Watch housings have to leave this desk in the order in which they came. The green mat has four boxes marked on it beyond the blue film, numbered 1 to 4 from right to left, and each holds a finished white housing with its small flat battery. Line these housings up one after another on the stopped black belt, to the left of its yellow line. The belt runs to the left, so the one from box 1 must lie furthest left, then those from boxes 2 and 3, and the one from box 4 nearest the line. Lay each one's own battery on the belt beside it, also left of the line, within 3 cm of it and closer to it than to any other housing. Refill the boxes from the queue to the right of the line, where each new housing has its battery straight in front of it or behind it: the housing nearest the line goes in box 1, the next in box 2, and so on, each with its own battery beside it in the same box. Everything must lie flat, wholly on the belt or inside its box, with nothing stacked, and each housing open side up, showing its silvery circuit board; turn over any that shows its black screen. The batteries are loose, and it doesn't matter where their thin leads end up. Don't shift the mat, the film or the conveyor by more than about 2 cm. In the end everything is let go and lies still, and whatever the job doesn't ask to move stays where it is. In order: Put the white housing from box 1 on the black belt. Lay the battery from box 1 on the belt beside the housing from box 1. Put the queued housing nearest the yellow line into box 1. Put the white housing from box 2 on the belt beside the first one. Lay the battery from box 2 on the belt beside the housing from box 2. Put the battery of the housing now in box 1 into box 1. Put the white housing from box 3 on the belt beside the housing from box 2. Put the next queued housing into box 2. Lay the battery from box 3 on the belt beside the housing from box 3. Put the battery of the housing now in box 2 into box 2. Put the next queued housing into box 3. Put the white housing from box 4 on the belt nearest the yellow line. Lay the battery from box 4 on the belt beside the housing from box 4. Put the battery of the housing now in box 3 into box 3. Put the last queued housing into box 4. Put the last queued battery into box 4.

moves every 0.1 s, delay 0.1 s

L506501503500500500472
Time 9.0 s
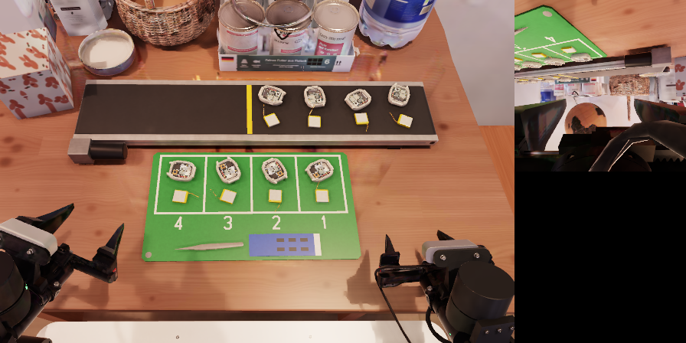C563 R571661301496552585400505492087 L443651303532538587406498535088

L513502505500500500472
L521503510499501501484
L526503514498502502500
L530502516497504503500
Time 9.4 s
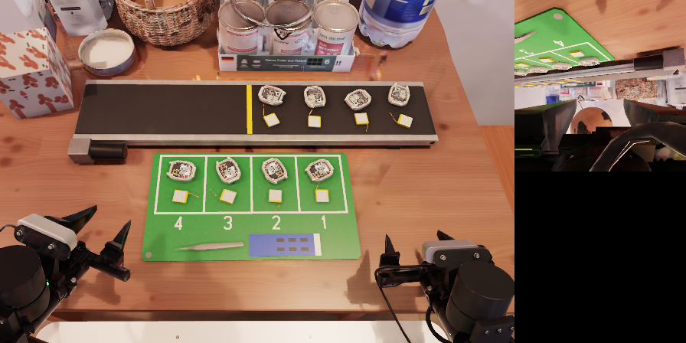C563 R571661301496552585400505492087 L449654305534542584408497539060

L532499517497505503500
L534499518497506503500
L534501517497506503500
L534502516496507503500
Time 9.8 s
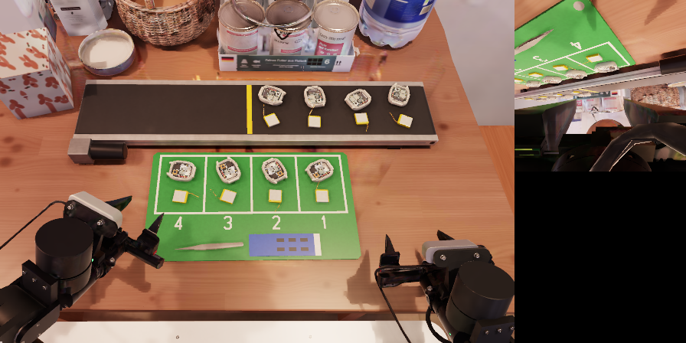C563 R571661301496552585400505492087 L461656310538550578412494547060

L534503516495507504500
L535504515495508504500
L535505514495508504500
L536506514494508504500
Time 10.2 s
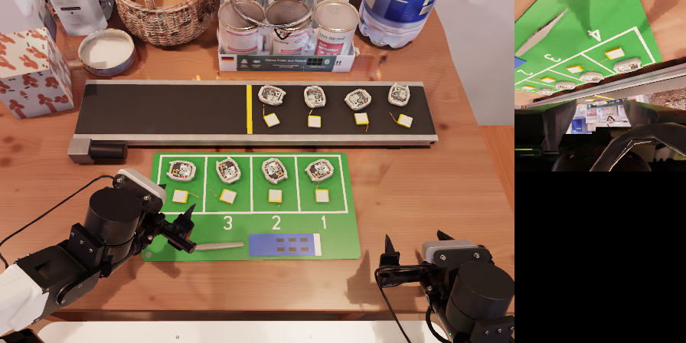C563 R571661301496552585400505492087 L474658316541558570417492555060

L536506513494509505500
L535508512493509505500
L534510511492509505500
L534510510492509506500
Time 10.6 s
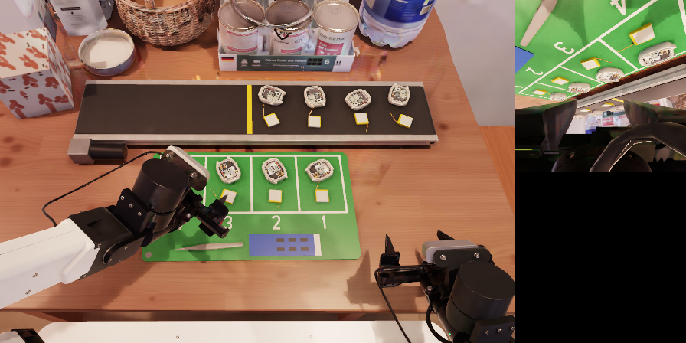C563 R571661301496552585400505492087 L489661323544567560424492564060

L534511510492509506500
L534511510492509506500
L534512510492509506500
L534512509492509506500
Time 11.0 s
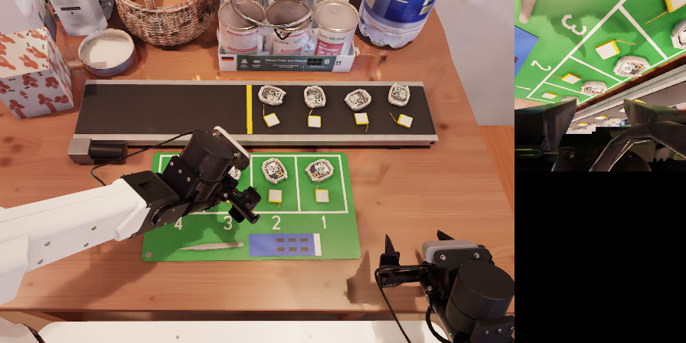C563 R571661301496552585400505492087 L501663327545574551431493572060

L533513509492509506500
L532513509491509506500
L532514509491510507500
L532514508491510507500
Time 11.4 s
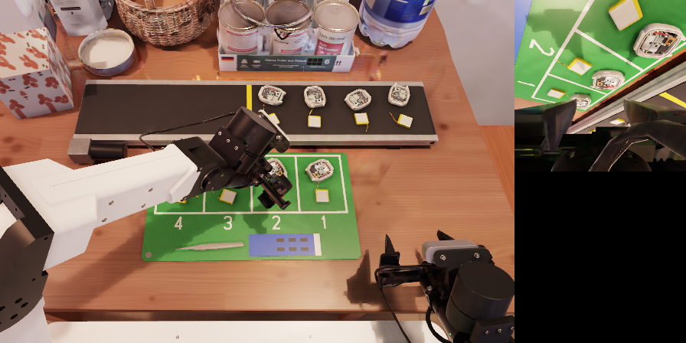C563 R571661301496552585400505492087 L514665333544580540439495579060

L532515507491510507500
L519512501493506505500
L516513500494505504500
L518511503494505504500
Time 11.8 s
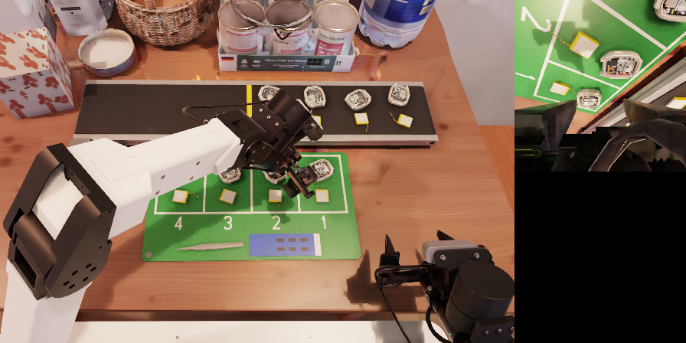C563 R571661301496552585400505492087 L525668337542586529447497585060

L519512503495505503500
L514512500495504503500
L513511501496503503500
L511510501497502502500
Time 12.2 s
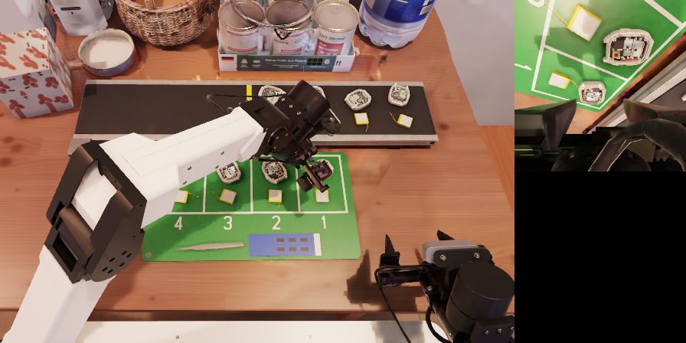C563 R571661301496552585400505492087 L532669340541588525450498587060

L508511499497502502500
L505510498497501502500
L505509498497501501500
L506509499
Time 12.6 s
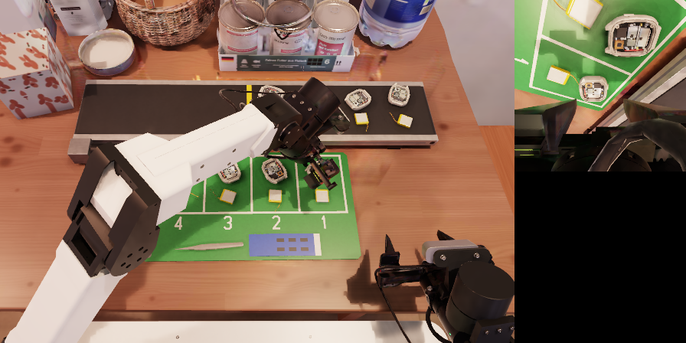C563 R571661301496552585400505492087 L534670340540588524451499587060

L507510500
L505510499
L503509498
L503508498
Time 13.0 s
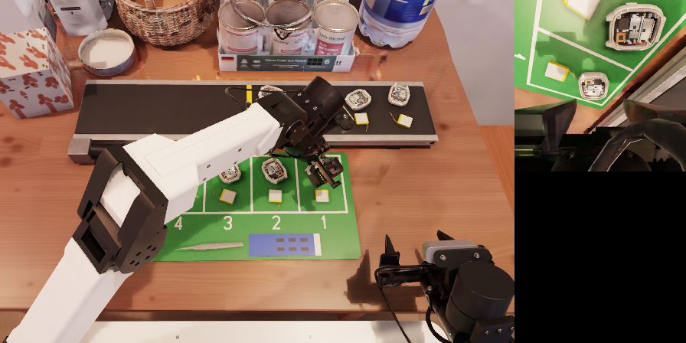C563 R571661301496552585400505492087 L536670341540588524452499588060

L503508497
L502509496
L501509496
L501509497
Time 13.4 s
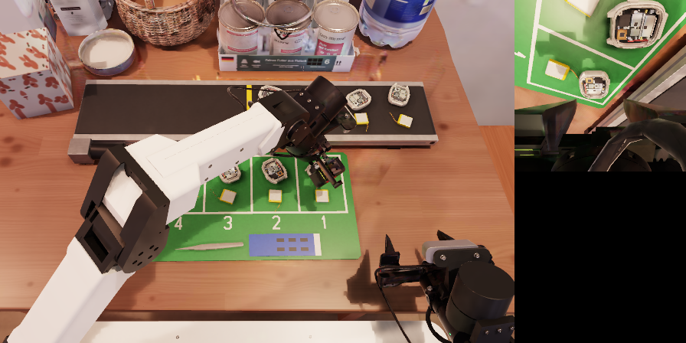C563 R571661301496552585400505492087 L537670341540588524452499588060

L500509498
L500508498
L500506498
L500503498
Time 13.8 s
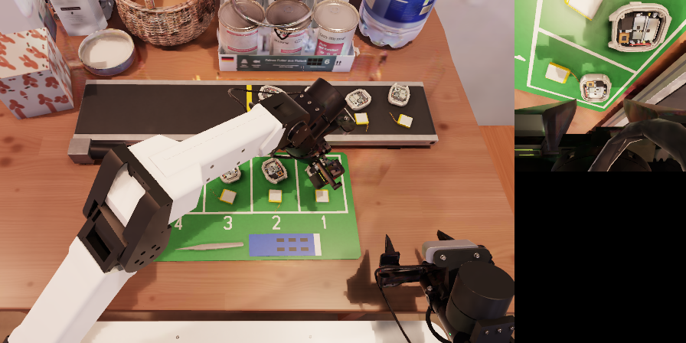C563 R571661301496552585400505492087 L537672341540589522452500588060

hold
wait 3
L502505499
L503508499
L503508499
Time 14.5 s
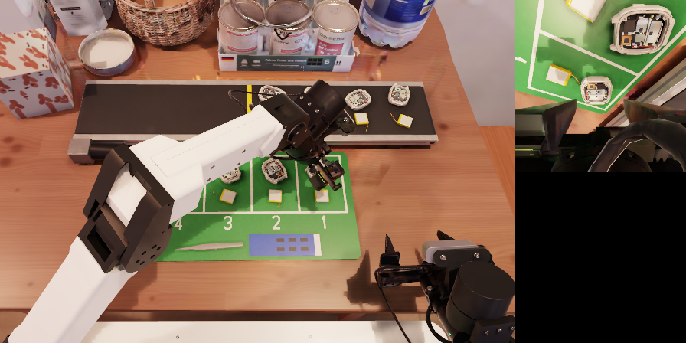C563 R571661301496552585400505492087 L537673340540589522452500588060

L502507499
L501506500
L501507501
L500506501
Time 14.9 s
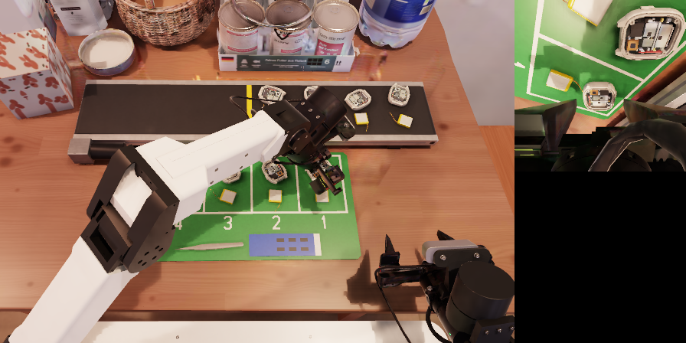C563 R571661301496552585400505492087 L538676340540589521452500588060

L500505501
L500505501
L500503501
hold
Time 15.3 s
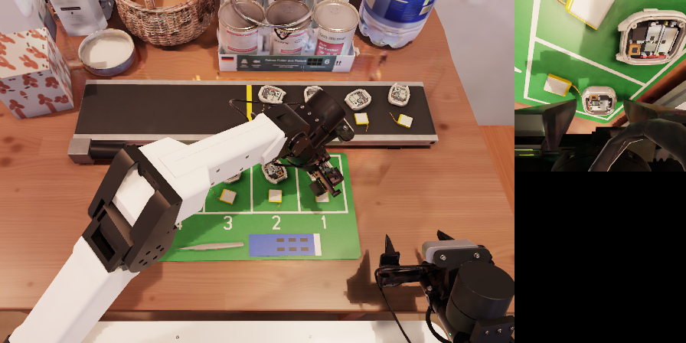C563 R571661301496552585400505492087 L538678340540589521452500588060

hold
hold
L500500501500500501460
L500500500500500501460
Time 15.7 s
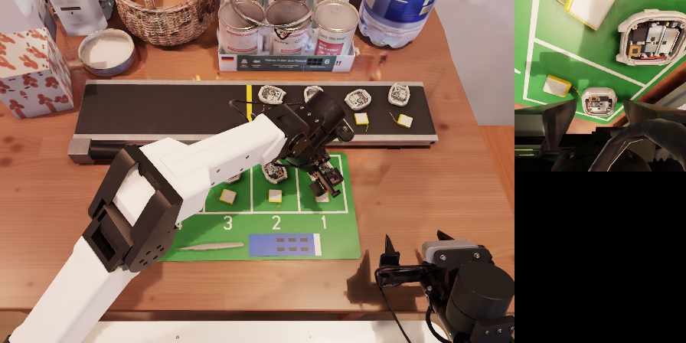C563 R571661301496552585400505492087 L538678340540589521452500588047

L499500500500500501460
L499500500500500500460
L499500500500500500460
L499500500500500500460
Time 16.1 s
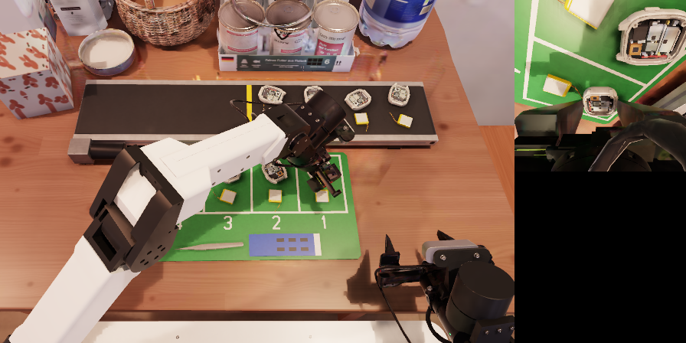C563 R571661301496552585400505492087 L538678340540589521452500588042

L499494500
L500487500
L496475501
L494465503501499500490
L484465506501496499490
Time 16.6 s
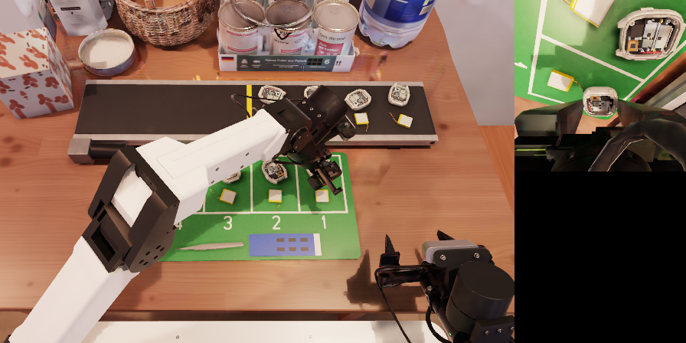C563 R571661301496552585400505492087 L537672339539590521452501588042

L475471510501494499490
L469480513501491500490
L467485513500488500490
L467489512500488499490
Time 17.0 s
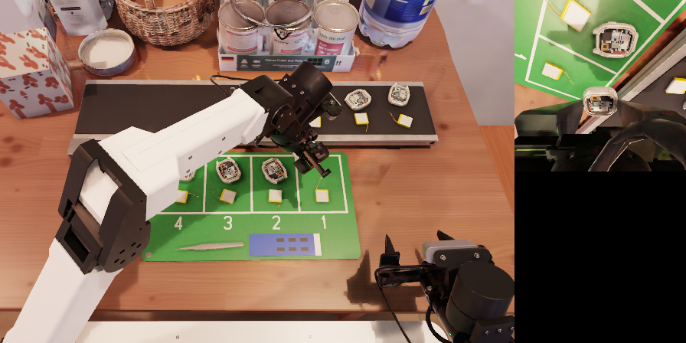C563 R571661301496552585400505492087 L528664343537590524445500583042

L467490514501488498490
L468491516502487498490
L468492516502487499490
L468493515502488499490
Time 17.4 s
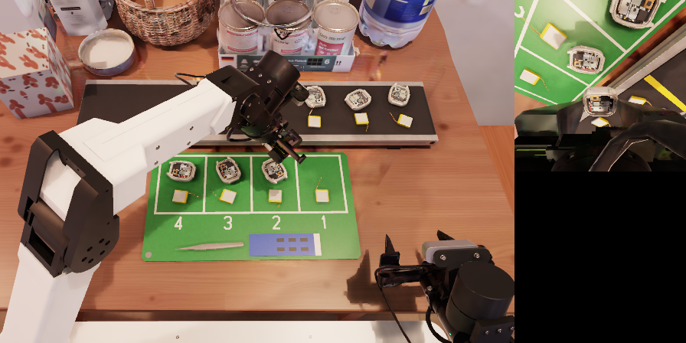C563 R571661301496552585400505492087 L514663347532590529432500574042

L467495514502488498490
L467495515502487498490
L467495516502487498490
L467494515502488499490
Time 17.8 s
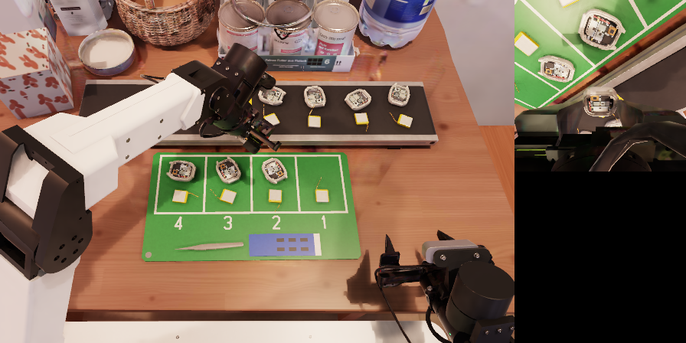C563 R571661301496552585400505492087 L501663352527590534422500562042

L467495515502488499490
L467495515502488499490
L466495515502487499490
L466495515502487499490
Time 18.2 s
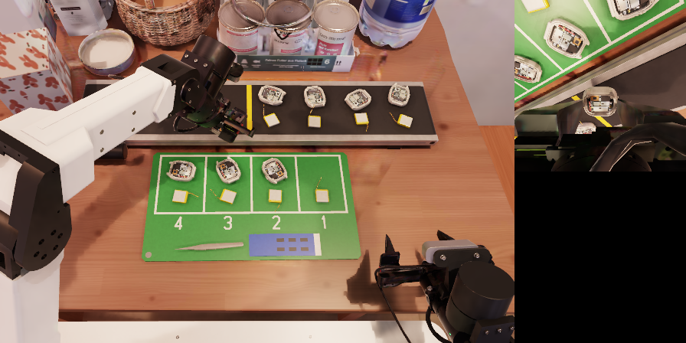C563 R571661301496552585400505492087 L486663357520590538412499548042

L466495515502488499490
L466496515502488499490
L466495515502488499490
L466495515503487499490
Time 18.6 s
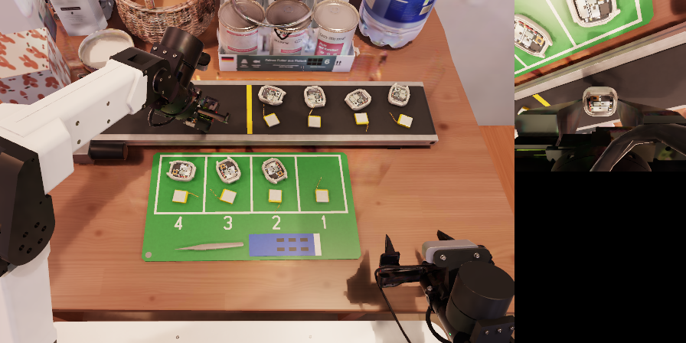C563 R571661301496552585400505492087 L473663362514590541406499533042

L466495514503487499490
L465496514502487499490
L465496514502488499490
L465497515502488500490
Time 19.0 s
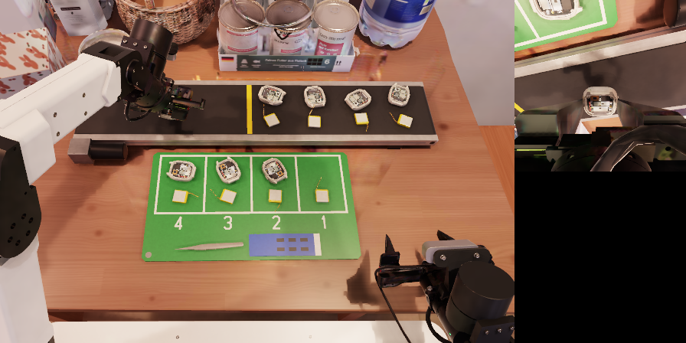C563 R571661301496552585400505492087 L461663366508590543402500520042

L466497515502488500490
L466499514502488500490
L466500513501489500490
L478500510501493500490
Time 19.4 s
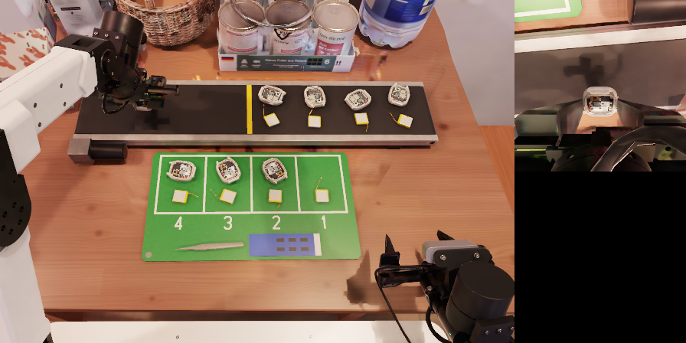C563 R571661301496552585400505492087 L448663371502590544400499505042

L482501508501496500490
L483501508501497500490
L482501508
L488499507
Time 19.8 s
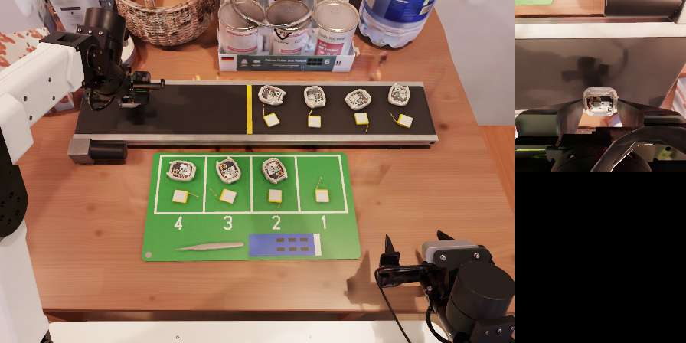C563 R571661301496552585400505492087 L440665373498590544400499498042

L494501506
L496503506
L496505505
L494505505
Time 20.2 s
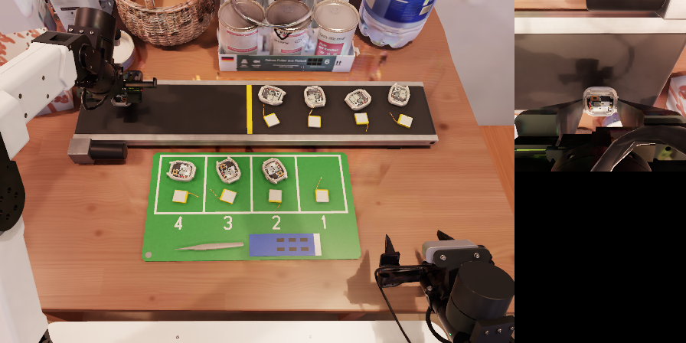C563 R571661301496552585400505492087 L437666374498590544400499498042

L497505504
L500505503
L501504503
L501502503
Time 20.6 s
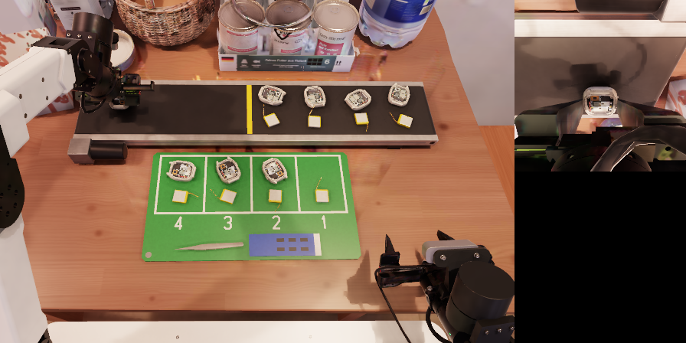C563 R571661301496552585400505492087 L435669375497590544400499497042

L501501503
L501500503
L501500503
L501499502
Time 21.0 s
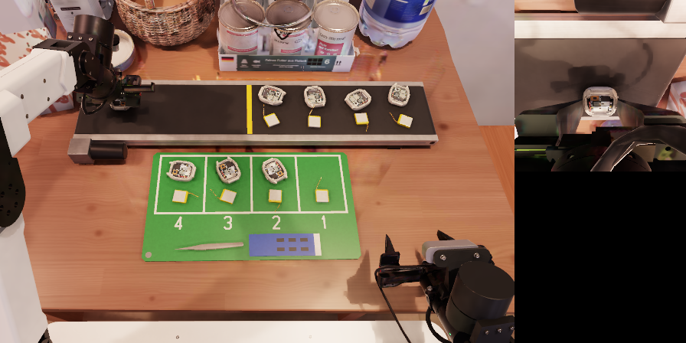C563 R571661301496552585400505492087 L435670375498590544400499497042

L501499502
L501499502
L501499502
L501499502
L501499502
L501499502
hold
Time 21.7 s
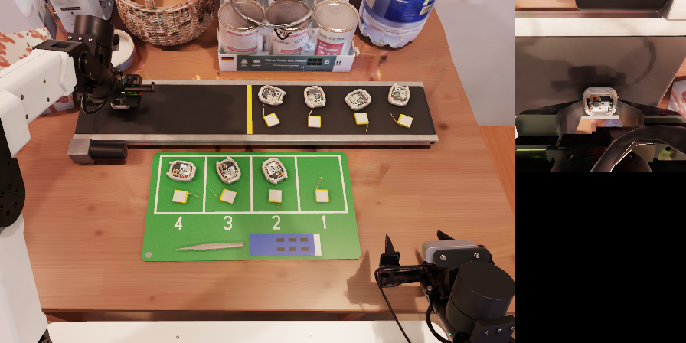C563 R571661301496552585400505492087 L436669376498589545400499498042

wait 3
L500500499500499500514
L500500499500499500511
L500500500500499500509
hold
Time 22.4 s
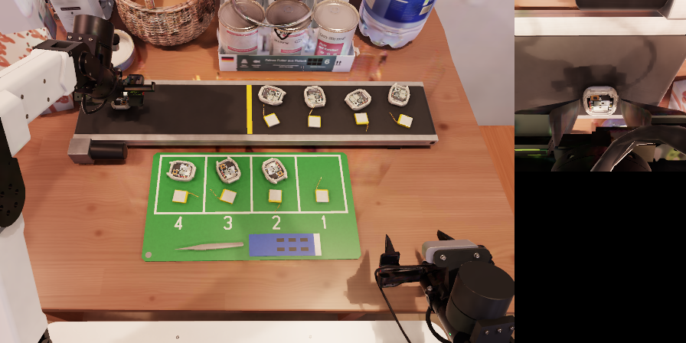C563 R571661301496552585400505492087 L436669376499589545400499498052

hold
hold
L499494500
L499489500
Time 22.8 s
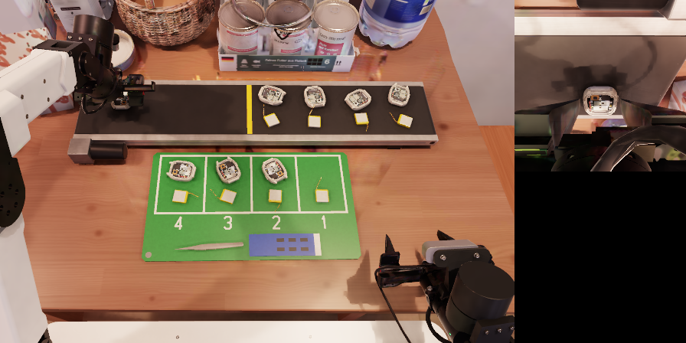C563 R571661301496552585400505492087 L436669376499589545400500497052

L509487495
L518487491
L528490487500504500500
L531495485500506500500
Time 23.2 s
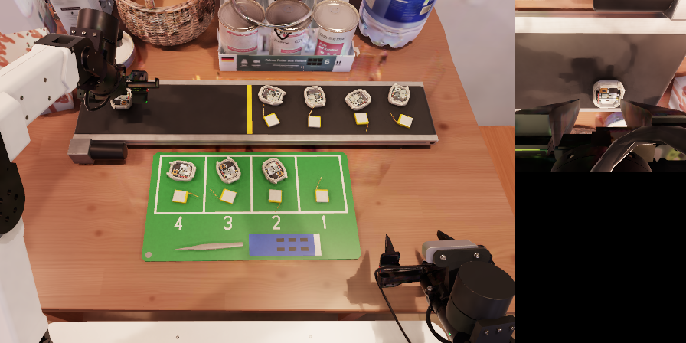C563 R571661301496552585400505492087 L442665373499589545400500499052

L532497484499510501500
L532497485500513501500
L533497484500515501500
L534497485500517500500
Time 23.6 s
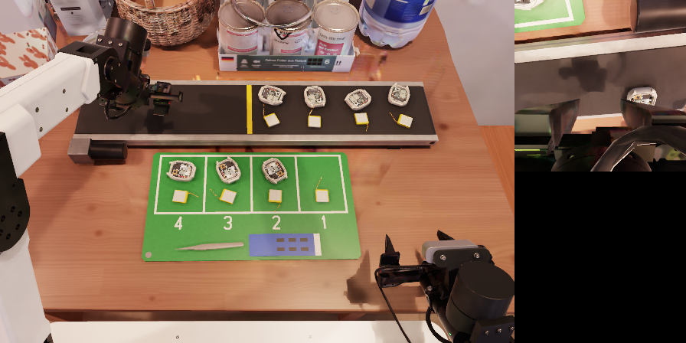C563 R571661301496552585400505492087 L454664366504590544401498514052

L534497486500517500500
L535498485500517500500
L535498485500518500500
L535498484500518500500
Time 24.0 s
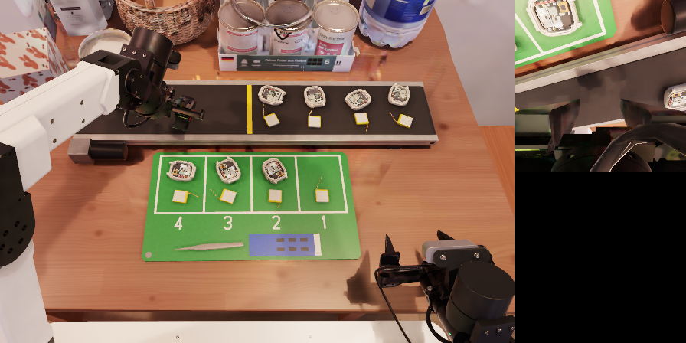C563 R571661301496552585400505492087 L465664361512590542405498532052

L535498484500518500500
L534498484500517500500
L535498483499517500500
L535498483499518499500
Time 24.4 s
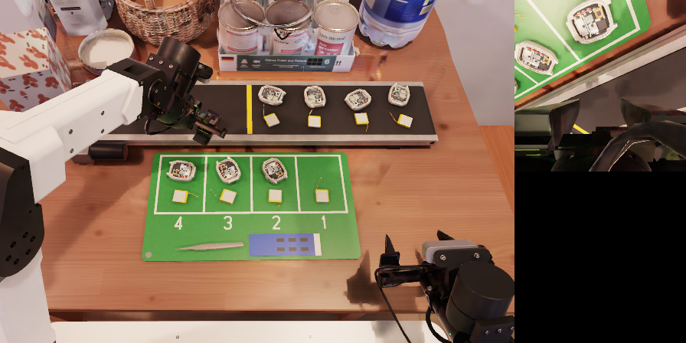C563 R571661301496552585400505492087 L478664355520590538414498551052

L535499483499518499500
L534501483499518500500
L534501483499517501500
L535500483499518500500
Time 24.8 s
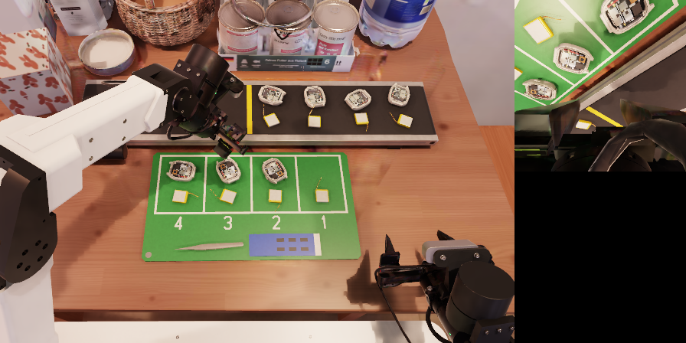C563 R571661301496552585400505492087 L491663349528591532427498569052

L535501482498518500500
L534501482498518500500
L533501482499517500500
L534501482499518500500
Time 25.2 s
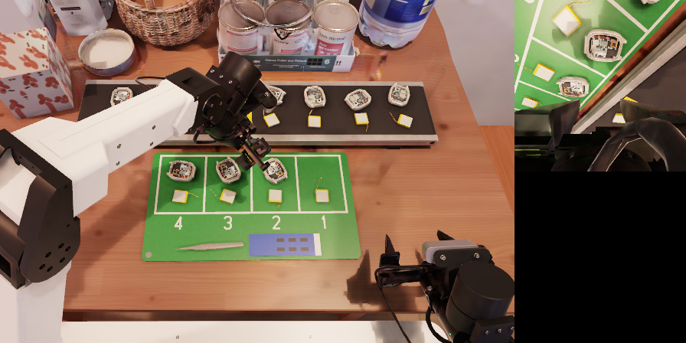C563 R571661301496552585400505492087 L506664342534591524446498584052

L534501482498518500500
L534502481498518500500
L533503481498518501500
L534504481498518501500
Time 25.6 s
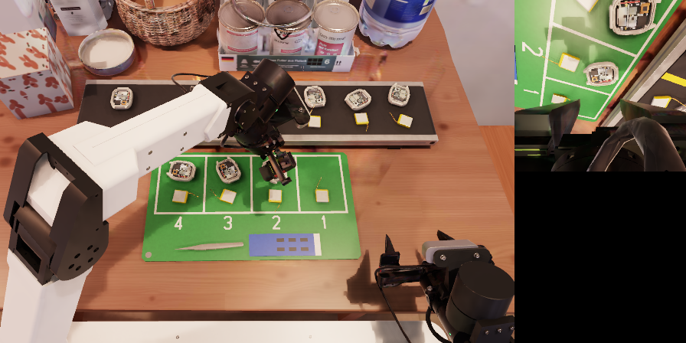C563 R571661301496552585400505492087 L517664337537591516463498593052

L533506480498518500500
L531508480498517500500
L519505487498511500500
L515507489498508500500
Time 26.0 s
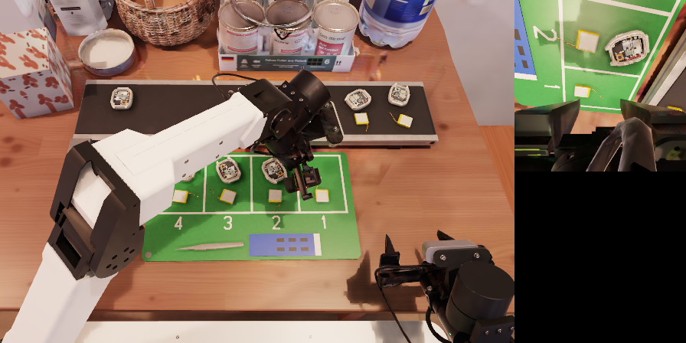C563 R571661301496552585400505492087 L530666330539592507485499599052

L516508490498507500500
L517510490498507500500
L514510489498506500500
L509509492498504500500
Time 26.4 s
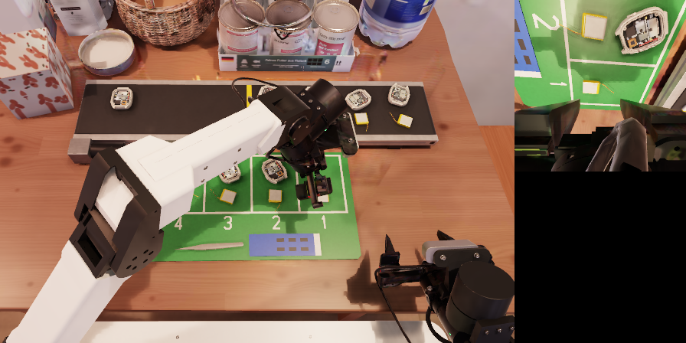C563 R571661301496552585400505492087 L535668328539592504490499600052

L507508494498503499500
L506507495499503499500
L505505496
L504507497
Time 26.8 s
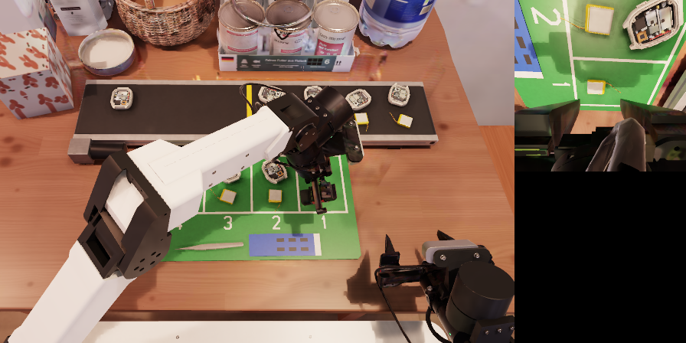C563 R571661301496552585400505492087 L537671327539592503493499600052

L504509497
L503509497
L502507497
L502505498
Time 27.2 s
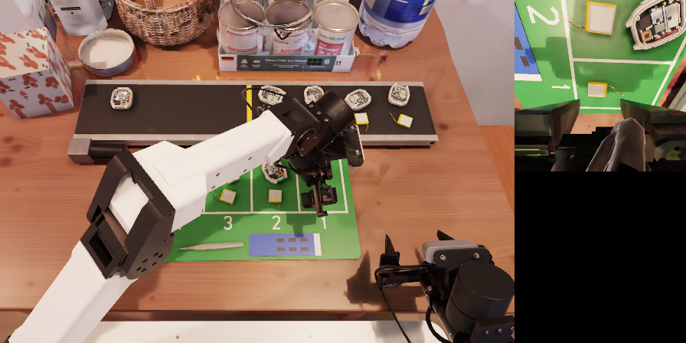C563 R571661301496552585400505492087 L538673327539592503494499600052

L502503498
L502503498
L501502498
L501502498
L501502498
L501502498
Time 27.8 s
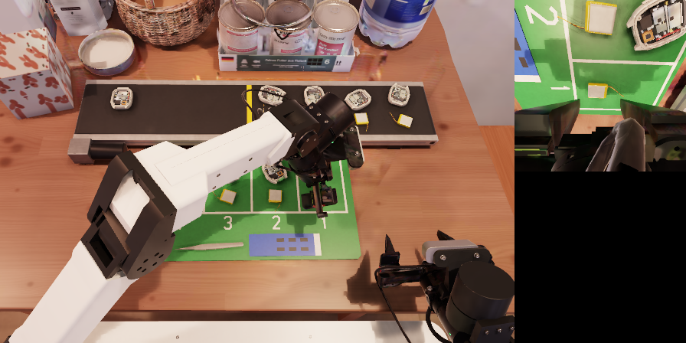C563 R571661301496552585400505492087 L538674326539592503494500600052

L501501498
hold
hold
hold
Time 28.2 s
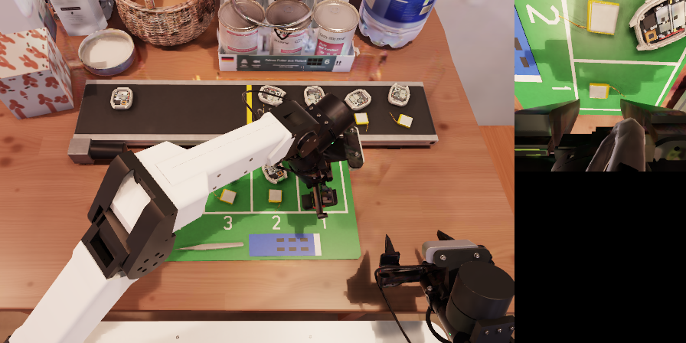C563 R571661301496552585400505492087 L538674326539592502494500600052

hold
L500504500499500500491
L500507500499500500491
L500508501500500500494
L500507501
L500507501
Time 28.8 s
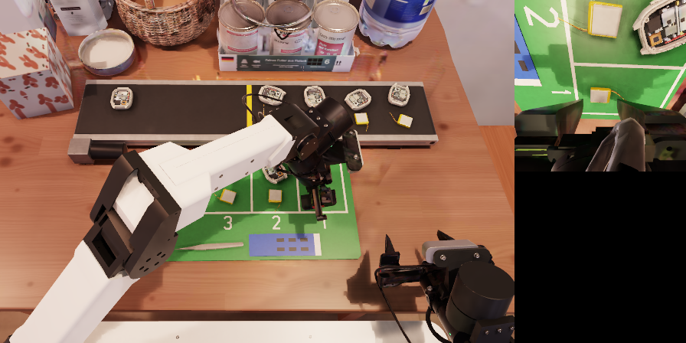C563 R571661301496552585400505492087 L538677326539592501495501600043

L500508502
L500506502
L500503501
hold
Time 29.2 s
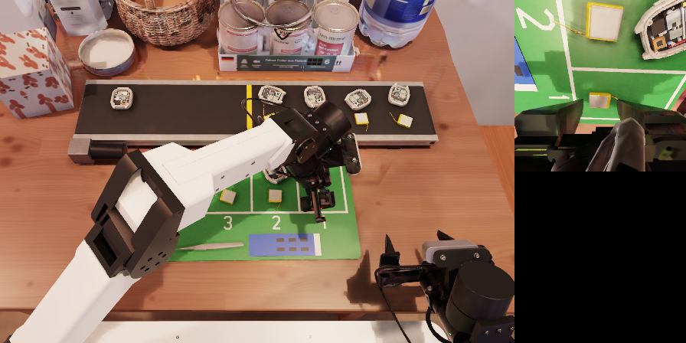C563 R571661301496552585400505492087 L538678326539592501495501600043

hold
hold
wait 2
R500500500500500500472 L499501500500500501460
R500500500500500500472 L499501500500500501460
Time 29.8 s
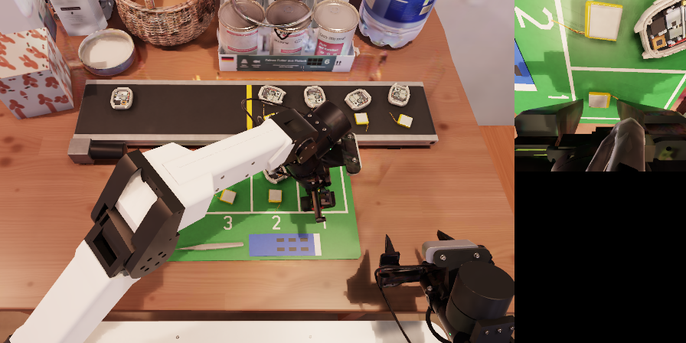C563 R571661301496552585400505492075 L539678326540592502495500600029

R500500500500500500484 L498501500500500501472
L499500500500500501475
L499500500500500501475
L499501500500500500475
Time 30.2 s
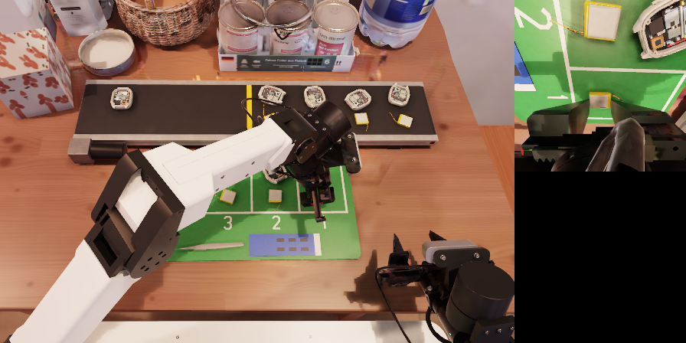C563 R571661301496552585400505492060 L539678326540592502495501600026

hold
R497500504 L499494500
R494500508 L499487500
R490498516500498500500 L497474501500499500490
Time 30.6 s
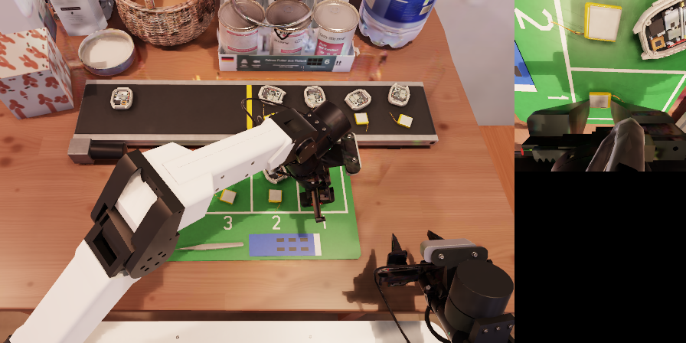C563 R570662302495553585401505491060 L538678326538592500495502600026

R487497521501497500500 L496463504
R483494525502494500500 L486462507501495499490
R481493527502492500500 L477467511501491499490
R480493528501489499500 L471476514501486499490
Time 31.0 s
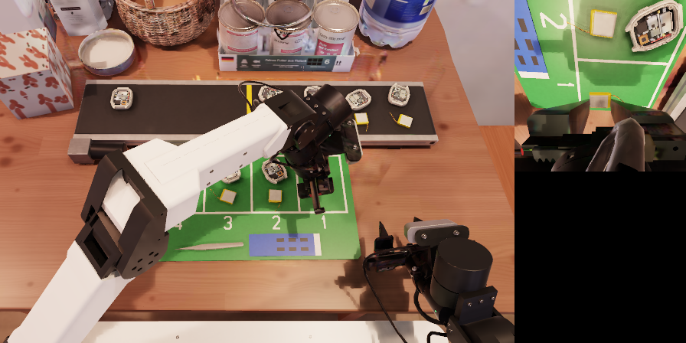C563 R566663308492555583401506486060 L534668327538593502492501600026

R479493527501487499500 L469481514501484498490
R479494527501487499500 L470484515502483497490
R479496526500487498500 L470486517503482497490
R479496526500487498500 L470488518503482497490
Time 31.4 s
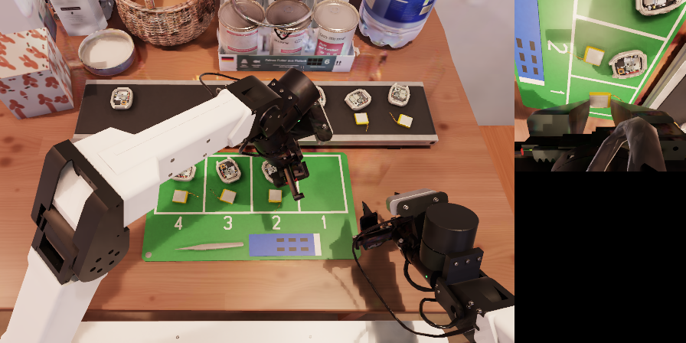C563 R559662318481557580404507472060 L521664331535593508473502596026

R480497525500487499500 L470490518502482498490
R480498525500487499500 L469491518502482498490
R480498524499487498500 L468492517503482498490
R479498524499487498500 L468492517503482497490
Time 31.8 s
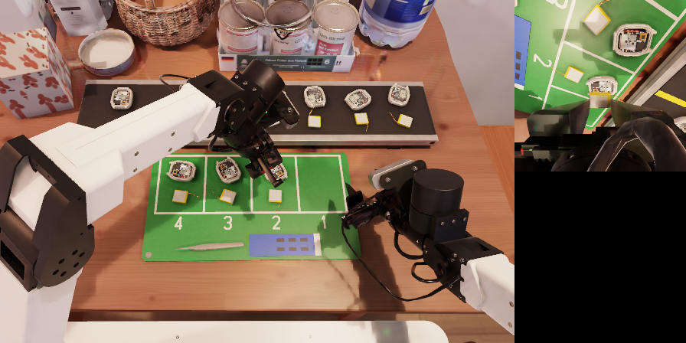C563 R551661330469559574411509456060 L506663336531594517449501586026

R480500523498487498500 L469492518503482497490
R480502522497487498500 L469492518503482497490
R479502521497487498500 L468493517503483498490
R479502521497487498500 L468492518503483498490
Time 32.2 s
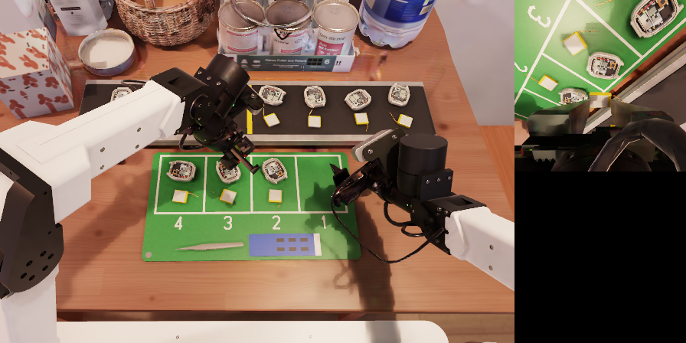C563 R544660340460561568419510443060 L493663341527593524432501573026

R479503520497486498500 L468492518504482498490
R479503520497486499500 L467493517504482498490
R479504520497486499500 L467493517503482498490
R480504520497486498500 L467492518503482498490
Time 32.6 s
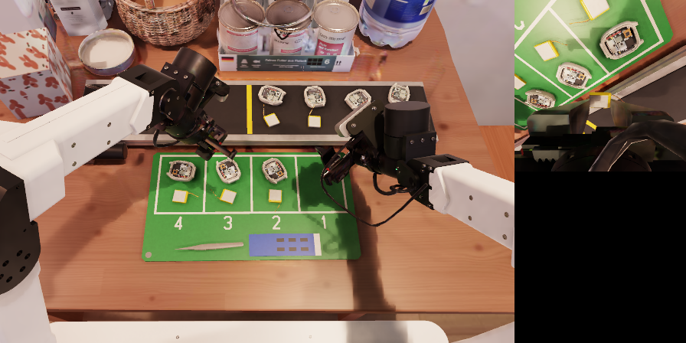C563 R537660350451564560429511431060 L479663346520593530417500556026

R480504519496486498500 L467493518503482499490
R479504518496487498500 L467493517504483499490
R479505518496487498500 L466493517504483499490
R479506518496486498500 L466493517504482499490
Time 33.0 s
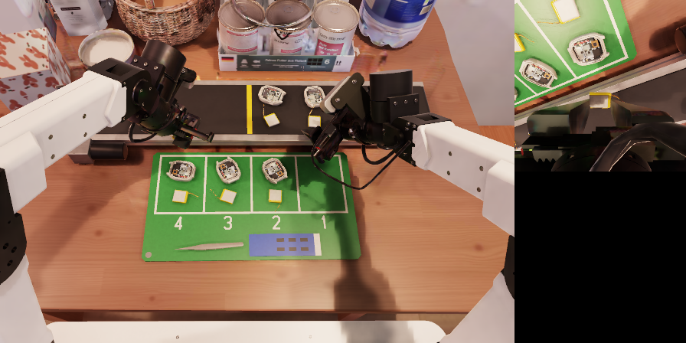C563 R530659359445566550440511420060 L466663351513593533407500537026

R480506518496486498500 L465493518504482499490
R480506517495486498500 L465494517503482499490
R479507516495486498500 L465494517503482499490
R480507515495487499500 L466496517503483499490
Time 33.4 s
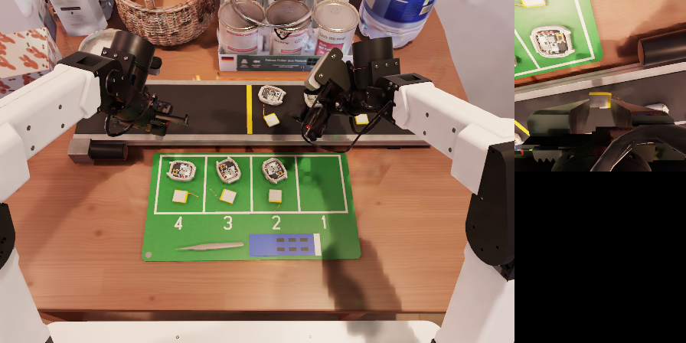C563 R524659368440569541452511413060 L454663356506593536402500518026

R481508514495488499500 L467498516503485500490
R487507506496492499500 L478497512503490500490
R489508503496494499500 L482497511503494500490
R489507505496494500500 L482498512504496500490
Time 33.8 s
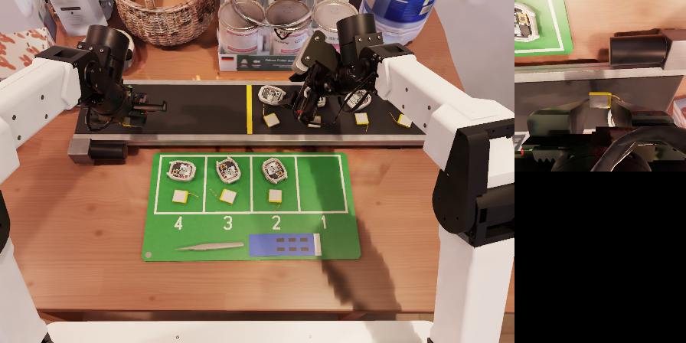C563 R519659375438571533463510408060 L443664359500593536400499502026

R489507506496495500500 L482498512504496500490
R493508500496496500500 L489497510503497500490
R493507499497497501500 L493499508
R493507501497498501500 L494501507
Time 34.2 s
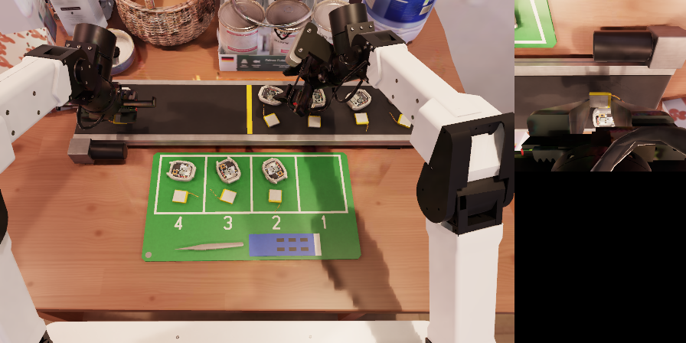C563 R516659378437572530466509406060 L438666361498593536400499498026

R492507502497498501500 L494501507503500499490
R493507501497498501500 L494501507503500499490
R495507498497498501500 L497499506503500499490
R495507499497498501500 L500500506503500500490
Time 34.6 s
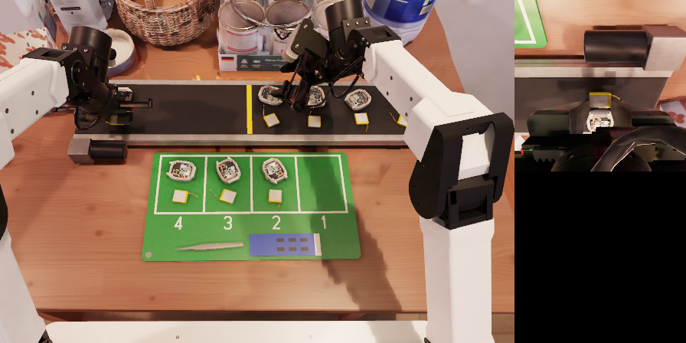C563 R515659380437572529467509406060 L436668362498593536400499497026

R494507500497498501500 L501501505503501499490
R494508499497498500500 L500501505503500499490
R495508498497499500500 L501499505503500499490
R495508498497499501500 L501498506504500500490
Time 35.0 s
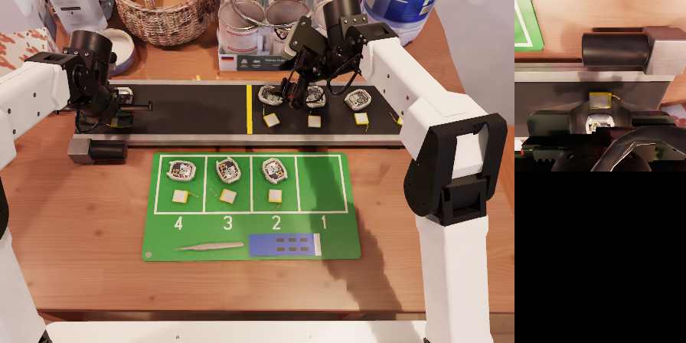C563 R514659381437572529468509406060 L436670362498593537400499498026

R497508498 L501498505503500500490
R498508497497499501500 L500498504
R498507497497499501500 L500498503
R498507497497499501500 L500498503
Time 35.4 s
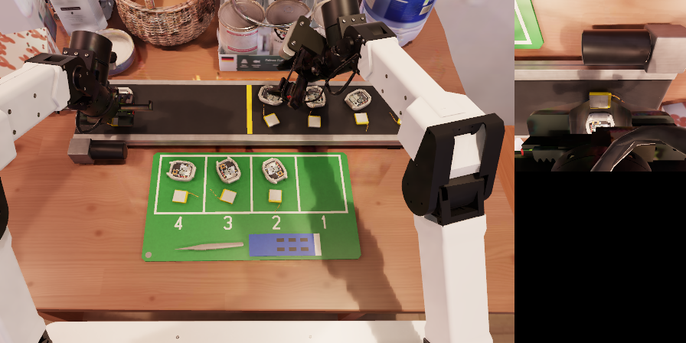C563 R514659381437572529468509406060 L436670363498593538400499498026

R498507497497499501500 L500498503
R499505497 L500498503
R499502498 L500498503
L500498502
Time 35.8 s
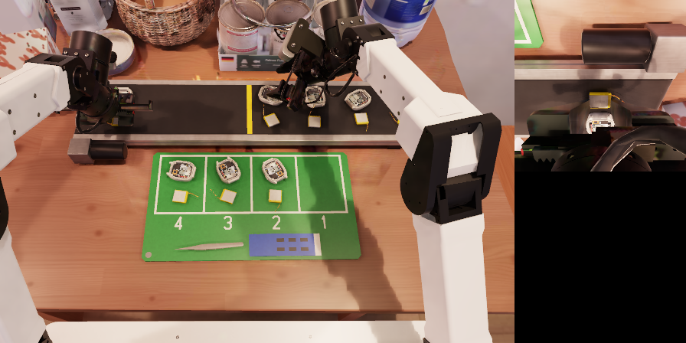C563 R513661381436572527468507405060 L436670363498592538400499498026

L500498501
L500498501
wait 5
L500499500501500500540
L500499500500500500540
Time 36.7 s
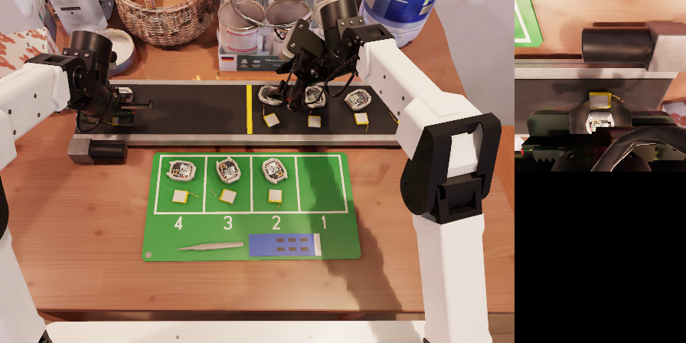C563 R513661380436572526468506405060 L436670363498592539400499498033

L500499500500500500538
L500500500500500500518
L500501499500500500505
hold
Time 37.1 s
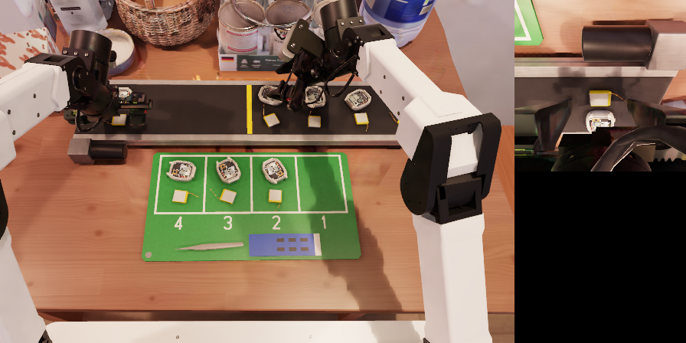C563 R513661380436572526468506405060 L436670363499592539400499498070

hold
hold
L500493501
L500488500
L509486497
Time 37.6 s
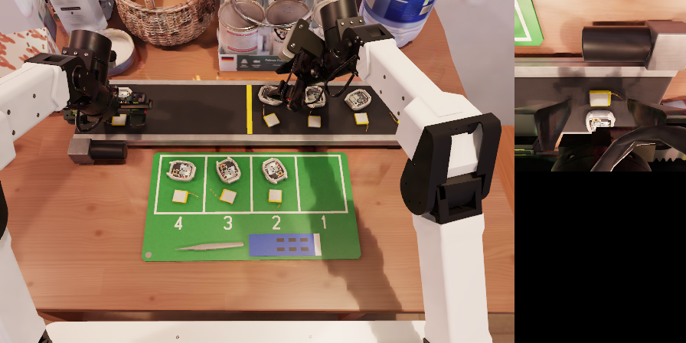C563 R513661380436572526468506405060 L436668364499592540400499498070

L518488494
L529493490499504500500
L533495489499507500500
L535498488499511500500
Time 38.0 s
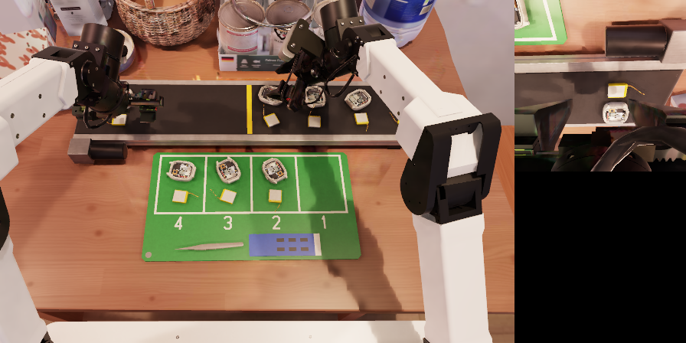C563 R513661380436572526468506405060 L444664362500592540400500502070

L535499487499514500500
L536500487499516500500
L536500488499517500500
L537500488499517500500
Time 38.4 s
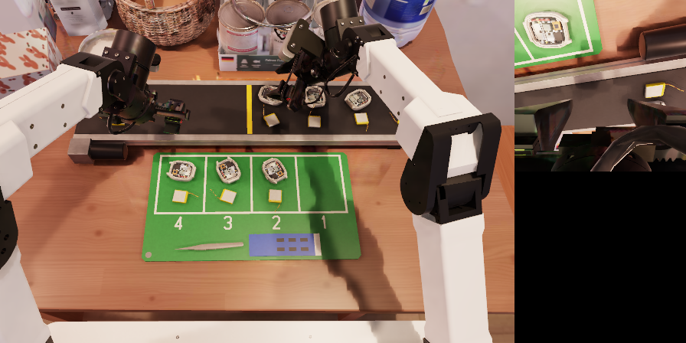C563 R513661380436572526468506405060 L459663357508592539402499522070

L537500488499516500500
L537500488500516500500
L537501488499517500500
L537502489499517500500
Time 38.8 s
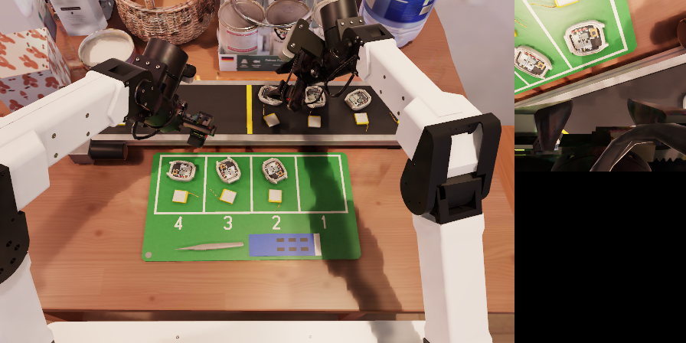C563 R513661380436572526468506405060 L473663352516592536409499542070

L537502488499517500500
L537503487499517500500
L537503488499517500500
L537504488499516500500
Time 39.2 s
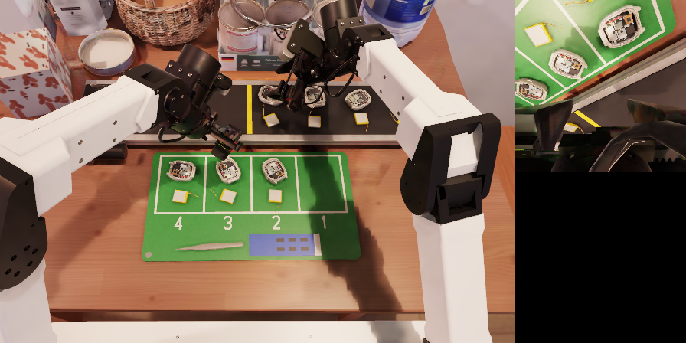C563 R513661380436572526468506405060 L488663348523592532420499560070

L537504487498516500500
L537506487498517500500
L536507487498517500500
L533510487499516500500
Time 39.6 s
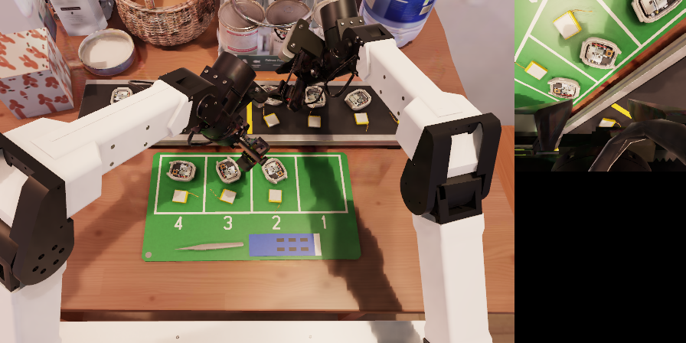C563 R513661380436572526468506405060 L502664344529592527434499575070

L528511488499514500500
L521509492499510500500
L517509495499507500500
L513510496499505500500
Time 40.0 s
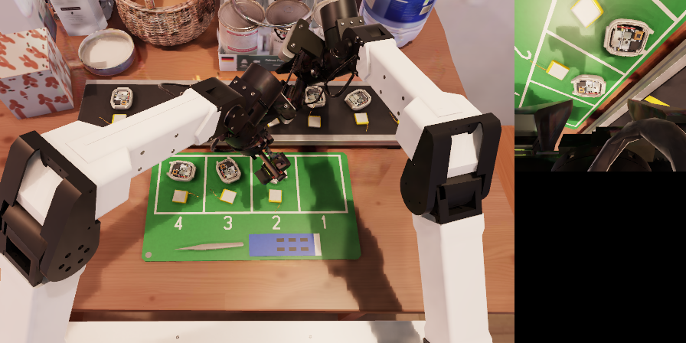C563 R513661380436572526468506405060 L511667341532592522445499584070

L511511495498504500500
L510509496499504499500
L508508497499503499500
L506509498
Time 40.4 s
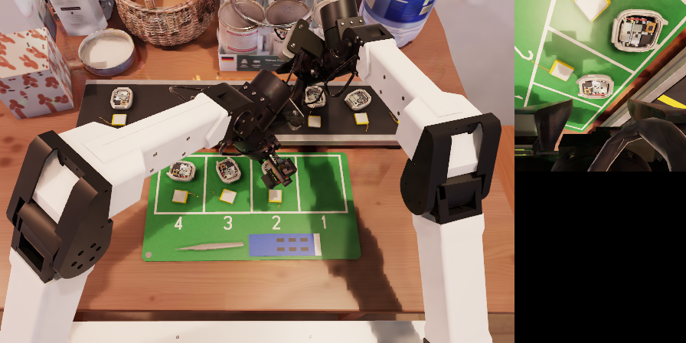C563 R513661380436572526468506405060 L514670340533592521449499586070

L504511498
L504510498
L503508498
L502508498
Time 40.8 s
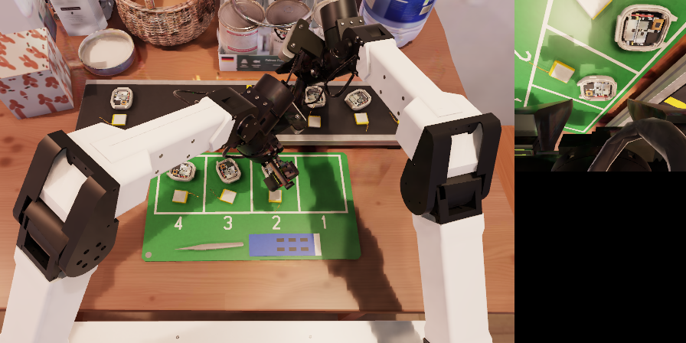C563 R513661380436572526468506405060 L515672339533592521449499586070

L501506498
L501505498
L501504499
L501503499
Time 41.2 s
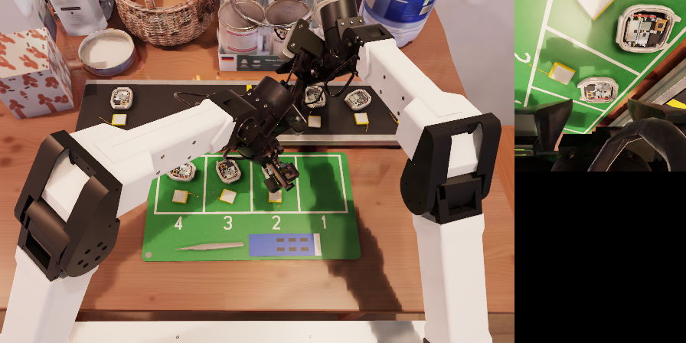C563 R513661380436572526468506405060 L515673339533592521449499586070

L501504498
L501502499
hold
hold
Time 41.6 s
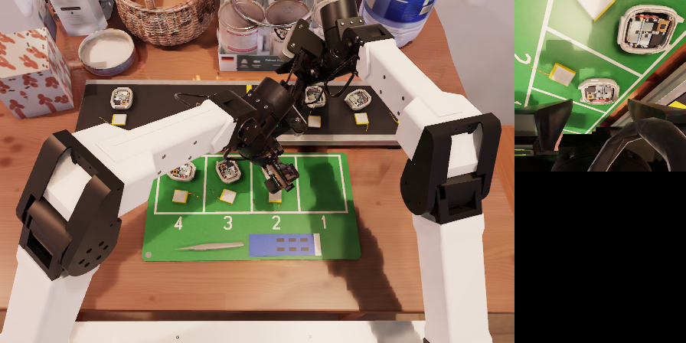C563 R513661380436572526468506405060 L515674339533592520450500586070

hold
hold
R500507500499500502500 L500504500
R499512500497500505500 L500507500
R500511501497500505500 L500507500
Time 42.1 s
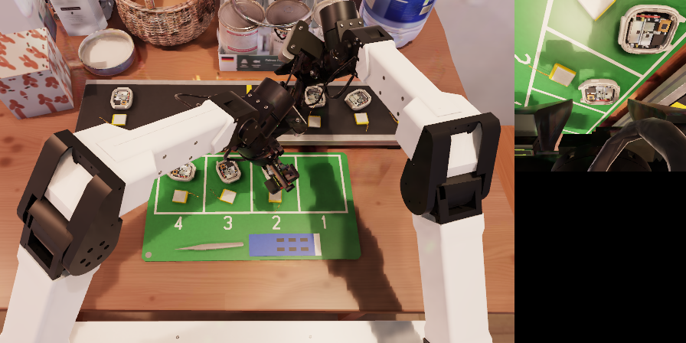C563 R513663380434571526469505405060 L515674339534592520450500586070

R501510501498500504500 L499506500
R501508501499500503500 L500505500
R500508501499500503500 L500505500
R501508501 L500505500
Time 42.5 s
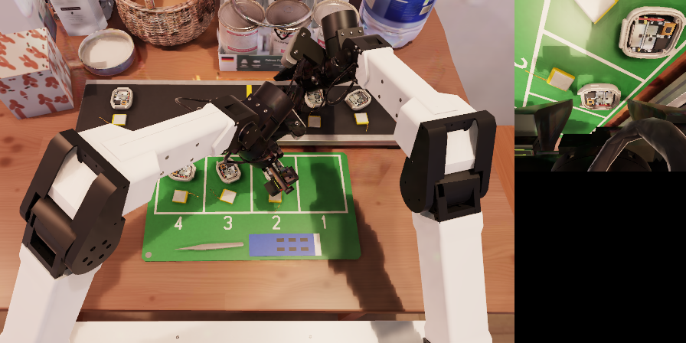C563 R513666380431569524469501405060 L515676339534592520450500586070

R501506501499500502500 L499504499
R501506501 L499504499
R501507501 L500504500
R501505501 L500503501
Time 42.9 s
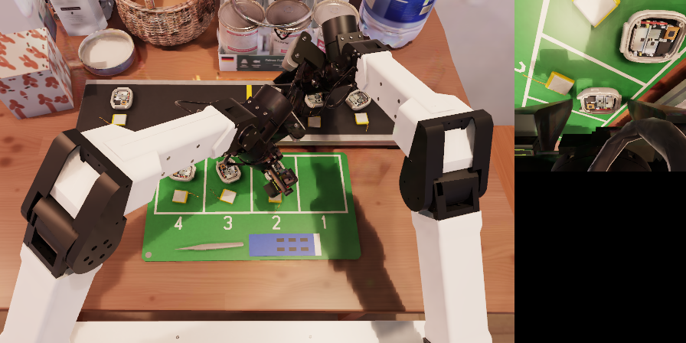C563 R512669380430567523469500405060 L515678339534592520450500586070

R501503501 L500502500
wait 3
L499494499
L499487500
L499483499498500503500
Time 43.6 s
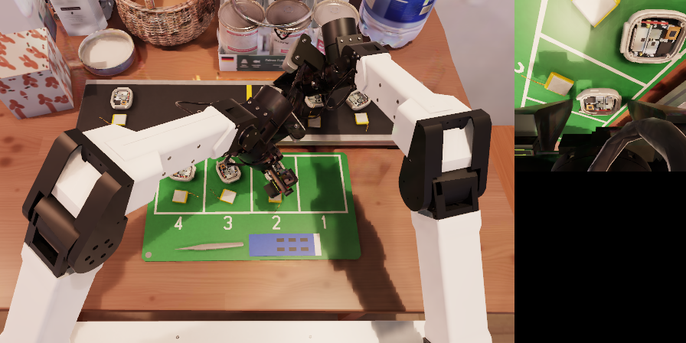C563 R513670380430567523469500405060 L515678339533592519450500586070

L500480499497500505500
L498487498497500506500
L495495497496500507500
L495502498497500507500
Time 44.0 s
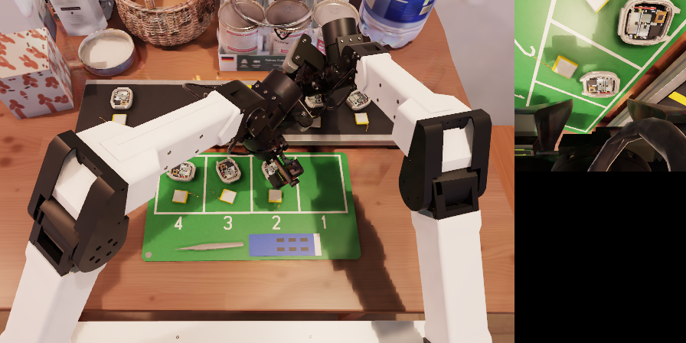C563 R513670380430567523469499405060 L516671339530594517450501587070

L496506499497500506500
L496507499498500505500
L496506499499500504500
L497506499499500504500
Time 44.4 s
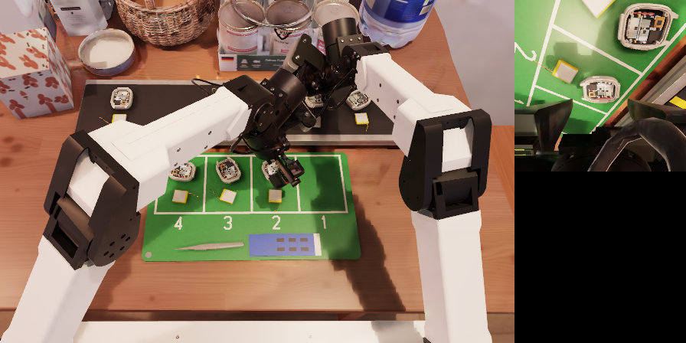C563 R513670380430567523469499405060 L515673339525596513450501586070

L498504500499500503500
L498502500
L498500500
L498500500
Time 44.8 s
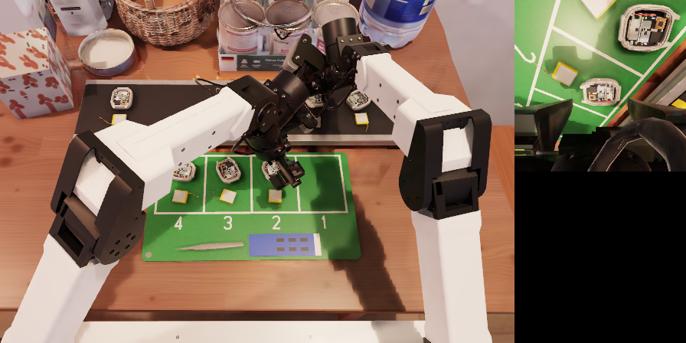C563 R513670380430567523469499405060 L516674339524596512450501587070

L497501500
L497501500
L498501500
hold
hold
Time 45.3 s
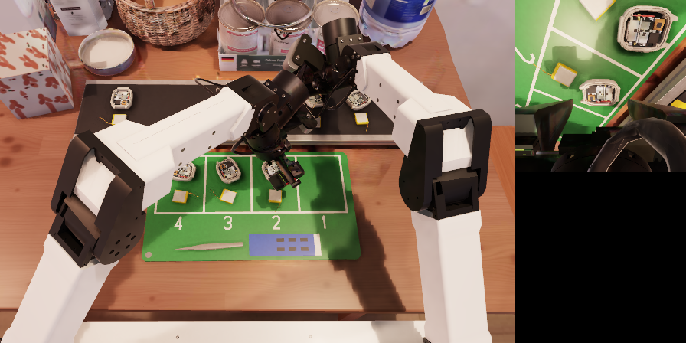C563 R513670380430567523469499405060 L515674339523597512450501586070

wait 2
L500504500
L500507500
L501508501
L501507502
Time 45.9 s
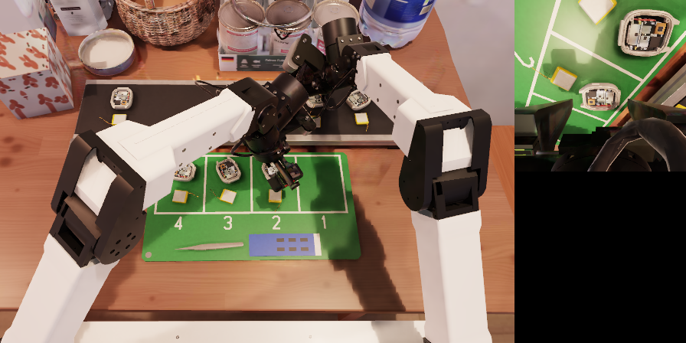C563 R513670380430567523469499405060 L515676339522597512450501586070

L501507502
L502507502
L502505501
L501502501
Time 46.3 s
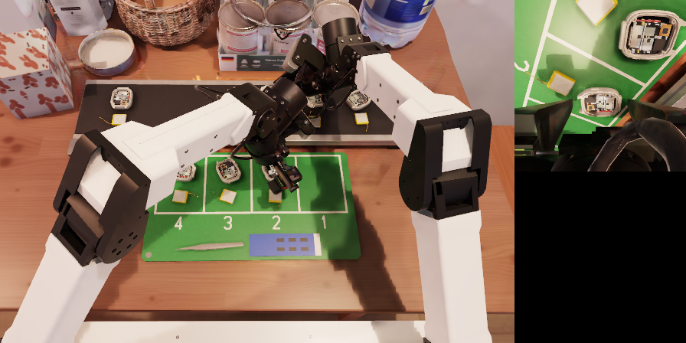C563 R513670380430567523469499405060 L515678339522597512450501587070

hold
L502499502
L502499502
L501499501
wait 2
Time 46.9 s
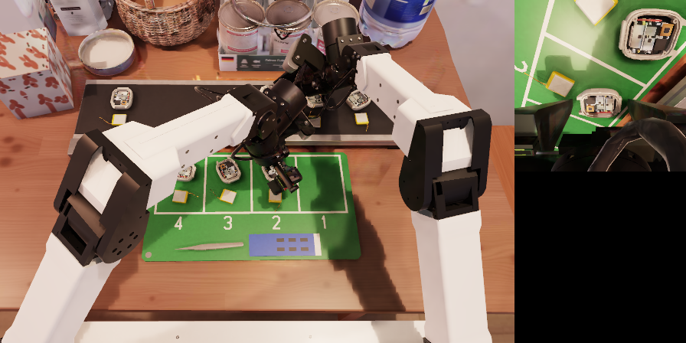C563 R513670380430567523469500405060 L515679339522597512450501587070

hold
hold
R500500500500500500460 L500500500501500500460
R500500500500500500460 L500500500501500500460
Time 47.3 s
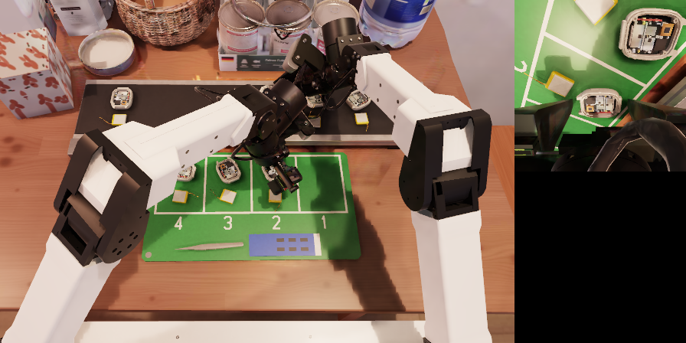C563 R513670380430567523469499405046 L515679339522597513450500586057

R500500500500500500460 L501499499500500500460
R500501500500500500460 L500499500500500500460
R500500500500500500460 L500500500500500500460
R500500500500500500460 L500500500500500500460
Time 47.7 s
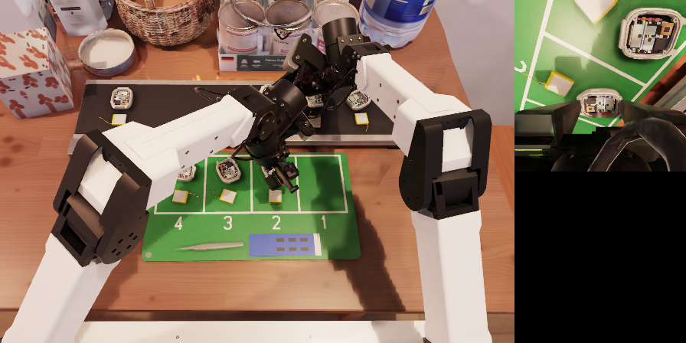C563 R513670380429567523469499405041 L515679339522597513450500587048

R500494500 L500492500
R500487500 L500485500
R503481495500501500490 L496474502500498500490
R505479490 L492466504500497500490
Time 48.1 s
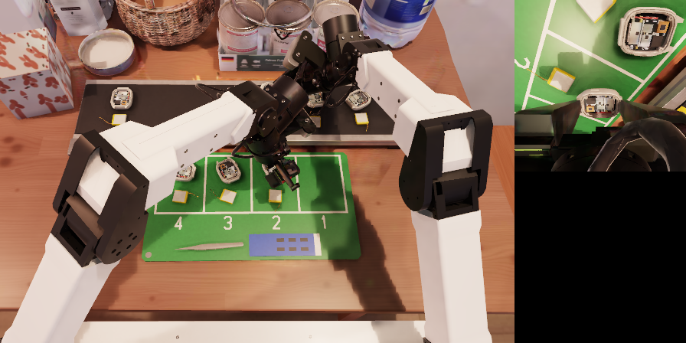C563 R513668380429567523469499405041 L515675339522597513450500587048

R510481483500508500490 L483468509500491500490
R514487478500515499490 L473474514499486500490
R515490480501520499490 L467483518499482501490
R514490483503521500490 L466487519500481501490
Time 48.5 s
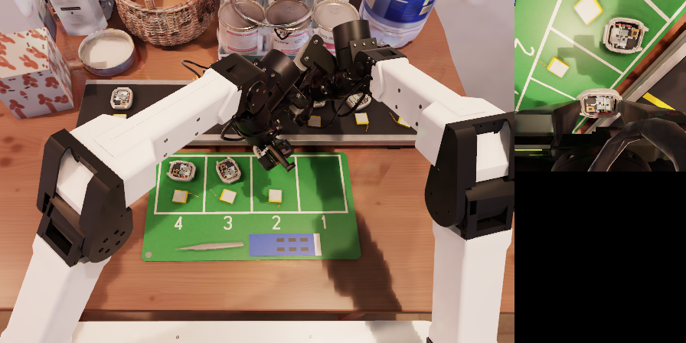C563 R518662371434568531455498411041 L507664344520597516438500578048

R514491483503522500490 L467491519500481500490
R514492484502522500490 L466494519500481500490
R514492483502522501490 L466497519500481500490
R515493482502522501490 L466498520500481500490
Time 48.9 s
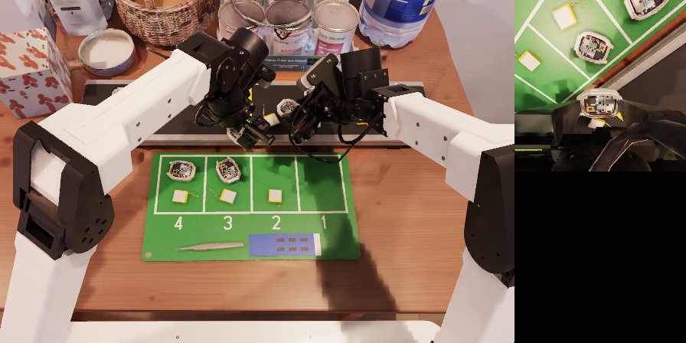C563 R523661362445569548434499425041 L495662351516597520421500562048

R516493482502523500490 L466498520501481500490
R516494483503523500490 L466499520501481500490
R516496482503523500490 L466499520501481500490
R517497482502523500490 L466500521501481500490
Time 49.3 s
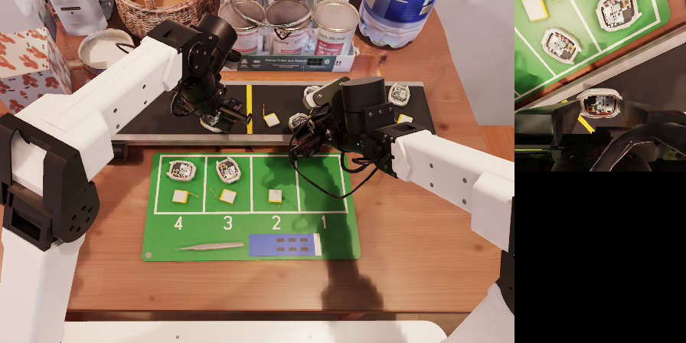C563 R528661353460569561416500446041 L482661358511597523409500541048

R516499482502523500490 L466501522501481501490
R517502482503523500490 L466503520500481501490
R516507483503523500490 L465504519499481501490
R516509485503524501490 L465504519500480501490
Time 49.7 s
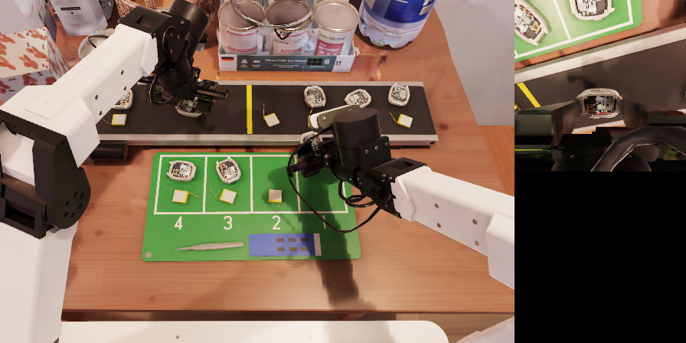C563 R533664344478569569405500469041 L470661367505597526402500519048

R513512489503522501490 L467506517500483501490
R511512493503519501490 L472506515500486501490
R509509497503515500490 L479505512500490500490
R507508499503510500490 L483506509499494501490
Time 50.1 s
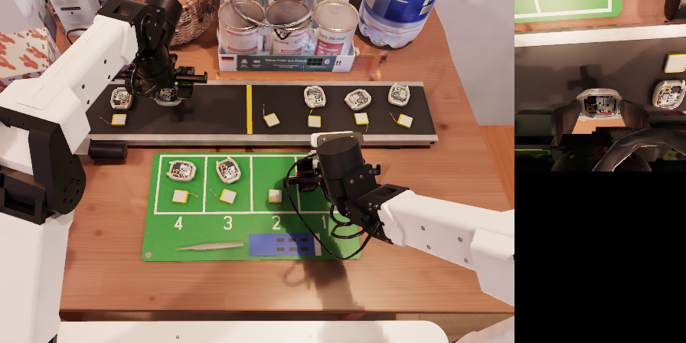C563 R536670339492569572401500489041 L460663372500596526400500502048

R505508500503507500490 L486507507499497501490
R504508501502505500490 L487508505
R503505502502504500490 L489507505
R503503502503503500490 L494507504
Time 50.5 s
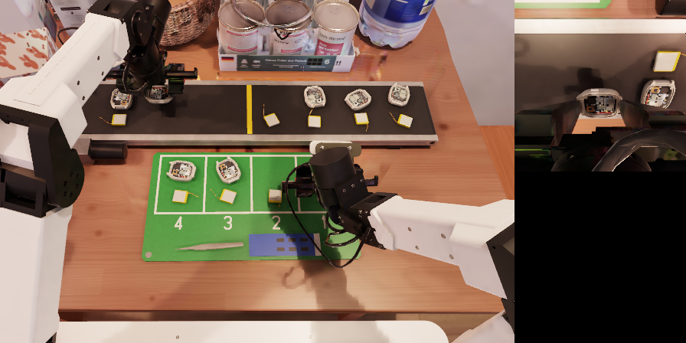C563 R537675339497569572400500496041 L455665375499597525400499498048

R503503502503502500490 L498508503
R502503502502502499490 L499509502
R502502502 L499509501
R503501502 L499508501
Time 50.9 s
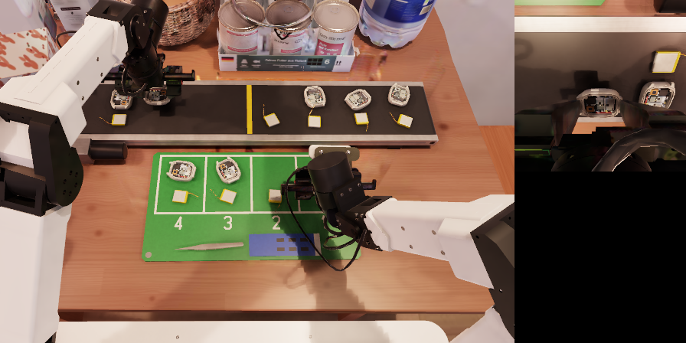C563 R537678338497569572400500496041 L454668375499597525400499498048

R503499502503501500490 L500506502
R503498502503501500490 L500503502
R503498502 L499502501
R503498501 L499501501
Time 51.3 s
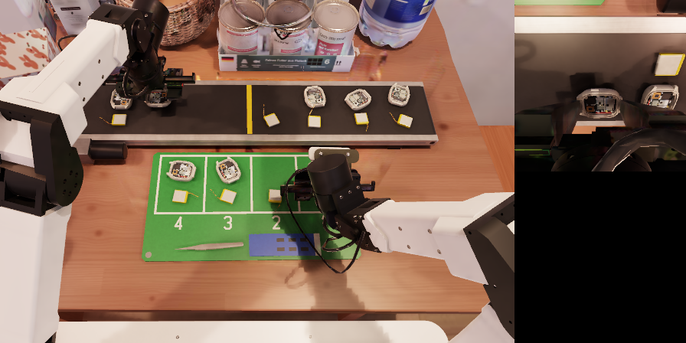C563 R537678339497568573400499497041 L454669375499597525400499498048

R503497501
R503497501
R503498501
R503498501
R502498501
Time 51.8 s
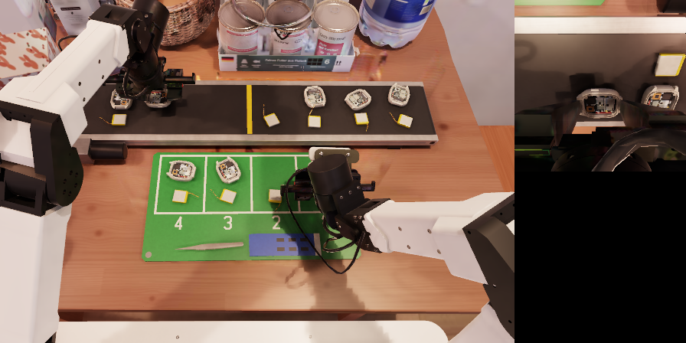C563 R537678339497568573400499497041 L455669375499597525400499498048

R501498501
hold
hold
hold
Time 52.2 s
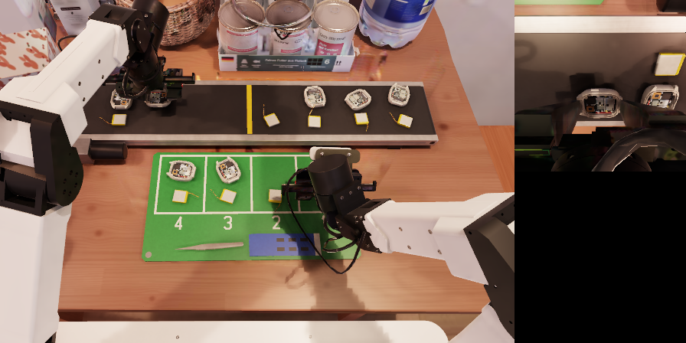C563 R537678339498567574400500498041 L454669376499597525400499498048

hold
R500499500500500500514 L500501500501499500514
R500499500500500500511 L500501500500499500511
R500500500500500500509 L500499500500500500509
hold
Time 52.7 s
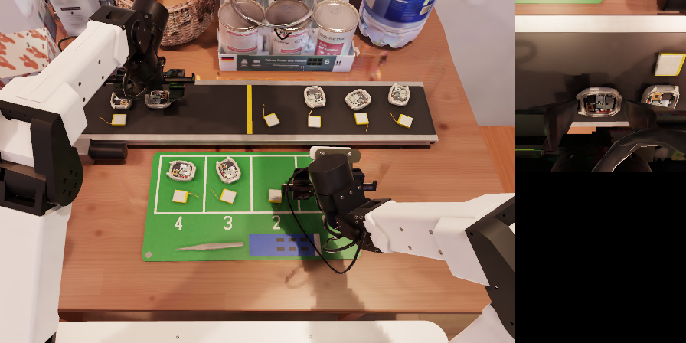C563 R537678339498567574400500498051 L454669376499597526400499498058

hold
hold
R500496500 L501494499
R500492500 L501487499
R500484500 L507485492
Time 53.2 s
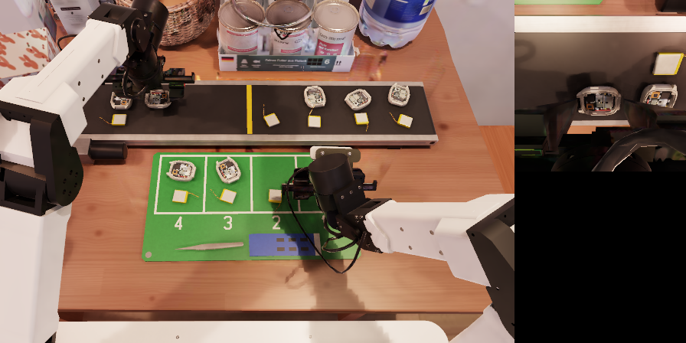C563 R537677339498567574400500498051 L454668376499597526400499498058

R500479499 L513489483
R502475501497498499500 L520491476502500500500
R504474502494496498500 L523492474504500500500
R508479507492494497500 L523494476506500500500
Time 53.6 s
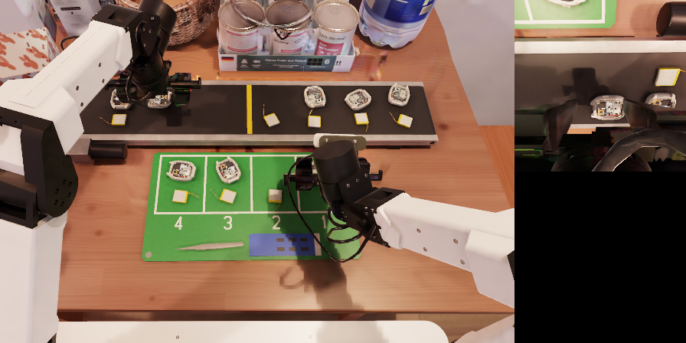C563 R538667340497567574400500497051 L459665368499597525400499499058

R510485510491493497500 L522496477506500500500
R512494513490493497500 L523497478506500500500
R512499515490492498500 L525496478507500499500
R506503517490492498500 L526496479507500499500
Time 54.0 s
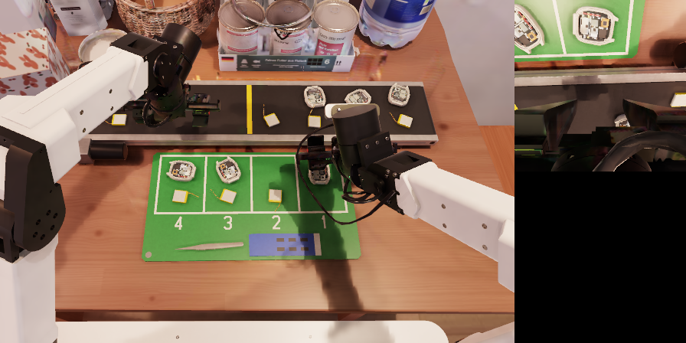C563 R543661347494575566401502489051 L469665355499595530400499501058

R499503518491492498500 L528496481507500500500
R488503516491492499500 L528496482506500500500
R482503514491492499500 L528496482506500500500
R478503511491492498500 L529496482506500499500
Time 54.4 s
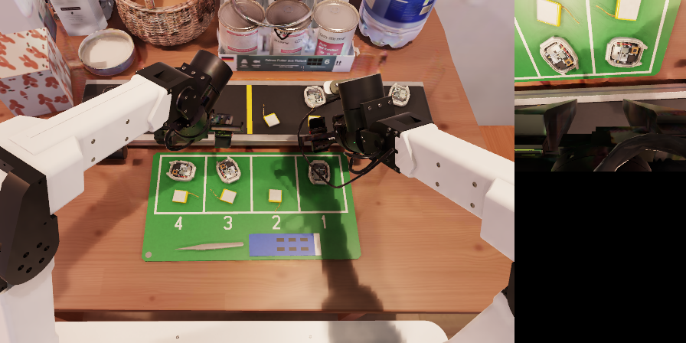C563 R540661355491581558402503480051 L481664346500593536400499503058

R476503508491492498500 L529496483507500499500
R474504506490492498500 L530496484507500500500
R474504505490493499500 L530496485506500500500
R474504503490493499500 L530497485506499500500
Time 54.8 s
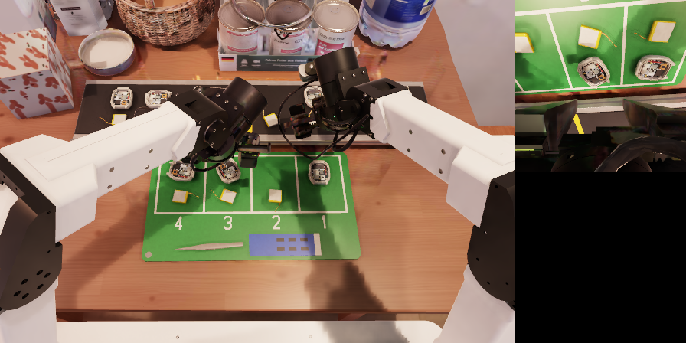C563 R531661360488586549404504471051 L493664338501591541400499506058

R475504503490493498500 L530498485506499499500
R475505503490493498500 L531501486506499500500
R476506502490493498500 L531502486506500500500
R480506500491494499500 L528506487506500500500
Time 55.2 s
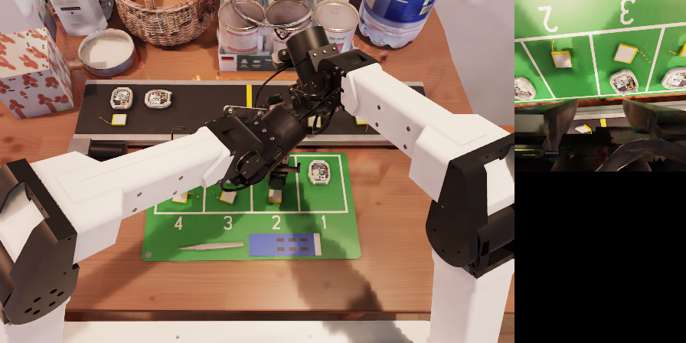C563 R521662364487591539407503463051 L505665331502589546400498508058

R484506499492495499500 L523506490505499499500
R489506498494497499500 L517505494504499499500
R491506498495498499500 L512506497504499500500
R491505498496498500500 L509507499503499500500
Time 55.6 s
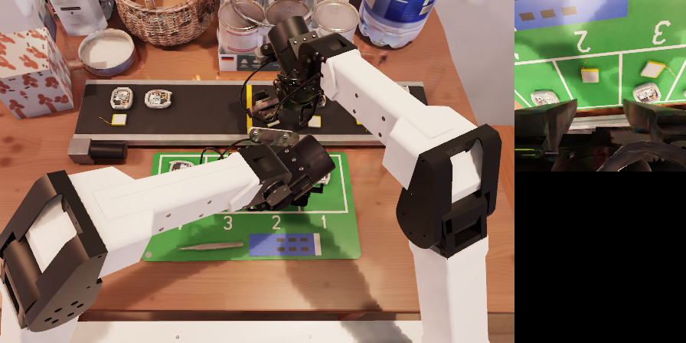C563 R516663365487593534409502459051 L512668327503587550400498509058

R492505498497498500500 L507508500503499500500
R494505498497498500500 L506506500
R496504498 L503503501
R497505498 L501503502
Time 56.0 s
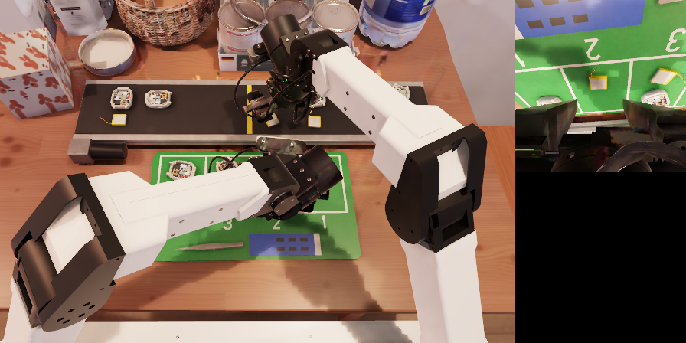C563 R514663366487594532409502458051 L515671326503586551400499509058

R496505498 L501505502
R495506498 L501507501
R495505498 L501506501
R497505498 L500504502
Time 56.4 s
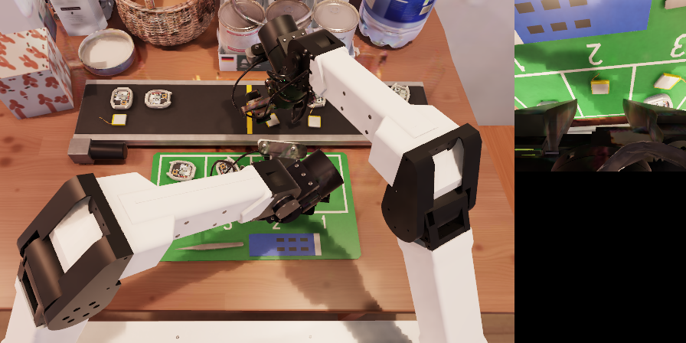C563 R513664366487594532410502457051 L515673325503586551400499509058

R498505497 L500503502
R498505497 L499502502
R498504498 L499500502
R498503498 L499499502
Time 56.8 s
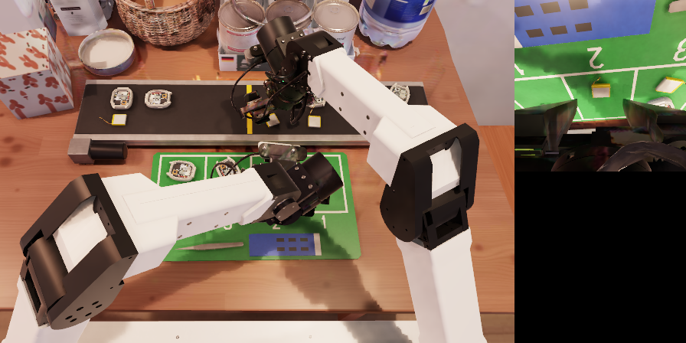C563 R513665366487594531410502457051 L515674325503586551400499509058

R498503498 L499499502
R499503498 L499499503
R499502499 L500499502
hold
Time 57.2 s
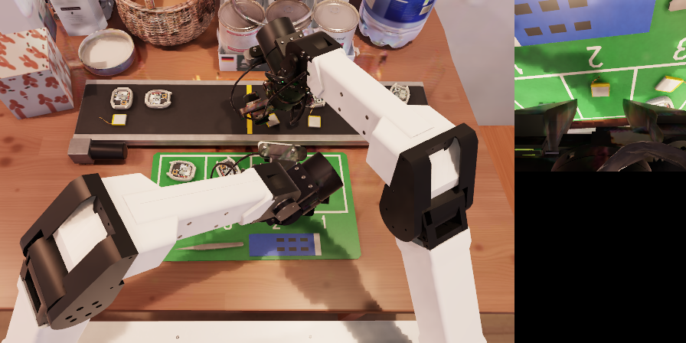C563 R513666365486594531410501457051 L515674326503586552400498508058

hold
hold
hold
R500504500500500500490 L500504500500500500484
R500507500500500500490 L500507500500500500484
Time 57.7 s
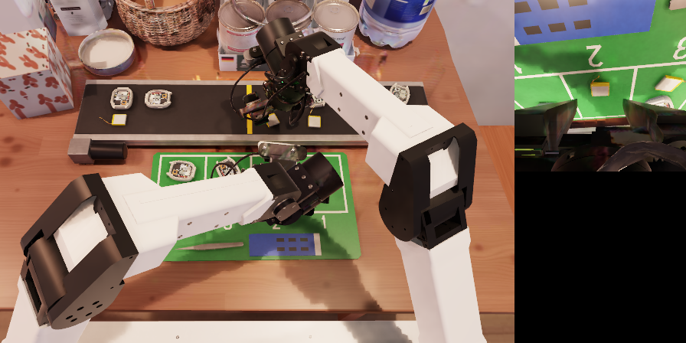C563 R513666365486594530410501457049 L515674326503585552400498508055

R500509500500500500494 L500509500500500500491
R500508501 L500508500
R499508501 L500508500
R499508501 L499508500
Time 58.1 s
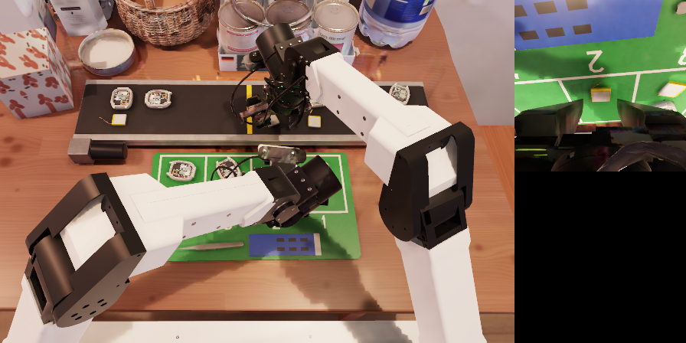C563 R513669365486594530410501457042 L515677326503585552400498508043

R500506501 L499506499
R500503501 L500503500
L500502500
hold
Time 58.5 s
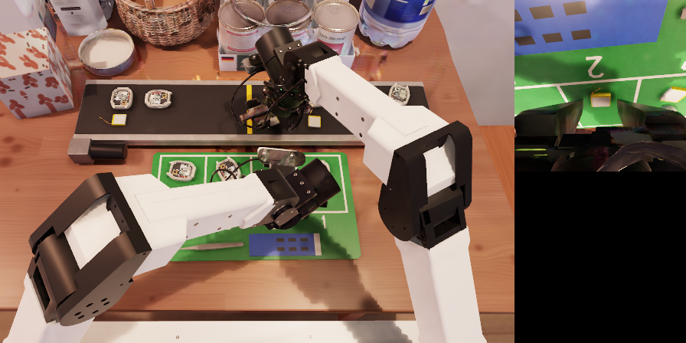C563 R513670365486594530410501457042 L515678326503585552400498508043

hold
hold
hold
hold
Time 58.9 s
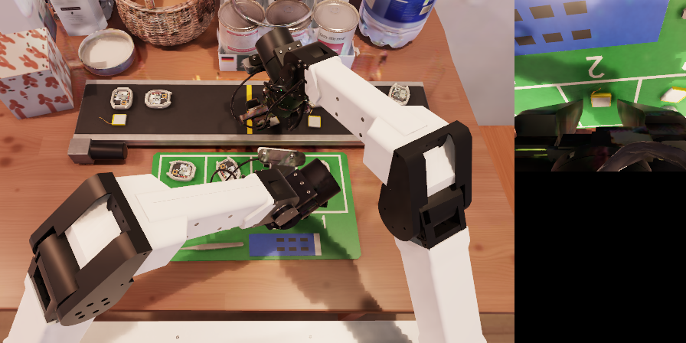C563 R513670365486594530410501457042 L515678326503585552400498508043

R500500500500500500460 L499500499500500500460
R500500500500500500460 L499500499500500500460
R500500500500500500473 L499501499500500501471
R500500500500500500477 L499500499499500501477
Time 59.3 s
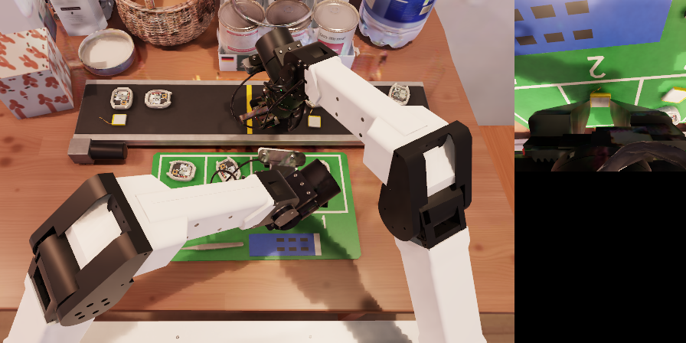C563 R513670365486594530410501457024 L516678326503585553400499508024

R500500500500500500477 L499500499499500500477
R500500500500500500477 L500500500500500500477
R500495500 L500493500
R500490500 L500486499
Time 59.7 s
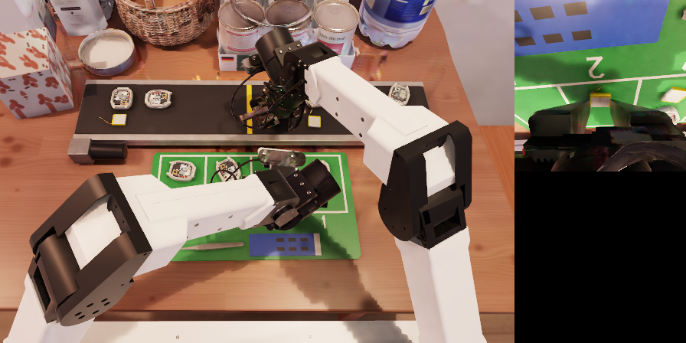C563 R513670365486594530410501457024 L515678326502585552400498508024

R502482499 L498473501
R504478496 L497461504
R512480490500502500490 L488462508
R519482486500503500490 L479469511500499499490
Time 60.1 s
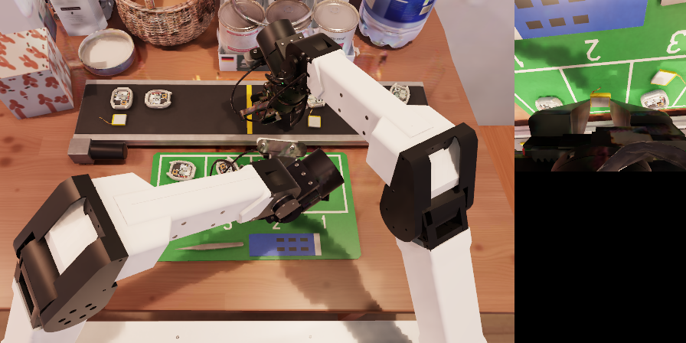C563 R514664363486594530409501457024 L513667326502585552400498507024

R523488484501506500490 L472479513
R524492484501507501490 L470485513499499500490
R523493484501508501490 L470490515
R523494485502508500490 L470492515500500499490
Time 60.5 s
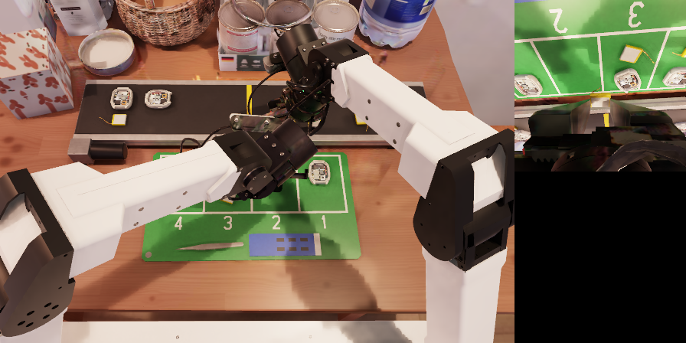C563 R522662357488595530407499463024 L503662331500586552400498505024

R523495484502508500490 L470495516
R523495483502508500490 L472495517502500498490
R521494482502508500490 L472496518
R519494480502508500490 L473496519501500498490
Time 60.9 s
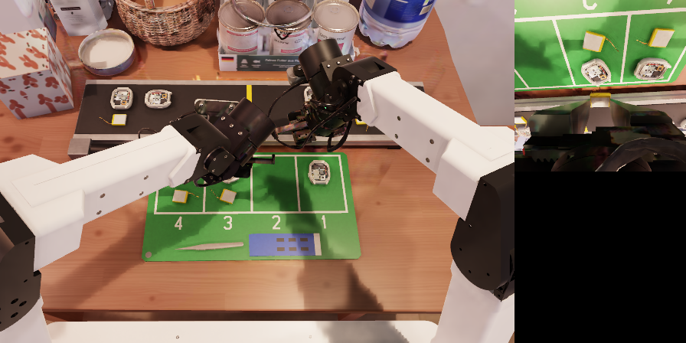C563 R530661349490595531404499472024 L489661337499586551400497502024

R516494478502508500490 L473496520
R514494477502508500490 L473496520502500498490
R510496475502508500490 L473496521
R506496473501508500490 L474496523502500498490
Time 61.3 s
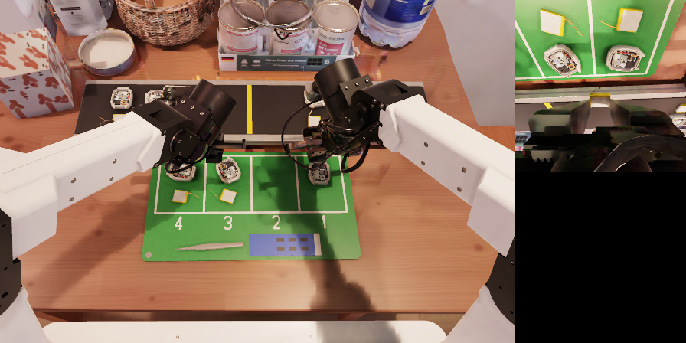C563 R536660339493595532402499481024 L477662344498586550400497500024

R503503475501508499490 L475496525
R503510477501508499490 L476496525502500498490
R503518484502508499490 L477497527
R502521490503509500490 L478498529502500499490
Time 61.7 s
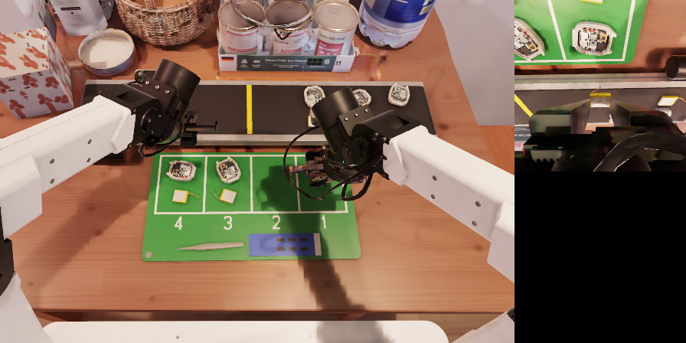C563 R537665328497595531400500490024 L464662353497586551400498497024

R501520497503507500490 L481499528
R501516500502505500490 L485500524
R501511502502503500490 L490500519
R501509502 L493502515
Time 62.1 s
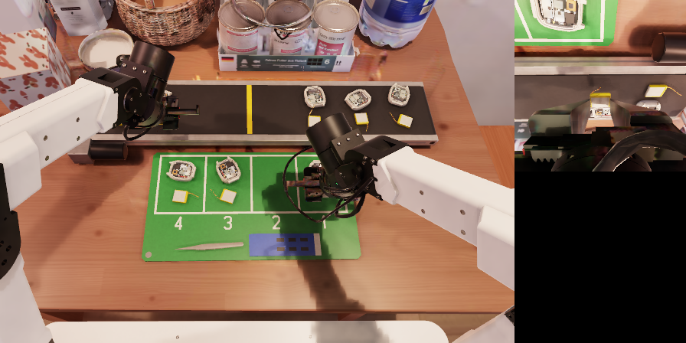C563 R537673326499595532400500497024 L456664361496586550400498496024

R501508502 L496504512
R501506502 L498504511
R501504502 L499503510
R501503502 L501503507
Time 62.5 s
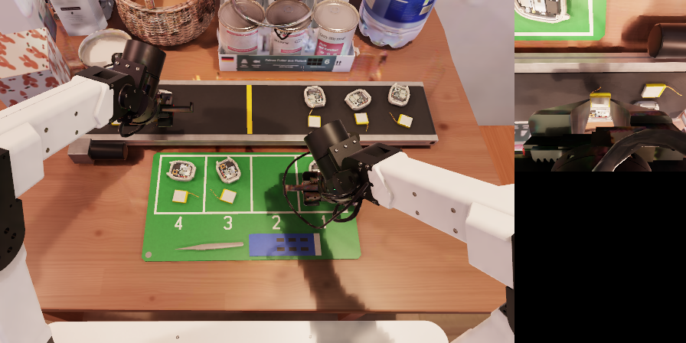C563 R537676326498595532400499497024 L454666363496586550400498497024

R501504501 L502503506
R502504501 L503504504
R502502502 L503503504
R501501502 L503502504
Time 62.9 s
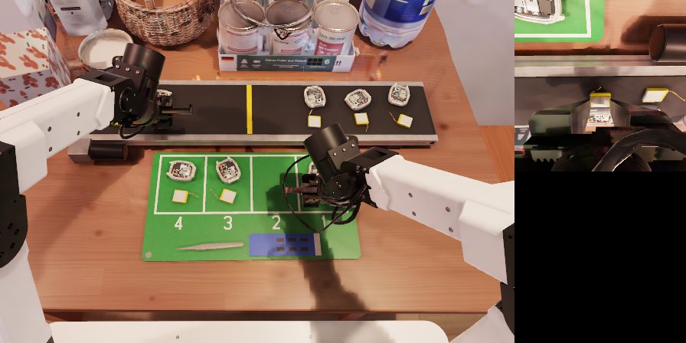C563 R537678326498595532400499497024 L454669364496586550400498497024

R501501502 L503501505
R502500501 L503499504
R502498501 L503498504
R502498501 L503498503
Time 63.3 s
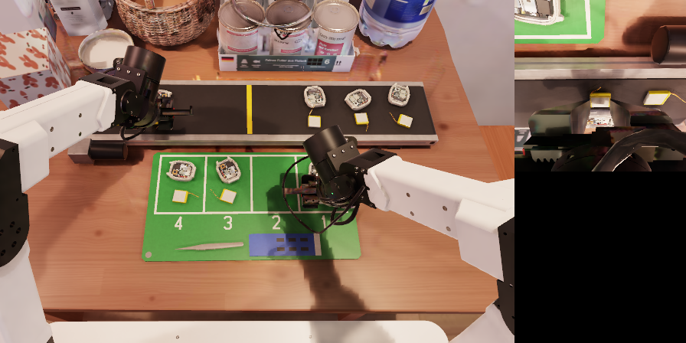C563 R537679326498595532400499497024 L454670364496586551400498497024

R502498501 L503498503
R502497502 L503498503
R501497501 L502498503
L501499502
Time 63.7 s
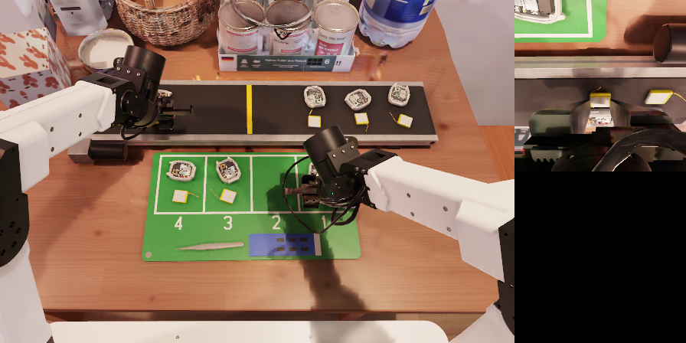C563 R538679326499594533400500497024 L454670365498586551400499497024

hold
hold
hold
hold
R500500500500500500536 L500499500500500500536
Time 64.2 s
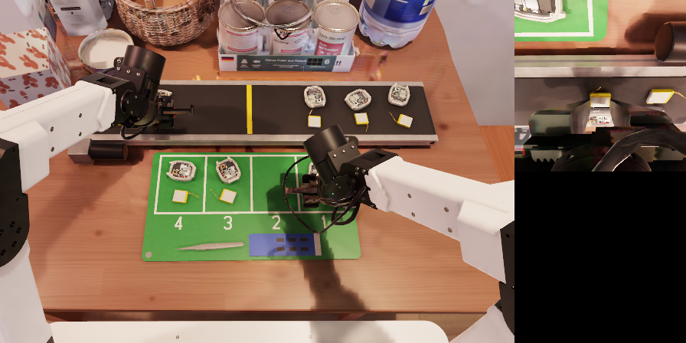C563 R538679326499594533400500498024 L455670365498586552400499498024

R500500500500500500536 L500499500500500500536
R500500500500500500529 L500499500500500500529
R500500500500500500509 L500500500500500500510
hold
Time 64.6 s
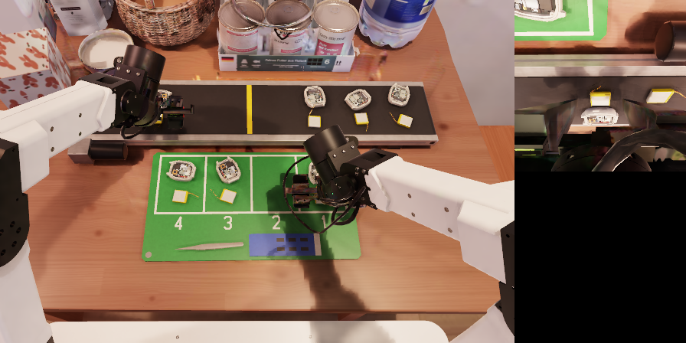C563 R538679326499594533400500498059 L455669365498586552400499498059

hold
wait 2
R500492500 L500494500
R500485500 L500488500
R500475503 L506486495
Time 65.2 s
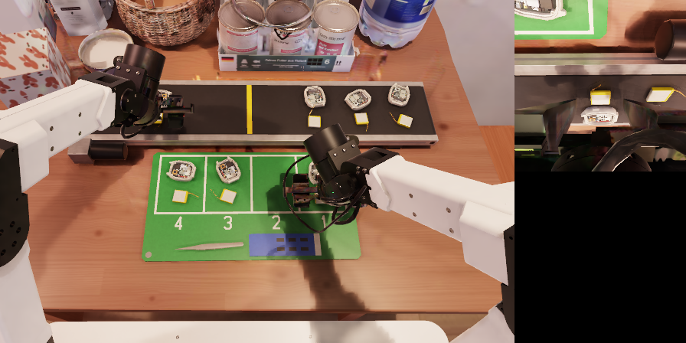C563 R538677326499594534400500498059 L455668365498586552400499498059

R500470505 L511487491
R501473516500498500500 L520491485498496500500
R501479525500497499500 L525494481497492499500
R500488531500496499500 L526496479496489499500
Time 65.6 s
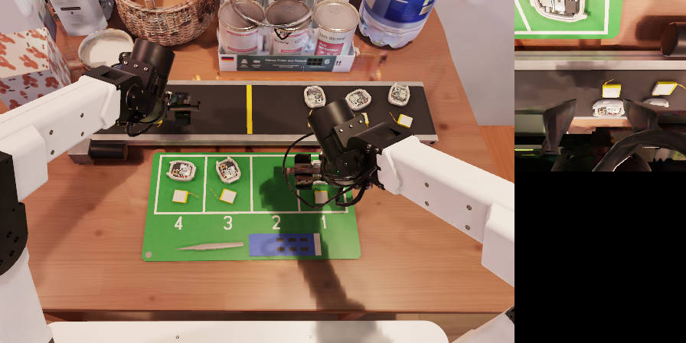C563 R537665333499593536400500497059 L462664361498586550400500495059

R498493532500495500500 L525497479495488499500
R499497534500495500500 L524499479495487500500
R498498535500495500500 L523503478494486500500
R498500535500495500500 L523503478494486500500
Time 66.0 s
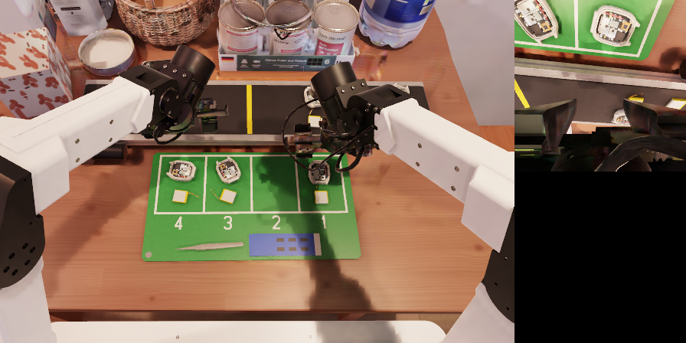C563 R537662347498593537400500493059 L473663354493589545402501482059

R497502535500495501500 L523503478495486500500
R498503535500495501500 L522505478495486501500
R497503535501495500500 L523506478494486501500
R497504534500495500500 L520509479495487501500
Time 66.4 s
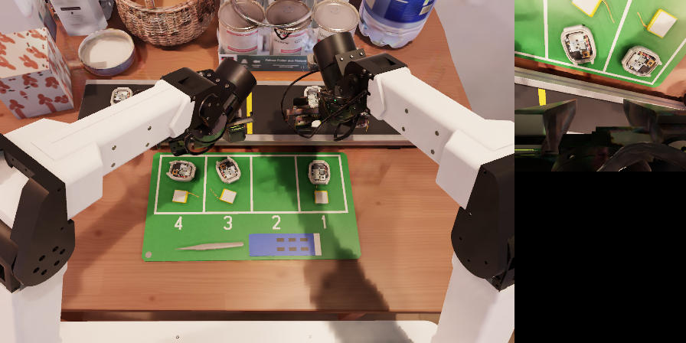C563 R537662362496592539401500489059 L484664346489592537405501468059

R498504531500495500500 L515511481496488501500
R499505521499496501500 L509509487497491502500
R499505516499497501500 L505509491498493502500
R498505515 L503509493498494502500
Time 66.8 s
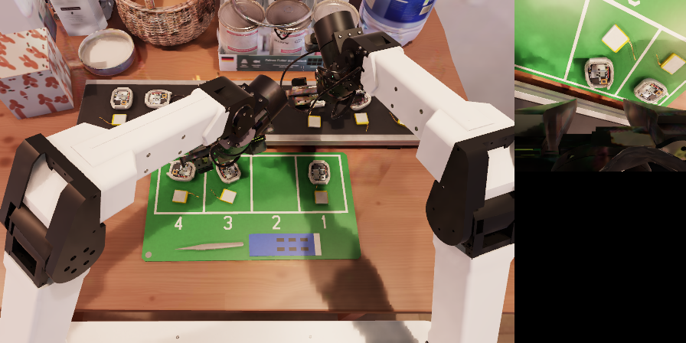C563 R537662371495592540401501485059 L490667341486594532409501459059

R499505514500498500500 L502510494498495502500
R499505510 L502508495498496502500
R499505508 L500508496499497502500
R499506508 L499507496
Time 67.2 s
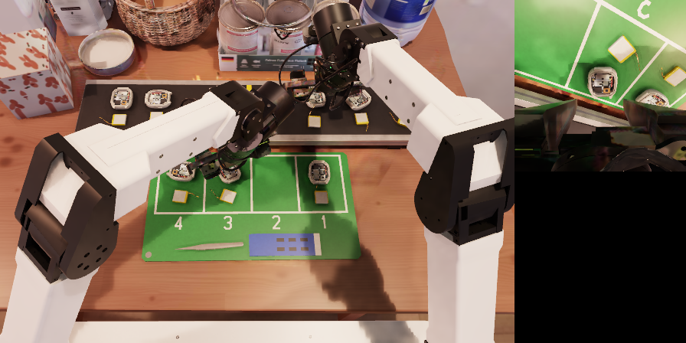C563 R536663376494591540401501484059 L492670340484594530411500454059

R500507507499498501500 L499508496
R500507507 L499509497499498501500
R499505505 L498507498
R499506503 L498506498
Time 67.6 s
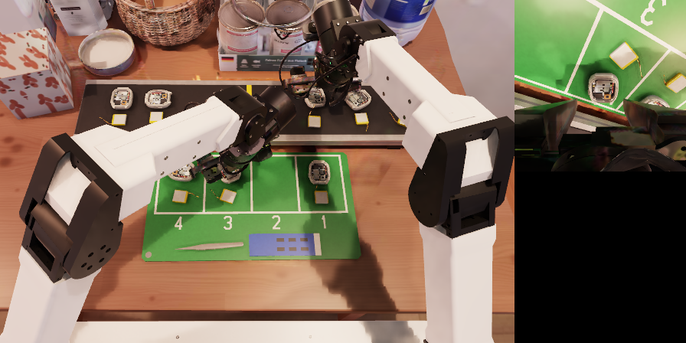C563 R536664379494591541401501484059 L493672339484594529412500453059

R498507502 L498506498
R499506502 L497505498
R499505501 L497504498
R499504500 L498503497
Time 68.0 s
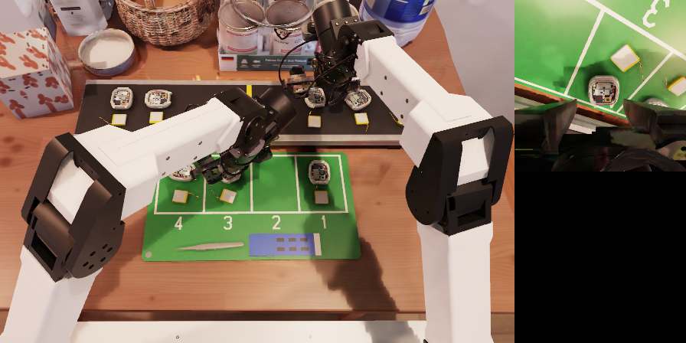C563 R536664380494591540401501483059 L493673339484594529412500453059

R499504500 L498502497
R499504500 L497502498
R499504500 L497502498
R499504501 L498501498
R500502501 L498501498
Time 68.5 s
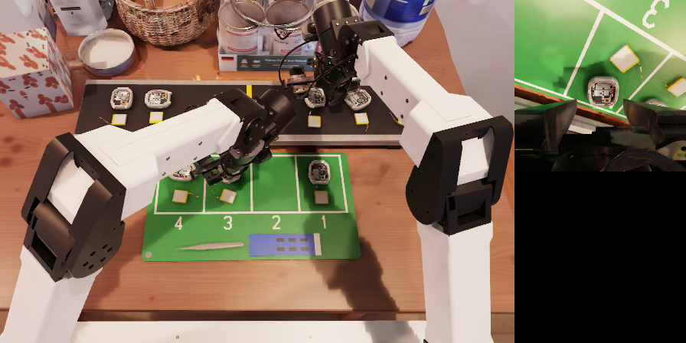C563 R536665380493592540402500483059 L492673339484594529412500452059

L498501499
hold
hold
hold
hold
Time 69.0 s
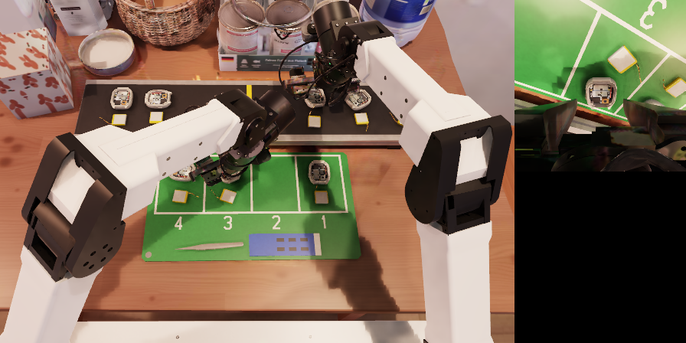C563 R536665380493592539402500482059 L492674339483594528412499452059

hold
R500504500 L500504500
R500507499 L500507500
R500509499 L501508501
R500508499 L501507501
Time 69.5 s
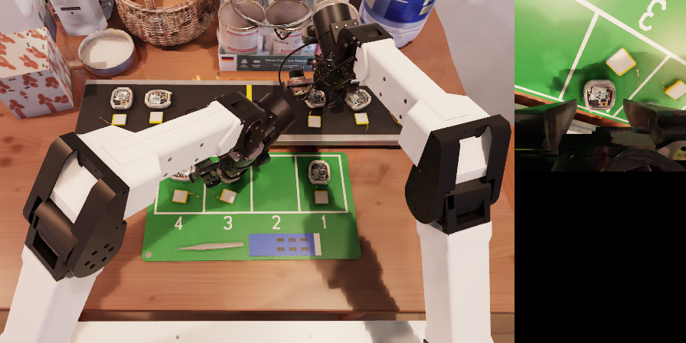C563 R536667380493592539402500482059 L492676338482594528412498452059

R500507500 L501507501
R500508500 L501507501
R500506500 L501505502
R501504499 L502502502
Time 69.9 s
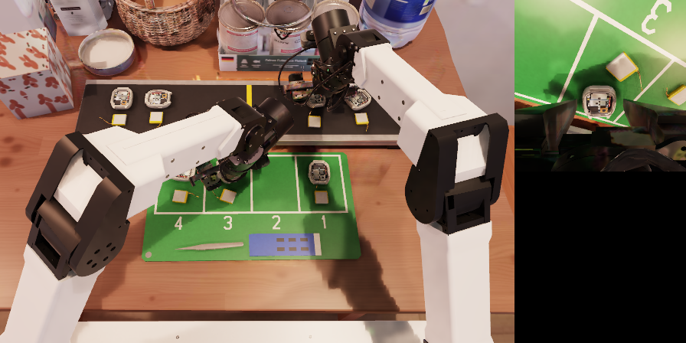C563 R536670380493591540402500482059 L492678338482594528412498452059

R501502499 L501501501
hold
hold
hold
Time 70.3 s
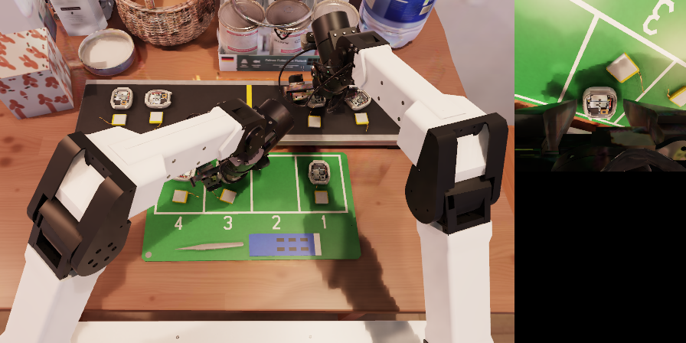C563 R536670380493592540402500482059 L492678338482594528412498452059

hold
hold
hold
R500500500500500500460 L501500500500501500460
R500500500500500500460 L501500500500501500460
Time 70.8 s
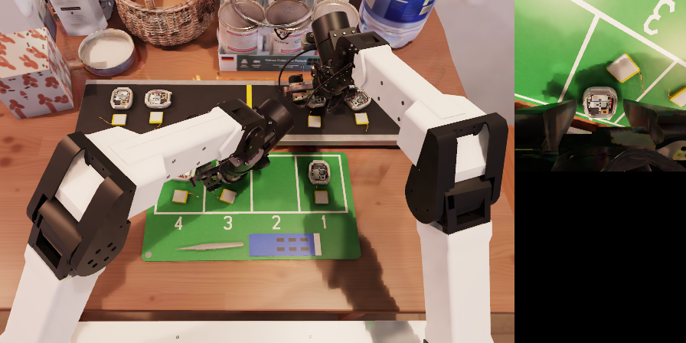C563 R536670380493592540402500482045 L492679339483594529412499452046

R500500500500500500460 L500500499500500500460
R500500500500500500460 L500500500500500500460
R500500500500500500460 L500500500500500500460
R500500500500500500460 L500499500500500500460
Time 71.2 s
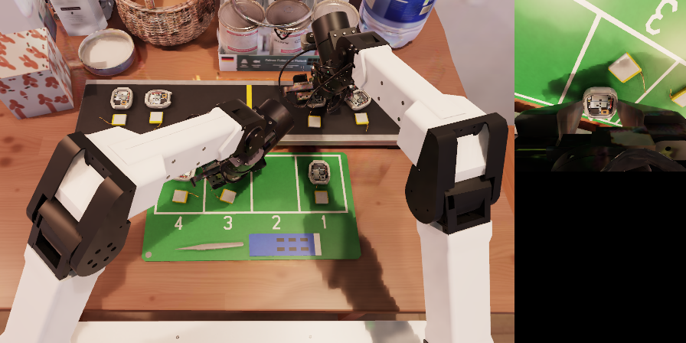C563 R536670380493592540402500482041 L492679339483594529412499452042

R500493500 L500493500
R500485500 L500487499
R500478493 L499475501500501500490
R500475485 L498465502
R500481474499502499490 L493463506500506500490
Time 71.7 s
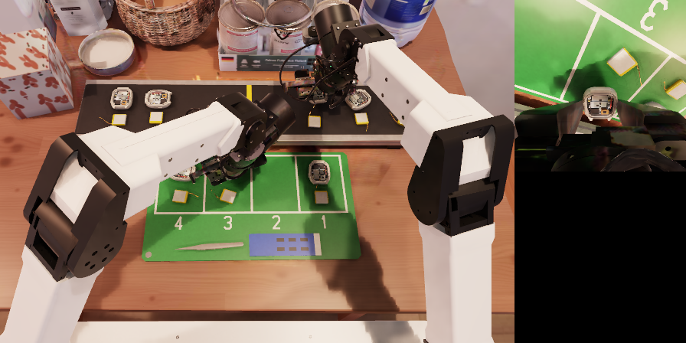C563 R537663377493591540402500482041 L492671339483594529412499453042

R500490466499503499490 L486466510500509501490
R498496464500504500490 L479476516500510501490
R495496467502504500490 L477483519500511501490
R489495470502505500490 L476491522500511500490
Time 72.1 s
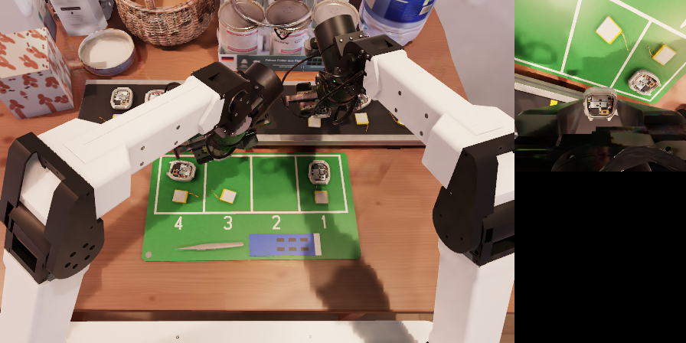C563 R536661365494592538401500484041 L487662343485594530408498461042

R484495470502505500490 L476495523500512500490
R480496471501505500490 L478497525501512499490
R478496473501505500490 L480498526501512499490
R477498475501505500490 L484498530502512499490
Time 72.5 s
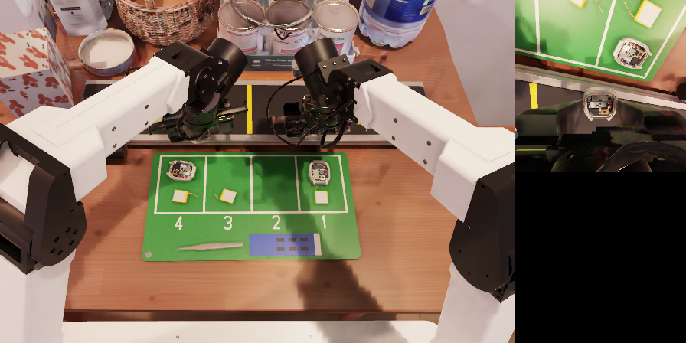C563 R528660351496592539401500488041 L476661353490595530403498475042

R476499475501506500490 L487498532502512499490
R477506477501506500490 L493500534501512500490
R479512478501506500490 L497501535500511500490
R485520484501505500490 L500504531500510500490
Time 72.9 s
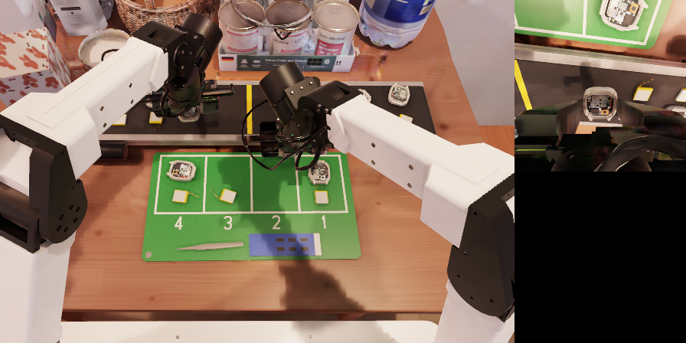C563 R518663341497592538400500493041 L472661366495594533401499488042

R489522491502505500490 L501505525500509500490
R494518496502504499490 L502503518500507500490
R497516499502503499490 L502505513500504499490
R499514501 L501508510
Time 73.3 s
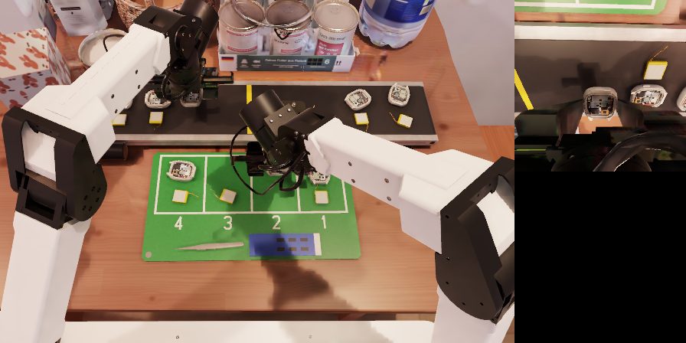C563 R514670338498592539400500496041 L473663373498595533400499497042

R500514501 L501508509
R500510501 L501506508
R500508501 L502505505
R500507501 L501506503
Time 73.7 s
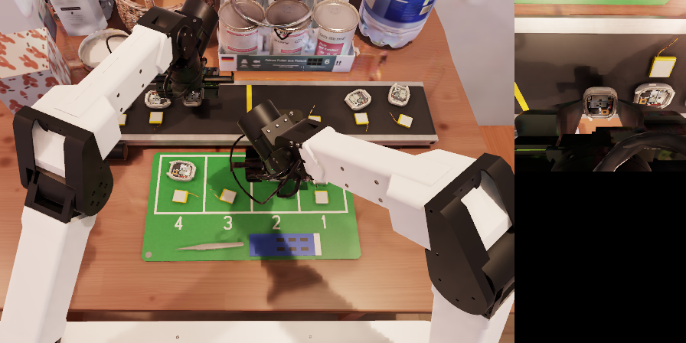C563 R514675338498592539400500497041 L473666375498595532400499497042

R501507501 L501506503
R501507501 L501506503
R501506502 L501505504
R501505502 L501503504
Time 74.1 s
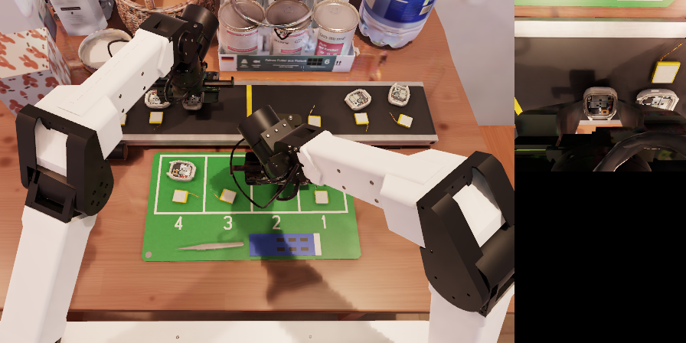C563 R514677338498592539400500497041 L472669375497595531400498497042

R501503501 L502500504
R502501501 L501500503
R502500501 L501499503
L501499503
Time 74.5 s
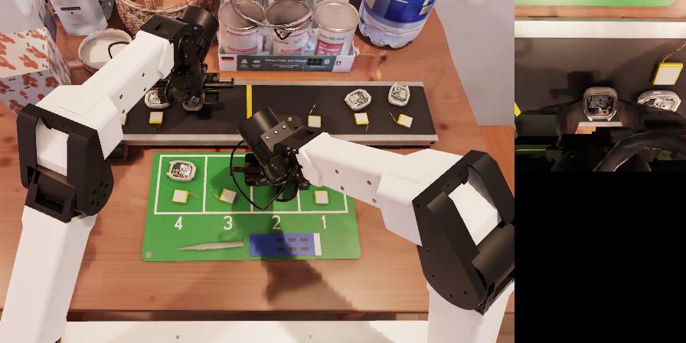C563 R514678338498592539400499497041 L473670375498595532400498497042

L501498503
L501499503
L501499502
L501499501
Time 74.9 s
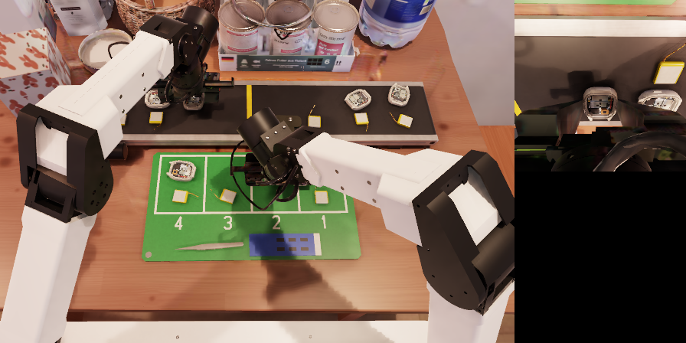C563 R514678338499592540400500497041 L473670376498595532400499497042

hold
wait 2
R500501500500500500514 L500499500500501500514
R500501500500500500511 L500499500500501500511
R500500500500500500508 L500499500500500500509
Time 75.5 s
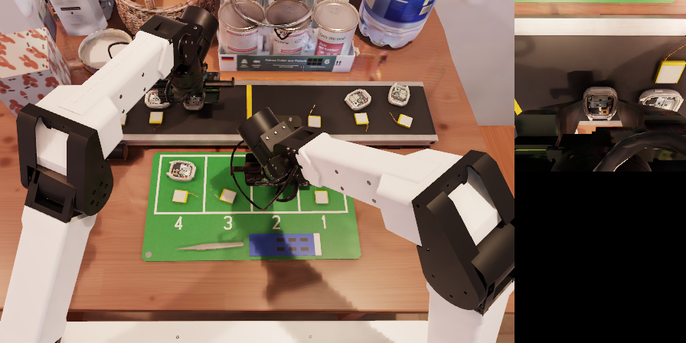C563 R514678338499592540400500498046 L473670376499595532400499498047

hold
hold
hold
R500495500 L500493500
R500490500 L500487500
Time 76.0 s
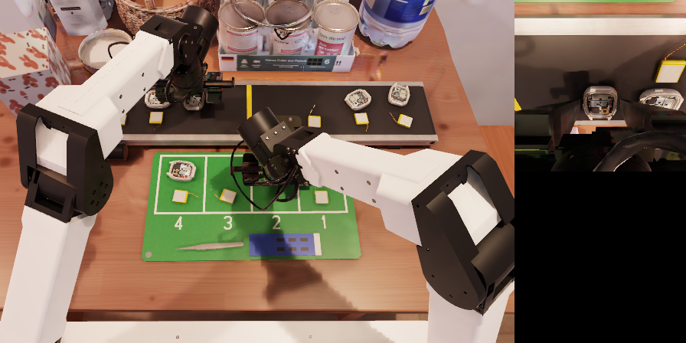C563 R515678338500592540400501498051 L473669376499594533400499498052

R500481500 L499488489
R500474500 L498492478
R504472502499501500500 L499495470498502501500
R508473504498501500500 L501495468499504500500
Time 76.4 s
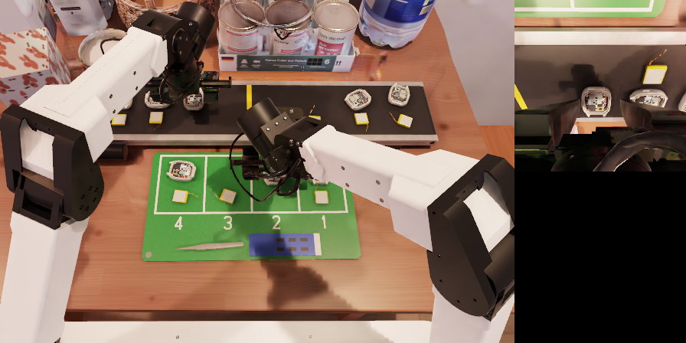C563 R514671338499591540400500498051 L472665370498595531400499498052

R515478507496502500500 L502499466499506500500
R518483509496501500500 L504500466499507500500
R522490511496501500500 L508500467498507500500
R523493512496500500500 L511500467498507500500
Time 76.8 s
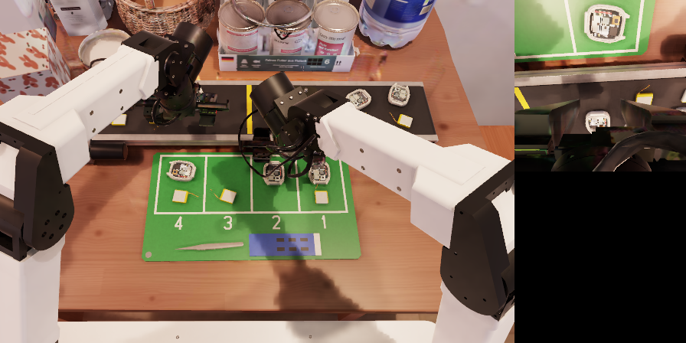C563 R521664343501593537400500502051 L472663355500596529400498506052

R523496514496500500500 L515500468498506500500
R521498514496500500500 L517500469498506500500
R520501515496500501500 L520500470497506500500
R519500517496500501500 L522501470497506500500
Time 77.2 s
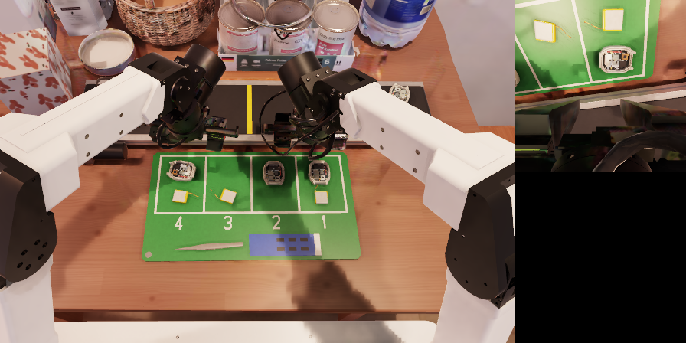C563 R530662349502594534400501504051 L478663343502597526401498515052

R515500520496500501500 L523502470497506500500
R512500521496500500500 L523504470497506500500
R506501520496500500500 L521508473497505500500
R502501517496499501500 L518510477497504500500
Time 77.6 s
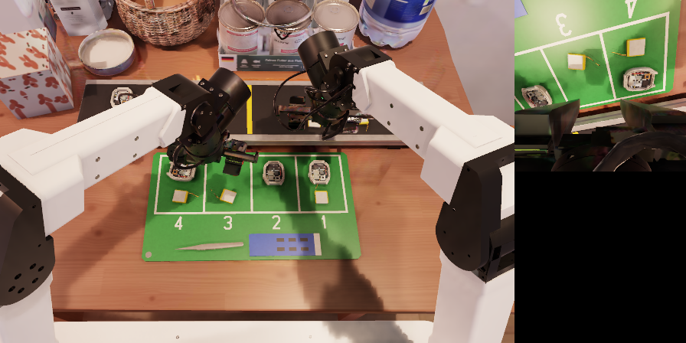C563 R535662358503595531400501506051 L487664332504597522403498524052

R499502511497499501500 L513509484498503500500
R499503508 L509510490
R498503507498499500500 L506512493499501500500
R499503507 L505513494499501500500
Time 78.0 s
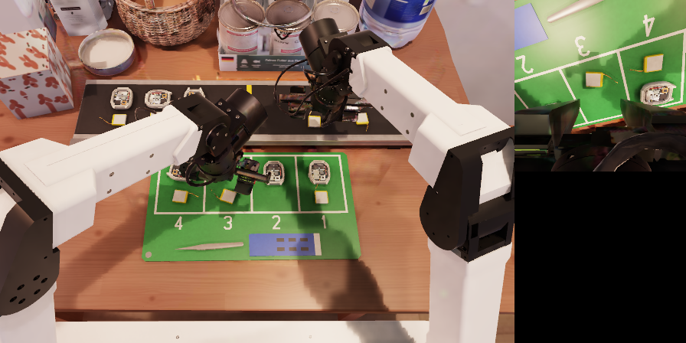C563 R535663362502596529400501506051 L491668327505598520404499527052

R500502504498500501500 L505511495
R500503503 L504510496499501500500
R499504502 L502509498
R499505502 L501510498
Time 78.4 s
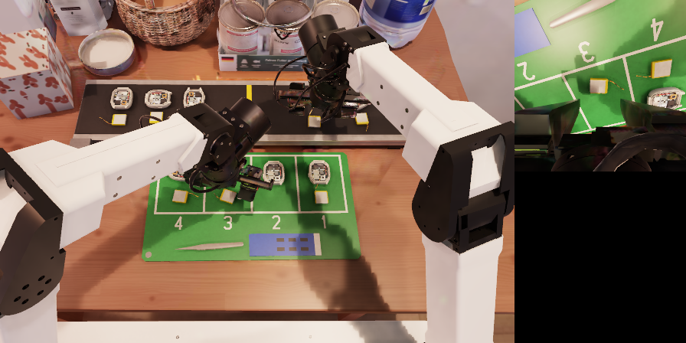C563 R535664364503596528400501506051 L492670326505598520404499528052

R499504502 L501510498
R499503502 L501509498
R499503502 L501508498
R499502502 L501505499
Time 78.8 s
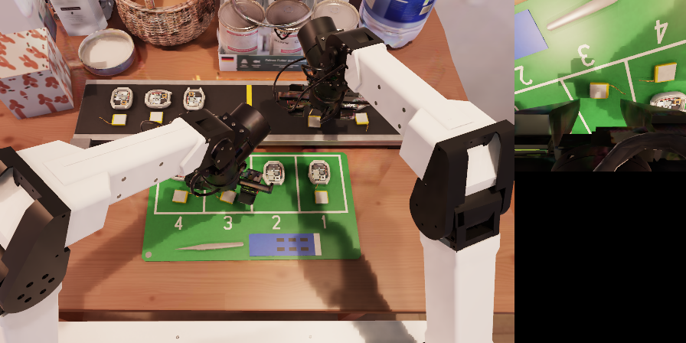C563 R535665364503596527400501506051 L492673325505598520404499528052

R499502501 L501504499
L500503499
L500502499
L500502499
L500503498
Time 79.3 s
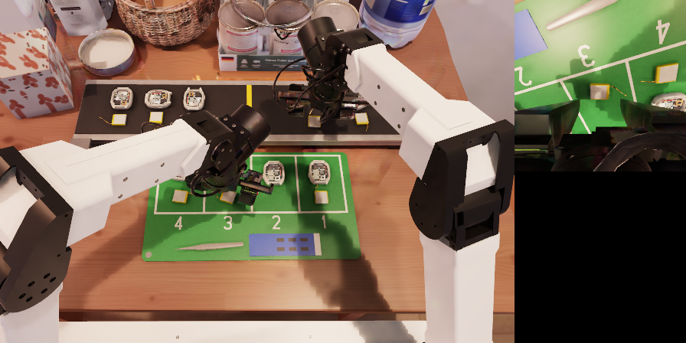C563 R535666364502596527400501506051 L492674325505598520404499528052

L500502499
hold
hold
hold
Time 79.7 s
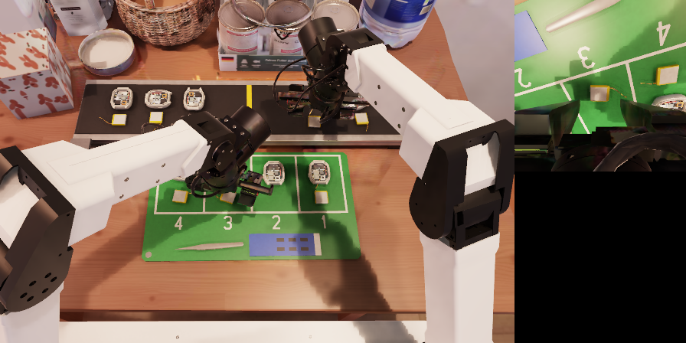C563 R535666364502596527400500506051 L492674325505598519404499528052

hold
R500503500500500500490 L500504500500500500491
R500506500500500500490 L500507500500500500491
R501509499499500500494 L500509500500500500494
R501509499 L500508500
R501508499 L501507500
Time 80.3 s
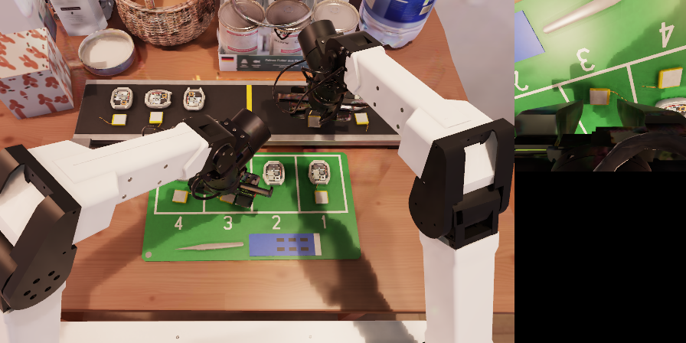C563 R535668365501596527400500506042 L492677325505598519404499528043

R500508499 L501508500
R500506499 L500506500
R500504499 L500503500
hold
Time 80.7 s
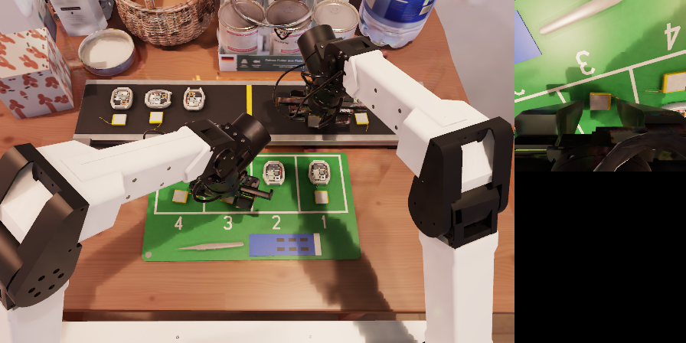C563 R535670365501596527400500506041 L492679325505598519404499528043

hold
hold
hold
R500500499500500500460 L500501500500500500460
R500500499500500500460 L500501500500500500460
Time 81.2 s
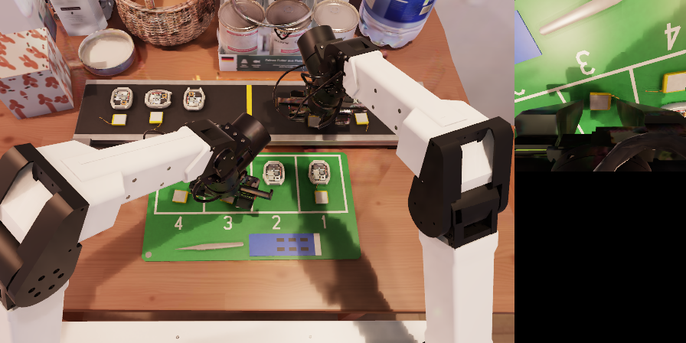C563 R535670365502596527400500506027 L493679325505598519404500528029

R500500499500500500473 L498501500500500501472
R500500499500500500477 L498500500500500501475
R500500499500500500477 L498500499500500501475
R500500499500500500477 L498501499500500501475
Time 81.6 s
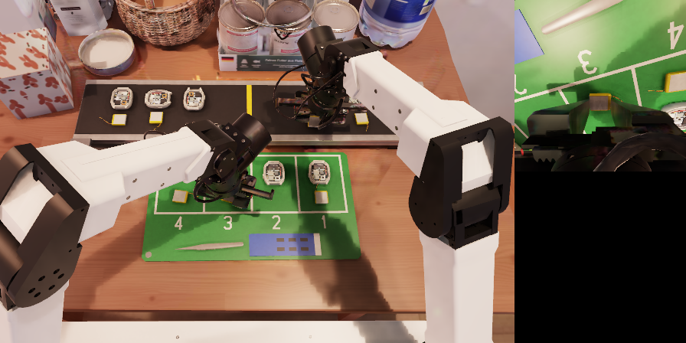C563 R535670365501596527400500506024 L493679325506598519404500528026

R500493499 L499494500
R500486499 L499487500
R500477494 L498474501
R500471489 L499463503
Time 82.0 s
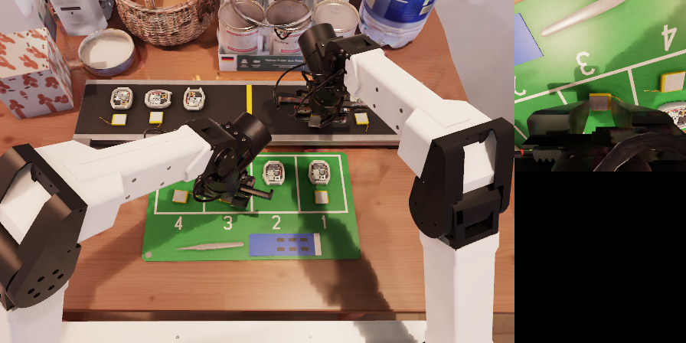C563 R535667363502597526400500506024 L492676325504598518404498528026

R501476478501499500490 L494460507500497499490
R502485469 L487463510500494500490
R499493467 L480474515499493500490
R496494469502499500490 L477481518500493500490
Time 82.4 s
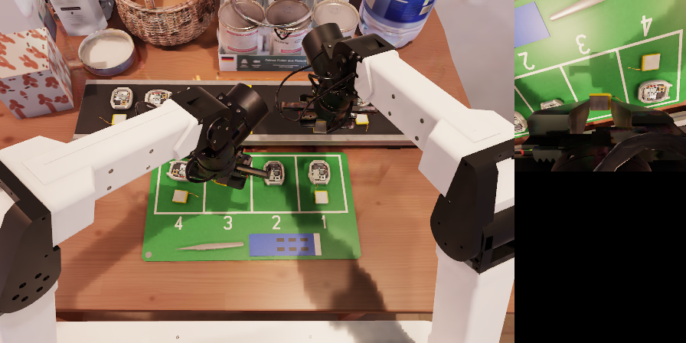C563 R536661352501597525400500504024 L488663329503598519403498523026

R490494471 L475489521500494499490
R486494473503499500490 L476494522500494499490
R480495475 L478498524500494499490
R478495476502500500490 L481500525499495499490
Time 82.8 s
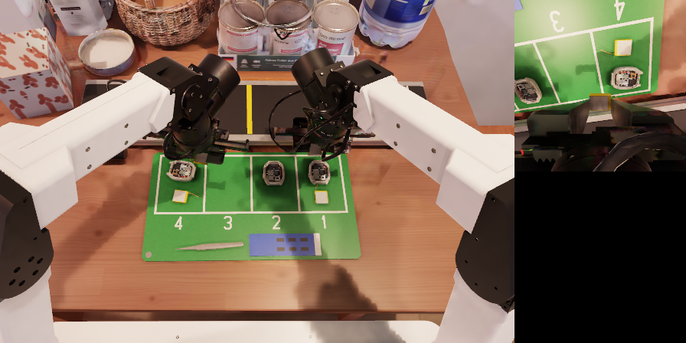C563 R530660339501597525400500501024 L478660338500598520401498512026

R476497478 L484500527500495499490
R476499478502500500490 L487499529500495498490
R478507479 L493499531500495498490
R479513482502500500490 L497500532499495499490
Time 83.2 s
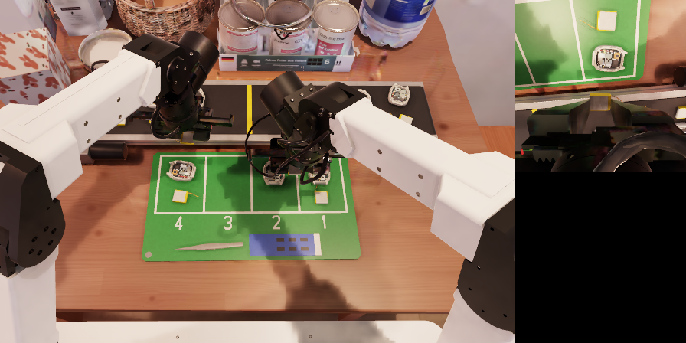C563 R521661330500597525400501499024 L473661348499598520400498505026

R485519489 L501503530499495499490
R490522495 L502504525499495499490
R494517499503501501490 L502503517499496499490
R496513502503500501490 L501505511
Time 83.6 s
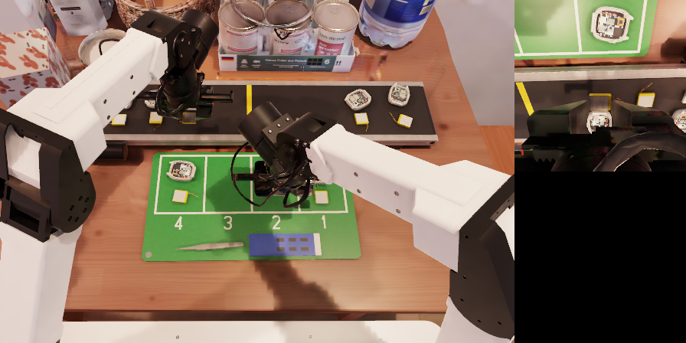C563 R516670324500597524400501498024 L473663361498598519400498499026

R497512503503500501490 L501508508
R498512503 L501509507
R498509503 L502506506
R498506504 L502504505
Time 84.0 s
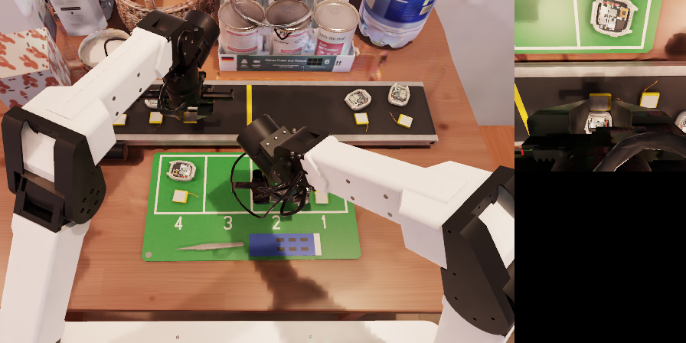C563 R515675324499597525400500497024 L473667362497598518400497498026

R499505504 L502504504
R499505503 L502506503
R499505503 L502506502
R500504503 L502505502
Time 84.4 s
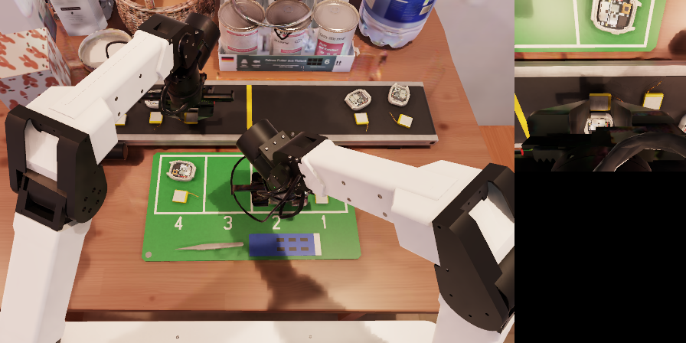C563 R515677324499597525400500497024 L473669363497598518400498498026

R500504503 L502503502
R500501503 L502501502
R500499503 L502500502
R500498503 L502500502
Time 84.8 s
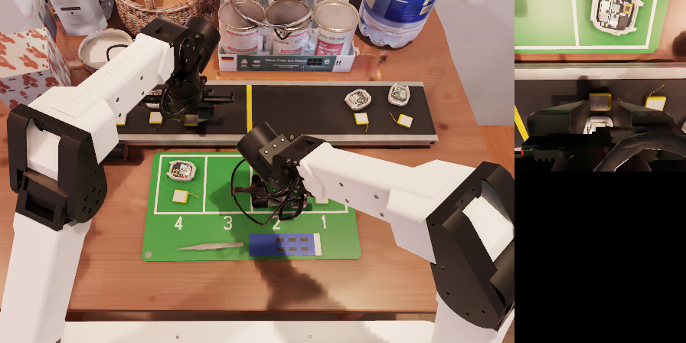C563 R515679324499597525400500497024 L473670363497598518400498498026

R500498503 L502499502
R500498504 L502500501
R500499503
R500499502
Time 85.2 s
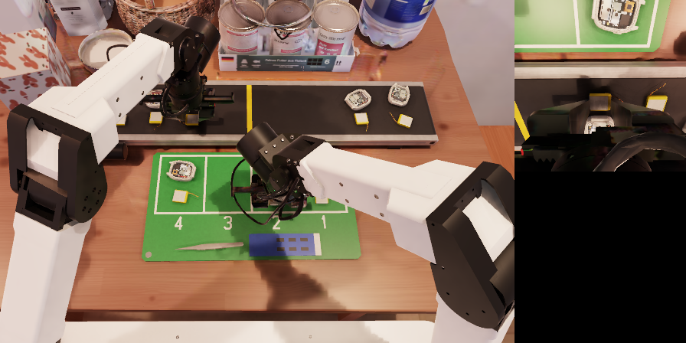C563 R515679325499596526400500497024 L473670363498598519400499498026

hold
hold
hold
R499499500500500500540 L500500500500500500540
R500499501500500500540 L500499500500500500540
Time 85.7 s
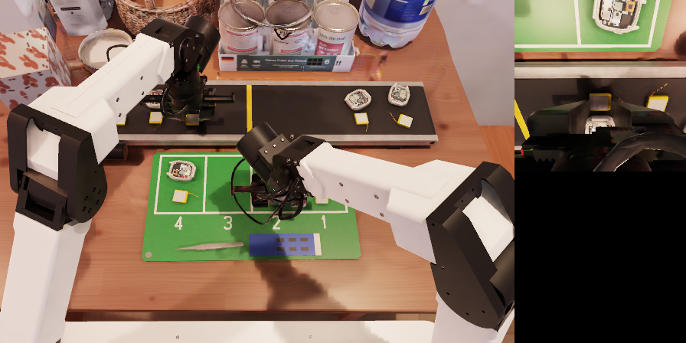C563 R515679325499596527400500498031 L473670363498598519400499498033

R500500500500500500539 L500499500500500500538
R500501499500500499519 L500500500500500500518
R500500500500500499506 L500500500500500500505
hold
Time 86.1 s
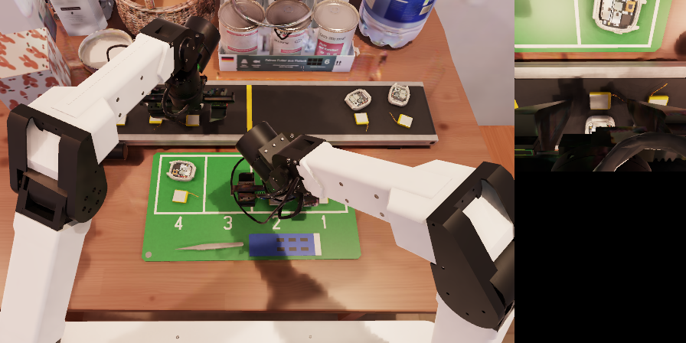C563 R515678325500596527400500498069 L473670363498598519400499498070

hold
hold
R500494499 L500496500
R500487499 L500493500
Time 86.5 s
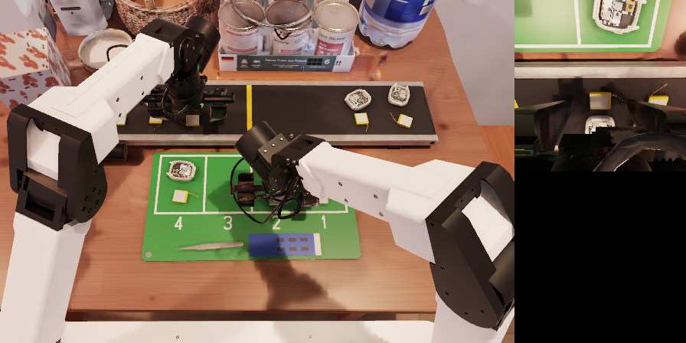C563 R515678325500596527400501498070 L473669363499598519400499498070

R502476502 L500491499
R503469504 L499490498
R511471512502496501500 L499490494
R518477518502493501500 L498491490
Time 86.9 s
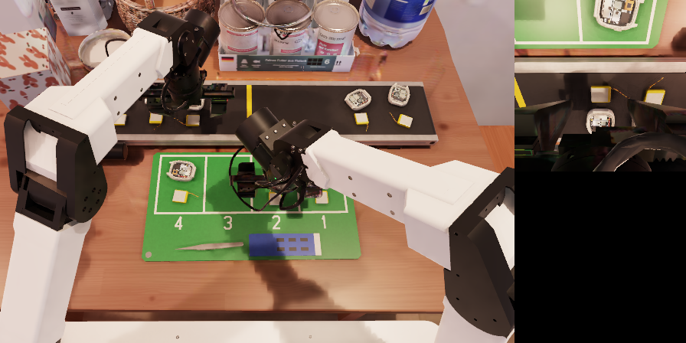C563 R516668327499596528400500497070 L473666363499598519400499498070

R521484523503491501500 L498492485502501500500
R520489525504490501500 L498493483504502500500
R518492526504489502500 L499493485506502499500
R519493528505489502500 L499495485507503500500
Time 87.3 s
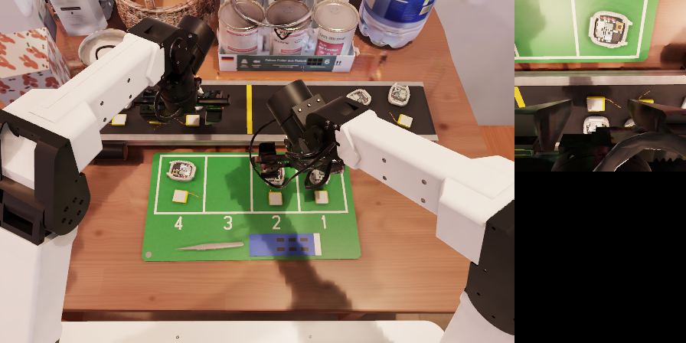C563 R526664336496595532401500488070 L472664356499598521400500499070

R519494529505488503500 L498496485508503500500
R518494530505488503500 L498496485509503500500
R518495530505488503500 L498496486509504500500
R517498529505488503500 L498497486508504500500
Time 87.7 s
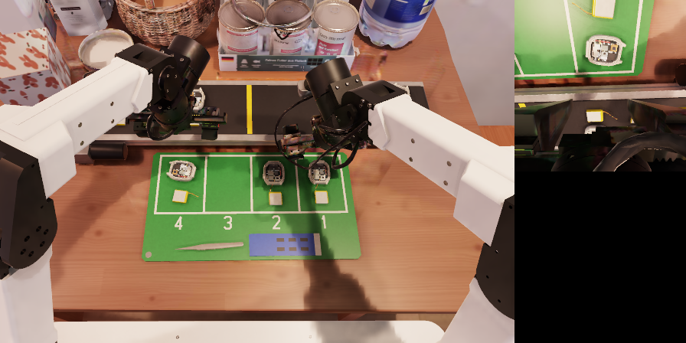C563 R534662346491593536402499478070 L471664349501596527400500503070

R517499528505488503500 L498499486508503500500
R517498529506489503500 L498501486508503500500
R518498530506489503500 L499503488508503500500
R518498530506488503500 L499505491508503500500
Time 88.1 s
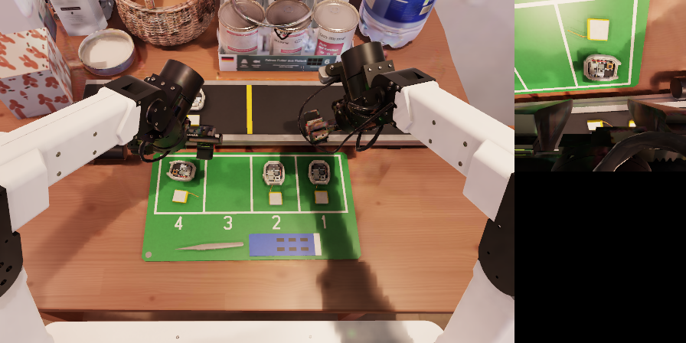C563 R544662358484590540406499466070 L469666341503594535400500507070

R517499529505488503500 L499507494508503500500
R517499529505488503500 L499507496507503500500
R516500527505489503500 L500506498507502500500
R513500522505490502500 L501504500506502500500
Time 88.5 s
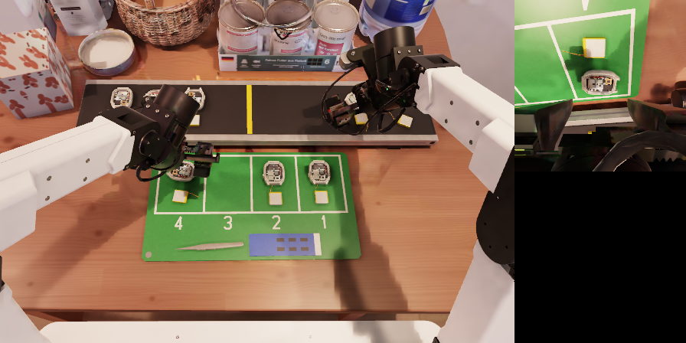C563 R551663367479588542410499456070 L469670338504592540401500511070

R508499517504491502500 L501502502505501500500
R505499514503493502500 L500501503504501500500
R505500512502495503500 L500501502503501500500
R504502509501496502500 L500501502
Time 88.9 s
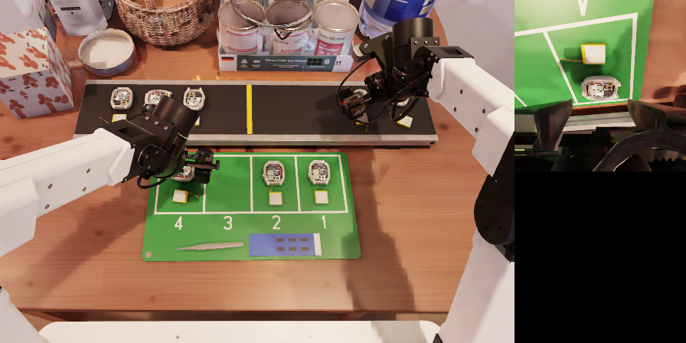C563 R556663374475586544414501449070 L469672338505590543401500512070

R502501507501496502500 L500500502
R501501506501497502500 L500500501
R501501506501497502500 L500501501
R501502506501498502500 L500502501
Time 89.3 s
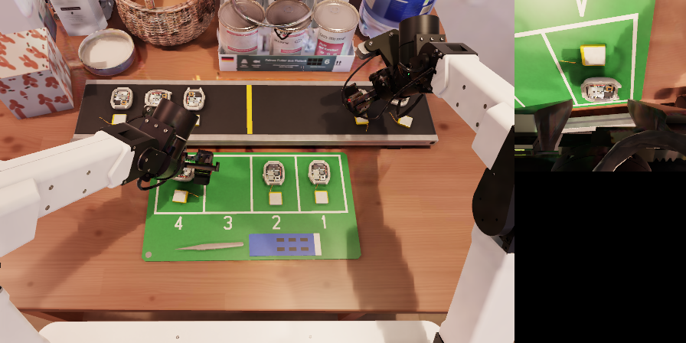C563 R559664377474586544415502448070 L469673338505590544401500513070

R500502505500498502500
R499502504500498503500 L500501501502500500500
R498502502500498503500 L500501501
R497501501
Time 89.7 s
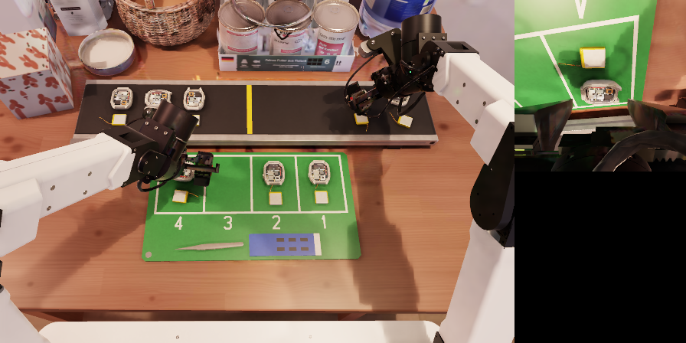C563 R560665378474586544415501448070 L469674338506590544401500513070

R497500501 L500498502
R497499501 L500498502
R497499501 L500498501
R497499501
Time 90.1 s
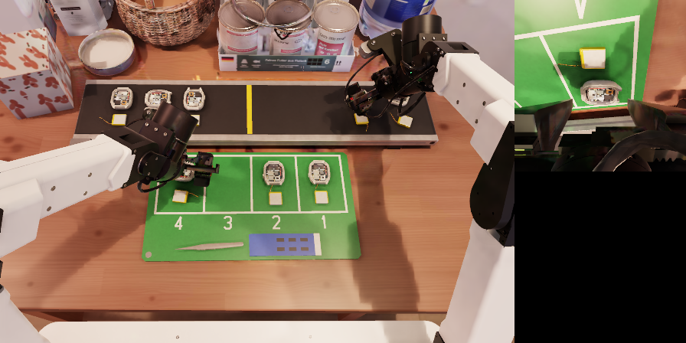C563 R560665378473586544415500447070 L469674338506589545401500513070

R498499501
hold
hold
hold
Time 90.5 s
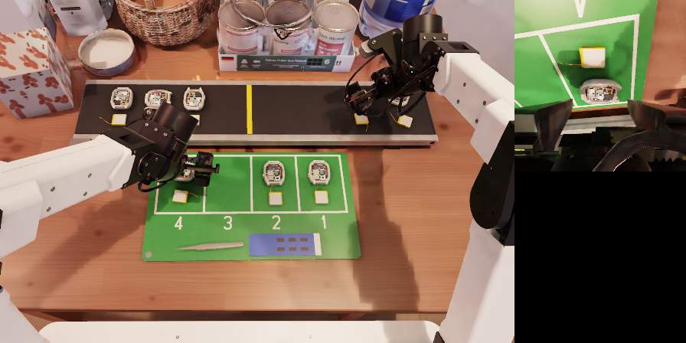C563 R559665378471585544416499446070 L469674338506589545401500513070

hold
R500504500 L500504500
R500507500 L500507500
R500509500 L500509500
R500509500 L500509500
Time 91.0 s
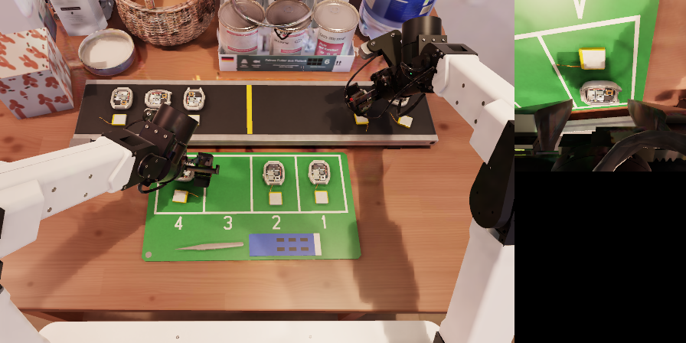C563 R559666378471585544416499446070 L469675338506589545401500513070

R500508500 L500509500
R500508499 L501509501
R500506499 L500507500
R500504500 L500504500
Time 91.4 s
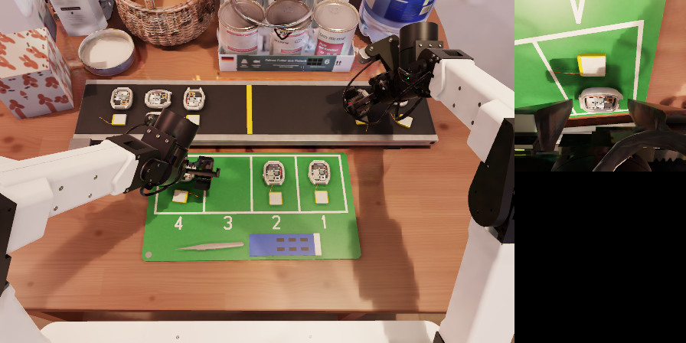C563 R559669378471585544416499446070 L469678338506589545401500513070

hold
hold
hold
hold
hold
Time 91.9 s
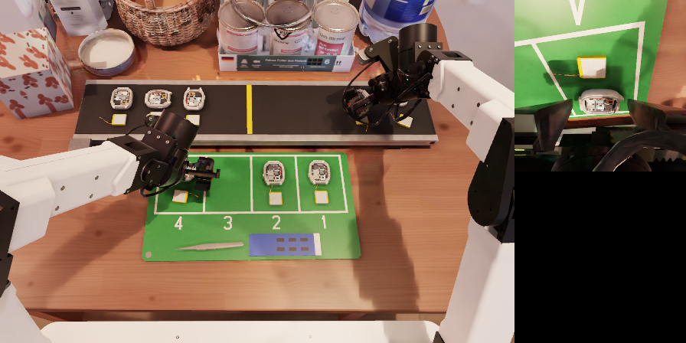C563 R559670379471585544416499446070 L469678338506589545401500513070

hold
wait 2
R500500500500500500460 L500500500500500500460
R500500500500500500460 L500500500500500500460
R500500500500500500460 L500500500500500500460
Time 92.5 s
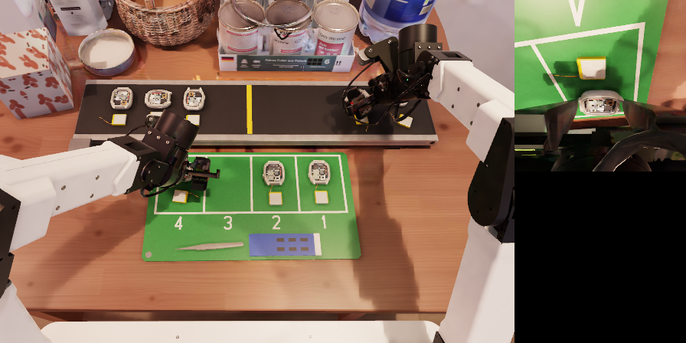C563 R559670378471585544416499446052 L469678338506589545401500513053

R500500500500500499460 L500500500500500500460
R500500500500500499460 L500500500500500500460
R500500500500500499460 L500500500500500500460
R500493500 L500495500
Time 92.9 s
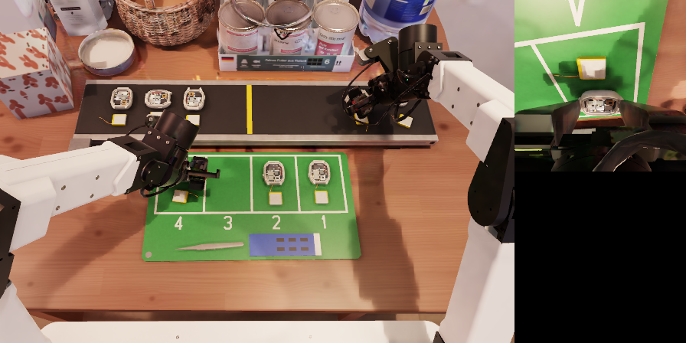C563 R559670378471585544416499446048 L469678338506589545401500513048

R500485500 L500490500
R495478495 L500481500
R490474490 L500474500
R480479482501502500490 L498470502
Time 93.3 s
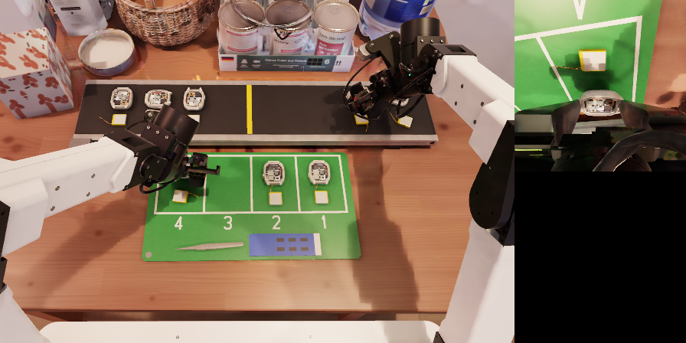C563 R558664377472585544416500445048 L469673338506589546401500513048

R475488476500504500490 L495468504499499501490
R473493476500505500490 L491472509499498501490
R474493478501505501490 L488477512499497501490
R474494479501506501490 L486486516
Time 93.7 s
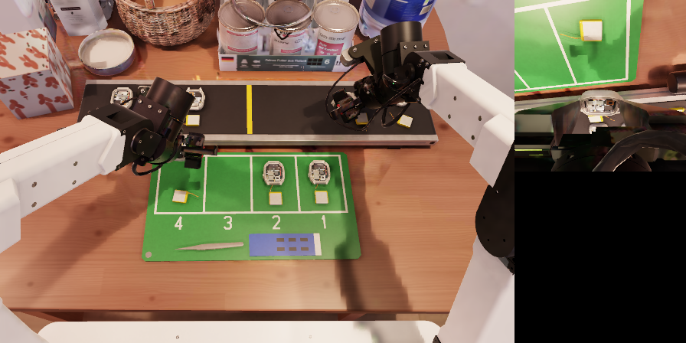C563 R548661368473586544415500448048 L468662342505589546401499511048

R472495480501506500490 L485494519499498500490
R471495481502506500490 L488500522
R470495481502506500490 L493501525499499499490
R470495483501507501490 L503501525499499499490
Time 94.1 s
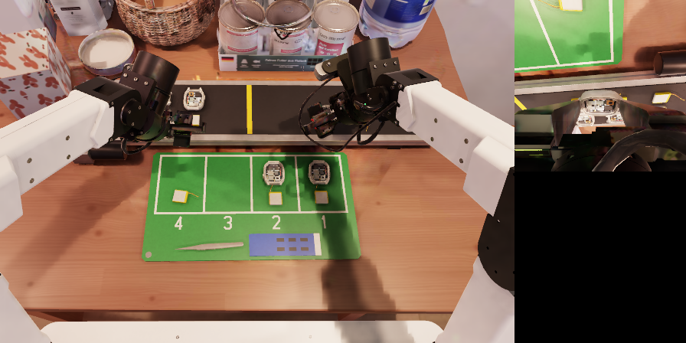C563 R535661358476586545412500452048 L462660352502589546400499507048

R470495484501507501490 L509501524499498500490
R470495484501507500490 L515502521
R470495485502507500490 L518502519499498500490
R469495485501506500490 L520502516499497500490
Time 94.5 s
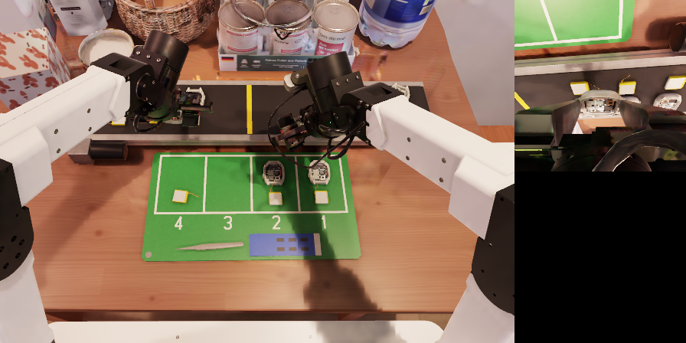C563 R522660351478586546410500457048 L467661362502589546400499505048

R470496485501507501490 L521502515499497500490
R469497486501507500490 L522502513499497500490
R469498486501507500490 L523502512499496500490
R470501486501507500490 L523503512499496500490
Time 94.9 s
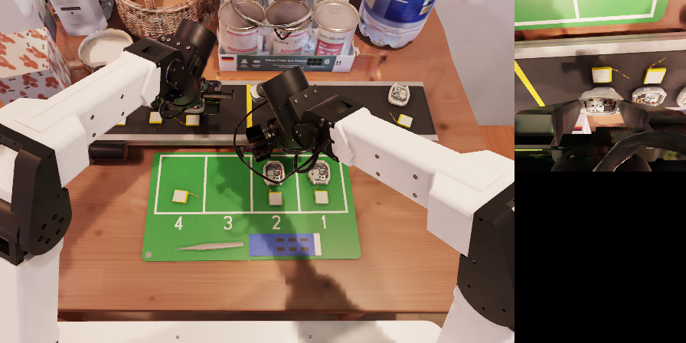C563 R510660346480586548408500461048 L475661367501589546400499503048

R470503486501507500490 L522503512499496500490
R472509487501507500490 L521505512499497501490
R473513488501507500490 L521506511499497501490
R479518492501506500490 L517508509498497501490
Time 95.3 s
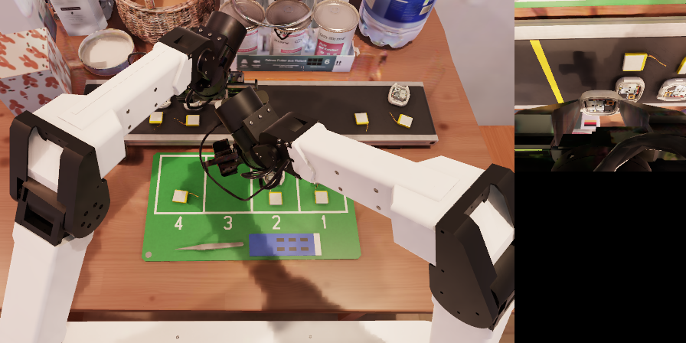C563 R497664339483586548406500467048 L486662374499588547400500499048

R485518496502505500490 L513509506
R491514499502504500490 L508508503
R496512501502503500490 L504508502
R498512501502503500490 L502509501
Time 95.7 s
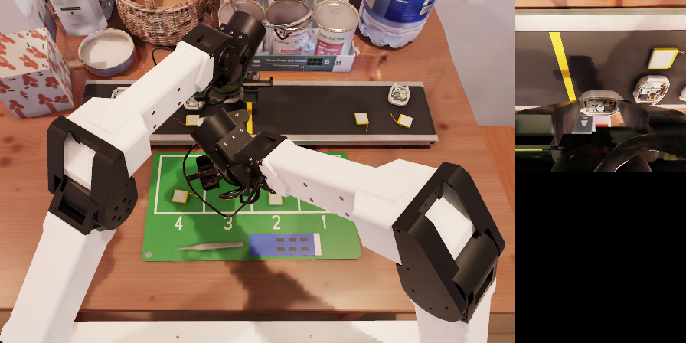C563 R492671337485586549405500470048 L491664376499589546400499498048

R500511502502502500490 L501509500
R500508502 L501508501
R500503503 L500505501
R500502503 L500506500
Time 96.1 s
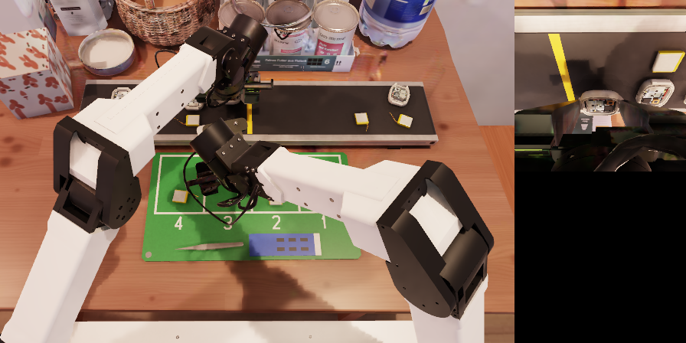C563 R491675337485586549404500471048 L491667376498589545400499498048

R501504502 L500506500
R501506502 L499506500
R501505502 L500505500
R501503502 L500504500
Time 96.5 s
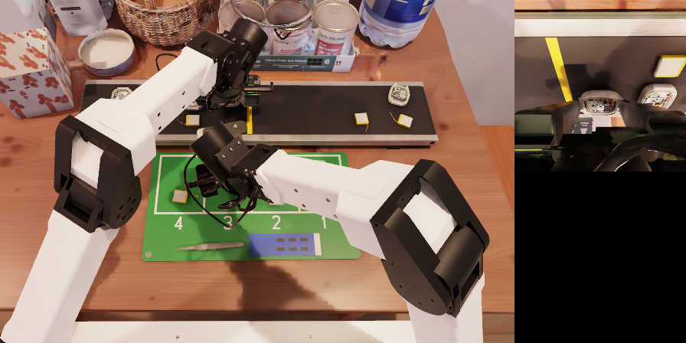C563 R491678337485586549404500471048 L491669376498589545400499498048

R501502502 L500503501
R501500502
R501499502
R501499502
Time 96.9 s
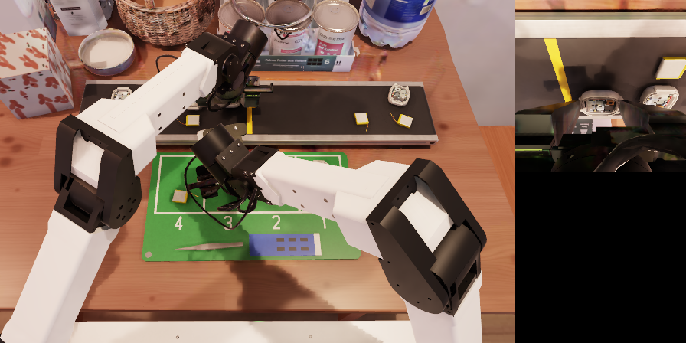C563 R491678337485586549404500471048 L491669376498589545400499497048

R501499502
R501498502
R501498501
hold
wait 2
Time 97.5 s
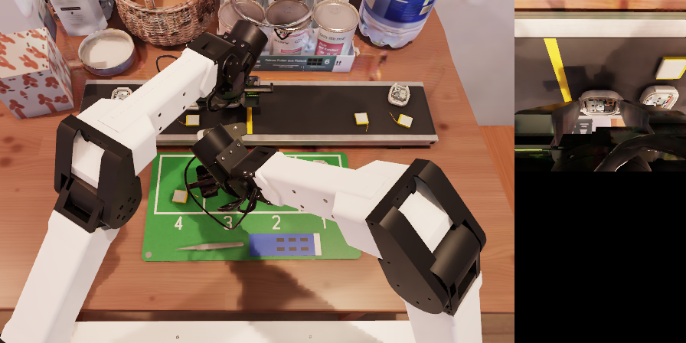C563 R492678337485585550404500471048 L491669376498589545400499497048

hold
hold
R500500500500500500514 L500500500500500500514
R500500500500500500511 L500500500500500500511
R500500500500500500509 L500500500500500500509
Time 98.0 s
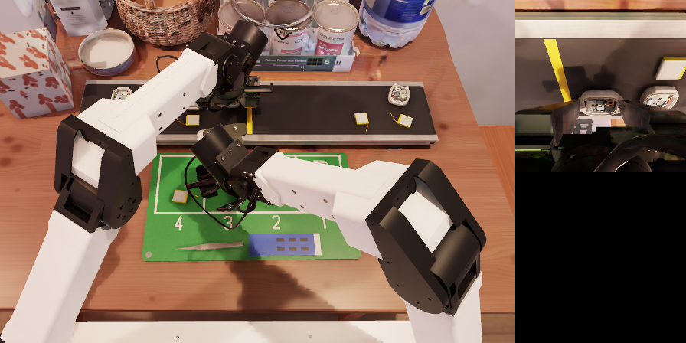C563 R492678337486585550404500472057 L491669376498589545400499497058

hold
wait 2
R500493500 L500493500
R500486500 L500487499
R502476501 L491486492
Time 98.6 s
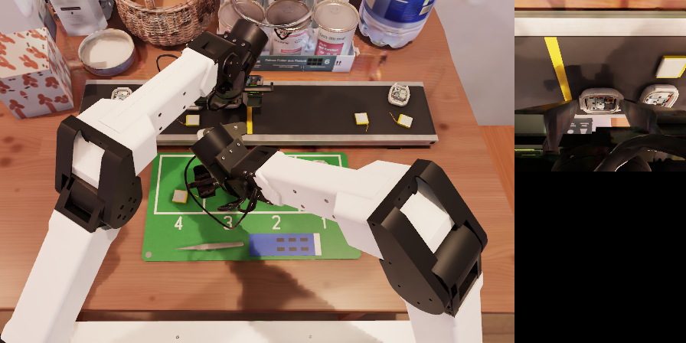C563 R492677337485585550404500472058 L491668376498589545400499497058

R505470501 L483489486
R516473502498501499500 L478488482500501500500
R525478504496502498500 L473489482500502499500
R531486505495502498500 L472492480499503498500
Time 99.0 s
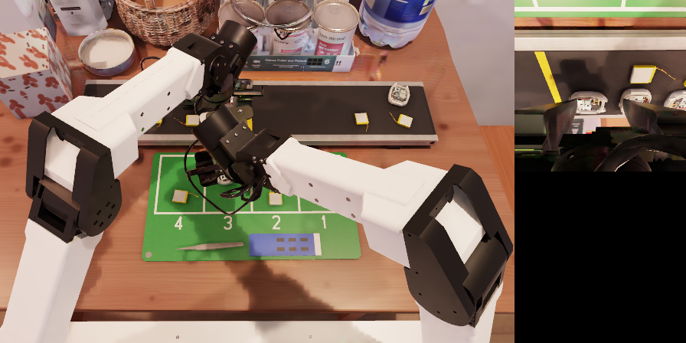C563 R496665339486585550403500474058 L483665369496590543400497497059

R533489505495501498500 L474494479499504498500
R533494505495500499500 L475494479499504498500
R534496505494500499500 L475495478499504498500
R534498505495501499500 L477495477499504499500
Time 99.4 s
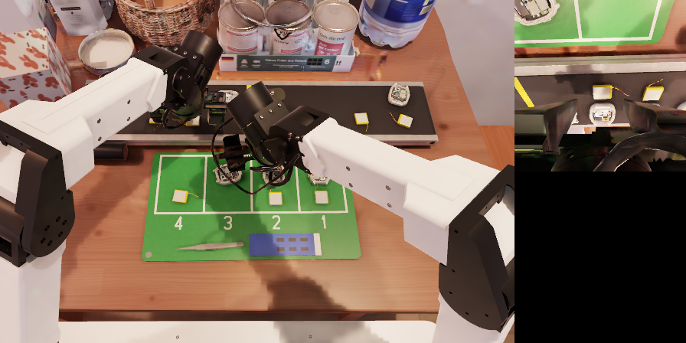C563 R507661341489587547403500477058 L473665361498591541400498500059

R534499504495501498500 L479495475499504499500
R533499505495500499500 L483495471499504498500
R533500506495500499500 L486495469499504498500
R533499507495500499500 L494495467499504498500
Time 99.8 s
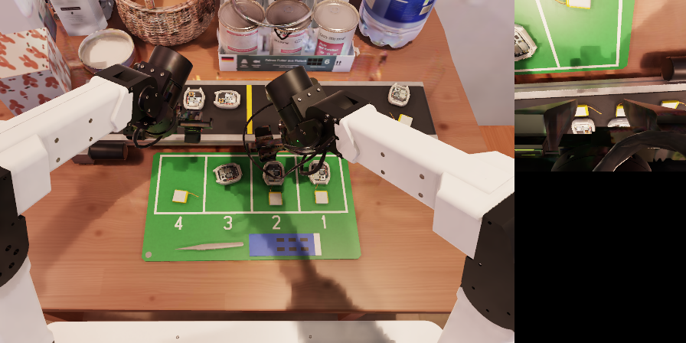C563 R521660344491590543402500480058 L464664350499592538400498503059

R533499507495500499500 L501495466498504499500
R532498509495500499500 L509496466498503499500
R531496511495500500500 L515498465498503499500
R528496512495500500500 L515504467498502499500
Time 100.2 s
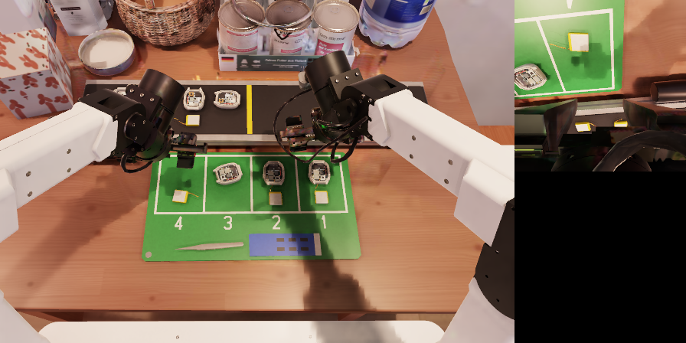C563 R536658349494592539401501483058 L465664335501593535400498508059

R523499510495500500500 L512507473498501499500
R515500507496499500500 L508506482
R511499506497499500500 L506506490500500499500
R509499506 L504507494
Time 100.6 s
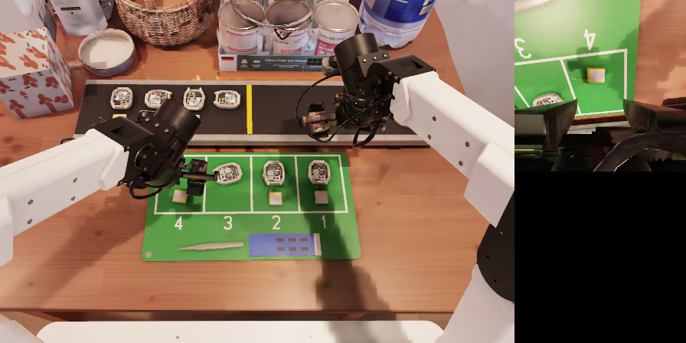C563 R543658353495593536401501485058 L468667327502595533401498510059

R509499506 L503508495
R506500505497499500500 L503507496501501499500
R504500504 L502505499
R503501503 L501504500
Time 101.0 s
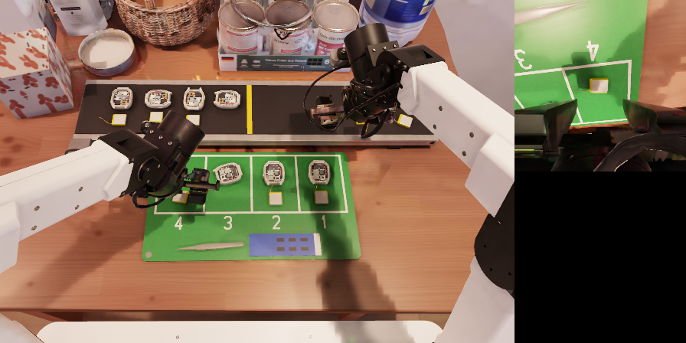C563 R546657355496594535401501485058 L469671325502594533401498510059

R503500503 L501505500
R503500504 L502505499
R502500503 L502504500
R502501502 L501502500
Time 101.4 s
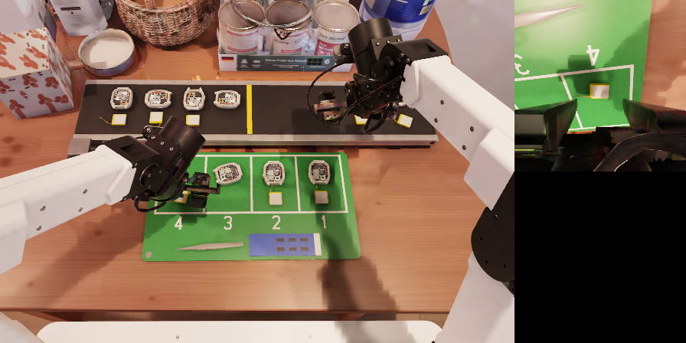C563 R548656357496594534401501485058 L469674324502594533401499511059

hold
hold
R499501499 L500498501
R499501499
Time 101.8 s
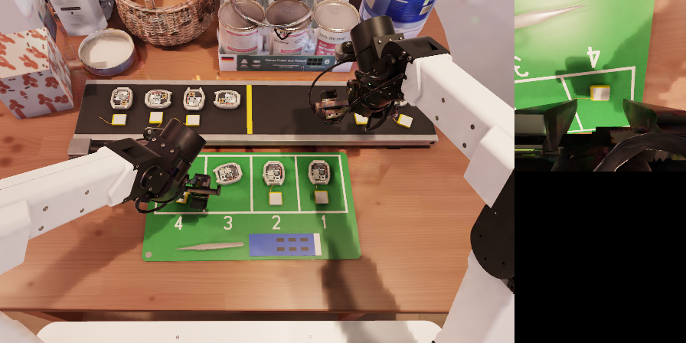C563 R548656358496594534401501485058 L469675324502594533401499511059

hold
hold
hold
hold
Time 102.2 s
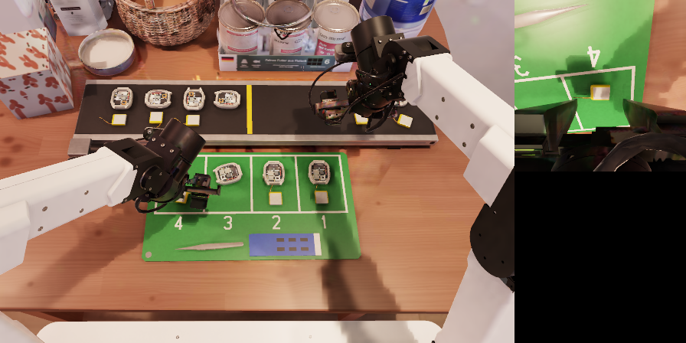C563 R548656357495594533401500484058 L469674324503594533401499511059

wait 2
L501504500499500500484
L501507500499500500484
L501509499499500500491
L501509499
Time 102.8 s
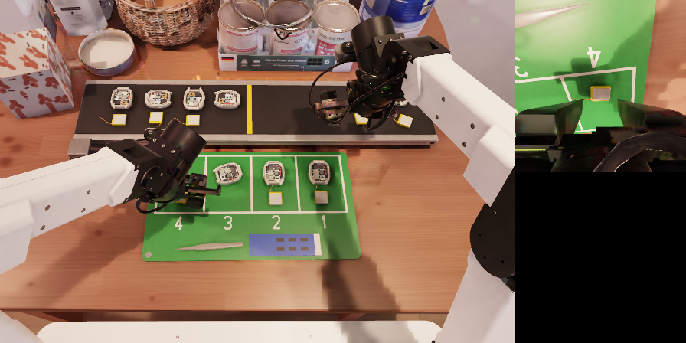C563 R548656357495594533401500484058 L469675325502594533401499511044

L500509500
L500509500
L501506500
L501503500
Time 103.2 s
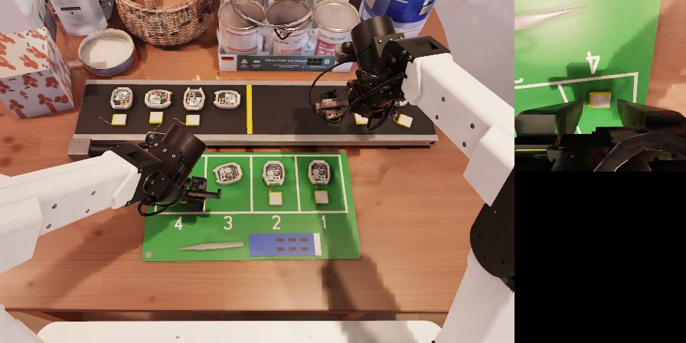C563 R548656357495594533401500484058 L469678324502594533401499511043

L501502499
L501502499
hold
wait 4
L500500500500500500460
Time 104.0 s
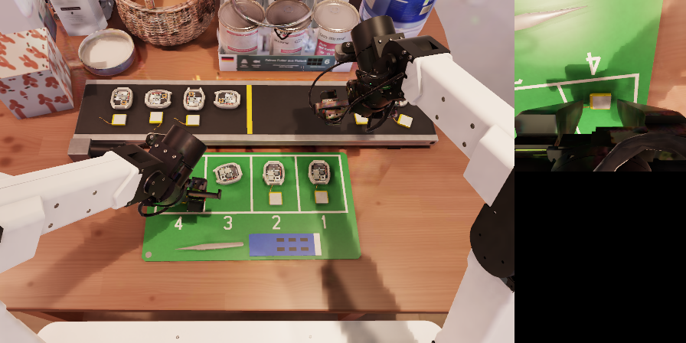C563 R548656357495594533401500484058 L469679324502594533401499510043

L500500500500500500460
L499501500500500500472
L499500500500500500475
L499500499500500500475
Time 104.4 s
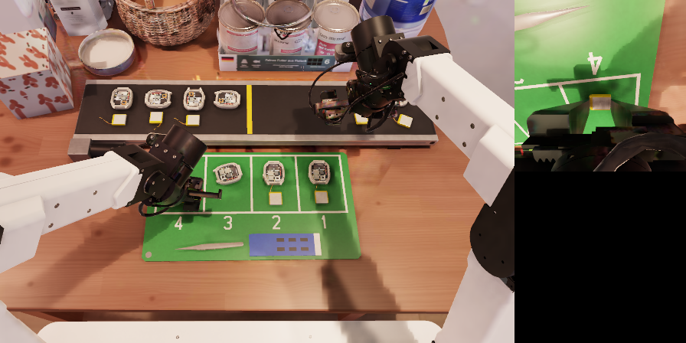C563 R548656357495594533401500484058 L470679324503594533401500511026

L499500499500500500475
L499493499
L500486499
L502473503
L503464506
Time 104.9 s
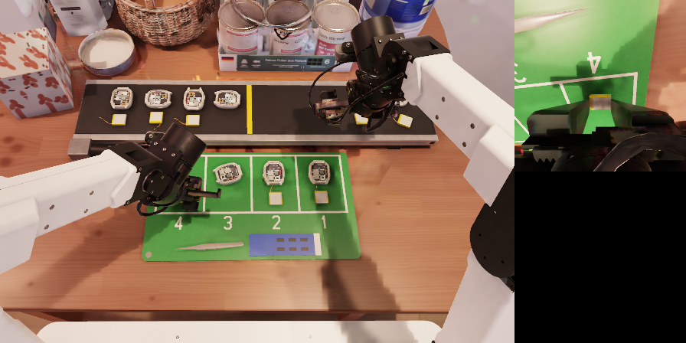C563 R548656357495594533401500484058 L470676324503595532401499511026

L506465512500498500490
L508470518500497501490
L511480524499496501490
L511486527499496501490
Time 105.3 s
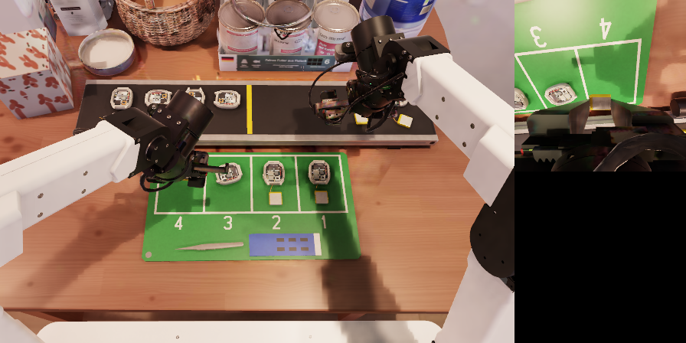C563 R548656357495594533401500484058 L474663330503594533400500509026

L512492530500496501490
L513495531500496501490
L514499531500496501490
L514501531500496501490
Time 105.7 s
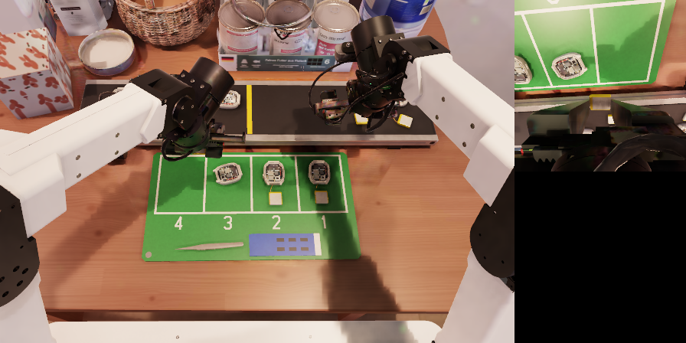C563 R548656357495594533401500484058 L481661344501594533400500504026

L514502532500496501490
L513503532500496501490
L512504530499496501490
L510505526499497502490
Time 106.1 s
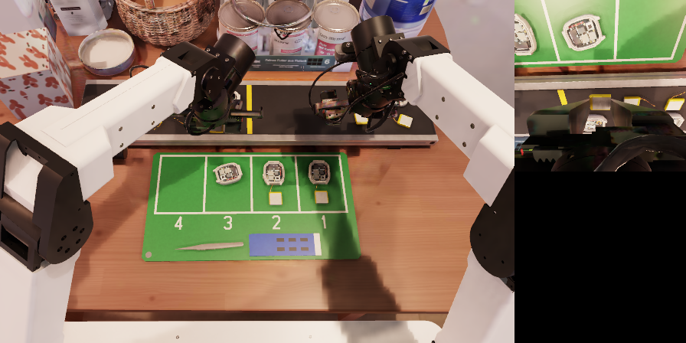C563 R548656357495594533401500484058 L488662357500594533400500500026

L506505518499497502490
L503507513
L503507512
L503507511
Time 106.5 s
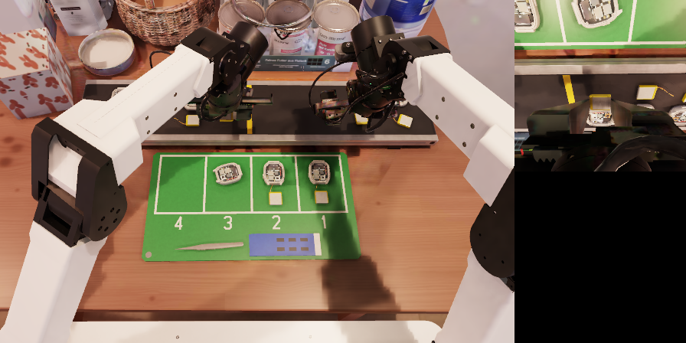C563 R548656357495594533401500484058 L491664363499595532400499499027

L501506508
L499506505
L498507503
L498508503
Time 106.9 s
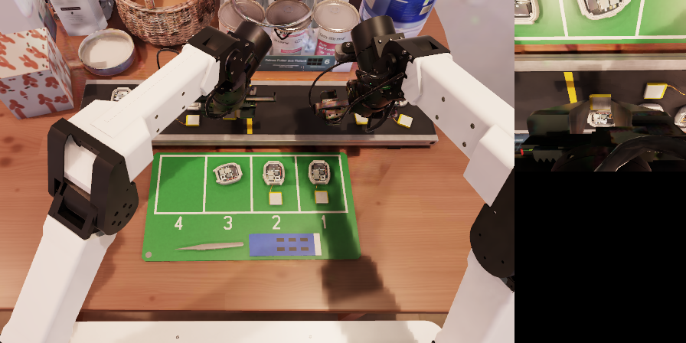C563 R548656357495594533401500484058 L492666364499595532400499498027

L499509503
L499508503
L499507503
L498504503
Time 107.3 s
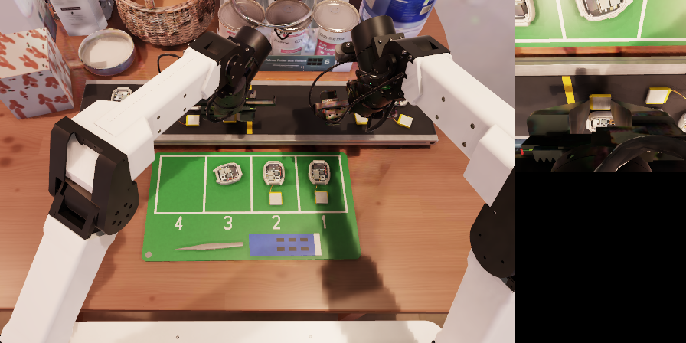C563 R548656357495594533401500484058 L492669364498595532400499498027

L498502502
L498502502
L498501502
L499500503
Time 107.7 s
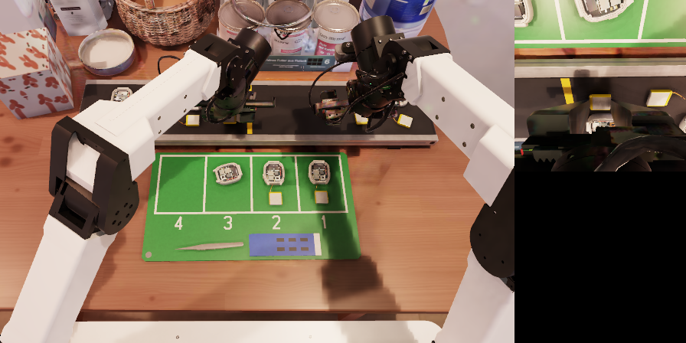C563 R548656357495594533401500484058 L492670365498595532400499498027

L499500502
hold
hold
hold
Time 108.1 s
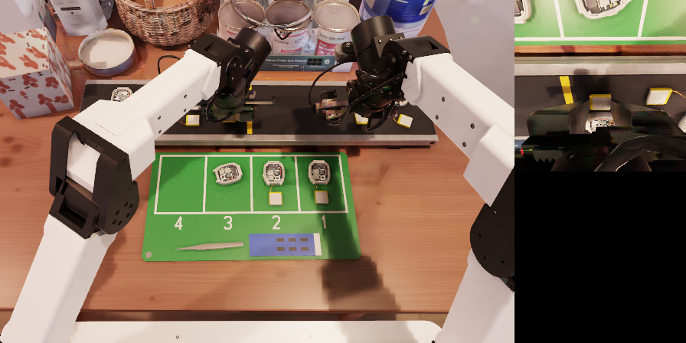C563 R548656357495594533401500484058 L492669365498595532400499498027

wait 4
R501501501500500500483 L500500500500500500514
R502501502500500500483 L500500499500500500511
R503501503500501500490 L500494499500500500508
R503501503 L500488500
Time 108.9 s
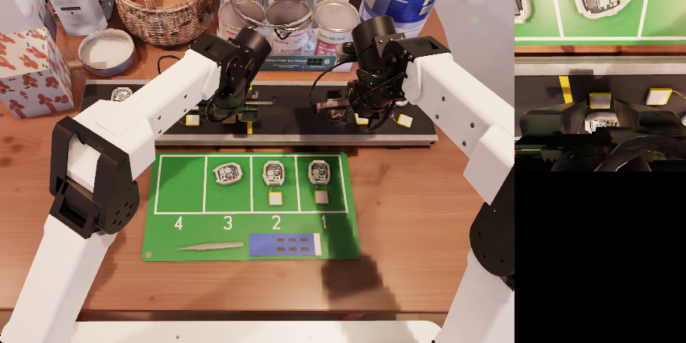C563 R549657358495594533401501484042 L492669365498595532400498498036

R504502503499500500500 L491485497
R504503504 L481488493
R505503504498501500500 L472488491
R506503504497501500500 L470486492501502499500
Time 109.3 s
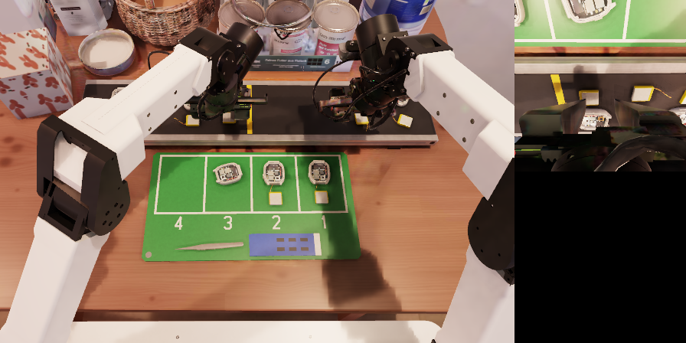C563 R550658359496595532401501485041 L486666363496595531400497496036

R507503504497501500500 L469488492501504498500
R507504504497501500500 L469491491500505498500
R507505504497501500500 L469492491500505498500
R507505504497501500500 L470492490500505498500
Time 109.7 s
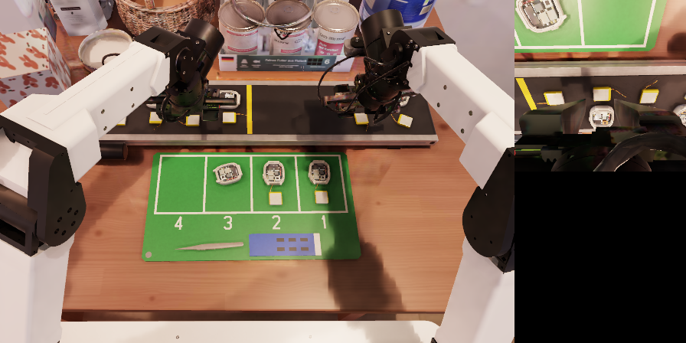C563 R553659362496596529401500487041 L472662359497595530400497498036

R506505504497501499500 L470492490500505498500
R506504504497500499500 L470492490499505498500
R506504503497500500500 L469492490499505498500
R506504502497501500500 L469492490500505499500
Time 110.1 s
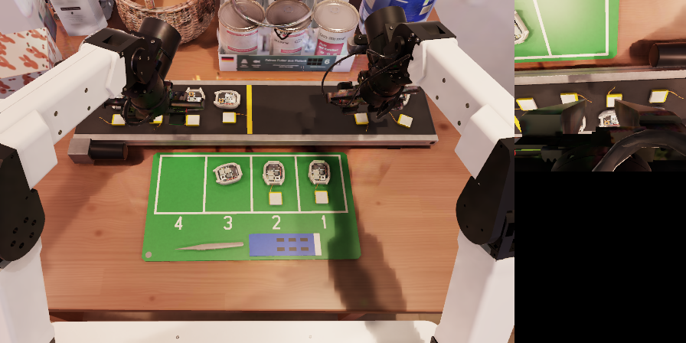C563 R556660364497596526401500488041 L459660355499596529400498502036

R505505502 L470493490500505499500
R504505502498500500500 L470493490500505498500
R504505502497501500500 L470493489500505498500
R504504502 L469492489500505498500
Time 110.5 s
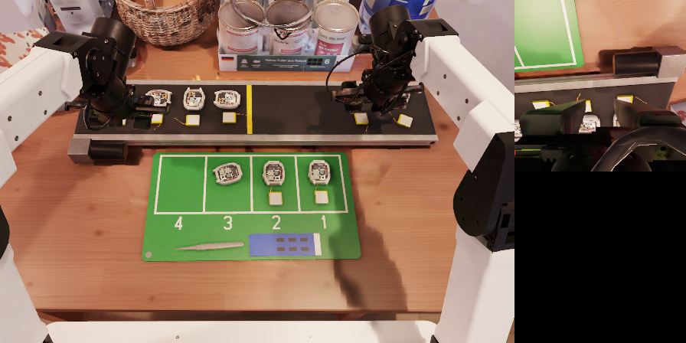C563 R558662365497597524401500489041 L445659351499596527400498505036

R503504501 L470492490500505498500
R503504501498500500500 L470493489499505499500
R502504501 L470494488499506499500
R502505500498500500500 L470494487499506498500
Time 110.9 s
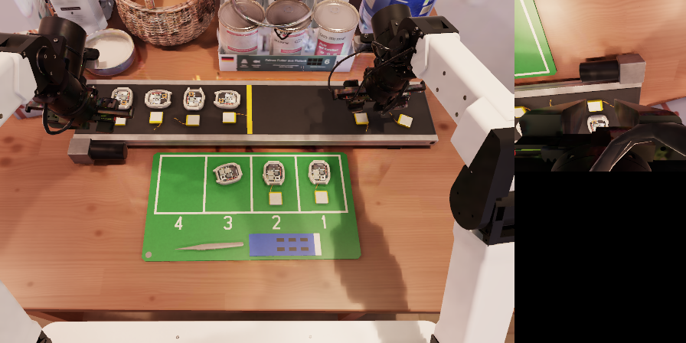C563 R559663366498597522401500490041 L430656347500597525400498509036

R502504500 L472494488499505498500
R501504500 L477494490500505498500
R501503500499500500500 L484495492500505498500
R500503500 L488495494500504498500
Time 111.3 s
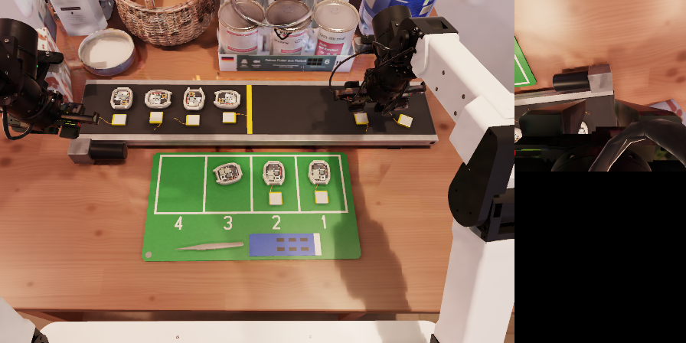C563 R560664367498598521401500490041 L419655344501597524401498511036

R500503500 L491496495500503498500
R500502499 L493495496501503498500
R500502500 L495495497501503498500
L499495498502502498500
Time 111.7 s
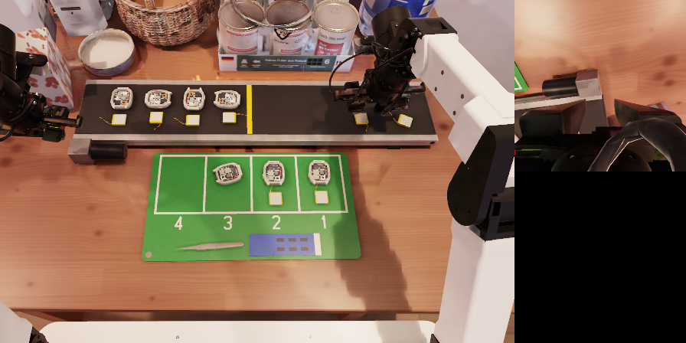C563 R560665367498598521401500490041 L413655342501597523401498513036

L500496498501502498500
R500502500 L499496499501502498500
L497496499501502498500
L499496499501502498500
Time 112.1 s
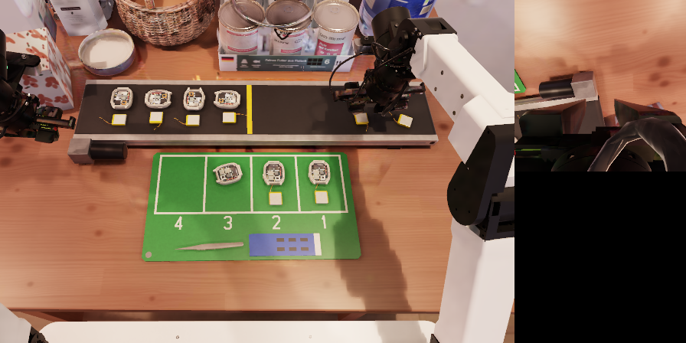C563 R560665367498598521401500490041 L411654341501597523401498514036

R500502499 L500497499501502497500
R500502499 L501497499502501497500
L502497500
L504497500
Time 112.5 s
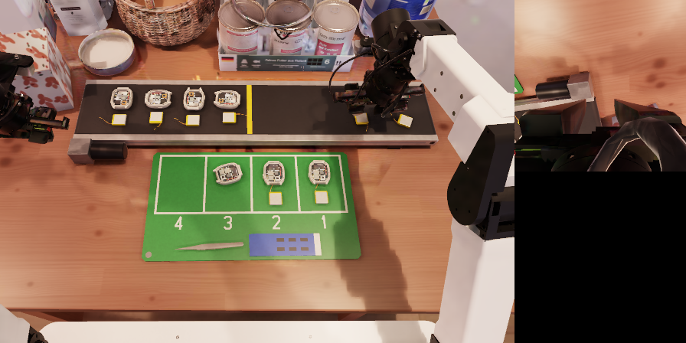C563 R560666366498598520401500490041 L410654341502597523401499513036

L505497501502502498500
L505497501
L504497502
L505497502
L503497501
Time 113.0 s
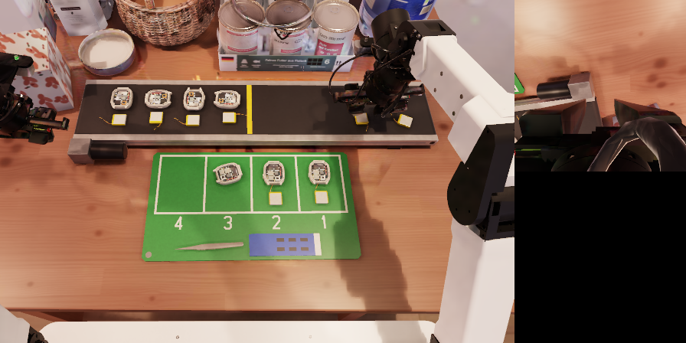C563 R560666366498598520401500490041 L410654341503597524401500514036

L502498501
hold
hold
hold
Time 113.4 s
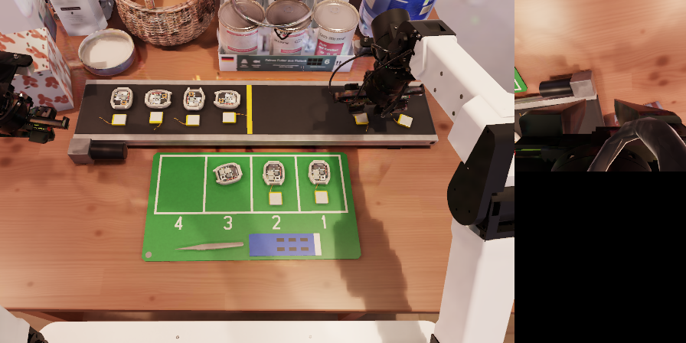C563 R560666366498598520401500490041 L411653341504597524401500515036

R500503500
R500506500
R500508501
R500508501
R500509501
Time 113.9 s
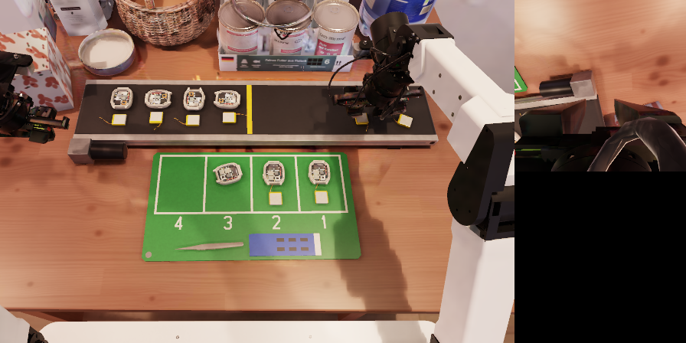C563 R560668366498598521401500490041 L411653341504597524401500515036

R500509500
R500507501
R500505500
R500503500
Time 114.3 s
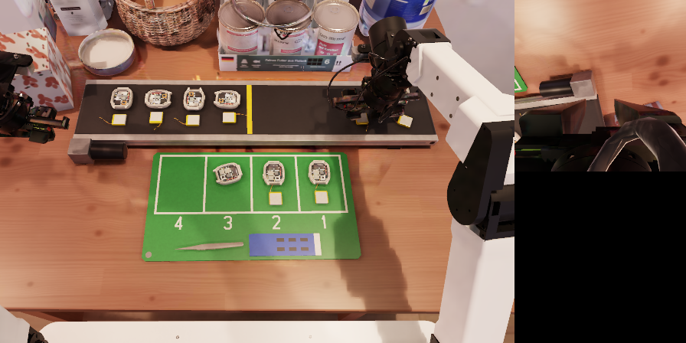C563 R560670367498598521401500490041 L411653341504597524401500515036

R500502500
hold
hold
hold
hold
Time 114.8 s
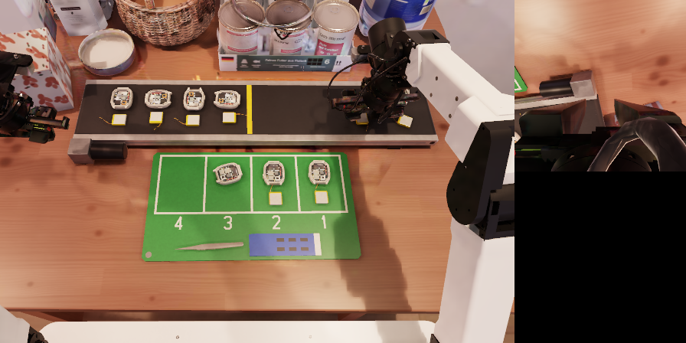C563 R560670367498598521401500490041 L411653341504597524401500515036

hold
R500500500499501500460
R500500500499501500460
R500501499499500500473
R500500499500500500477
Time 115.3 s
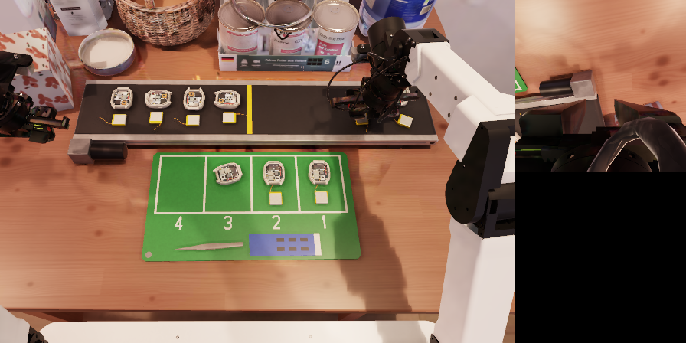C563 R560670367498598520401500490024 L411653341504597524401500515036

R500500499500500500477
R500500499500500500477
R500493499
R500486499
R495480496
R489478494
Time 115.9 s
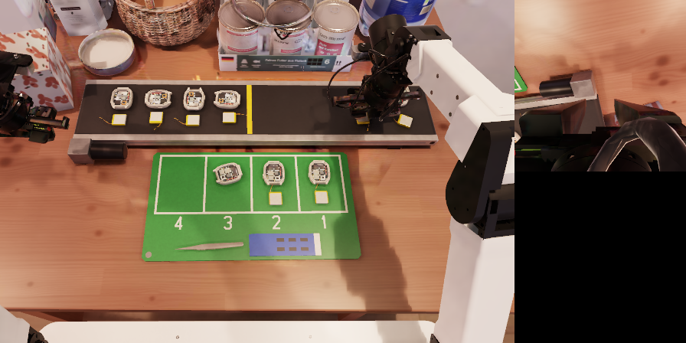C563 R560667366498598520401500490024 L411653341504597524401500515036

R478482488
R472486484500501499490
R469491481
R470493480500503499490
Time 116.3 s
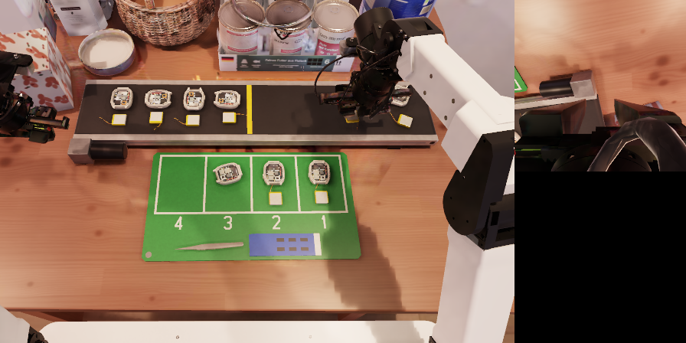C563 R549662360497598519401499489024 L411653341504597524401500515036

R471494481501503499490
R471495482501503500490
R470496483502503500490
R470496483502503499490
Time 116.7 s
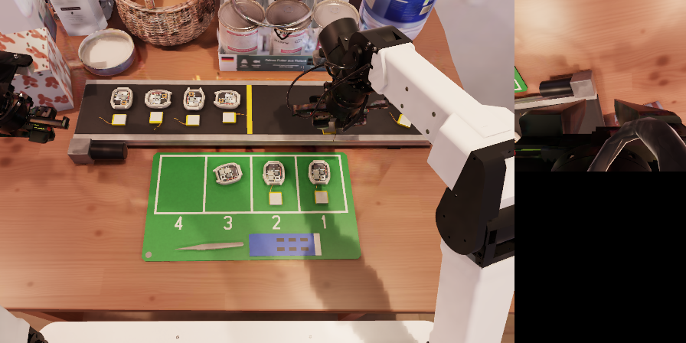C563 R538661353498598518400499491024 L411653341504597524401500515036

R470496483502503499490
R470496483
R471497483
R471497482
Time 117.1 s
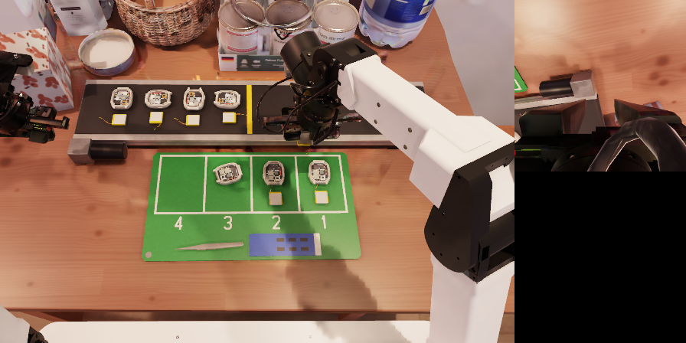C563 R526660346498598519400499492024 L411653341504597524401500515036

R471497481501503499490
R472497481501503499490
R471499482501503499490
R471501483501503499490
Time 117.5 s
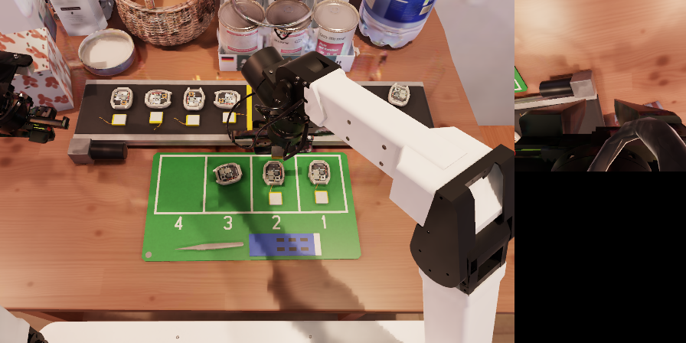C563 R512660338498598519400499493024 L411653341504597524401500515036

R471504482501503499490
R472506483502503499490
R473511484502503499490
R473514486502503499490
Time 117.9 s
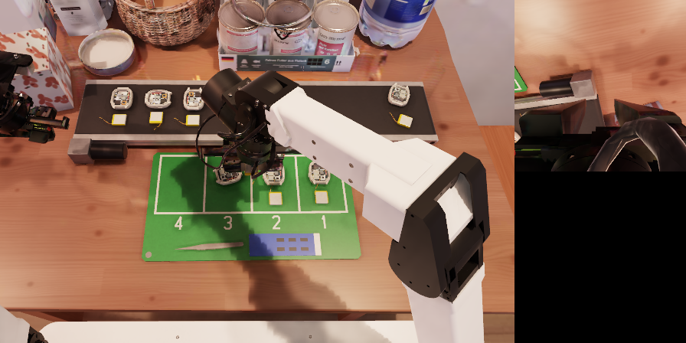C563 R500663330499598518400500495024 L411653341504597524401500515036

R478518490502503500490
R484518493502502500490
R490516497502502500490
R494514500
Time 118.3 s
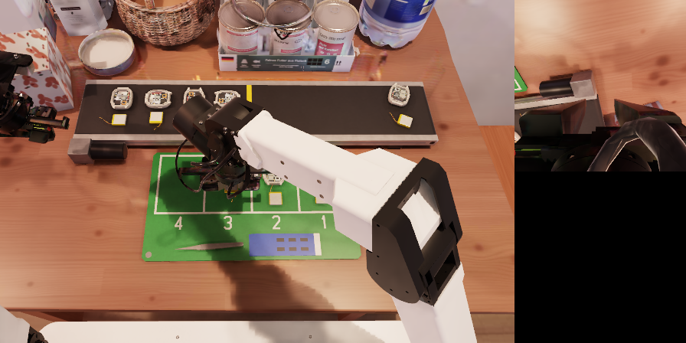C563 R493669326499598518400500497024 L411653341504597524401500515036

R497513501
R499512502
R499510502
R499506503
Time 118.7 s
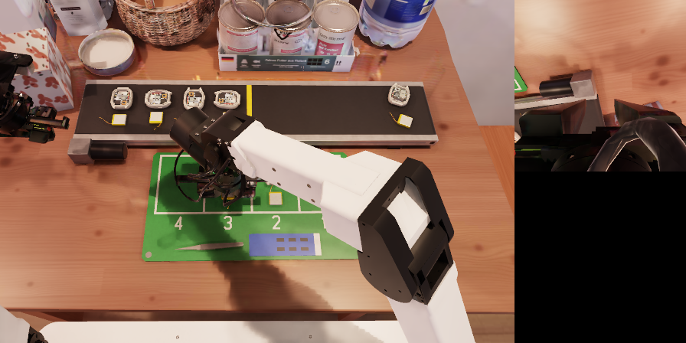C563 R492674325499598518400499497024 L411653341504597524401500515036

R500505503
R500506502
R501507502
R501506502
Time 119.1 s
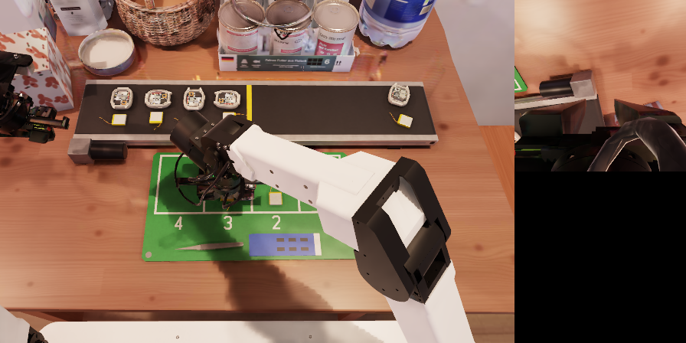C563 R492677325499598518400499497024 L411653341504597524401500515036

R501504503
R501504503
R501502503
R501501503
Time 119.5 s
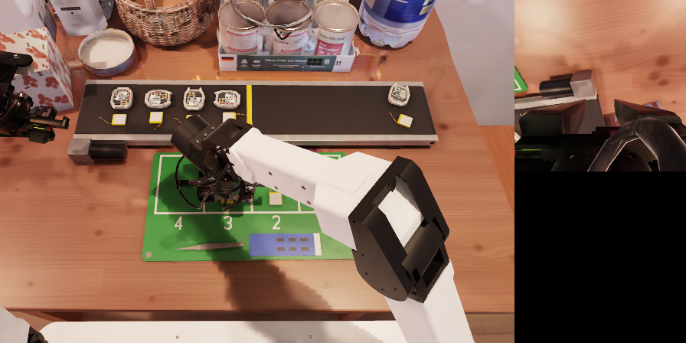C563 R492678325499598518400499497024 L411653341504597524401500515036

R501500503
R501500503
R501500503
R501500502
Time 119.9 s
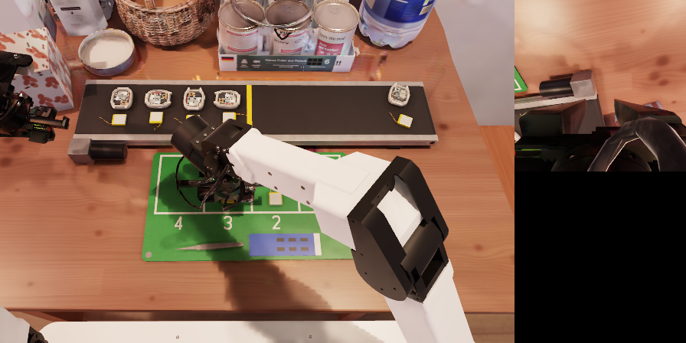C563 R492679325499598519400500497024 L411653341504597524401500515036

hold
hold
hold
R500500500500500500536
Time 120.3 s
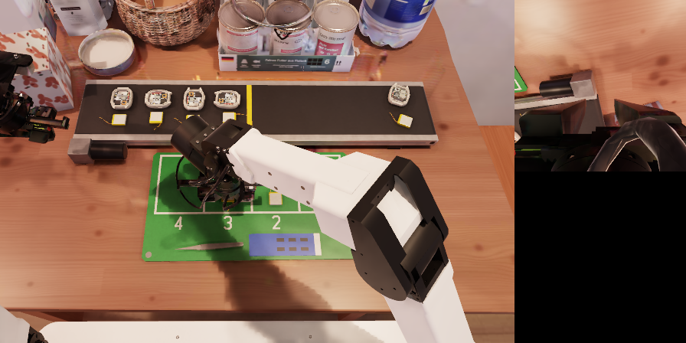C563 R492679325500598520400500498024 L411653341504597524401500515036

R500500500500500500536
R500500500500500500529
R500500500500500500509
hold
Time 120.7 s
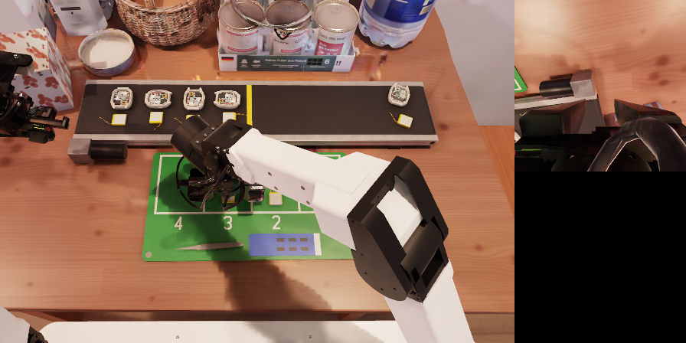C563 R492679325500598520400500498058 L411653341504597524401500515036

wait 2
R500493500
R500486500
R502475501
R505467502
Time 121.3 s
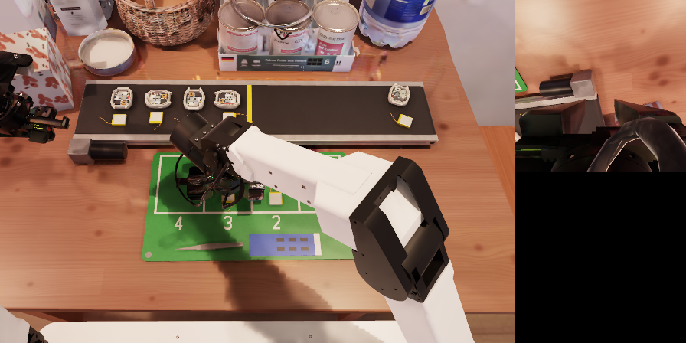C563 R492675326499598520400500498058 L411653341504597524401500515036

R515469508501501499500
R525476514501502499500
R531484518501503499500
R532488520502503499500
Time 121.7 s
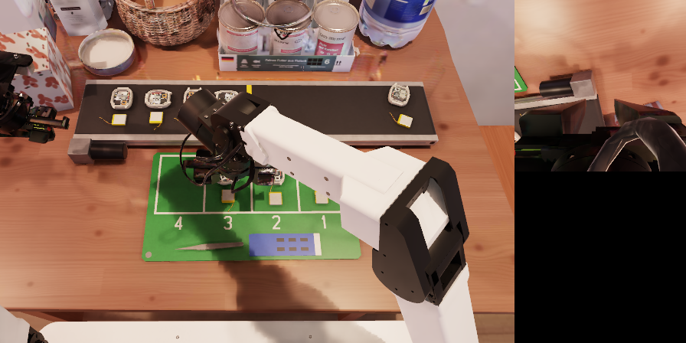C563 R499665331500598522400500502058 L411653341504597524401500515036

R532492519502503499500
R531494519502503499500
R531495521503503500500
R530496521503503500500
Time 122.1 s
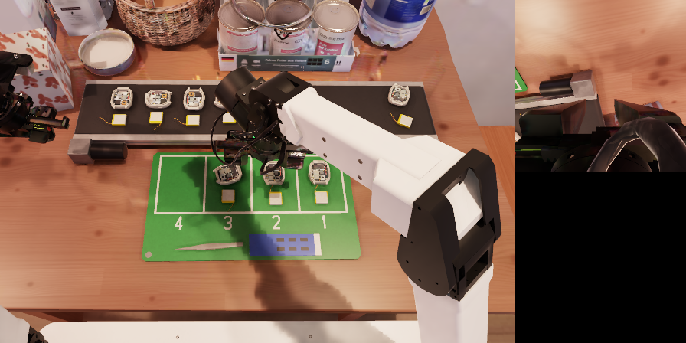C563 R510663337503597523400501506058 L411653341504597524401500515036

R530496521503503500500
R530497521503503500500
R530497521503503500500
R530497521503502500500
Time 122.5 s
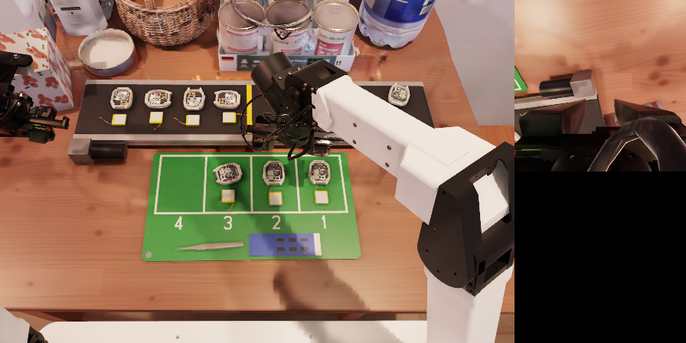C563 R522663344504596526401501512058 L411653341504597524401500515036

R530497521503502500500
R531498521503503500500
R530498521503503500500
R530497521503503500500
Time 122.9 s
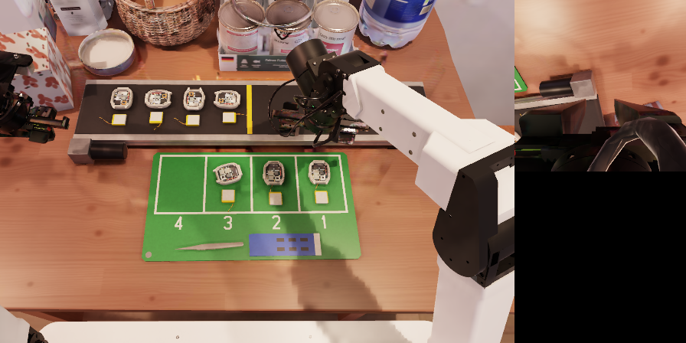C563 R536663352507596529402501518058 L411653341504597524401500515036

R530497522503503500500
R530497522503503500500
R530499522503502500500
R530499522503502500500
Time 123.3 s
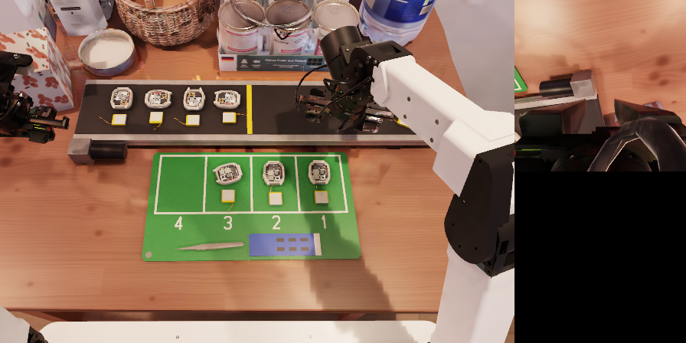C563 R548663360509595531403502523058 L411653341504597524401500515036

R529498522503503500500
R529498522503503500500
R529499522503503500500
R530499521503502500500
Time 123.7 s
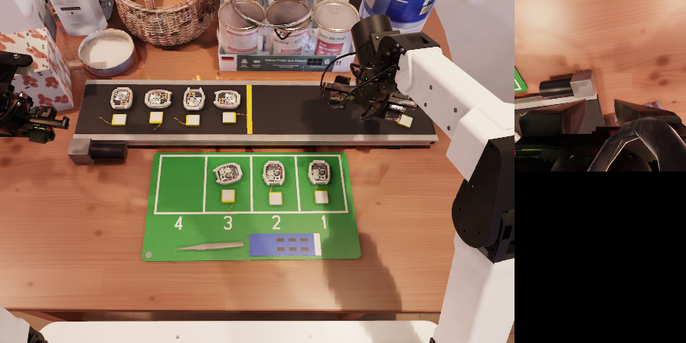C563 R560663368512593534404502528058 L411653341504597524401500515036

R529499521503502501500
R528499522503502501500
R517500514
R514501512502501501500
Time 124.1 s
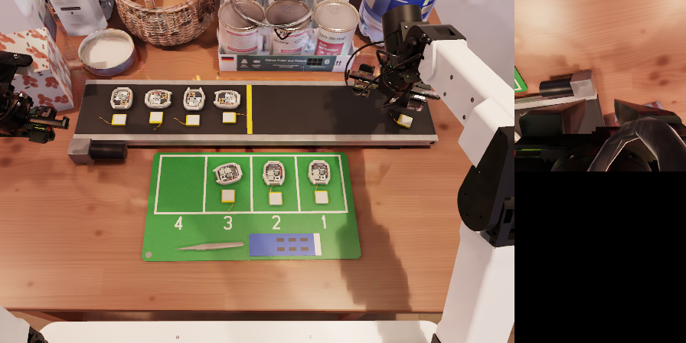C563 R571663374514592536405502533058 L411653341504597524401500515036

R514500513
R516500513
R514501511501500501500
R509502508
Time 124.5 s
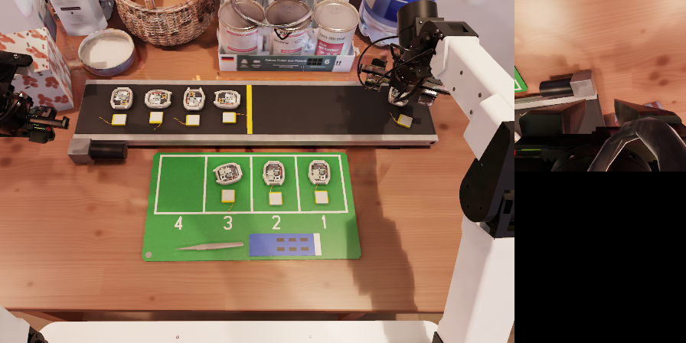C563 R577663378515592537406501534058 L411653341504597524401500515036

R507502506
R507501506
R504500504
R503501503
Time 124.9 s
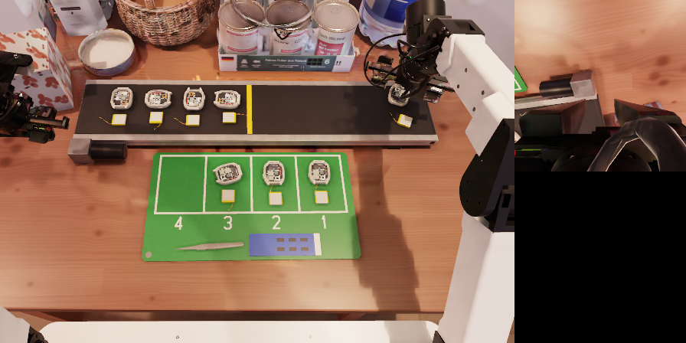C563 R580664380515592537406501534058 L411653341504597524401500515036

R503502504
R505503504
R503502503
R501502503
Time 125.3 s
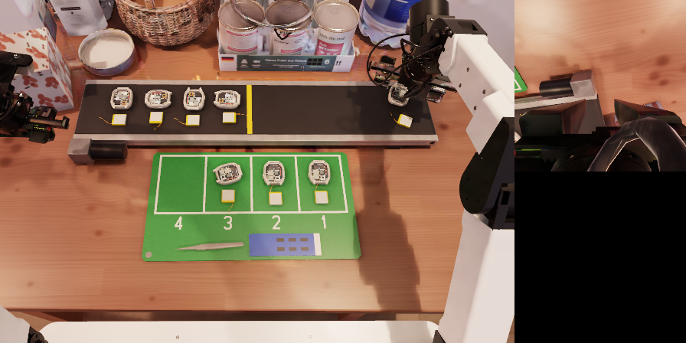C563 R582665381515592537406501534058 L411653341504597524401500515036

R499501502
hold
R499499502
R499500502
R499500502
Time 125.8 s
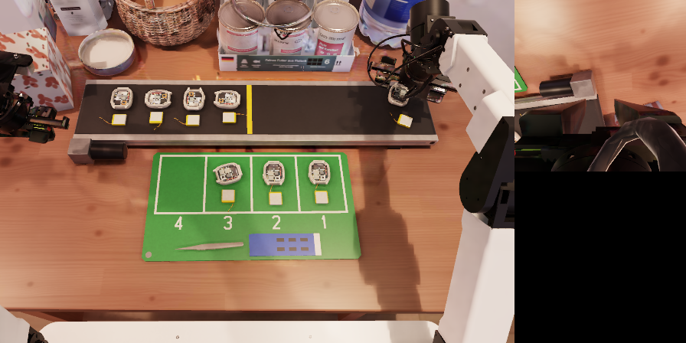C563 R582665381514592537406501534058 L411653341504597524401500515036

R500499502
hold
hold
hold
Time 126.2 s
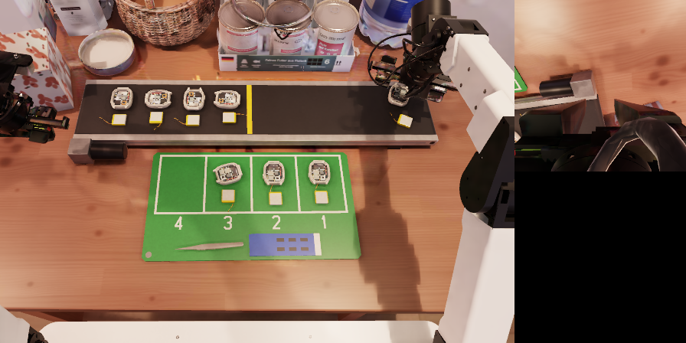C563 R582665382513592537406500533058 L411653341504597524401500515036

hold
R500504500
R500507500
R500509499
R500508499
R500508500
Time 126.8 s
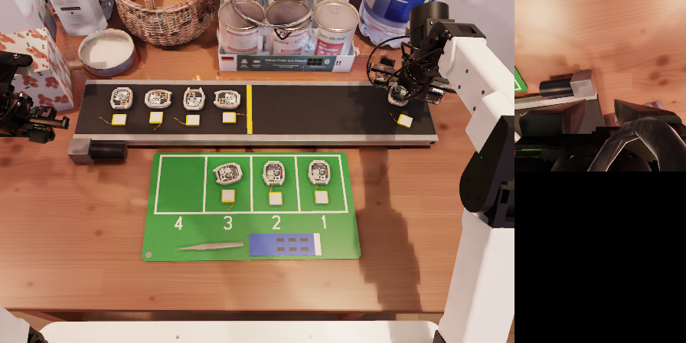C563 R582667382513592538406500533058 L411653341504597524401500515036

R500509500
R500507499
R500504499
hold
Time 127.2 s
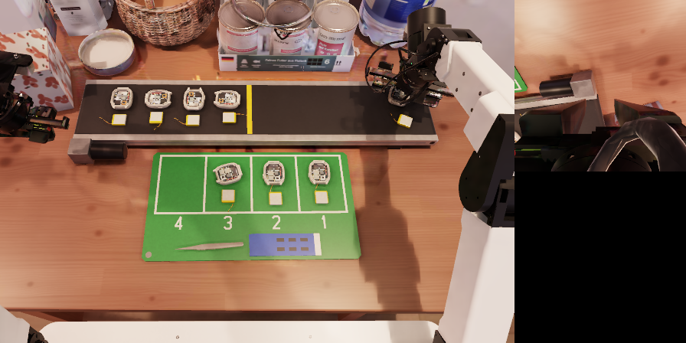C563 R582670382513592538406500533058 L411653341504597524401500515036

hold
hold
hold
hold
hold
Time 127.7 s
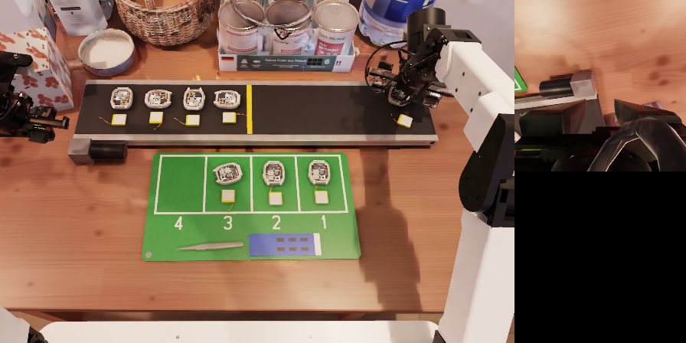C563 R582670382513592537406500533058 L411653341504597524401500515036

hold
R500500500500501500460
R500500500500501500460
R500500500500500500460
R500500500500500500460
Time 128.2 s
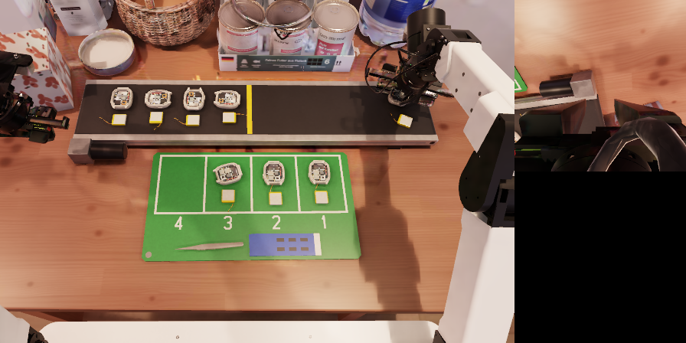C563 R582670382513592537406500533041 L411653341504597524401500515036

R500500500500500500460
R500500500500500500460
R500493500
R500487500
R495482497
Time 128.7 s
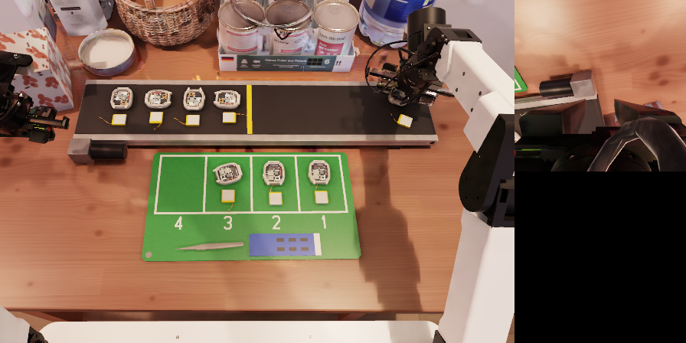C563 R582668382513592537406500533041 L411653341504597524401500515036

R490480495
R478482491500497500490
R470486488501495499490
R465491485500491499490
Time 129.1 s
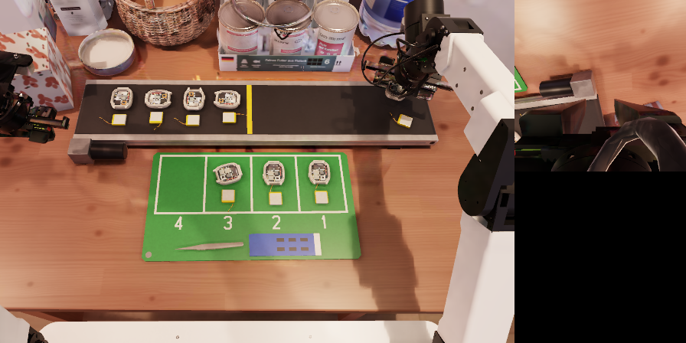C563 R575663379512592537404500530041 L411653341504597524401500515036

R465493486501488500490
R466493487501486500490
R465494488502484500490
R464495488501483500490
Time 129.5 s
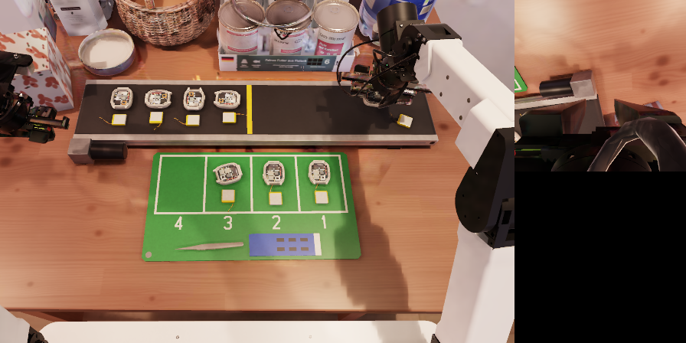C563 R561662373506592538401501514041 L411653341504597524401500515036

R464495488501483500490
R464495487501483501490
R464495487501482501490
R463496487502482501490
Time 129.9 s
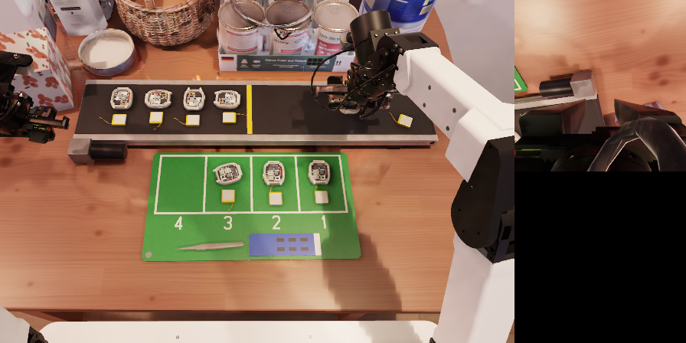C563 R550661369498592539400501495041 L411653341504597524401500515036

R463496487502483500490
R463496487501483500490
R463495487501483501490
R464496486501483501490
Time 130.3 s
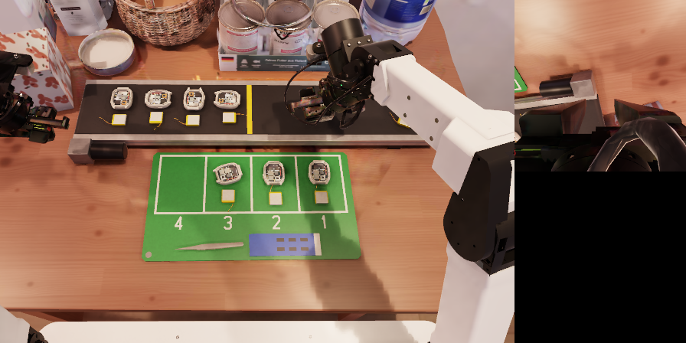C563 R534661363489592538404501471041 L411653341504597524401500515036

R464496485501482501490
R463496485501482501490
R463496486501482501490
R463496486501483501490
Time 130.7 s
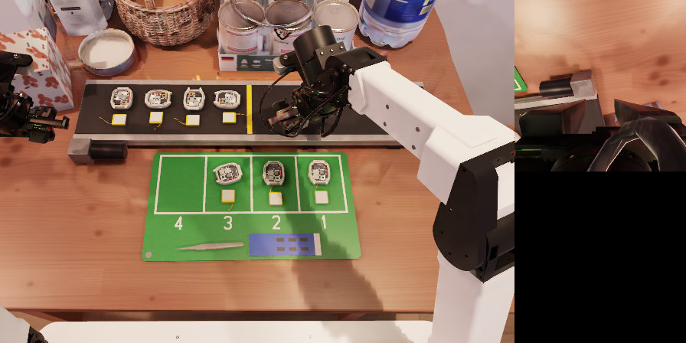C563 R520660358481592535413501450041 L411653341504597524401500515036

R463497485500483501490
R464498484499483500490
R464498484499482500490
R464498484500482500490
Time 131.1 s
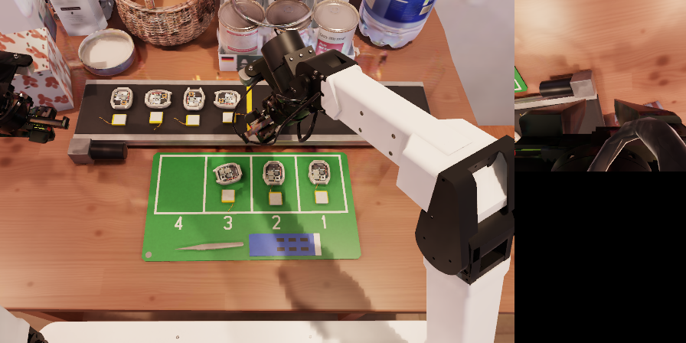C563 R508660353475592531424501435041 L411653341504597524401500515036

R464498483500482501490
R464498483500482501490
R464499483499483501490
R464501483499483500490
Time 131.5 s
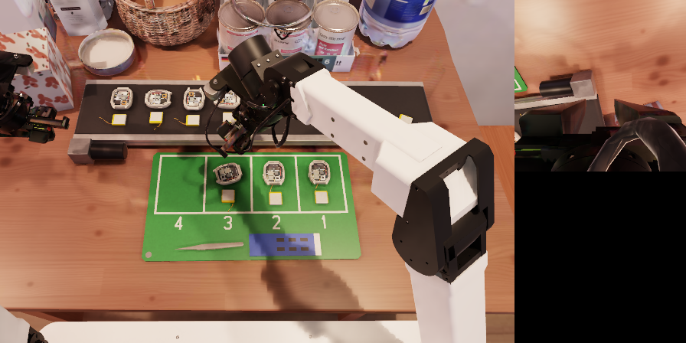C563 R495660348468592525440501420041 L411653341504597524401500515036

R464503482499482500490
R465506482499482501490
R466508482499482501490
R468513484499484501490
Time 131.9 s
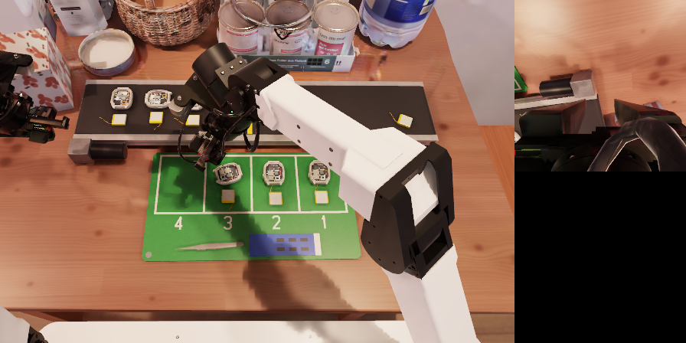C563 R480662342464592516461501408041 L411653341504597524401500515036

R470516484499486500490
R481511489499491500490
R487511492499494501490
R490513495499496501490
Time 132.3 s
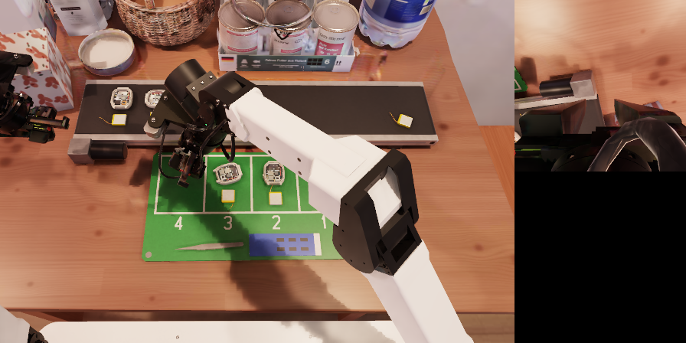C563 R472668338463592511473501404041 L411653341504597524401500515036

R489516495500496501490
R491510495499497501490
R494507497
R496508498
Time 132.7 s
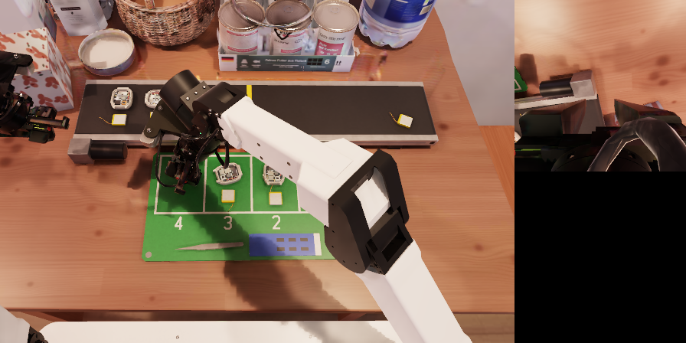C563 R469673337463592510475501403041 L411653341504597524401500515036

R496509498
R496508498
R497505498
R497505497
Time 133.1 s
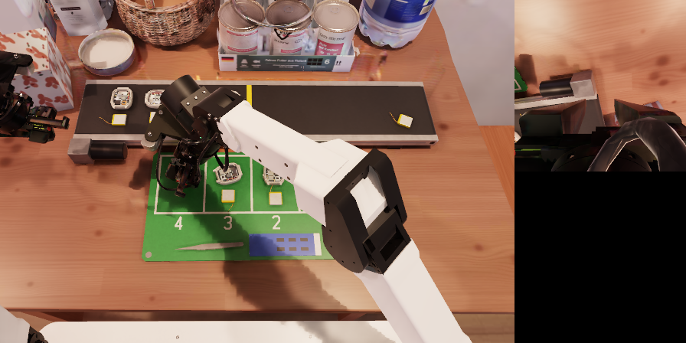C563 R469675337463592510475501403041 L411653341504597524401500515036

R497507497
R497505497
R497503498
R497503498
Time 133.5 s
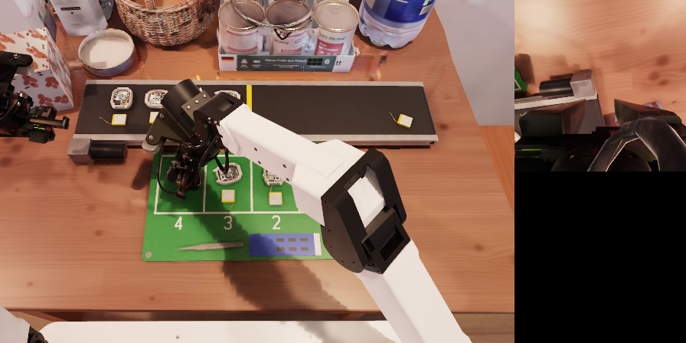C563 R469677337462592510475501403041 L411653341504597524401500515036

R497502498
R498501497
R498500497
R498499498
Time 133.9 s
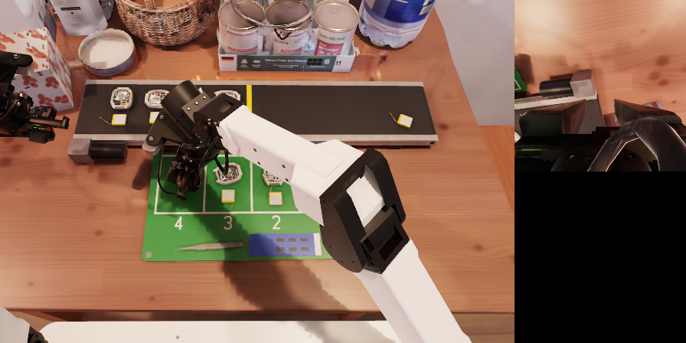C563 R469679337463592510475501403041 L411653341504597524401500515036

R497498498
R498499498
R498499499
hold
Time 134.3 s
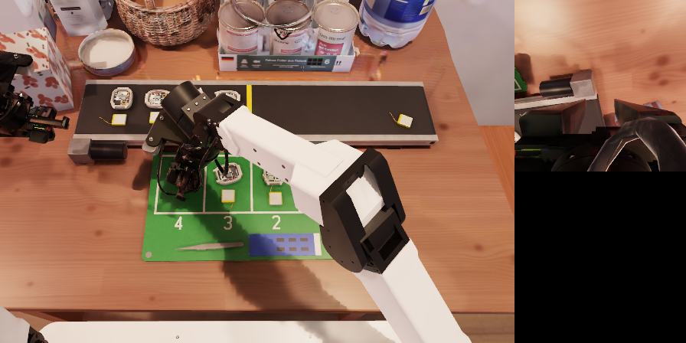C563 R469678337462592509476500403041 L411653341504597524401500515036

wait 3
R500500500500500500514
R500500500500500500511
R500500500500500500509
hold
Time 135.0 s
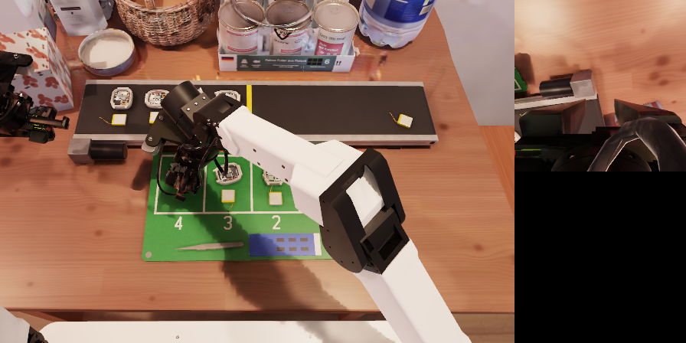C563 R468678337461592509476500403051 L411653341504597524401500515036

hold
hold
R500493500
R500486500
R505476500
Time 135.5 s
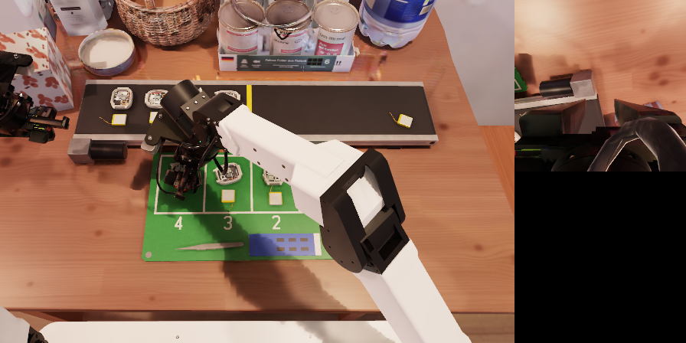C563 R468677337461592509476500403051 L411653341504597524401500515036

R509469500500501500500
R520472505500506500500
R530479508499509499500
R537488511499514498500
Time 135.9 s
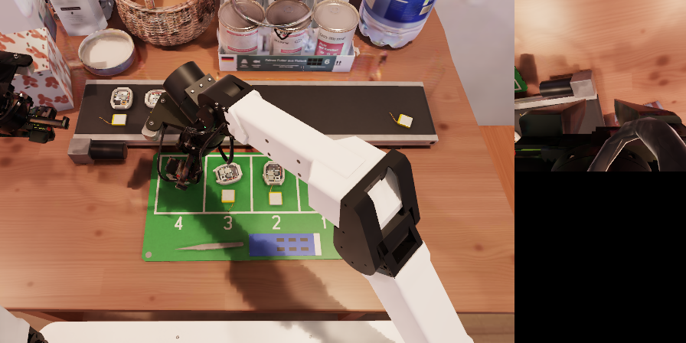C563 R472666338460591511473500404051 L411653341504597524401500515036

R539493512499518498500
R537495512500519499500
R537495514500520500500
R538496514500520500500
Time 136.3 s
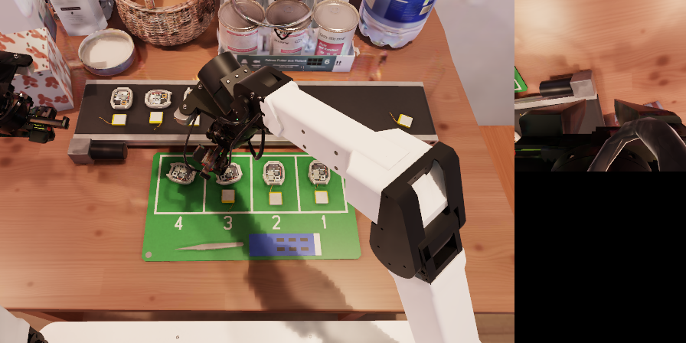C563 R486663341465592517454498411051 L411653341504597524401500515036

R538497514500520499500
R538499514500520499500
R539500513501520499500
R540499513501521499500
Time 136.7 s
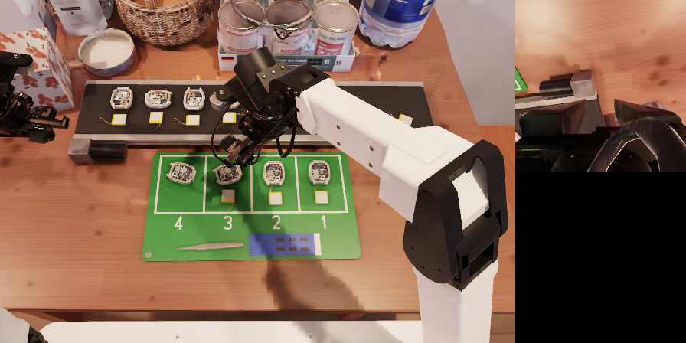C563 R503663345471593524432498427051 L411653341504597524401500515036

R539498514501520499500
R539499514500520499500
R539500513500520499500
R539499512500520499500
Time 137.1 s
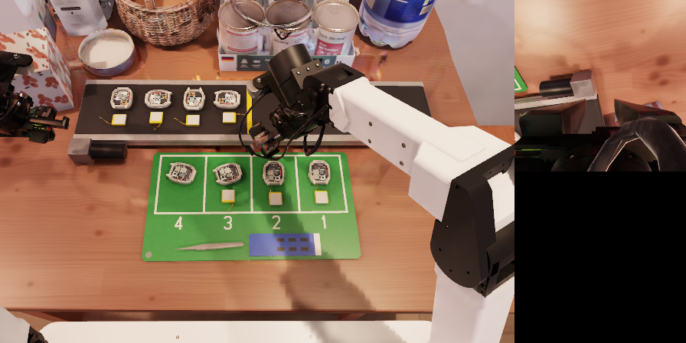C563 R515662349477593529418498443051 L411653341504597524401500515036

R540499512500520499500
R540499512500520499500
R540499512500521499500
R540499511501521499500
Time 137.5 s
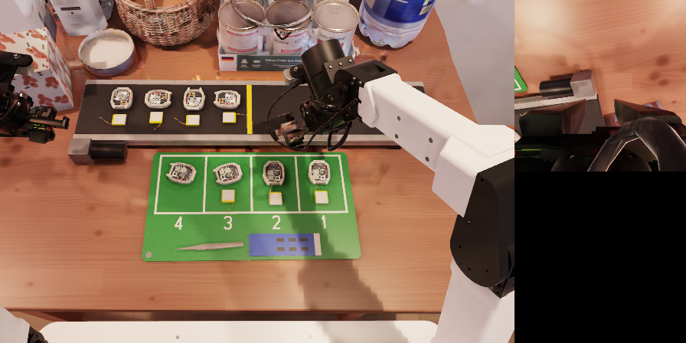C563 R529662352485593532407497464051 L411653341504597524401500515036

R541499511500520498500
R541499511500520498500
R541499510500520498500
R541500510500520498500
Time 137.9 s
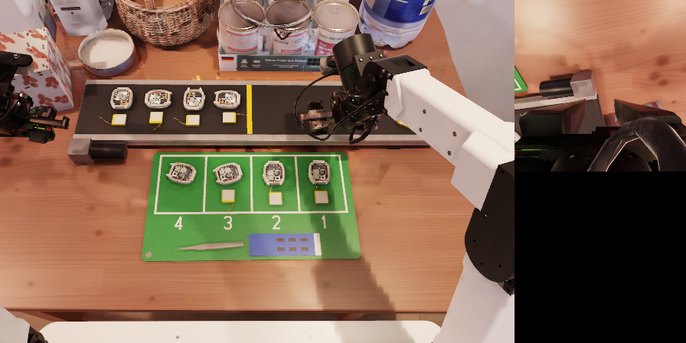C563 R545662357494594535400497490051 L411653341504597524401500515036

R541500510499520498500
R542500510499520498500
R542501508499520498500
R542501508499520498500
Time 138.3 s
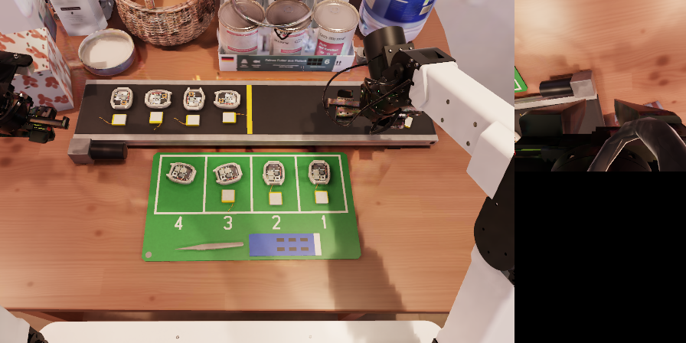C563 R558662360502594534401498511051 L411653341504597524401500515036

R540501509499520498500
R527502505499513498500
R524503503499510498500
R524502504499509498500
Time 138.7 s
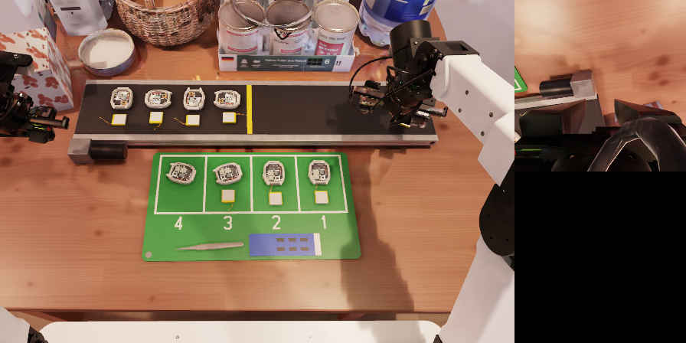C563 R569663363508594533405498530051 L411653341504597524401500515036

R526502504499509498500
R523503503499507498500
R517503502500505498500
R515503501500503498500
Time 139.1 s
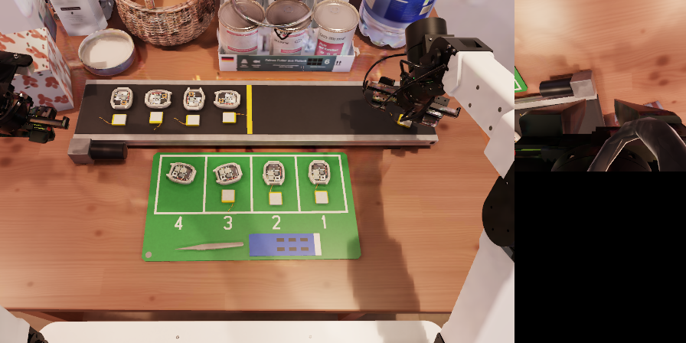C563 R577664365511594531408498538051 L411653341504597524401500515036

R513502502500503498500
R511502501500502498500
R510503501
R510503502
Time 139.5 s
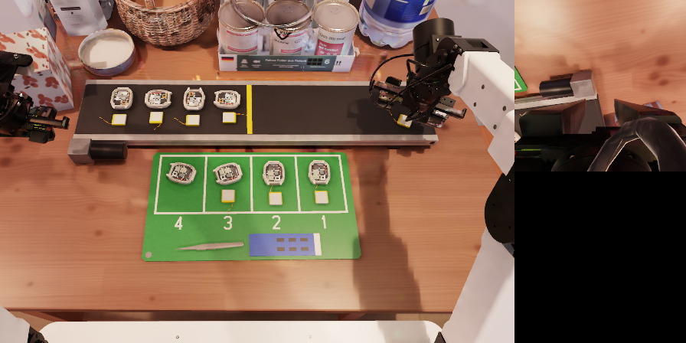C563 R580664365512594531408498540051 L411653341504597524401500515036

R510504501
R507504500
R506504500
R504503500
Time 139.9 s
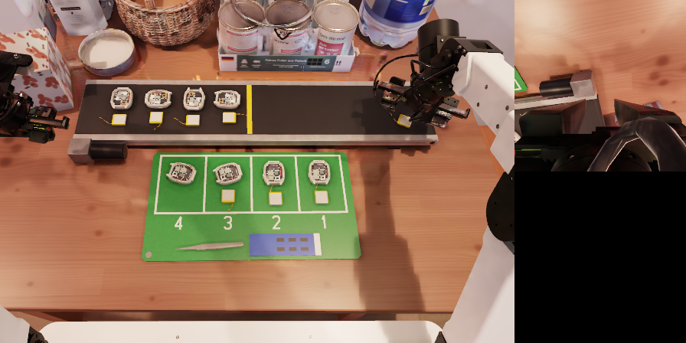C563 R582665366512594531408498540051 L411653341504597524401500515036

R504502499
R504502499
R504502499
R504501499
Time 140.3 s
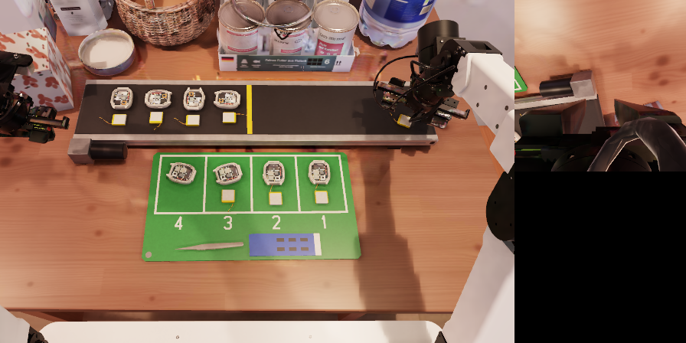C563 R582665366512594531409499540051 L411653341504597524401500515036

R503500500
R503500500
hold
hold
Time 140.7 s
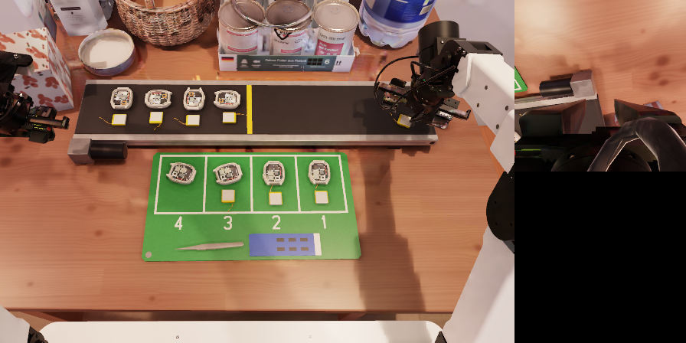C563 R583666366513594531409499541051 L411653341504597524401500515036

hold
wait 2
R500504500499500500491
R500507500499500500491
R500508500500500500494
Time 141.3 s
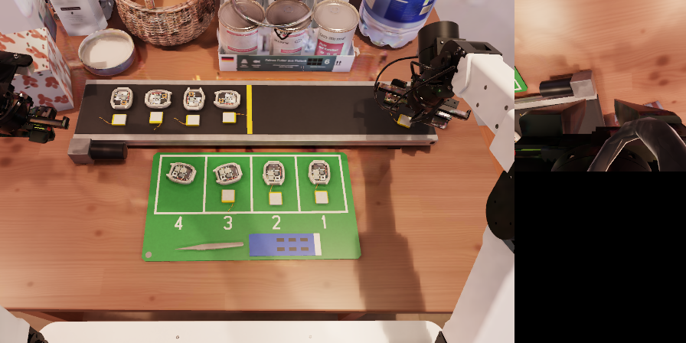C563 R583667366514594530409500541044 L411653341504597524401500515036

R500507500
R500508500
R500508501
R500505501
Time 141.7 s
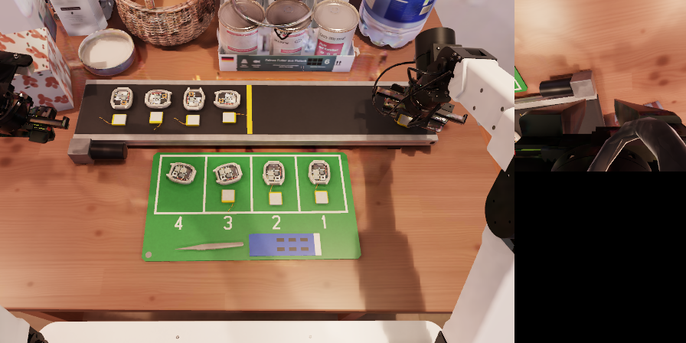C563 R583670366514594531409500541042 L411653341504597524401500515036

R500502500
hold
hold
hold
R500500500500500500460
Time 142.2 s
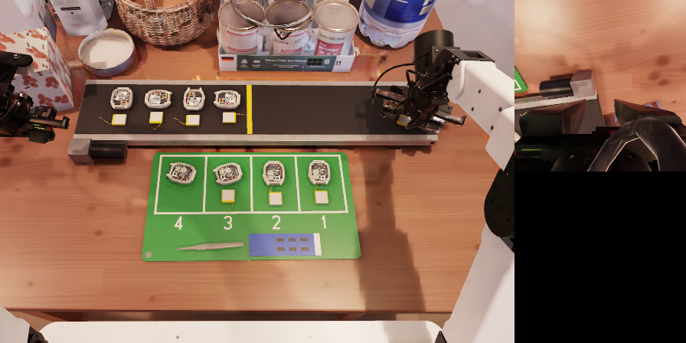C563 R583670366514594531409500541042 L411653341504597524401500515036

R500500500500500500460
R499500500500500500472
R499500500500500500475
R499500500500500500475
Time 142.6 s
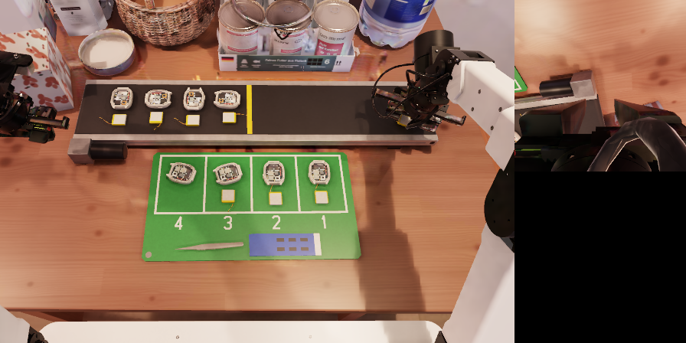C563 R583670366514594531409500541026 L411653341504597524401500515036

R499500500500500500475
R499494500
R500487500
R494481498
R489478496
R477482491500499500490
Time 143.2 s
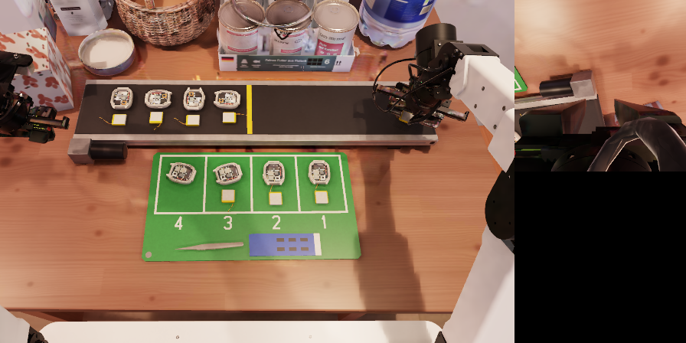C563 R582666366514594531409500540026 L411653341504597524401500515036

R470488487500498500490
R466492486499497500490
R466495486499496500490
R467496485500496500490
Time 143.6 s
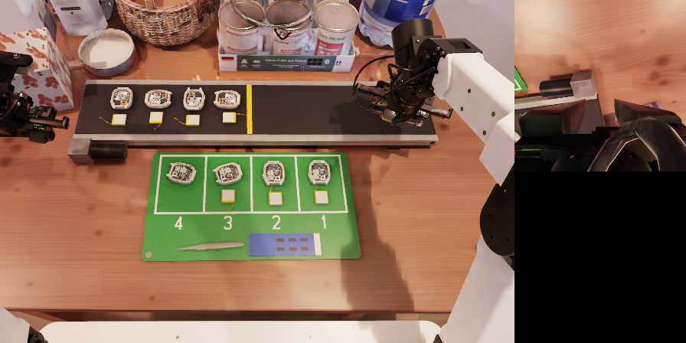C563 R570661362512594531407500536026 L411653341504597524401500515036

R467497485500495500490
R467497487500495500490
R467497488500494500490
R467497487500494500490
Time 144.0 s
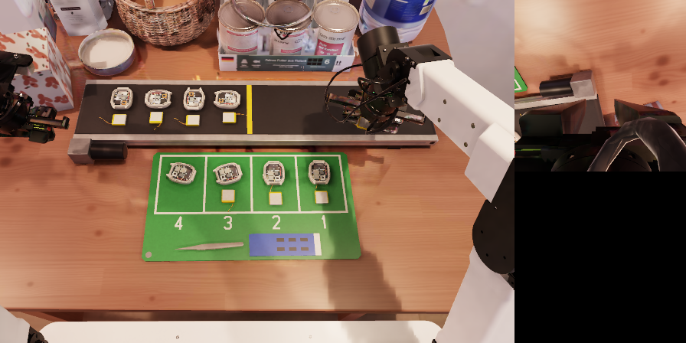C563 R554661356509594532404500527026 L411653341504597524401500515036

R467498486500495500490
R466498486500495500490
R467498486500495500490
R467498486500494499490
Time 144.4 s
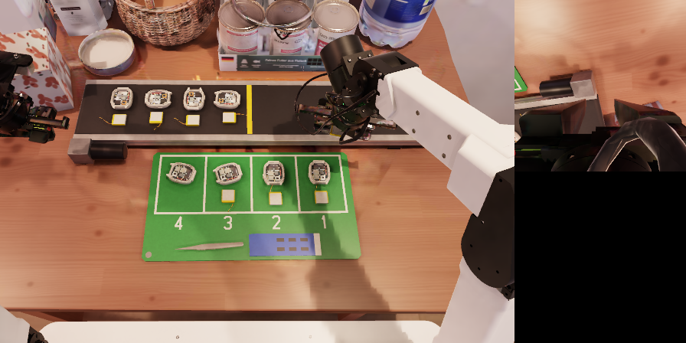C563 R540660351506594533402500518026 L411653341504597524401500515036

R467498486500494499490
R467498486500495500490
R467499487500495500490
R467499487500495500490
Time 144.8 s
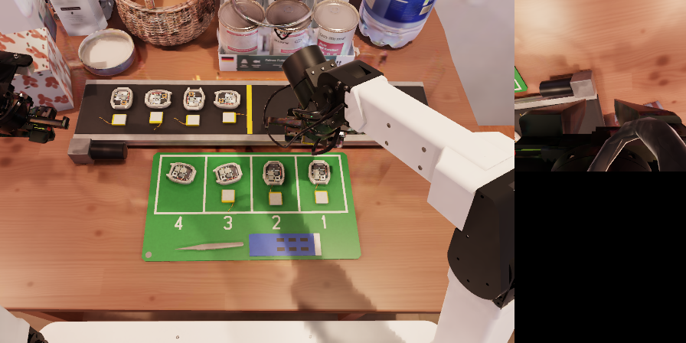C563 R528660346503594533400500510026 L411653341504597524401500515036

R467499487500495499490
R467499487500495499490
R468499487500494499490
R468499487500494500490
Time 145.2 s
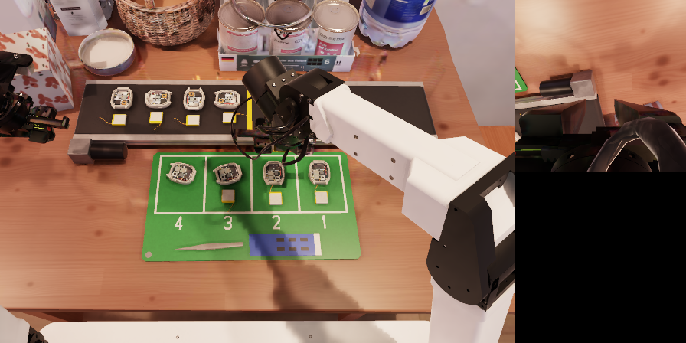C563 R513660341500594534400500499026 L411653341504597524401500515036

R468499487500495500490
R467500487500495499490
R467500486500494499490
R467500486500494499490
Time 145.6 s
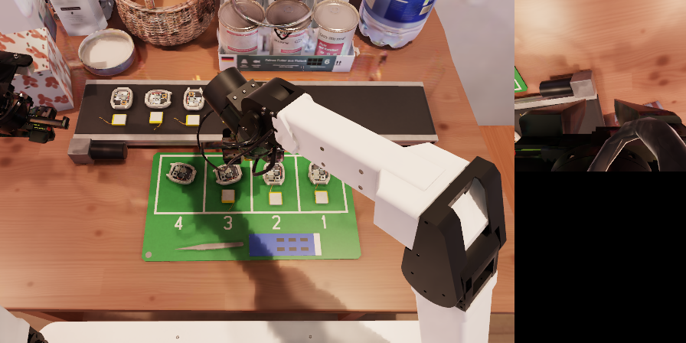C563 R499659336496594534400500490026 L411653341504597524401500515036

R468500487500495499490
R468503487500495499490
R468505487499494499490
R469507487499494499490
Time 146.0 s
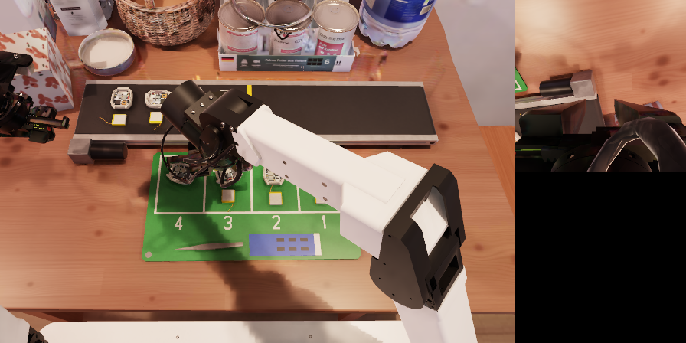C563 R486660331494594533402500481026 L411653341504597524401500515036

R469509486499494499490
R470515486500495499490
R473518488500496500490
R484513494
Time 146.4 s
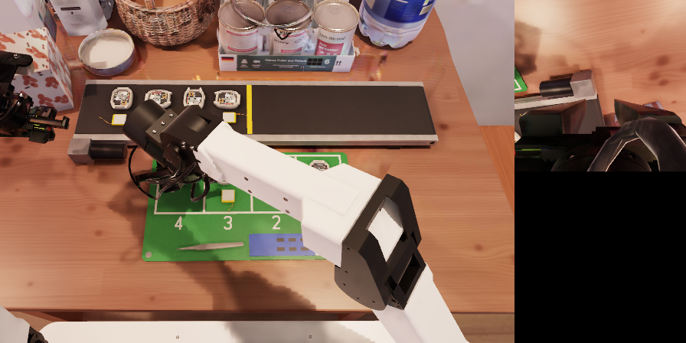C563 R475664327492594532403500474026 L411653341504597524401500515036

R489513498500499500490
R490515499
R490518497
R494511497
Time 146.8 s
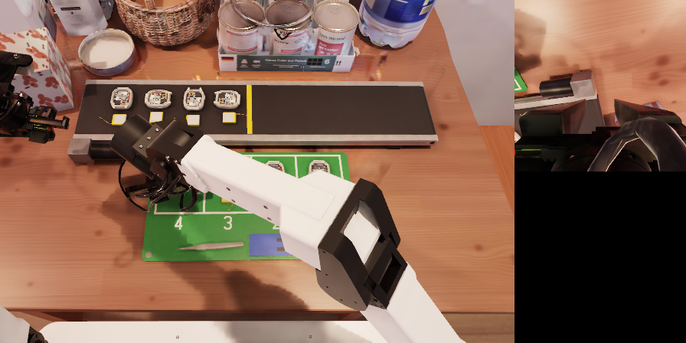C563 R470671325492595532404501472026 L411653341504597524401500515036

R497508500
R499510501
R500511501
R500511500
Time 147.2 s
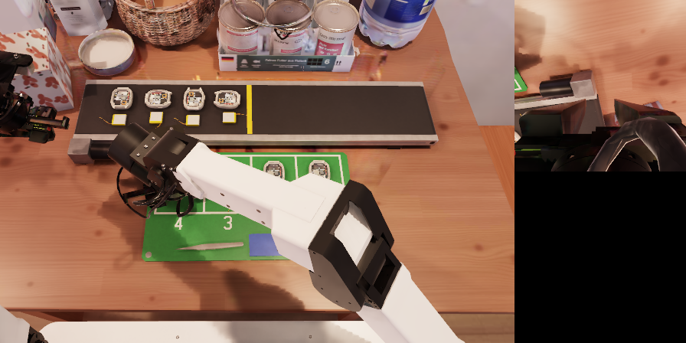C563 R469674325491594532404500472026 L411653341504597524401500515036

R499507500
R500507501
R500508500
R500508500
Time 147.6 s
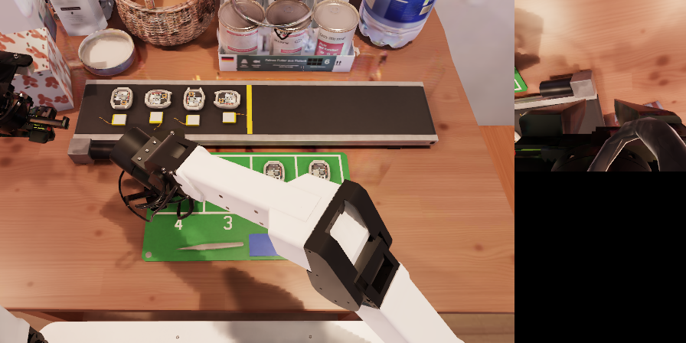C563 R469676325491594532404500472026 L411653341504597524401500515036

R500506500
R500505500
R501504500
R501503500
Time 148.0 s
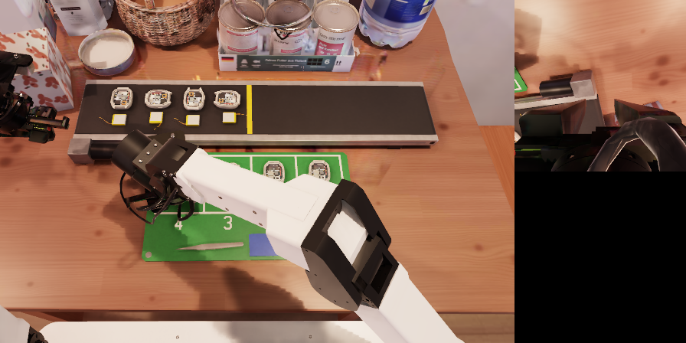C563 R469678325491594532404500472026 L411653341504597524401500515036

R500502500
hold
hold
hold
hold
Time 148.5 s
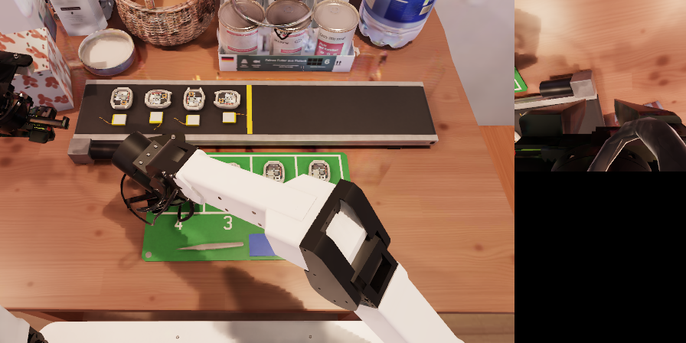C563 R469678325491594532404500472026 L411653341504597524401500515036

hold
R501500500500500500514
R501500500500500500511
R500500500500499500508
hold
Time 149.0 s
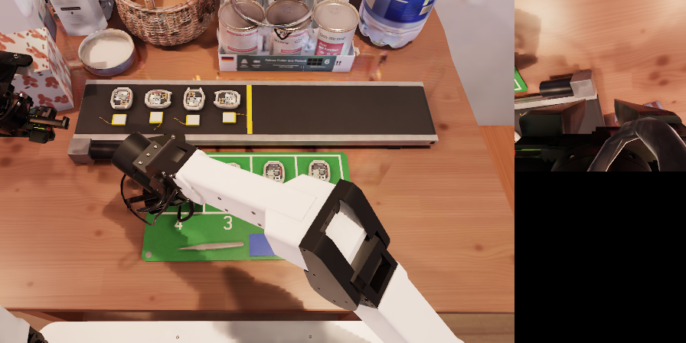C563 R469678325491594532404501472036 L411653341504597524401500515036

hold
hold
R500493500
R500485500
R506479498
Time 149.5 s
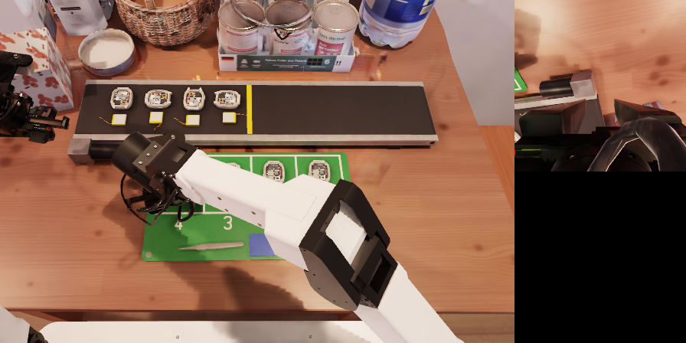C563 R469677325491594532404501472036 L411653341504597524401500515036

R511477496
R521479493500498500500
R528482491499495499500
R529483491500493500500
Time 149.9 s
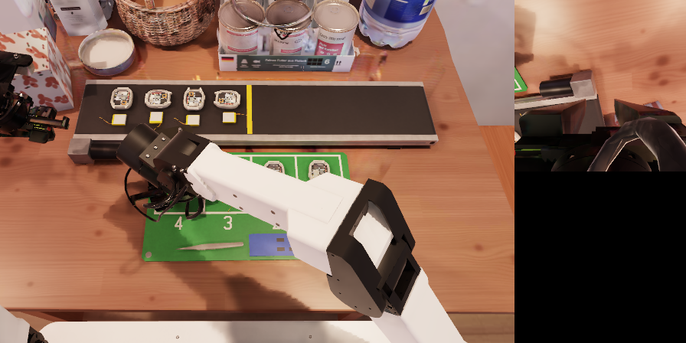C563 R476669322491594532405501470036 L411653341504597524401500515036

R528484491500493501500
R528485490500493501500
R528485490500492502500
R529486490500492502500
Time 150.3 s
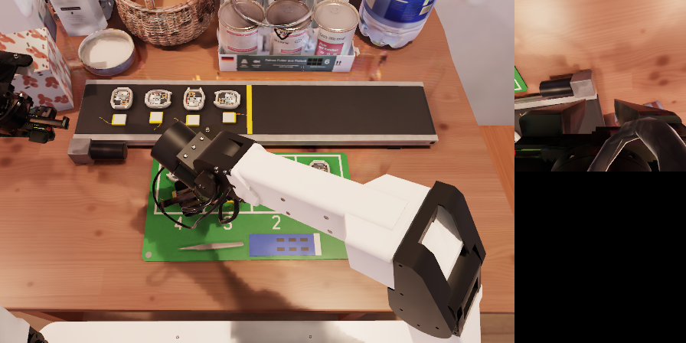C563 R488663318489594531408501462036 L411653341504597524401500515036

R528486490500492501500
R527487490499492501500
R525489491499493501500
R517492493500495501500
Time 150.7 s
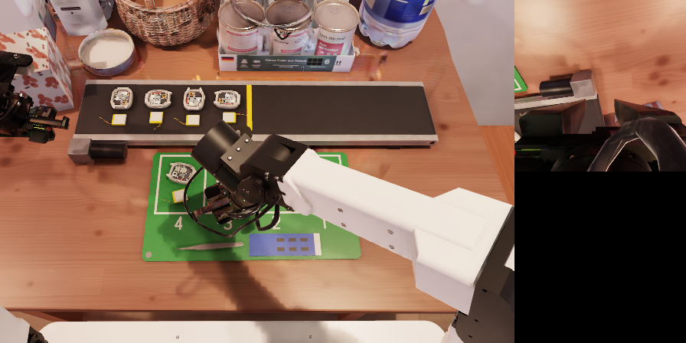C563 R500658314485594530411501454036 L411653341504597524401500515036

R513493494500496501500
R512494495499496501500
R511494496499496501500
R508496495499497501500
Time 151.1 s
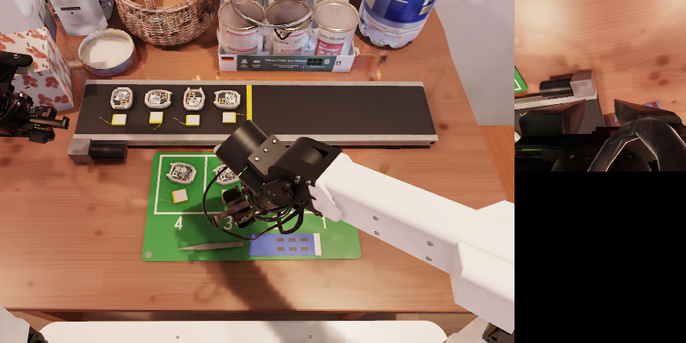C563 R505656313484594530413501451036 L411653341504597524401500515036

R507497495
R507497496
R507496497
R506496496
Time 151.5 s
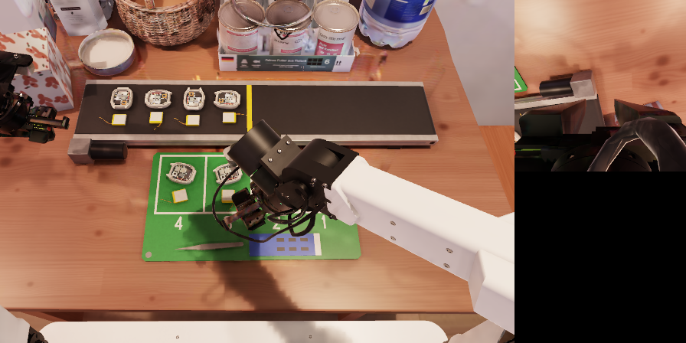C563 R508655312483594530414501450036 L411653341504597524401500515036

R503497497
R503498497
R504498497
R503498497
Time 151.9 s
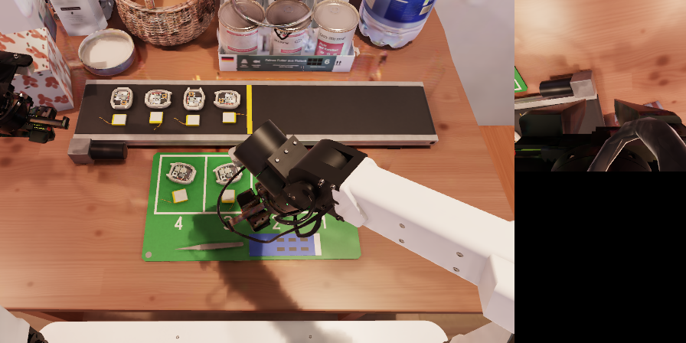C563 R510654311483594530414501449036 L411653341504597524401500515036

R500499498
R499499498
R499499498
hold
hold
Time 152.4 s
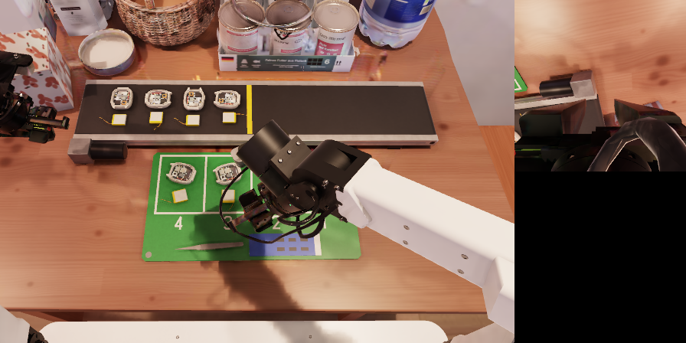C563 R510654311483594529414501449036 L411653341504597524401500515036

hold
hold
hold
hold
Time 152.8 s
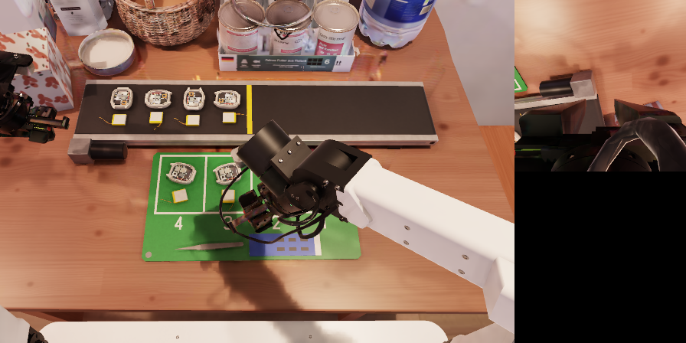C563 R510654310483594529414500449036 L411653341504597524401500515036

hold
hold
hold
hold
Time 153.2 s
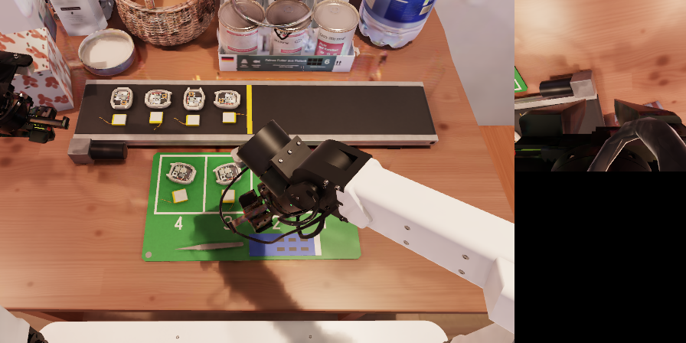C563 R510654310483594529414500449036 L411653341504597524401500515036

hold
hold
hold
hold
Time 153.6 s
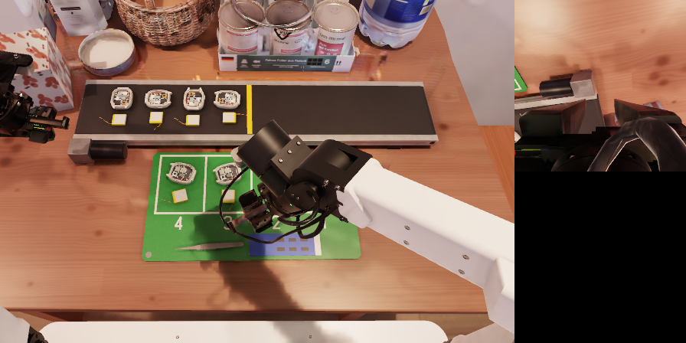C563 R510654310483594529414500449036 L411653341504597524401500515036

hold
hold
hold
hold
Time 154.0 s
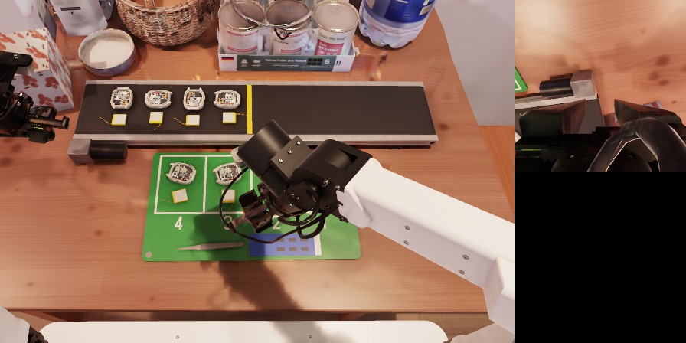C563 R510654310483594529414500449036 L411653341504597524401500515036

done
